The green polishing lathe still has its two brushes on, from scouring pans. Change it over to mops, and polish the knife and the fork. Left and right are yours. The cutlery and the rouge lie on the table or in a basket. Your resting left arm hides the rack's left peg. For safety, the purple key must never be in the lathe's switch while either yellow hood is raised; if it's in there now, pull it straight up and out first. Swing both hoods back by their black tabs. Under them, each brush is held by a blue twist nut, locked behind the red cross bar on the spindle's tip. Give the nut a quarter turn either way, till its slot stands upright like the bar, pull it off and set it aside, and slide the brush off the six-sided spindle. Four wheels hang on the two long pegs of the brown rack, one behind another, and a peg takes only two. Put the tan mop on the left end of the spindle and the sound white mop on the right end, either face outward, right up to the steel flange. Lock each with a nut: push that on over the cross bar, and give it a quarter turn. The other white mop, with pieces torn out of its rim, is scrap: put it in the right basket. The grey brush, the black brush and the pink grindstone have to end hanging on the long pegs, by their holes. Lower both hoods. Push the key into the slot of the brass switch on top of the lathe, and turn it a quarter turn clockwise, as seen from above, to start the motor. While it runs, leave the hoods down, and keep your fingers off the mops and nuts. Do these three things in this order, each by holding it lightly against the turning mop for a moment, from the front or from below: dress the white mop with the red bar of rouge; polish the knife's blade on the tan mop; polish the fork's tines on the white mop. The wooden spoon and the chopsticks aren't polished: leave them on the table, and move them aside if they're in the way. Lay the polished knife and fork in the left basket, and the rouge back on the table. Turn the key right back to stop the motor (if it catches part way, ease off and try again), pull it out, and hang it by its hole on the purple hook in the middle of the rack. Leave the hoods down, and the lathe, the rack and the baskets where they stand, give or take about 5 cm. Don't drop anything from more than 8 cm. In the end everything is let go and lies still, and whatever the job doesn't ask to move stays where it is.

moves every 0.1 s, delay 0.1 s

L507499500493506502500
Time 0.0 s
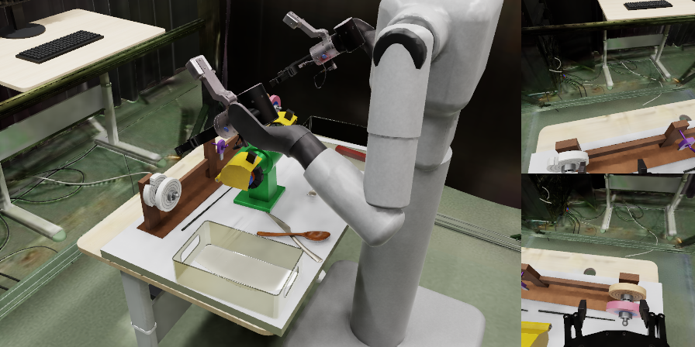C533 R509643599423559525533504594071e629634561 L455645504436559549561500580071e551634422

L513498500486512504500
L516496499481516506491
L517496497479518506491
L517495496478519506489
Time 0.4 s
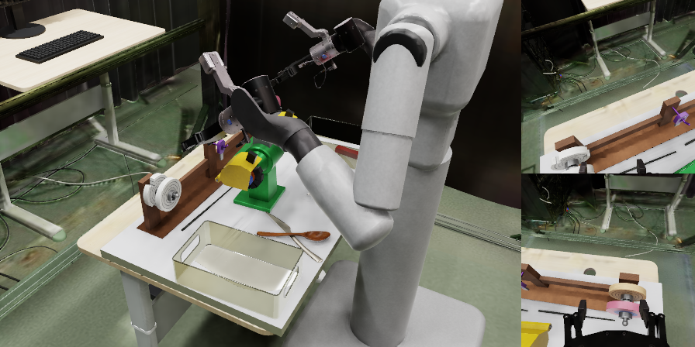C533 R509643599423559525533504594071e629634561 L461645504441566547573518566066e542627414

L515494494478520507493
L514495492478521507491
L514495493479521507494
L513494493480521506492
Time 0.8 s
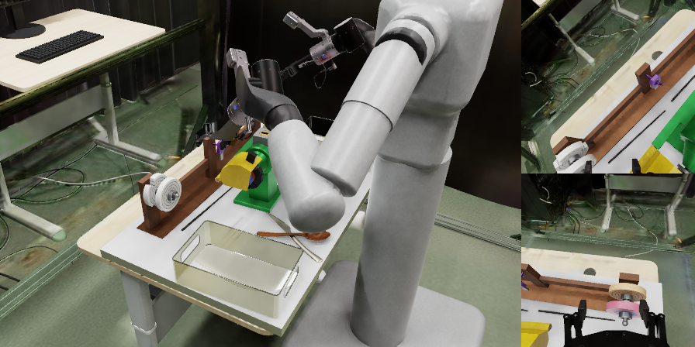C533 R509643599423559525533504594071e629634561 L469644502449576541586539533054e519604400

L514493494481522505494e463436501
L512491494482522505491
L512491495482523505494
L513492495483523504491
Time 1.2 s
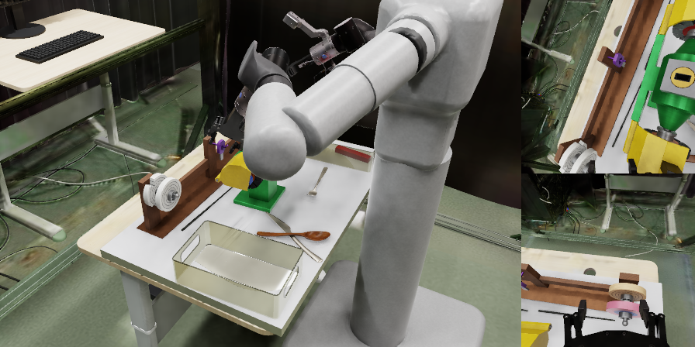C533 R509643599423559525533504594071e629634561 L476643500458584535588547492045e506581399

L514492496484523503494
L514493497485523502491
L514494497486523502494
L513494496487523502492
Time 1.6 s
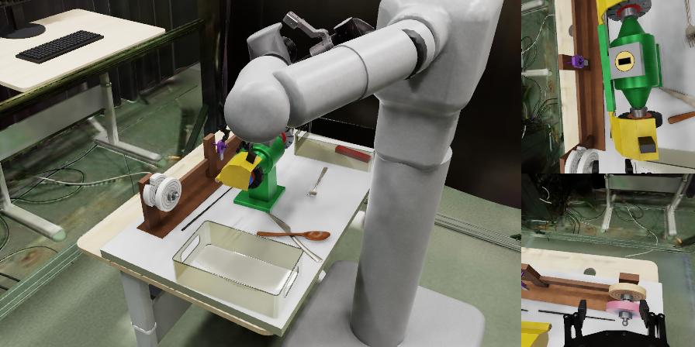C533 R509643599423559525533504594071e629634561 L483641498466590527577543453035e501570403

L514495497488522501495
L513495497490520500492
L513496497490520499494
L511497497491519499493
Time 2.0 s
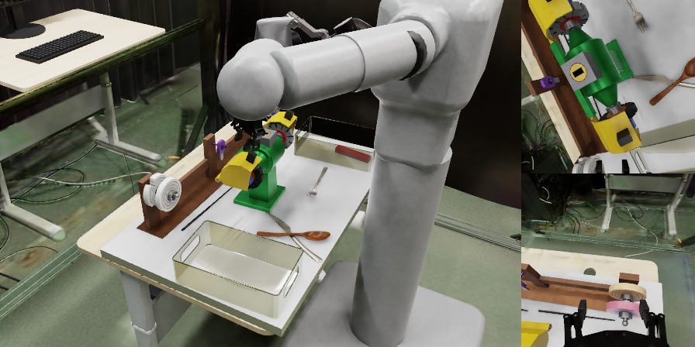C533 R509643599423559525533504594071e629634561 L489640496474594521557533424026e499563405

L510497498492518500495
L510497497492518499493
L511498498492519498494e496484509
L514498497491525497489e496481511
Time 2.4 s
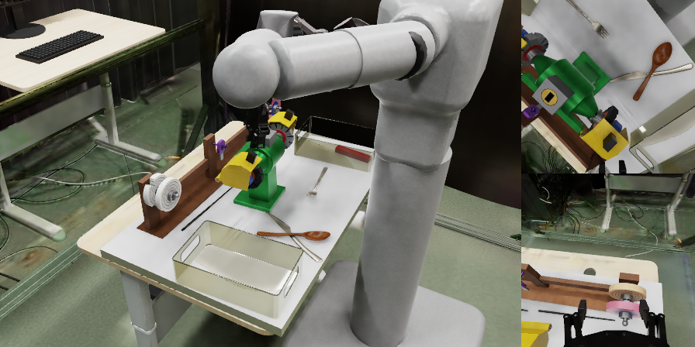C533 R509643599423559525533504594071e629634561 L495639495481597515534521408018e497560408

L517497495489531497492
L513502496490529497493
L509507498492526496500
L504510498493522496494
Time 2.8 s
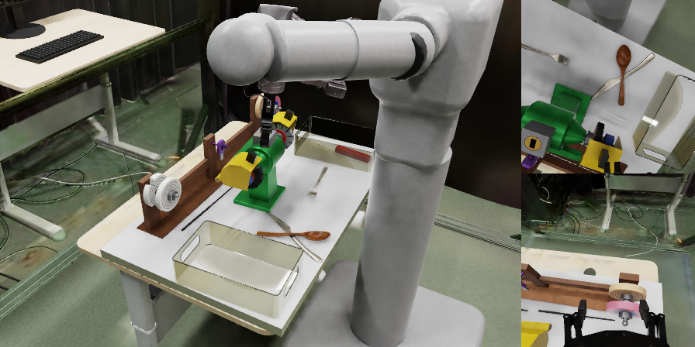C533 R509643599423559525533504594071e629634561 L501639493492599508493507400004e495554413

L501512498494520496500e495485516
L500513499495518496500e496483517
L497511499496517497500
L498506499498510498500
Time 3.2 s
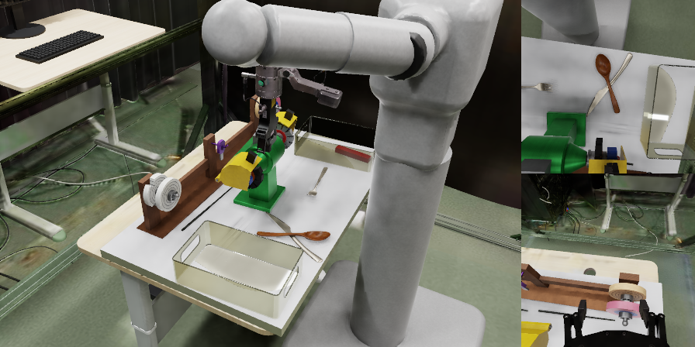C533 R509643599423559525533504594071e629634561 L502644493499600501464501407000e493551418

L499502499
hold
hold
R502500492506494495500
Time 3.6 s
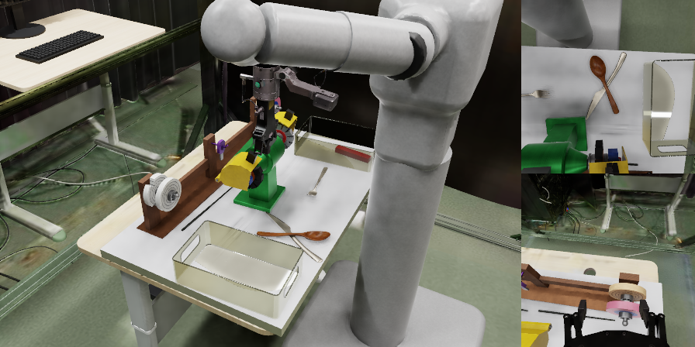C533 R509643599423559525533504594071e629634562 L502645493500600500459500409000e493550419

R503500485511488491500
R504497482515484488492
R505497483517483486492
R505496483518481486490
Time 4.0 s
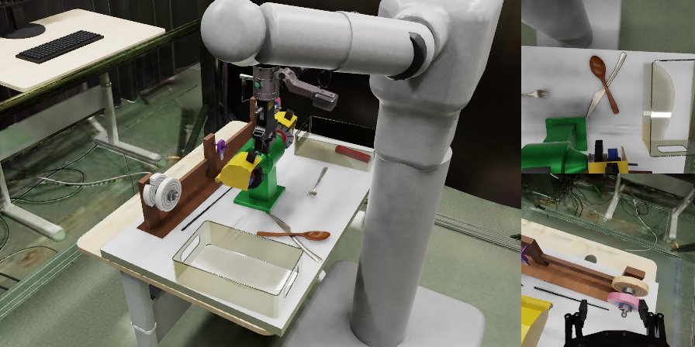C533 R511643593428566521516486598067e630628575 L502645493500600500459500409000e493550419

R507497488520480486494
R506497488518480487492
R506496488517480487494
R505494489517479487492e471431544
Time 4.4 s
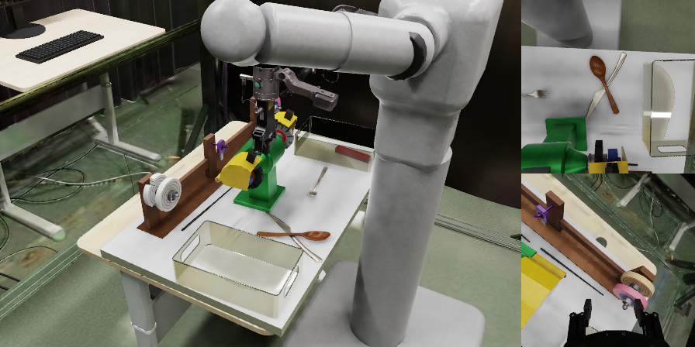C533 R514644585436575518483464592056e627606602 L502645493500600500459500409000e493550419

R504493490517478488494
R503491490516478489492
R504492489515478489494
R503492489514478489492
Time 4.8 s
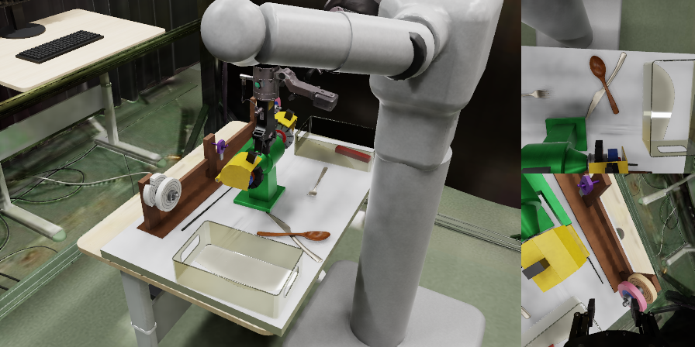C533 R517643579446583516448453572047e615581615 L502645493500600500459500409000e493550419

R503492487513477489494
R503493487512476489492
R503494487511476490494
R503495488510476490492
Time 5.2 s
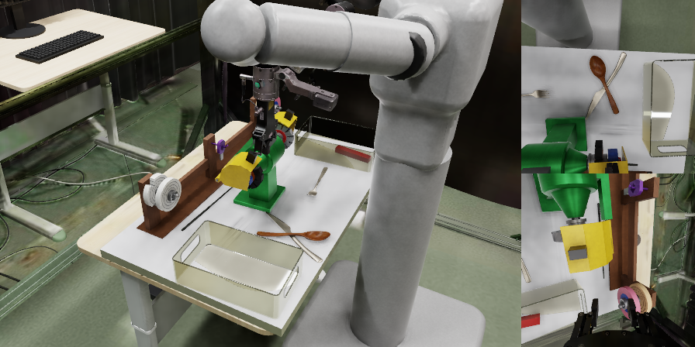C533 R519642572456589513421455541038e603563616 L502645493500600500459500409000e493550419

R503495487510476489494e473453487
R503495488509476490492e475456484
R503495488509475491494
R504496488508475490492
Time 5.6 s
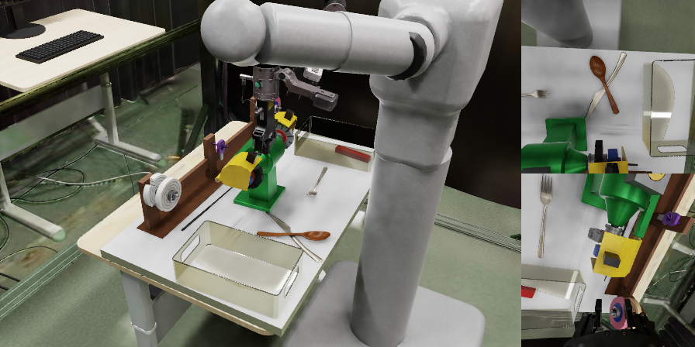C533 R522641565466594510406466504028e593546611 L502645493500600500459500409000e493550419

R504496486506475490494
R503496487505475491492
R503497487505475491494
R503498487504474491492
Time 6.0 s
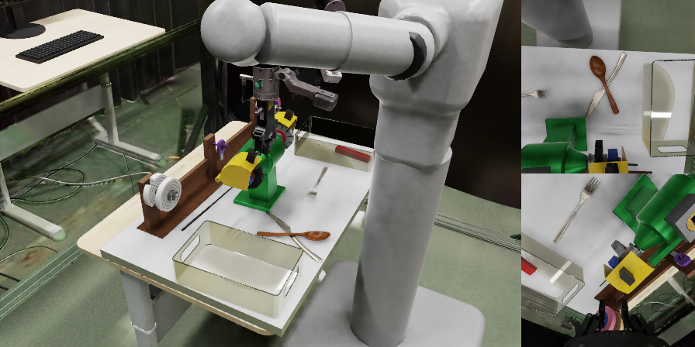C533 R524640559478597506408481466019e586537605 L502645493500600500459500409000e493550419

R504499487503474491494e487498492
R503502489503474491493e487504495
R502505488501474491500
R502508491500474492500
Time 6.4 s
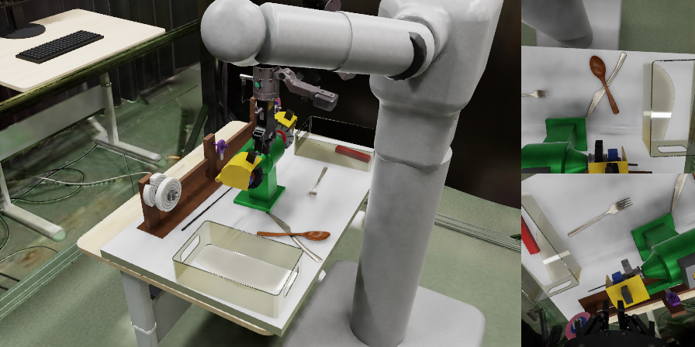C533 R526640553489599504427495432010e581535602 L502645493500600500459500409000e493550419

R501510494499474492500
R501512497499478493492
R500512499499482494493
R501507499499491496500
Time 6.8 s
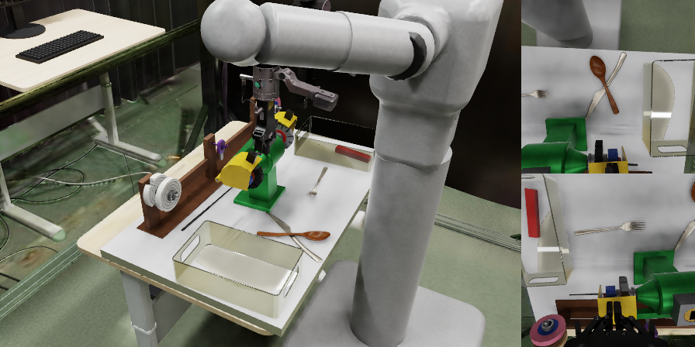C533 R527644551498600501453500412002e576537599 L502645493500600500459500409000e493550419

R500503500
hold
hold
R497510499 L499511504
R493520497500500501500 L498521507
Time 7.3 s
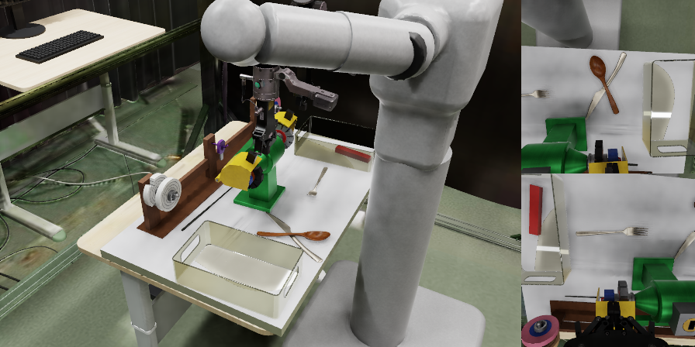C533 R526646550501600500460500408000e574538599 L502646493500600500459501409000e493551420

R490516500 L494516506
R489507504 L490507506
R483494508e499505501 L483494509e500488509
R479486509e500501500 L479484510e502482508
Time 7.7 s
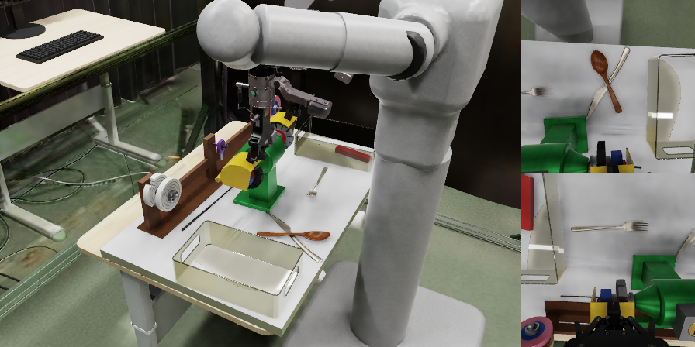C533 R522650551501600500460500408000e571541597 L499650496502600500459501409000e491552424

R474482510 L472480511
R473481511 L471481512
R471483512 L471484513
R470486513 L470486514
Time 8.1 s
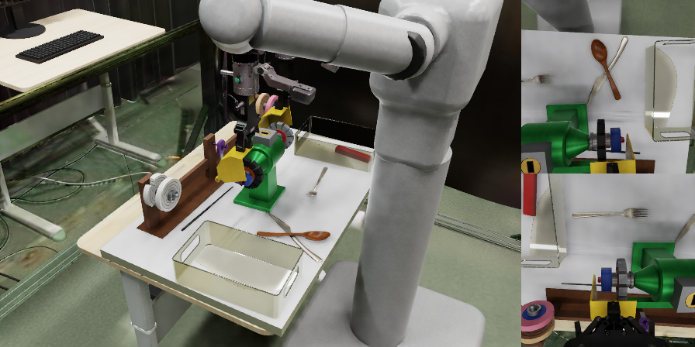C533 R514644555501600500460500408000e569541596 L490644500502600500459501409000e491547428

R470490513 L469489514e500489515
R470493512 L469491514e500489516
R470497512 L469495513
R470500512 L469499513
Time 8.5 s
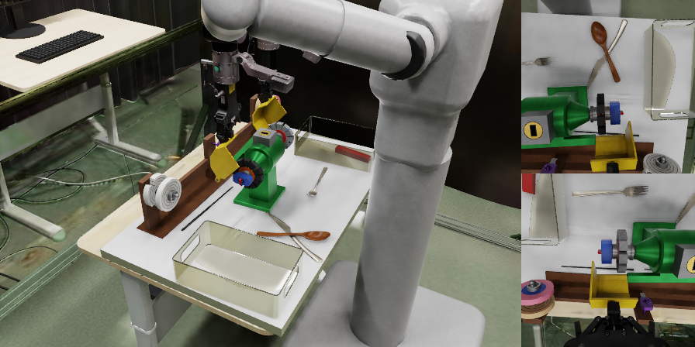C533 R502640560500600500460500408000e566542593 L479640505501600500459501409000e491544434

R472504512 L471504513
R472507512 L472506513
R473511511 L473510513
R474514510 L474513512
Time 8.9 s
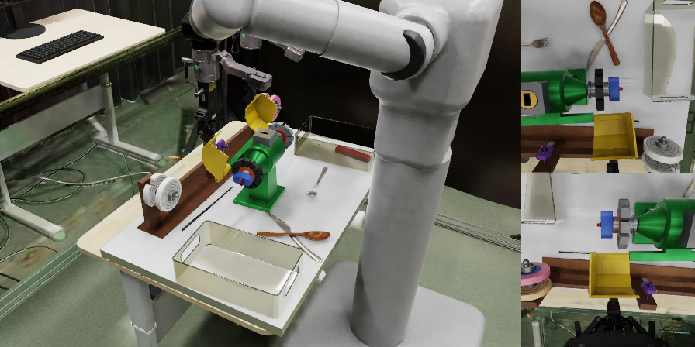C533 R492641565500600500460500408000e560546589 L468642510501600500459500409000e489546440

R485510505 L485509507
R488510504 L488509506501499500500
R487511505 L486510507
R490509504 L490508504
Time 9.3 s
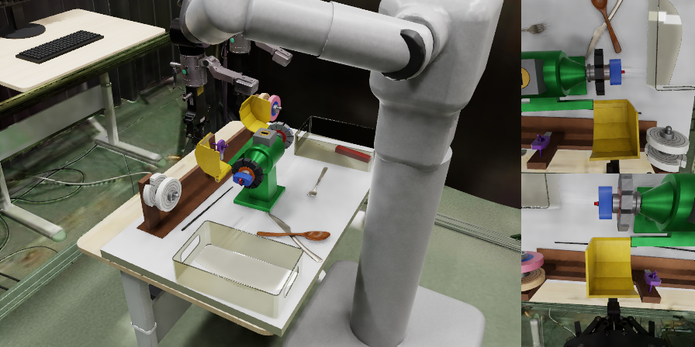C533 R483646568500600500460500408000e555552585 L460646513501600501460501409000e488550446

R493509503 L493508504
R493509503 L492508504
R494510503 L493508504
R496507502 L495505502
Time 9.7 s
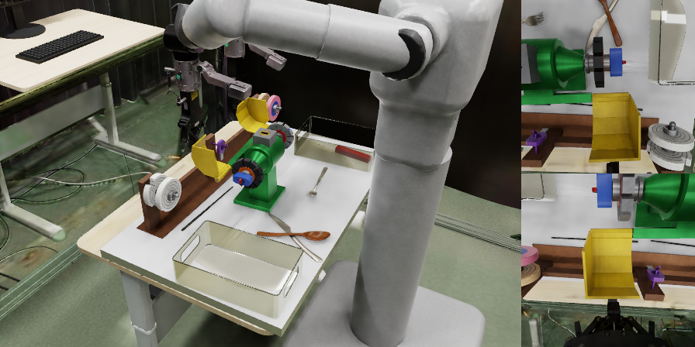C533 R480649569500600500460500408000e553557582 L457650515501600501460501408000e487552449

R497506502 L497504502
R497506502e499510501 L496505502
R497507502e499512501 L496506502
R497507499 L496506502
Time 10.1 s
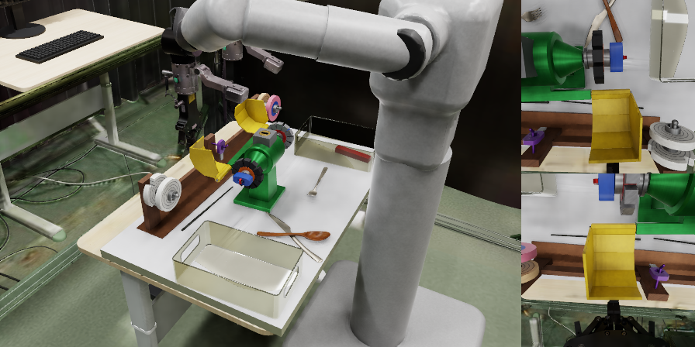C533 R478652570500600501460501408000e551560581 L455652516501600501460501408000e487554451

R496507500 L496506502
R498504500 L498504502
hold
hold
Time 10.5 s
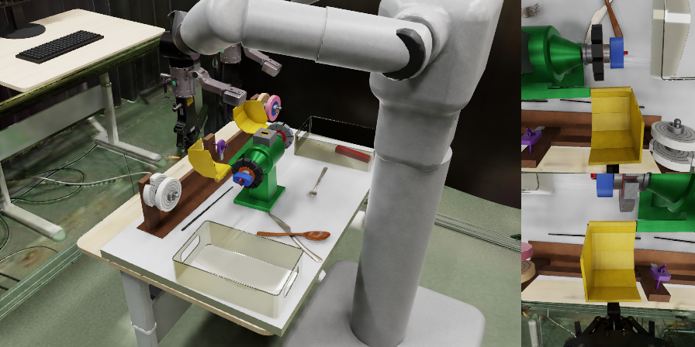C533 R477654571500600500460500408000e551562580 L454654516501600501460501408000e487555452

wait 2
R500486499 L499486500
R500471499 L499473499
R502465500496511502514 L499467499503491500514
R505469500493521504506 L502469498505483498506
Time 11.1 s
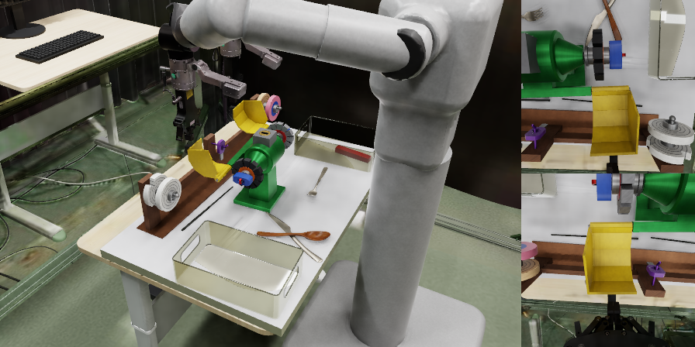C533 R478647570500600498457499410001e552559582 L454648516502600502462502407001e487553450

R517480502493525503508 L508478493506480497506
R527487498492526502500 L514485490506479497500
R534496497490527500515 L522494484506476494512
R536500496489528500512e537487530 L527499481506474493511
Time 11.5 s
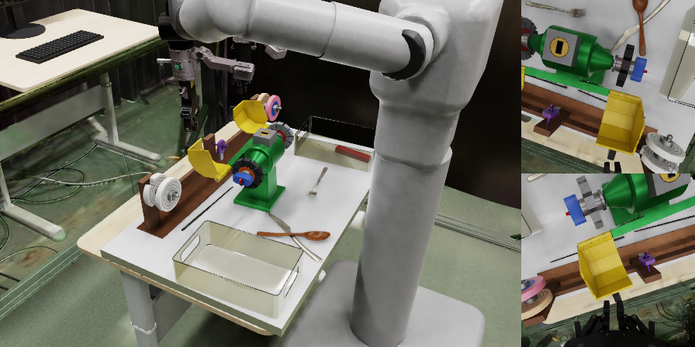C533 R485640569494599488427487433011e563552594 L459640514505599511493512401008e489548439

R536506496489527498518e536492526 L527505478506474492516
R536508498490526497512 L526507479506475492511
R534512497489526497516 L523509479505476491515
R533515497489525496511 L522510481505478491510
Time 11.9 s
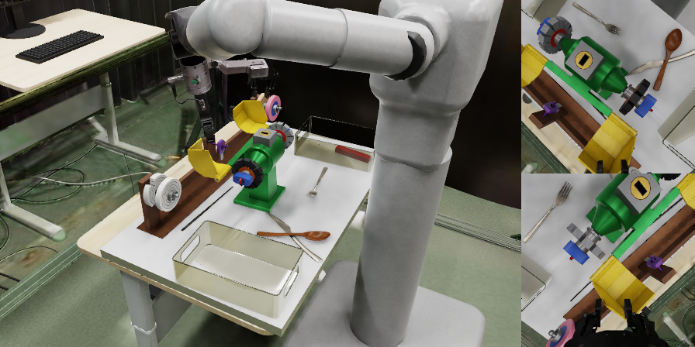C533 R497642567489597476408481465030e576549604 L468642507508597521528518406025e491550424

R532519497488525495516 L521513480504478491514
R532522496488526494511 L522516479504477489510
R529525495487526492514 L522518478504477488515
R525527493486525492509e526527511 L522519477504477487510
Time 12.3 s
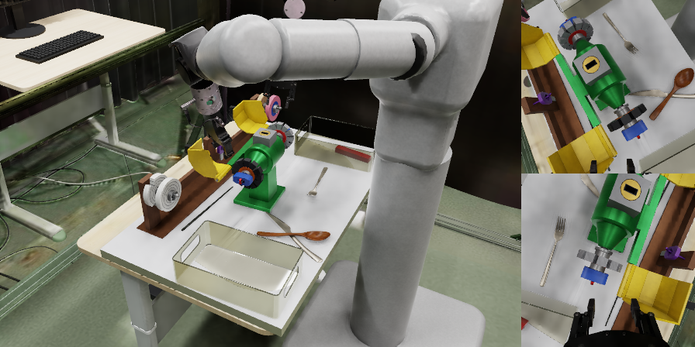C533 R509649566483592465401484506048e589554612 L476646500513594532560519422041e496554411

R514525492488521493507e516527507 L520520483503477486512e516522473
R506523489490518493500 L518522488503477486507e513520480
R501513493495509496500 L514521497503480488505
R501505499499502499500 L511520502501484489500
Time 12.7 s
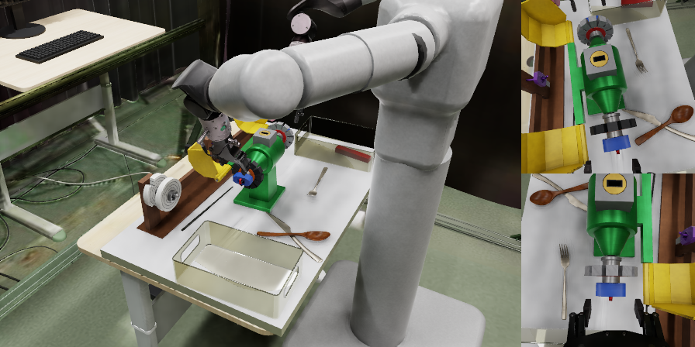C533 R516659562480587455408499539058e596564615 L484655493517588544587507451057e503562400

L506512502500492494500
L501505499
hold
hold
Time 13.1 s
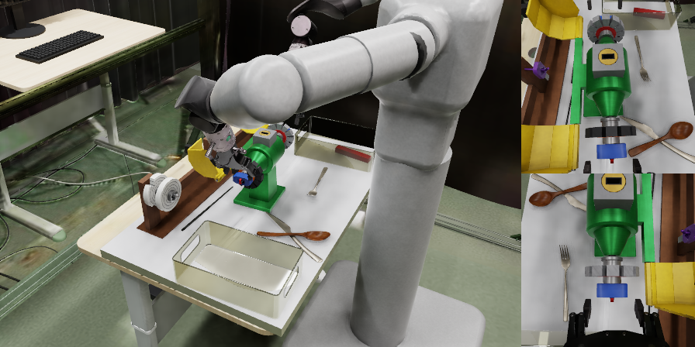C533 R516660562480587455408500540059e596565615 L486659494519587546592501460058e502564400

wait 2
R498507496 L503506504
R497512492 L504511508
R498513491 L506512508
R498508494 L504508505
R498507496 L503507503
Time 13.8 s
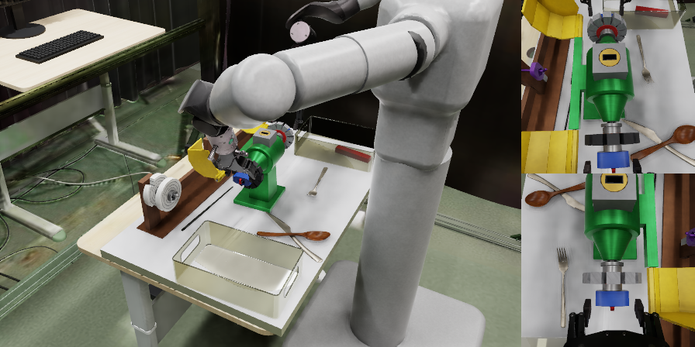C533 R515663560480587455408499540059e593566614 L487662496519587546592501460058e501565403

R498507496 L503507503
R499507496 L503507503
R499506496 L503507504
R499507496 L502507504
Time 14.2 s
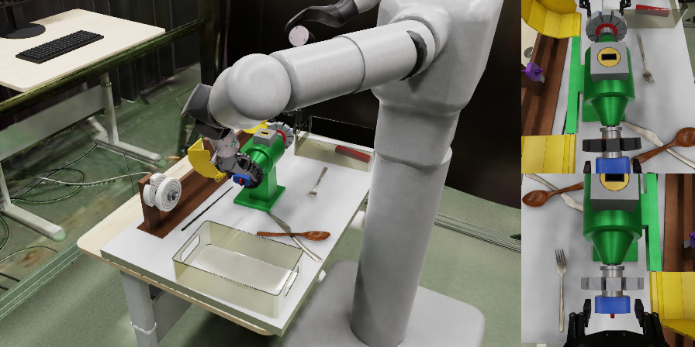C533 R514666558480587455408499540059e591568613 L488665498519587546592501460058e499565405

R499507496 L503507503
R499505497 L502505502
R500502498 L502502501
hold
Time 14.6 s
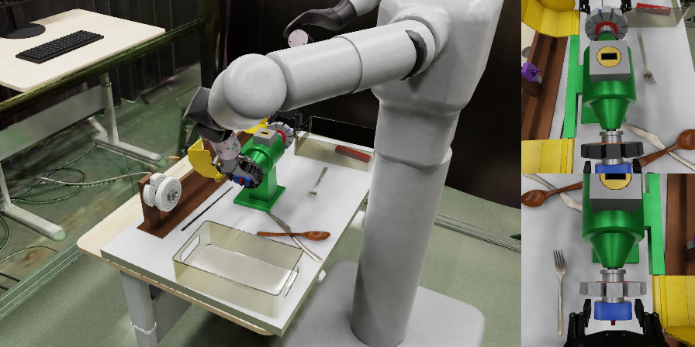C533 R513668557480587455408499540059e590569613 L488668499519587546592501460058e498566406

R500500500499500499460 L501500500500500499460
R500500500499500499460 L501500500500500499460
R500500500500500500460 L500500500500500499460
R500500500500500500460 L500500500500500500460
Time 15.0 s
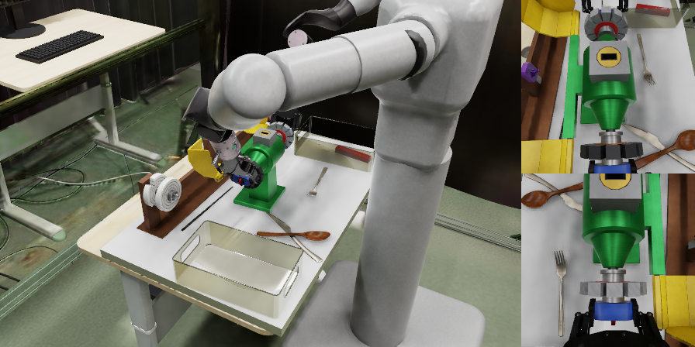C533 R514668557480587454408500540046e590569613 L488668499520587546592500460046e498566406

R500500500500500500460 L500500500500500500460
R500500500500500500460
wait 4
R499500500503500506490 L499500500503500506490
R499500500505500512490 L499500500506500512490
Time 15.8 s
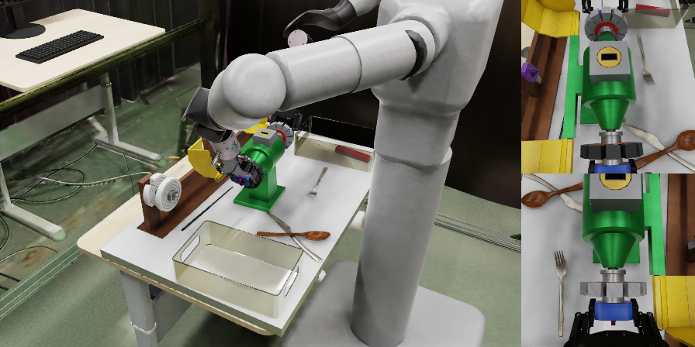C533 R514668557480587454408500540046e590569613 L488668499520587546592500460046e498566407

R499500501506500516490 L499500500508500516490
R500500501507500517490 L499500499508500517490
R501500501507501517490 L500501499507499516490
R501501500507501516490 L500501499507499516490
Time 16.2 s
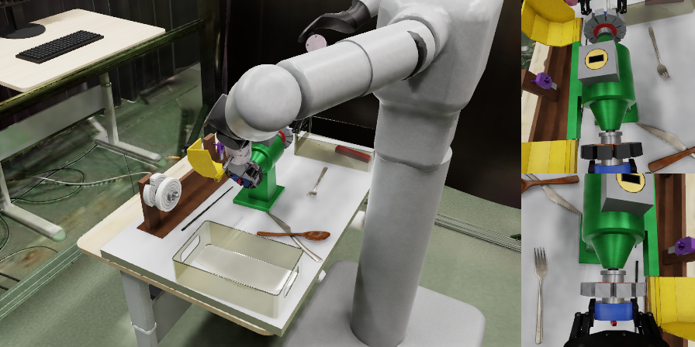C533 R512668557459583463412473538046e598570615 L488667500499583556588527461046e503567399

R501501500507500516490 L500500499507499516490e514509486
R501500501507500516490 L501501498507499516490e513509488
R502501501507501516490 L501501498508499516490
R502501500507501516490e513515500 L501501498507500516490
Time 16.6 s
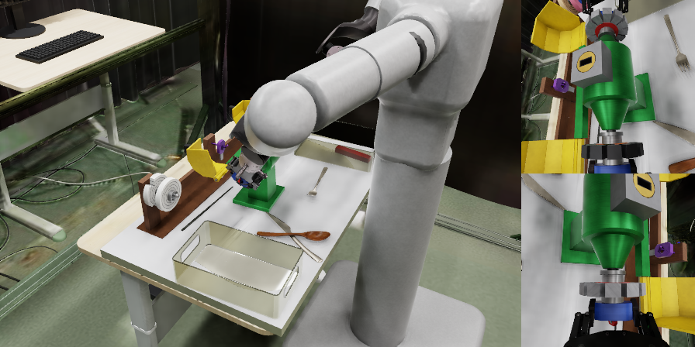C533 R512667557441575470420451534046e604572616 L487667500481575563580550465046e508570395

R502501500507500515490e511516499 L501501498507500515490
R502502500507501515490 L501502498507500515490
R502502500507501516490 L501502498507500516490
R502502500507500516490 L501502499507500516490
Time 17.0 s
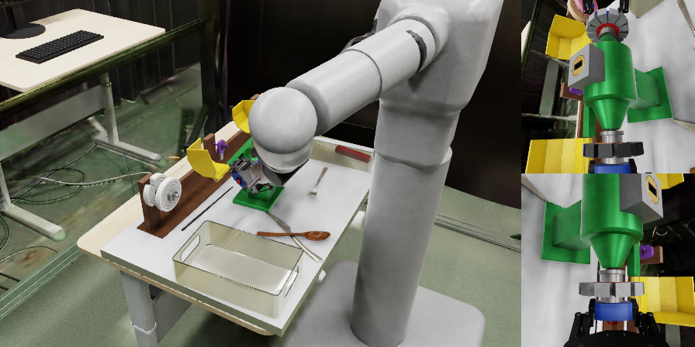C533 R511667558422559479438427527046e608579615 L486667500462558572563573473046e508573394

R502502499507500515490 L501502499507499516490e499519505
R501502499507500515490 L501502499506499516490e499522506
R501501499507500516490 L502502499507499515490
R501501499507500516490 L501501499507500516490
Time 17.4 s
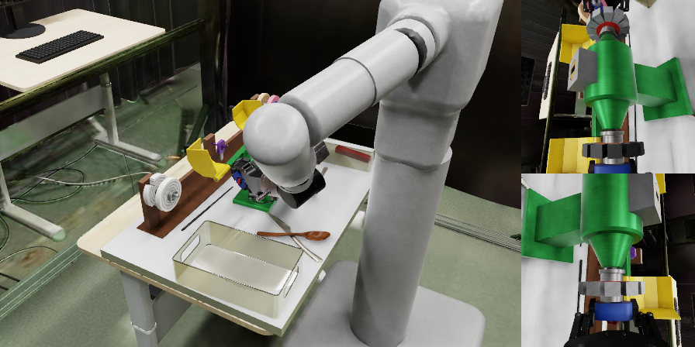C533 R511666558410540485458411519046e607585614 L486666500450539577543589483046e507581398

R501501499507500516490 L501501499507500517490
R501501499508500516490 L501501499507500517490
R501501500508500517490e499527488 L501501499507500517490
R500501500507500517490e500528487 L500501500507500517490
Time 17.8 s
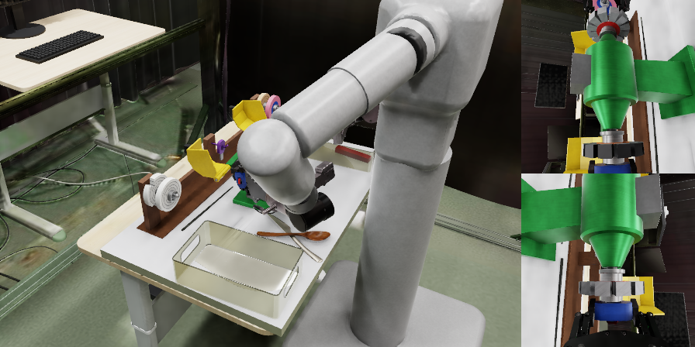C533 R511666558402518488481402508046e605594610 L486666500442517580519598493046e505590403

R500501500506501515490 L500501500506500515490e510527506
R500501500506501513490 L500501500506500513490e514525502
R502501505504501507490 L497501494504499507490
R504501510 L495501489
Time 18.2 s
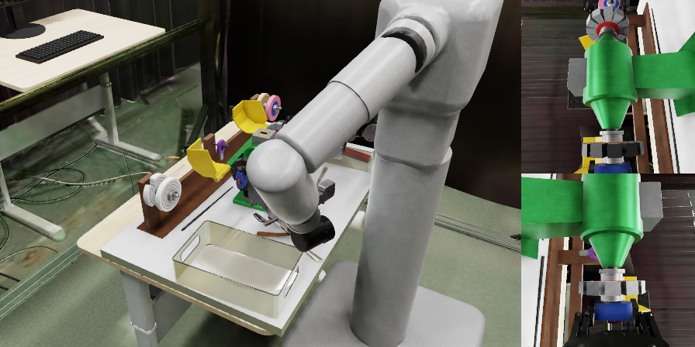C533 R512665558401500489500400501046e604603606 L486666500441499581500600501046e508599406

R503501508e512501501 L496500492
R503501507e513501501 L497500492e509499489
R504501509 L496500492e511499487
R504501509 L495501490
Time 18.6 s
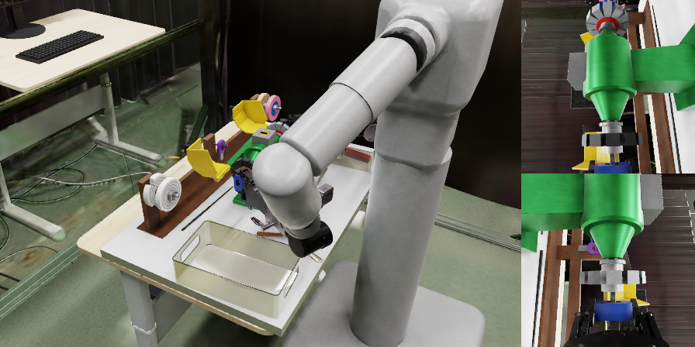C533 R513665561401498489502400500046e608603606 L485666496441497581498600502046e510600404

R502500506 L497501494
R502500505 L498500495
R502500506e510500500 L497499494
R503500508e511500500 L497499493e508498490
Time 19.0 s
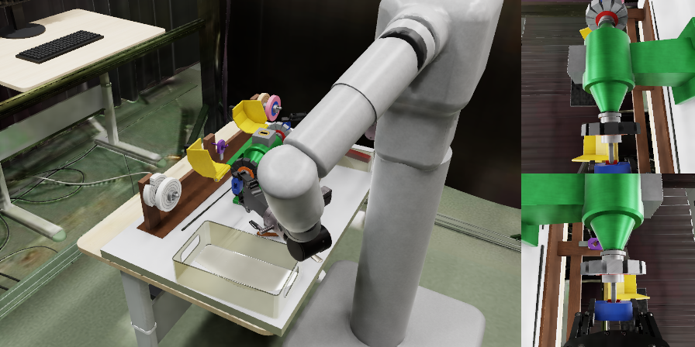C533 R514665563401498489502400500046e610603606 L484666494441497580498600502046e512599402

R503501509 L497500494e510499490
R502501505 L498502494
L499501498
hold
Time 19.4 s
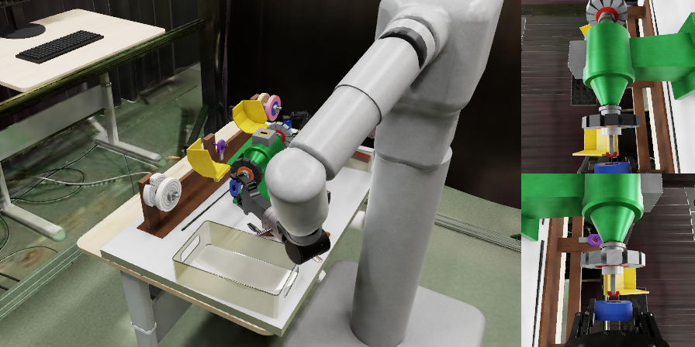C533 R515665566401498489502400500046e613602607 L483666492441497580498600502046e514598399

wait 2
R503502506498498492490 L498502490497502493490
R507503512496496483490 L496504481494503487490
R508504514496495477490 L501506483493503485490
R508506510495494475490 L510509491493503483490
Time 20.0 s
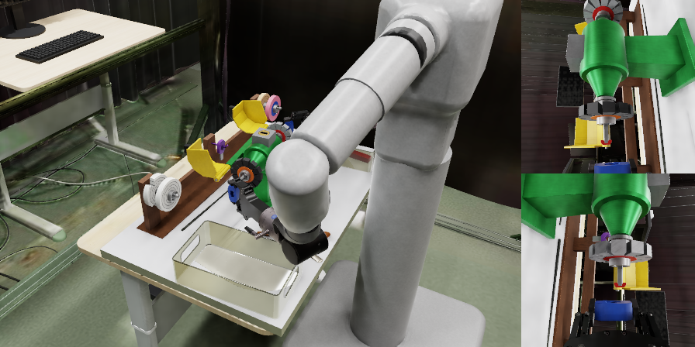C533 R517668568402511486489401503046e615596610 L482668488443507582508600498046e514593396

R507510503494494475490 L523515500492502479490
R506514498495495474490 L530520505491502477490
R505516494495495474490 L534519512491503476490
R505516492494495474490 L533518514490502475490
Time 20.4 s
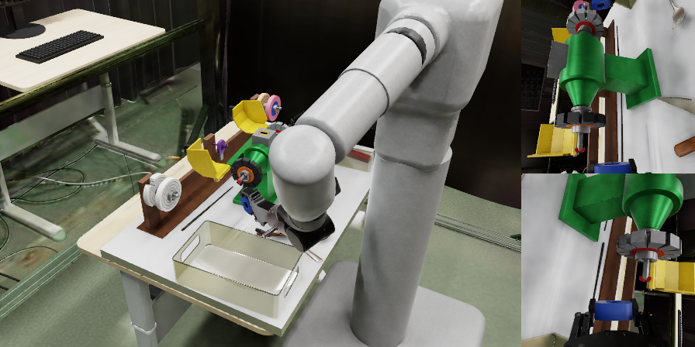C533 R521676569418551475445417508046e619583615 L493677487454537581541589482046e515585391

R504517492494495475490 L532513518490501476490
R503517491494494475490e482501501 L530511521491501478490
R503519493495494474490e475505499 L529509525491500478490
R503519493494495474490 L530509528490500477490
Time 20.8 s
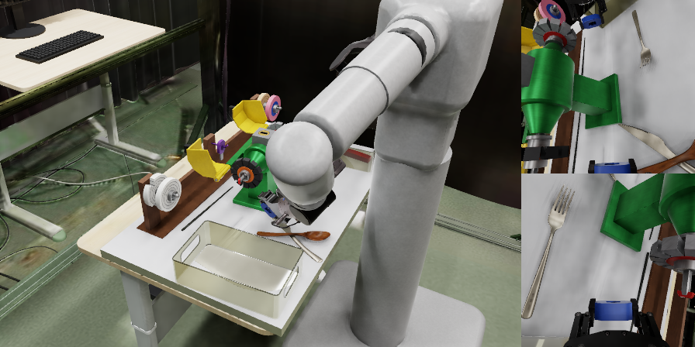C533 R525684565443574465419442509046e615581615 L505684492471561574567568470046e514583392

R502520494494495474490 L530508531489500478490e492519515
R500521496495495475490 L530508531489500478490e491524520
R498520497496495477490 L529510528490499478490
R497519498496495478490 L525513524489500479490
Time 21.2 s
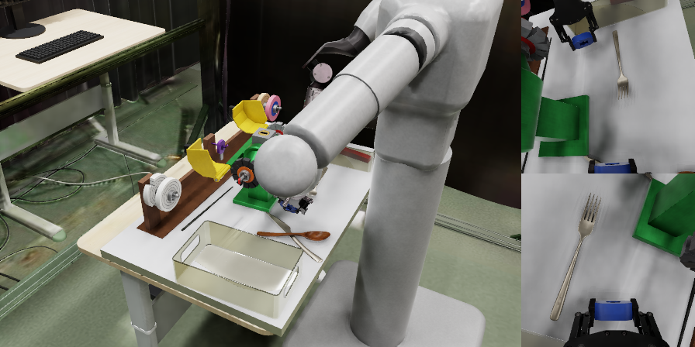C533 R529694563483587453402484506046e598585612 L520690503498581559587530461046e510592399

R496519500497497487490 L513518517489499482490
R497519500499500496490 L505522512490499484490
R502512499 L500521506494499492490
R501504498 L497518504
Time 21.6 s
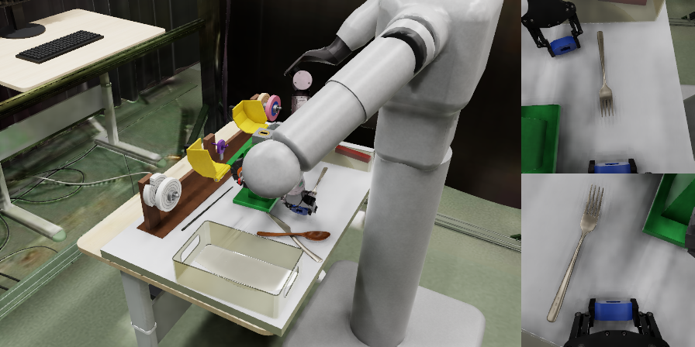C533 R528701563498587450400499503046e587590607 L526698509520586547591501460046e506600410

R500500499500499500514 L500510500
R500500499500500500513 L502504499
R500500499500500500511
hold
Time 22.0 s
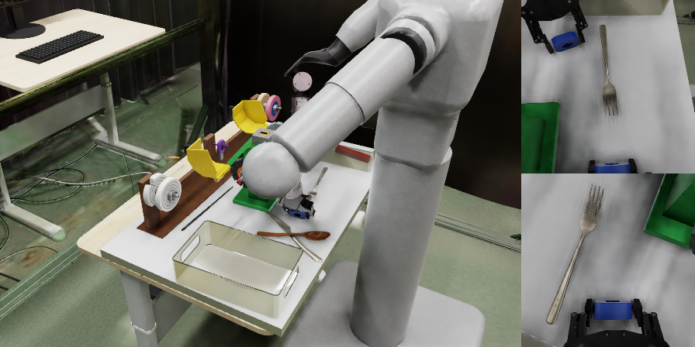C533 R527702562498587450400499503056e586590607 L525701509520587546592501460046e505602412

hold
hold
hold
L500501500500500500514
L500500500500500500513
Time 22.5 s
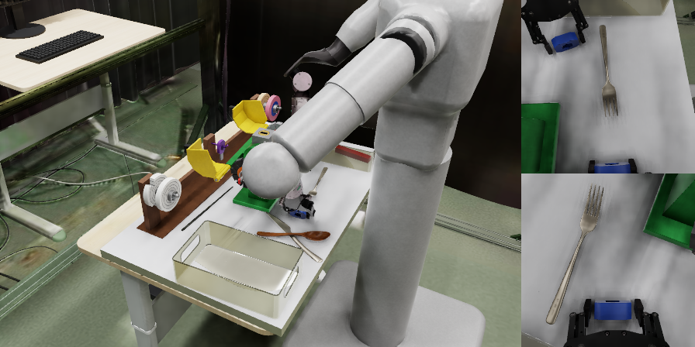C533 R527702562498587450400499503058e586590607 L525701509520587546592501460046e505602412

L500500500500500500510
hold
hold
hold
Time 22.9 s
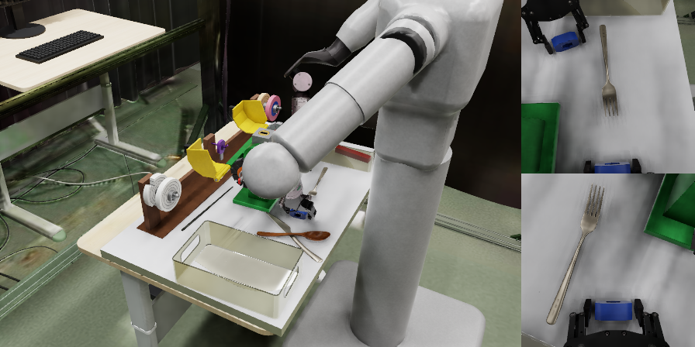C533 R528702562498587450400499503058e587590607 L525702509519587546592501460057e505601411

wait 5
R501488507 L497488494
R501476514 L495477488
R495471513503496502500 L491468485499508505500
R491471505505492505500 L490465485498515510500
R493467506506487507500 L489461488498520512500
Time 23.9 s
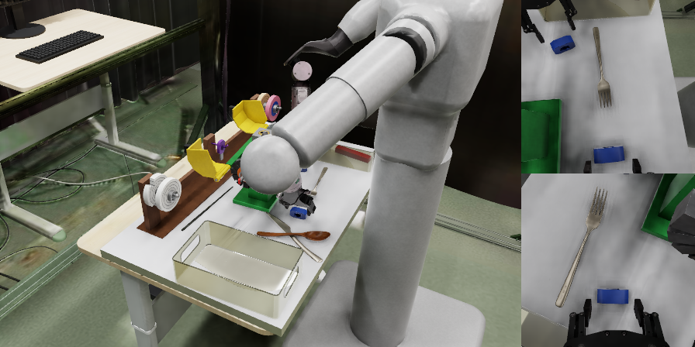C533 R528695566499587451400499501058e588586609 L524694505520587544589502455057e505596407

R497464514508485508500 L489460490498522513500
R500457521510481509492 L485459495498523514492
R503453524511478509492 L484460497497523513492
R497455515511477509489e513478506 L481462500497524512490
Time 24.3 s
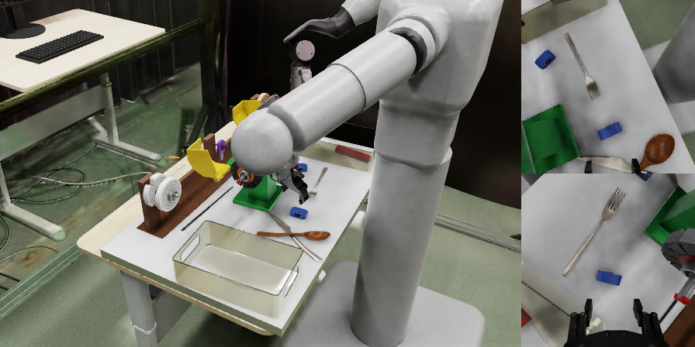C533 R527678571500593463404489473053e592574613 L519677499515593533566516426053e502585405

R492458503510478508493e505483503 L479464502497524511494
R483460483509477507491 L475467505496524511493
R477462474511475507493 L473468506496525511495
R472463461511473506491 L469470508496525510493e488489516
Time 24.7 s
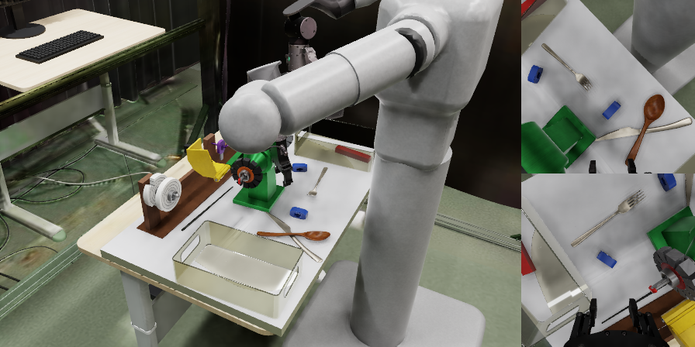C533 R524662571500598478420487441042e591566613 L512664499511597522532518407043e498578409

R470464456511473504494 L466471510495524509495
R474473462510476503493 L464472512495524508493
R479483471508481502500e463475473 L463472512495525508495
R487500484507485501500e471480477 L469481509495523507494e488477525
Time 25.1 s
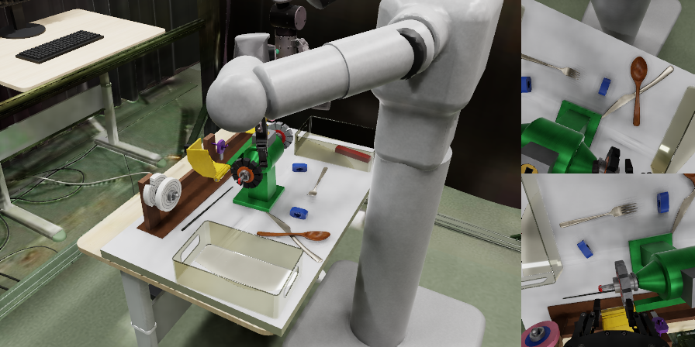C533 R514650554500600492446494416033e575559605 L499653501507599511493511401035e493573416

R491512494507486501500 L475489508495521506500e490476524
R497511499504492500500 L484502504494518505500
R500504499 L490511502495515504500
Re498491496 L497509500497509501500
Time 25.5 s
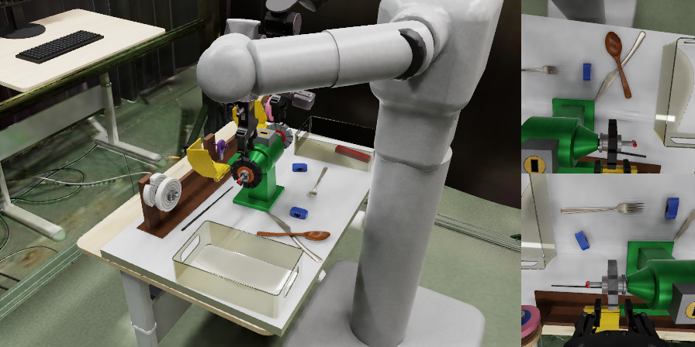C533 R511652551500600500460500408031e567555599 L491651504501600502464503407031e489567425

Re498491496 L500503500e499493505
R499499502 Le499492502
L498499500
hold
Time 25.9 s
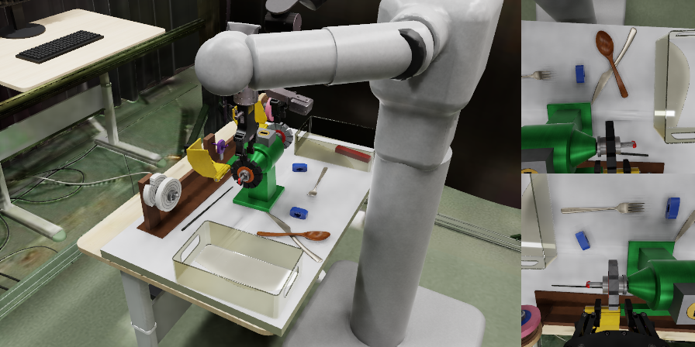C533 R511653551500600500460500408031e566553598 L491653504501600500459501409031e488565427

hold
R499508500 L498506501
R498513500 L498512501
R500515500 L500514500
R500509500 L501509500e499488507
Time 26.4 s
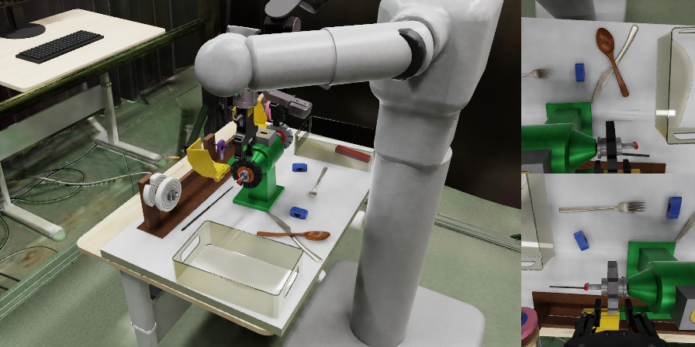C533 R510656551500600500460500408031e565554597 L490656504501600501459501409031e488566428

R500507500e496497496 L500507500e498484508
R499508500e496496496 L496505498
R499507502 L498506499
R499507502 L499507500
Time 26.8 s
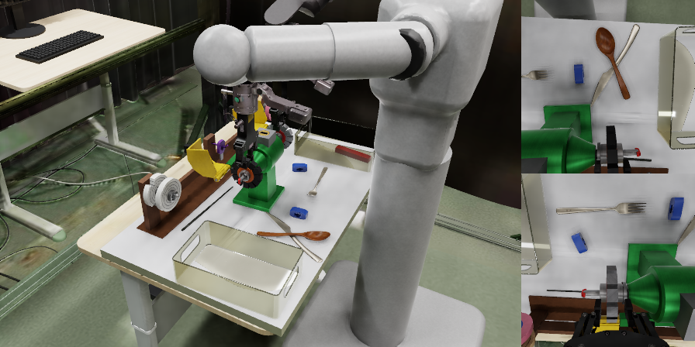C533 R511659551500600499460499408031e564554596 L490659504501600501459501409031e488563430

R500508501 L500508500e499493507
R500508500 L500507500e499490507
R500505500 L498502499
hold
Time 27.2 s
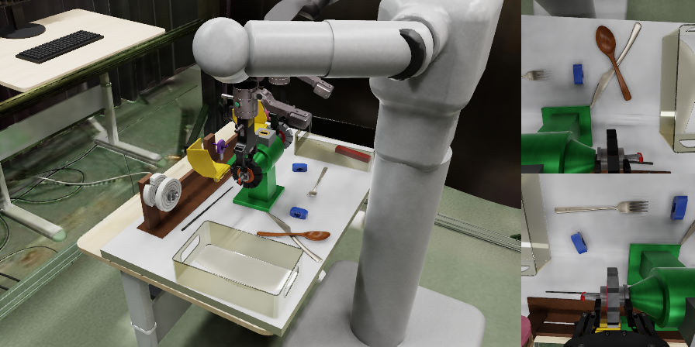C533 R510661551500600500460500408031e563556596 L490662504501600501459501409031e487561433

R500501501500501500469 L499500500500499500469
R500501501500501500469 L499500500500499500469
R500500500500500500482 L500500500500500500481
R500500500500500500486 L500500500500500500486
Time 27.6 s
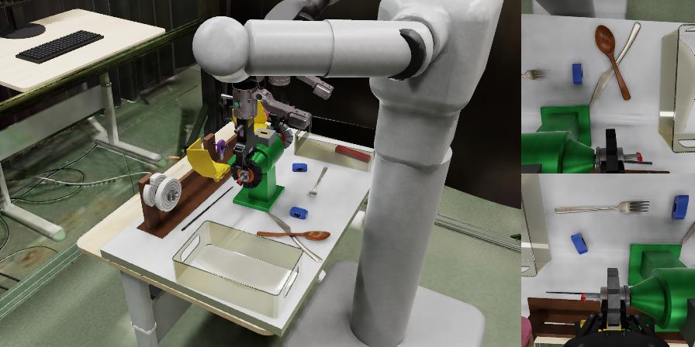C533 R510662551500600500460500408015e564556596 L490662504501600500459501409015e487561432

R500500500500500500486 L500499500500500500486
R500500500500500500486 L500499501500500500486
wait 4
R505500511 L495500489
R510500522 L490500478
R513500530 L487500472
R513500530 L487500472
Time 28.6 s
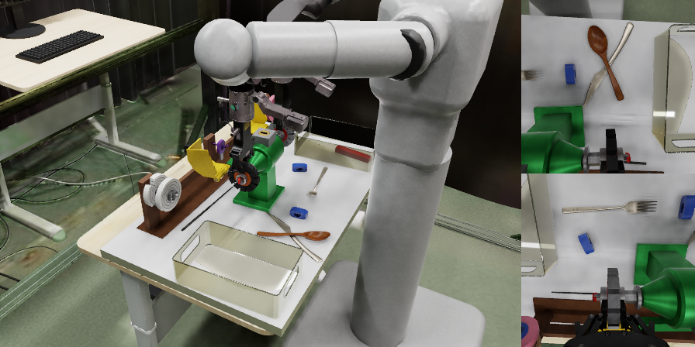C533 R513662556500600499460499408015e567555599 L488662499501600500459501409015e489561428

R514500531500502500490 L487500471
R514500532500504500490 L487501470
R520495535501511500490 L480500469
R526489534500516500490 L473499469
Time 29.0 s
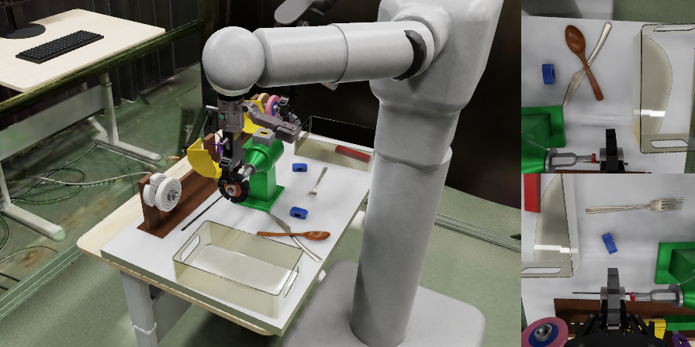C533 R517662567500600500458500409015e575554604 L483662489501600500459501409015e492561418

R530491532500519500490e544500520 L458498471
R531495530500520500490e544504518 L448498473
R531509524499521500490 L444500474
R530521524500522501490 L445503475
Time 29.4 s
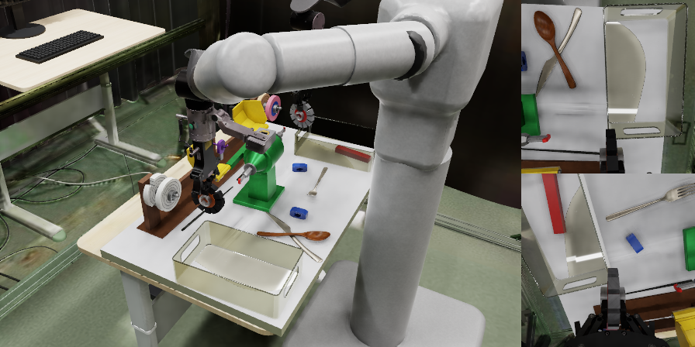C533 R530659582500600500432500426015e592555613 L465661476501600501458501409015e495561412

R531537523500522500490 L454513479
R531547522499523499490 L461521482
R523549515499521499490e512531504 L473533486500499500490
R515547510499519499490e505532501 L481541489
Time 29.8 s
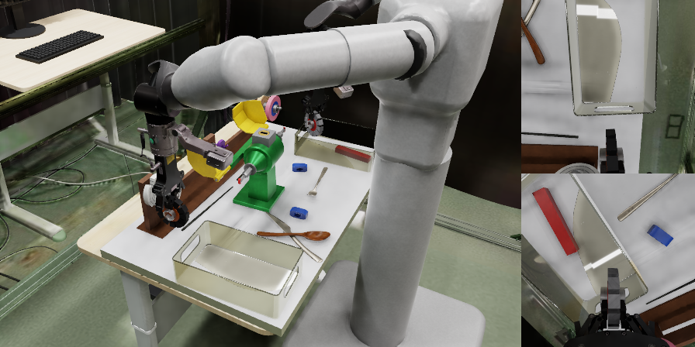C533 R540674592499600501412499452015e601561616 L447667469500600501459501409015e493564416

R508535501499511499490 L492546493
R504525500500503499490 L496546495
R499512498 L500536497
R500504500 L502525497
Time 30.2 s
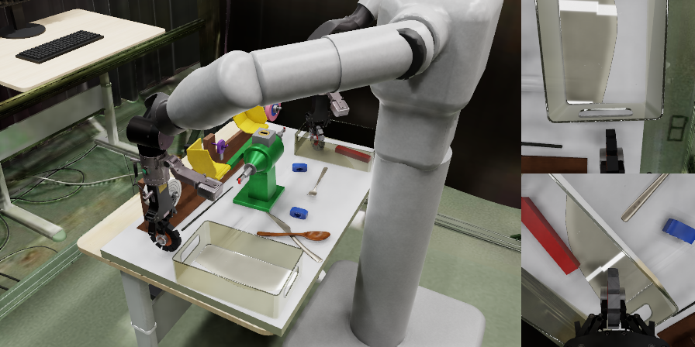C533 R543686593499600500407499464015e601569616 L443682467500600502459502409015e490571422

R500500500500500500516 L501513498
R500500501500500500516 L501505497
R500500501500500500513 L500501498
hold
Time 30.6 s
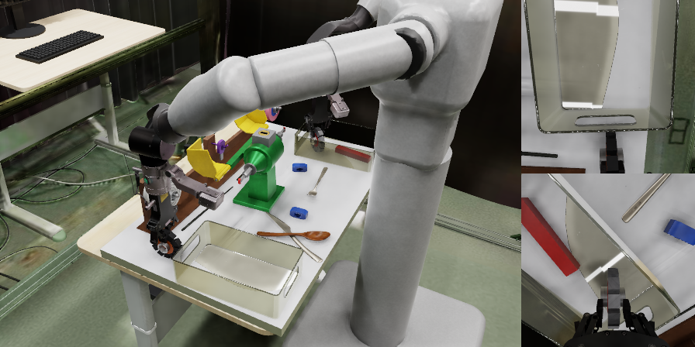C533 R543687593499600500407500463028e600570616 L443688467501600501460502409015e490575425

L500501498
L500501498
L500501498
L500501498500500500516
L500501498500500500516
L500501498500500500513
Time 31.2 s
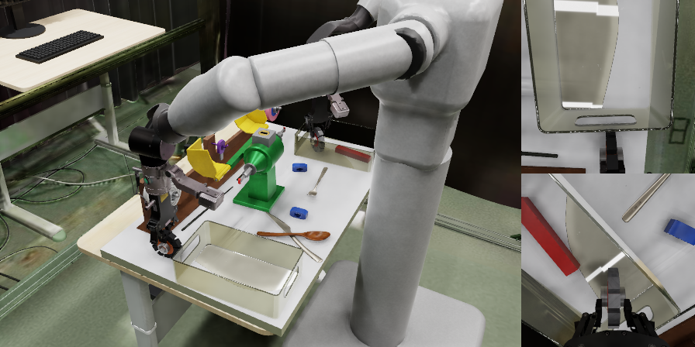C533 R543687593500600500407500463029e600570616 L443688467501600502459502409021e490575425

L500501498
L500501498
L500501498
L500501498
hold
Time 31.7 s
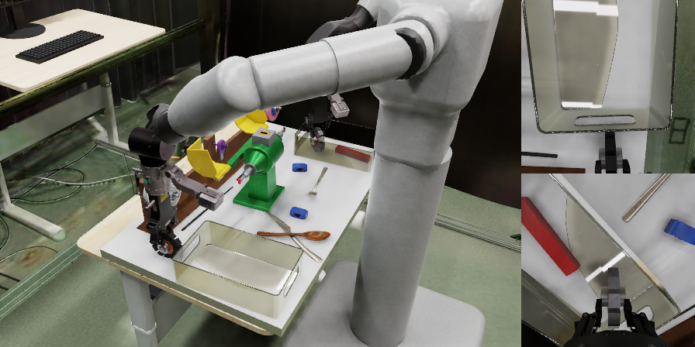C533 R543687593499600500407500463029e601569616 L443688467501600502459502409029e490574424

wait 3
R500486500 L500486500
R500473500 L500473500
R496463496495505503500 L500466502500491501500
R493459492490509506500 L501466503500483501500
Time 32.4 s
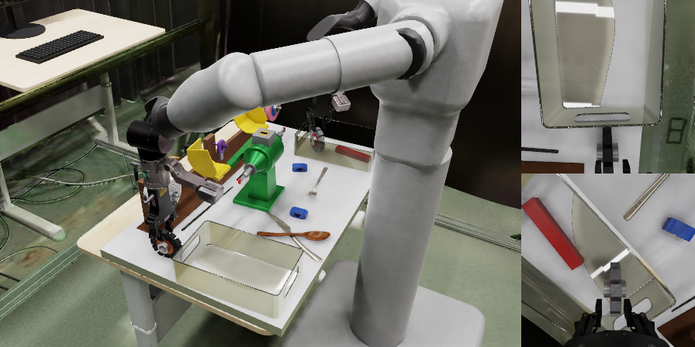C533 R544681593500600499406499465029e604567616 L443682465501600501462501407029e491572421

R487458485486512507500 L507468507501478500500
R482459476484514507500 L513469510501474500500
R477457469482515507500 L514472514500473501500
R475455466480516506500 L512473518500472501500
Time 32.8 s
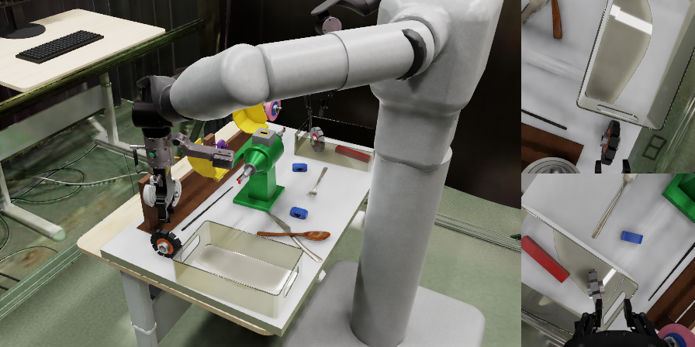C533 R539664585489597478402486485029e614564617 L447670468500600501498501400029e492566416

R474453466479516505500e512505500 L507475520501473500500
R474454466478515504500e510506500 L502477520501474500500
R477456464477514502500 L497479521500475500500
R477457465477514501500 L494480523500477500500
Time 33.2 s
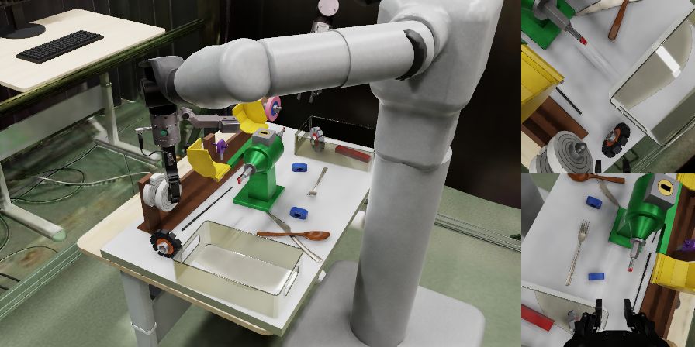C533 R528645570476584452403480514029e619565617 L449661475500600501538500408029e493564416

R477457466477513500500 L489481525500476501500
R478457466477512499500 L486481526500474501500
R480467470481510499500 L487488523501475500500
R484477474484507499500 L488496518501475500500e494494522
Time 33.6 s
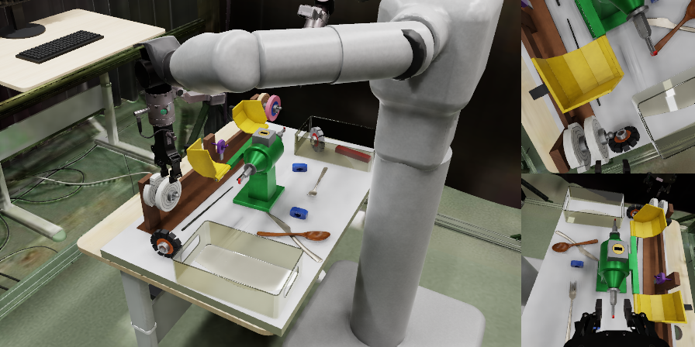C533 R519627556464565433408489538029e618566617 L445654484500600501570501428029e490562423

R488492474485505498500 L494508510500478500500e495497518
R488502475486504498500e488516500 L495512505499482501500
R494505485492502498500e493513500 L499509502499491500500
R499503494 L502503502
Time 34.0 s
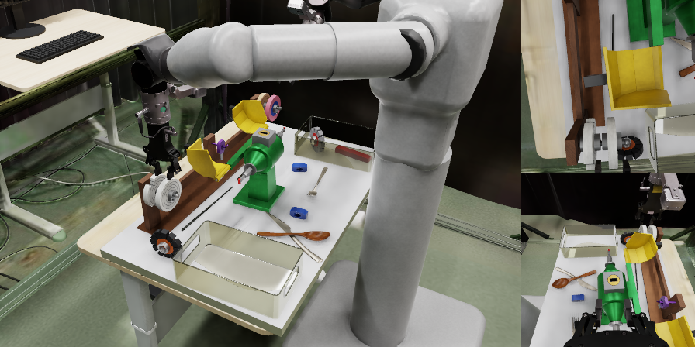C533 R513624547460551424411499546029e614569617 L442657488499600501588501452029e488562429

L501499502
hold
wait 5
L501506501
L501511501
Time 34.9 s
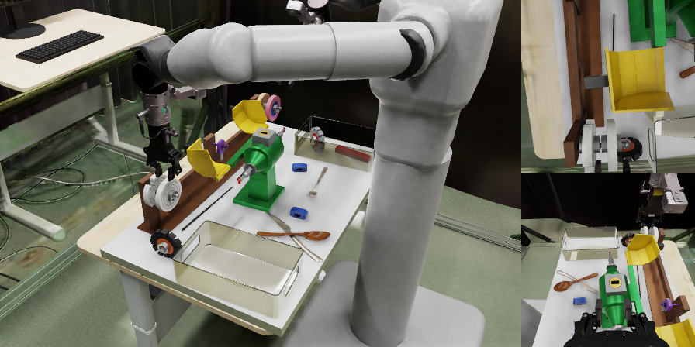C533 R513624546460550423411501546029e614570617 L442658488499600500588501452029e488563429

L502513500
L502509499
L501507499
L500508500
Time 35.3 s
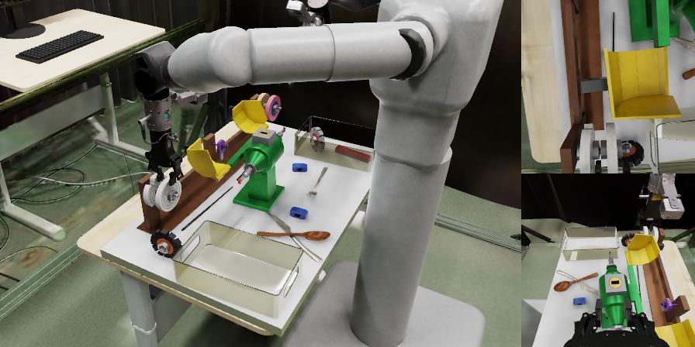C533 R513624546460550423411501546029e614570617 L443661488499600500588501452029e488564430

L500509500e499498505
L501509500e499497505
L499507498
L499504499
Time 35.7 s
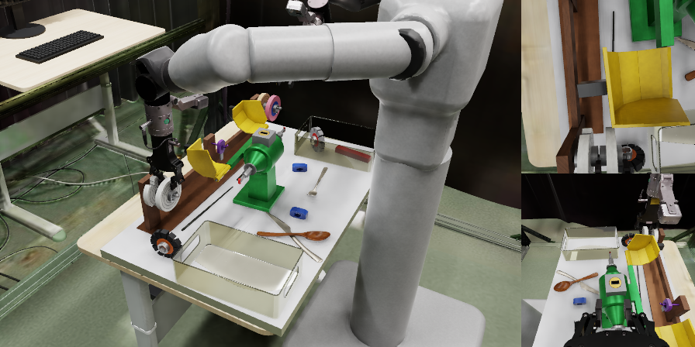C533 R513624546460550423411501546029e614570617 L443664488499600500588501452029e487564432

L500503499
L500502499
L500502499500500500470
L500501500500500500470
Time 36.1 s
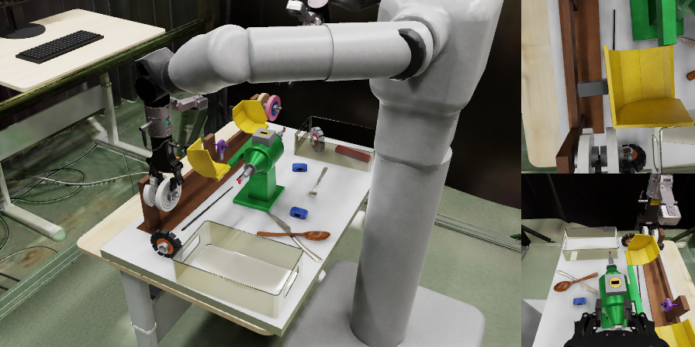C533 R513624546460550423411501546029e614570617 L443665488499600500588501452024e487564432

L500500500500500500482
L500500500500500500487
L500500500500500500487
L500500500500500500487
L500500500
hold
L500500500
hold
L507498496
L513496493
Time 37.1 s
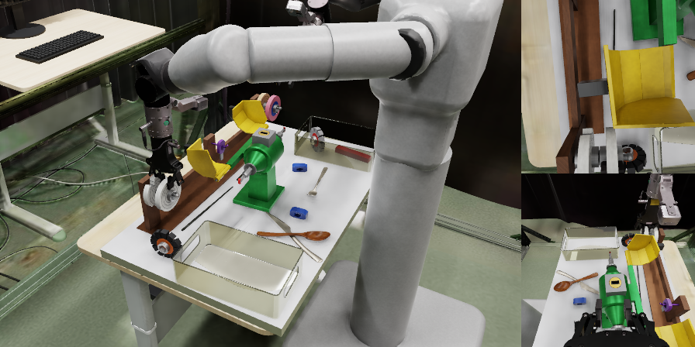C533 R513624546460550423411501546029e614570617 L443665488499600500588501452014e488564431

L520496488
L525498486
L529498484
L531497485501500499490
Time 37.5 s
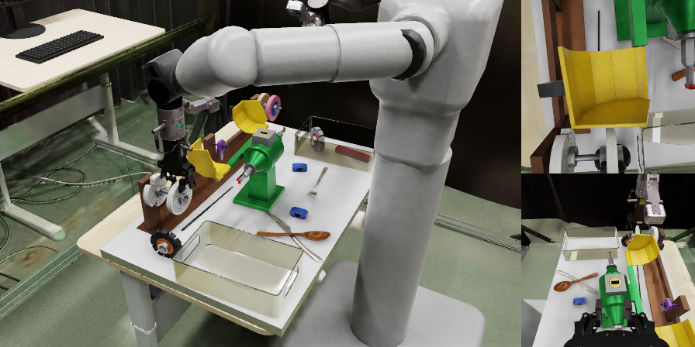C533 R513624546460550423411501546029e614570617 L452664483499600500588501452014e490562423

L531490493505500497490
L530484500508500496490
L533471512513499494490
L537461520518499491490
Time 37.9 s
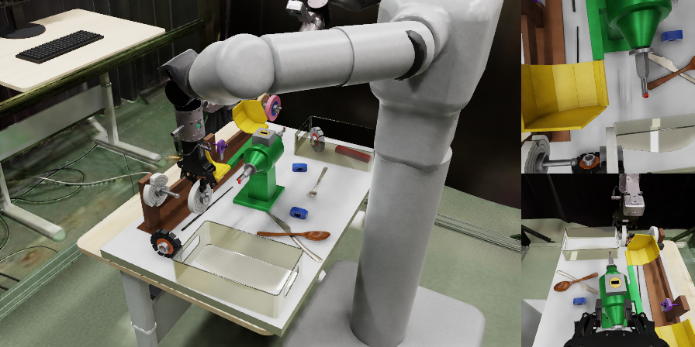C533 R513624546460550423411501546029e614570617 L465660481505600508588500453014e495561412

L539454525521500490490
L541453524521500490490
L541456528521500490490
L539460531522500489490
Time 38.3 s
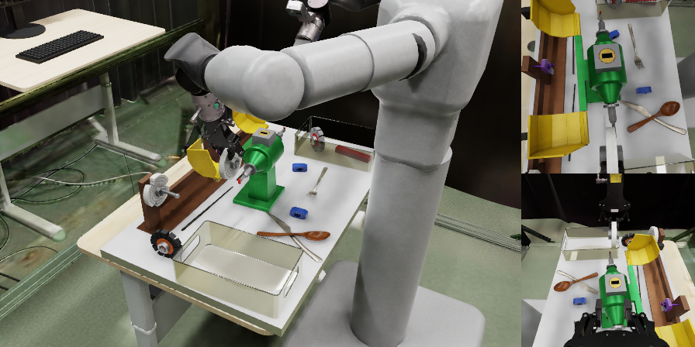C533 R513624546460550423411501546029e614570617 L482642492520591537588500453014e503562400

L534470539522500490490
L532480544521500490490
L530491550520501489490
L527498555519501488490
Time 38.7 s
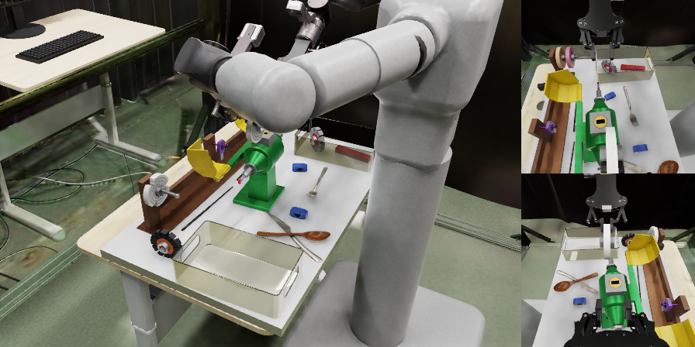C533 R513624546460550423411501546029e614570617 L496630509532570564589501454014e505564397

L520503547515500490490e482520523
L516504538512500493490e486522520
L509503520507500496490
L504502505
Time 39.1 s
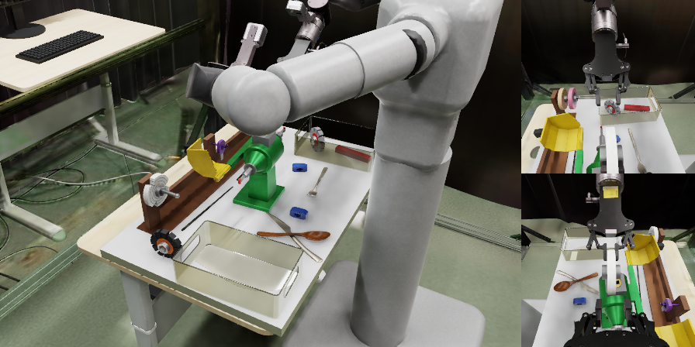C533 R513624546460550423411501546029e614570617 L504630527540551577589500454014e499570405

hold
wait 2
R496506490
R493510482
R496508485
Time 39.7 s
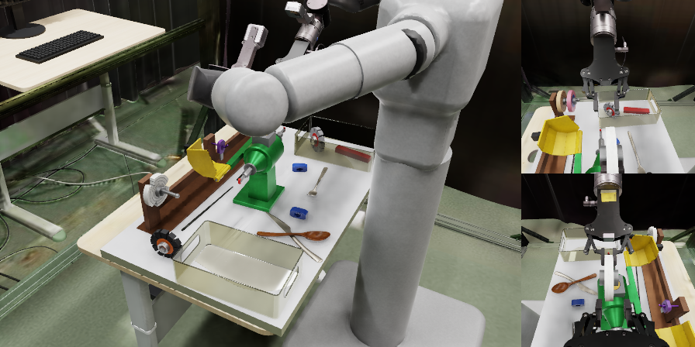C533 R511625544459550424412500547029e612571617 L504630528540550577589500454014e499570405

R497508487
R495509488
R496509489
R498506494
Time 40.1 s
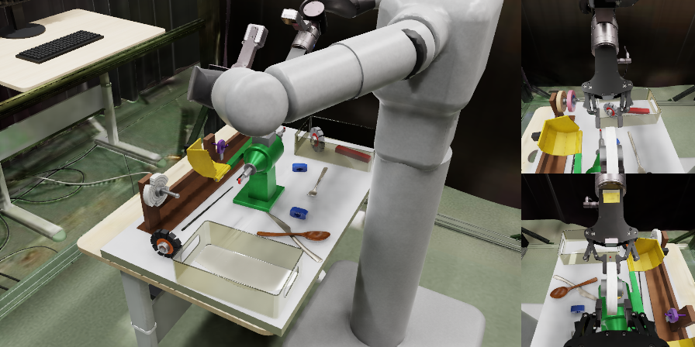C533 R510628539460550423411500546029e608572616 L504630528540550577589500454014e499570405

R499505495
R498506495
R498506494
R498505495
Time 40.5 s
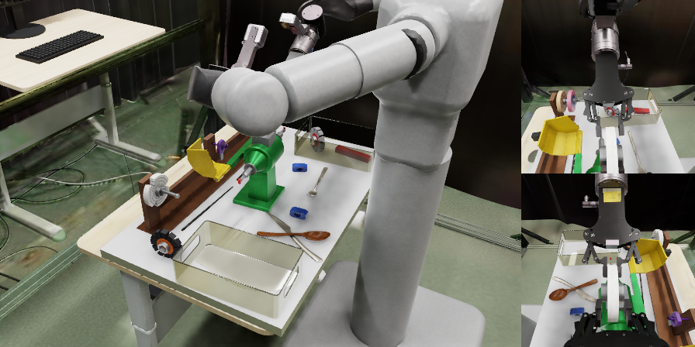C533 R508629536460550423411500546029e606573616 L504630528540550577589500454014e499570405

R498505495
R498505495
R499504497
R500503500
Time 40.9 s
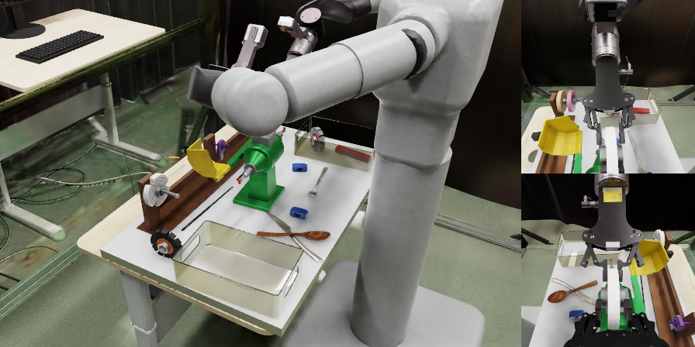C533 R507631534460550423411501546029e603574616 L504630528540550577589500454014e499570405

R500502501500500500471
R501501500500500500471
R501501500500500500483
R501501500500500500487
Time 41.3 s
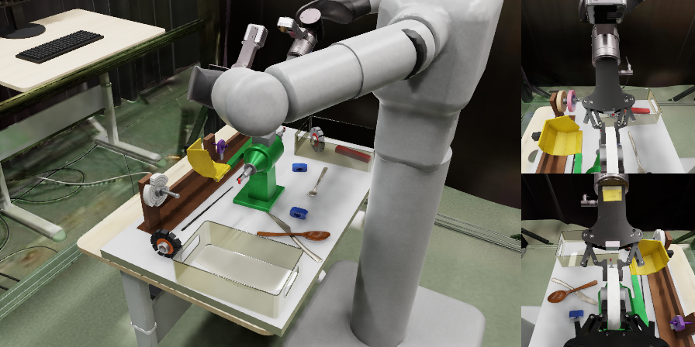C533 R507631534460550423411501546014e603574616 L504630528540550577589501454014e499570405

R501501500500500500487
R501501500500500500487
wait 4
L500500500500500500519
L500500500500500500519
L500500500500500500515
hold
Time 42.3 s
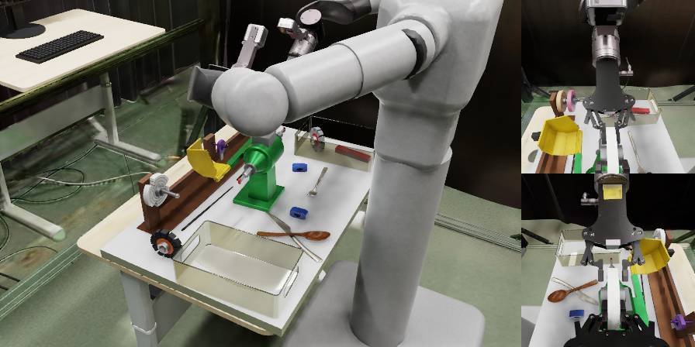C533 R507632534460550423412501547014e603574616 L504630528540550577589500454028e499570405

hold
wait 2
L493493489
L487485478
L486485481
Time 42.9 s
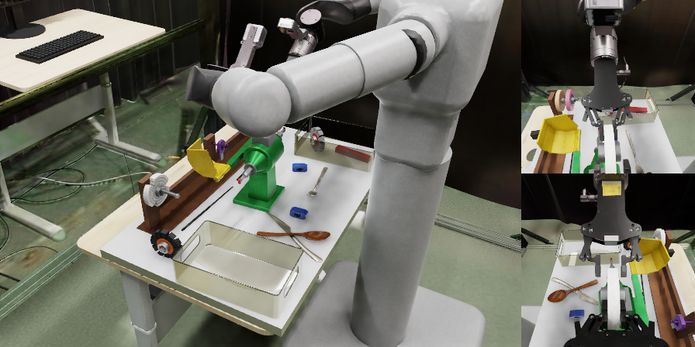C533 R507632534460550423411501547014e603574616 L503629525541550576588500453031e500570404

L491491489
L495494494
L496495495
L495495495
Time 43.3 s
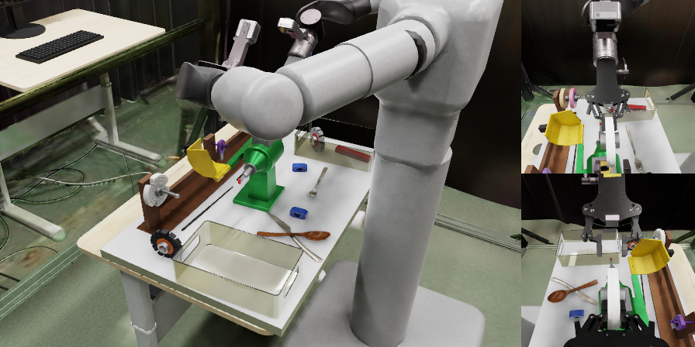C533 R507632534460550423411501547014e603574616 L500625520540550577589500453031e503569400

L495495494
L495495495
L495496496
L497498498
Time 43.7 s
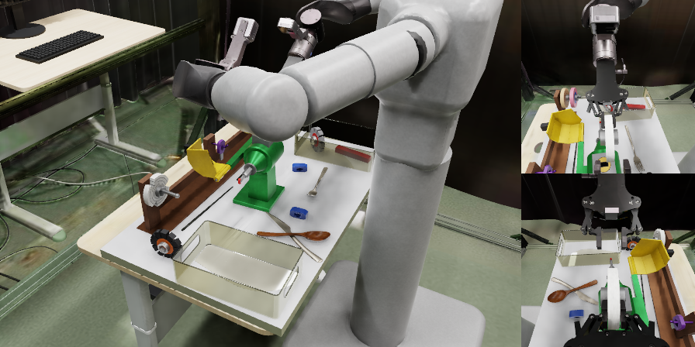C533 R507632534460550423411501547014e603574616 L499624518540550577588500453031e504568398

L498499500
L498499501
hold
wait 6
R504504511508495504490 L484507494494500503500
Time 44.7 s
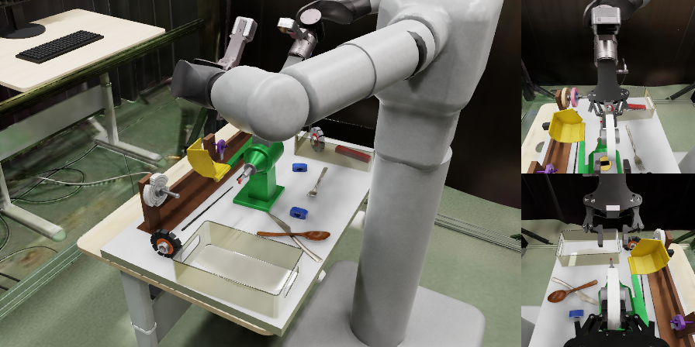C533 R507632534460550423411501547014e604574616 L498624517540550577589500454031e504568398

R508508521516491508490 L469513488488500506500
R510509530519489509490 L453518483483500509500
R513510532521487509490 L446522481480500511500
R513511533522485509490 L442523480480499512500
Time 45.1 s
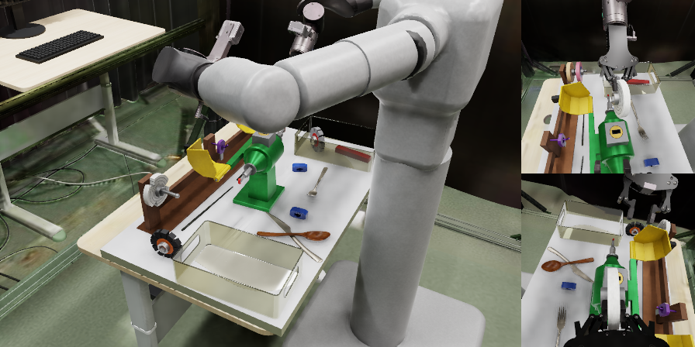C533 R511635543465563431407482531014e606570616 L484630512535568565588500453031e501566403

R513510532521484509490 L443523480479500512500
R513510533520483507490 L443524479479500511495
R514511533520482506490 L443524480479500511495
R511511533519482506490e504499500 L443524479478500512495
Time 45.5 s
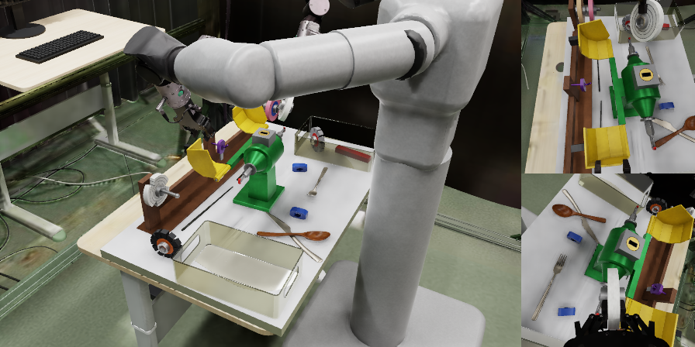C533 R517640556472579445406465498014e608566617 L461640503521589541588501453029e494563415

R511512531518482504490e503501500 L444523479479500512500
R509513527517482503490 L453522482481499510500
R508514523516481502490 L463522485484499508500
R505517519516480501490 L479526490486500506500
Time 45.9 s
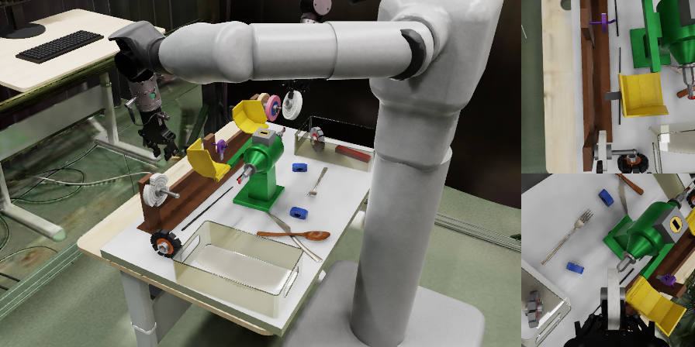C533 R521645568480590461414465463014e608566617 L439649495506599514588502453026e488562430

R503520517517479501490 L489529493487500505500
R500525511517477499490 L497519497493500503500
R497529506517476497490 L500508498
R493527496515477496490 L500503497
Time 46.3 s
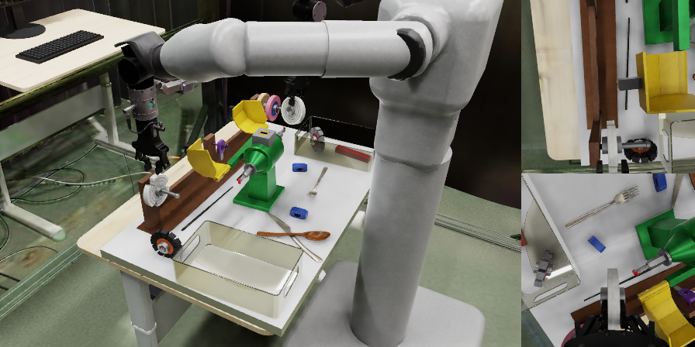C533 R522653574489597480432478430014e599565615 L435657493500600501588501452026e486563439

R492523488513478495490 L501502497e500493503
R491515483511481495490 L501502498e500492504
R492508482510484495490 L499500498
R496504489505491498490
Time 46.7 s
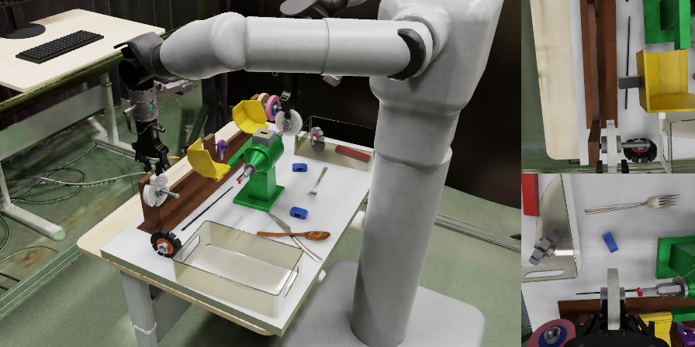C533 R519660570497600495453494412014e584566611 L435657493500600501588501453026e486562439

R498502497501497500490e493494496
R501501502e498495499
R501500502
hold
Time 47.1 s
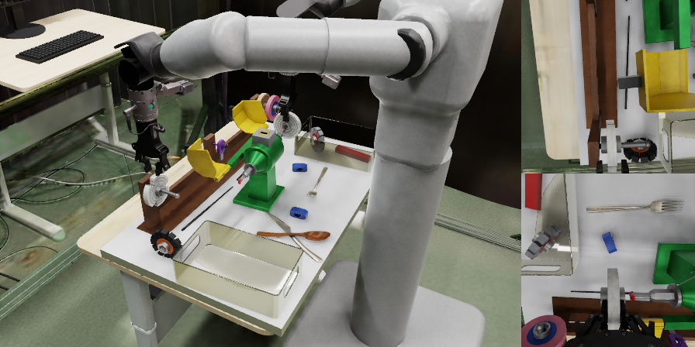C533 R517661567499600499460499408014e579565608 L435657493500600501588501453026e486562439

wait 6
R499501497
R498501495
R497501493
R497501493e490491494
R497500494e490489494
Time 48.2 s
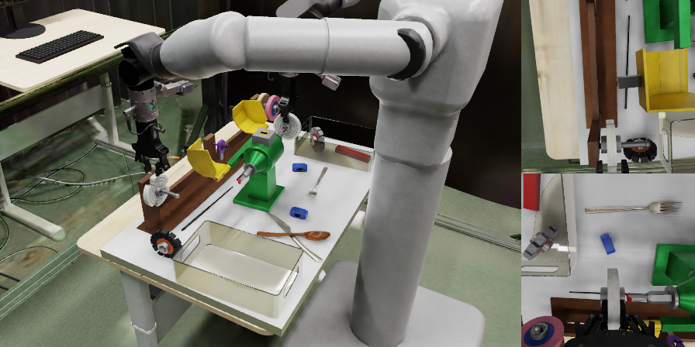C533 R517662566499600499460499408014e578564607 L435657493500600501588501453026e486562439

R496499496
R496500494
R497500494
R496500492
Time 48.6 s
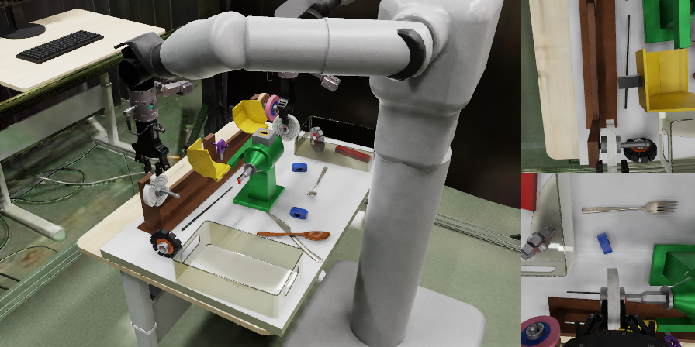C533 R516662564499600500460500408014e575562606 L435657493500600501588501453026e486562439

R500500500500500500490
R500500500
hold
hold
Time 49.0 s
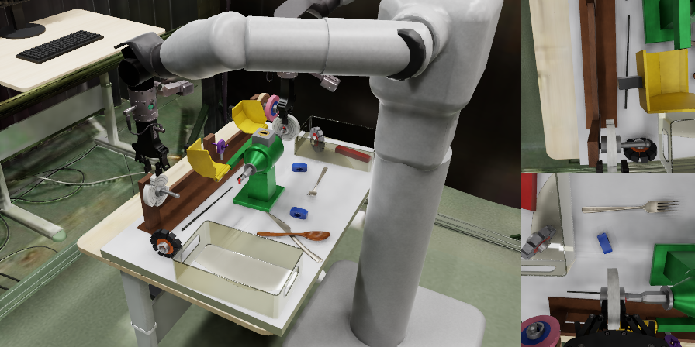C533 R516662564500600500460500408014e575562606 L435657493500600501588501453026e486562439

hold
R501500501
R501500503
R500500500
R498500496
R497500494e493493495
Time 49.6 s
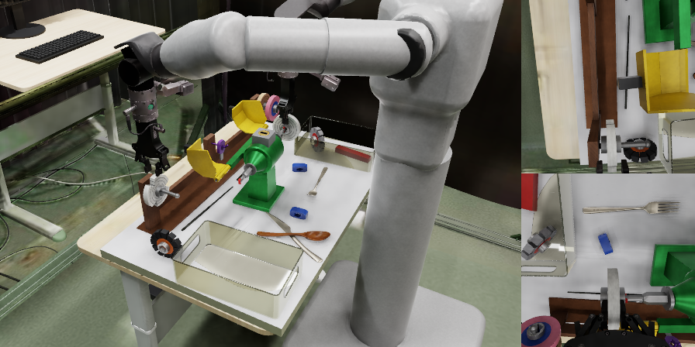C533 R516662565500600500460500408014e575561606 L435657493500600501588501453026e486562439

R496500492e492492494
R497500493
R500500500500500500490
R500500500
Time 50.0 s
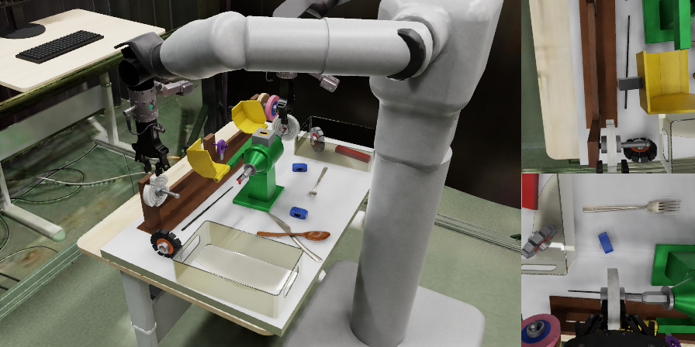C533 R516662564500600502460502408014e573560604 L435657493500600501588501453026e486562439

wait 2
R501499501
R502498503498500501490
R500499500
R498499497
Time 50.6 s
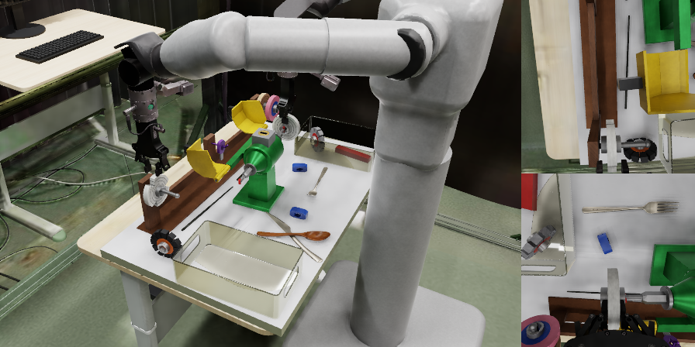C533 R516661564500600500461500408014e574559605 L435657493500600501588501453026e486562439

R497500494
R496500494
R497500496e495495496
R498499499e497495497
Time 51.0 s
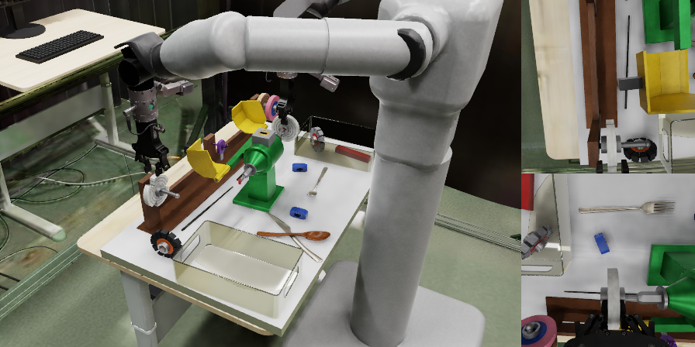C533 R516661562499600500461500408014e573559604 L435657493500600501588501453026e486562439

R499499501
hold
hold
R499500498
R498500496
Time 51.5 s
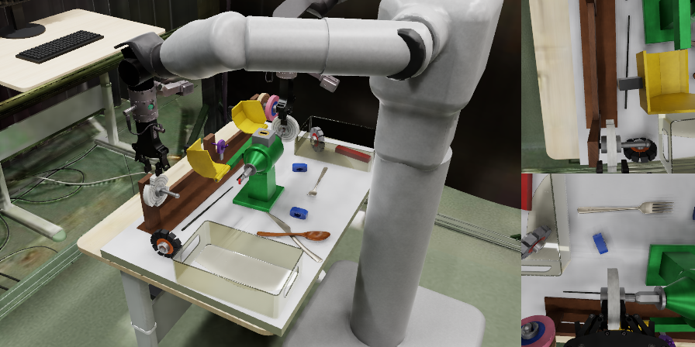C533 R515661562499600500461500408014e572558604 L435657493500600501588501453026e486562439

R497500494
R496500493
R496500493
R497500493
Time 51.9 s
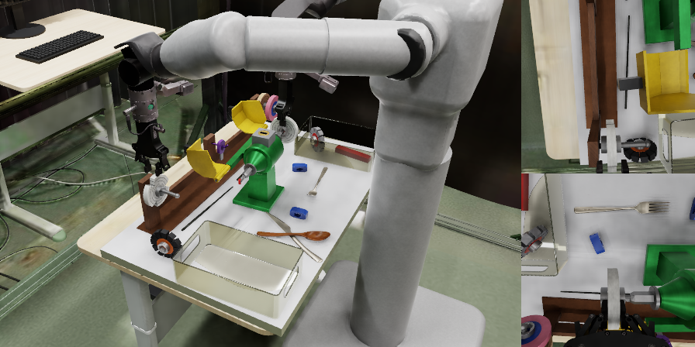C533 R515661560499600500461500408014e571558602 L435657493500600501588501453026e486562439

R497500493
R497500494e493495494
R496500493e493495494
R497500494
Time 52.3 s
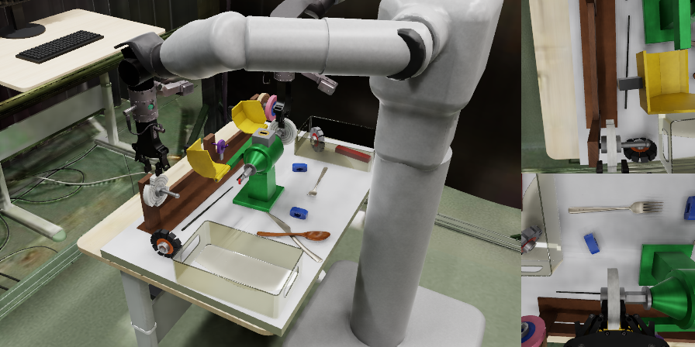C533 R513661557499600500460500408014e569558601 L435657493500600501588501453026e486562439

R497500494
R497500493
R497500492
R497500493
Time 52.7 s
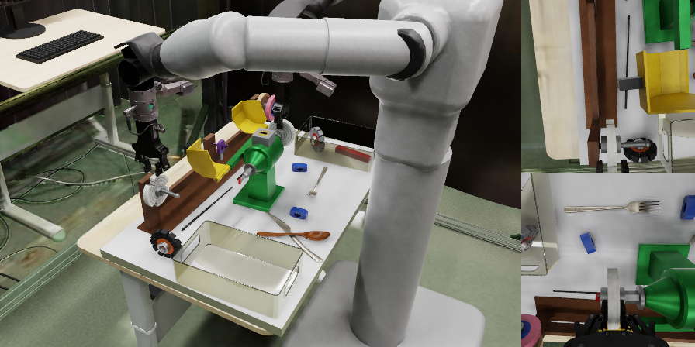C533 R512661555499600500460500408014e567557599 L435657493500600501588501453026e486562439

R497500493
R497500492
R497500493
R497500493e494496494
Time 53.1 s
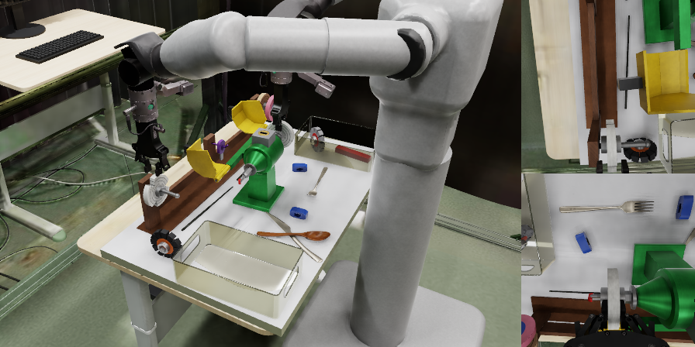C533 R511661553499600500461500408014e565557598 L435657493500600501588501453026e486562439

R497500492e494495493
R498500494
R499500497
R499500498
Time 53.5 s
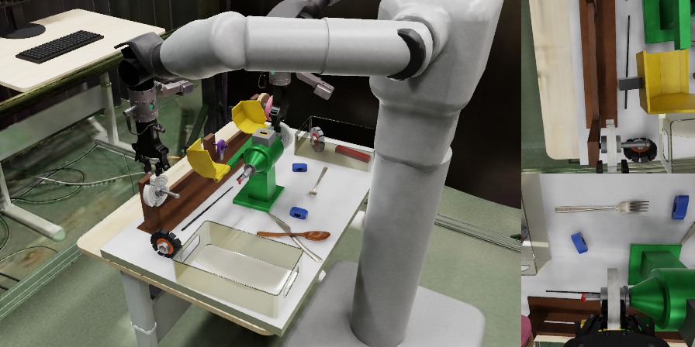C533 R510661551499600500460500408014e563556596 L435657493500600501588501453026e486562440

R499500498
R499500498
R499500498
R499500498
R500500498
R500500498
R499500498499500500517 L501507500
R499500498499500500517 L501514499
R500486498500500500514 L502518499
R500473500 L502518500
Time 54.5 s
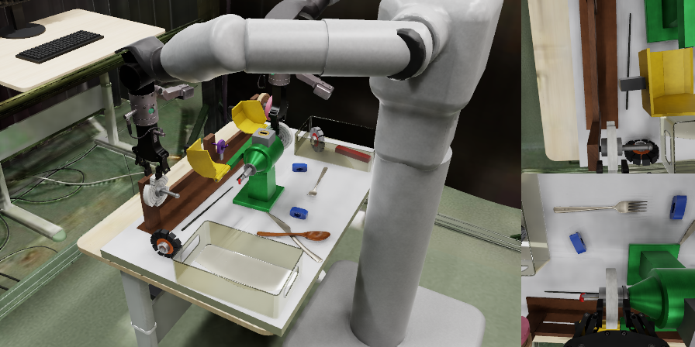C533 R510660550500600500460500408028e564556596 L434661492499600501588501453026e486563440

R498470500495508503500 L502511500
R498475500490516505500 L502504500
R500478502488521505500 L500500501500500500474
R501479501486523505500e532497522 L500500501500500500474
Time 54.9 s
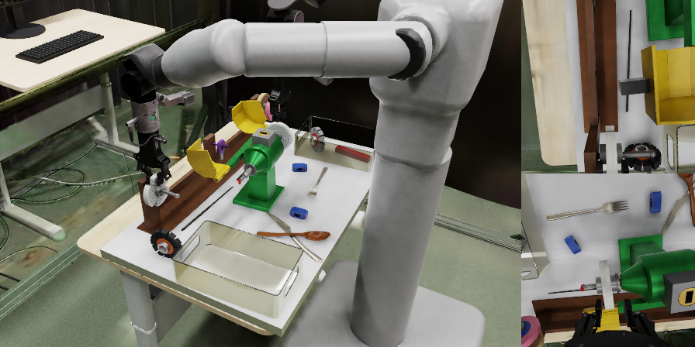C533 R510650550496599491447490416029e570552601 L435664492499600501588501453020e486565441

R502479502485523503500 L501501500500500500486e500494504
R503480503485522502500 L501501500500500500487e500494504
R502480502484522501500 L501500500499501500487
R504480502483522500500 L501500500500501500487
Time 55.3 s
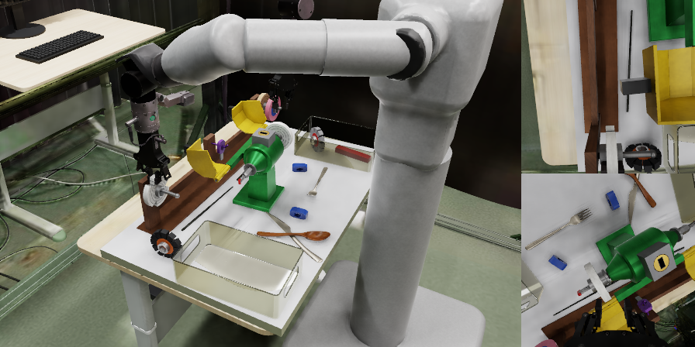C533 R511642550486595472423471443029e583552609 L435664492499600501588501453014e486563442

R504481502483522499500
R505481502483521498500
R505481502482520497500
R505482503481520496500e533516508
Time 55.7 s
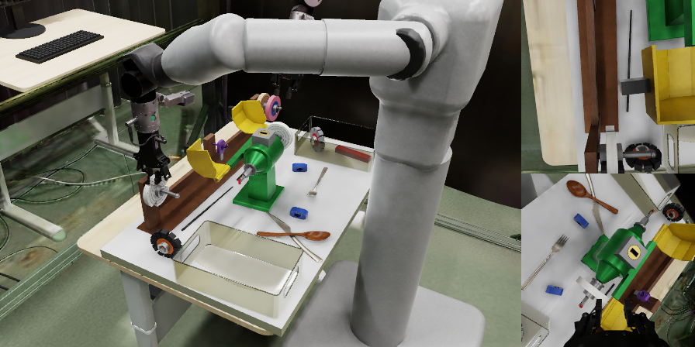C533 R512633550476586454410463478029e597555614 L435664492499600501588501452014e486563442

R505483503481519495500e531516507
R505483501480518494500
R503486500480517493500
R502490499480517492500
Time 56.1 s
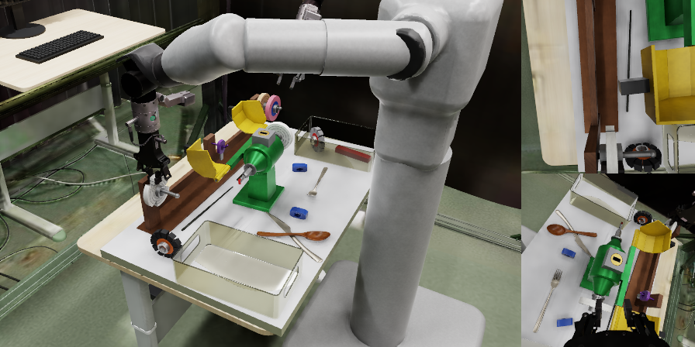C533 R514625549468572438406470514029e608560617 L435664492499600501588501452014e486563441

R500495496479516491500
R499499493479515490500
R497504493482512491500
R497507493485509492500
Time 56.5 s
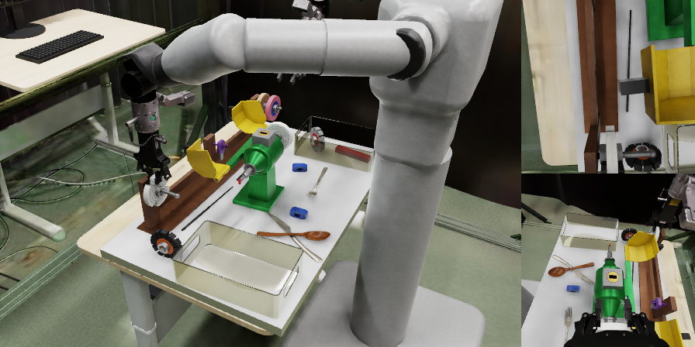C533 R514622547461556427409491541029e613564617 L435664492499600501588501452014e486563441

R498505496492504496500
R500503499
hold
hold
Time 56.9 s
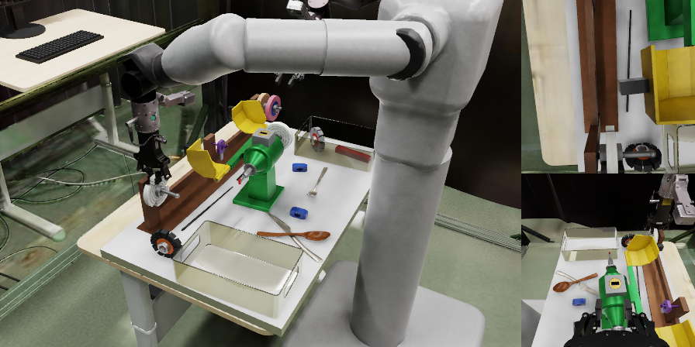C533 R513624545460550423411500546029e613566617 L435664492499600501588501452014e486563441

L505498497
L510496494
L518496489
L521497486
L523498485
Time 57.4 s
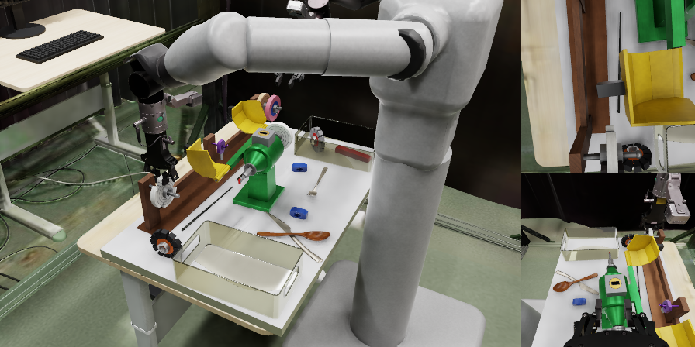C533 R513624545460550423411500546029e613567617 L441663489500600501588501452014e487561435

L524498485
L524498485
L524499485
L525497486500499500490
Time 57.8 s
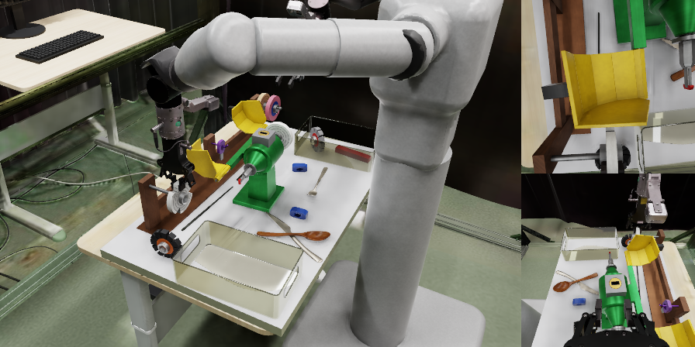C533 R513624545460550423411500546029e613567617 L452663484500600501588501452014e490559425

L527494487501499499490e511504470
L527486496506500497490e514505467
L529480506511499494490
L532469515515499492490
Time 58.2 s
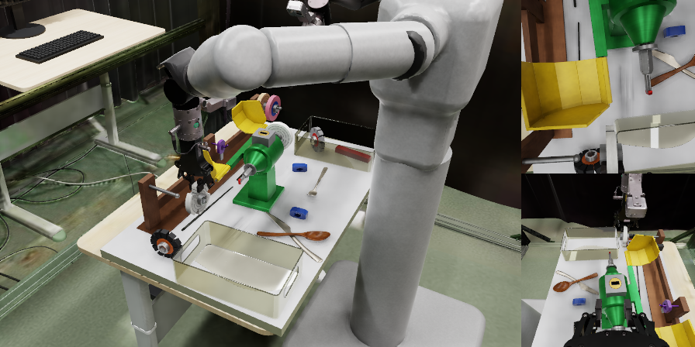C533 R513624545460550423411500546029e613567617 L463660481503600506588500452014e494559413

L535460520518499491490
L537456523520499491490
L538455523521499490490
L536460527521499490490
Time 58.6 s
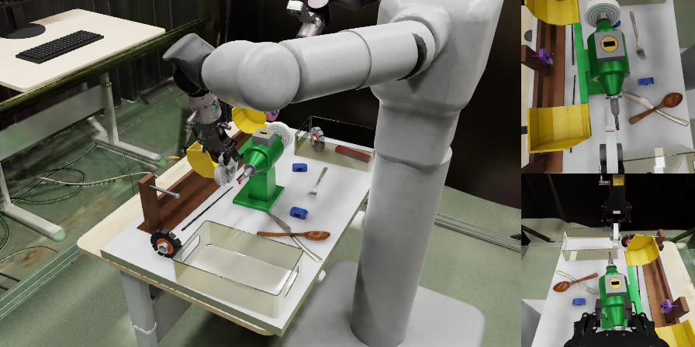C533 R513624545460550423411500546029e613567617 L480644489518593532588500453014e502560401

L534465531521499490490
L530475537520500490490
L527484542519500489490
L524493549519500489490
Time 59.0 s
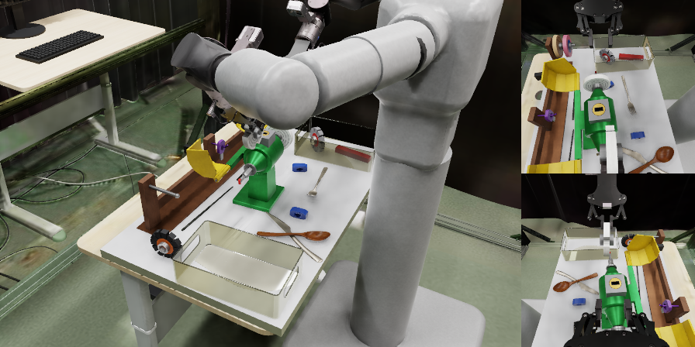C533 R513624545460550423411500546029e613567617 L494631504531575559588501453014e506563396

L522500553519499490490e482515521
L517504544514499491490e483518521
L514505534511500492490
L505503518506500496490
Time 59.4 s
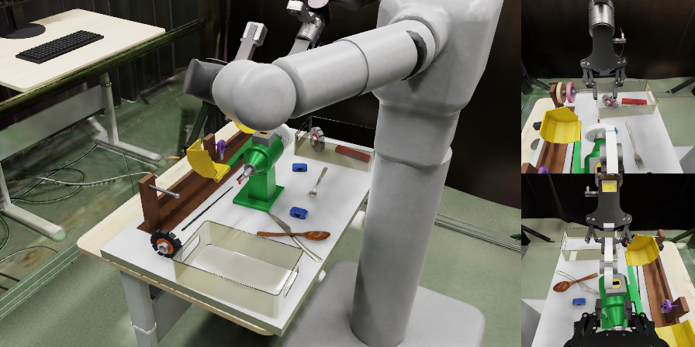C533 R513624545460550423411500546029e613567617 L503629524539553575589500454014e501567403

L500503504
L496501500
L497501500
L498500500
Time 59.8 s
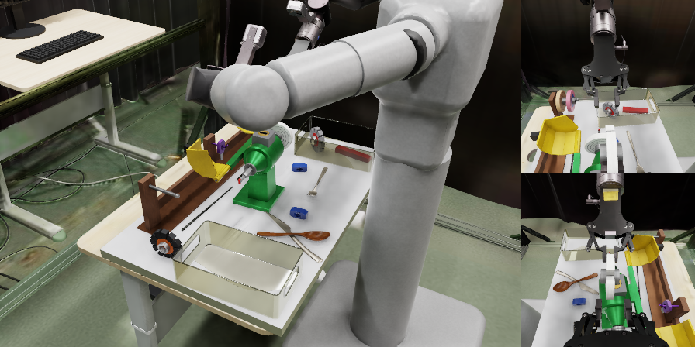C533 R513624545460550423411500546029e612567617 L503630527540550577588500453014e499568405

hold
L498500500
L498500500
L498500500
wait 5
R496506491
R492510483
R495508485
R497508488
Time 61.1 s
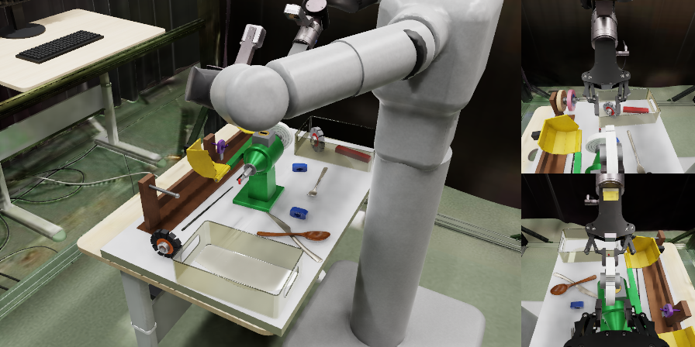C533 R511626542459550424411499547029e610567617 L503630527540550577589500454014e499568405

R495509489
R496509488
R497506492
R498505493
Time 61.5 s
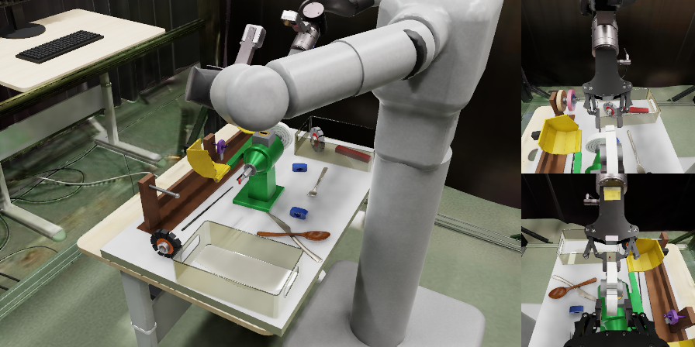C533 R509628538460550423411499546029e605569616 L503630527540550577589500454014e499568405

R497505494
R498505493
R498505494
R498505494
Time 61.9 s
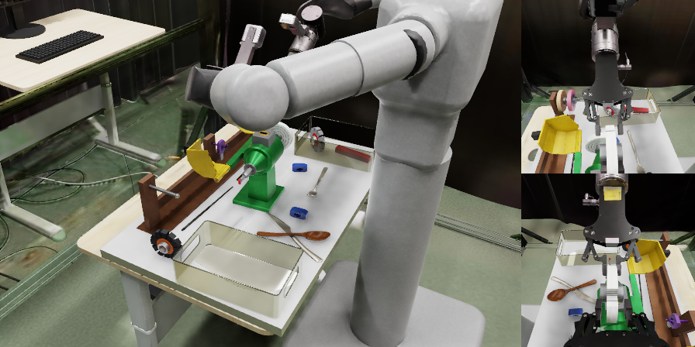C533 R508630535460550423411499546029e603569616 L503630527540550577589500454014e499568405

R498505494
R499504496
R500503498
R500502500500500499470
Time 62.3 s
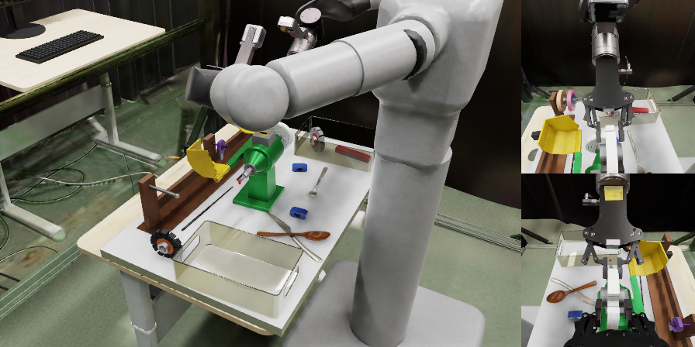C533 R507631533460550423411499546029e602570616 L503630527540550577589500454014e499568405

R501502500500500499470
R501502499500500499483
R501502500500500499487
R501502500500500499487
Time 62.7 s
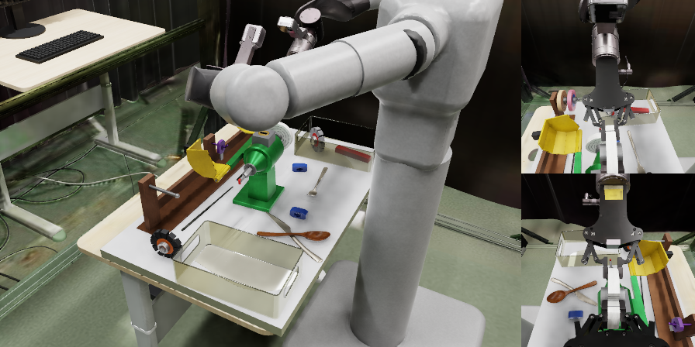C533 R507631533460550423411500546014e601570616 L503630527540550577589500454014e499568405

R500502500500500499487
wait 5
L500500500500500500519
L500500500500500500519
L500500501500500500515
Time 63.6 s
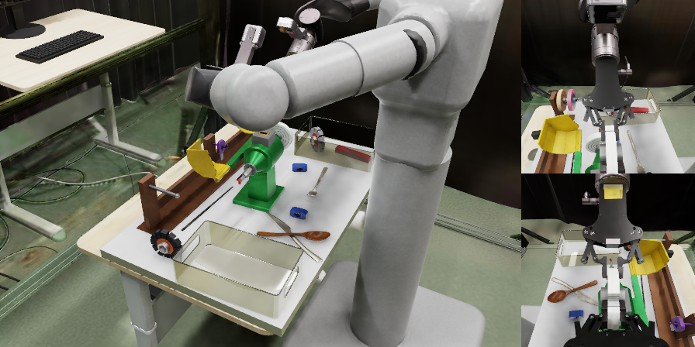C533 R507631533461550423411500546014e601570616 L503630527540550577589500454016e499569405

hold
hold
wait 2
L493492489
L487485479
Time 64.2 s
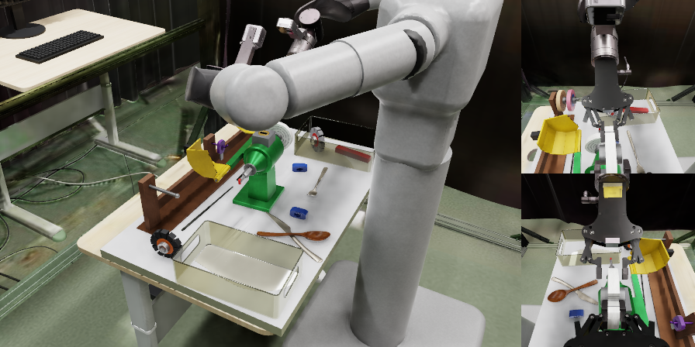C533 R507632534461550423411501546014e601570616 L503630526541550576588499453031e499568404

L483481475
L484482476
L489490486
L494497496
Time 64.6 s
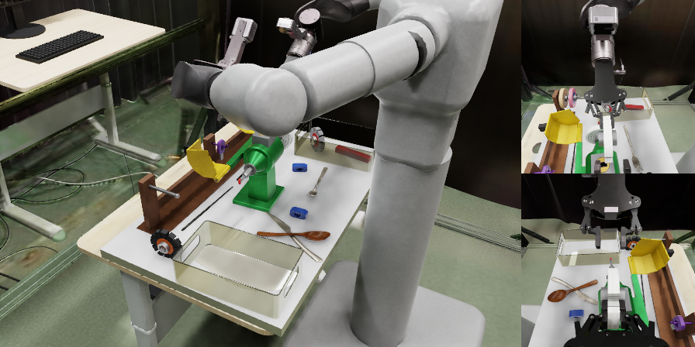C533 R507632534461550423411501546014e601570616 L498624517541550577588499453031e504567398

hold
hold
R512497513506498501490 L488509490498504509500
R524494528513496502490 L477520480497509518500
R535491543518494502490 L469526474496512522500
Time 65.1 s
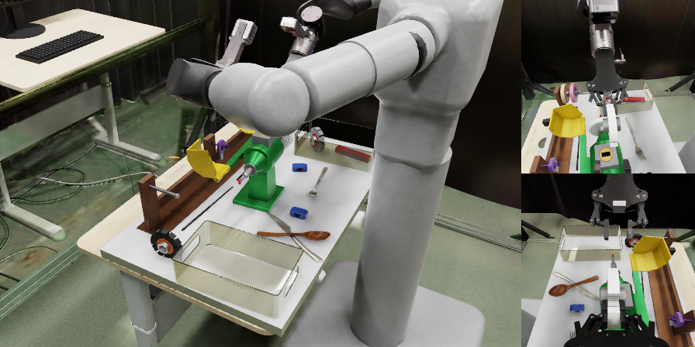C533 R509631535462553424410498544014e603569616 L496625515540553575587504451031e504566398

R541489550521492502490 L467529471495513523500
R541489553521491502490 L465529471494515523500
R540490551521491502490e545497495 L466529471493516522500
R537501545520490501490e536502494 L466529472493518521500
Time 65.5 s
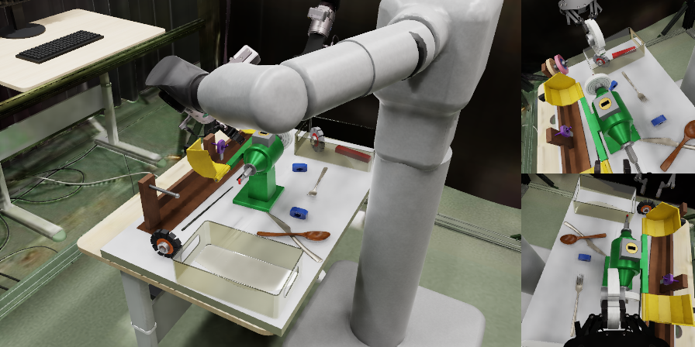C533 R525628554469572438406485529014e620562617 L483637503533571563569527433031e504566399

R534510539519490500490 L467530471492519520500
R530525530519489499490 L466531470491519519500e493507510
R528537524518488498490 L467531470491520518500e493509510
R528551518518486496490 L468531471491521516500
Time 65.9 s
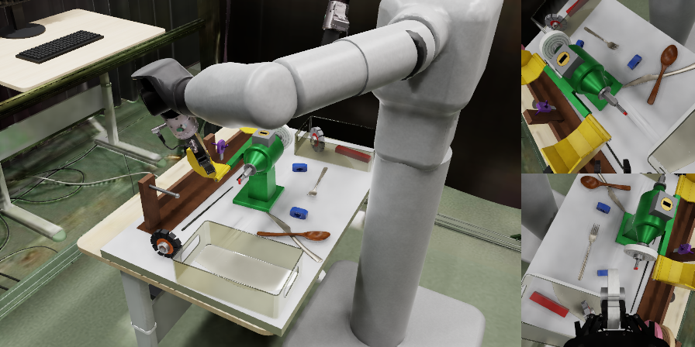C533 R539633571476588458403478508014e632563615 L469649490523586545537535414031e501567402

R527559516518486494490 L468531472491521515500
R527562512517486493490 L468531472489522514500
R527563511516486493490 L469532471488522512500
R526560509514487492490 L472532474488522510500
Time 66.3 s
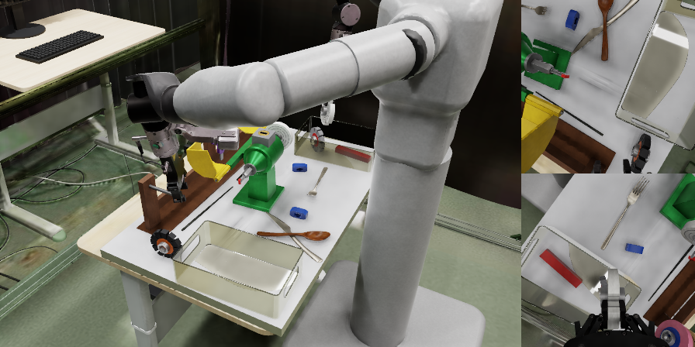C533 R550658581489598484403486479014e627565616 L452664475511597522494523403031e496570409

R524557507513488492490 L475532475488521509500
R517549499508492494490e475520501 L485532485490518507500
R513542490504496496490e478522500 L494532493491515505500
R506532491 L501520498495509502500
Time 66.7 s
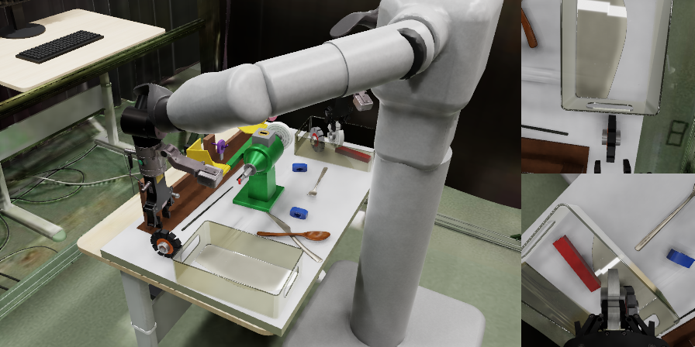C533 R557679582498600499407498463014e617570617 L442676467501600504464504407031e493573416

R504523496 L504507500498503499500
R503513501 L502501499
R503505502
R502502502500501499517
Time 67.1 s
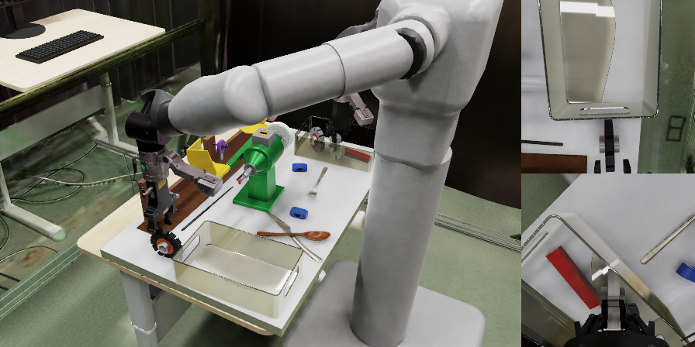C533 R558687580499600500407499462014e613574616 L443679466501600501459501409031e492575419

R501501502500501499517
R501501501500500499514
hold
R501500502
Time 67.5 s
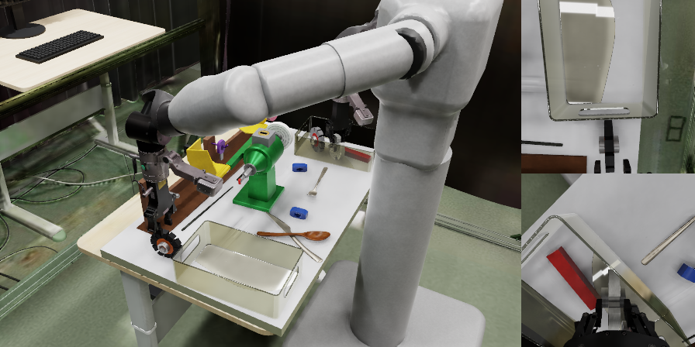C533 R558687580499600499407499462029e612574616 L443679466501600501459501409031e492575419

R501500502
R501501502
R501501502
R501500502
R501500502
R501500502
R501500502
R501501502
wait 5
R500485500 L499509502
R500470500 L499518503
R493464502500505502500 L500523502
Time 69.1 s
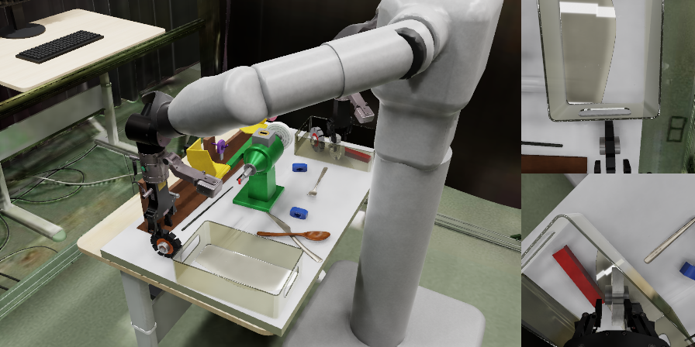C533 R559686581501600500407501463029e613574616 L443680467501600501459501409031e492576419

R488464504500511502500 L500523500
R476470511500514501500 L500514499
R465476516501514501500 L500505499
R451477525501518501500 L499501501500499501468
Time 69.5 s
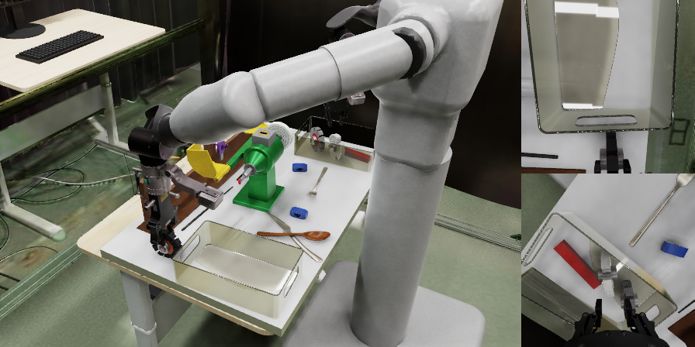C533 R555672582501600499403501475029e617569617 L443688467501600501459501409031e491579423

R443475529501521501500 L499500501500499501468
R438474532502522502500 L501500501500500500481
R439474530501522502500 L501500501501500500486e498494503
R440474530501521501500 L501500501501500500486e498493503
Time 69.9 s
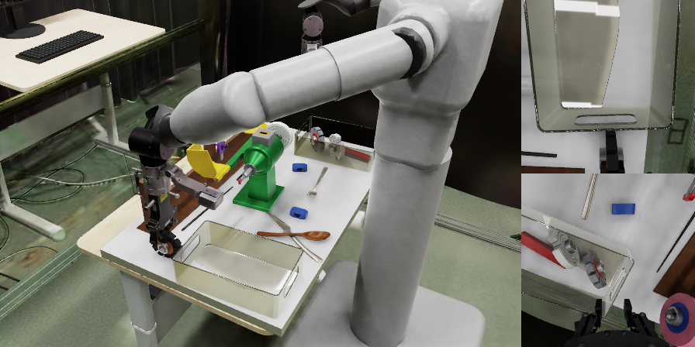C533 R535663593501600500400501505029e605568616 L443689467500600501460501408015e491579423

R441474529501521501500 L501500500500501500486
R452482523500518501500e462489488
R463489518500515501500e469489489
R478503514502513500500
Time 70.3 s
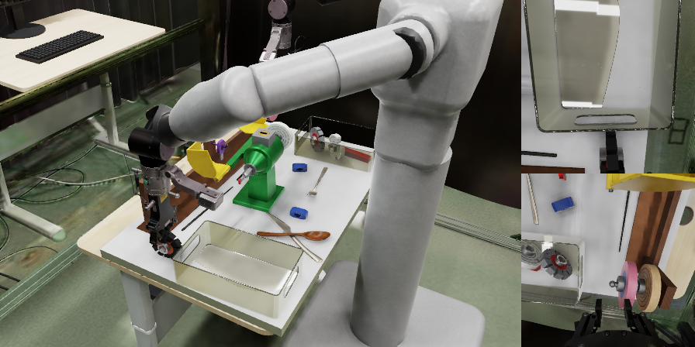C533 R513655603500600498406500534029e589566613 L443689467500600501460501408015e491578423

R487515507501511501500
R497514501500506500500
R500505499e497499498
R498499498
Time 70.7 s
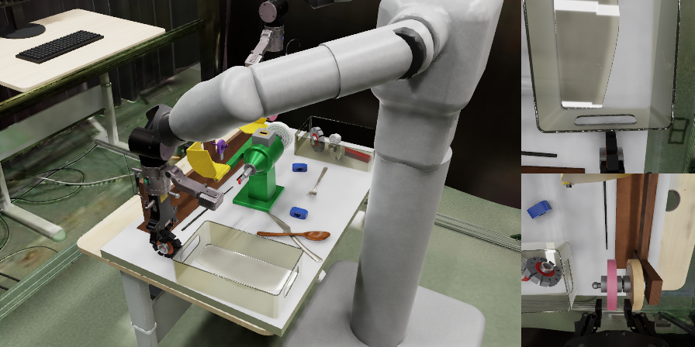C533 R507658607500600500412500547029e583567610 L443689467500600501460501408015e491578423

R499499501
hold
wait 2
R500507501 L500489500500495500490
R501514501 L500478500500491500490
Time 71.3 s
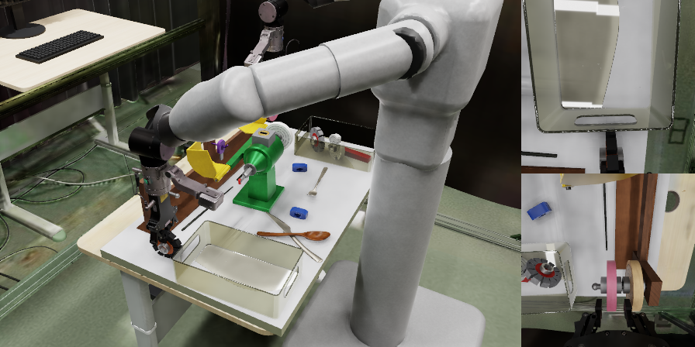C533 R507658607499600500412499548029e582566610 L443688467501600501461501408015e491577423

R503520499 L496469501500482501490
R502521498 L496466501500475501490
R501513499 L498466502500472501490
R501504499e496495498 L501467504500471501490
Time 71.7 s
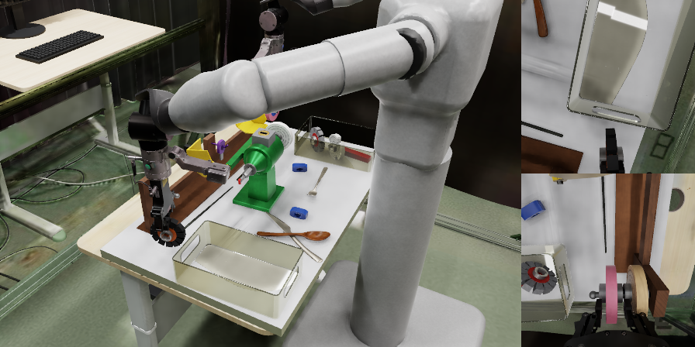C533 R507665608499600501412499548029e582569609 L444677467502600501489501401015e492573418

R500500499500500500471e496492499 L507472507500470501490
R500499501501499500471 L511477509500470501490
R500500499500499500483 L515484510500472501490
R500500499500500500487 L516488511500474501490
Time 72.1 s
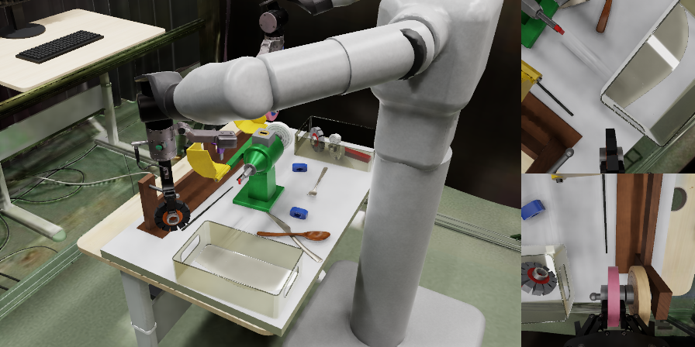C533 R507665608499600500412499548014e581568609 L449668470500600501533501406015e494569414

R500500499500500500487 L521493513500473500490
R500500499500500500487 L523495515500472500490
L517498515500473500490
Re497493498 L510500514500474499490
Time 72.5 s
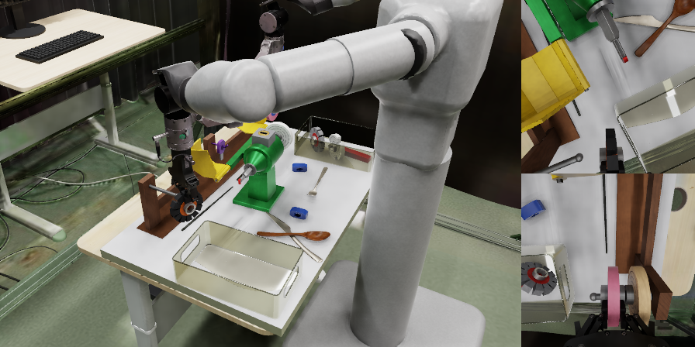C533 R507665608499600500412499548014e581567609 L457665476499600501568501427015e494569413

Re496493498 L498500514500477500490
L490500512500480500490e493498515
L490499506500489500490e495496510
L493498500
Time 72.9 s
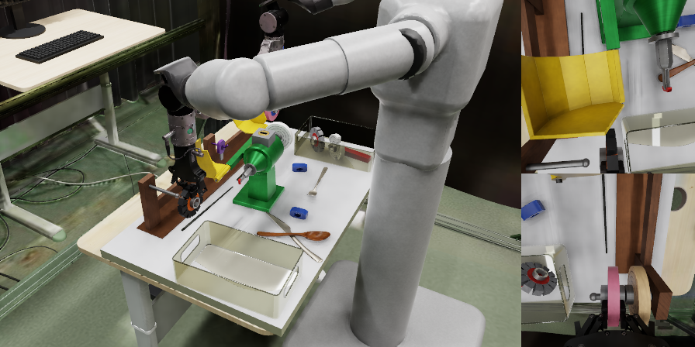C533 R507665608499600500412499548014e580566609 L457666481500600501587500451015e493570416

L497498499
L498499500
L498499500
L498499499
L498499499
L498499499
L498499499
L498499499
L498498499
L499499499
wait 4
R506497497 L493498504
R512495494 L487498508
R520497491 L483498511
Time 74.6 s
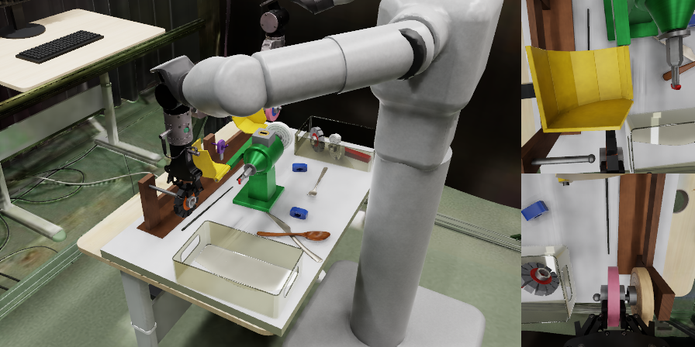C533 R508665606499600500412499547014e582565609 L454665481500600500588500452015e492570418

R526499489 L482499511
R530499487500498500490 L482499511
R531499487500495500490 L483500511
R526498496500493500490 L483501511
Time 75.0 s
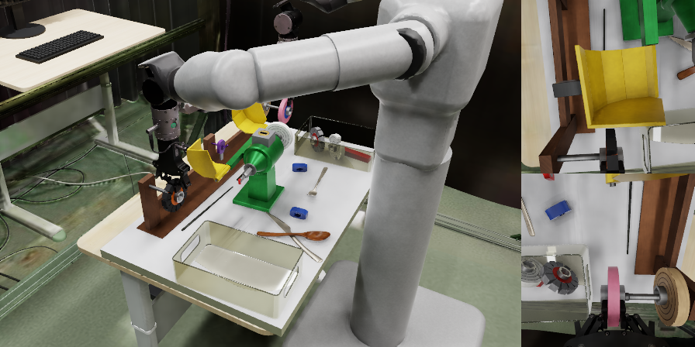C533 R519664600499600500410500544014e590563613 L446665486499600500588501452015e489570425

R521498506501492500490 L483501511e494496521
R509505518501490500490 L489503508e496495517
R501513524500488500490 L491504503
R491526532501486500490 L497503501
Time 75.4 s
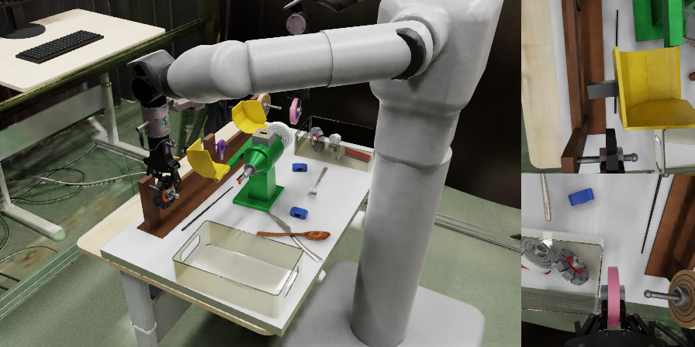C533 R525666602499600500405499530014e594563614 L441666489500600500588500452015e487570432

R486535533501484499490 L500502501
R489540524501485499490 L501501501501500500514
R493540516501487500490 L501501501501500500511
R499533508500493499490 L501501500500500500508e499493503
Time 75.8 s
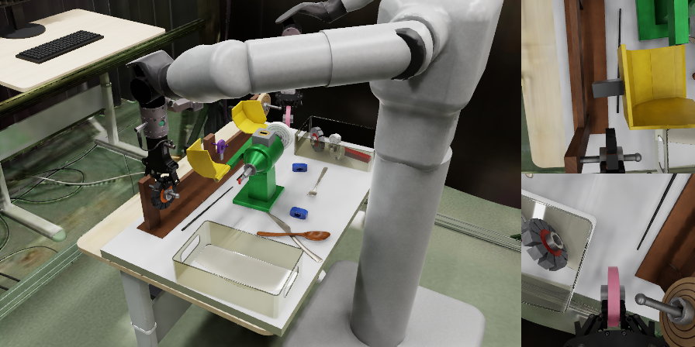C533 R520677612499600500400499509014e588567612 L440666489499600501588501452016e487570432

R501525505 L501501501e499492505
R501513504
R502504503
R500500504501501501517
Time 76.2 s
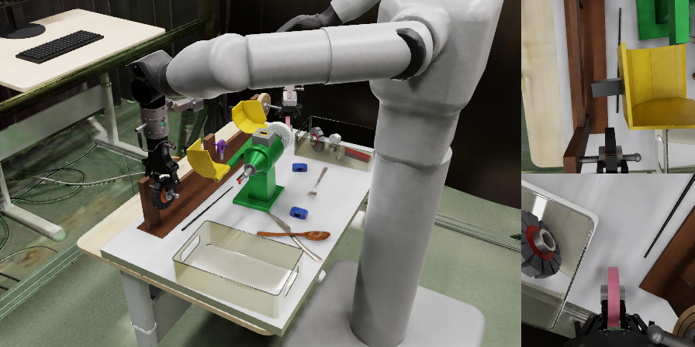C533 R520687613500600499400500502014e584573610 L440666489499600500588501453024e487568433

R500500504501501501517
R501500504501501500514
R500499505
R500499505
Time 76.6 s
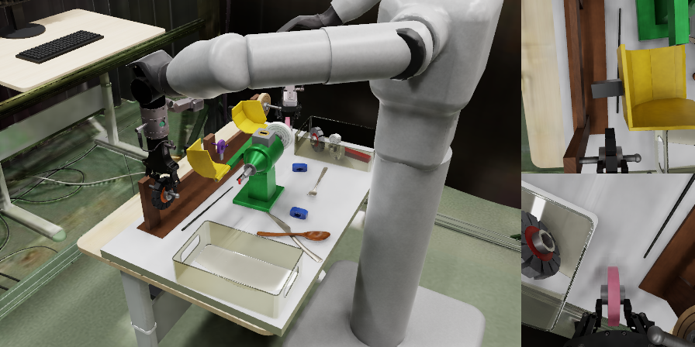C533 R520687613499600500400499502029e584573610 L440666489499600501588501452024e487568433

R500499505
R500500504
R500500504
R501500503
R501500503
R501500503
R501500503
R501500503
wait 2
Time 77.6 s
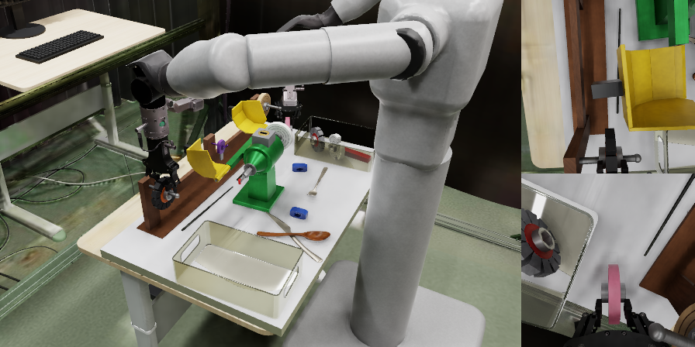C533 R520687613499600500400499502029e584573610 L440666489499600501588501452024e487567433

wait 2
R500485500 L500487500
R500471500 L500473500
R499462499 L498466499
R500461497500501501500 L498467499
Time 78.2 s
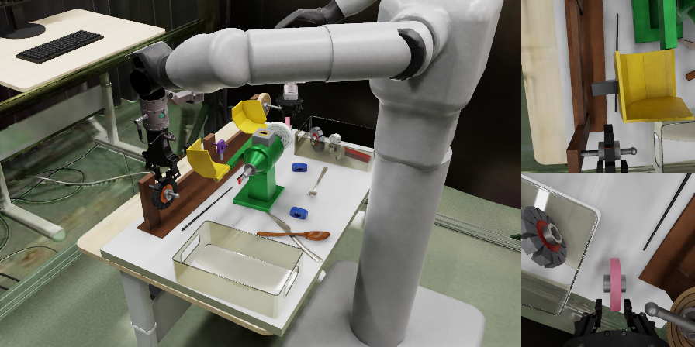C533 R521682614500600501400500503029e586570611 L441661490500600501588500452024e487565432

R497467492500506501500 L498481499
R494473489499510501500 L498494499
R482469489499514500500 Le500491504
R470463493500518500500 Le500489505
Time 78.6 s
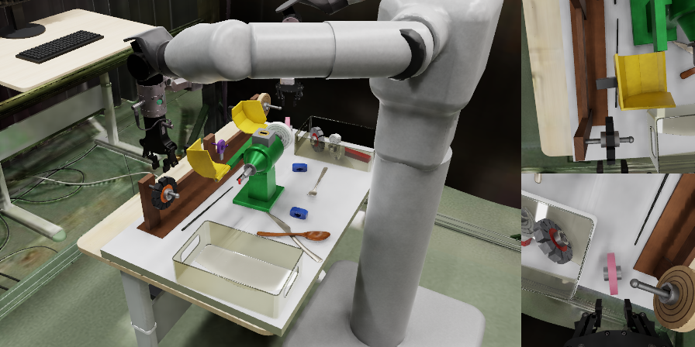C533 R520668611500600500401500514029e589563612 L441653490500600501588501452024e488561431

R458462497500519502495 L498498498
R454464501500519501495
R463478503500515501500
R471491503500510501500
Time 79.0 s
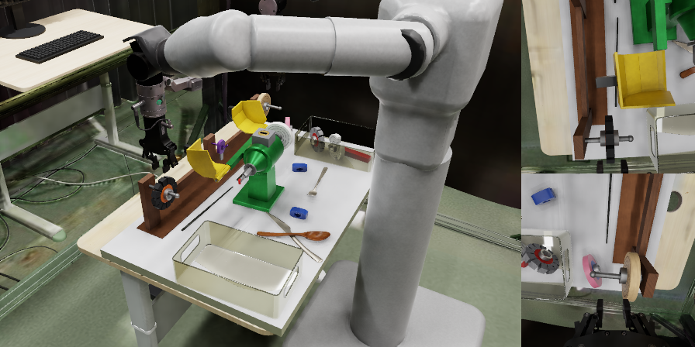C533 R505654611500600500409500541026e580560608 L440653489499600501588501452024e488558432

R486509502500505500500
R492519500e487506492 Le500493505
R499515498e493503495 Le500493505
R501505500 L498499499
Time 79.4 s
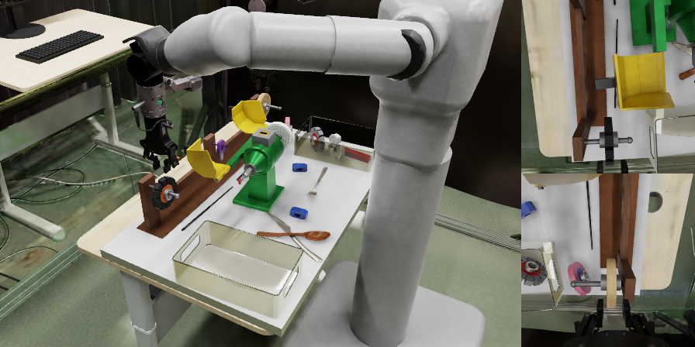C533 R499656612499600500412499547025e574562605 L441653489500600501588501453024e488557432

hold
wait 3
R500508499500501500500 L513493505506500497500
R501515499 L526485510512500494500
R501518499 L539476515517500491500
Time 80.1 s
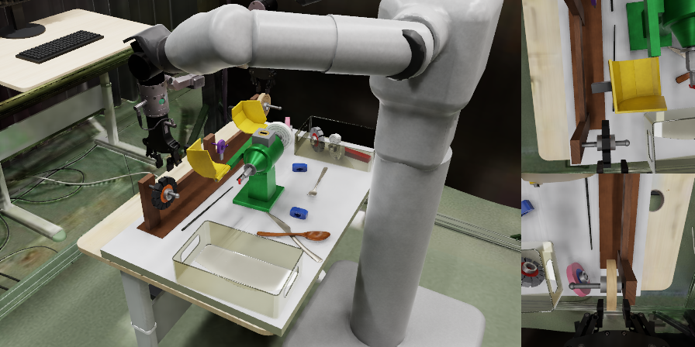C533 R499659612499600501412499547025e573563604 L444651491503600506588501452024e489557429

R500517499 L546471519520500489500
R500510498 L549469520522500489500
R501504498 L550469520522499489500
R500501499499500500475 L550470519522500488505
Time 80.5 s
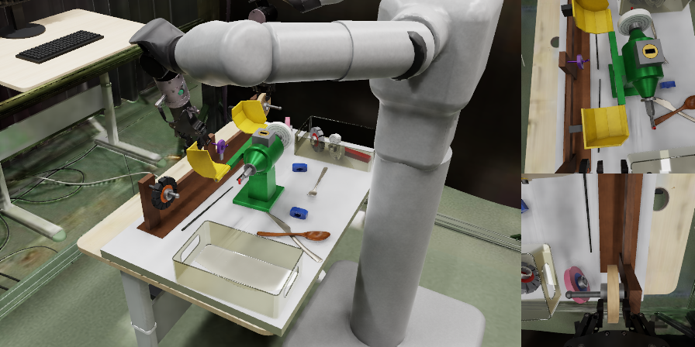C533 R499664612499600501412499547025e572566604 L463640499518592535588501453024e495557414

R500501499499500500475e497495498 L550470520522500488505
R500500499499500500487e497494498 L550472518521500489500
R500500500500499500487 L550472517520500489500
R500500499500500500487 L542479516517500490500
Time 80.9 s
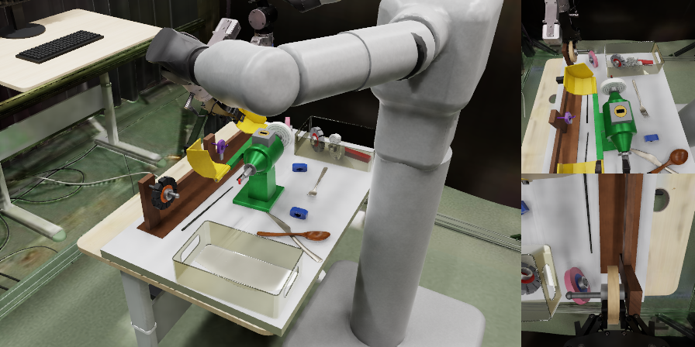C533 R499664612499600500412499548014e572565603 L484627508532572562589501454029e502561401

L534487515515500492500
L525498516513500493500
L520506517511500493500
L512508510505501495500
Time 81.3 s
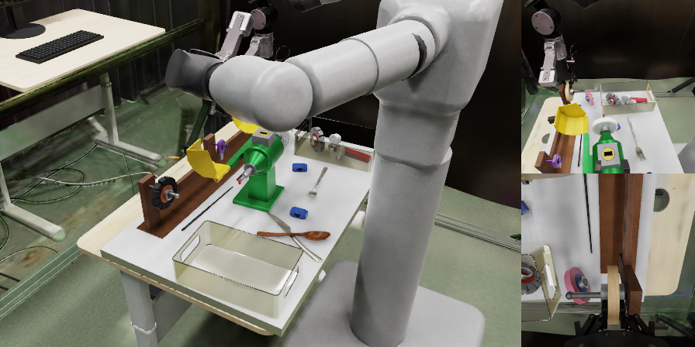C533 R499664612499600500412499548014e572564603 L495622514538555575589502454029e505564397

L505505502
hold
hold
hold
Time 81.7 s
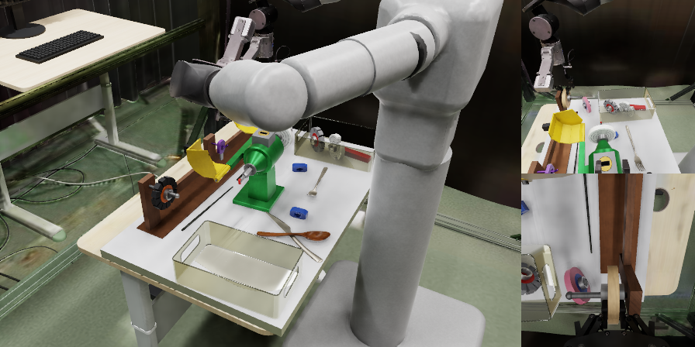C533 R499664612499600500412499548014e572564604 L498623517540549577589500454029e504565399

R507498496
R514496493
R522497490
R525498489
R527498488
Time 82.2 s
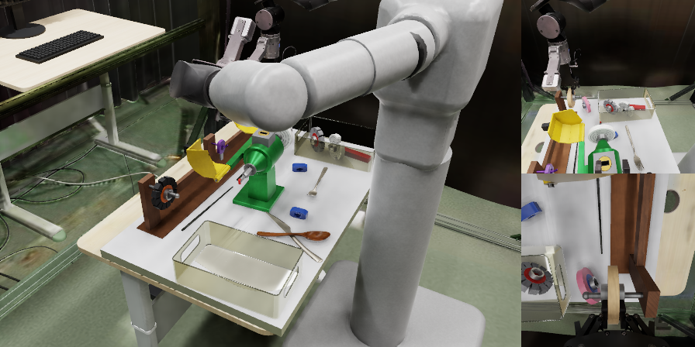C533 R506664608499600500412499548014e577562607 L498623517540549577589500453029e504565399

R527498488
R529499487
R528499488
R524496484495500503490
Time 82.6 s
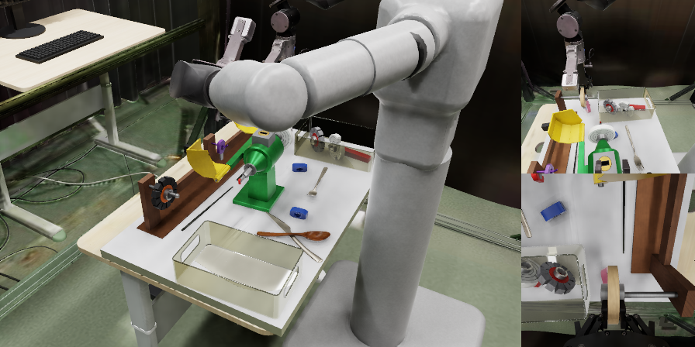C533 R517663602500600500412500548014e587559611 L498623517540549577589500453029e504565399

R520492480490500506490
R509483474486500507490
R499475468485500508490
R490466460483500510490
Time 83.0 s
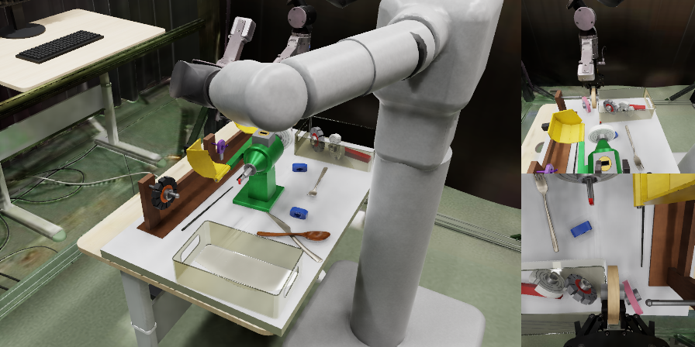C533 R524659591493598484412501547014e599560615 L498623517540549577589500453029e504565399

R488461453480500512490
R486458450479499513490e524511503
R488459450479500512490e520514503
R488464448479500512490
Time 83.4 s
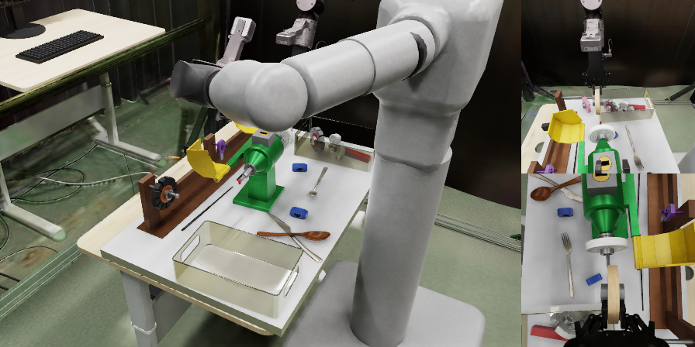C533 R519643571478587456412501547014e607562617 L498623517540549577589500453029e504565399

R486469448479500512490
R484478446479500511490
R481486446480499511490
R484495453483499509490
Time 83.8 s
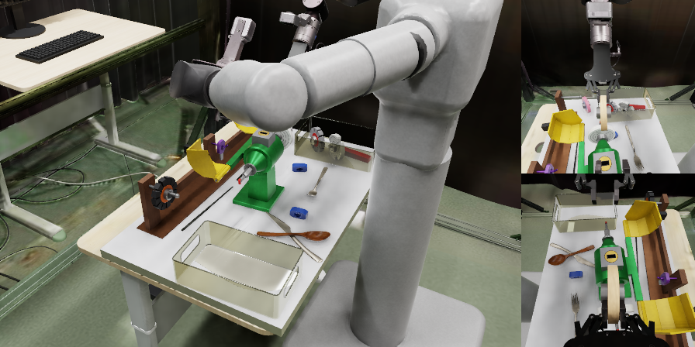C533 R512631548464564433412500547014e609567617 L498623517540549577589500453029e504565399

R487500463487500506490e487525497
R492502482493500503490e494518498
R497501495
R498500503
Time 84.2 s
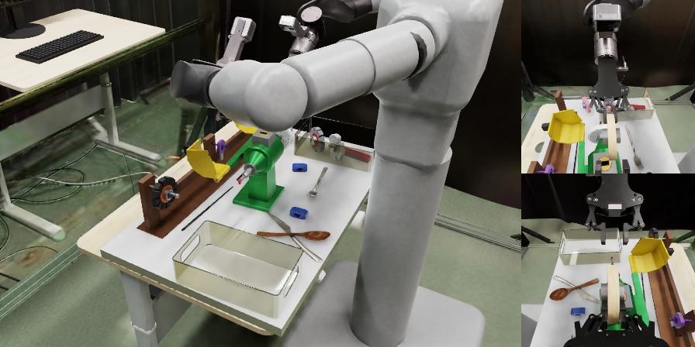C533 R508631535461550423411501546014e605574616 L498623517540549577589500453029e504565399

R498500502
R498500502
R498500502
R498499502
R498499503
R499500502
R499500502
hold
R499500502
R499500502
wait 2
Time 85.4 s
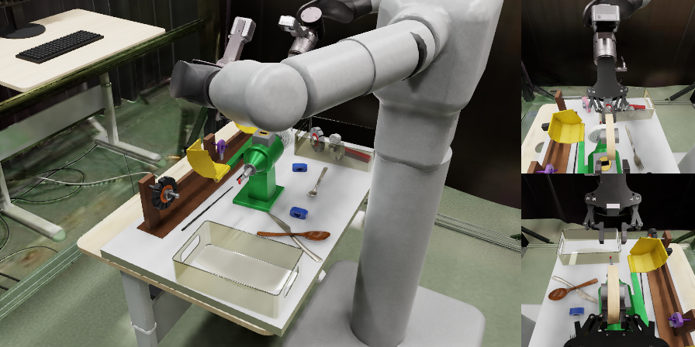C533 R508631536460550423411500546014e605574616 L498623517540549577589500453029e504565399

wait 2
L504505507
L507509514
L510510516
L511510514
L508506508
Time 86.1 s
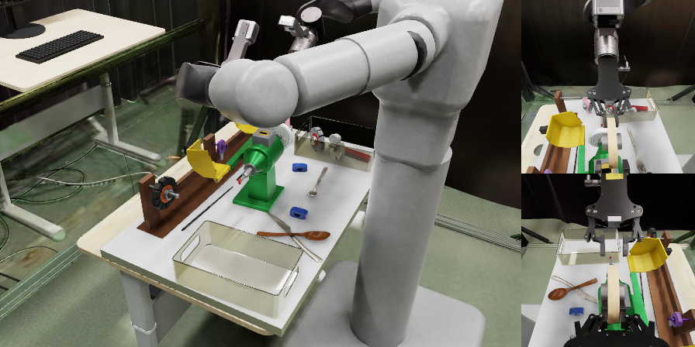C533 R508631536460550423411500546014e605574616 L500627522540550577589500454029e501566402

L507505507
L505505509
L506506508
L504504505
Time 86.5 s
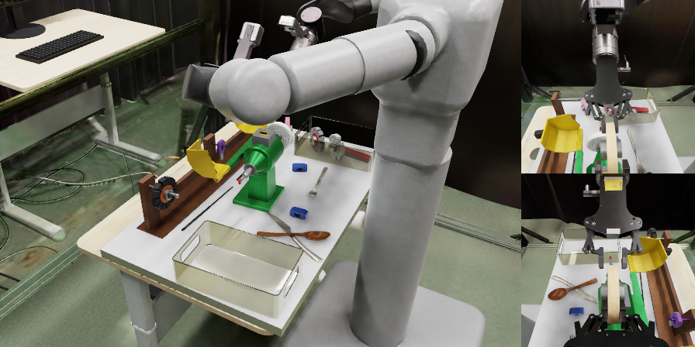C533 R508631536460550423411500546014e605574616 L502629526540550577589500453029e499566405

L503504504
L503504505
L503504506
L503504506
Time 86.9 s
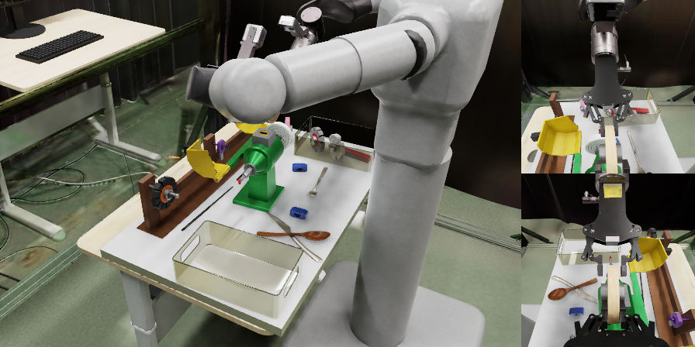C533 R508631536460550423411500546014e605574616 L504630528541550577588500453029e498567407

L503503505
L501502502
hold
L500500500500499500471
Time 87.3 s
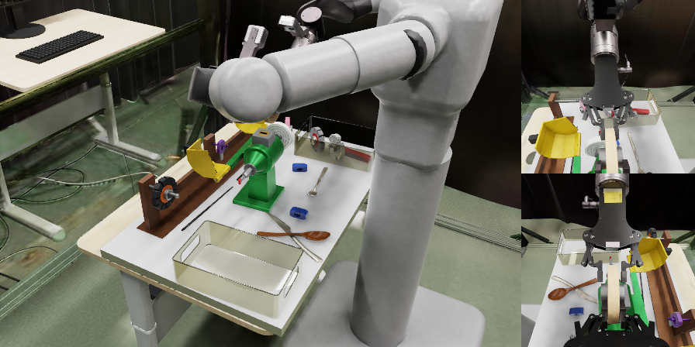C533 R508631536460550423411500546014e605574616 L504631529541550577588500453029e497567408

L500500500500499500471
L501500500500500500483
L500500500500500500487
L500500500500500500487
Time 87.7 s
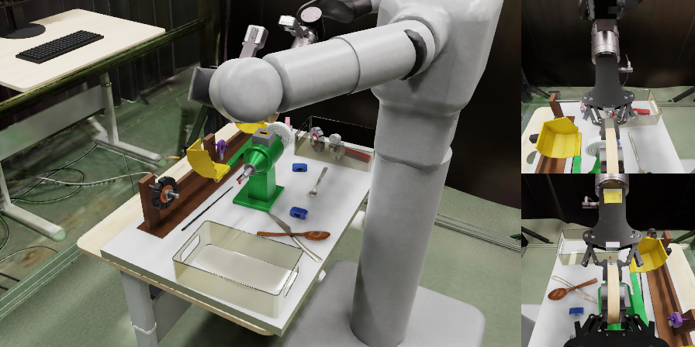C533 R508631536460550423411500546014e605574616 L504631529540550577589500454014e497567408

L500500500500500500487
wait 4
R500500500500500500519
R500500500500500500519
R500500500500500500516
hold
hold
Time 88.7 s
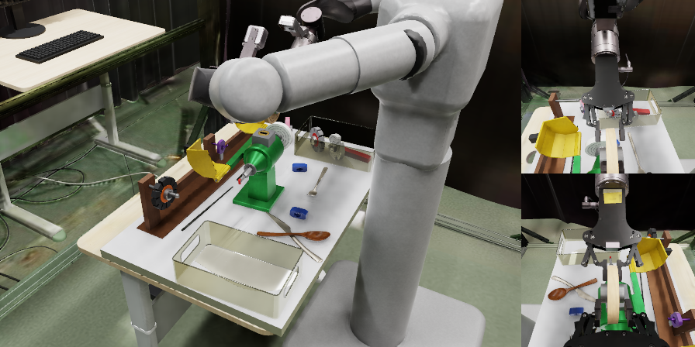C533 R508631536460550423411500546031e605574616 L504631529540550577589500454014e497567408

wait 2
R505492511
R510484522
R508484520
R505490512
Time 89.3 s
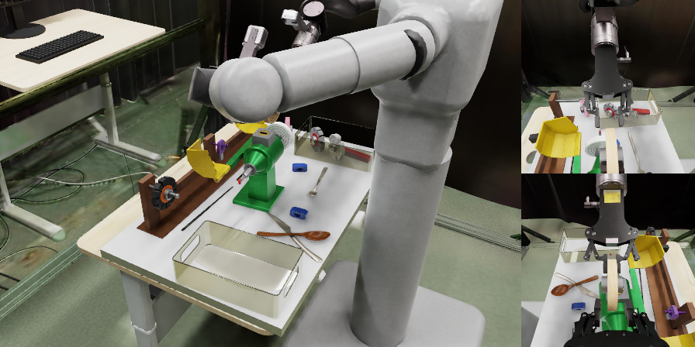C533 R510628541460550423411501546032e609572616 L504631529540550577589500454014e497567408

R504494506
R503494505
R503494505
R503495505
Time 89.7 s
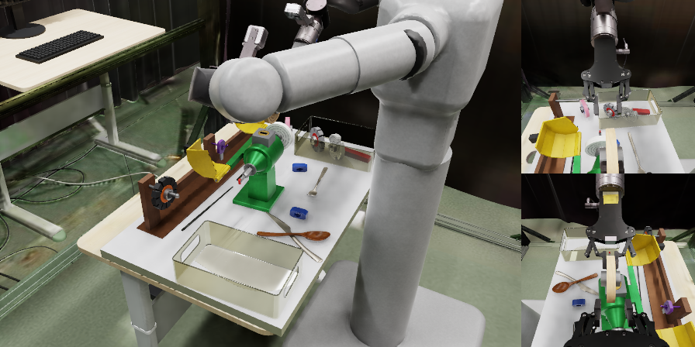C533 R512625544460550423411500546032e612571617 L504631529540550577589500454014e497567408

R503495505
R502496504
R501497501
hold
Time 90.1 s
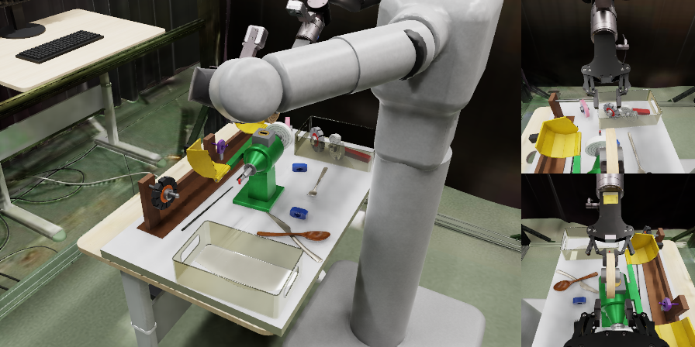C533 R513624546460550423411500546032e614570617 L504631529540550577589500454014e497567408

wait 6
R508512512508497501500 L494500487498504508490
R515525523517494502500 L487500475497508516490
R521534532522491502500 L482499467496510520490
R525538536525489502500 L481498463495512521490
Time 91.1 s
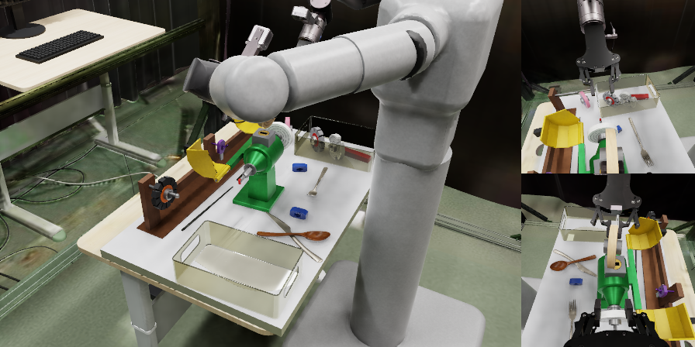C533 R517631553464562430409491539032e616569617 L501632522538558572584512446014e499565404

R525540539525488501500 L479497461495514521490
R526540537524486499500 L479497462495515521490
R526541538524485498500 L479499462494515520490
R525541538524485498500e501505500 L481499463494516519490
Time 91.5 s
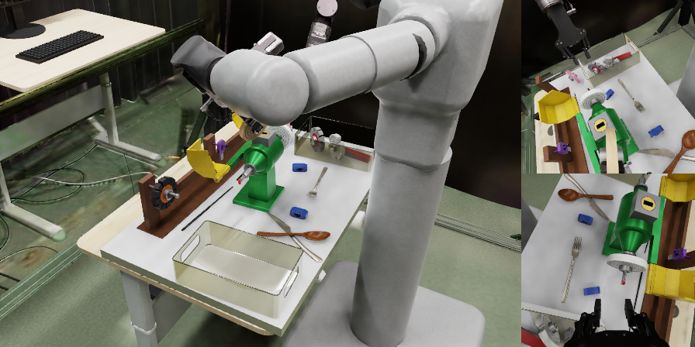C533 R528647569475584452403479514032e619568617 L493632506531575558563530428014e505562398

R525541538523484496500e498507500 L483504467493517518490
R527541536522483494500 L484508470493517517490
R524540533520484493500 L486515475492518516490e500504499
R524540530518484492500 L488521477491519515490
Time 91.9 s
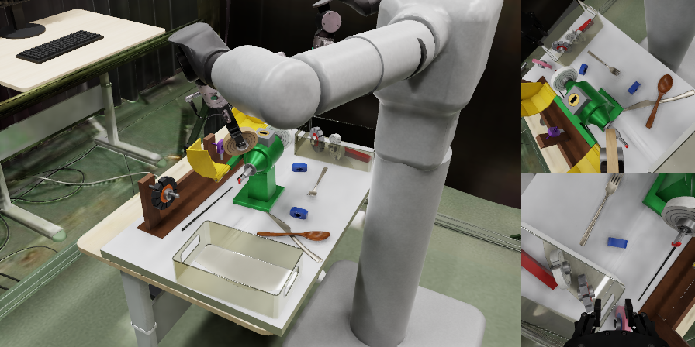C533 R537664586487597480403484484032e617570617 L485635492522588542533534412014e507562395

R516538519515486493500 L493528482490520513490
R510536509513489493500 L495533485490520513490
R505521501507494495500 L498539489489521511490
R504508499501498498500 L501543492488522510490
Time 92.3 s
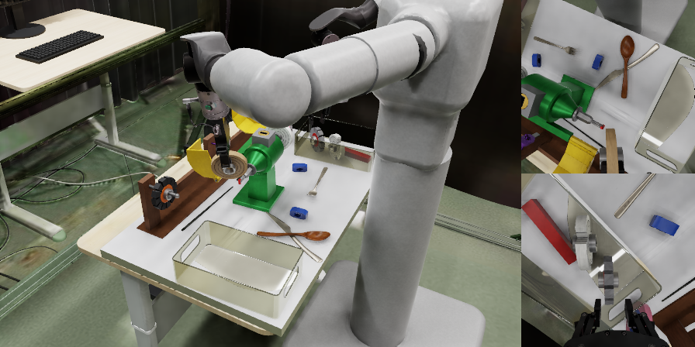C533 R542677593498600499407498464032e610572617 L480646484511596524498524403014e504563399

R501502501 L503537497489520508490
R502502501 L507530502490517506490
R502502501 L508519510491515505490
R502502501 L511511515491514504490
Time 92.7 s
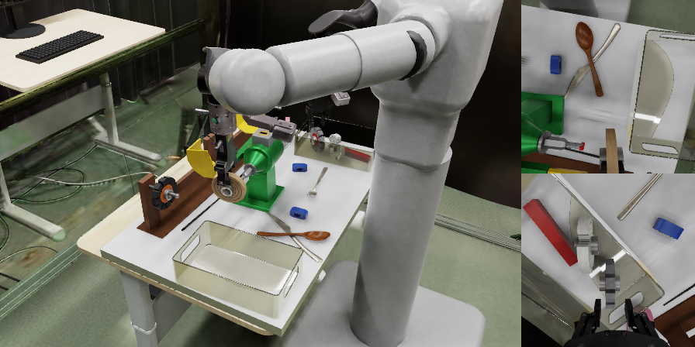C533 R543678593499600499407498463032e609572616 L481659484503600507469508405014e497564408

R501502501 L506505509495508503490
R501502501 L503503502
L501502498
L501502499
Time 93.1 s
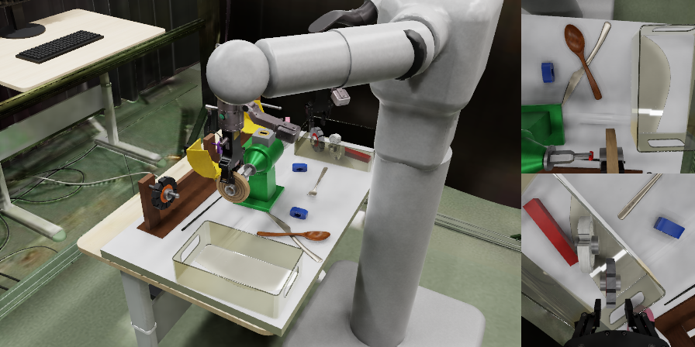C533 R543678593499600499407499463032e609572616 L483661487500600501460501408014e493564415

L501502499
L501502499
L501502499
L501502499
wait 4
L502500502
L503500505
L504500505
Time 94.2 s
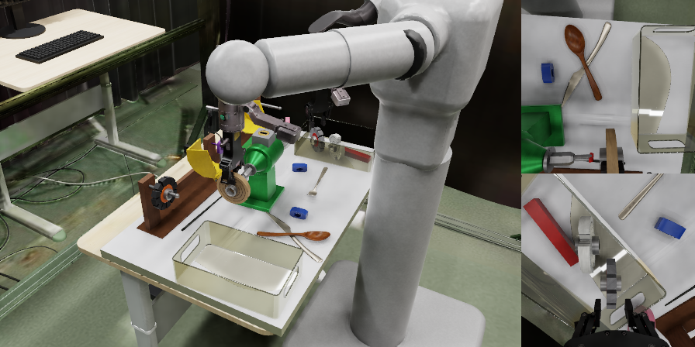C533 R543678593499600499407499463032e609572616 L483661488500600501461501408014e493564415

L504500505
L503499506
L503499505e497492509
L503499505e497490509
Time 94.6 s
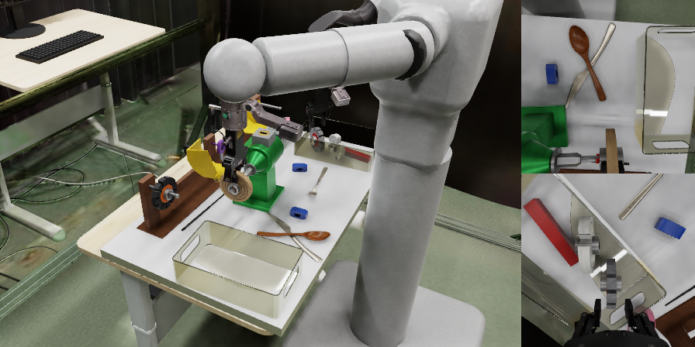C533 R543678593499600499407499463032e609572616 L484661490500600501460501408014e492564417

L502498506
L502499506
L502499506
L503499507
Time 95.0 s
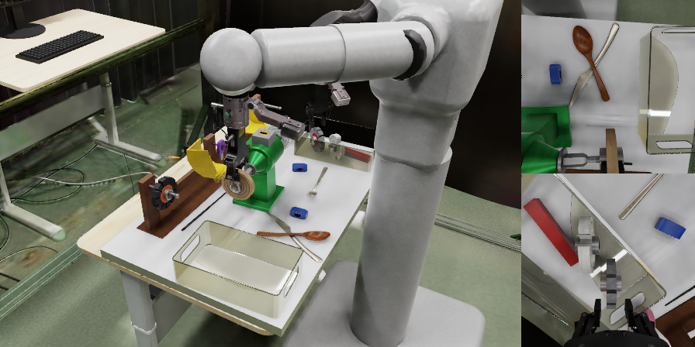C533 R543678593499600499407499463032e609572616 L485661492500600501460501408014e491561420

L503499506
L502500505e497493509
L502500506e497492510
L502499505
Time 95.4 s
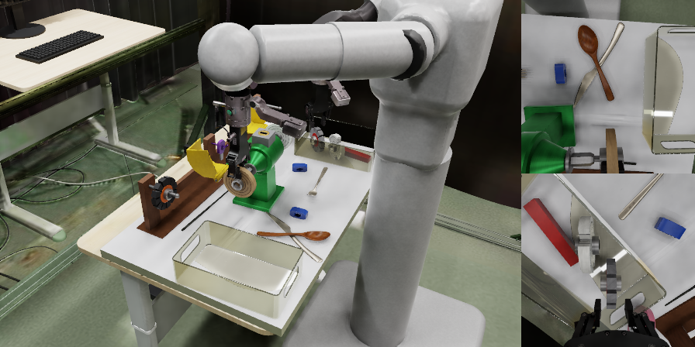C533 R543678593499600499407499463032e609572616 L486661494500600501461501408014e490560423

L503499506
L503499507
L503499506
L502499505
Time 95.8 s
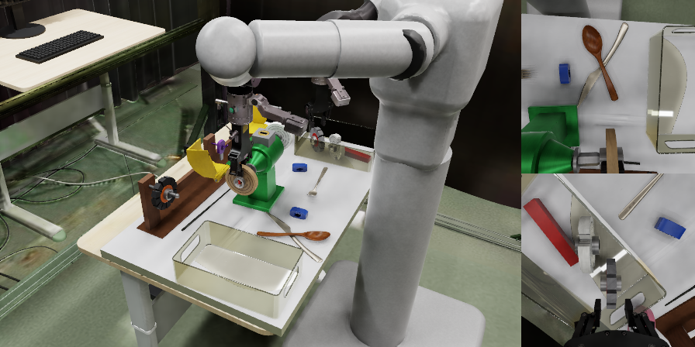C533 R543678593499600499407499463032e609572616 L487661497500600501460501408014e489559426

L503499506
L503500505e498493509
L503500505e498493510
L502499505
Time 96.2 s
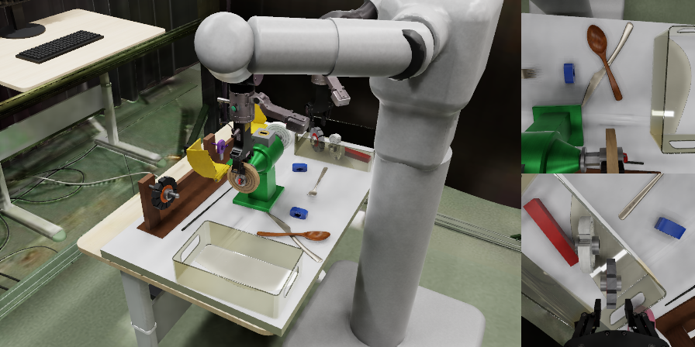C533 R543678593499600499407499463032e609572616 L488661499500600501461501408014e489558428

L503499505
L503499506
L503499507
L503499506
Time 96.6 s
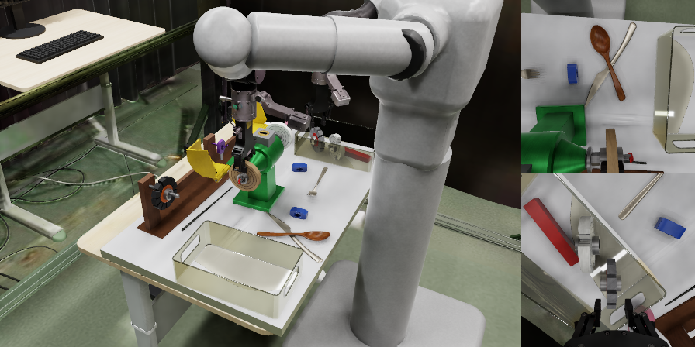C533 R543678593499600499407499463032e609572616 L489661501500600501460501408014e488557431

L503500505
L503500506
L502499505e499494509
L502499503e500494506
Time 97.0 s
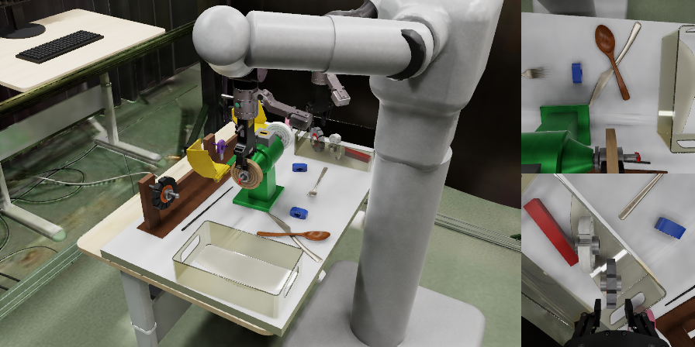C533 R543678593499600499407499463032e609572616 L490661503500600501460501408014e488557433

hold
hold
hold
R501509499 L501499501500500499517
R502518499 L501499501500500499517
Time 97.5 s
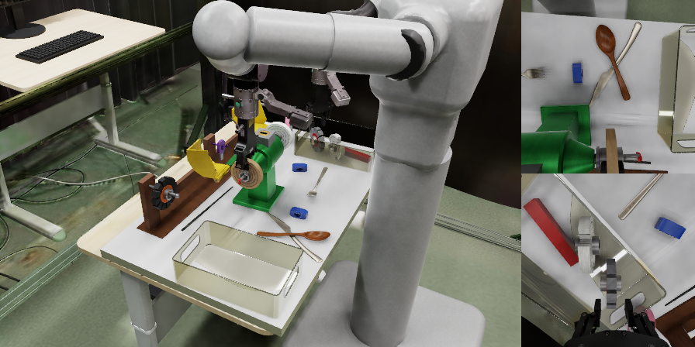C533 R543679593499600499407499463032e608573616 L490661504500600501461500408015e488556434

R503523499 L500485500500501500513
R502522500 L499471500
R501513500 L500465500503492499500
R501504500 L502466499506483498500
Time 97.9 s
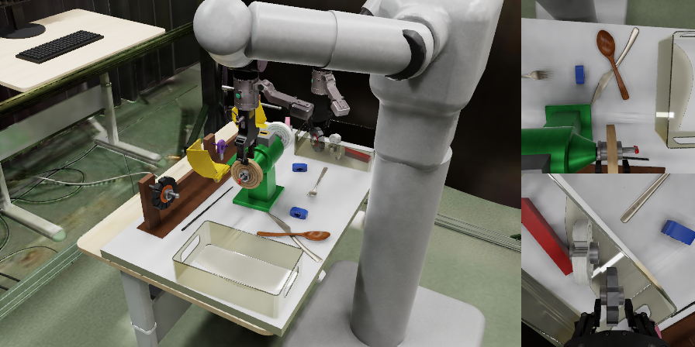C533 R543686593499600499407498463032e606575616 L491656504501600500460501408029e488554433

R499500500500501500468 L508478496505482498500e508489477
R499500500500501500468 L514490494505484498500e507493482
R500500501500501500481 L520506492505481496509
R500500501501501500486 L525516492506477494509
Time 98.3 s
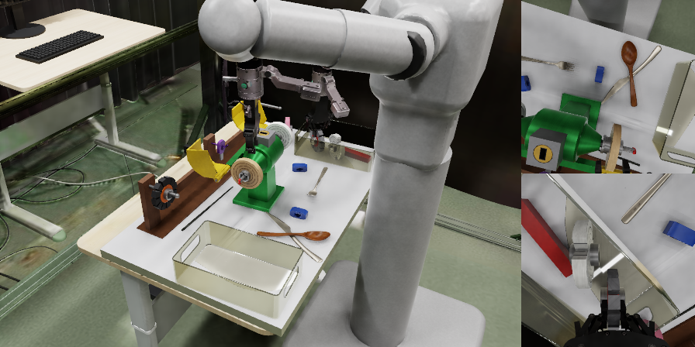C533 R543687593499600499407499463015e606576616 L495647503504599510488510401030e491551424

R500500500501501500486 L525524493505477493510
R500500500500500500486 L523527493504478492505
L523532495504477491507
L523537495505475490505
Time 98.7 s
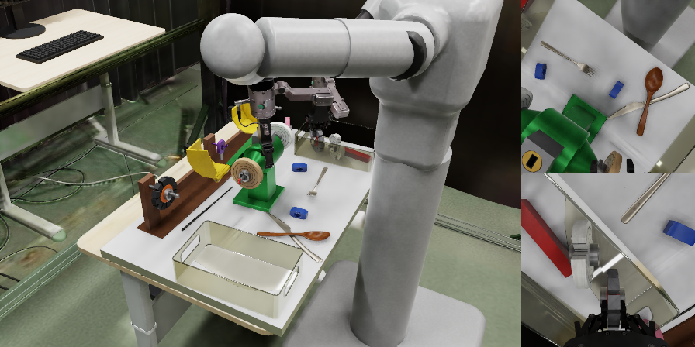C533 R543687593499600500407499464015e605576616 L504656502507598521524518405041e493557417

L524540494504475488508e505533486
L525541494504475487506
L524542496504474487508
L523542495503474486505
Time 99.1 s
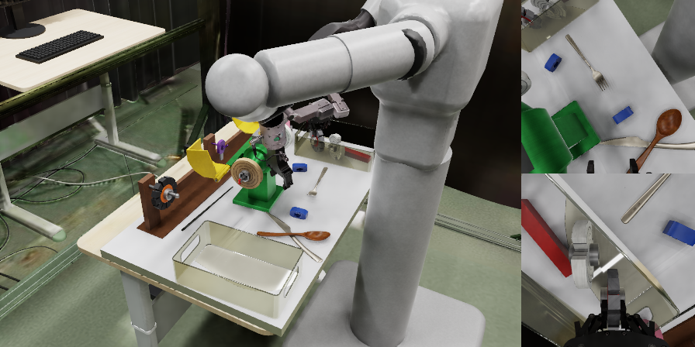C533 R543687593499600500407499464015e605576616 L513672502513594533560519422050e494569413

L522541497503475485507
L521541498502475485500
L517536502502479487500
L513530506502484488500
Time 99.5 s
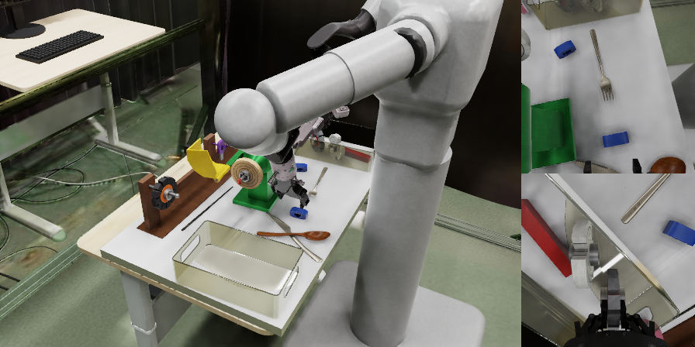C533 R543687593499600500407499464015e605576616 L519686502517589542584509447057e497580411

L507517504501492493500
L502506500
hold
Le503504497
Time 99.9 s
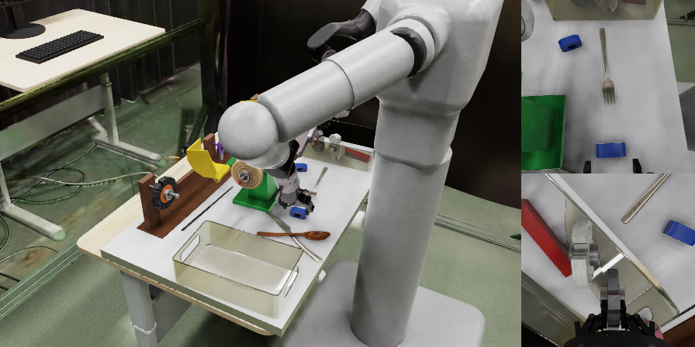C533 R543687593499600500407499464015e606576616 L523693504520586546591500460058e497586413

R500486500500505500490
R499472500500510500490 Le499499502
R490459499500519501490 Le497497503
R485453498500526501490
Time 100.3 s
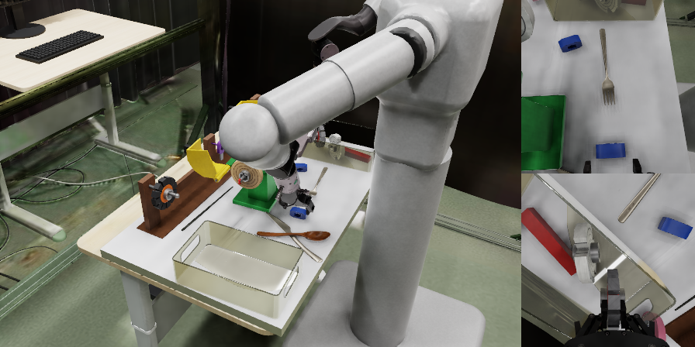C533 R544681592501600499403501475015e607574616 L523693504520586546592500460058e498586412

R476459500500527502490
R470467503501527502490
R463481511501528501490
R456490516500528501490
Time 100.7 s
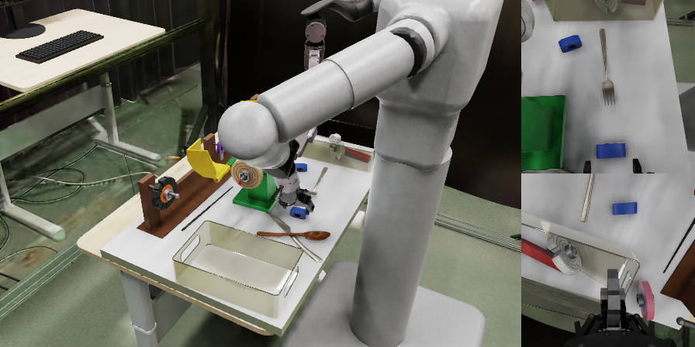C533 R535667593500600500401500515015e605571616 L523693504520586546591500460058e497586413

R460496518500525500490
R466499516500521500490
R481500509500511500490e484498496
R493499503e494495499
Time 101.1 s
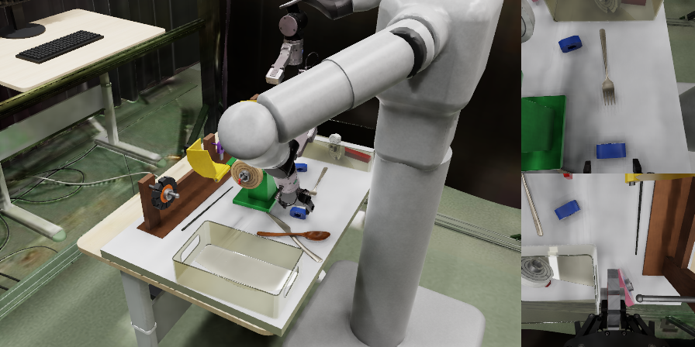C533 R521665599500600499411500546015e595573614 L523693504520586546591500460058e497586413

R499498501
hold
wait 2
R493498504
R487498507
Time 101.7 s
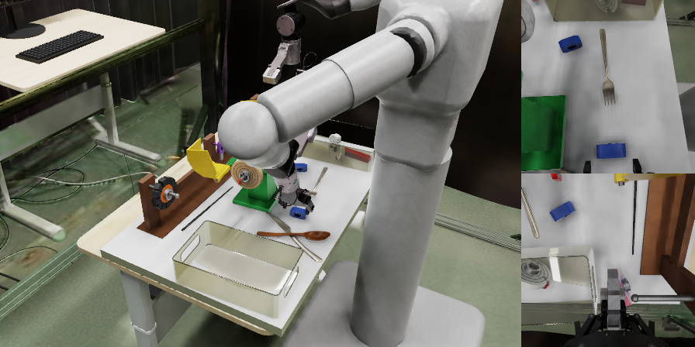C533 R520665600500600500412500547015e593572614 L523693504520586546591500460058e497586413

R482498510
R480499510
R479499510
R480499510e481493493
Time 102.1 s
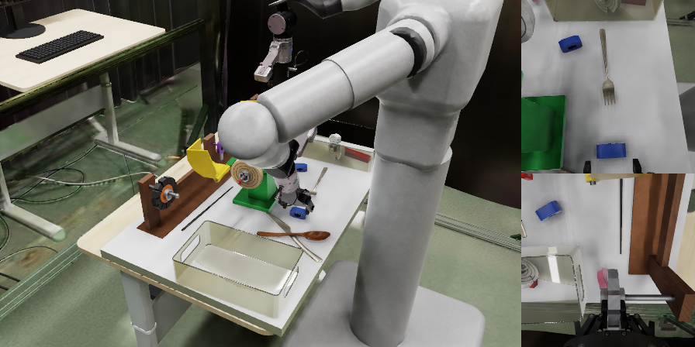C533 R513665604500600500412500547015e587572612 L523693504520586546591500460058e497586413

R480499510e481492492
R482498512
R488499507
R491499505
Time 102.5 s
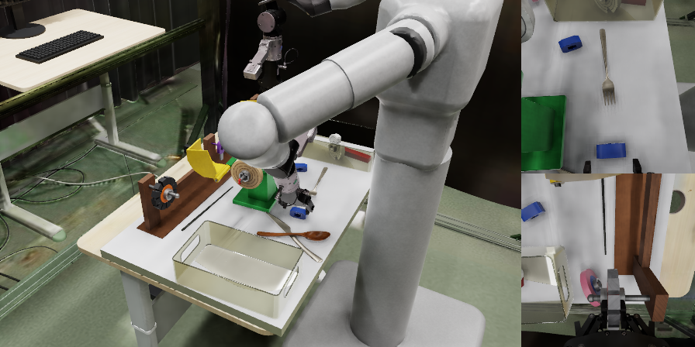C533 R505665608500600500412500547015e580571609 L523693504520586546591500460058e497586413

R491500505
R492500504
R494501503e492494496
R494501503e492493496
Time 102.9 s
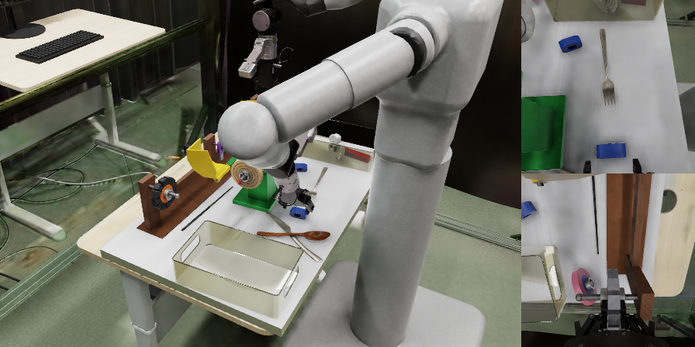C533 R502665609500600499412500548015e577571607 L523693504520586546591500460058e497586413

R494501506
R495503504
R497503502
R499502500
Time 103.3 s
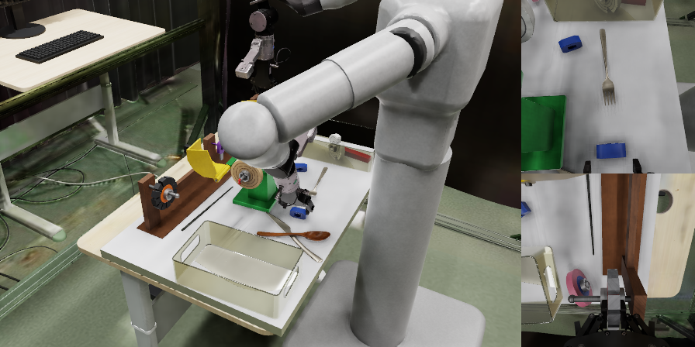C533 R500666611500600500412500547015e574570605 L523693504520586546591500460058e497586413

hold
R501501500500500500514
R501501500500500500511
R501501500500500500509
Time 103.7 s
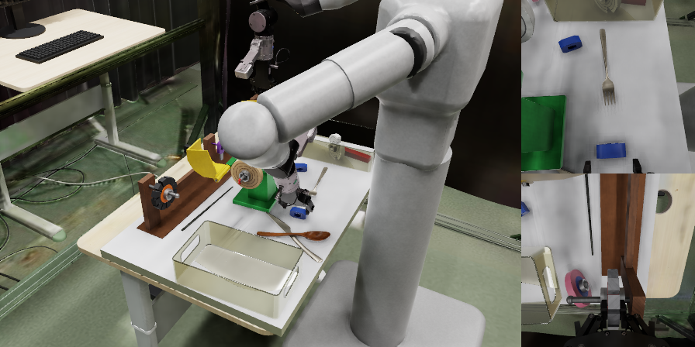C533 R499666611499600500412500547016e574571605 L523693504520586546591500460058e497586413

hold
hold
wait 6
R500486500
R501472500
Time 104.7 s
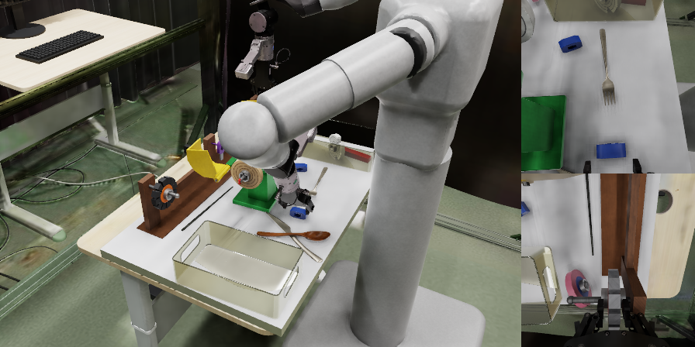C533 R500665610500600500412500547025e574570605 L523693504520586546591500460058e497586413

R501465501501495501500
R502466500501490501500
R510482498500489500500
R517497497500490501500e514484507
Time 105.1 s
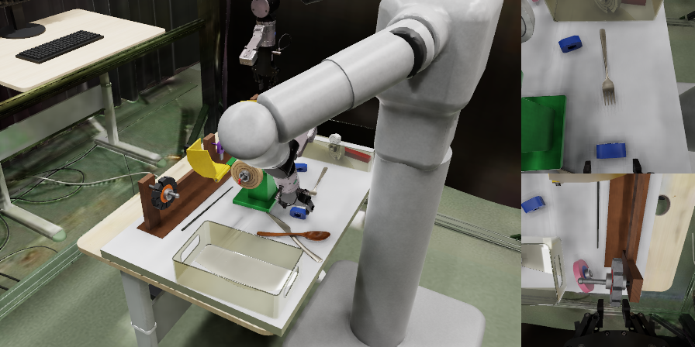C533 R501655610500600500409500541025e577564607 L523693504520586546591500460058e497586413

R530516497500486500500e521490510
R539525500501481499500
R540535502500481499505
R536539505499482499505
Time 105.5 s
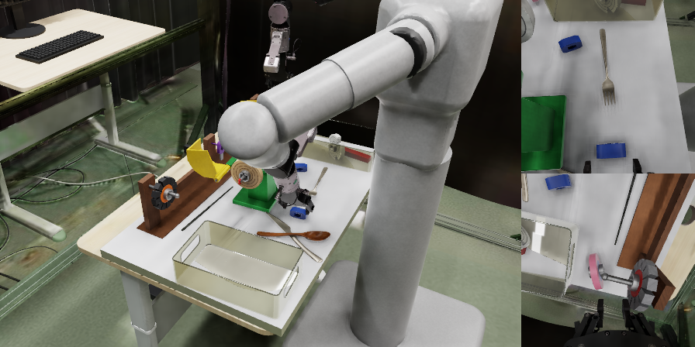C533 R513661610499600501402499518025e586561611 L523693504520586546591500460058e497586413

R521534508499488499500
R507527510500495499500
R499525508
R499527503
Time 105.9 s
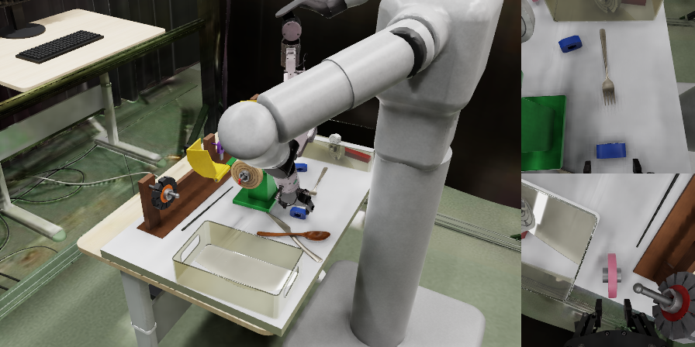C533 R520672613499600500400499503029e589565613 L523693504520586546591500460058e497586413

R501517501
R501506500
hold
hold
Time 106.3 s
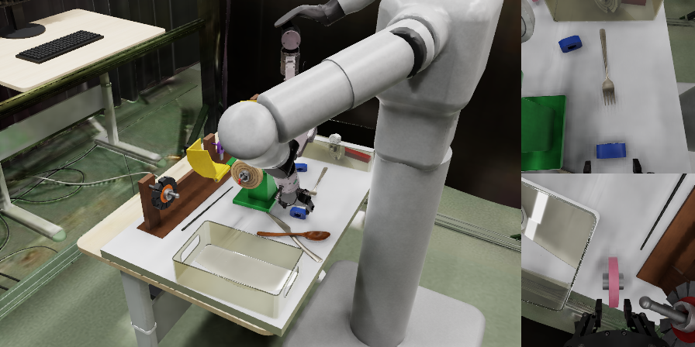C533 R520679613500600500400500503029e587569612 L523693504520586546591500460058e497586413

hold
R498506499
R498510497500499501500
R499511496
R501510497
R501509499
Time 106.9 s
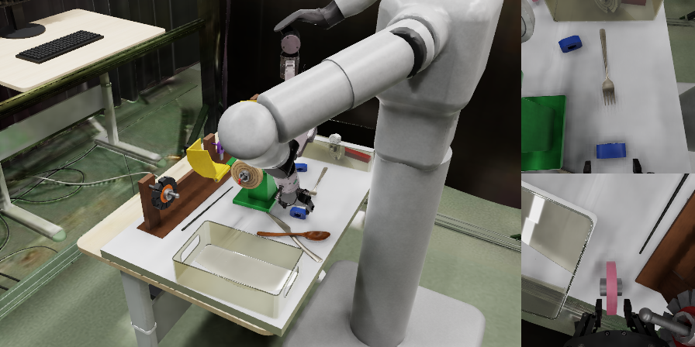C533 R519683612498600500400498502029e585571611 L523693504520586546591500460058e497586413

R501508500
R500508500
R500508500
R501506500
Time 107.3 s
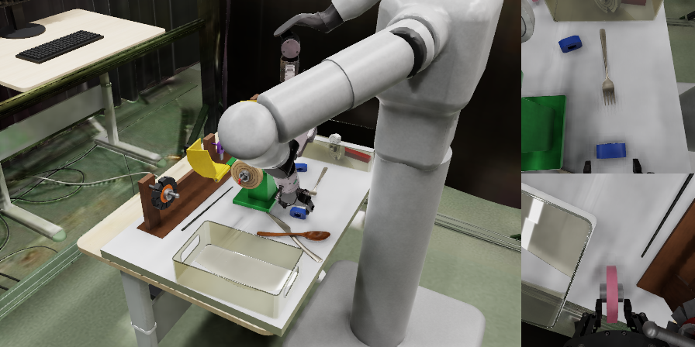C533 R519686612499600500400499502029e585572610 L523693504520586546591500460058e497586413

R501503500
hold
R500500501500500500471
R500500501500500500471
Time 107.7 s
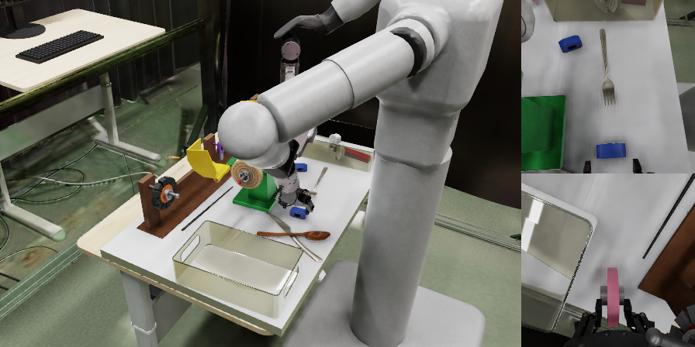C533 R519687612499600500400499502023e584573610 L523693504520586546591500460058e497586413

R500500500500500499483
R500500500500500500487
R500500500500500500487
R500500500500500500487
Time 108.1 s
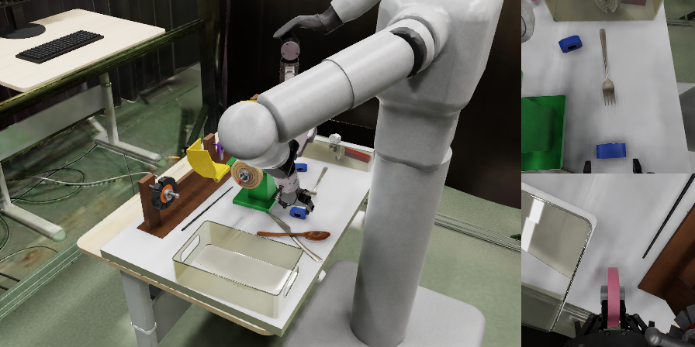C533 R519687612499600500400499502014e584573610 L523693504520586546591500460058e497586413

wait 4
R500487500500502500490
R501474499500505500490
R504460497500512501490
R507453493500518501490
R509455487499519501490
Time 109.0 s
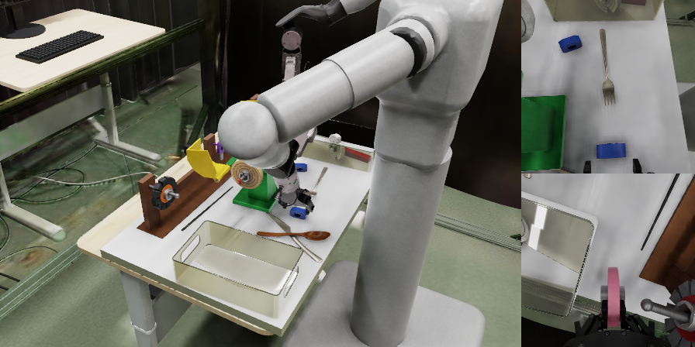C533 R522677611500600501401500515014e589568612 L523693504520586546591500460058e497586413

R510459481499519501490
R507473477500515501490
R502485475500512501490
R497496478500509501490
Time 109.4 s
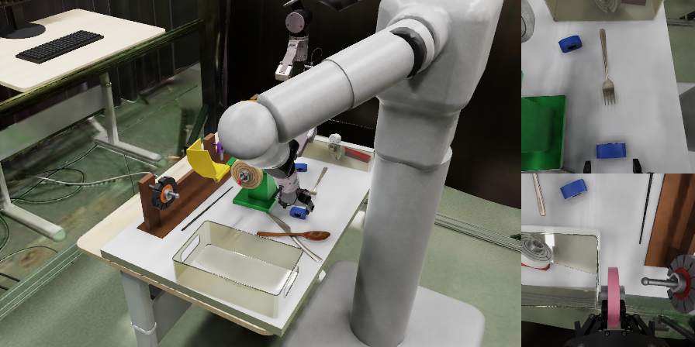C533 R526664604500600501408500540014e596562615 L523693504520586546591500460058e497586413

R493501483500507501490
R487502494499503500490
R482501504
R487499506
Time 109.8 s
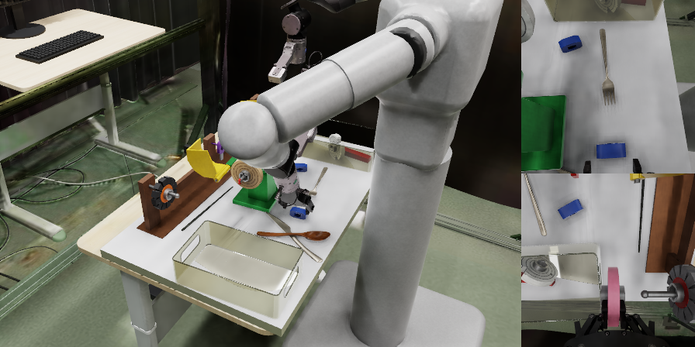C533 R524664599500600500412500547014e594563614 L523693504520586546591500460058e497586413

R495499501
R499499499
hold
R499499499
R499499499
R499499499
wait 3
R493499502
R486499505
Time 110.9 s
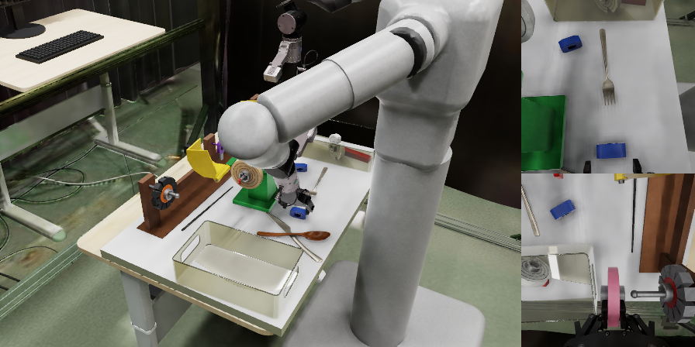C533 R520664601500600500412499547014e591564613 L523693504520586546591500460058e497586413

R481499508
R483500509
R488500507
R490500505
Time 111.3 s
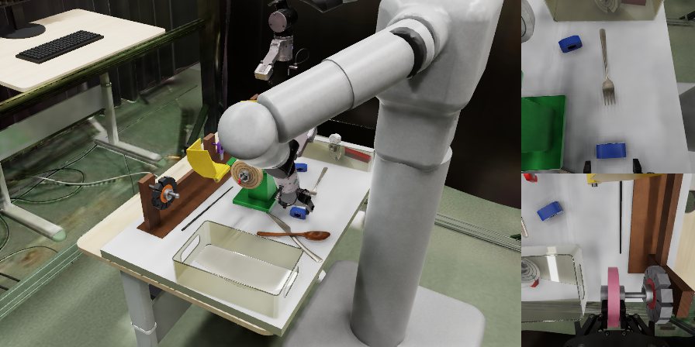C533 R513664604499600500412499547014e586564611 L523693504520586546591500460058e497586413

R491500504
R491500505
R493501504
R493500504
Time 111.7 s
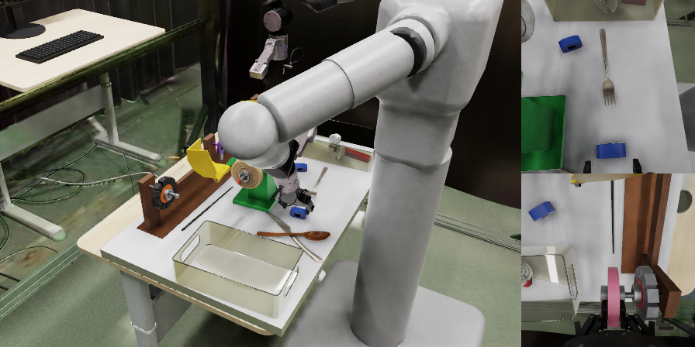C533 R510664605499600500412499547014e583565610 L523693504520586546591500460058e497586413

R494502503
R495504504
R497504502
R499502501
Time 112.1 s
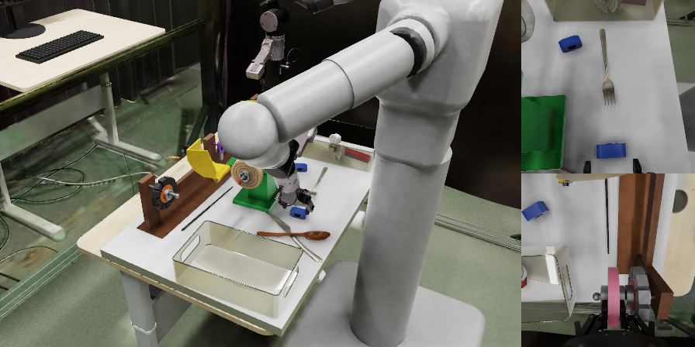C533 R508664607499600500412499547014e581565609 L523693504520586546591500460058e497586413

Re497496499
R500500500500500500514e498495499
R500500501501500500512
R500500501501500500509
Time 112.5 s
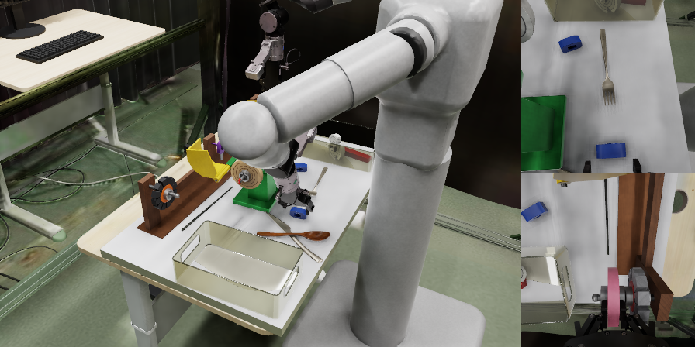C533 R507665607499600500412500548019e580565608 L523693504520586546591500460058e497586413

hold
hold
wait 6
R500487500
R500473500
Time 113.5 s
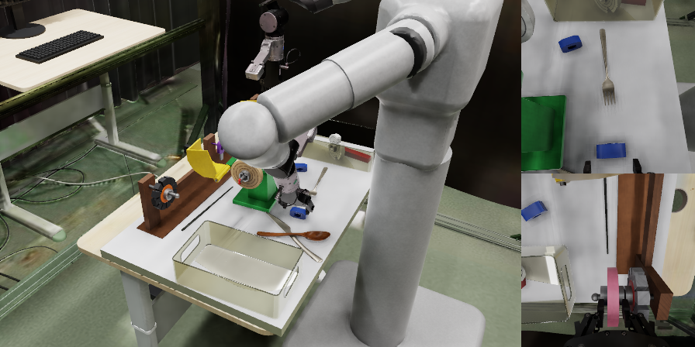C533 R508664607500600501412500548024e580564609 L523693504520586546591500460058e497586413

R500469500
R502472498
R507487492
R510500487
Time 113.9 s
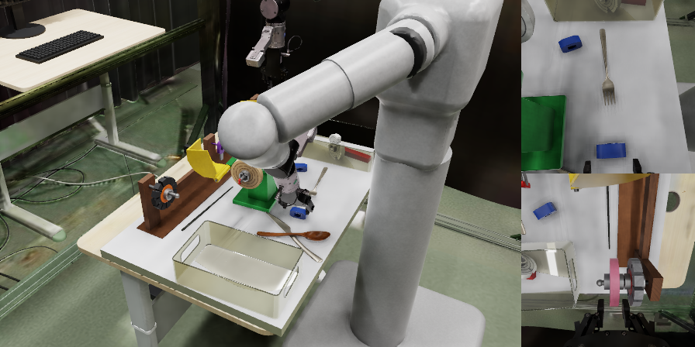C533 R508654606500600501412499548024e583559610 L523693504520586546591500460058e497586413

R519517476
R525527468
R529536461495496499506
R527539459491493500506
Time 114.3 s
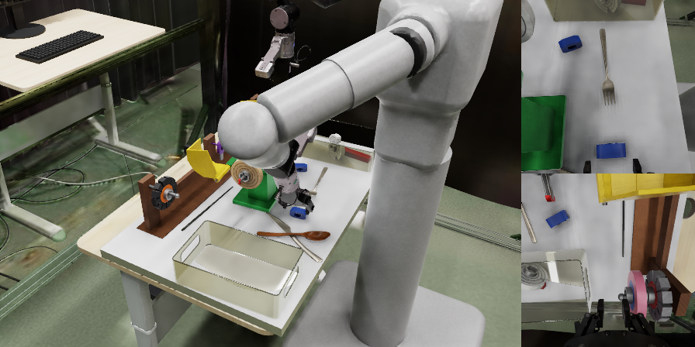C533 R516661596499600501412499547025e587561611 L523693504520586546591500460058e497586413

R523537463489491500511
R519533468487490500509
R515532472485488502516
R513533474484487503512
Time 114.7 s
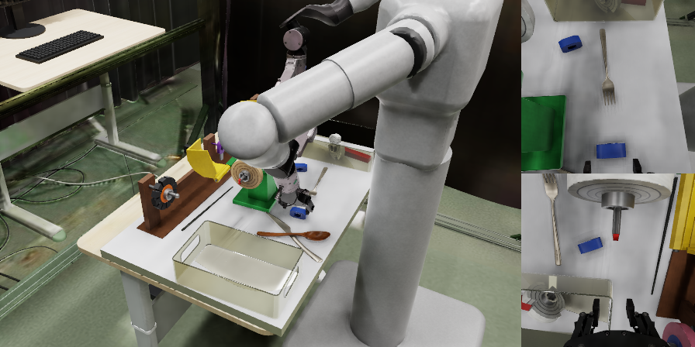C533 R523675581498599484406504533038e590569613 L523693504520586546591500460058e497586413

R511535476482486504516
R510536476481484505511
R507532481484487505509
R504528484486490504500
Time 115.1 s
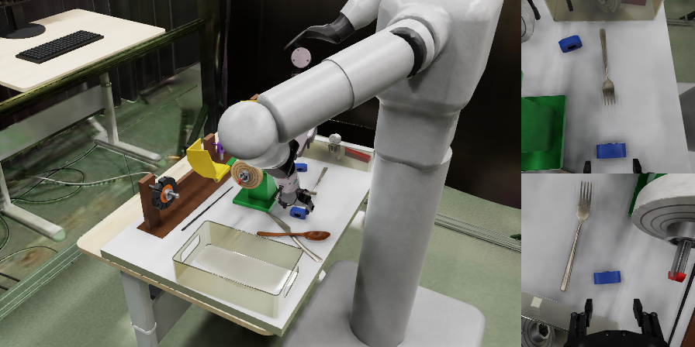C533 R527688570498591458400502510056e590578612 L523693504520586546591500460058e497586413

R501516493493495502500
R501506499
hold
hold
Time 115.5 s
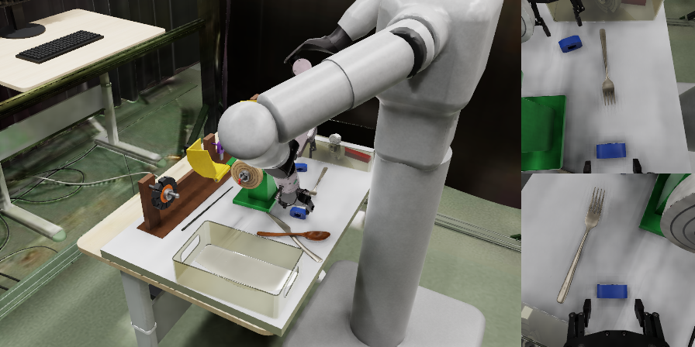C533 R528693567499587450400500503059e588584610 L523693504520586546591500460058e497586413

R499507497 L502507504
R499513494 L503512507
R501515492499501500500 L505513507
R502510495 L504508505
R502507497 L503507504
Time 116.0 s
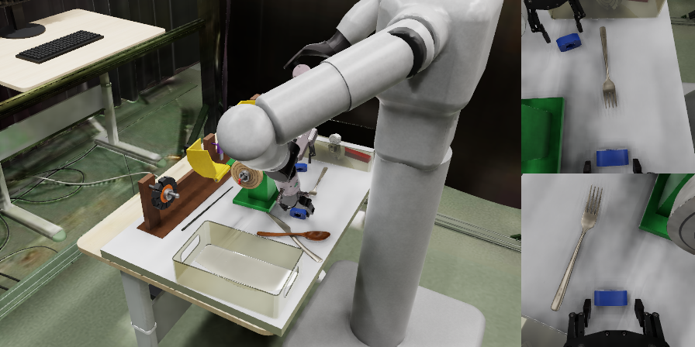C533 R527697565498587450400499504059e587586608 L524697506520586546591501460058e497589416

R500507497 L502507504
R500507496 L502507504
R501507496 L503507504
R501507496 L503507504
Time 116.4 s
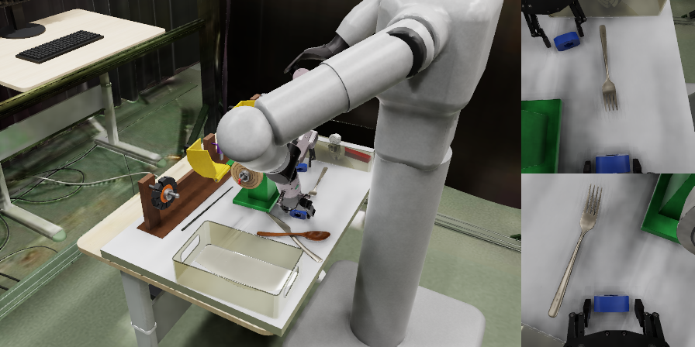C533 R527700564497586450400499504059e586588608 L524700507520586546591501459058e496591418

R501508497 L503507504
R501506498 L502504503
R501503499 L501502501
hold
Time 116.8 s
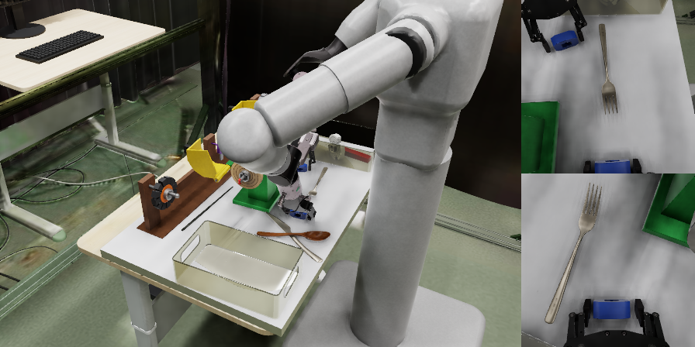C533 R527702563497586450400499504059e585589607 L525702508520586546591500459058e496592420

R501501501500500500460 L500500500500499500460
R501501501500500500460 L501500500500500500460
R501501501500500500460 L502500500500500500460
R501501501500500500460 L502500500500500500460
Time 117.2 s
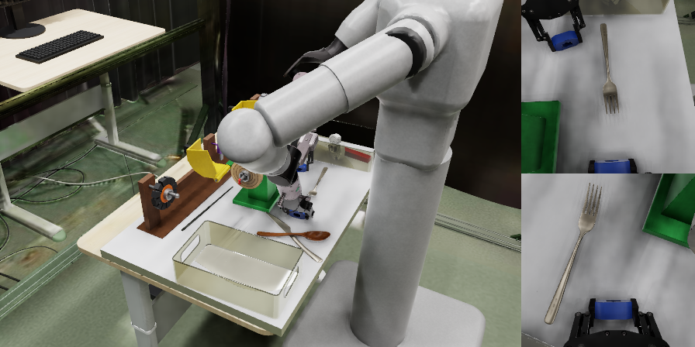C533 R527702563497586450400499504046e585589607 L524702509520586546592501460046e496592420

R501501501500500500460 L502500500500500500460
R501501500500500500460
hold
hold
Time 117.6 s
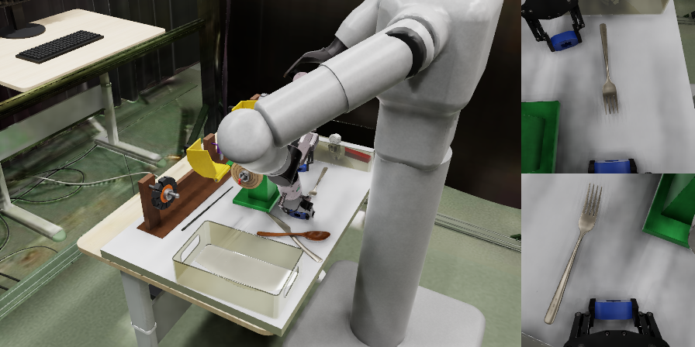C533 R527702562497586450400499504046e586589607 L525702509520586546592501460046e496592419

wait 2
R501491501501501503490 L499488500502500503490
R501482501502501507490 L498476500505501507490
R498475501504503516490 L491472495509501514490
R495474501505504524490 L485475488511501518490
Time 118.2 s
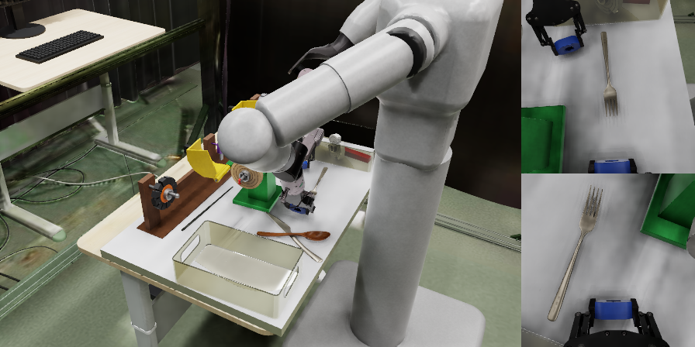C533 R527699563493587451400494505046e589587609 L525697509515586549591507460046e497590417

R499474501504504525490 L479480478512501520490
R498475503504504525490 L473484474513501522490
R496475504505505525490 L470487470512500523490
R497477504505505524490 L471488469511499523490
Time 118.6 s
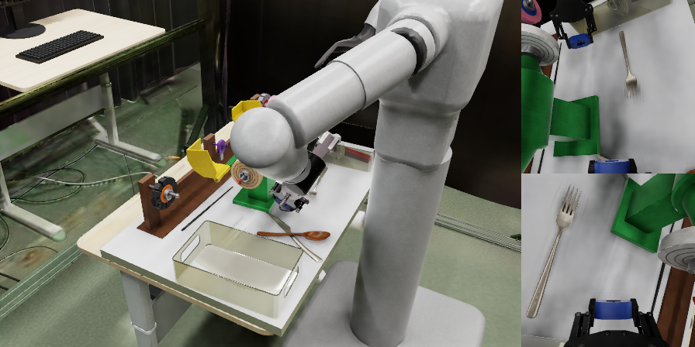C533 R523687566453579461412452508046e607581615 L513687501487573567580548463046e503584403

R497477504505504524490 L471488470511499523490
R497478505505505524490e527507497 L470489472510499523490e516498483
R496479504504505525490e522510496 L469486475510499523490e512502489
R497479504504505525490 L468484478510498523490
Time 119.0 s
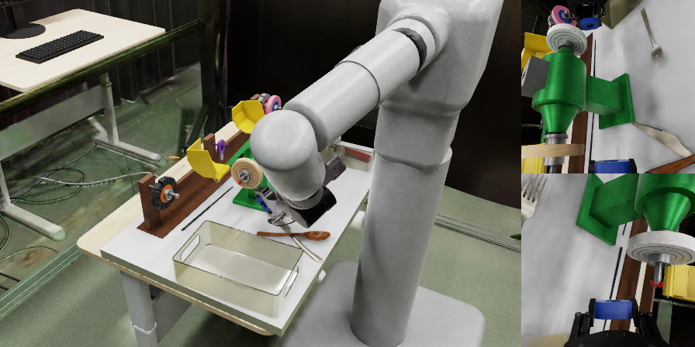C533 R521678568427562470434426508046e618581615 L501680493466554577560576473046e509581395

R496481503505505524490 L466481483510497525490
R495483503505506524490 L466480487510497526490
R494488496505505524490 L474482496508497523490
R494491491505505525490 L481486502507497520490
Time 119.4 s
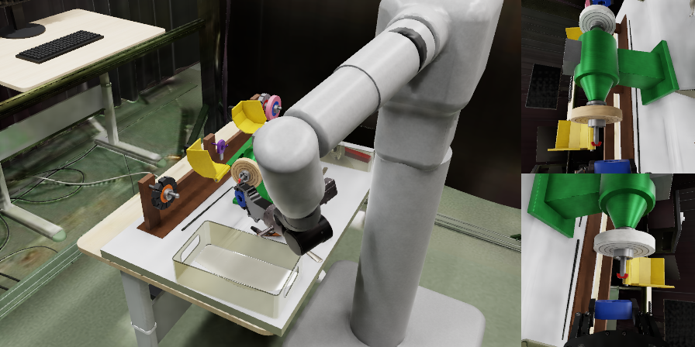C533 R518668570407531480467406506046e621587613 L487671486448524582528595490046e510584395

R494496487504505521490 L493492512507498517490
R495501486503504516490 L501498517506497516490e505533514
R497502491501502509490 L505501512503498508490e507522506
R498503497 L503503502
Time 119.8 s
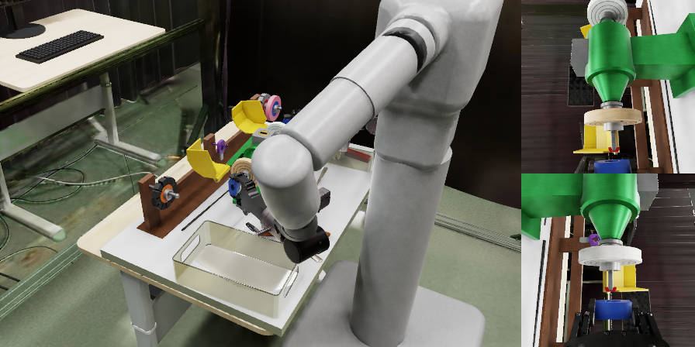C533 R516665566401500488500400500046e615601608 L483665491441499581500600501046e509595401

hold
R498498501
R499498500
R498498500
R498498500
R499499501
R499499501
R498498500
R498499501
R498499501
R498499501
R498498500
R498498500
R499499500
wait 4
R498499497 L501500502
R497498494 L502500505
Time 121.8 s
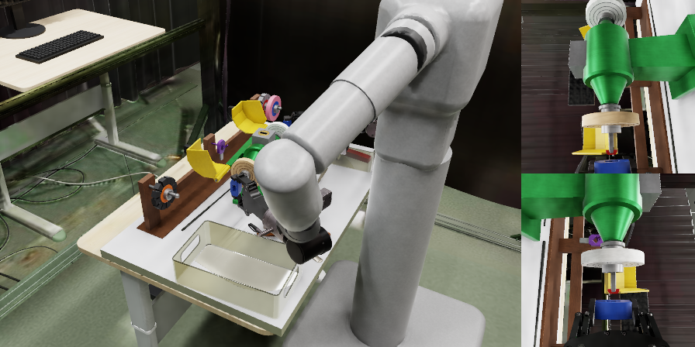C533 R516666566401499488501400500046e614602607 L483666491440499580500600501046e510596401

R497499495 L502500505
R497499495 L503500506
R497500494 L503500506e508505495
R498500495 L503500506e509505494
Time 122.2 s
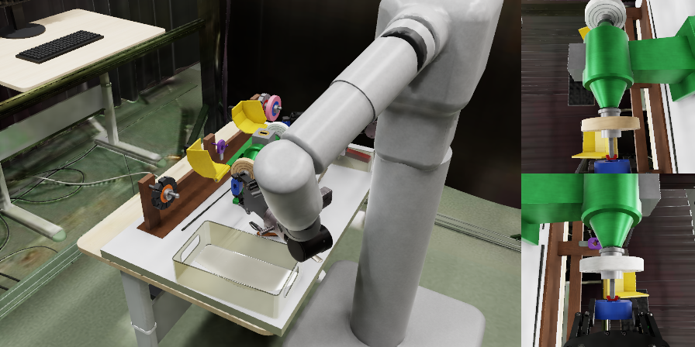C533 R514665564401499488501400500046e613603606 L484666493441499580499600501046e510597402

R498500494 L503500504
R497500494 L503500505
R498499494 L503500505
R498499494 L504500506
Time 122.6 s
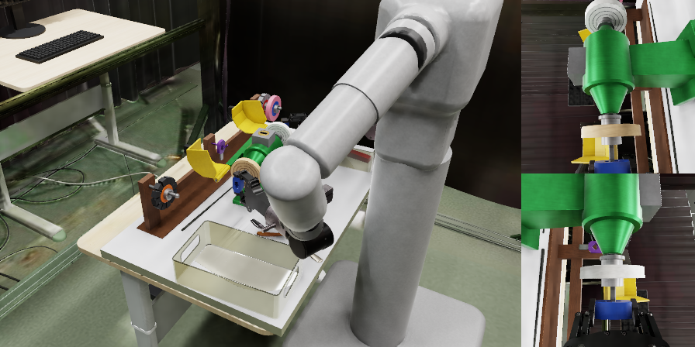C533 R514665562401499488501400500046e612604606 L485666494440499580500600501046e512599401

R497499493 L504500507e507506497
R497499494 L504500506e508506496
R498499494e503504498 L503500504
R497499493e503504497 L504500506
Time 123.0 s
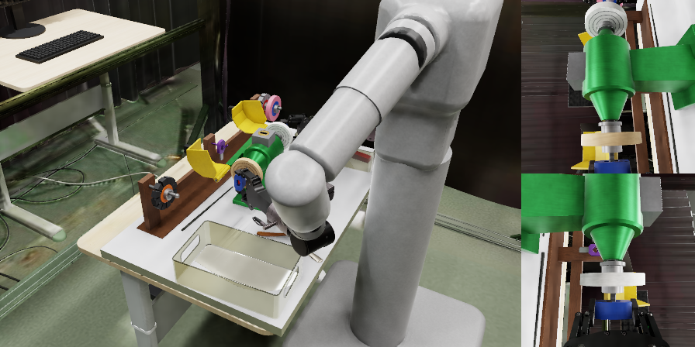C533 R513665560401499488501400500046e612605605 L486666496440499580499600501046e514600400

R498499494 L504500507
R498499496 L503500504
R499499498 L502500502
R500499498 L502500502
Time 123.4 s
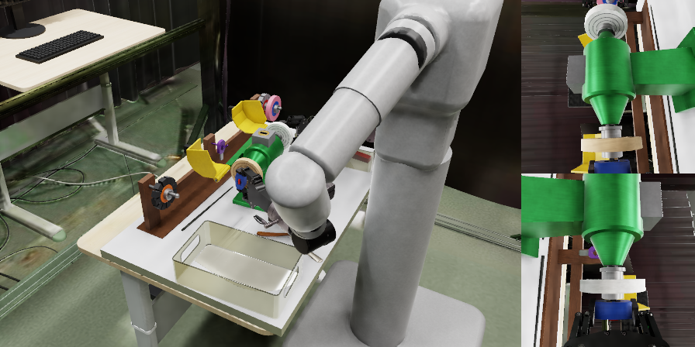C533 R512665558401499488501400500046e612606605 L486666498440499580500600501046e514600400

L502500502
L502500502
L501500502
L501500501
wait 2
R499500498498500496490 L501500502499501496490
R499500498497500492490 L502500502497501492490
R500499500495500488490 L501500501494500488490
R500500500493499485490 L501500500493500485490
R500499500493499484490 L500499500493500483490
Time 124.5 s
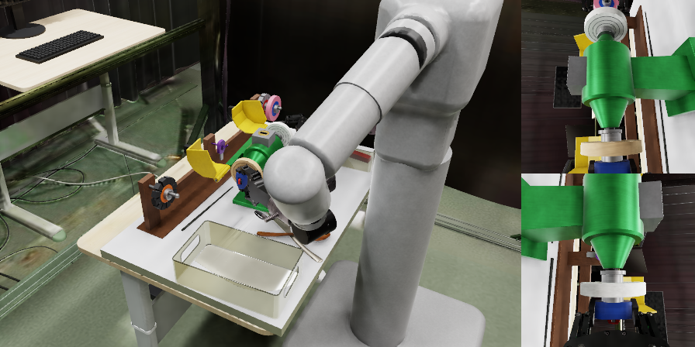C533 R512666557401512488487401506046e613602607 L487666499441512580513599495046e514596398

R500499501493500484490 L499499499493500483490
R500499501493500484490 L499499499493500484490
R500499501493499484490 L499499499494500485490
R500499501493500484490 L499499499493500484490
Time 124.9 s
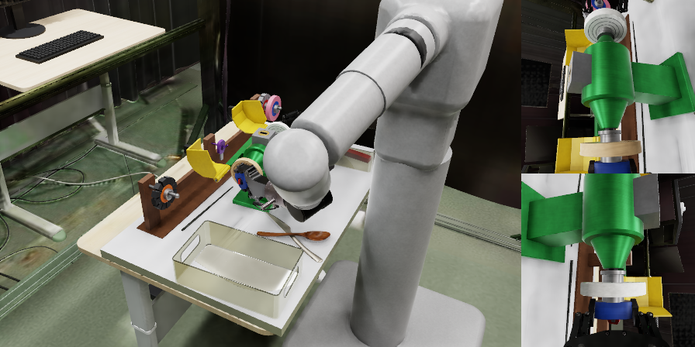C533 R512666557407534485464408516046e616594611 L487667499447534578537592485046e513586393

R500499501493500484490 L498499500493500484490
R500499502493500484490 L498499500493500484490
R500499502493500484490 L498499499493500485490
R499499502493500484490 L498499499493500485490
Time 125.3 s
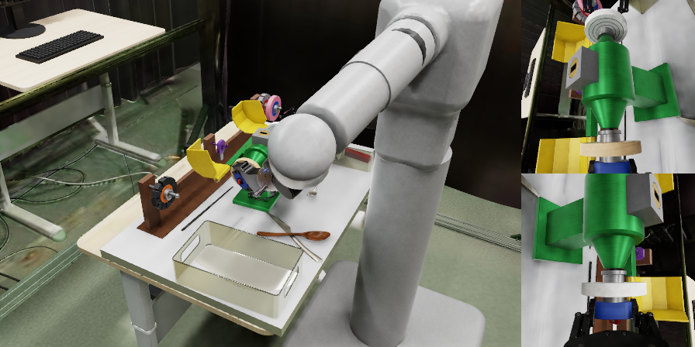C533 R512666557418554481443422525046e616587614 L487667499458554574558578476046e514579390

R499499502494500484490 L498499500493499484490
R499499503494500484490 L498499500493500484490
R499499503493500484490e495497501 L498499500493500485490
R499499503493500485490e493498500 L498499500493500485490
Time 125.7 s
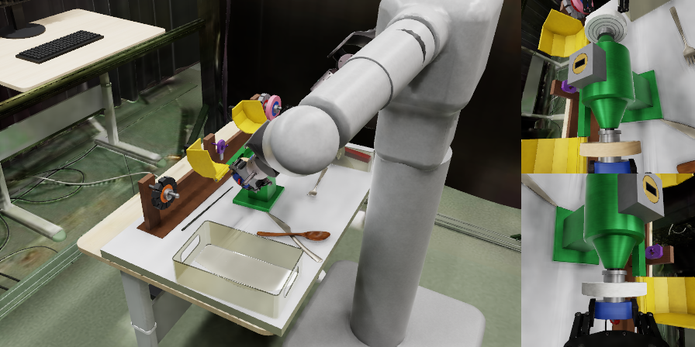C533 R513667557433570474426441532046e614583615 L487667499473569567574559468046e514576390

R499499502493501485490 L498499500493500485490
R498499502494500484490 L498499500493500485490
R498499502494500484490 L498499501493500484490
R497499502493500484490 L497499501493500484490
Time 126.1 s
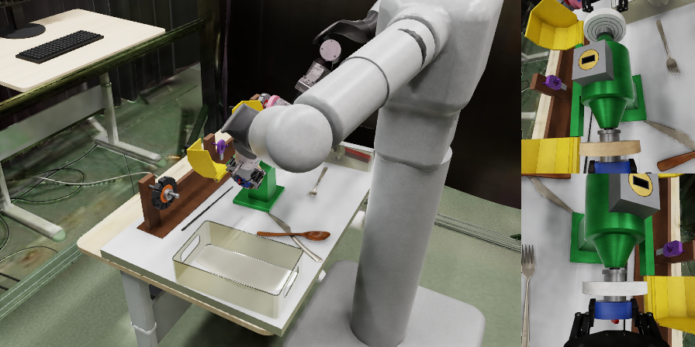C533 R513667557452581466414464537046e609582615 L488667498492580559586536463046e512576392

R498499503493500484490 L497499501493500484490e490511511
R497499503493501485490 L497499501494499485490e490512513
R498499502493501484490 L498500502494499485490
R498500502494501485490 L498500501494500486490
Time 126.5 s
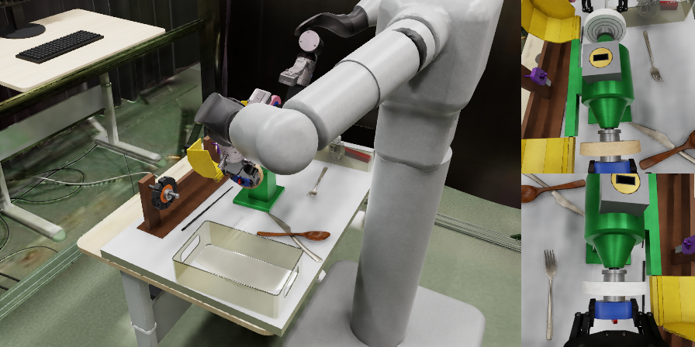C533 R513667557472586457409489539046e601582614 L488667498512586550591511461046e508580397

R498500502495500487490 L498500501494500487490
R498500502497500493490 L498500501497499493490
R498500502e498504498 L498500501
R499500502
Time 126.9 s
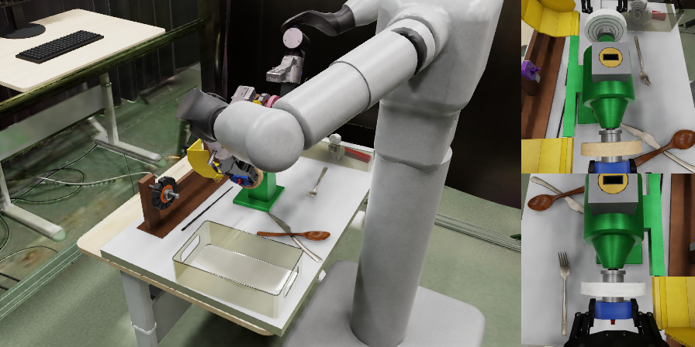C533 R513667557484586452408505539046e594582612 L488667498524586545592495460046e504582401

R499500502
R499500502
R499500502
R499500502
R499500502
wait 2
R500500501501501500514 L499500500500500500514
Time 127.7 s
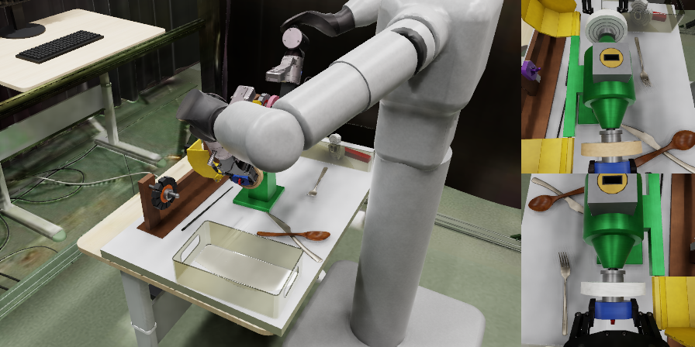C533 R513667557485586452408505539046e594583612 L488667499524586545592495461046e504582401

R500500501501501500514 L499500500500500500514
R500500501500500500512 L500500500500500500511
hold
hold
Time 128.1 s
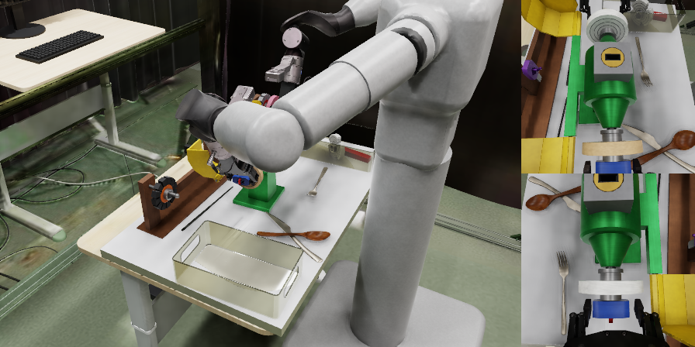C533 R513667558484587453409505540058e595582612 L487667498524586545592495461058e504582401

R501499498
R501499498
R503487504 L497489494
R505476510 L494477488
R502469515503494504500 L492471486499505504500
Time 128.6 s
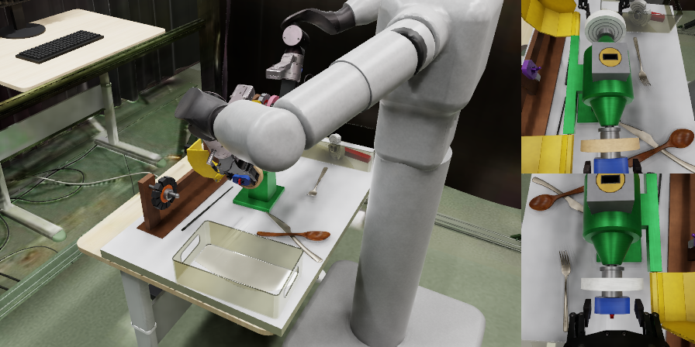C533 R513664559485587452408506539058e595581613 L487664497524586545592495461058e504581400

R501468515507487507500 L494472486498509507500
R493468511510481508492 L505478490499512509500
R485470507512478508492 L514485492498514510500
R476473503512477509486 L530494492497519511491
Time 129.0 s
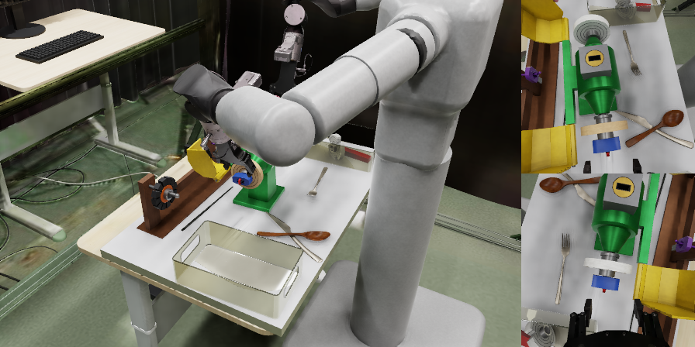C533 R513653565485589458403495524056e597575614 L486655492521589541587502451058e507576396

R472476502512477508490 L539500493496522513491
R470482503512476507485 L540510494495523512488
R468485504512476506489 L535516495495524511493
R468490505512476505485 L529525496494525510490
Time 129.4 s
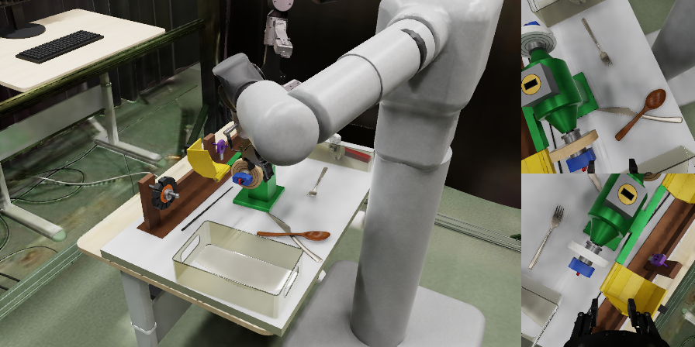C533 R500643566487595470403481483037e584567610 L500656488513595528564513425046e508575395

R467493505512476505490e463478478 L525532497494524509493
R467499506512476503485e462479474 L519541498493524507490
R465502510513475503490 L514547498492525507493
R464507510512475502487 L509550498492525507490
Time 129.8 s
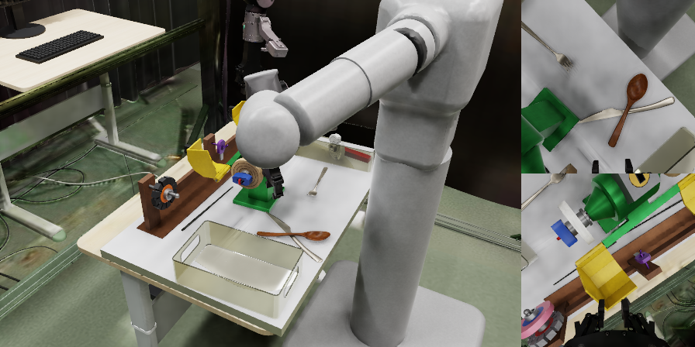C533 R486640569489598482418481446020e569561601 L507670487506599516531513406035e503580402

R465509508511476501491 L509551497491525505493
R469514506511476500492e464502459 L506544497492521504495
R474518505511477499500e468506457 L504536498493517503500
R484520506510480499495 L503520498496509502500
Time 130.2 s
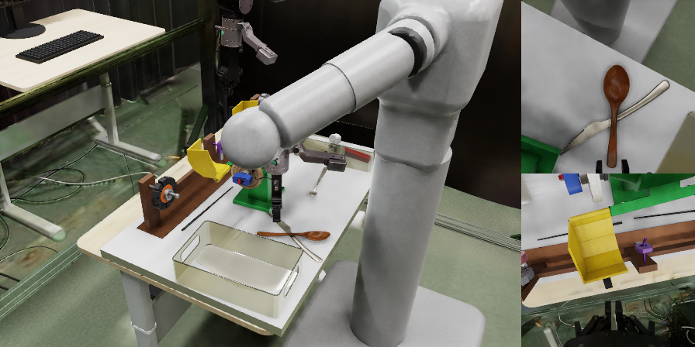C533 R472644572491599495444491418004e555562587 L509689487501600504498504400026e498588413

R492523501507483498500 L502507499
R499516500504491498500
R501507498
R501502500
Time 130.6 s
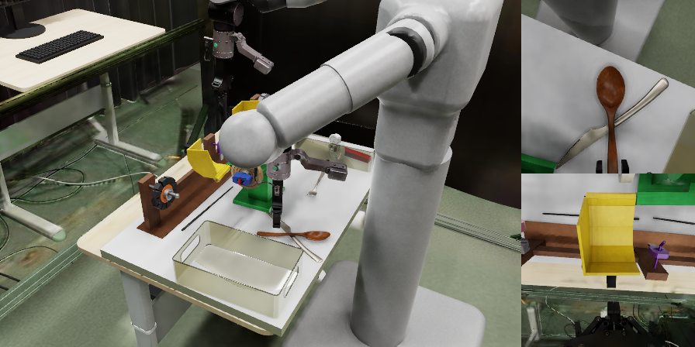C533 R469650573493600502461499408000e549566578 L509692487500600502493502400026e497590416

R501501500
R501501500
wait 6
L502507499
L504514499500501500500
L504518500
L502516500
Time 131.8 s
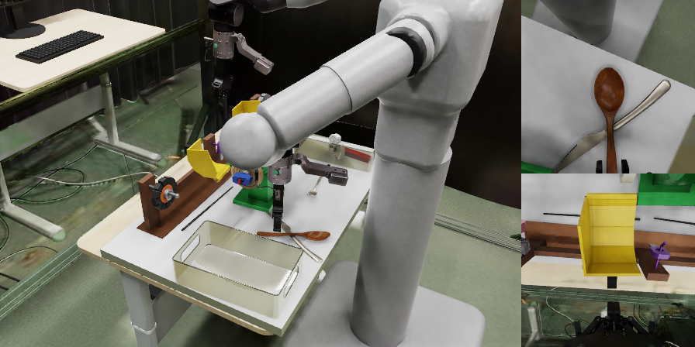C533 R469651573493600502461499408000e549566578 L510696486500600501492501400026e497592417

L501513500
L501510500
L500509501
L500508501
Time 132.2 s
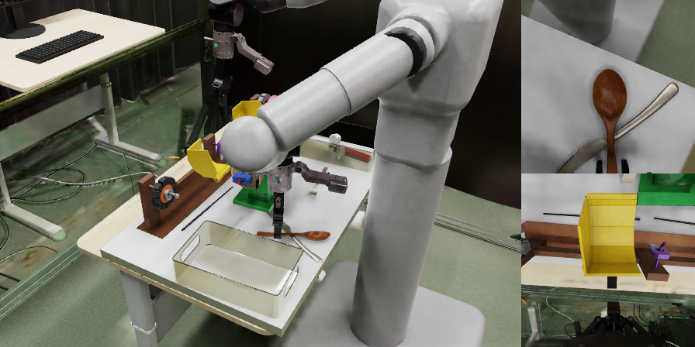C533 R469651573493600502461499408000e549566578 L510701486500600501493501400026e498594419

L501507501
L501506500
L501505500500500499491
L500504501500500499491e498499505
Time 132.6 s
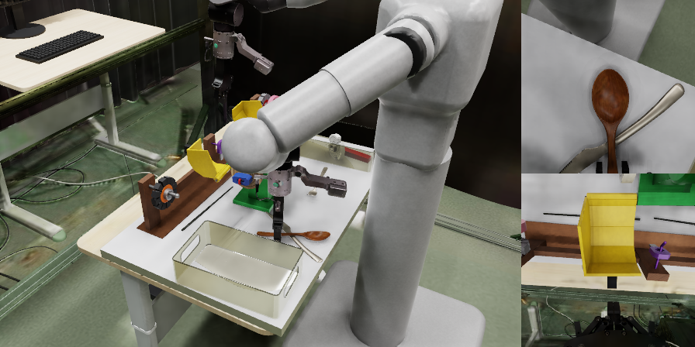C533 R469651573493600502461499408000e549566578 L510703487500600501492501400025e498595420

L500503500500500500495e498498504
L500502498
L500502497499500500482
L500502497499500500482
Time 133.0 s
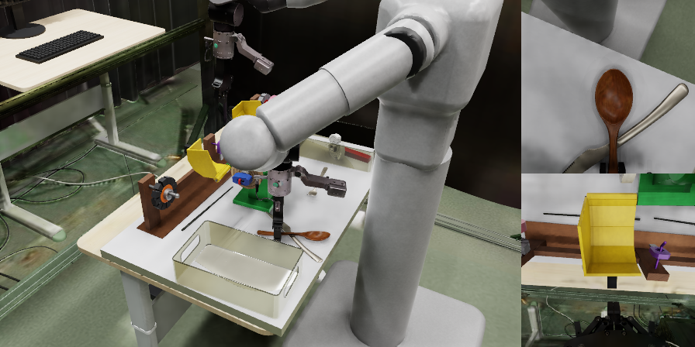C533 R469651573493600502461499408000e549566578 L510704487500600502492502400016e497595421

L500502498500500500486
L500502498500500500486
L500502498500500500487
L500502498
L500501498
L500501498
L500502498
L500502498
L500502498
L500502498
L500502498
L501490498499497500490
L501479498499495500490
L504476508501491500490
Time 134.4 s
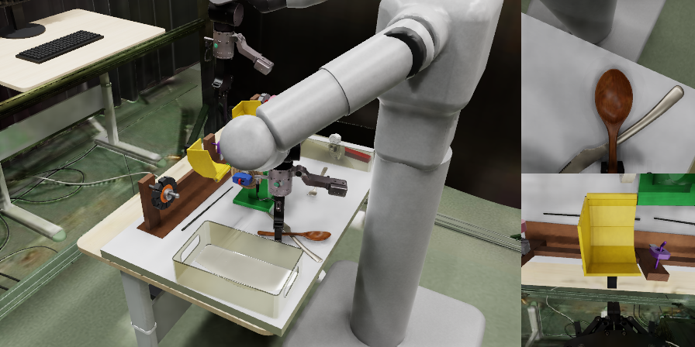C533 R469651573493600502461499408000e549566578 L511702486500600500495500400014e497595420

L507479514501488500490
L517486524501486499490
L524492533501484500490
L532494541501481499490
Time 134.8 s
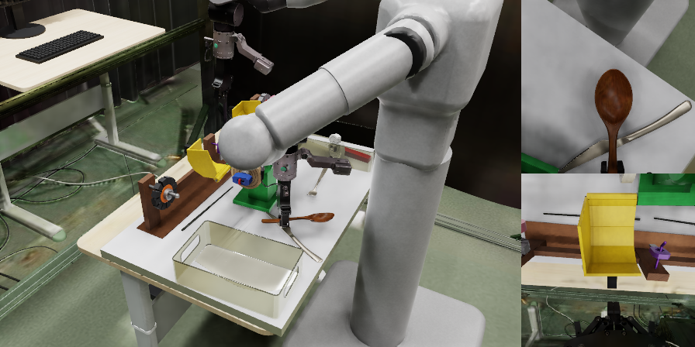C533 R469651573493600502461499408000e549566578 L514695492499600500515500401014e497596423

L537495545501479499490e499520546
L530499538501482499490e501516542
L521503529501487500490
L512512518501487500490
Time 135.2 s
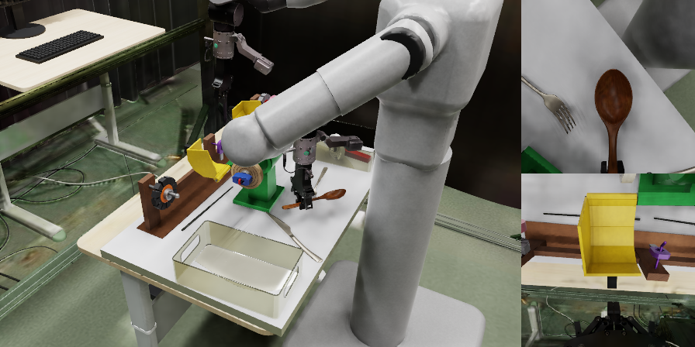C533 R469651573493600502461499408000e549566578 L526694508500600500542500409014e497604438

L509519511501488500490
L504521504500493500490
L503518501
L501510501
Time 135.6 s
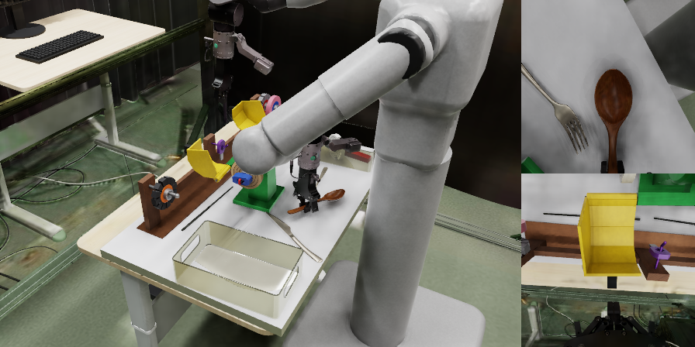C533 R469651573493600502461499408000e549566578 L529701511499600501553501415014e501610442

L501503501
L500499502500500499514
L500499502500500499513
L499499502500500500510
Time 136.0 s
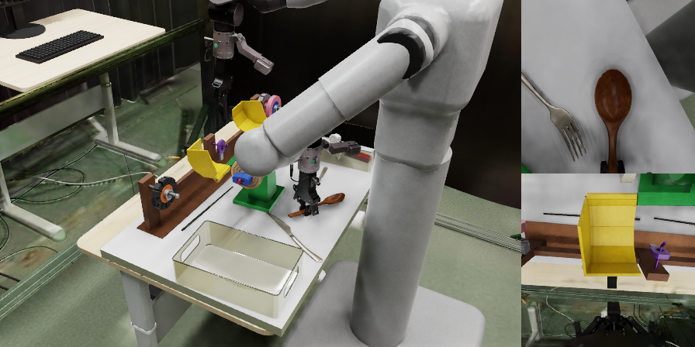C533 R469651573493600502461499408000e549566578 L530703511500600500553500415019e502611442

hold
hold
hold
hold
hold
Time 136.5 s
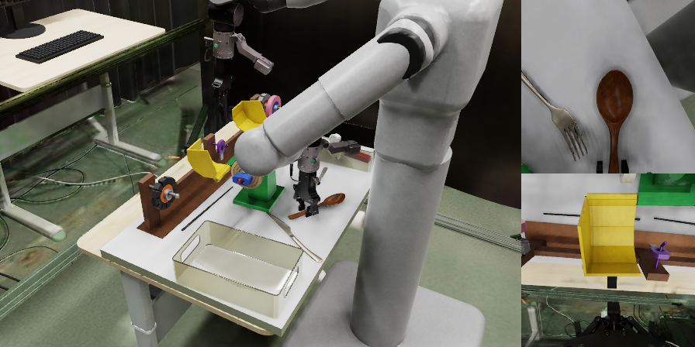C533 R469651573493600502461499408000e549566578 L529703512500600501553500415025e502611442

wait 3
L500486500
L500473499
L497461501501508500500
L494456501501515500500
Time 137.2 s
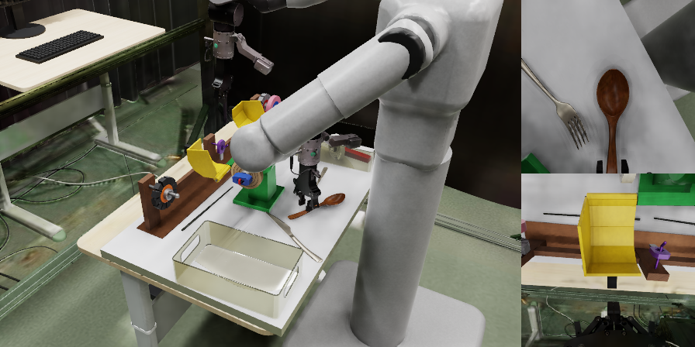C533 R469651573493600502461499408000e549566578 L529696511500600500552500414025e499607442

L481451500501521501494
L472448499501524501494e474442497
L465446499501525501490e477436494
L460444500502526503493
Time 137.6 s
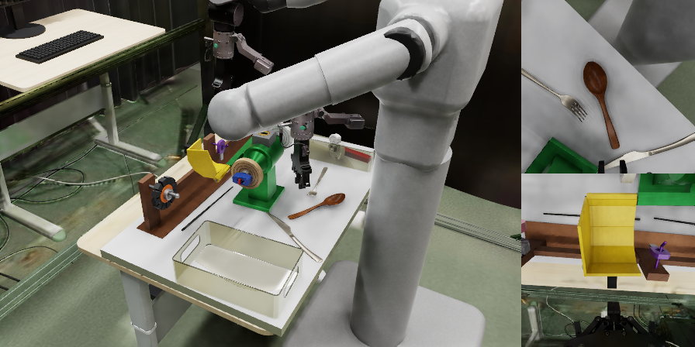C533 R469651573493600502461499408000e549566578 L523676510502600500523499403020e491590441

L462443498501525502491
L465443499501525501494
L462447501502523502494e499452486
L460452501502521502500e501453489
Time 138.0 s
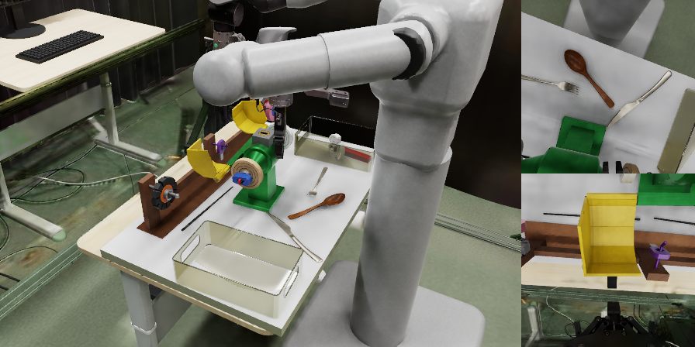C533 R469651573493600502461499408000e549566578 L510654509502600500485500401009e487571435

L452463503501517502500
L450473505500513501500
L446487507500507501495
L442496510501503501496e500486512
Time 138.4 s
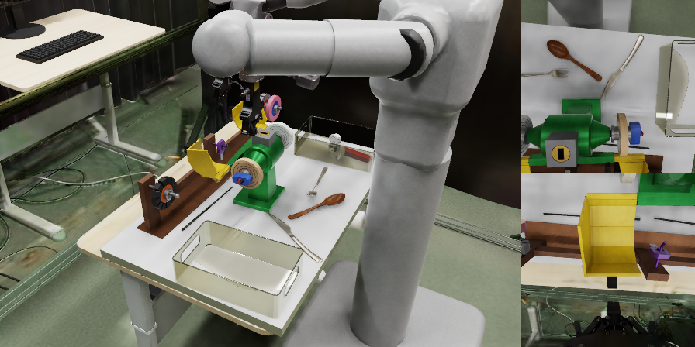C533 R469651573493600502461499408000e549566578 L491641510501600500461500408002e487559433

L440504511e499487519
L436506510
L438508510
L441510510
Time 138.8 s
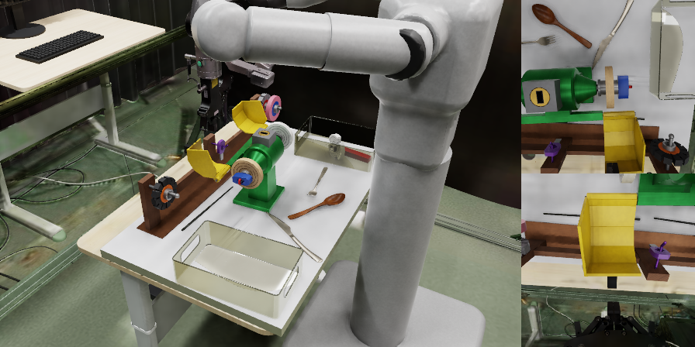C533 R469651573493600502461499408000e549566578 L466642514500600501459501409000e487557440

L453512509e500502532
L464514507e501501530
L477518502
L488523501
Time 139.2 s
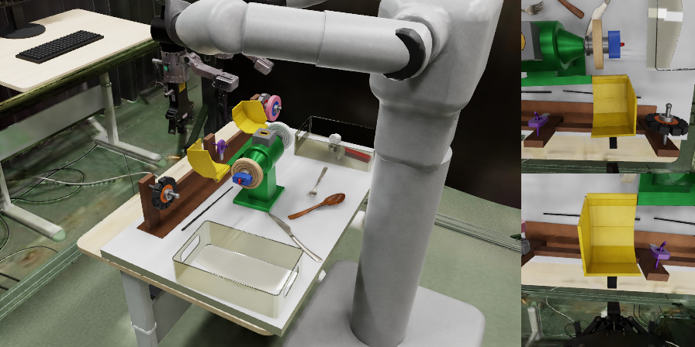C533 R469651573493600502461499408000e549566578 L450645518501600501460501409000e486558451

L498518500
L501507499
hold
hold
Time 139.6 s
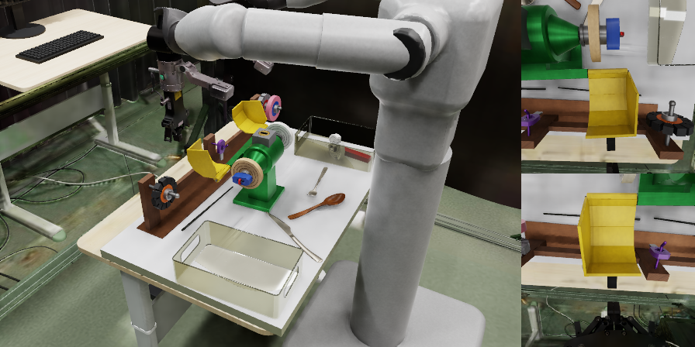C533 R469651573493600502461499408000e549566578 L446651518500600501460501408000e487562455

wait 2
R501513500 L501514499
R501526501 L501526499
R502531500 L502532499
R502529499 L502530500
R504517498 L505518499
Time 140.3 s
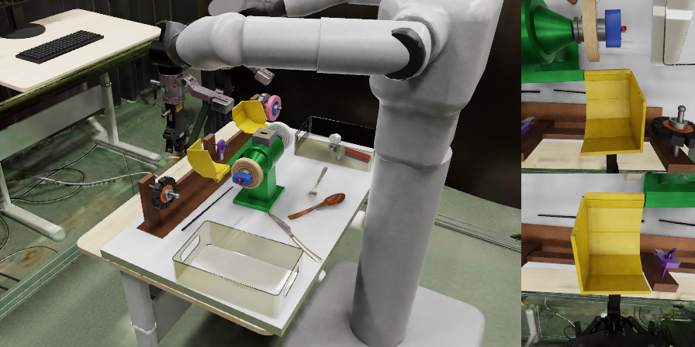C533 R469660573493600502461499408000e549570577 L446660518500600501460501409000e486566455

R508506497 L508506497
R507496497 L507496497
R506491498 L505491497
R504489498500500499500 L504489498
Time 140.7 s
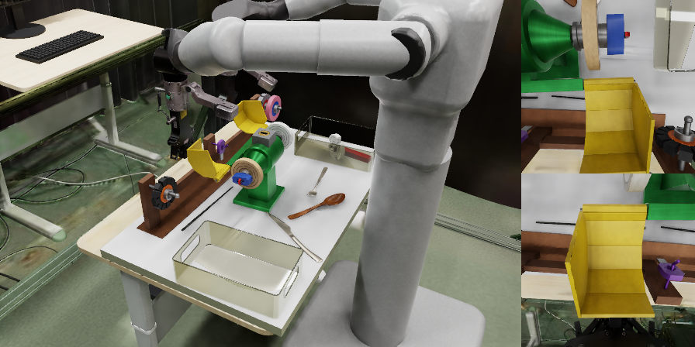C533 R472662572493600502460499408000e550571579 L449662517500600501460501408000e486567454

R505488498 L505489498
R506488498e505495510 L506488498
R507487497e506495511 L507487497
R511483494498500499500 L511483495
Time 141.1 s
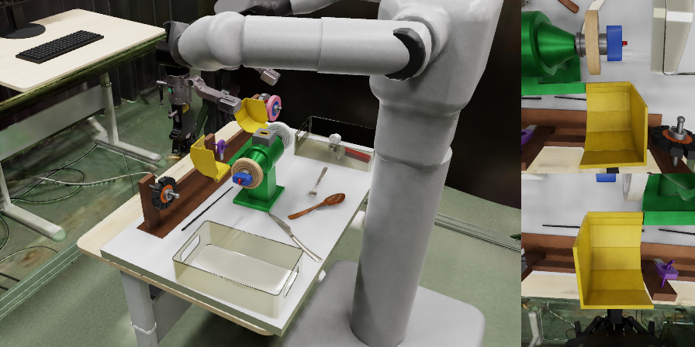C533 R474658572494600503460500408000e552568582 L451658516500600501460501408000e486564451

R515478491 L515478493
R518477491499499499500 L518478492
R519478490 L520479492
R520481490500499499500e511474510 L522481491e504477484
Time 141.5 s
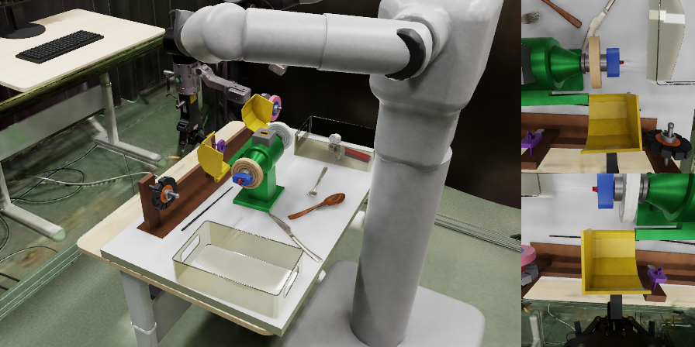C533 R480651569496600501460500408000e556563588 L456651514500600501460501408000e486559445

R522482490e511472508 L523483490e505476485
R524486492500499499500 L523486488
R525489491 L524490488
R527494490 L527494488
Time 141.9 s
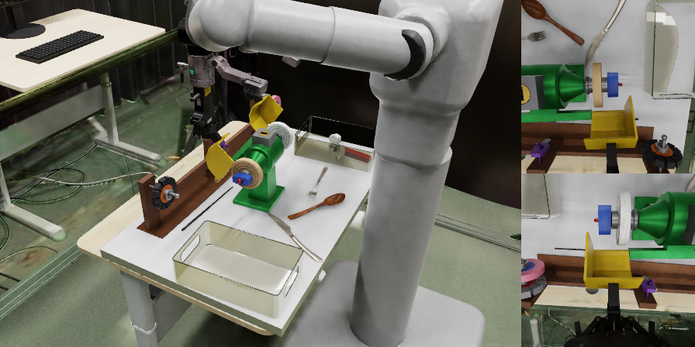C533 R491644564498600500460499408000e561553593 L467644509500600501460501408000e488551438

R527497489500500499500e511480505 L528497488e506486486
R528501489e509480502 L528501487e506486489
R526503491 L526503487
R516503494 L516503492
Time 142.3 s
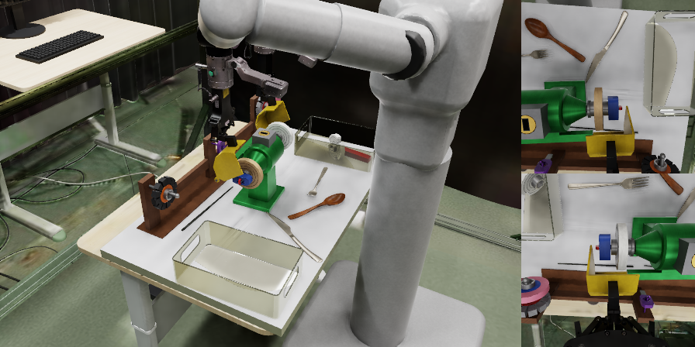C533 R501644560499600500460499408000e566547596 L478644504500600501460501408000e490547432

R513504495 L513505494
R514506495 L514506494
R516507494e502493499 L516507493
R509504496e500492497 L509504496
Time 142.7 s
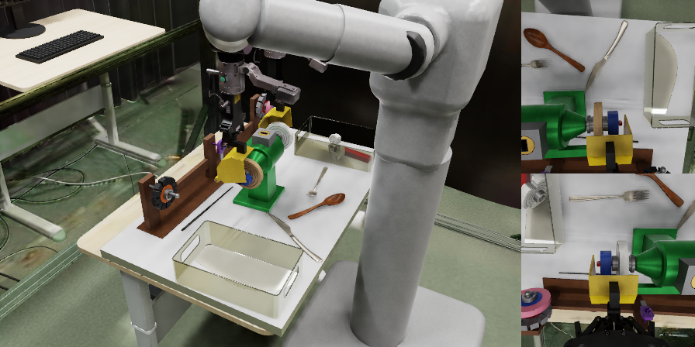C533 R508646557499600500460499408000e568546597 L483646501500600501460501408000e491547429

R506503498 L507504497e501497501
R506504497 L507506497e501497501
R507505497 L507505497
R505503498 L505503498
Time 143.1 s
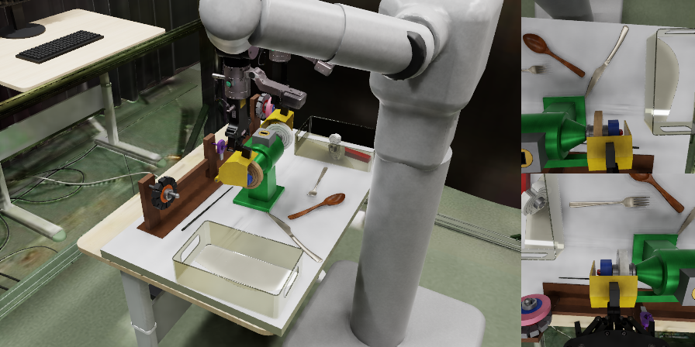C533 R510647556499600500460500408000e568545597 L486648500500600501460501408000e491547429

R505504498 L505503498
R505505498 L505504498
R506506497 L506505497
R505505498 L506505497
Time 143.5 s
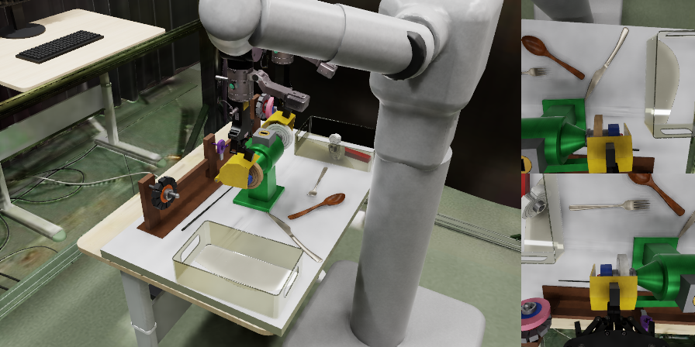C533 R512649555498600500460500408000e569545598 L488649499500600501460501408000e491547428

R503503499 L504504498
R502502499 L502502499
hold
hold
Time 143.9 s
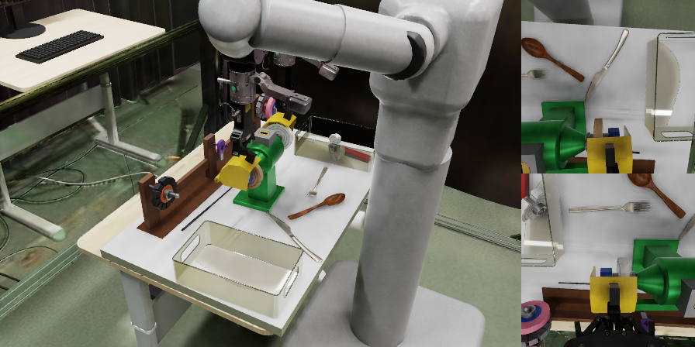C533 R513650555499600500460500408000e569545598 L489650499500600501460501408000e491547428

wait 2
R498488500 L499489501
R496475501 L497478502
R497473503501501500514 L495480507500501501514
R500478506501502502506 L492488511501501502506
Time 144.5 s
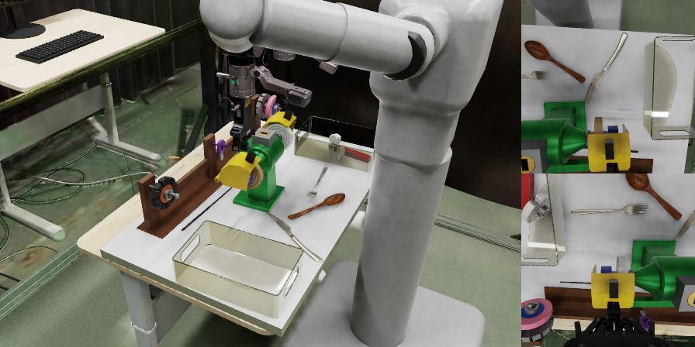C533 R513645555500600500460500408001e570543598 L489645499501600500460500408001e491546428

R513495507501502502505 L490501522501501501506
R523508509501503502500e517494509 L487509531
R538522512502503502505e523501516 L485516542501502501512
R547528516503504503505 L482519550501502502510
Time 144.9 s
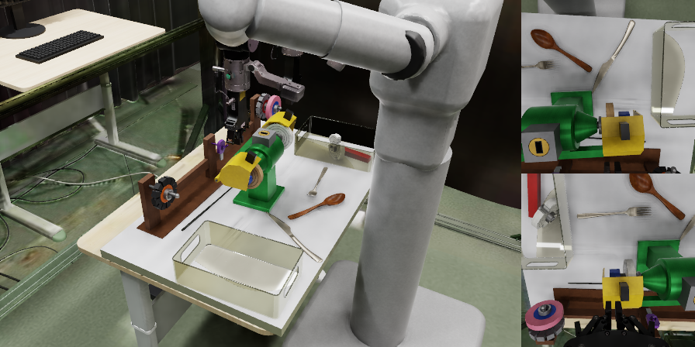C533 R520645558497600502456500410005e576541601 L485647509500600501459501409008e490546437

R554533514501504502510 L481521554501502502516
R556534514500504501507 L481522554501503502511
R556534514501504501510e544533525 L481522554501503502517
R556535513501505502507e550540524 L481522554501502502511
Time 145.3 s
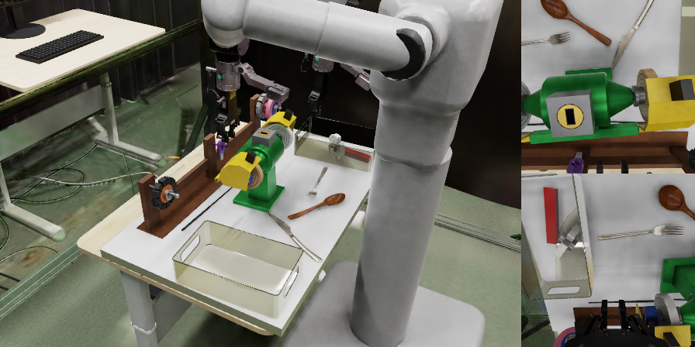C533 R540658566492600506452501412016e590546610 L477655530497600503455501411027e488553458

R558536510499506501510 L483520550501502502514
R558536511499505501507 L485518546501502501509
R556535513500505501510e559530506 L489516532501501501510
R557535512500505501507e564531500 L493515520501500501506
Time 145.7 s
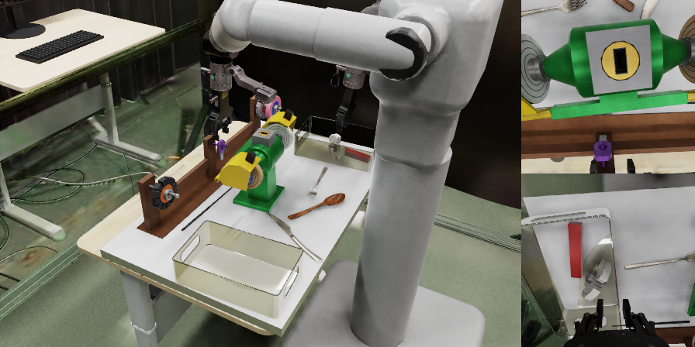C533 R558670571488599507447500415026e607558616 L471662547495600504452501412042e492563476

R551533509500506500508 L497508509
R542530507500505500505 L499502503e500510500
R523529507500503501506e517515497 L498499501e498508497
R513531507500504500500
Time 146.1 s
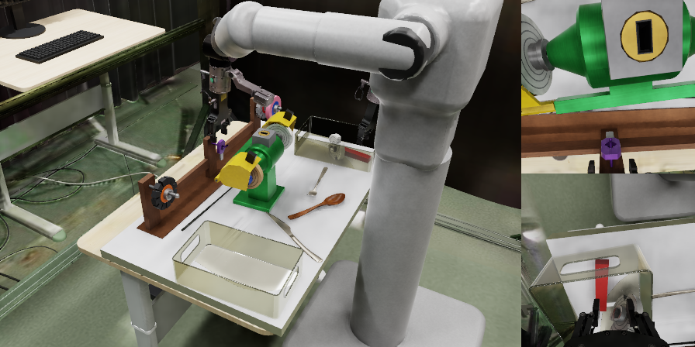C533 R578684575485598509443499418036e627567616 L469666552494600504452501412047e495568481

R504518504
R502506502 L498499500
R498500502 L498499500
R497500502
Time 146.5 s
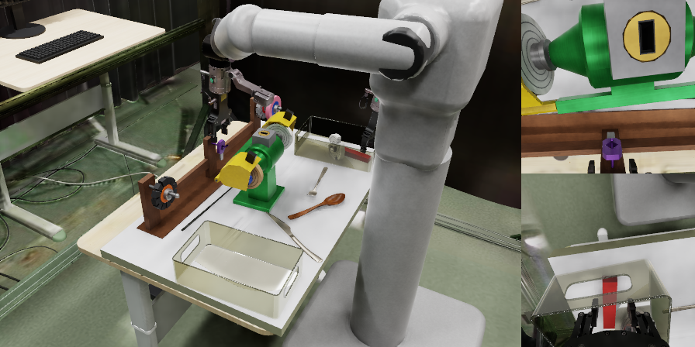C533 R581690576486599509440499420039e626571616 L469666552495600504452501412047e494569480

R498500502
R498500503e504502499
R498500503
R499500503
R499500503
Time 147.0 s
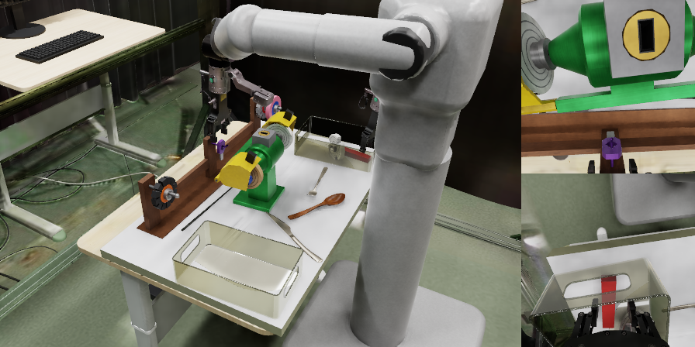C533 R580690576485599509440498420039e627571616 L469666552495600504452501412047e494569480

R499500503
R499500503
R499500503
R499500502
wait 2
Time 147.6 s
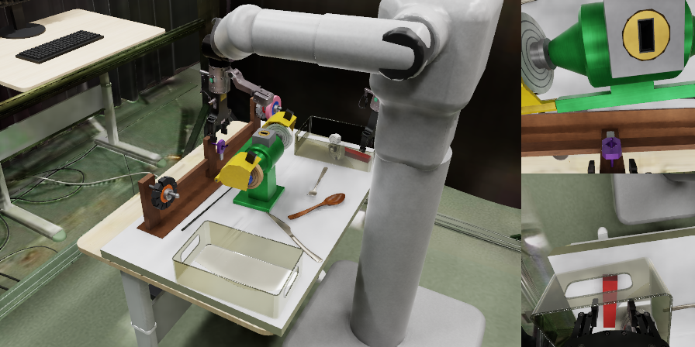C533 R580690577485598509440499420039e627571616 L469666552495600504452501412047e494569480

hold
R498508503 L502509499
R498514504 L503518497
R500511503 L503515497
R500510500e504511498 L502513499
R498511500e506514497 L500513501
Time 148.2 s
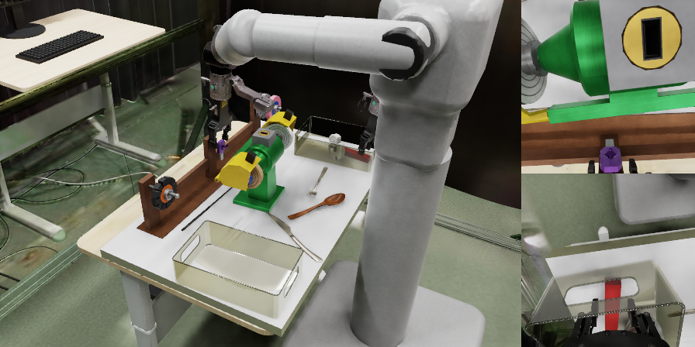C533 R579694578485598510441499419039e625573616 L469671551495600504452501412047e495572480

R502512500 L502514500
R501509500 L501511500e502513500
R499507499 L501506500e501511498
R498507499e503509498 L503503500
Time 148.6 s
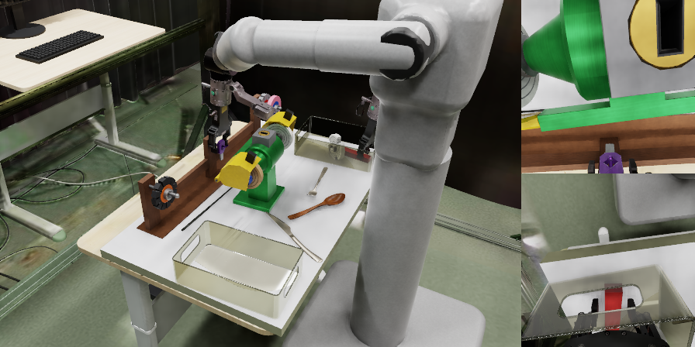C533 R579698578485598510441499420039e625577615 L469675551494600504452501412047e495575481

R499508500e505510497
R502508500
R501507500
R499504499 L501500500500500500460
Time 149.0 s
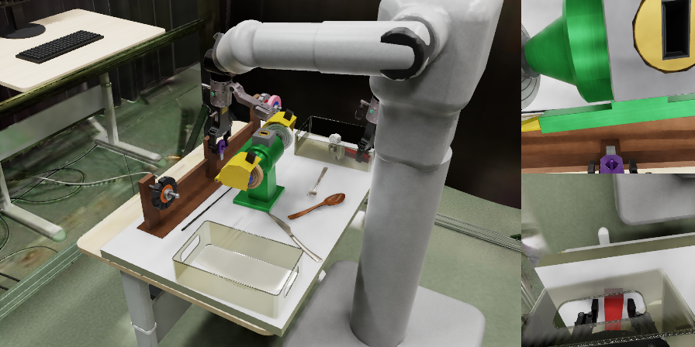C533 R579701579485598510440499420039e626579615 L469676551495600505452501412047e495576481

L501500500500500500460
L500500501500499500465
L499500500500499500471
L499500500500500500471
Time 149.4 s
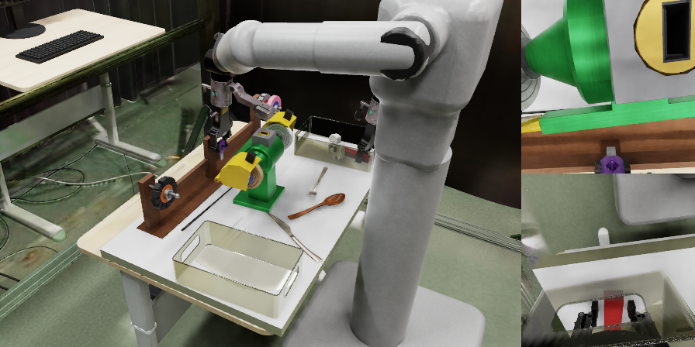C533 R578702579485598510441499420039e625580615 L470676551495600504452501412030e495576481

L500500500500500500471
R500500500500501500461
R500500500500501500461
R500500500500500500474
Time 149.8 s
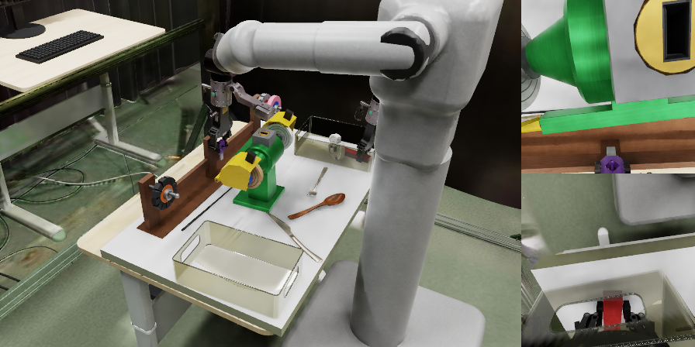C533 R578702578485598510440499420025e625580615 L470676551495600504452501412030e495576480

R500500500500500500478
R500500500500500500478
R500500500500500500478
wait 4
L505497498
L510495495
L512492493
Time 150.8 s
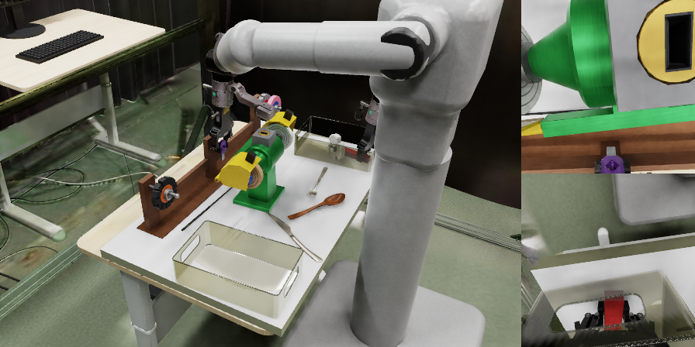C533 R578702578485598510440499420023e625580615 L471676551495600504453501412030e495576480

L512490493
L513493493
L513496493
L513488493500492500490
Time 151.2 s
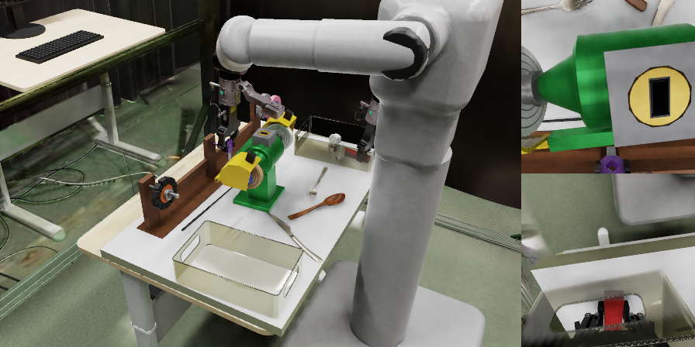C533 R578702578485598510440499420023e625580615 L476673548494600504453501412030e492573475

L512479493500485500490
L511469494500479499490
L510464493500475499490
L508460493501473500490
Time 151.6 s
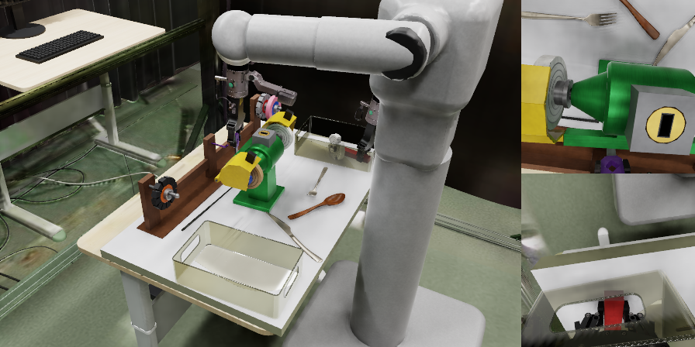C533 R578702578485598510440499420023e625580615 L482664544495600501477500403030e490568470

L507460492501473500490
L506460491501473500490e499469490
L506460492500474500490e501465492
L503462491499475502490
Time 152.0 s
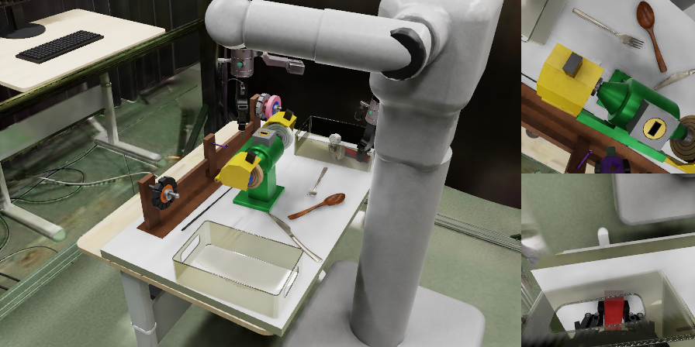C533 R578702578485598510440499420023e625580615 L486649540496600499519500402030e489559465

L507466490500475501490
L512472490501475501490
L513475490500476501490e505473493
L521481486500474501490e505474494
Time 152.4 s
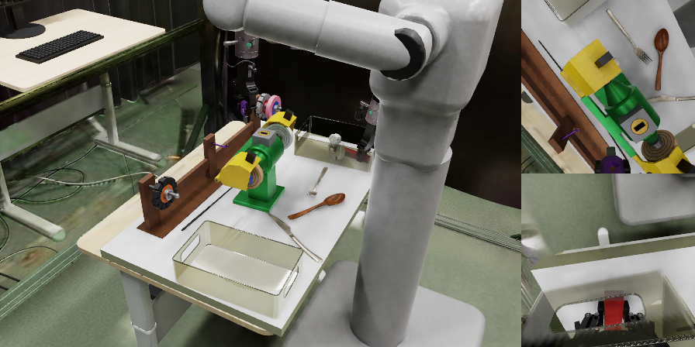C533 R578702578485598510440499420023e625580615 L490637535497600497555499416030e489551461

L521484483499471503490
L522497484499475501490
L518506489500480501490
L513516493500482501490e509479509
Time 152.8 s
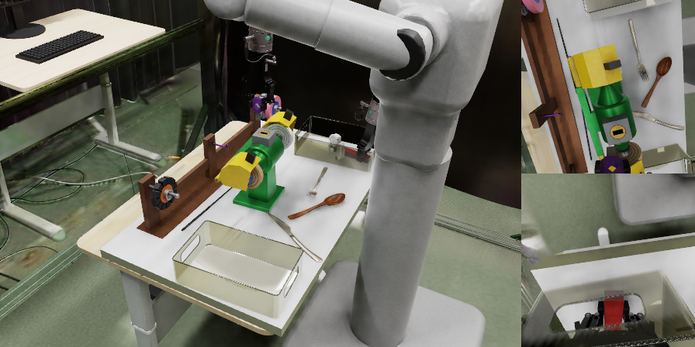C533 R578702578485598510440499420023e625580615 L498633529497600495583500444030e490546459

L502518496499483503490
L496511498499490503490
L495504499499497502490e504492506
L498500501e503494503
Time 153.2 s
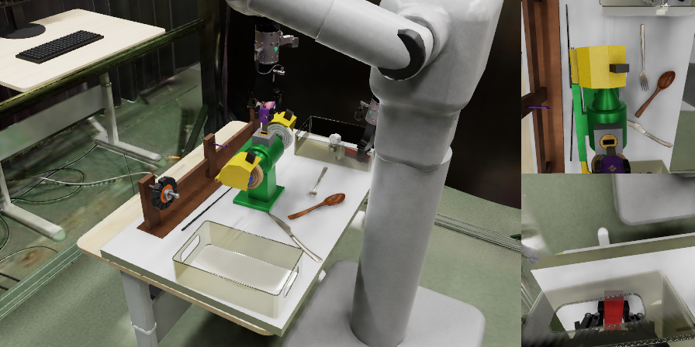C533 R578702578485598510440499420023e625580615 L501639528497600493591500459030e492541461

L497498502
L498499502
L499499502
hold
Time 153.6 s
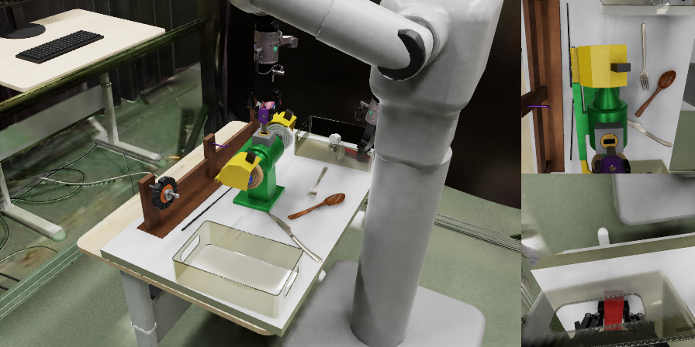C533 R578702578485598510440499420023e625580615 L501639527497600493592500460030e493540462

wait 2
L499504503
L500508505
L501512503
L501511501e505493508
L501510500e507487508
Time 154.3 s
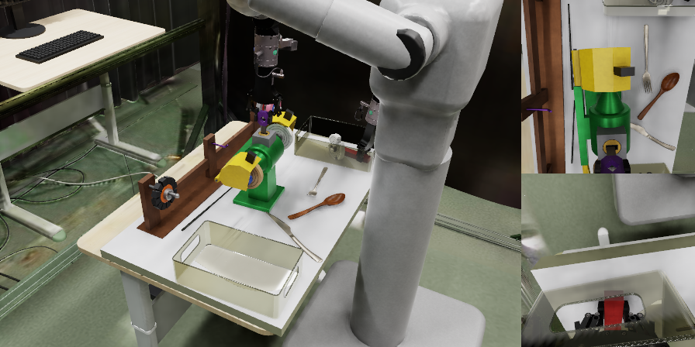C533 R578702578485598510440499420023e625580615 L501642529497600493592500460030e493541464

L498504500
L499504500
L499506500e506490506
L500508500e508489509
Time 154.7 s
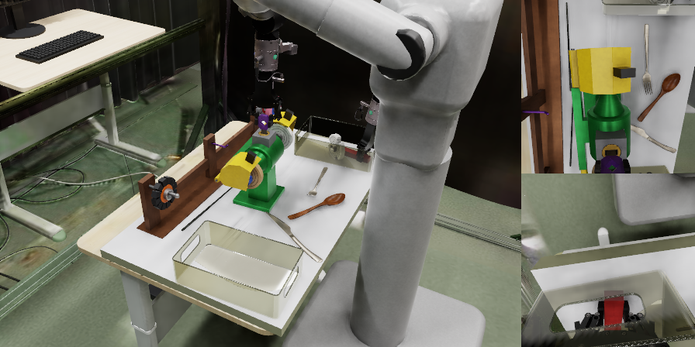C533 R578702578485598510440499420023e625580615 L501645529497600493592500460030e494538466

L498505500
L499503500
hold
hold
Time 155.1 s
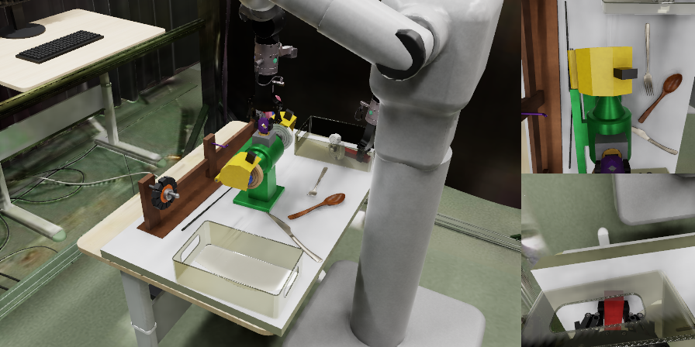C533 R578702578485598510440499420023e625580615 L501646529497600493592500460030e496536469

hold
L499501500501507500490
L499501500501514500490
L499501500501516500490
L499501500500516500490
L500501500500515501490
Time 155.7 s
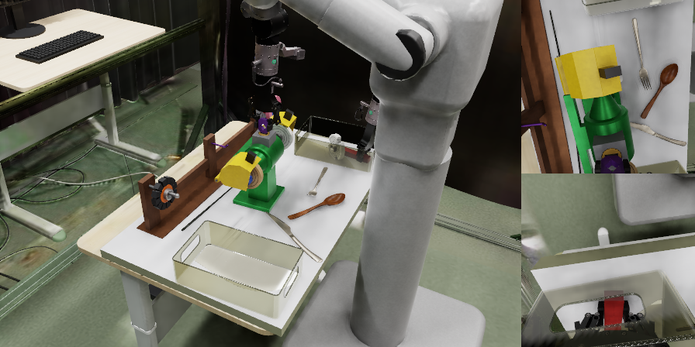C533 R578702578485598510440499420023e625580615 L501646529496600494584500446030e497534469

L500501500500514501490e497503497
L499501500500517500490e495505495
L500501500500519499490
L500501500500520500490
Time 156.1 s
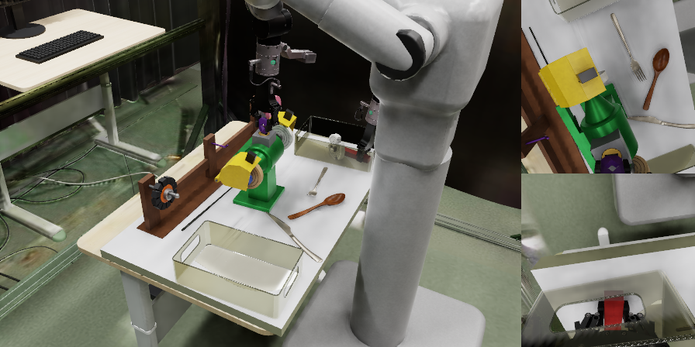C533 R578702578485598510440499420023e625580615 L501646529495600495567500426030e498533468

L499501500500520501490
L499501500500519501490e494506493
L499501500500518500490e492509491
L500501500501517499490
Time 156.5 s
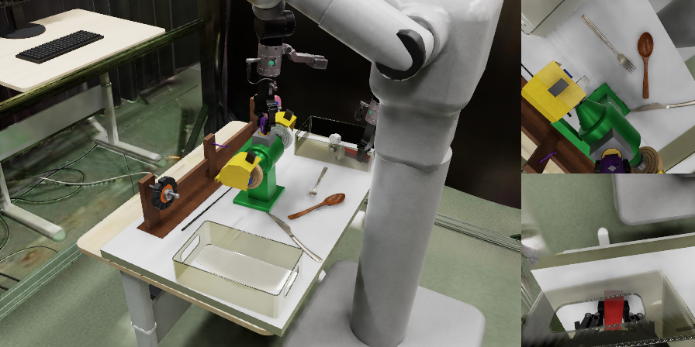C533 R578702578485598510440499420023e625580615 L501646529493600497542500409030e498533468

L500501500501517500490
L500501500500517500490
L500501500500518500490e494507494
L500501500500519500490e493509492
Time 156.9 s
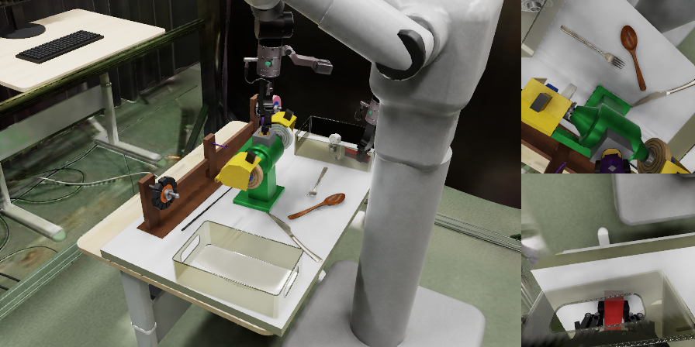C533 R578702578485598510440499420023e625580615 L501646529493600499521501402030e497533466

L500501500500519500490
L500501500500519500490
L500501500500519500490e495506493
L500501500500517500490e494509492
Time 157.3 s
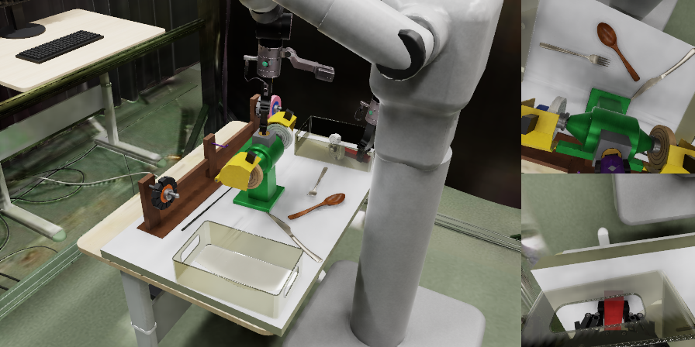C533 R578702578485598510440499420023e625580615 L501646529493600501488500401030e496534464

L500501500500514500490
L500501500500514500490
L500501500501516500490
L500501500501515500490e495507493
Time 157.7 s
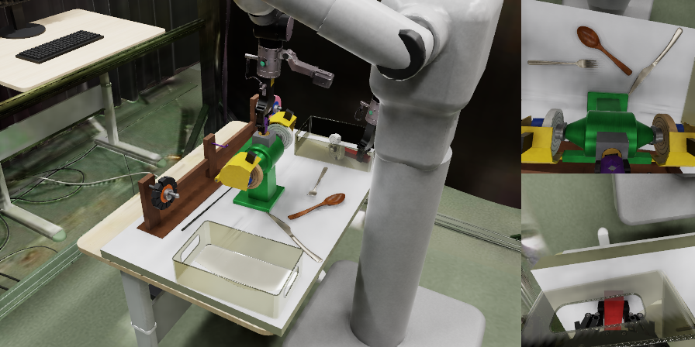C533 R578702578485598510440499420023e625580615 L501646529493600503466500406030e494536462

L500501500500514500490e494509493
L500501500500507500490
hold
hold
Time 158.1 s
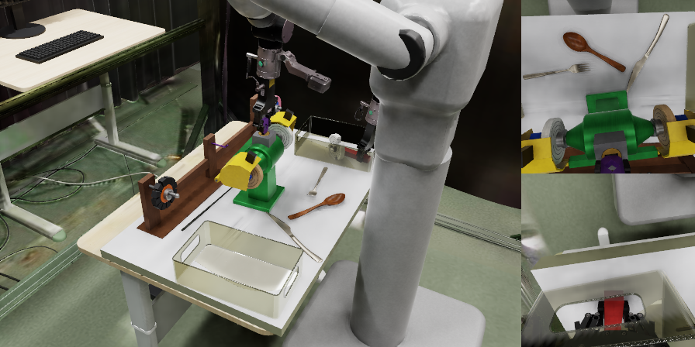C533 R578702578485598510440499420023e625580615 L501646529494600504452500412030e493538460

hold
hold
hold
hold
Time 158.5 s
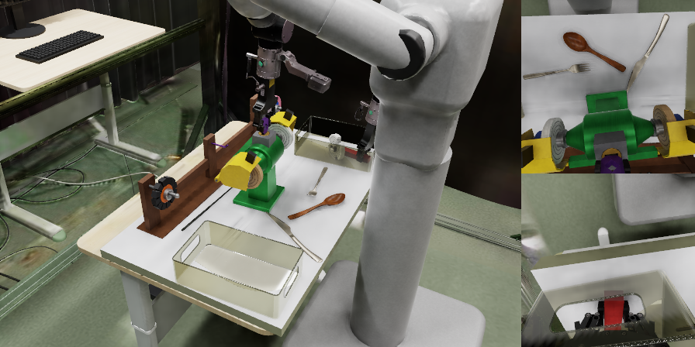C533 R578702578485598510440499420023e625580615 L501646529494600504452500412030e493538460

hold
hold
hold
hold
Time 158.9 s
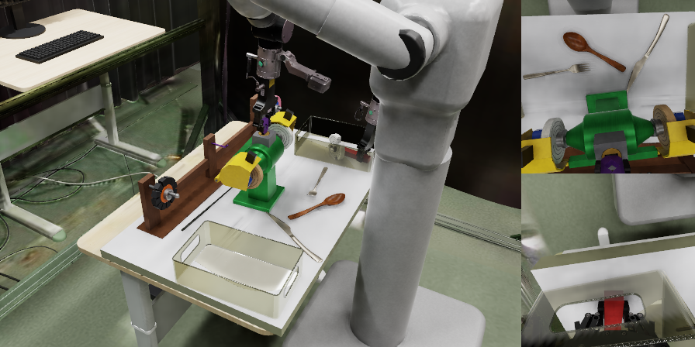C533 R578702578485598510440499420023e625580615 L501646529494600504452500412030e493538460

hold
hold
hold
hold
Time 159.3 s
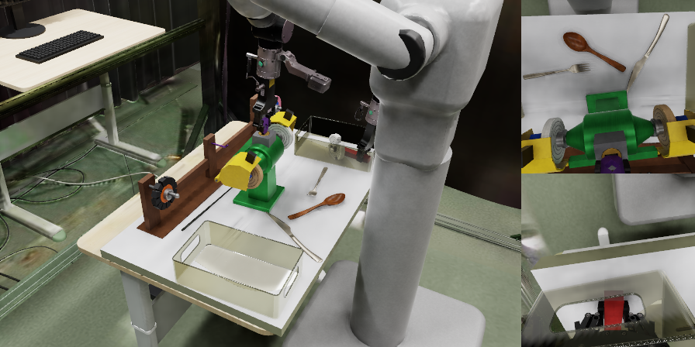C533 R578702578485598510440499420023e625580615 L501646529494600504452500412030e493538460

hold
R500487500 L500501500500500500519
R500474500500499500490 L500501500500500500519
R500462506500497501490 L500486500500500500516
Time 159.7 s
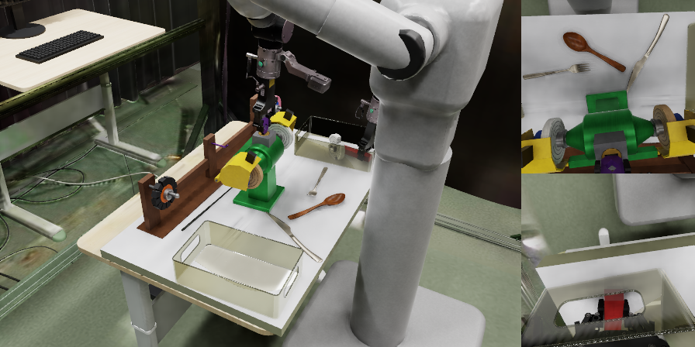C533 R579699578486599510440499420023e628578614 L501646529494600504452500412037e493537460

R500457513500497501490 L500471500
R497461512501498501490 L500468499500504500500
R491467507501498502490 L501474496500507500500
R484475496500497501490 L504493488500507500500
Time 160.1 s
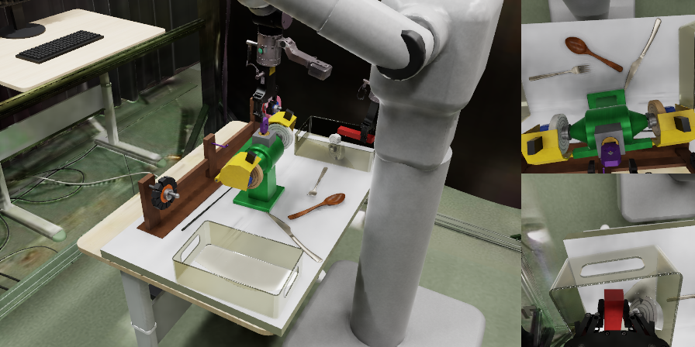C533 R579684582486599509444499417023e639570612 L501637528495600503449500414047e494534457

R478481489500496501490 L508509481499507500500
R467488475500495501490 L514529467498509499494
R460493465500495501490 L518541459498510499494
R454496457500494501490e435527509 L521547453497510498492e486531476
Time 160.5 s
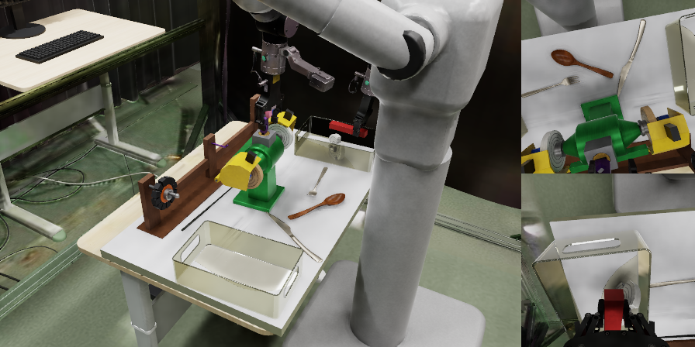C533 R570677575486599509447500415023e631572614 L505643519495600504438500421044e493535451

R454499457500494501490e432529501 L522548453498511497495e485538473
R458504454499495501490 L525549452498510496493
R460505456500495500490 L525548452498510497495
R463510455499495500490 L524548452498511497492e494543472
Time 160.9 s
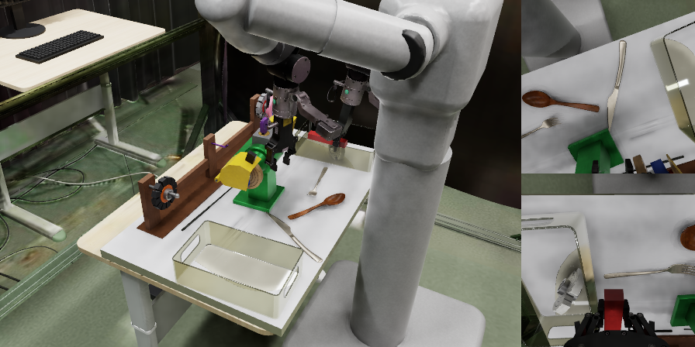C533 R553678558485598508453500412023e605582614 L512662501497600503426500432036e489548442

R464514455499495501490 L524549451497511497495e496549468
R473514466500496500490e450509478 L525547454497508496494
R478511476500497500490e460500481 L523543459498508497500
R476506493501497501490 L515538473499505498500e503535484
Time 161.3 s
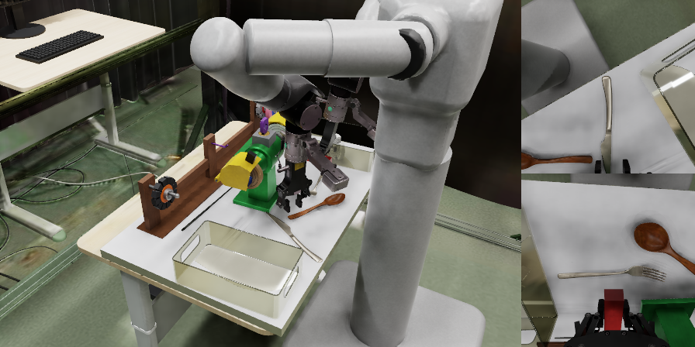C533 R540683542484599506458499409023e584589606 L520681484499600502416500445029e487563433

R475503502 L509536484e504537486
R484501504 L504521493
R493499502e493493498 L502507497
Re494493499
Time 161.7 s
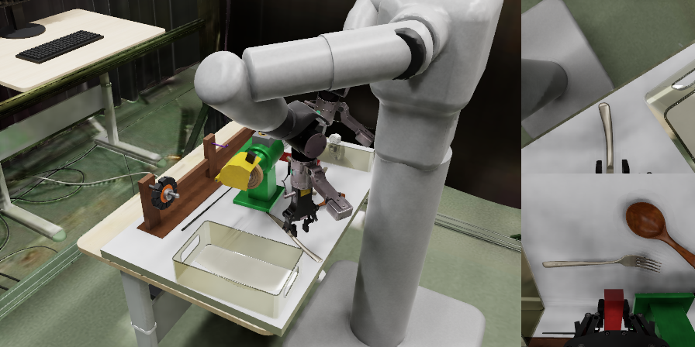C533 R533684541484598506460499409023e578588603 L523692478501600500415501448027e488573429

R498499501
hold
hold
hold
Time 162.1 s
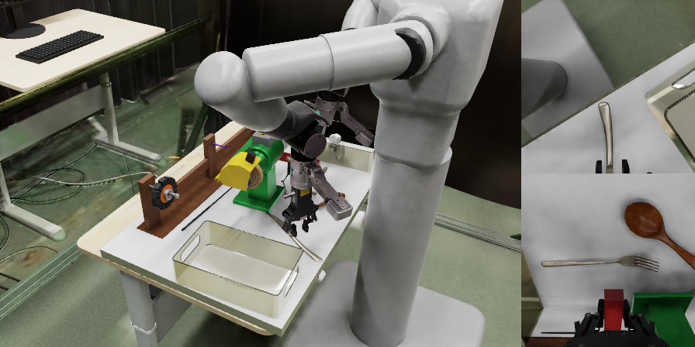C533 R533684541484598506460499408023e576587603 L523692478501600500415501448027e488573429

hold
hold
R491498504500499500490 L500507502
R483496507501499501490 L500514504
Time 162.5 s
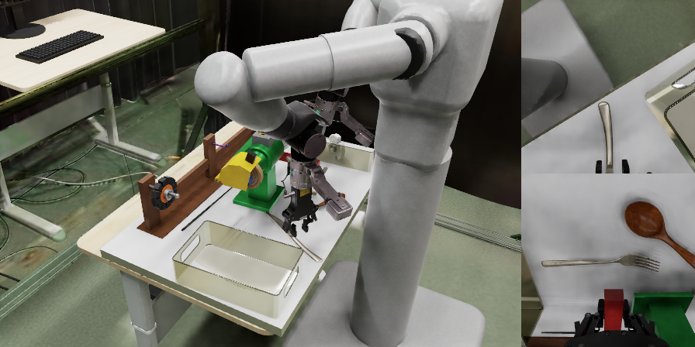C533 R533684542484599506460499408023e576586603 L523693478501600501415501447027e488574429

R484493506 L501519503e504523497
R493491502e492485500 L501520501e507526491
R497494501e492484499 L503513497
R497494501501499502490 L502510498
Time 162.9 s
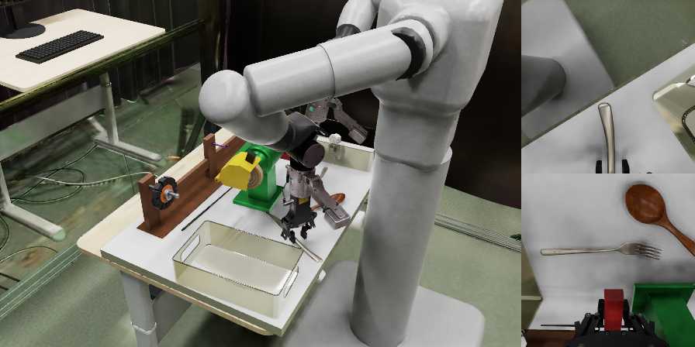C533 R528682543483598506460499408023e574583603 L522700479501600501415501447027e490581429

R500495500501500503490 L500512500
R501496499 L501510500e507516492
R502498500501499502490e494490498 L501506500500501500492e508515488
Re492488497 L502504499499500499492
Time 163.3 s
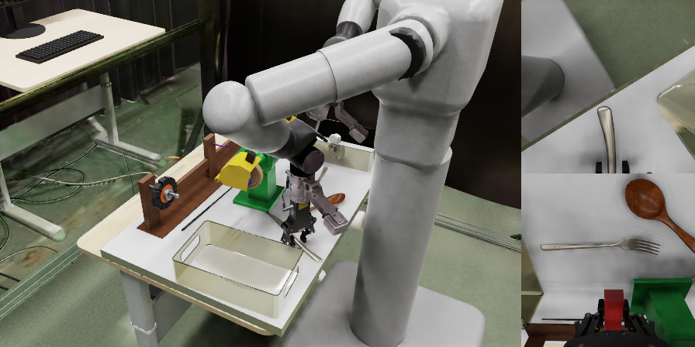C533 R528680543480598508460499408023e573581603 L522703480500600501415501448026e491585428

L501502499499500500495
R500499499501500501490 L499502498
L499501498500500501480e504505493
R501500498500499501490 L499501498500500500480e504505493
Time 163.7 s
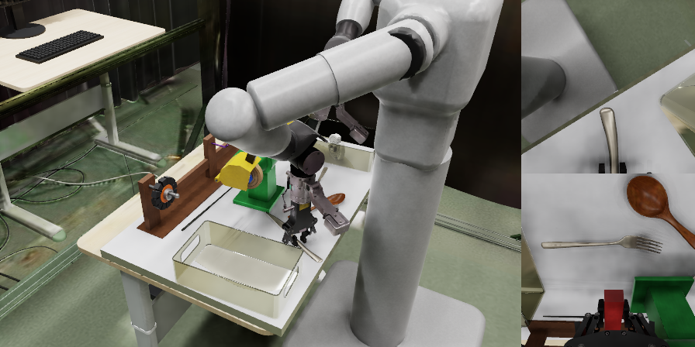C533 R528680544478597509460499408023e572578602 L523704480501600501415501448020e492587427

R501500499500499502490e495492498 L500501498499499500485
Re493491497 L500501498499500500485
R500499500501500502490 L500501498499500500485
L500501498
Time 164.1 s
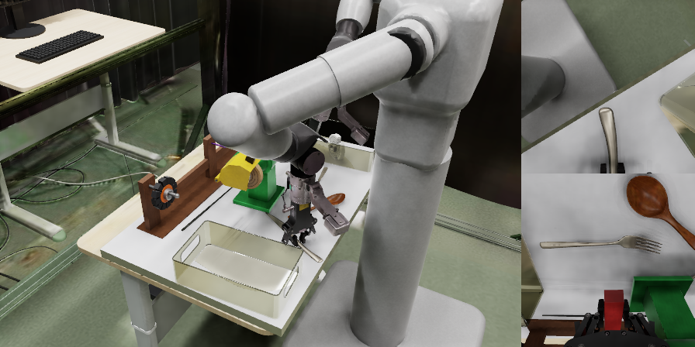C533 R528680544476597509460499408023e570576601 L523704480501600501415501448015e493588425

R502500499501499501490 L500501498
R502500499 L500501498
R502500498501499502490e495494497 L500501498
Re494494496 L500501498e502503496
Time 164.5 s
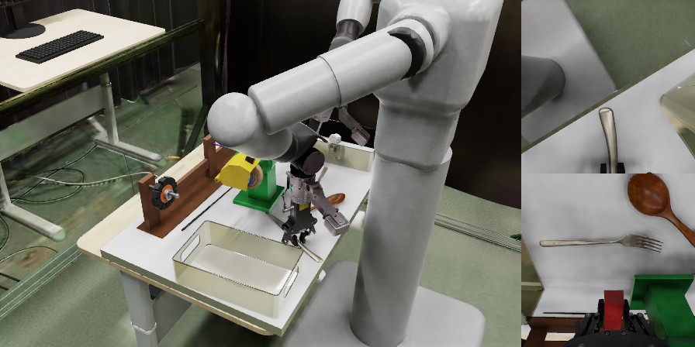C533 R528680544474596510460499408023e569575601 L523704480501600501415501448015e493588425

R501499499501499502490 L500501498e502503496
hold
R501499499501500502490
hold
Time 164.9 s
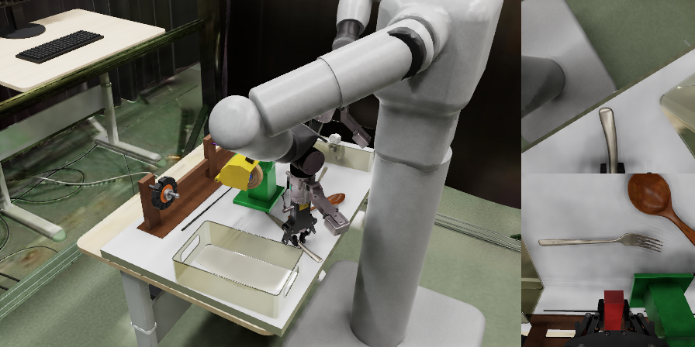C533 R528680544471595512460499408023e568574600 L523704480501600501415501448015e493589424

R502500498500499501490 L500501498
R502500498500499502490
R502500498
R502501498501500501490
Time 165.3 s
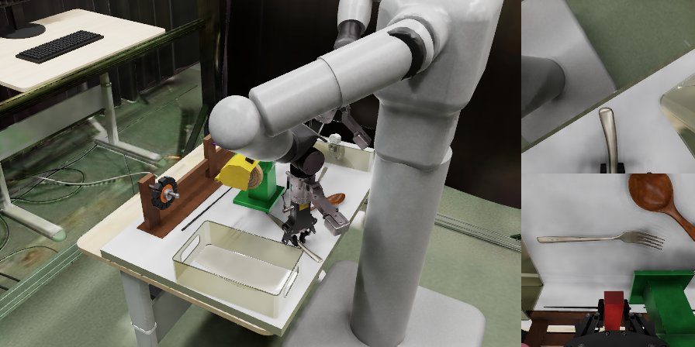C533 R527680544468594512461499408023e568574600 L523704480501600501415501448015e493589424

R502501499
R502501498500500501490
R502500499500500501490
R502500499501499501490e497498498
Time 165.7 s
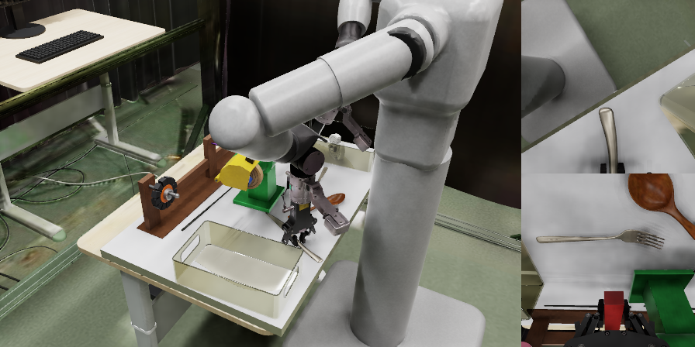C533 R527680544467593513460499408023e567575599 L523704480501600501415501448015e493589424

R502500499
R501500499500499502490
hold
R502500499
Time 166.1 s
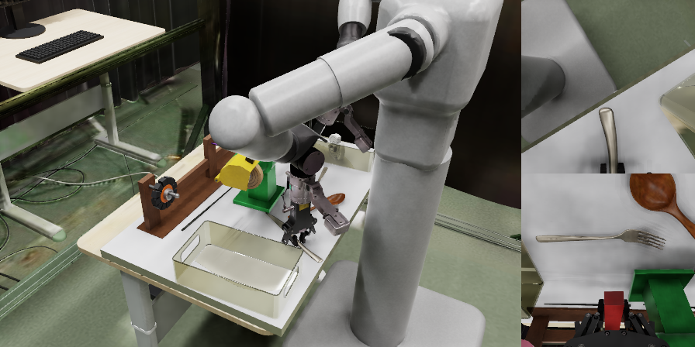C533 R527680544464592514461499408023e567574599 L523704480501600501415501448015e493589424

R501501499501500502490
R501503499502500504490
R503506498
R503508498
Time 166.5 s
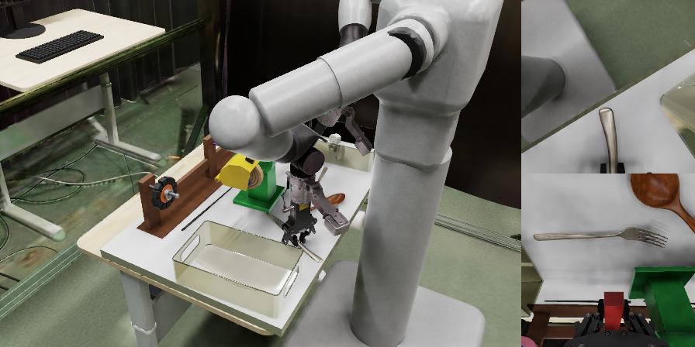C533 R527680544461591516461499408023e566575598 L523704480501600501415501448015e493589424

R501508499
R500507500
R501505500
R500502500
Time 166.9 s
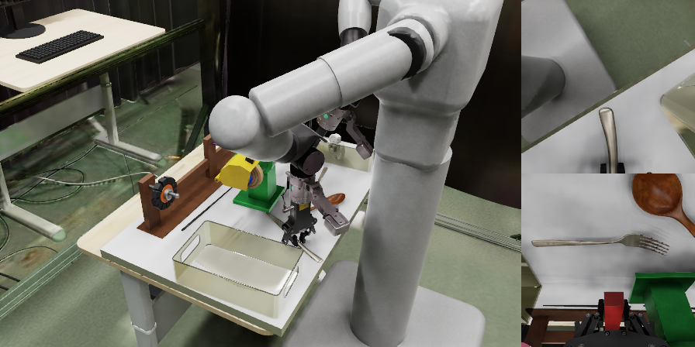C533 R528683544461591516461499408023e566577598 L523704480501600501415501448015e493589424

hold
hold
hold
hold
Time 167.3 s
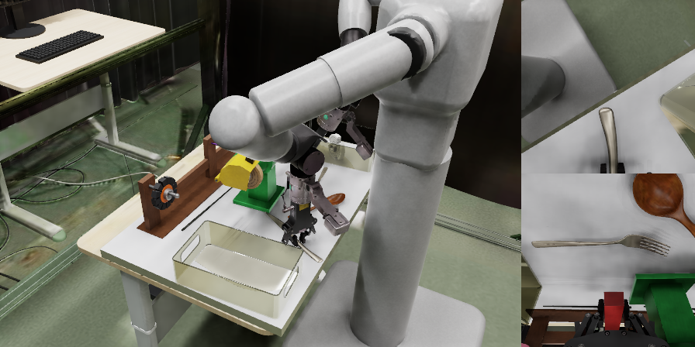C533 R528683544461591516461499408023e566577598 L523704480501600501415501448015e493589424

hold
hold
hold
hold
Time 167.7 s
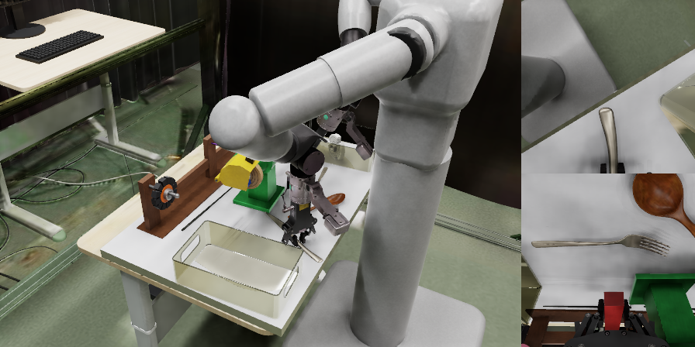C533 R528683544461591516461499408023e566577597 L523704480501600501415501448015e493589424

hold
hold
hold
hold
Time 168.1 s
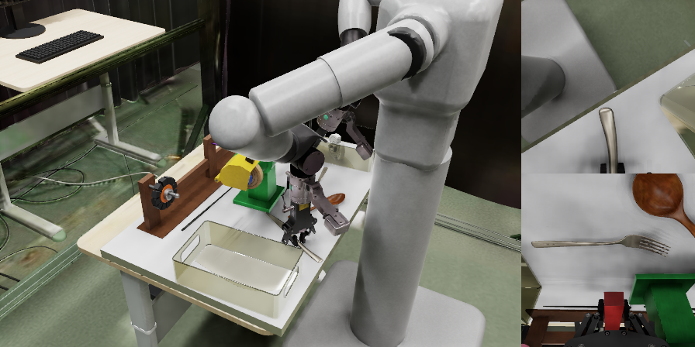C533 R528683544461591516461499408023e566577597 L523704480501600501415501448015e493589424

hold
hold
hold
hold
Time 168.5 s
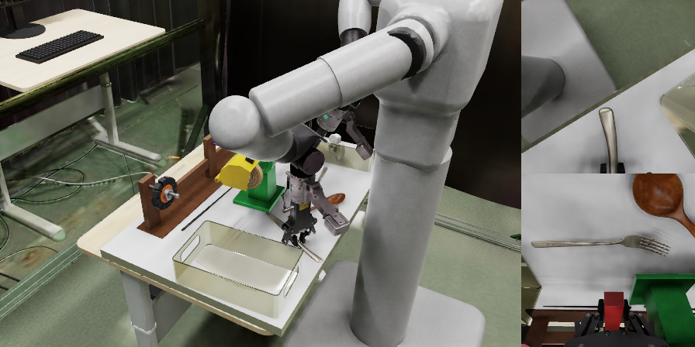C533 R528683544461591516461499408023e566577597 L523704480501600501415501448015e493589424

hold
hold
hold
hold
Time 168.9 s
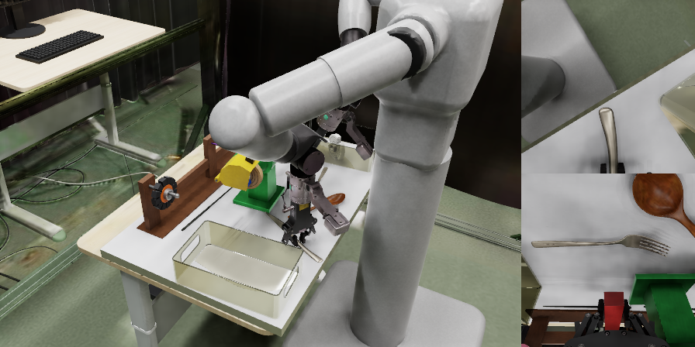C533 R528683544461591516461499408023e566577597 L523704480501600501415501448015e493589424

hold
hold
hold
hold
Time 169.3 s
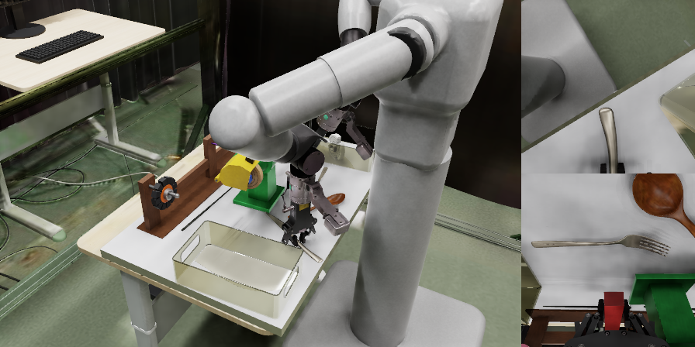C533 R528683544461591516461499408023e566577597 L523704480501600501415501448015e493589424

hold
hold
hold
hold
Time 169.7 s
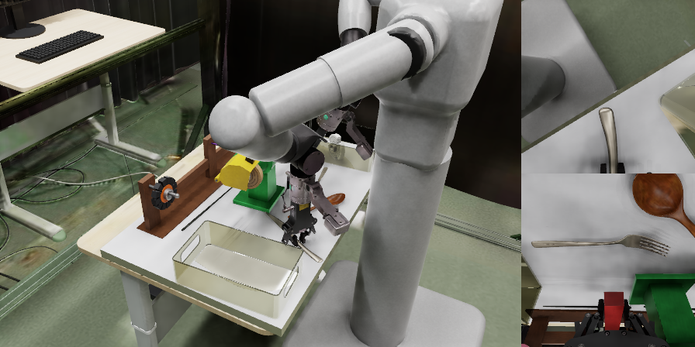C533 R528683544461591516461499408023e566577597 L523704480501600501415501448015e493589424

hold
hold
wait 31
R500505513500501500490 L500488499500495500490
R499510527500502500490 L500476500500491500490
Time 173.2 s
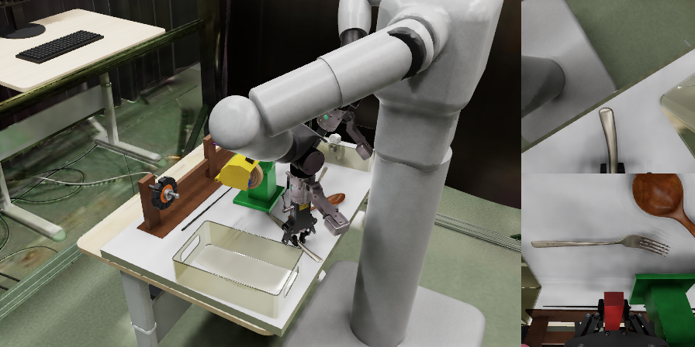C533 R528683544461591515461499408023e567577598 L523703479501600500416501446015e493589424

R500516543502504500490 L500468512501482500490
R499517548502504501490e531507521 L500467521501473500490
R501518541501504500490e531512518 L501470531501471500490
R503520531500505499490 L501474536501472500490
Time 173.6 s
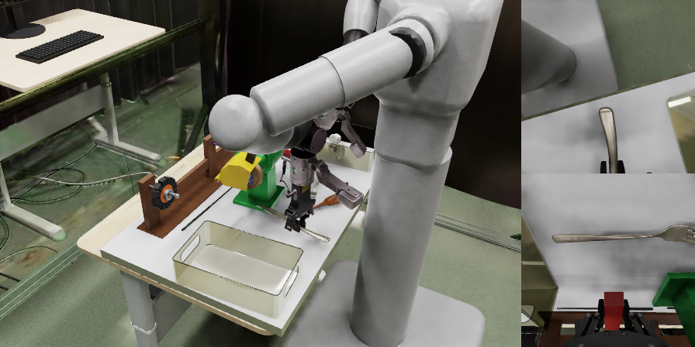C533 R526688557460590517459499409023e574578604 L523693482501600500432501426015e494586421

R501522517500503500490 L499478535501473500490
R501525511e510521499 L496480531501474500490
R503523505e510523499 L488488521500477500490e494495515
R503519502 L482494514500481500490e494491510
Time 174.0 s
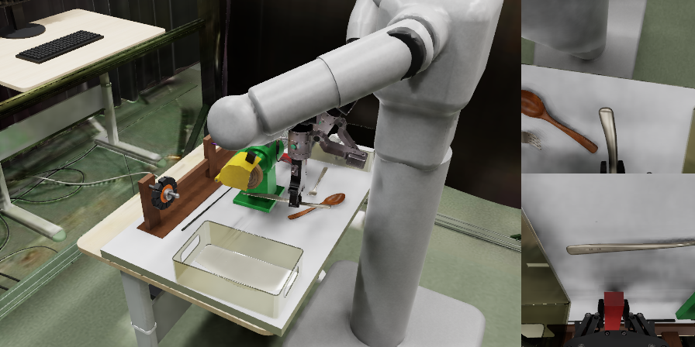C533 R526698566461590519456499410023e580584605 L522683496501600501472501404015e492589427

R501510500 L484497507500490502490
R501503500 L494498503
R500500500500501501518
R500500500500501501518
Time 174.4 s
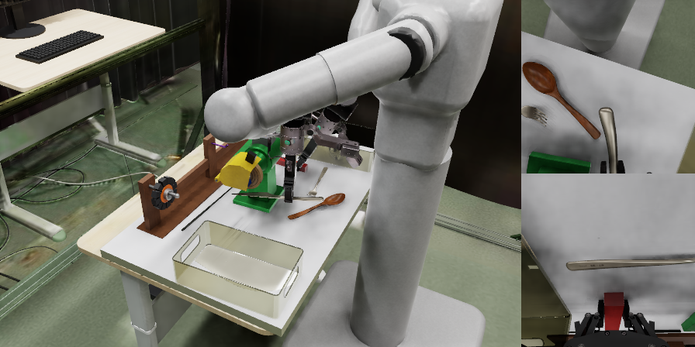C533 R527702566461590519455499411024e581588605 L517683499500600500485501401015e491587430

R501500500500501500515
hold
hold
hold
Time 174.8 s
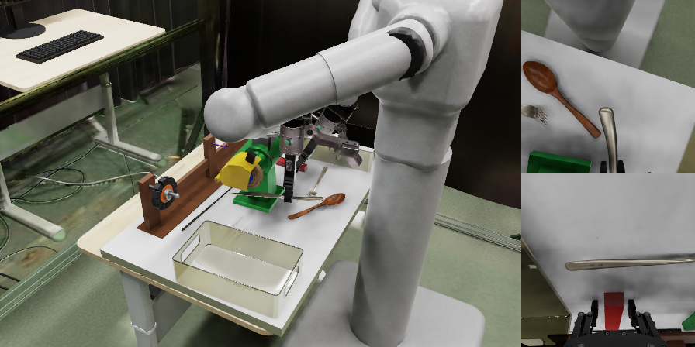C533 R527702566461590519454499411039e581588605 L517682499500600501485501401015e491587430

hold
hold
hold
hold
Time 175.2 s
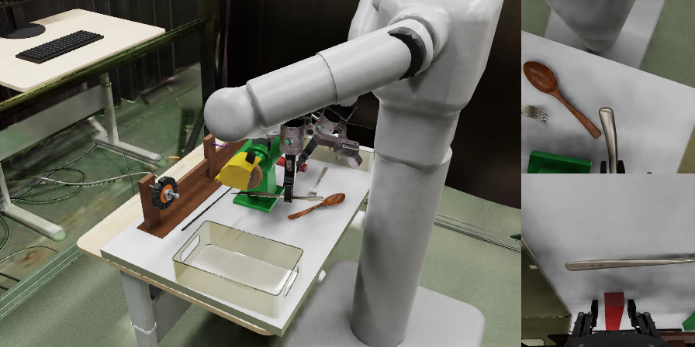C533 R527702566461590519454499411040e581588605 L517682499500600501485501401015e491587430

hold
hold
hold
hold
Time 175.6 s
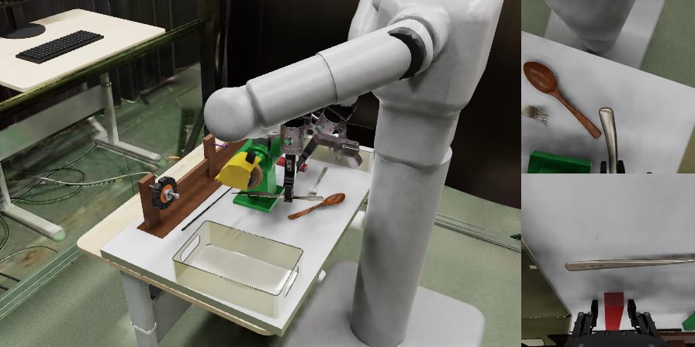C533 R527702566461590519454499411040e581588605 L517682499500600501485501401015e491587430

hold
R500485500 L491497502500500499490
R500471499 L482495503500499498490
R499460504498499497500 L481492504
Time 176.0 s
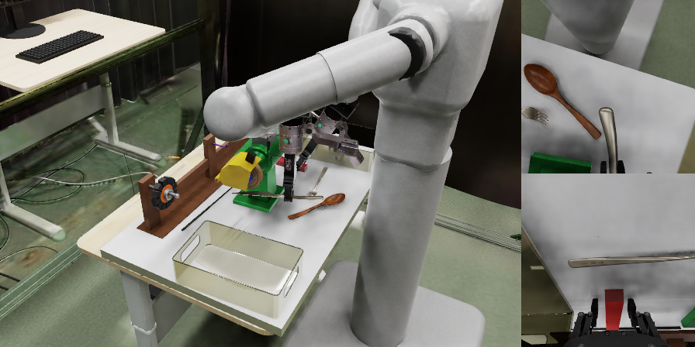C533 R528698566462590519454499411040e582586606 L516682499502600500484501401015e491586430

R502457509496499493500e521471517 L490491502e495484503
R505452523496500492500e533466520 L496492501e494483506
R510452531495501490500 L496494500500500504490
R513449539494501490500 L498497500501500504490
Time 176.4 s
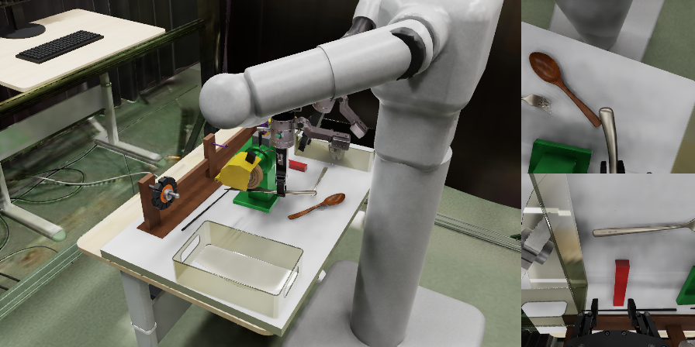C533 R531684569471595514455500411040e589576612 L513679500502600501486501401015e489581430

R513447542494500490500
R512452541495501490500 Le497490506
R510457539496501491500 L498500500500500502490e496488509
R510469536497501493500 L497499500
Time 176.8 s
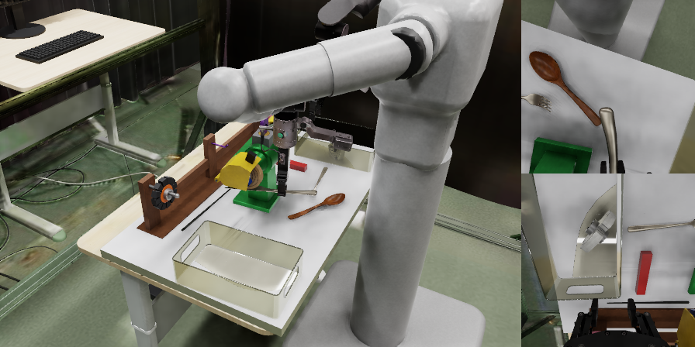C533 R540663584492600503455499411040e606562616 L513678500499600501486501401015e489579431

R509479534497501494500
R505490520498501496500 L499500501501499502490
R500497509 Le498492506
L501500500500500502490e497490508
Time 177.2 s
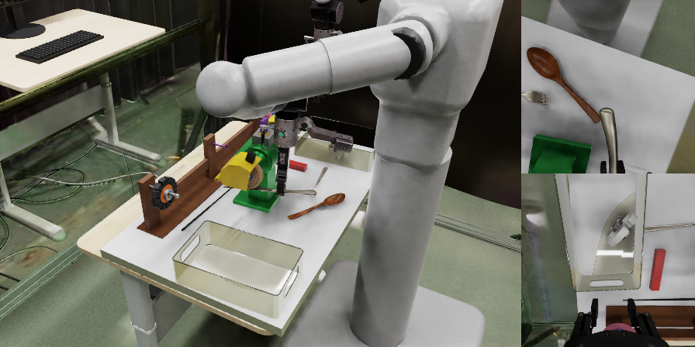C533 R543656594499600500454499411040e612558617 L512678500497600502486501401015e488577433

L498499500
L499500500500500502490
hold
L499500500501500502490
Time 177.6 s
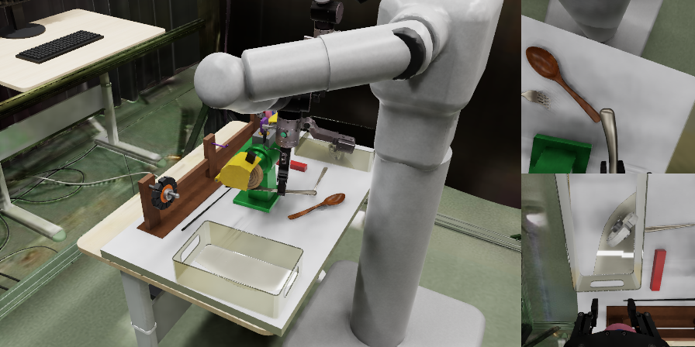C533 R543656594500600500454499411040e612558617 L512678500495600501486501401015e487575435

Le498492506
L500500500500500502490e498491508
L498499500500500503490
L499500500500500502490
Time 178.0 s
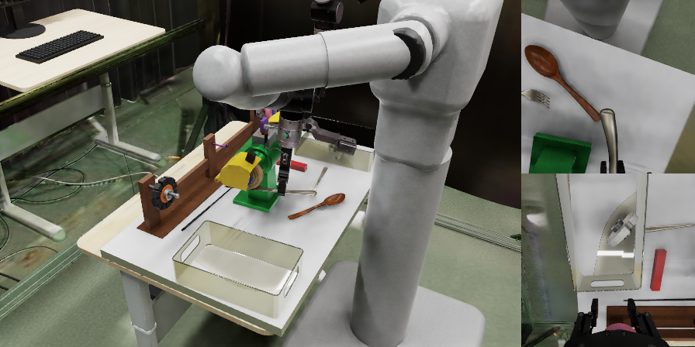C533 R543656594500600500454500411040e612558617 L512678500493600502486501401015e487573436

L499500500500500502490
L499500500501500503490
hold
Le499493507
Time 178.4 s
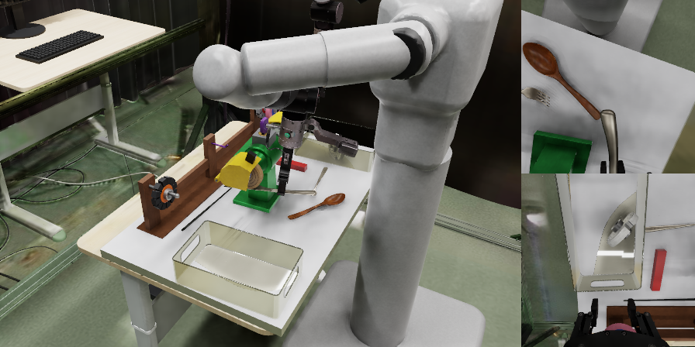C533 R543656594500600500454500411040e612558617 L512678500489599503486501401015e487573437

L499500500500500502490e498493508
L498499501
hold
L499500500500500502490
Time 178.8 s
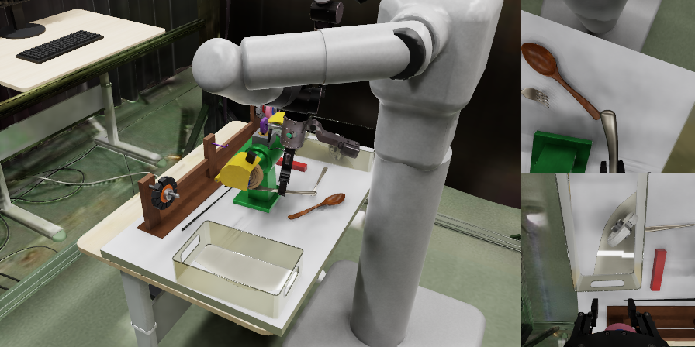C533 R543656594500600500454500411040e612558617 L513678500488599503486501401015e486571439

hold
hold
L499500499500500502490
Re499495499 L499502499501500503490
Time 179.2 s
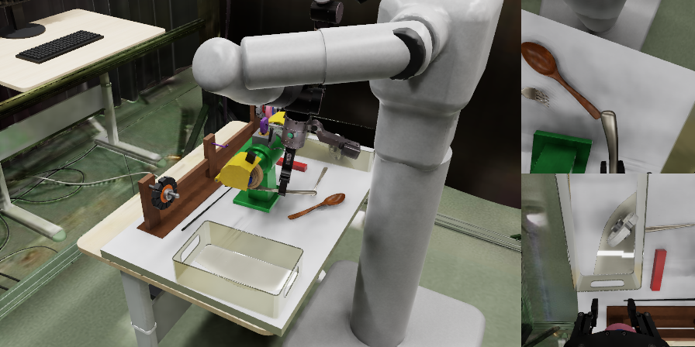C533 R543656594500600500454500411040e612558617 L512678500486599503486501401015e486571440

Re499495499 L500503500501500504490
L501508500
L502513499
L500510499
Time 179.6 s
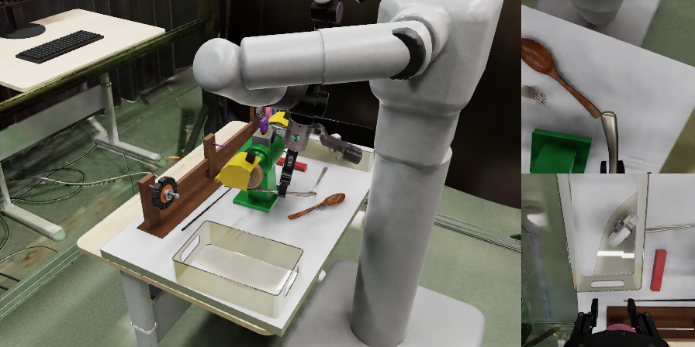C533 R543656594500600500455500411040e611557616 L512680500482598504485501401015e486572442

L500504500
hold
hold
hold
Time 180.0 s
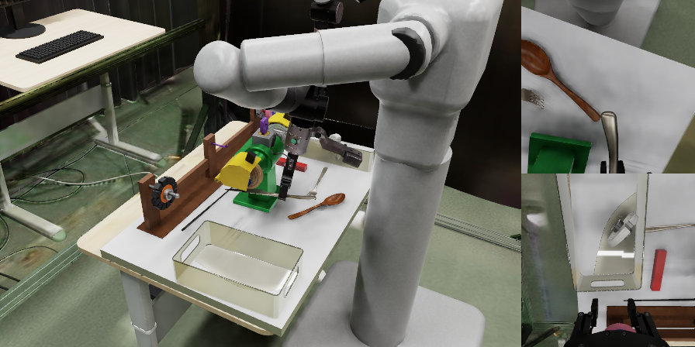C533 R543656594500600500454500411040e611557616 L512681500482598503485501401015e486574443

hold
hold
hold
hold
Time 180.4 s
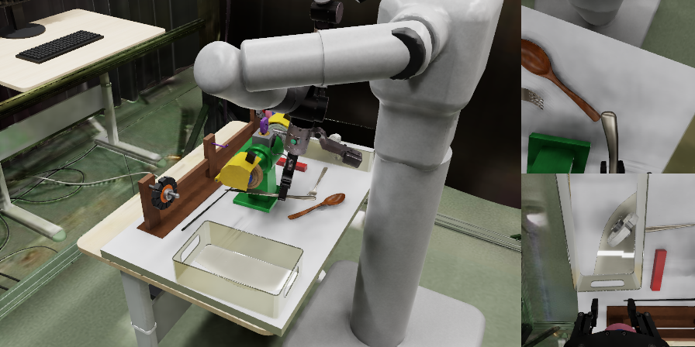C533 R543656594500600500454500411040e611557616 L512681500482598503486501401015e486574443

hold
hold
hold
hold
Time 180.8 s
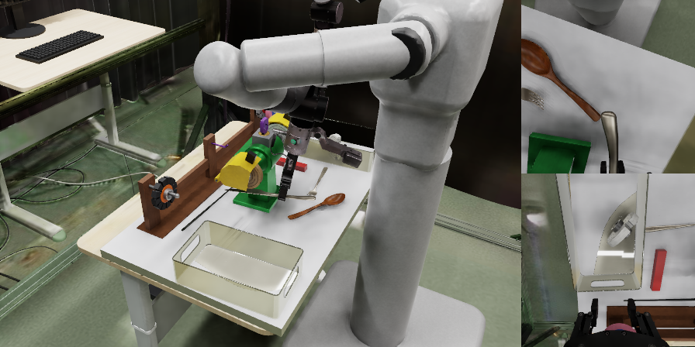C533 R543656594500600500454500411040e611557616 L512681500482598504486501401015e486573442

L494498483
L488496467500499500490
L483493448499497499490
L480491441499497499490e522488422
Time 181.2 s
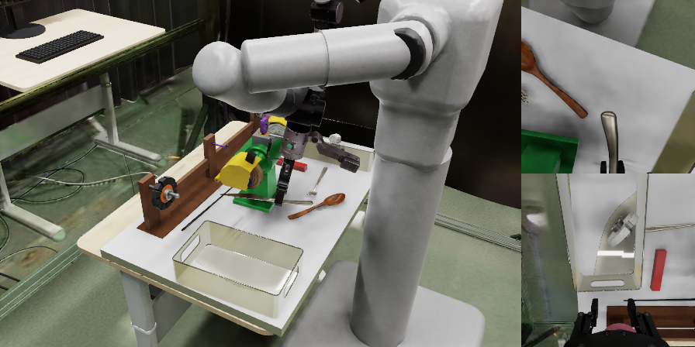C533 R543656594500600500454500411040e611557616 L509680491482598504486501401015e489571432

L479490436499496499490e536493413
L481491435500495499490
L482494440500495499490
L483496444500495499490
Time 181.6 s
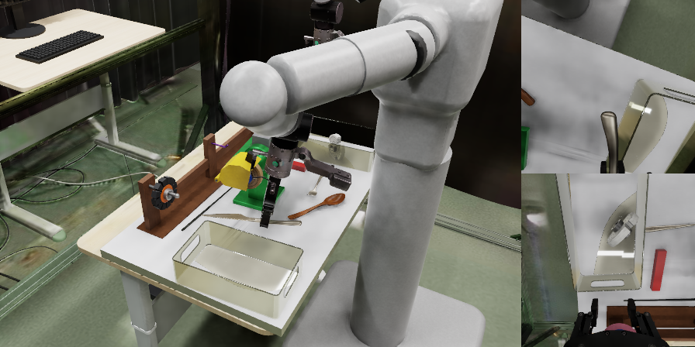C533 R543656594500600500454500411040e611557616 L500677466482598503489501401015e502567401

L485506456500496500490e549506458
L488515466500495500490
L496528476500496499490
L498537485
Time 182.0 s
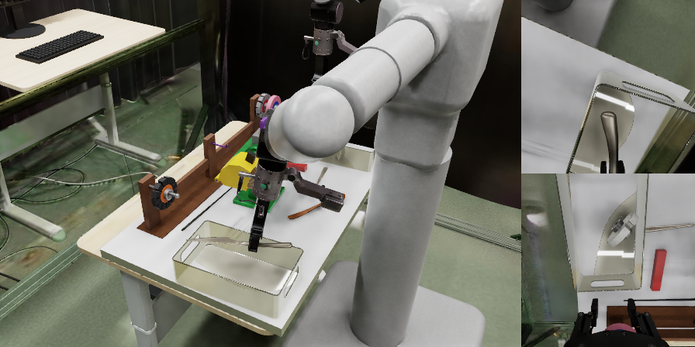C533 R543656594500600500454500411040e611557616 L494681451482598503494502400015e517568387

L502544491499498498490
L503546495
L504536497e485520516
L504525497e496519507
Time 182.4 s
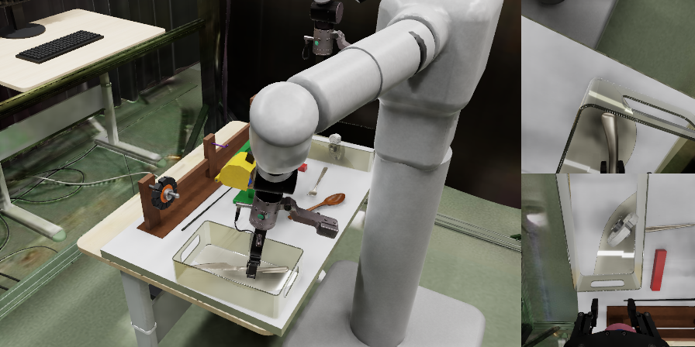C533 R543656594500600500454500411040e611557616 L493697448482598503497502400015e508572394

L505513497
L503504499
L500501500500500500514
L500500500500500500511
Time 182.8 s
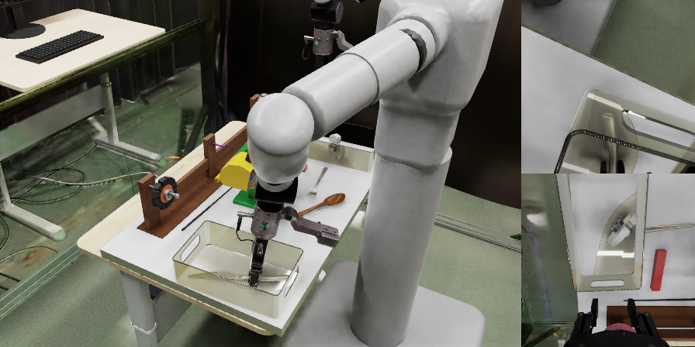C533 R543656594500600500454500411040e611557616 L494702448483599502497501400015e508576396

L500500500500499500509
hold
hold
hold
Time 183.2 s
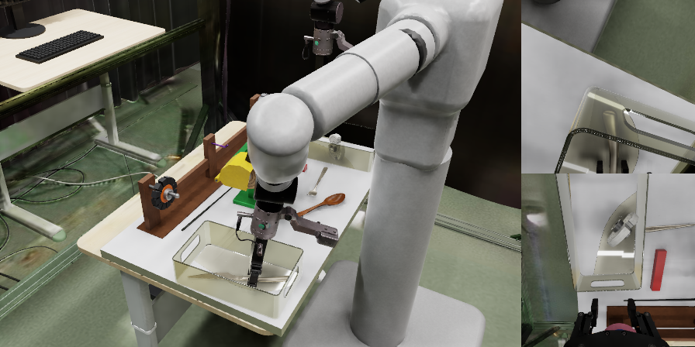C533 R543656594500600500454500411040e611557616 L494702448483598502497502400025e507576396

hold
hold
hold
hold
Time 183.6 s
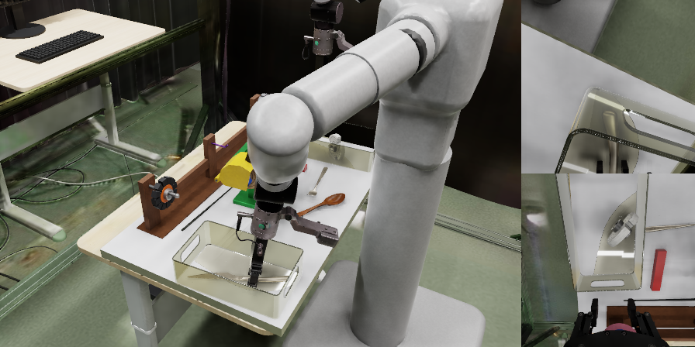C533 R543656594500600500454500411040e611557616 L494702448483599502498502400025e507576396

hold
hold
hold
hold
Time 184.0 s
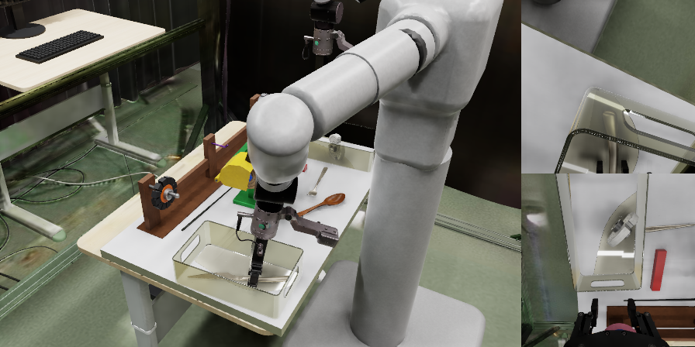C533 R543656594500600500454500411040e611557616 L494702448483599502498501400025e507576396

hold
hold
hold
hold
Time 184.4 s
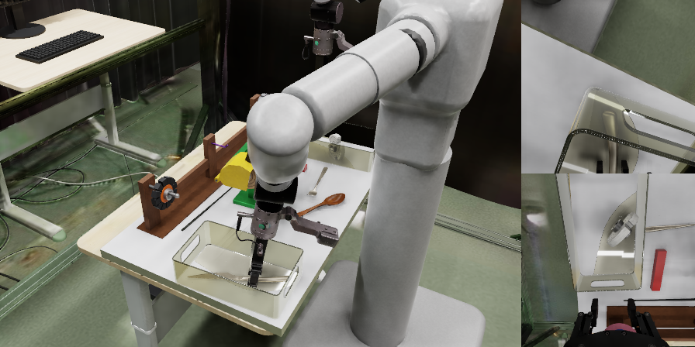C533 R543656594500600500454500411040e611557616 L494702448483599502498501400025e507576396

hold
hold
hold
hold
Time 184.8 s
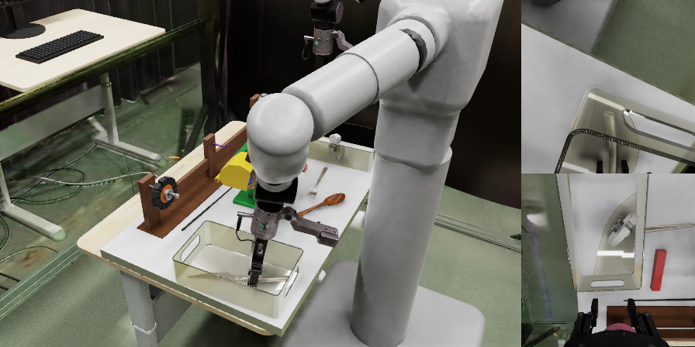C533 R543656594500600500454500411040e611557616 L494702448483599502498501400025e507576396

hold
hold
hold
hold
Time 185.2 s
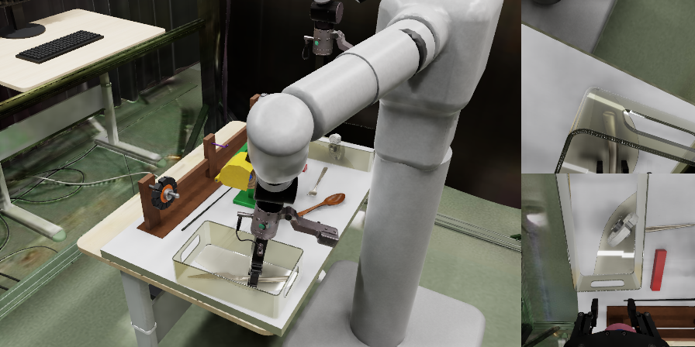C533 R543656594500600500454500411040e611557616 L494702448483599502498501400025e507576396

hold
hold
hold
hold
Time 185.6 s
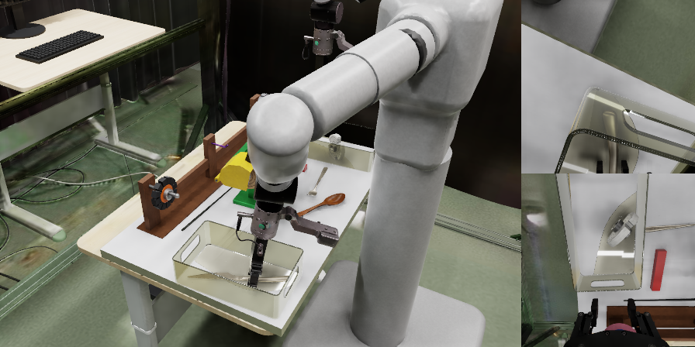C533 R543656594500600500454500411040e611557616 L494702448483599502498501400025e507576396

hold
hold
hold
hold
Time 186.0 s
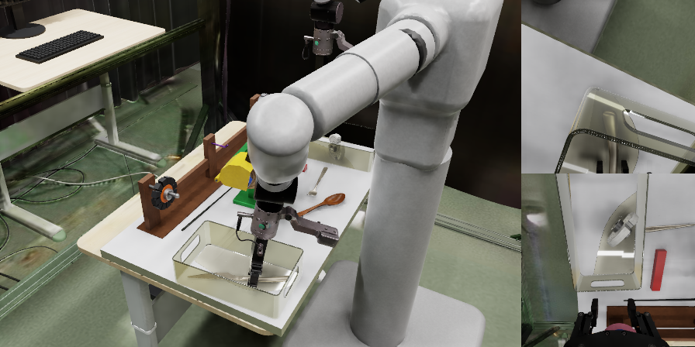C533 R543656594500600500454500411040e611557616 L494702448483599502498501400025e508575395

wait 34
R500507489500509500500 L500487499
R499514479500518500500 L500473499
R502520469500521499500 L497467502
R502523465500524499500 L496467503
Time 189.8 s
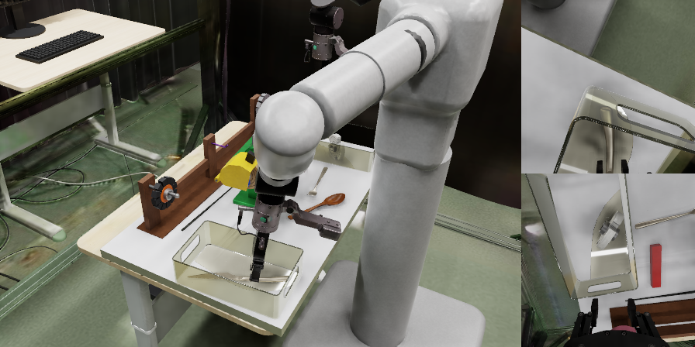C533 R542659589498600500438499421040e608558616 L495695447484599501498501400025e511573392

R502524463499524499494 L496480502
R501523463499524499494 L496493502
R501523463499525499493 L498499501
R501523462499525500500 L498499500
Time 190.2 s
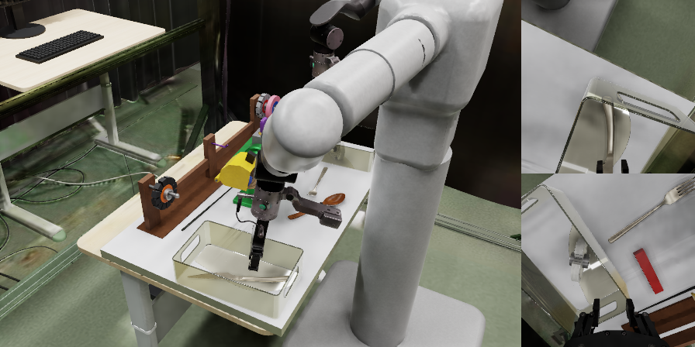C533 R541668576499600501413499450034e599563615 L495689447484599502498501400025e515570388

R501523462499525500500 L498499500
R502523462499524499500 L498499501
R501523462499524499495 L498499501
R500524463499525500495 L498499501
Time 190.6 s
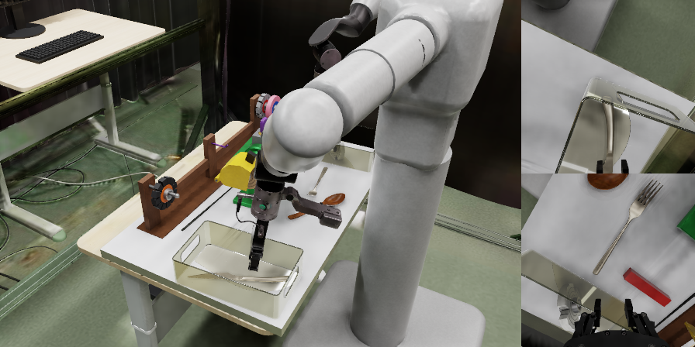C533 R541677562499600501401499487031e590573612 L495689447484599502498501400025e515570388

R501525466498525500495 L498499501
R502527469498525499500 L498499501
R502527481499522499500
R503526488499517499500
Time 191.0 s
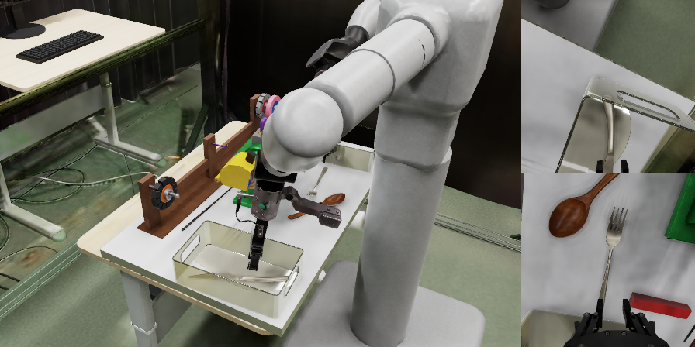C533 R540687550498600501403498523026e586589607 L494689448483599502498501400025e515570388

R504516495499510499500
R503506496499503499500
hold
hold
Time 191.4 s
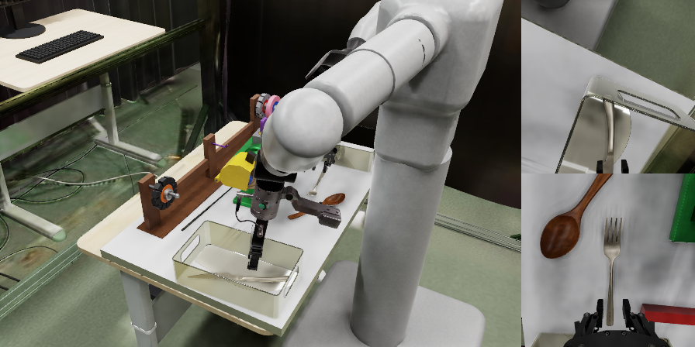C533 R541692548499600501406499534026e588597604 L494689448483599502498501400025e515570388

hold
hold
R501507500
R502515500500501499500
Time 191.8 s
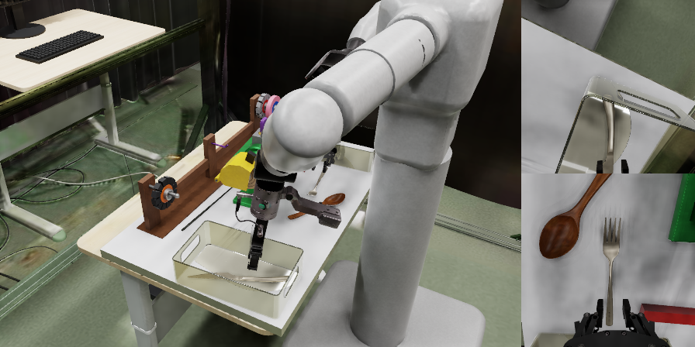C533 R541693548499600501406499535026e588597604 L494689448483599502498501400025e515570388

R502518499
R501517499
R501513499
R501511499
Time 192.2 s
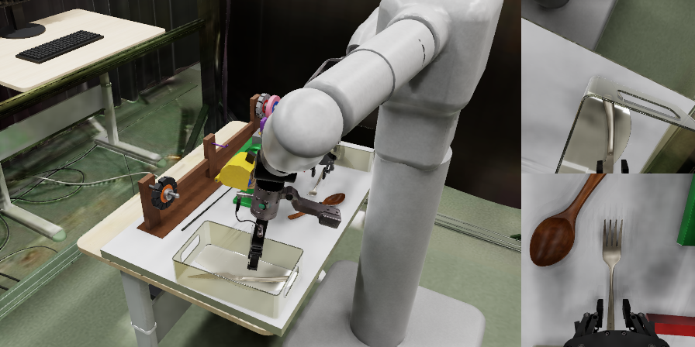C533 R541699548500600501407500536026e588600602 L494689448483599502498501400025e515570388

R501509499
R501509500
R501509500
R501506500
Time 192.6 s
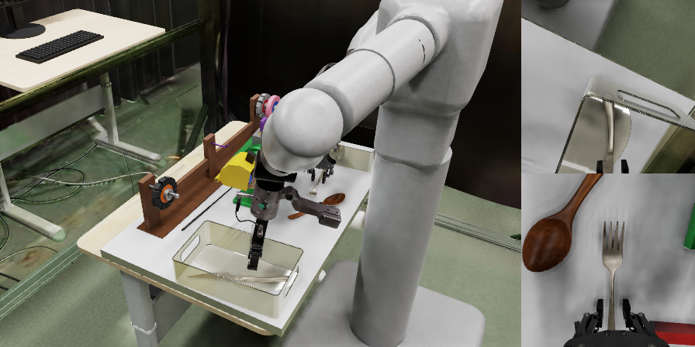C533 R541702548500600501407500536026e588602601 L494689448483599502498501400025e515570388

R501505499500500500488
R500506499500500501488
R500504499499500501492e497497500
R500501501e497495502
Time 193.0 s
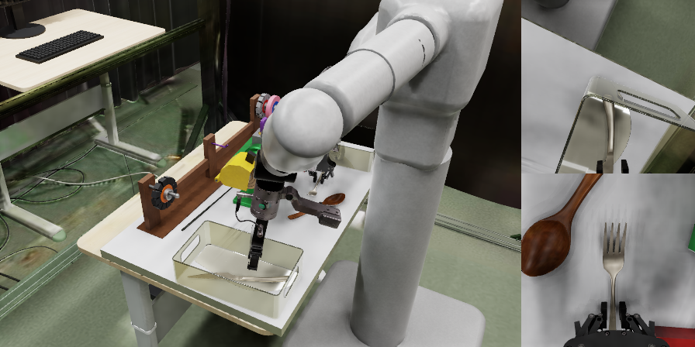C533 R541704548500600500407500536015e588603601 L494689448483599502498501400025e515570388

R501500502501499500486
R501501502501499500487
R500500501500499500494
R500500501500500500494
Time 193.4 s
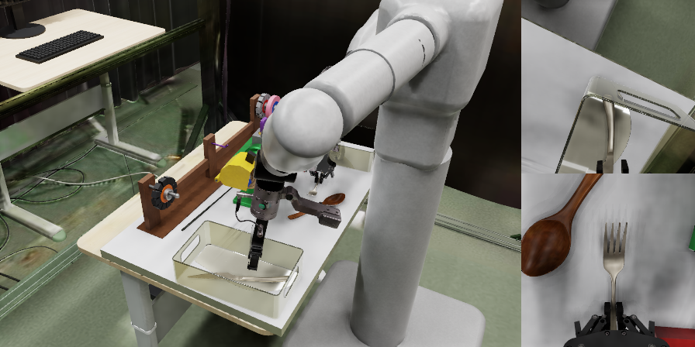C533 R541704548499600500407499536007e587602601 L494689448483599502498501400025e515570388

R500500501500500500494
hold
hold
hold
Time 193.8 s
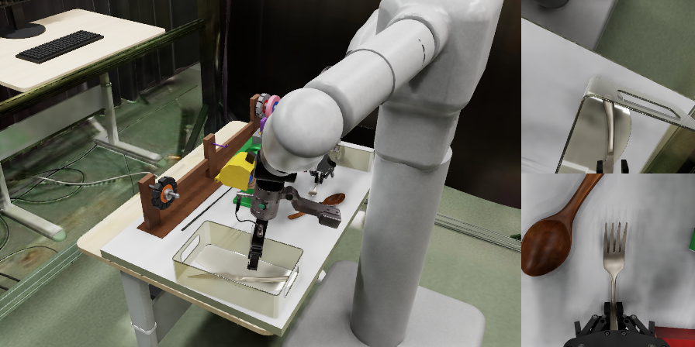C533 R541704548500600500407500536007e587602601 L494689448483599502498501400025e515570388

hold
hold
hold
hold
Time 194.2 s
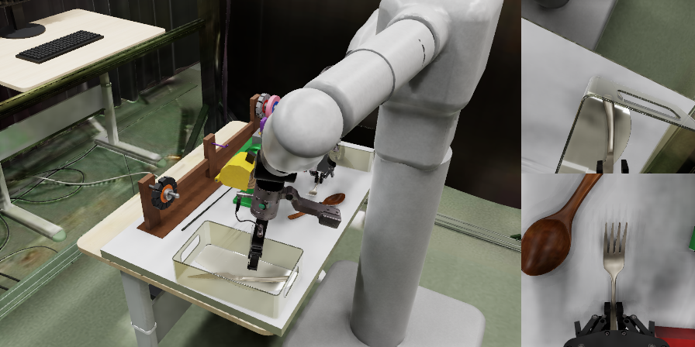C533 R541704548499600500407499536007e587601601 L494689448483599502498501400025e515570388

hold
hold
hold
hold
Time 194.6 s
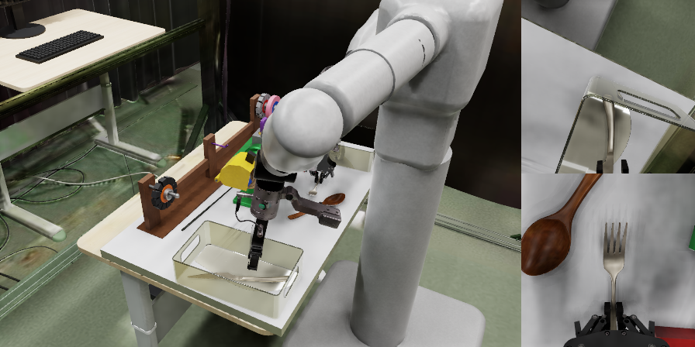C533 R541704548499600500407499536007e587601601 L494689448483599502498501400025e515570388

hold
hold
hold
hold
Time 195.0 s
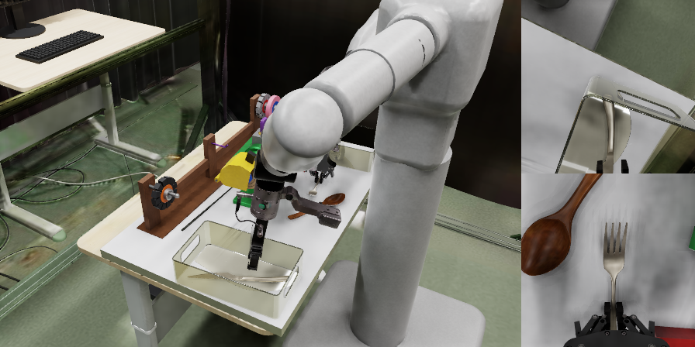C533 R541704548499600500407499536007e587601601 L494689448483599502498501400025e515570388

hold
hold
hold
hold
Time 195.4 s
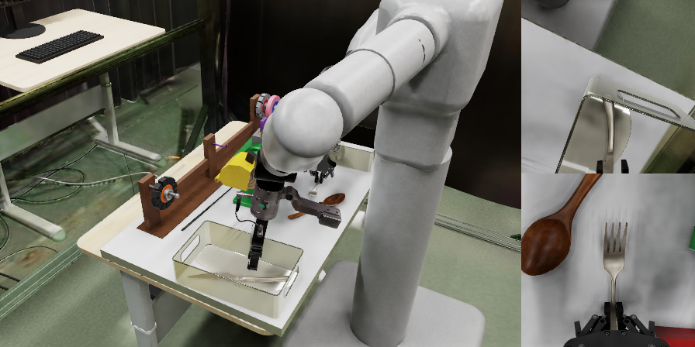C533 R541704548499600500407499536007e587601601 L494689448483599502498501400025e515570388

hold
hold
hold
hold
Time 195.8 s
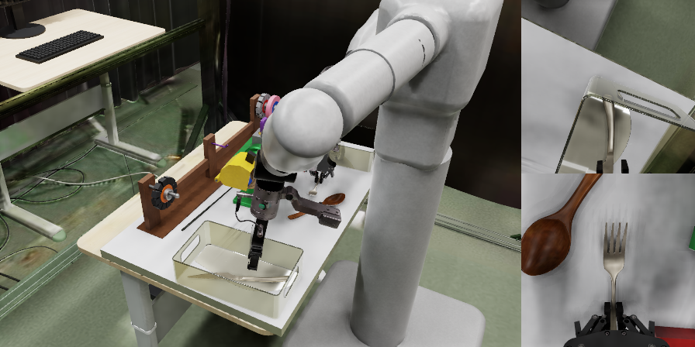C533 R541704548499600500407499536007e587601601 L494689448483599502498501400025e515570388

hold
hold
hold
hold
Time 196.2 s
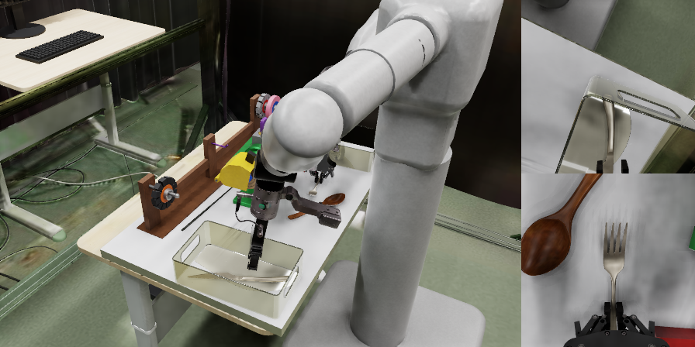C533 R541704548499600500407499536007e587601601 L494689448483599502498501400025e515570388

hold
hold
R500493499500495500494
R500485499500490500494
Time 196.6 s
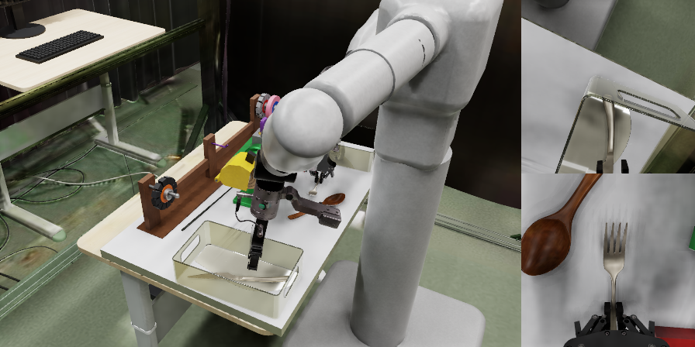C533 R542704548500600500406500535007e586600602 L494689448483599502498501400025e515570388

R498485499500483501494
R498489501500477501494
R499490501501472500494
R498488501501470500494
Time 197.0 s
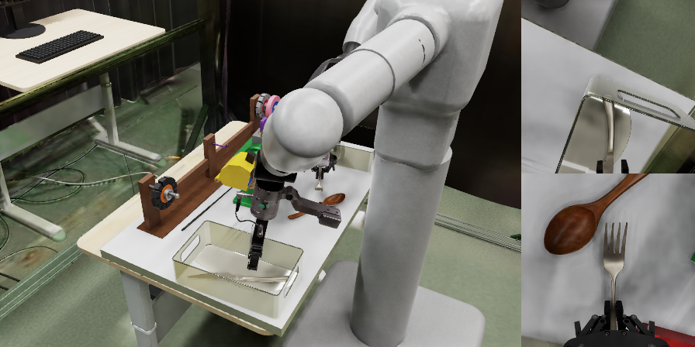C533 R542699548500600500400500508007e581592603 L494689448483599502498501400025e515570388

R498489500501469501494
R498490500501470501494
R499491498501471500494
R498492498500470500494
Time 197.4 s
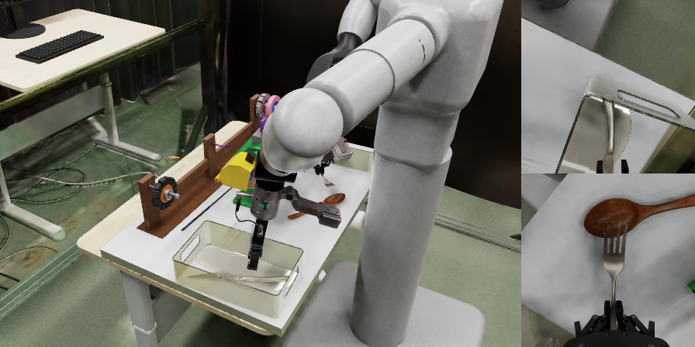C533 R541695548499600500407499464007e574582603 L494689448483599502498501400025e515570388

R498494498500470500494
R498495498501470500494
R499496497501470500494e494493496
R499496497500470500494e497497498
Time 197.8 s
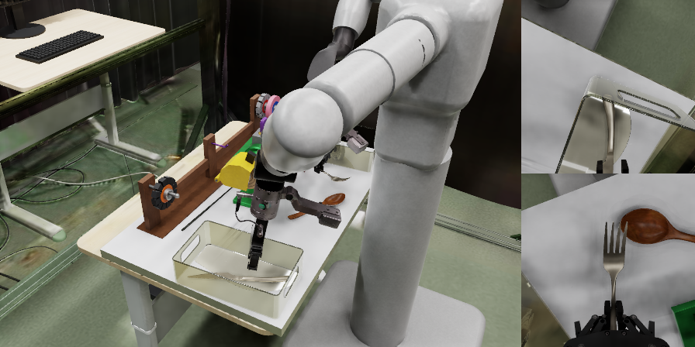C533 R540693547499600500431500427007e569575601 L494689448483599502498501400025e515570388

R499498494499471500494
R498499495500472501494
R498500496501472500494
R498501496501472500494e497504497
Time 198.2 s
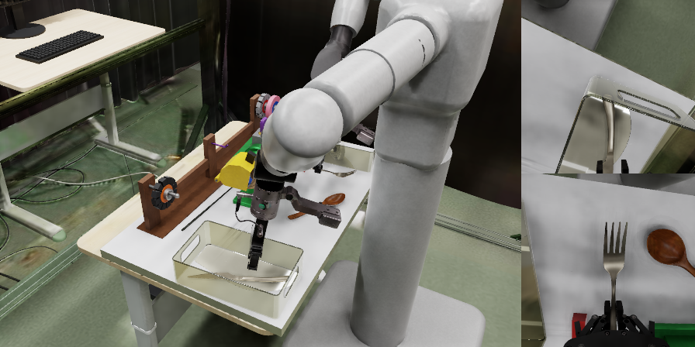C533 R540692545499600499463499407007e567573599 L494689448483599502498501400025e515570388

R496502495500472500494e500509499
R499504492499473499494
R498504492499472500494
R498504493500471500494e495505495
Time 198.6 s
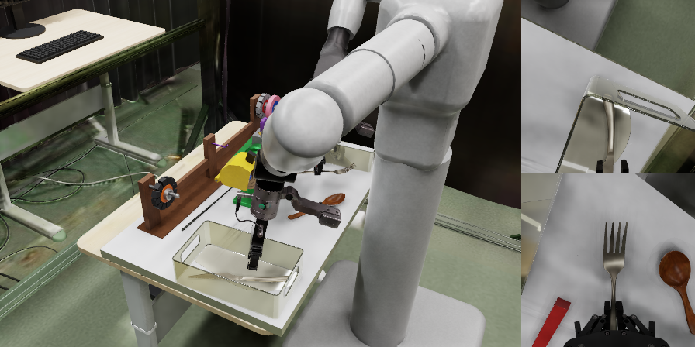C533 R539693543500600500505500400007e565574597 L494689448483599502498501400025e515570388

R497506494500471500494e497509496
R499507490499472500494
R500507492500472500494
R501508495500473499494
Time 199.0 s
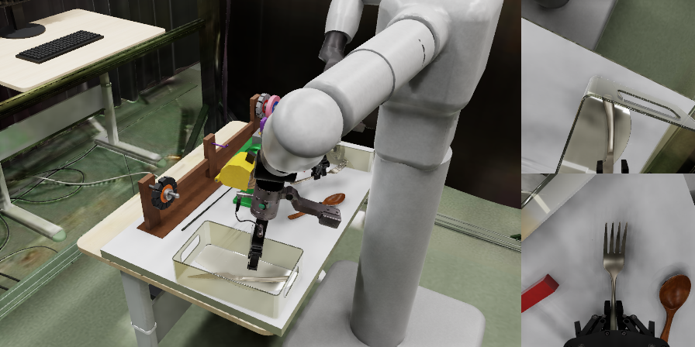C533 R538696541499600499552500414007e562576594 L494689448483599502498501400025e515570388

R500508498500475500494e499509498
R500508499500476500494e502510500
R502512496499487499494
R501516497500496499494
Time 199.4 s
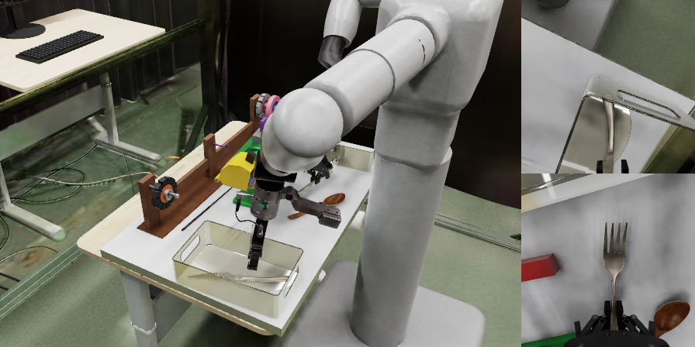C533 R538699540499600499578500438007e561578592 L494689448483599502498501400025e515570388

R502511498e504514500
R502504497e505509503
R502501497499500500517
R500500497499500500517
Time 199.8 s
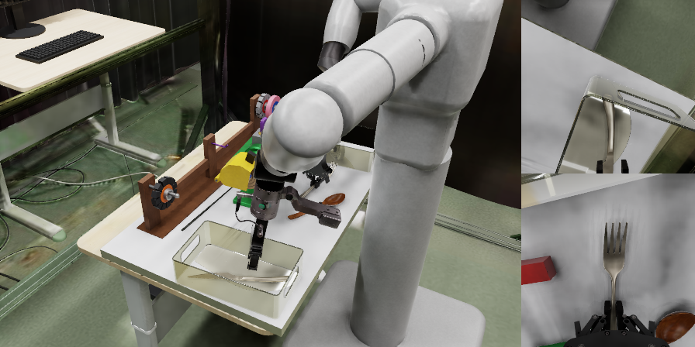C533 R538703540500600500580500439008e561581592 L494689448483599502498501400025e515570388

R501500497499500500513
R501500497
R500500497
R501500497
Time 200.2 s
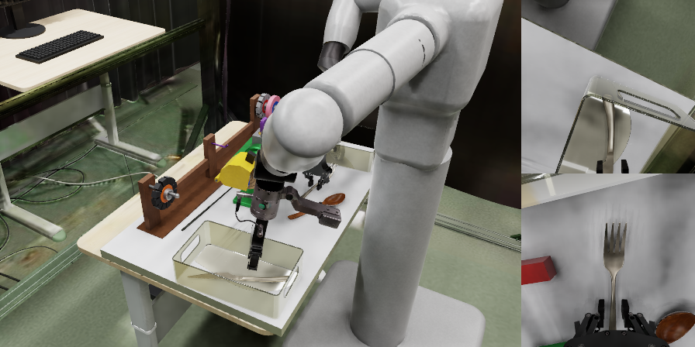C533 R538703540500600500580500439022e561581592 L494689448483599502498501400025e515570388

R501500497
R501500497
R501500497
R501500497
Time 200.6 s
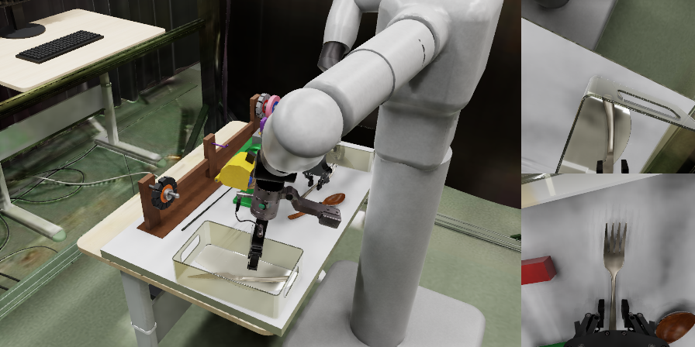C533 R538703540500600500580500439022e561581592 L494689448483599502498501400025e515570388

R500500498
hold
hold
hold
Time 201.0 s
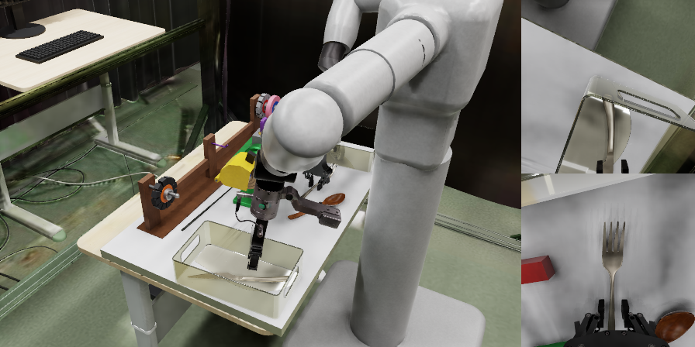C533 R538703540500600500580500439022e561581592 L494689448483599502498501400025e515570388

hold
hold
R500487500
R500474500
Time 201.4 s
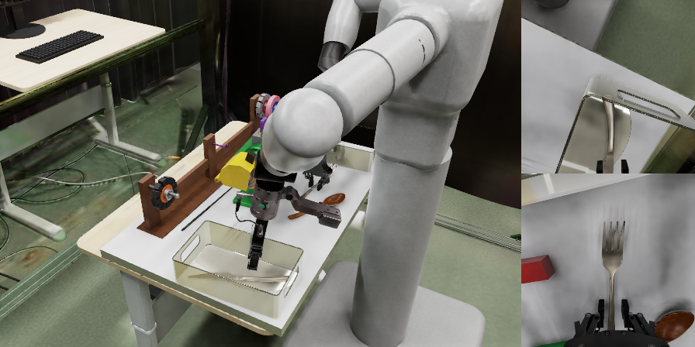C533 R539702540500600499580499439022e561580592 L494689448483599502498501400025e515570388

R499466504500504500500
R499465507500508501500
R500469517500511501500
R501473525500512500500
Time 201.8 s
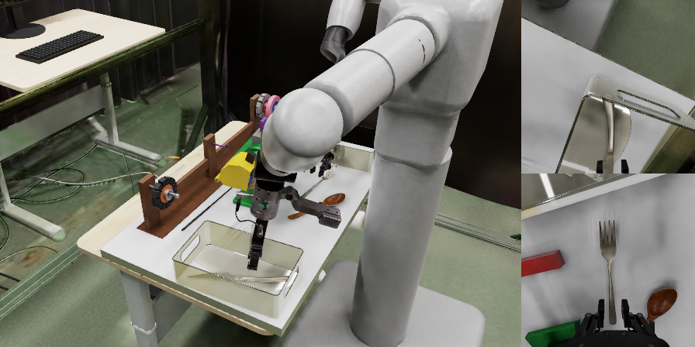C533 R539690541500600499574499433022e565573598 L494689448483599502498501400025e515570388

R502472539501515500500
R503469548501517501500
R504467553501518501500
R505468554501519500500
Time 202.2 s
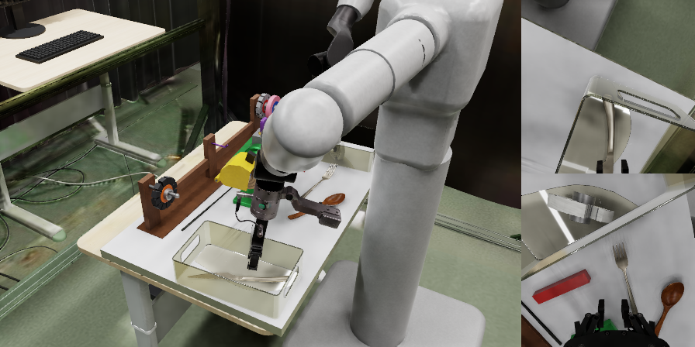C533 R540680554500600499560499420022e576566606 L494689448483599502498501400025e515570388

R505468554501520500500
R505467554501520500500
R505468553500519501500
R505469552500518501500
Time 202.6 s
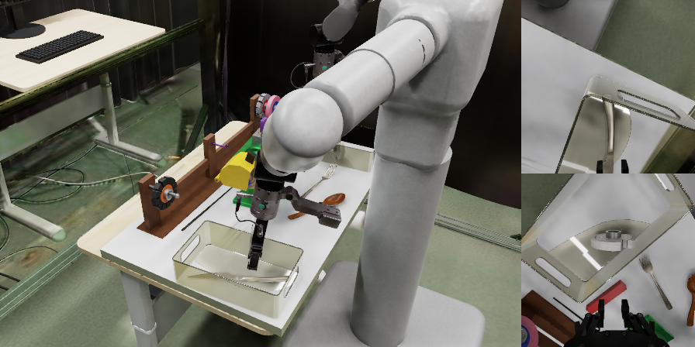C533 R543665578500600499533499406022e597557614 L494689448483599502498501400025e515570388

R504474544501516500500
R502479534501512500500
R501489519501506501500
R501497507
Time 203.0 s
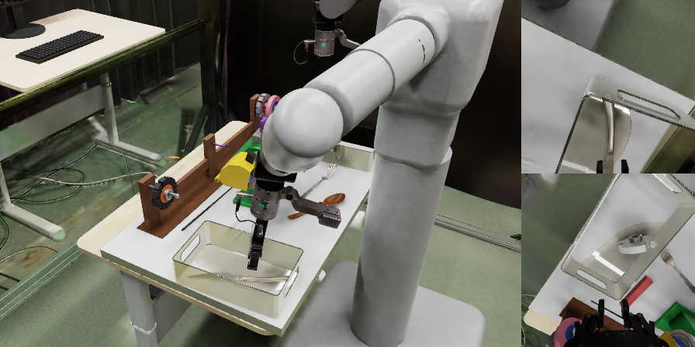C533 R544656593499600500515500401022e609554616 L494689448483599502498501400025e515570388

hold
hold
hold
hold
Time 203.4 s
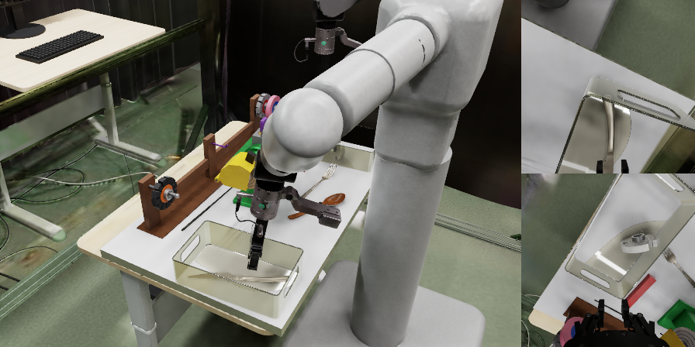C533 R544655594499600500513500401022e610553616 L494689448483599502498501400025e515570388

hold
hold
hold
L505486509498510500500
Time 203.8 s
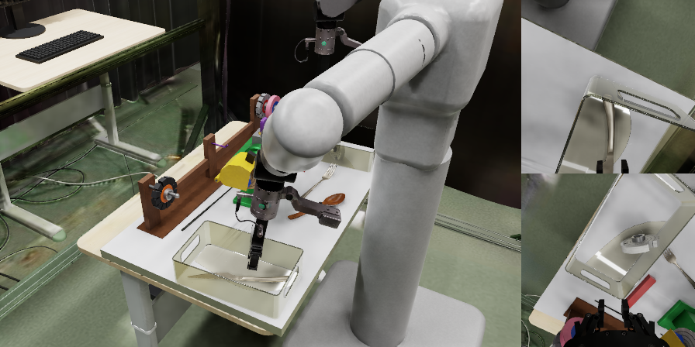C533 R544655594499600500513500401022e611553616 L494689448483599502498501400025e515570388

L509472518496519499500
L513468531497525498500
L514470538497528499500
L518479544497529499500
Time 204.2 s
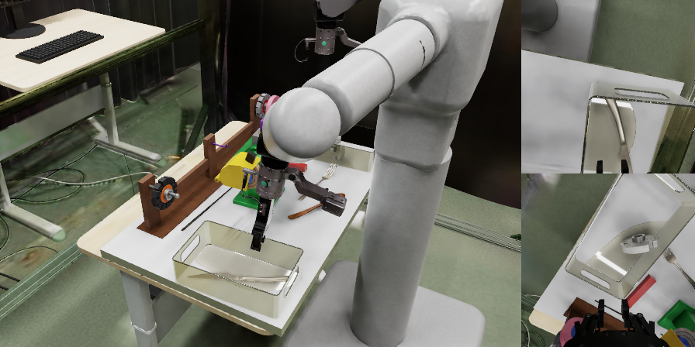C533 R544655594499600500513500401022e611553616 L499679455486599500469496405025e513570390

L520488548497530498500
L524498551497530497500
L524504553497530498500
L525508552497530498500e467518562
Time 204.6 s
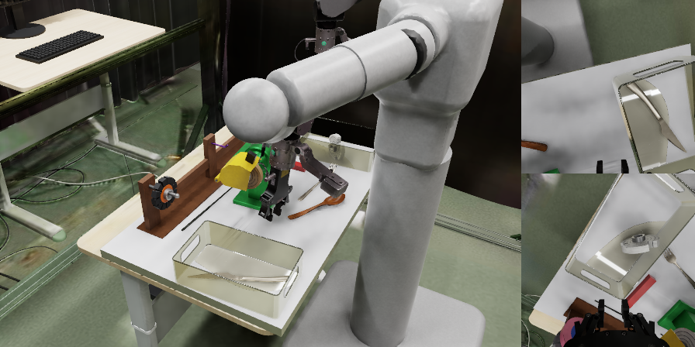C533 R544655594499600500513500401022e611553616 L507675475489599501432493427025e499573406

L526509552497530498500e474518565
L527509553497529497500
L526509553498530497500
L526509553498530498500
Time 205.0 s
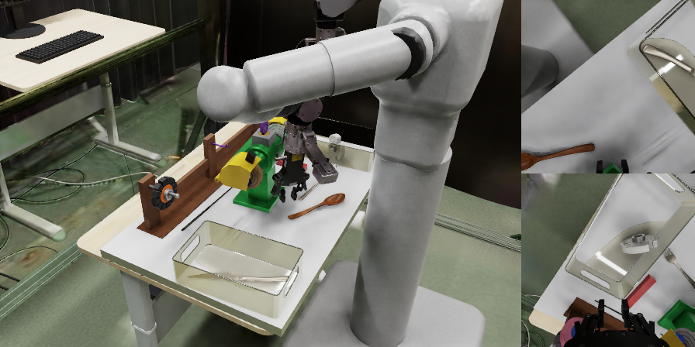C533 R544655594499600500513500401022e611553616 L516678493492600500410493458025e489578430

L526509552498529498500
L527509554499529498500
L526509553499529498500
L527509552499529497500
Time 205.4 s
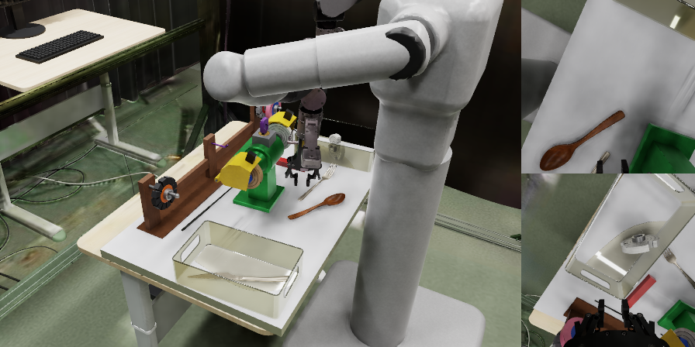C533 R544655594499600500513500401022e611553616 L527682517496600500400495506025e489582459

L526509552499529497500e521498560
L523510544499525498500e522490556
L515510537499523500500
L509517522499520500500
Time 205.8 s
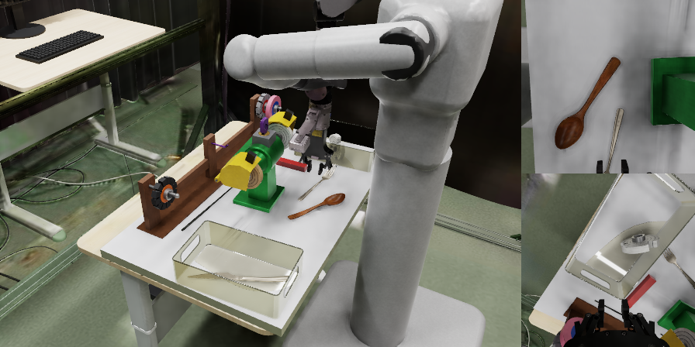C533 R544655594499600500513500401022e611553616 L537685536500600501409499541025e496582479

L504523512499517500500
L500516503499509500500
L498505500
hold
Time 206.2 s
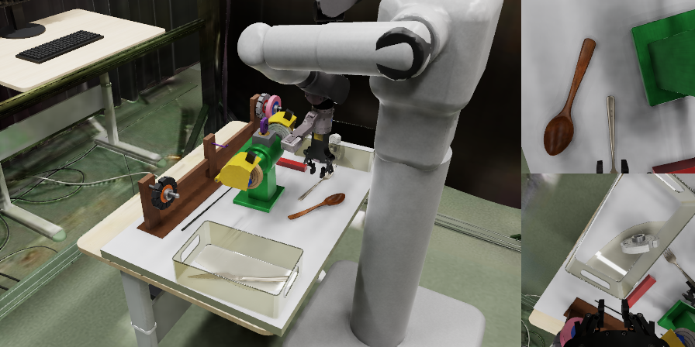C533 R544655594499600500513500401022e611553616 L539692542500600500421500561025e502581490

hold
hold
hold
hold
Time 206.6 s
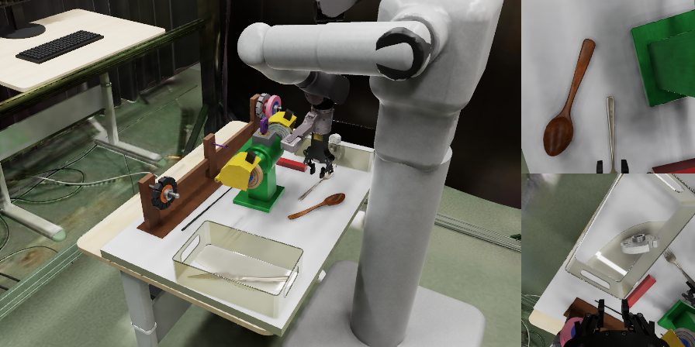C533 R544655594499600500513500401022e611553616 L539692542500600500421500561025e502581490

L498507500500499500500
L496514501500498500500
L499518499
L502517499
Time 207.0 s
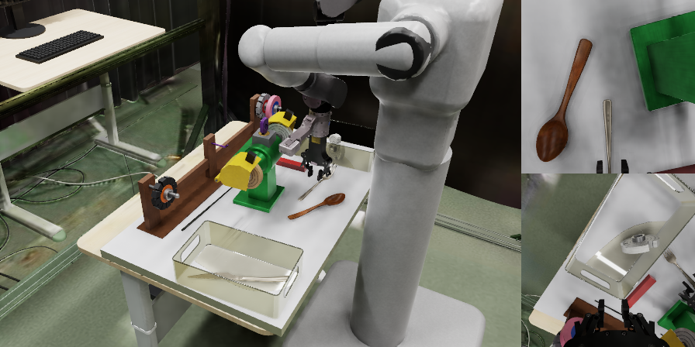C533 R544655594499600500513500401022e611553616 L538695542500600500420500560025e503582490

L503514499
L502511499
L502509499e502513496
L502509499e501514495
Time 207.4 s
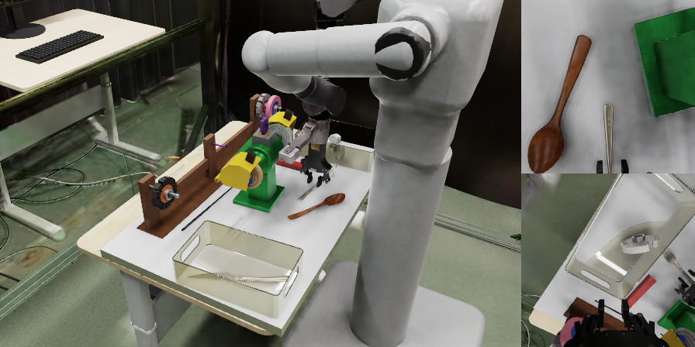C533 R544655594499600500513500401022e611553616 L538700543500600500420500560025e504586491

L504509498
L502506499
L502505500500500499487
L502505500500500499487
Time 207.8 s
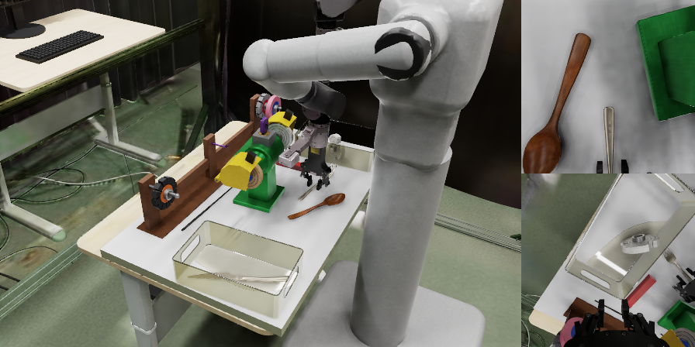C533 R544655594499600500513500401022e611553616 L538703542500600500420500560025e505589489

L502504499500500500492
L502502499e501506498
L502501500500500500486
L502501499499500499486
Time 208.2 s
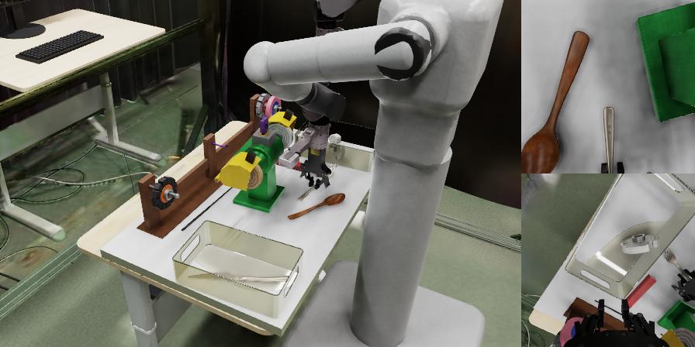C533 R544655594499600500513500401022e611553616 L538704543500600500420500560010e505590489

L501500499499500499493
L501500499500500500493
L501500500500500500493
hold
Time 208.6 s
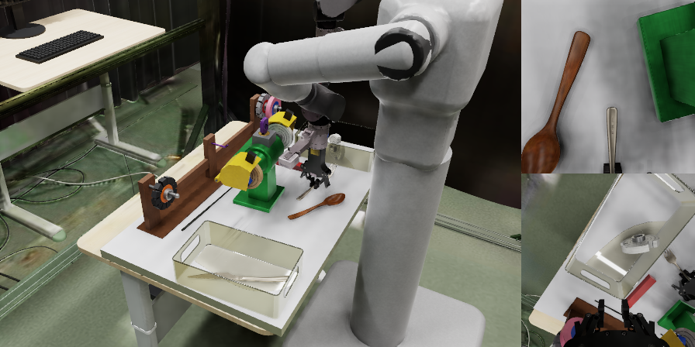C533 R544655594499600500513500401023e611553616 L538704542501600500420501560008e505590489

hold
hold
hold
hold
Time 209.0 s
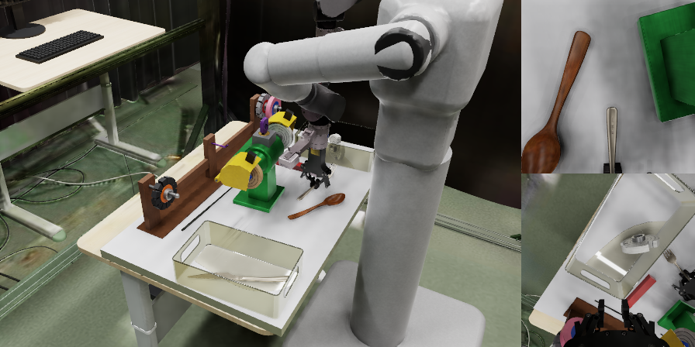C533 R544655594499600500513500401023e611553616 L538704542501600500420501560008e505590489

L501500499500500500514
L500500499500500500506
L501500500
hold
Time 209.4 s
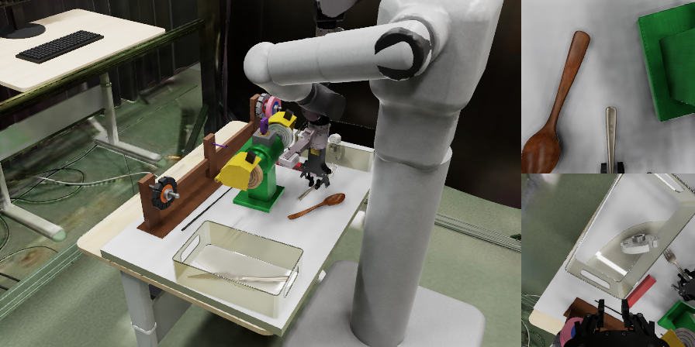C533 R544655594499600500513500401023e611553616 L538704543501600500420500560014e505590489

hold
hold
L501502499
L501502499
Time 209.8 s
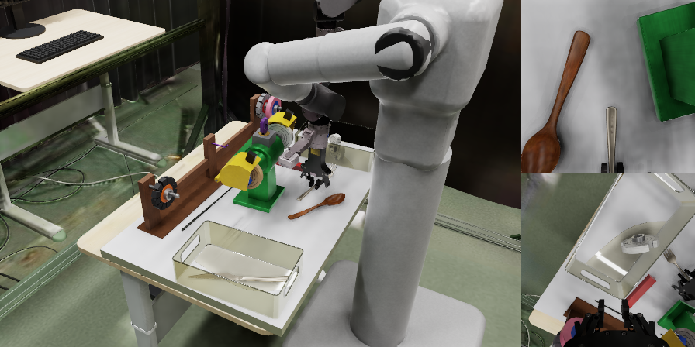C533 R544655594499600500513500401023e611553616 L538704543501600500420501560013e505590489

L501502499
hold
L500502499500500500487
L500502499500500500487
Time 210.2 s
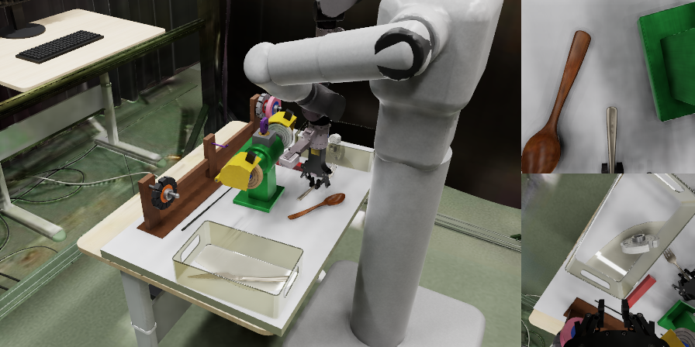C533 R544655594499600500513500401023e611553616 L538704542501600500420501560010e505590489

L500501500500500500493
L500501500500500500493
L499501500500500500493
hold
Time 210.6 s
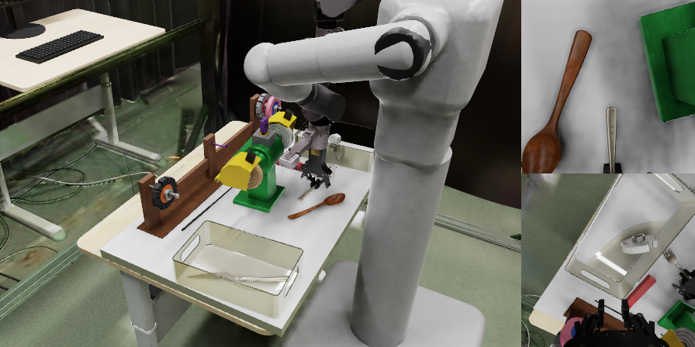C533 R544655594499600500513500401023e611553616 L538704542501600500420501560007e505591489

hold
hold
hold
hold
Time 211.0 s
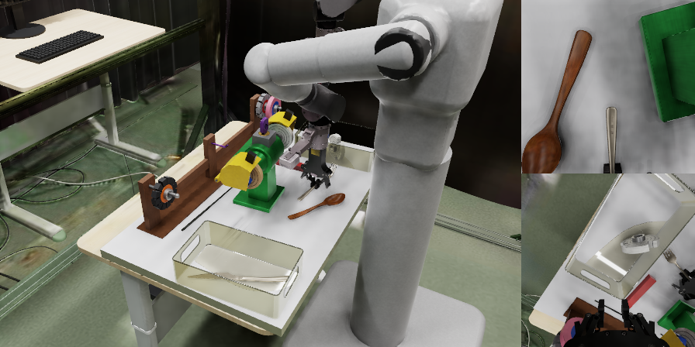C533 R544655594499600500513500401023e611553616 L538704542501600500420501560007e505591489

hold
hold
L499491500500495500493
L499481499500491500493
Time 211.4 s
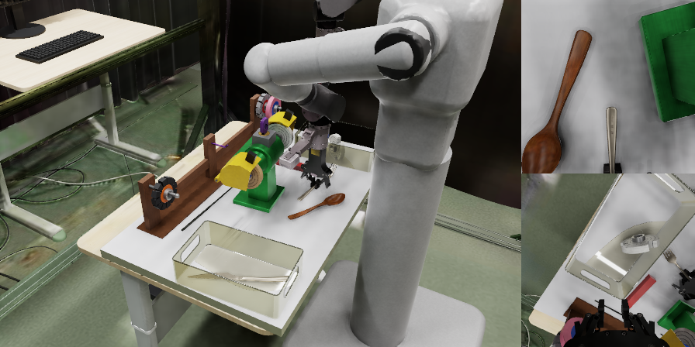C533 R544655594499600500513500401023e611553616 L538704542501600499419501559007e505591488

L500476496501482500493
L500478493501474500493
L501484485500472498493e490514471
L500487481500472498493e487498478
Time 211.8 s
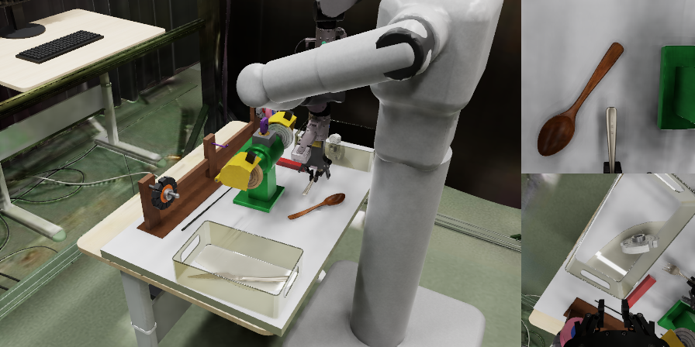C533 R544655594499600500513500401023e611553616 L538696539500600499405500532007e501596479

L491488478501473501493
L491490476501472501493
L492491476500472500493
L494491477500472500493
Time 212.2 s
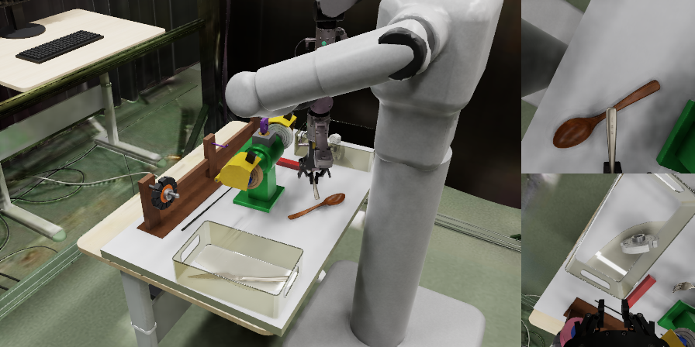C533 R544655594499600500513500401023e611553616 L536692530501600500400501491007e496596469

L492492486500472500493e491492484
L491494493500472499493e493489491
L485495503500477501493
L487497508500481501493
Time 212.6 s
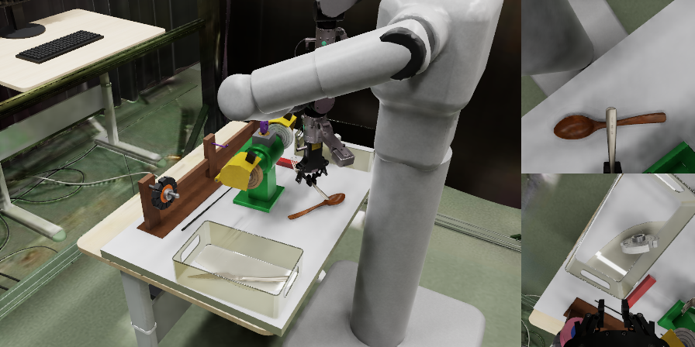C533 R544655594499600500513500401023e611553616 L533689525502600500412501452007e494594462

L492498508501489501493
L498499503500497500493e498493504
Le498493504
L497499501
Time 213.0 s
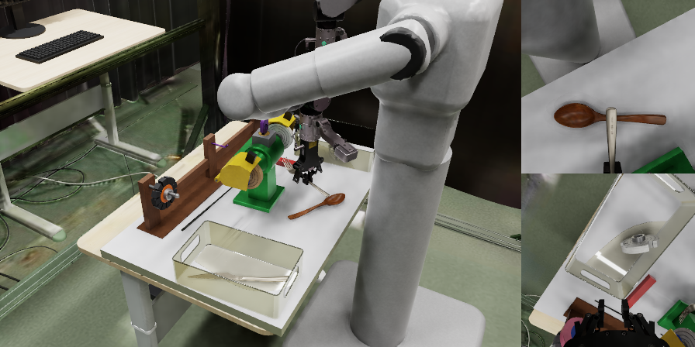C533 R544655594499600500513500401023e611553616 L531689526502600500420501441007e494594463

L498499501
L498499501
L498499501
L498499501
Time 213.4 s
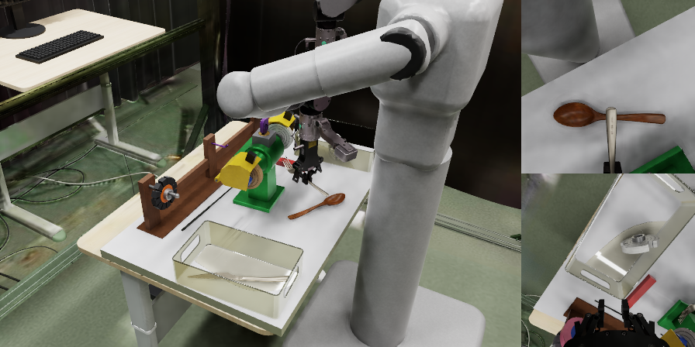C533 R544655594499600500513500401023e611553616 L531689527501600500419501441007e493593463

L498499501
hold
hold
L494497507
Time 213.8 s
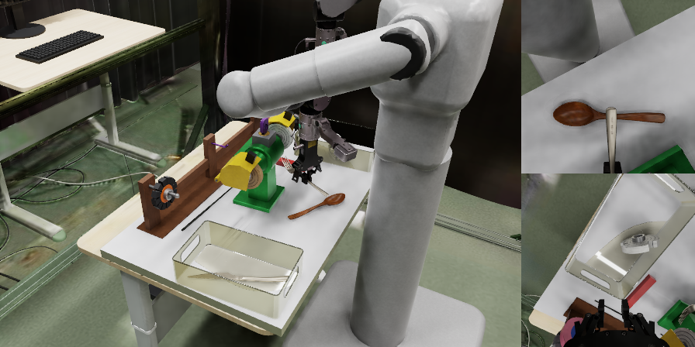C533 R544655594499600500513500401023e611553616 L531689527501600500419501441007e493593463

L490495513
L492496512
L497494507e497483510
L499491503e495478510
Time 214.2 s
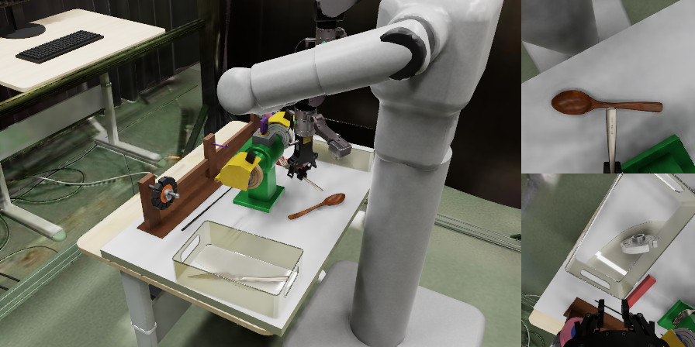C533 R544655594499600500513500401023e611553616 L528687530501600500420501440007e493592465

L496491502502501503493
L500495500503500503493
L502498499
L501499499501501500493e498488504
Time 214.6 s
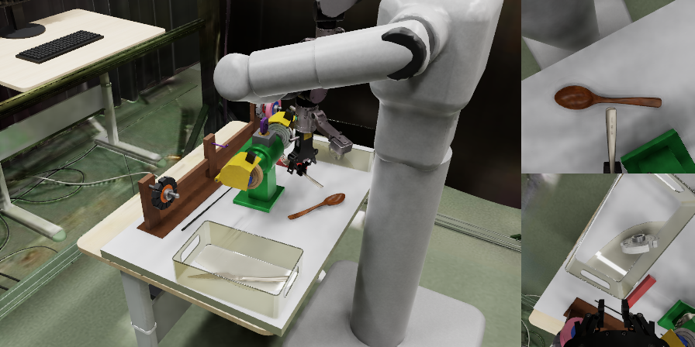C533 R544655594499600500513500401023e611553616 L527685531499600502420501440008e492586467

L500500500501501501493e498486506
hold
L502499499501500500493
L502499499
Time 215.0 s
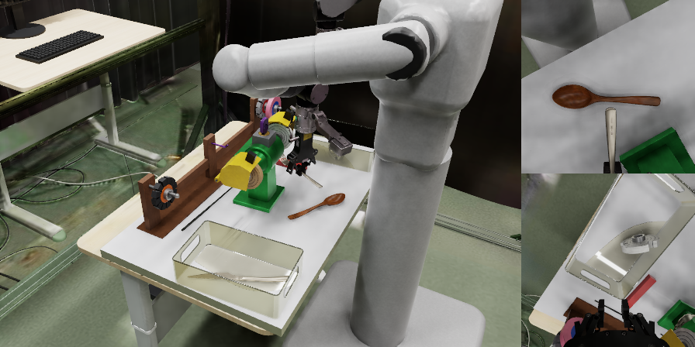C533 R544655594499600500513500401023e611553616 L527685531498600504420500440008e491583468

L501500500501500501493e499493503
Le499491504
L502499499501501501493
L502499499
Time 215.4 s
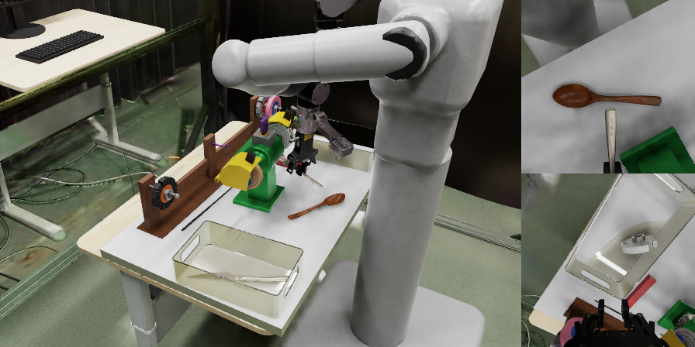C533 R544655594499600500513500401023e611553616 L527685531497600505420500440008e491581469

L502500500502501500493
hold
L501500499501500501493
L501500499502500501493e500494503
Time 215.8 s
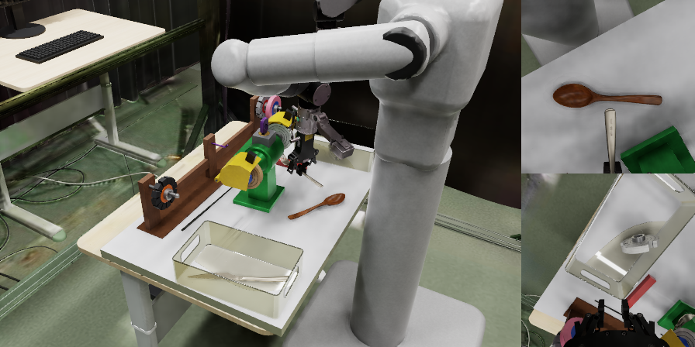C533 R544655594499600500513500401023e611553616 L527684531496600507420501441008e491581468

L502500499e499493503
L501499499501500501493
L502500500501500501493
L502500499501501501493
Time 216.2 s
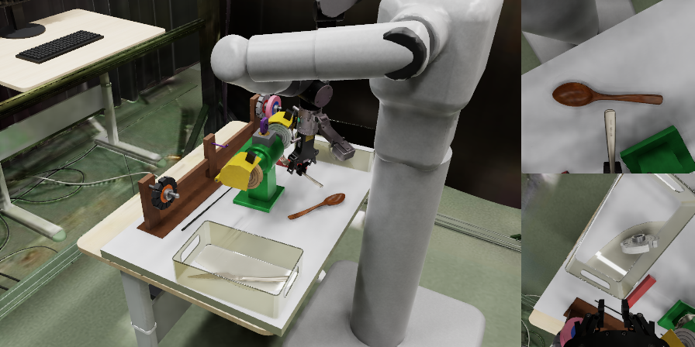C533 R544655594499600500513500401023e611553616 L527684531494599509420501440008e491579469

L501500499501501501493
L501500499501500501493
hold
L501500499501500501493
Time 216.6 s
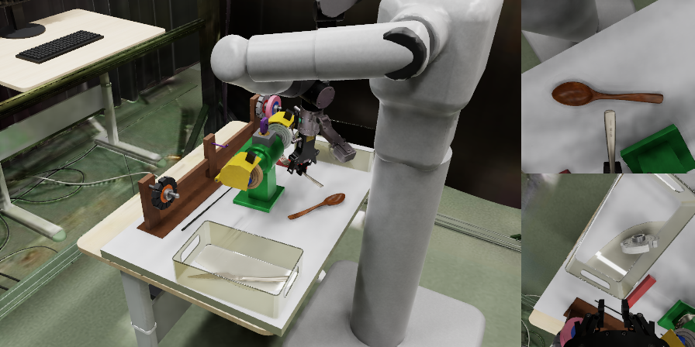C533 R544655594499600500513500401023e611553616 L527684531493599511420501440008e491579469

hold
L502500498501501500493
L501500498
L502500499501500501493e500496502
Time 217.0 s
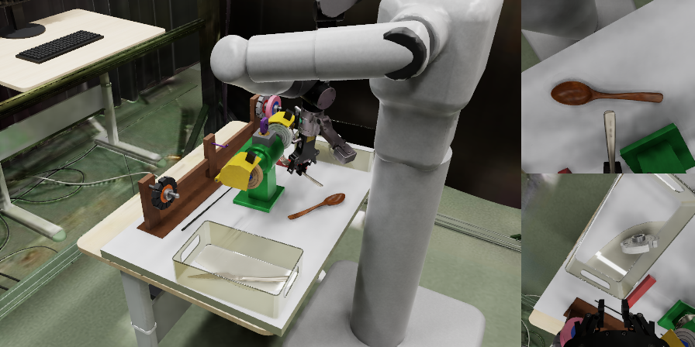C533 R544655594499600500513500401023e611553616 L527684531492599512419501441008e491579468

Le500496503
L502500500
L502502499502500501493
L502503500503500502493
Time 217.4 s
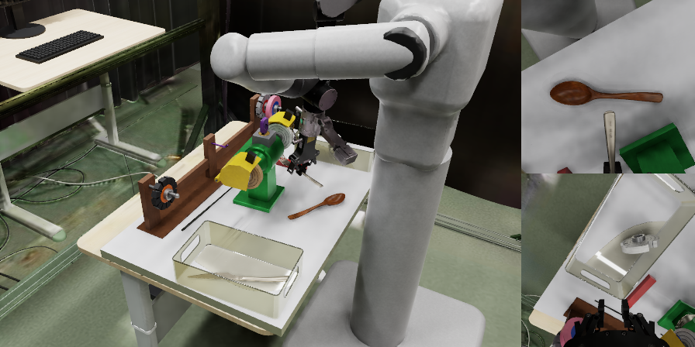C533 R544655594499600500513500401023e611553616 L526684531490599514420500440008e491579469

L504506498
L503508498
L502508499
L501508500
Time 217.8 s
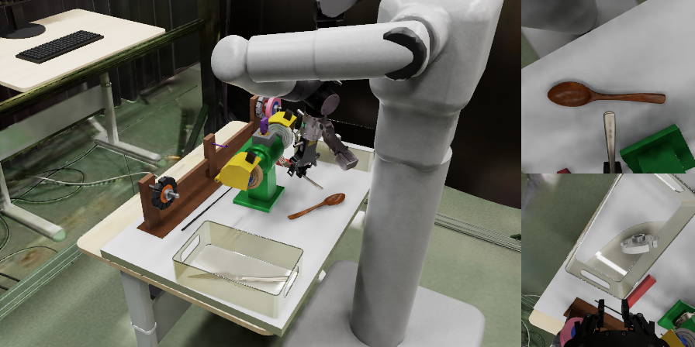C533 R544655594499600500513500401023e611553616 L527686531489598516420500440007e491580469

L502505499
L502503499
L502501500
L502501500
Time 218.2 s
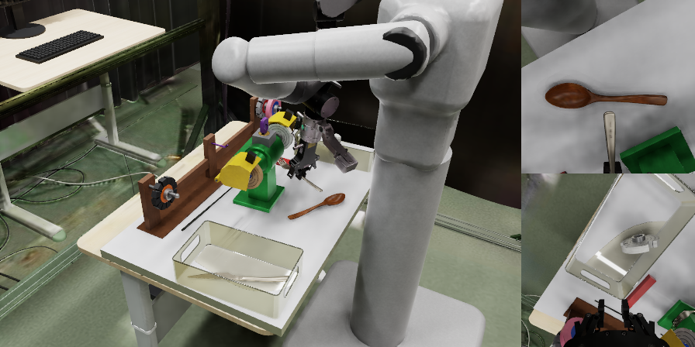C533 R544655594499600500513500401023e611553616 L527688531489598516420500440007e491581469

L502501499
hold
hold
L502501499
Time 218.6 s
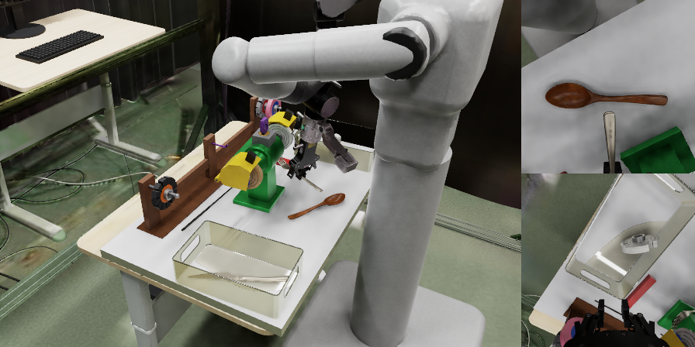C533 R544655594499600500513500401023e611553616 L527688531489598516420500440007e491581469

L502501499
hold
hold
hold
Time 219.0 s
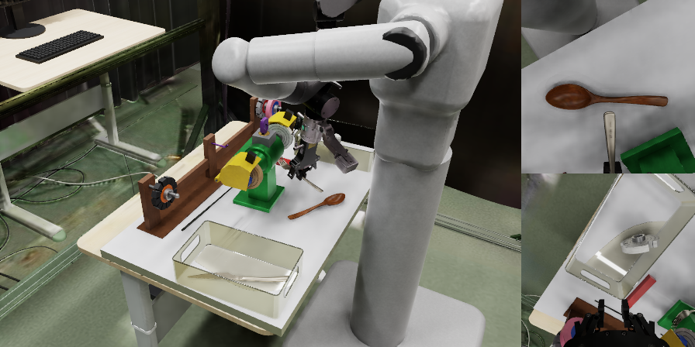C533 R544655594499600500513500401023e611553616 L527688531489598516420500440007e491581469

hold
hold
hold
hold
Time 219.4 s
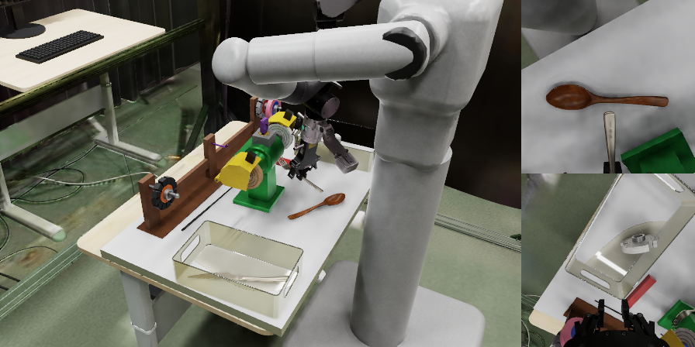C533 R544655594499600500513500401023e611553616 L527688531489598516420500440007e491581469

hold
hold
hold
hold
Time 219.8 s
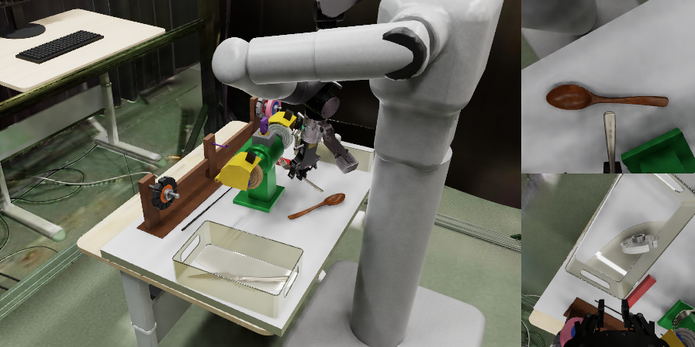C533 R544655594499600500513500401023e611553616 L527688531489598516420500440007e491581469

hold
hold
hold
hold
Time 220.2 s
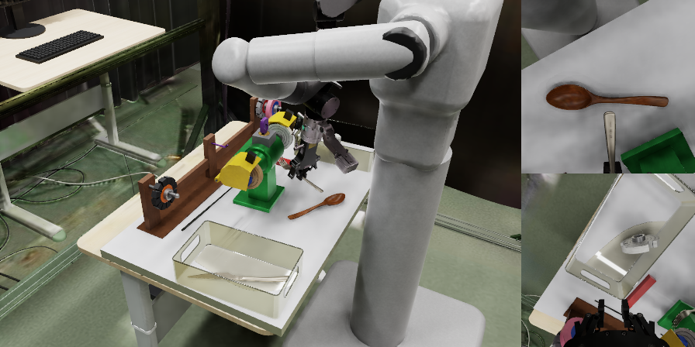C533 R544655594499600500513500401023e611553616 L527688531489598516420500440007e491581469

hold
hold
hold
hold
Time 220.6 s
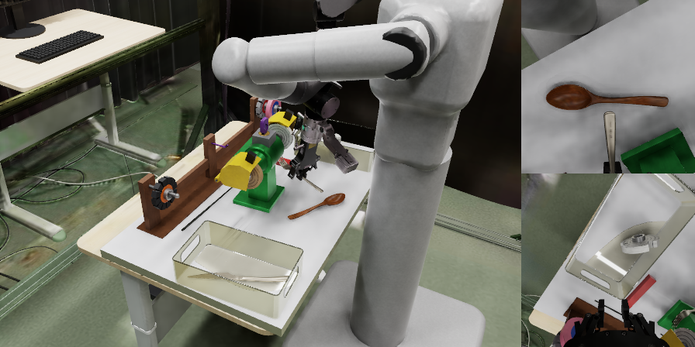C533 R544655594499600500513500401023e611553616 L527688531489598516420500440007e491581469

hold
hold
hold
hold
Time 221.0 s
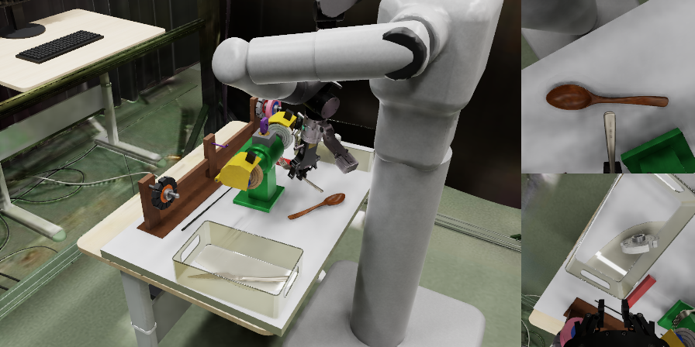C533 R544655594499600500513500401023e611553616 L527688531489598516420500440007e491581469

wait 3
L504503483501500499493
L508507466501500498493
L505508446501503500493
L500506437504507503493
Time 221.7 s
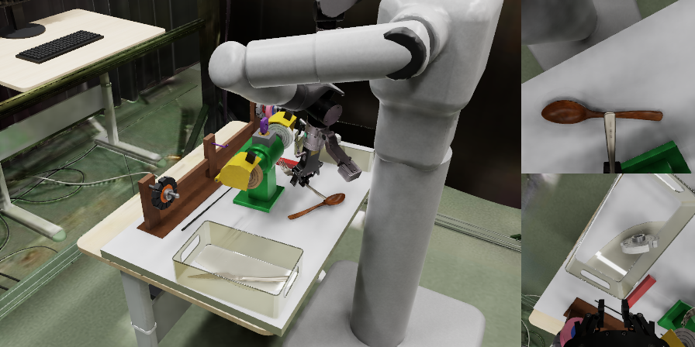C533 R544655594499600500513500401023e611553616 L529690522490598518419502441007e490581462

L493503430504502503493e494500433
L488501429503495501493e500501419
L481498432501487498493
L475494437500482497493
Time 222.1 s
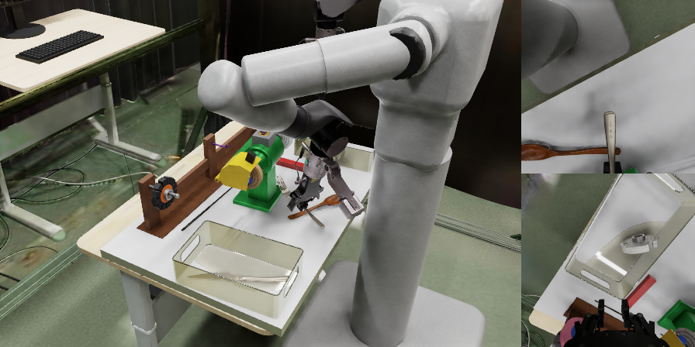C533 R544655594499600500513500401023e611553616 L525691496487596525419504442007e489579435

L464486446500478498493e529481414
L461482449499475497493e542483414
L457481452499472497493
L455480455498472498493
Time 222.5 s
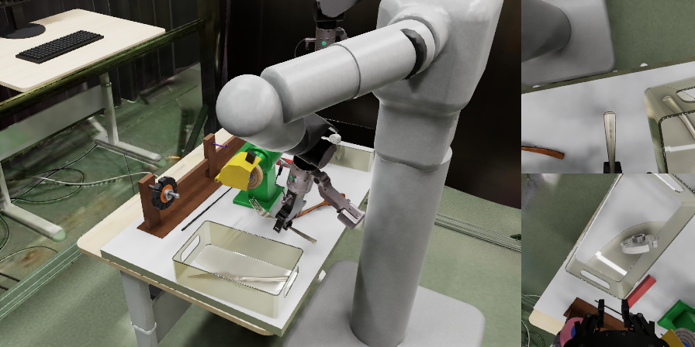C533 R544655594499600500513500401023e611553616 L512686473485597519441506419007e500572404

L456488460498476499493
L458498463498480500493e532500472
L464514467497487501493e515504488
L473527467497492500493
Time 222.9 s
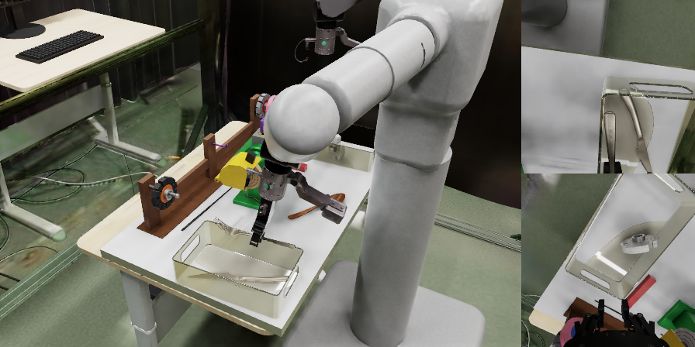C533 R544655594499600500513500401023e611553616 L496683458482598511469505405007e514569389

L481536475497496499493
L484539481496498500493
L493532489
L499523495
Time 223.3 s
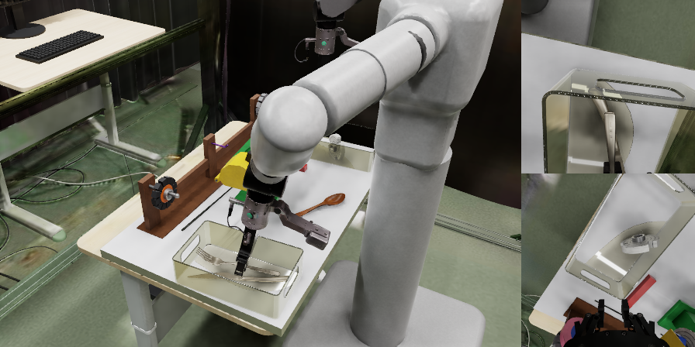C533 R544655594499600500513500401023e611553616 L489696449482598506474502403007e510572392

L501512498e498508503
L501504498e502505498
L500501498500499500516
L499500498500499500516
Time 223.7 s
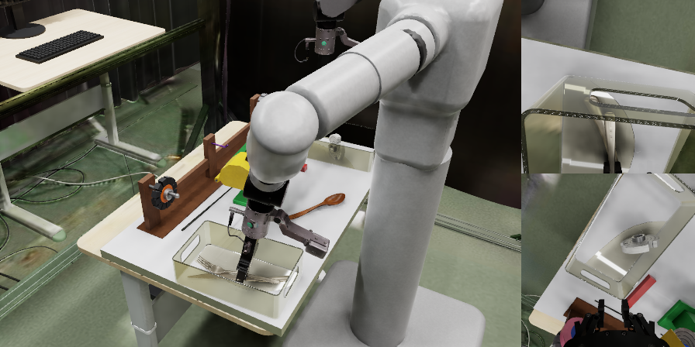C533 R544655594499600500513500401023e611553616 L489701449482598506474501403007e508575394

L498500499500500500513
hold
L498500499
L498500500
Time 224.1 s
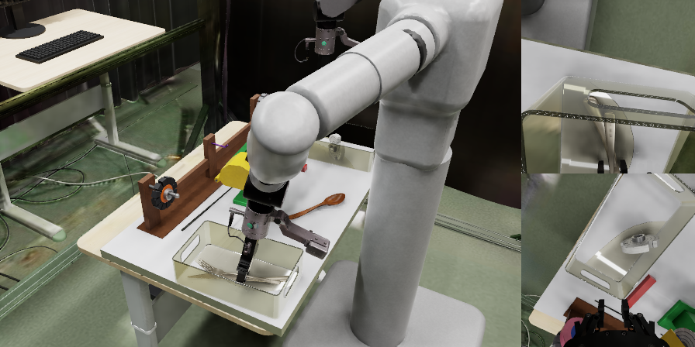C533 R544655594499600500513500401023e611553616 L489701448483598506474501403022e509575394

hold
hold
hold
hold
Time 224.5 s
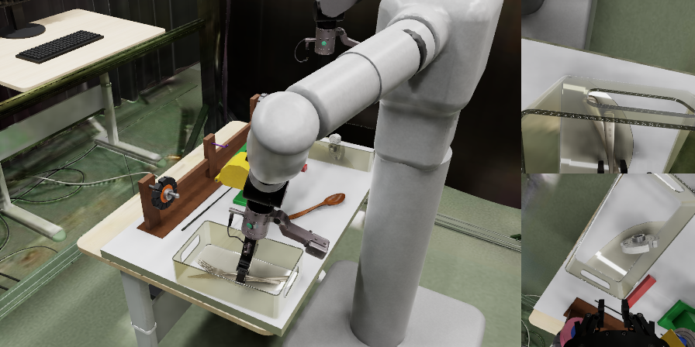C533 R544655594499600500513500401023e611553616 L489701448482598506474501403022e509575394

hold
hold
hold
hold
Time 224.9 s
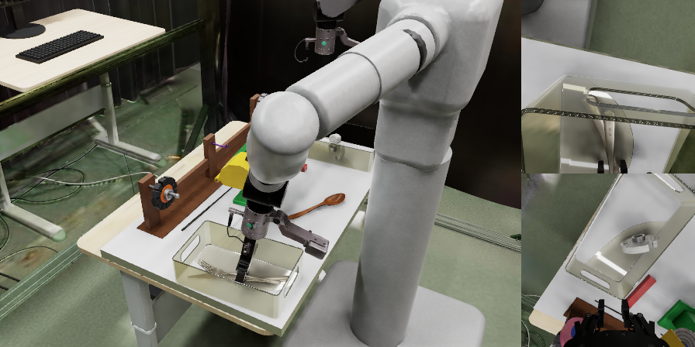C533 R544655594499600500513500401023e611553616 L489701448482598506474501403022e509574394

hold
L500486499
L500472499
L499463505
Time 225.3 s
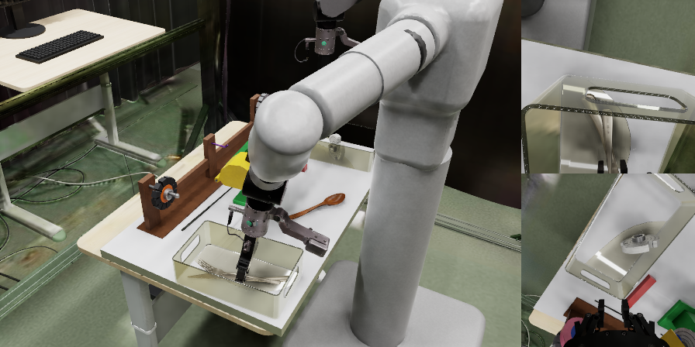C533 R544655594499600500513500401023e611553616 L489699448483598505474501403022e510574393

L500461509
L504463520500501500500
L508465530500502499500
L511462543501503499506
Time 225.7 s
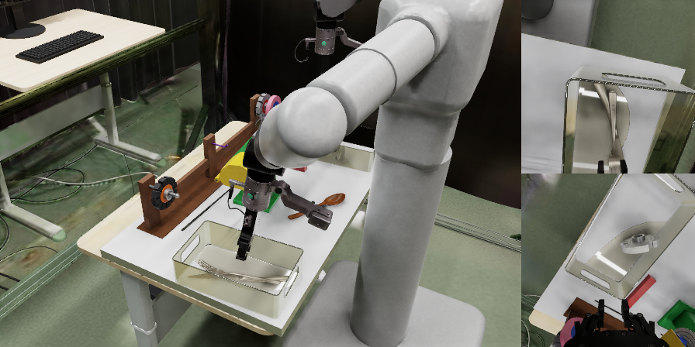C533 R544655594499600500513500401023e611553616 L490684450483599504475500403022e516570388

L513460548501503499506
L514458552501504500507
L514458552500504500500
L514458552501504499505
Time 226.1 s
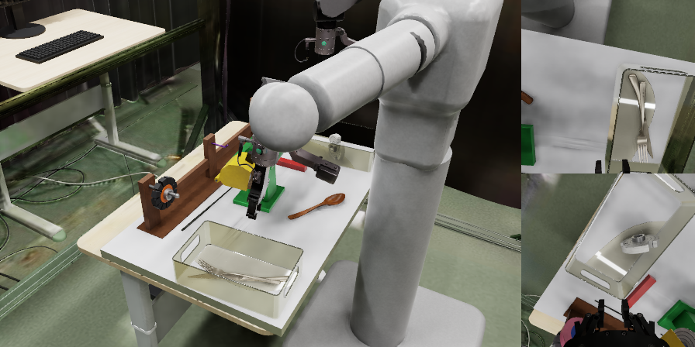C533 R544655594499600500513500401023e611553616 L496669467486599504472500404029e509570394

L514458551501503499500e471498538
L513458551501503500505e471493544
L514458552501504500500
L512458550500503500506
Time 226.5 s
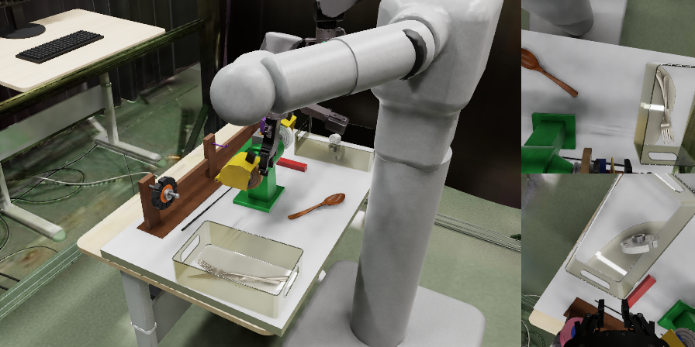C533 R544655594499600500513500401023e611553616 L503650490490599503468500405035e495567412

L511459550500503500500
L504464548500503501505
L499470546500503501500
L491479546501502500505
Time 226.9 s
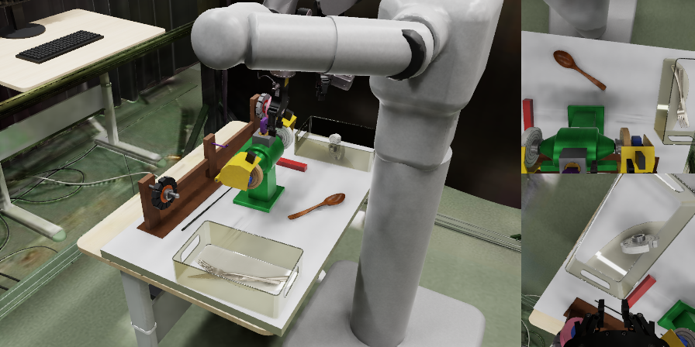C533 R544655594499600500513500401023e611553616 L508636509492600503465500406041e488556433

L485485545501502500500
L484497535500501499505e503481533
L484504527e505481527
L486514514
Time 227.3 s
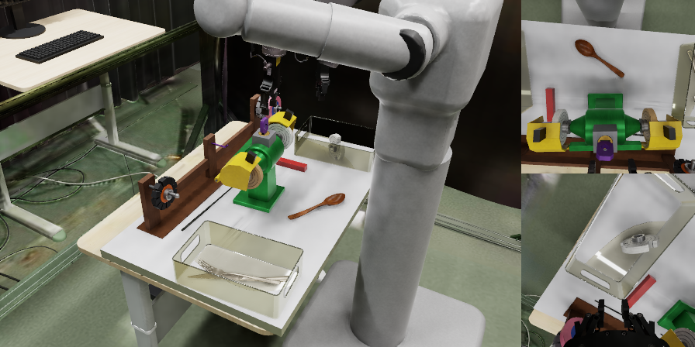C533 R544655594499600500513500401023e611553616 L503631525494600504462502407046e488550447

L493521507499501500500
L498516501e501498508
L500507500e502494504
hold
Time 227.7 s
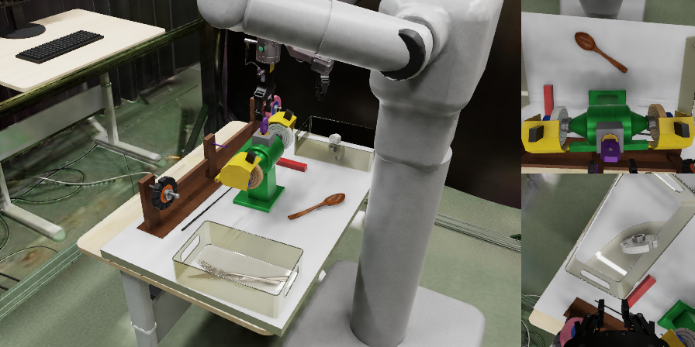C533 R544655594499600500513500401023e611553616 L501637528494600503461501408047e488548452

hold
hold
L500508500500503500500
L500514501500506500500
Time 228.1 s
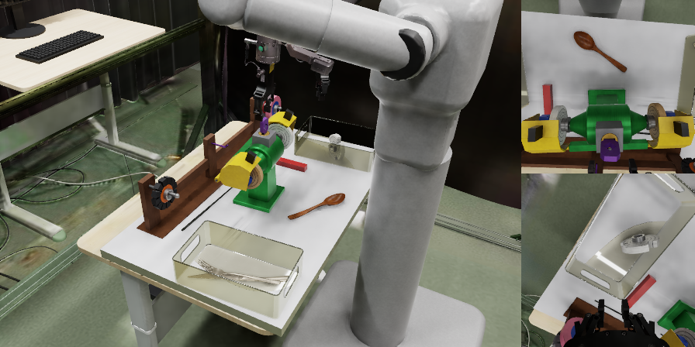C533 R544655594499600500513500401023e611553616 L500637528494600503460501408047e489547453

L501515500500506500500e503492508
L501513499e504488508
L498508498
L500508499
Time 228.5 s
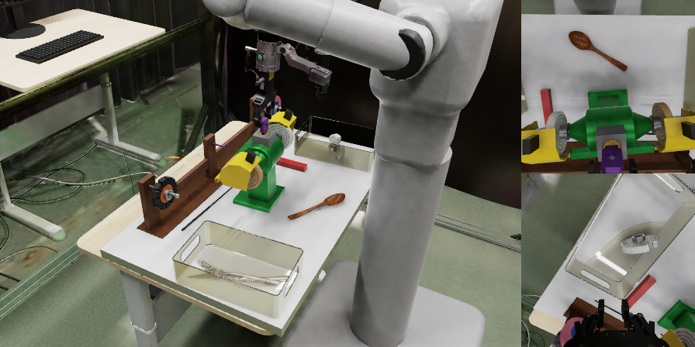C533 R544655594499600500513500401023e611553616 L501643529494600504455501411047e489546455

L500508500
L501509499e503493507
L500509499e504492508
L498504499
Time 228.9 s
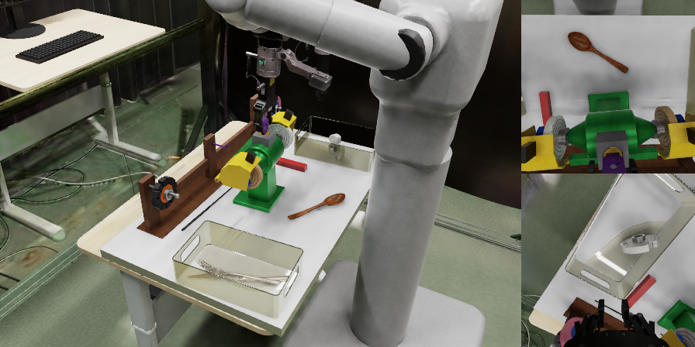C533 R544655594499600500513500401023e611553616 L501646529495600504455502411047e490545456

L499502499
hold
L499500500500499500460
L500500500500499500460
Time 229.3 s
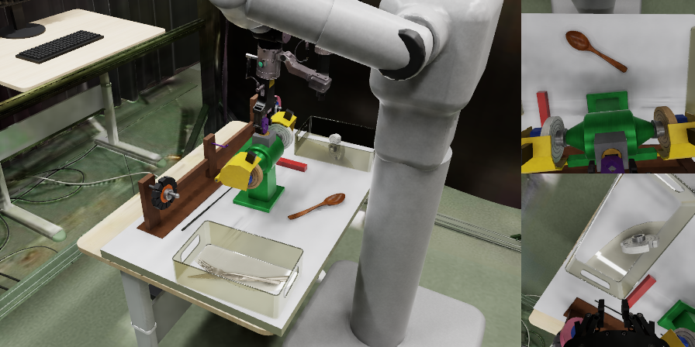C533 R544655594499600500513500401023e611553616 L501647529494600504455501411041e490544457

L500500500500500500465
L500500500500500500471
L500500500500500500471
L500500500500500500471
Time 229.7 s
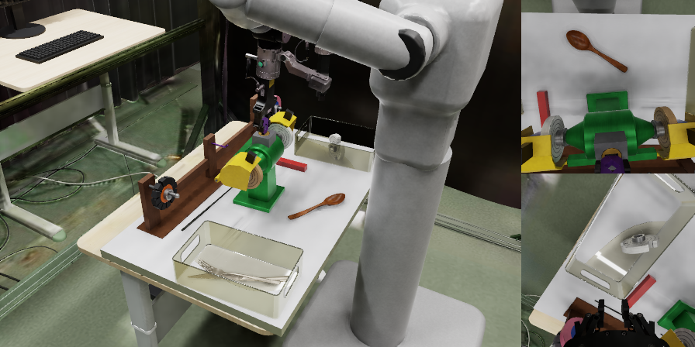C533 R544655594499600500513500401023e611553616 L501647529494600504455501411030e490544457

hold
hold
hold
hold
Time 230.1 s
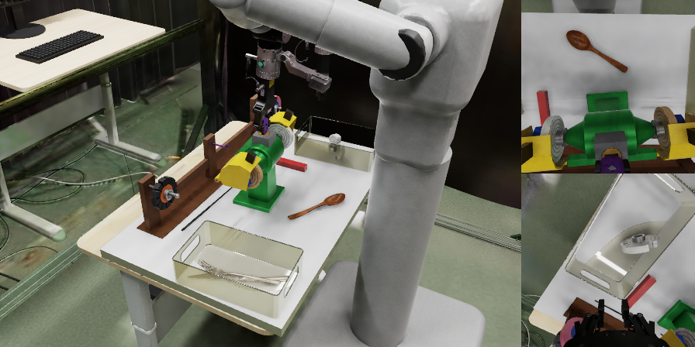C533 R544655594499600500513500401023e611553616 L501647529494600504455501411030e490544457

hold
hold
L500500500500493500490
L499500500500486500490
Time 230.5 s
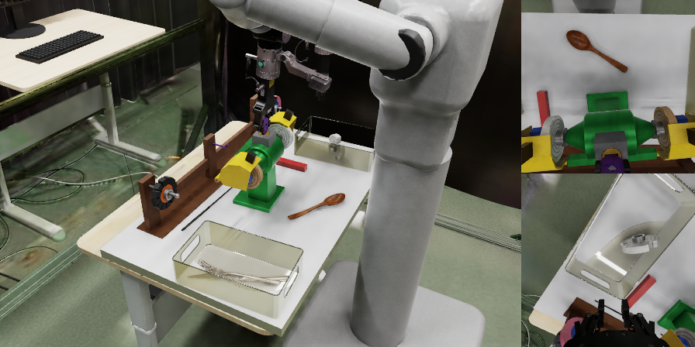C533 R544655594499600500513500401023e611553616 L501647529494600504457501410030e490544457

L500500500500484500490
L500501500500484500490
L500500500500484500490e503495505
L499500500500485500490e503494506
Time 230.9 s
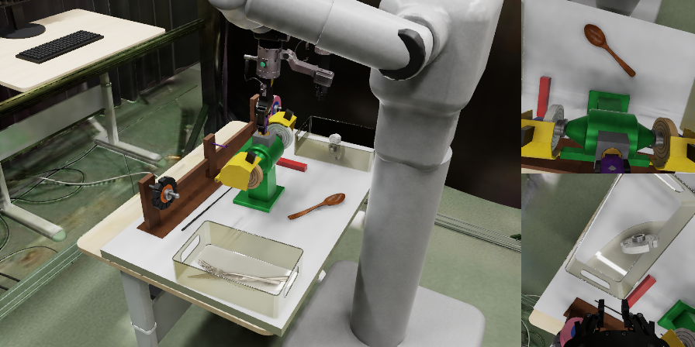C533 R544655594499600500513500401023e611553616 L501647529494600502480501402030e490544458

L499500500500483500490
L499500500500480500490
L499500500500480500490
L500500500500480500490
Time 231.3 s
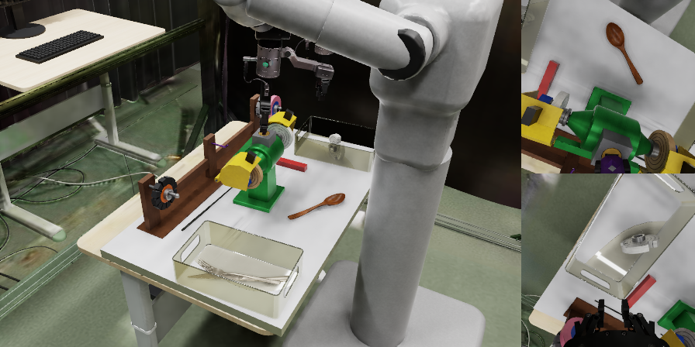C533 R544655594499600500513500401023e611553616 L501647529494600501503501400030e491543459

L500500500500480500490
L499500500500481500490e501500504
L499501500500482500490e501500504
L499500500500483501490
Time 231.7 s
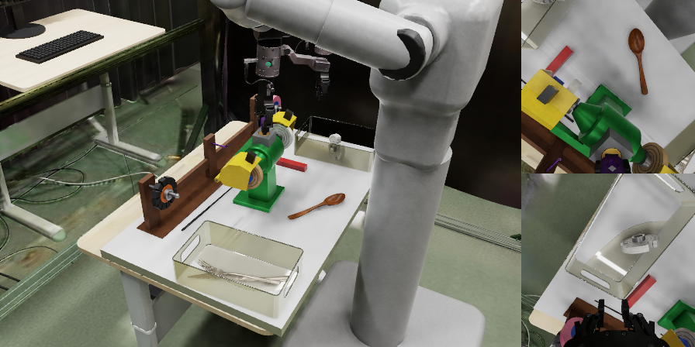C533 R544655594499600500513500401023e611553616 L501646528494600499535501406030e490545460

L499500500500482501490
L499500500500481500490
L499501500500480500490
L499501500500479500490
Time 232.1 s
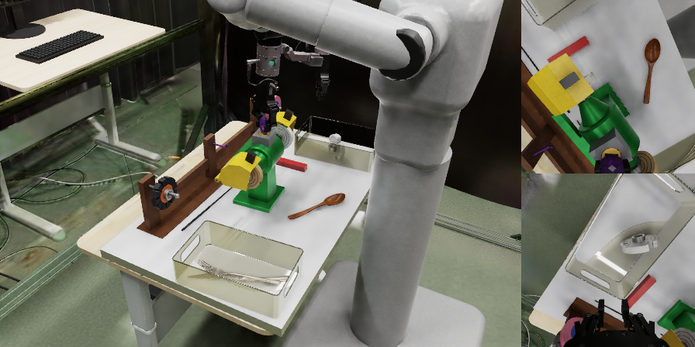C533 R544655594499600500513500401023e611553616 L501646528494600496559501419030e490547461

L500500500500480500490
L499500500500480500490
L499501500500482500490
L499501500500484500490
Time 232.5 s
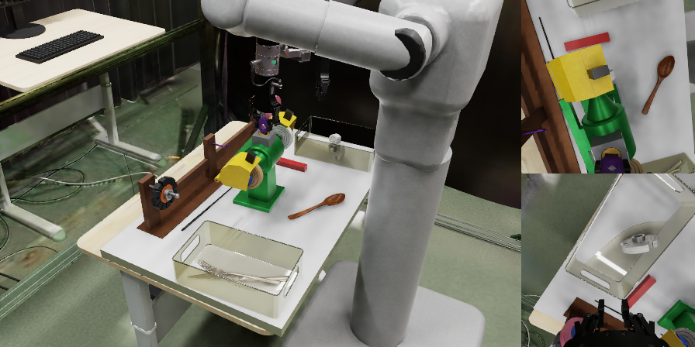C533 R544655594499600500513500401023e611553616 L501646528495600495580500440030e489551460

L499501500501484500490e504485506
L499500500500484500490
L498500500500485501490
L498500500500486501490
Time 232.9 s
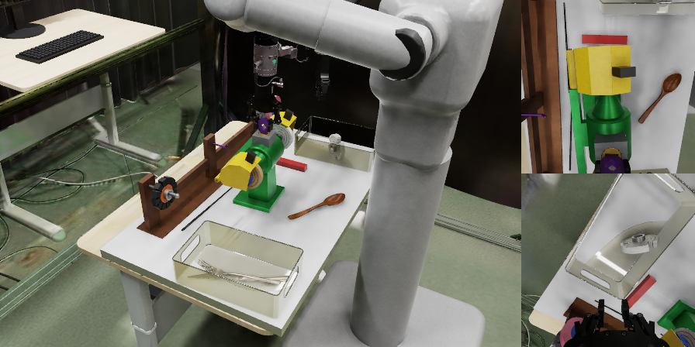C533 R544655594499600500513500401023e611553616 L501647528498600494592500461030e490548462

L498500500500492501490e505488506
Le504492505
hold
hold
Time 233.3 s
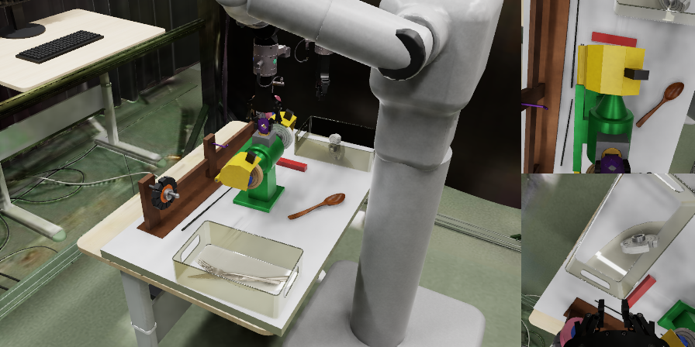C533 R544655594499600500513500401023e611553616 L501647528498600494596500471030e491544463

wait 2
L499490500500505501490
L499481500500509500490
L498475501500513500490e517462504
L498474501500515500490e521459505
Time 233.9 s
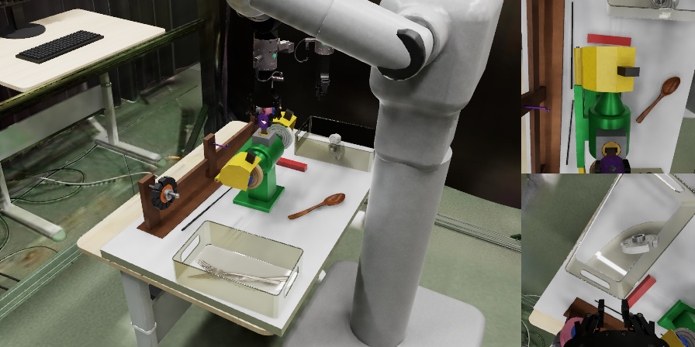C533 R544655594499600500513500401023e611553616 L501642528498600494592500462030e494539464

L492475505500519501490
L489480510500522501490
L482491517500524500490
L477500522501526500490
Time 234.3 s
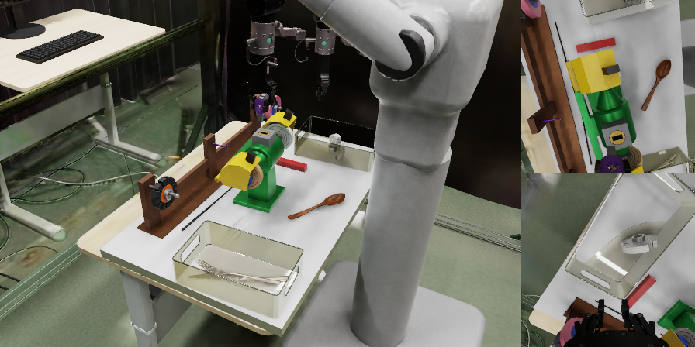C533 R544655594499600500513500401023e611553616 L497634532496600496577500436030e500528467

L477510520500527500490e492520510
L482517517500528499490e486528508
L490525514500526497490
L490527511500526499490
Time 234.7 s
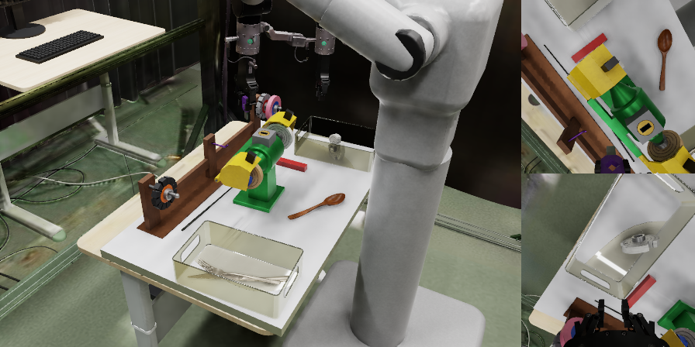C533 R544655594499600500513500401023e611553616 L488638540494600499544502410030e499534471

L492533507499526500490
L492537505499526500490e488535504
L494540504499527500490e486541501
L498542504500527498490
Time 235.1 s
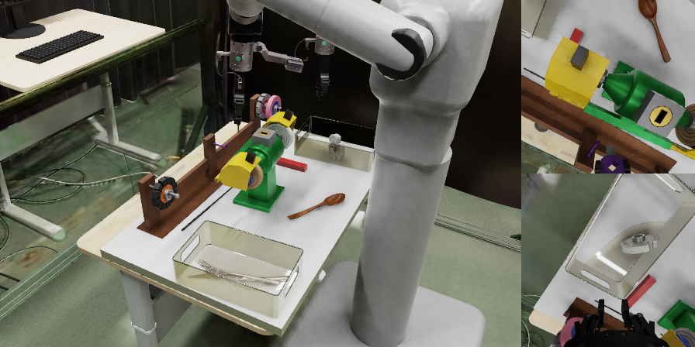C533 R544655594499600500513500401023e611553616 L483650544492600501504501400030e496544475

L496542505500527499490
L493541504499527500490
L493535504499523500490e496538503
L493529504499519501490e496538499
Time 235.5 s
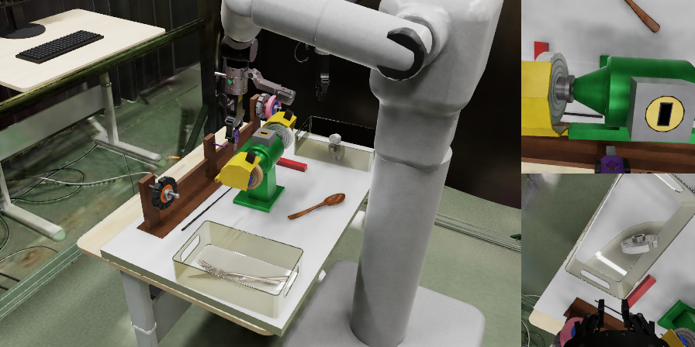C533 R544655594499600500513500401023e611553616 L479666546493600504464501407030e494556478

L499518503500509499490
L502507501
hold
hold
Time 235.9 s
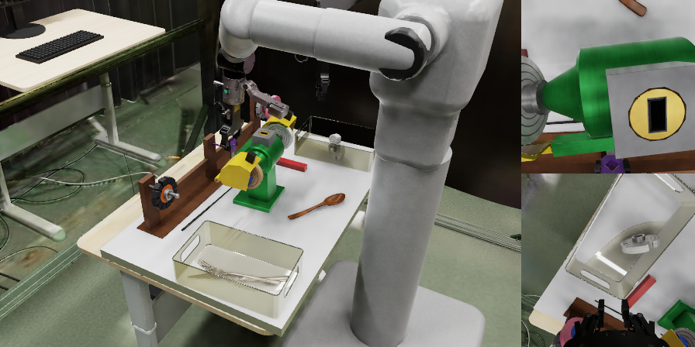C533 R544655594499600500513500401023e611553616 L478672547493600504453501412030e493564478

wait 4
L495501502
L490502505
L487504507
L488505507e502517503
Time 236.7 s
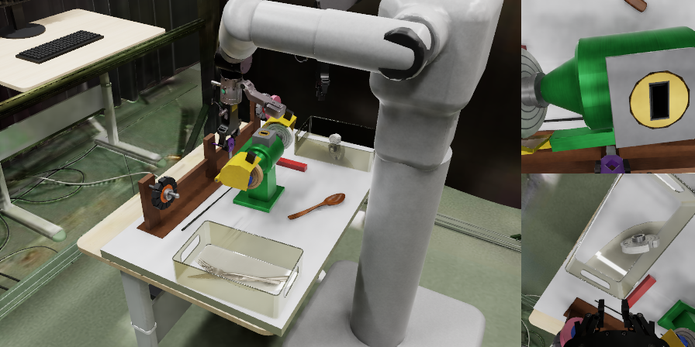C533 R544655594499600500513500401023e611553616 L475672548493600504452501412030e494566479

L493504504e500515500
L495503504
L493503503
L493503504
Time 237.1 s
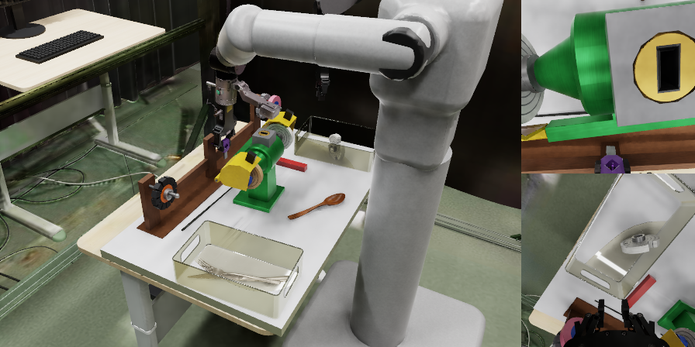C533 R544655594499600500513500401023e611553616 L472674550493600504452501412030e495570480

L495502503
L495502503
L494503503e502512502
L494504503e502513501
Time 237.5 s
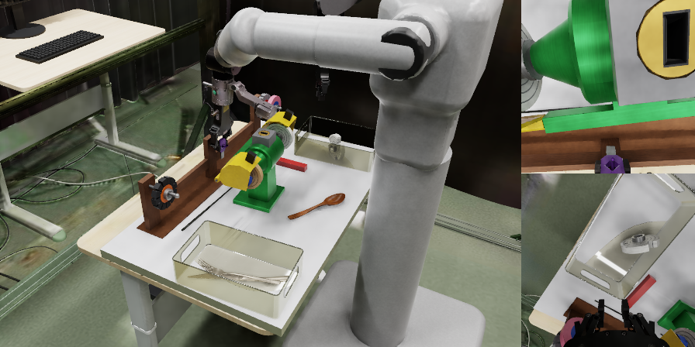C533 R544655594499600500513500401023e611553616 L470675551493600504452500412030e496572482

L499503502500499498517
L500501500500500499517
L500500500500500500514
hold
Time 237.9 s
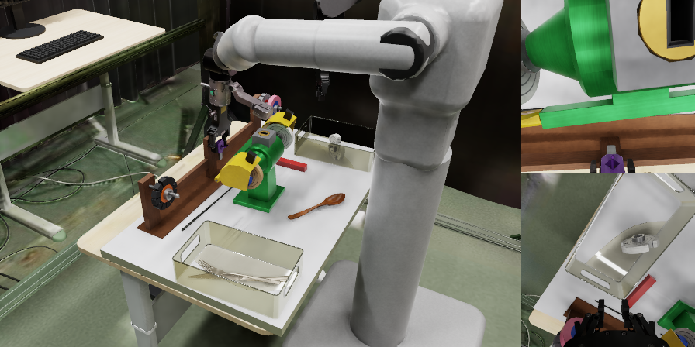C533 R544655594499600500513500401023e611553616 L469675552494600504452501412043e496575482

hold
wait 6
L500486500
L500472500
L498463502
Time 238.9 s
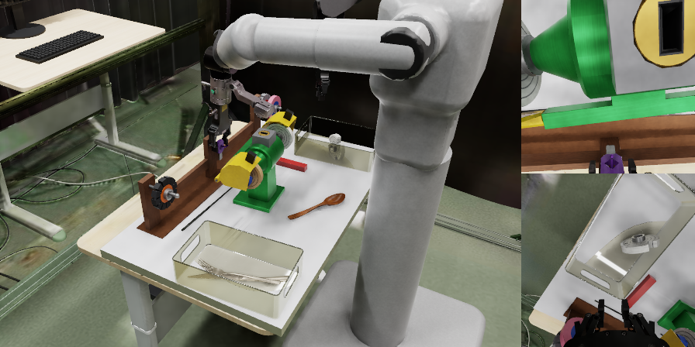C533 R544655594499600500513500401023e611553616 L469672551494600503452500412045e496573482

L499464502
L499478502
L498492501e498500496
Le498504497
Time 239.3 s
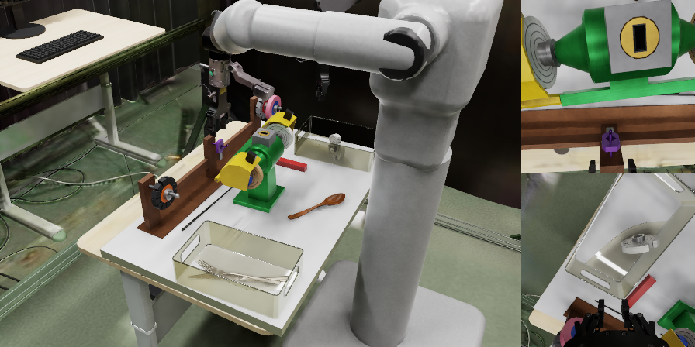C533 R544655594499600500513500401023e611553616 L469662552494600504452501412045e494567479

L502501500
hold
hold
hold
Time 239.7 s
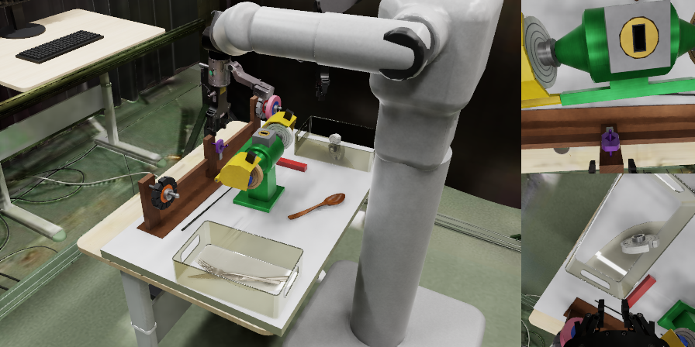C533 R544655594499600500513500401023e611553616 L469661552494600504452501412045e494567479

hold
hold
hold
hold
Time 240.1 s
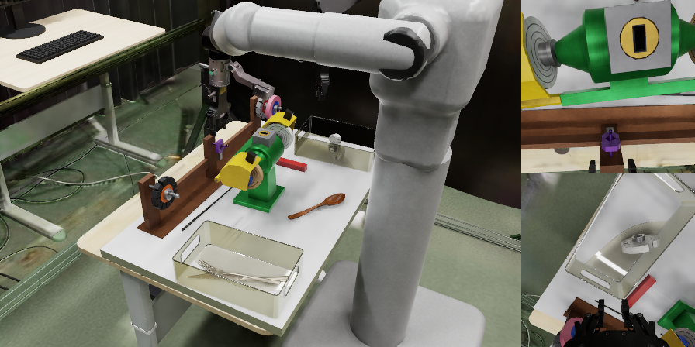C533 R544655594499600500513500401023e611553616 L469661552494600504452501412045e494567479

hold
hold
hold
hold
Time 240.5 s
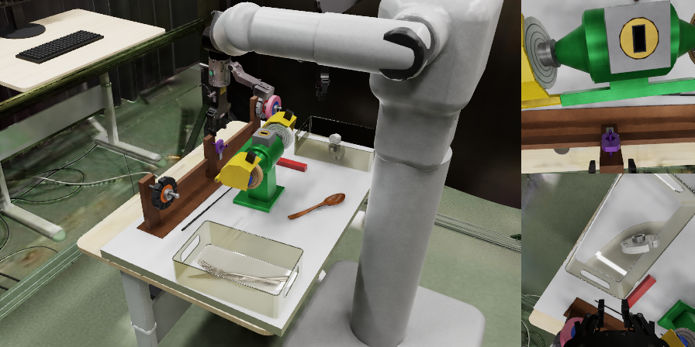C533 R544655594499600500513500401023e611553616 L469662552494600504452501412045e494568479

hold
hold
hold
hold
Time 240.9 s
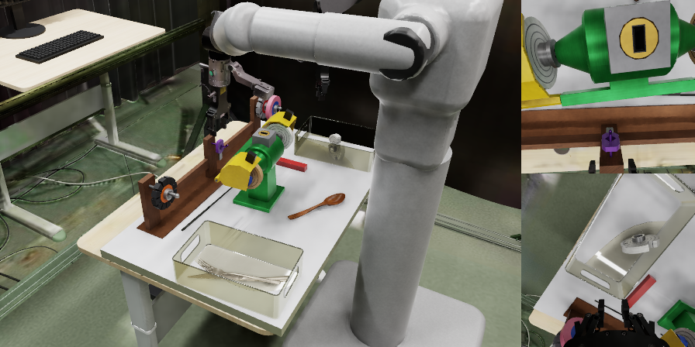C533 R544655594499600500513500401023e611553616 L469662552494600504452501412045e494568479

done
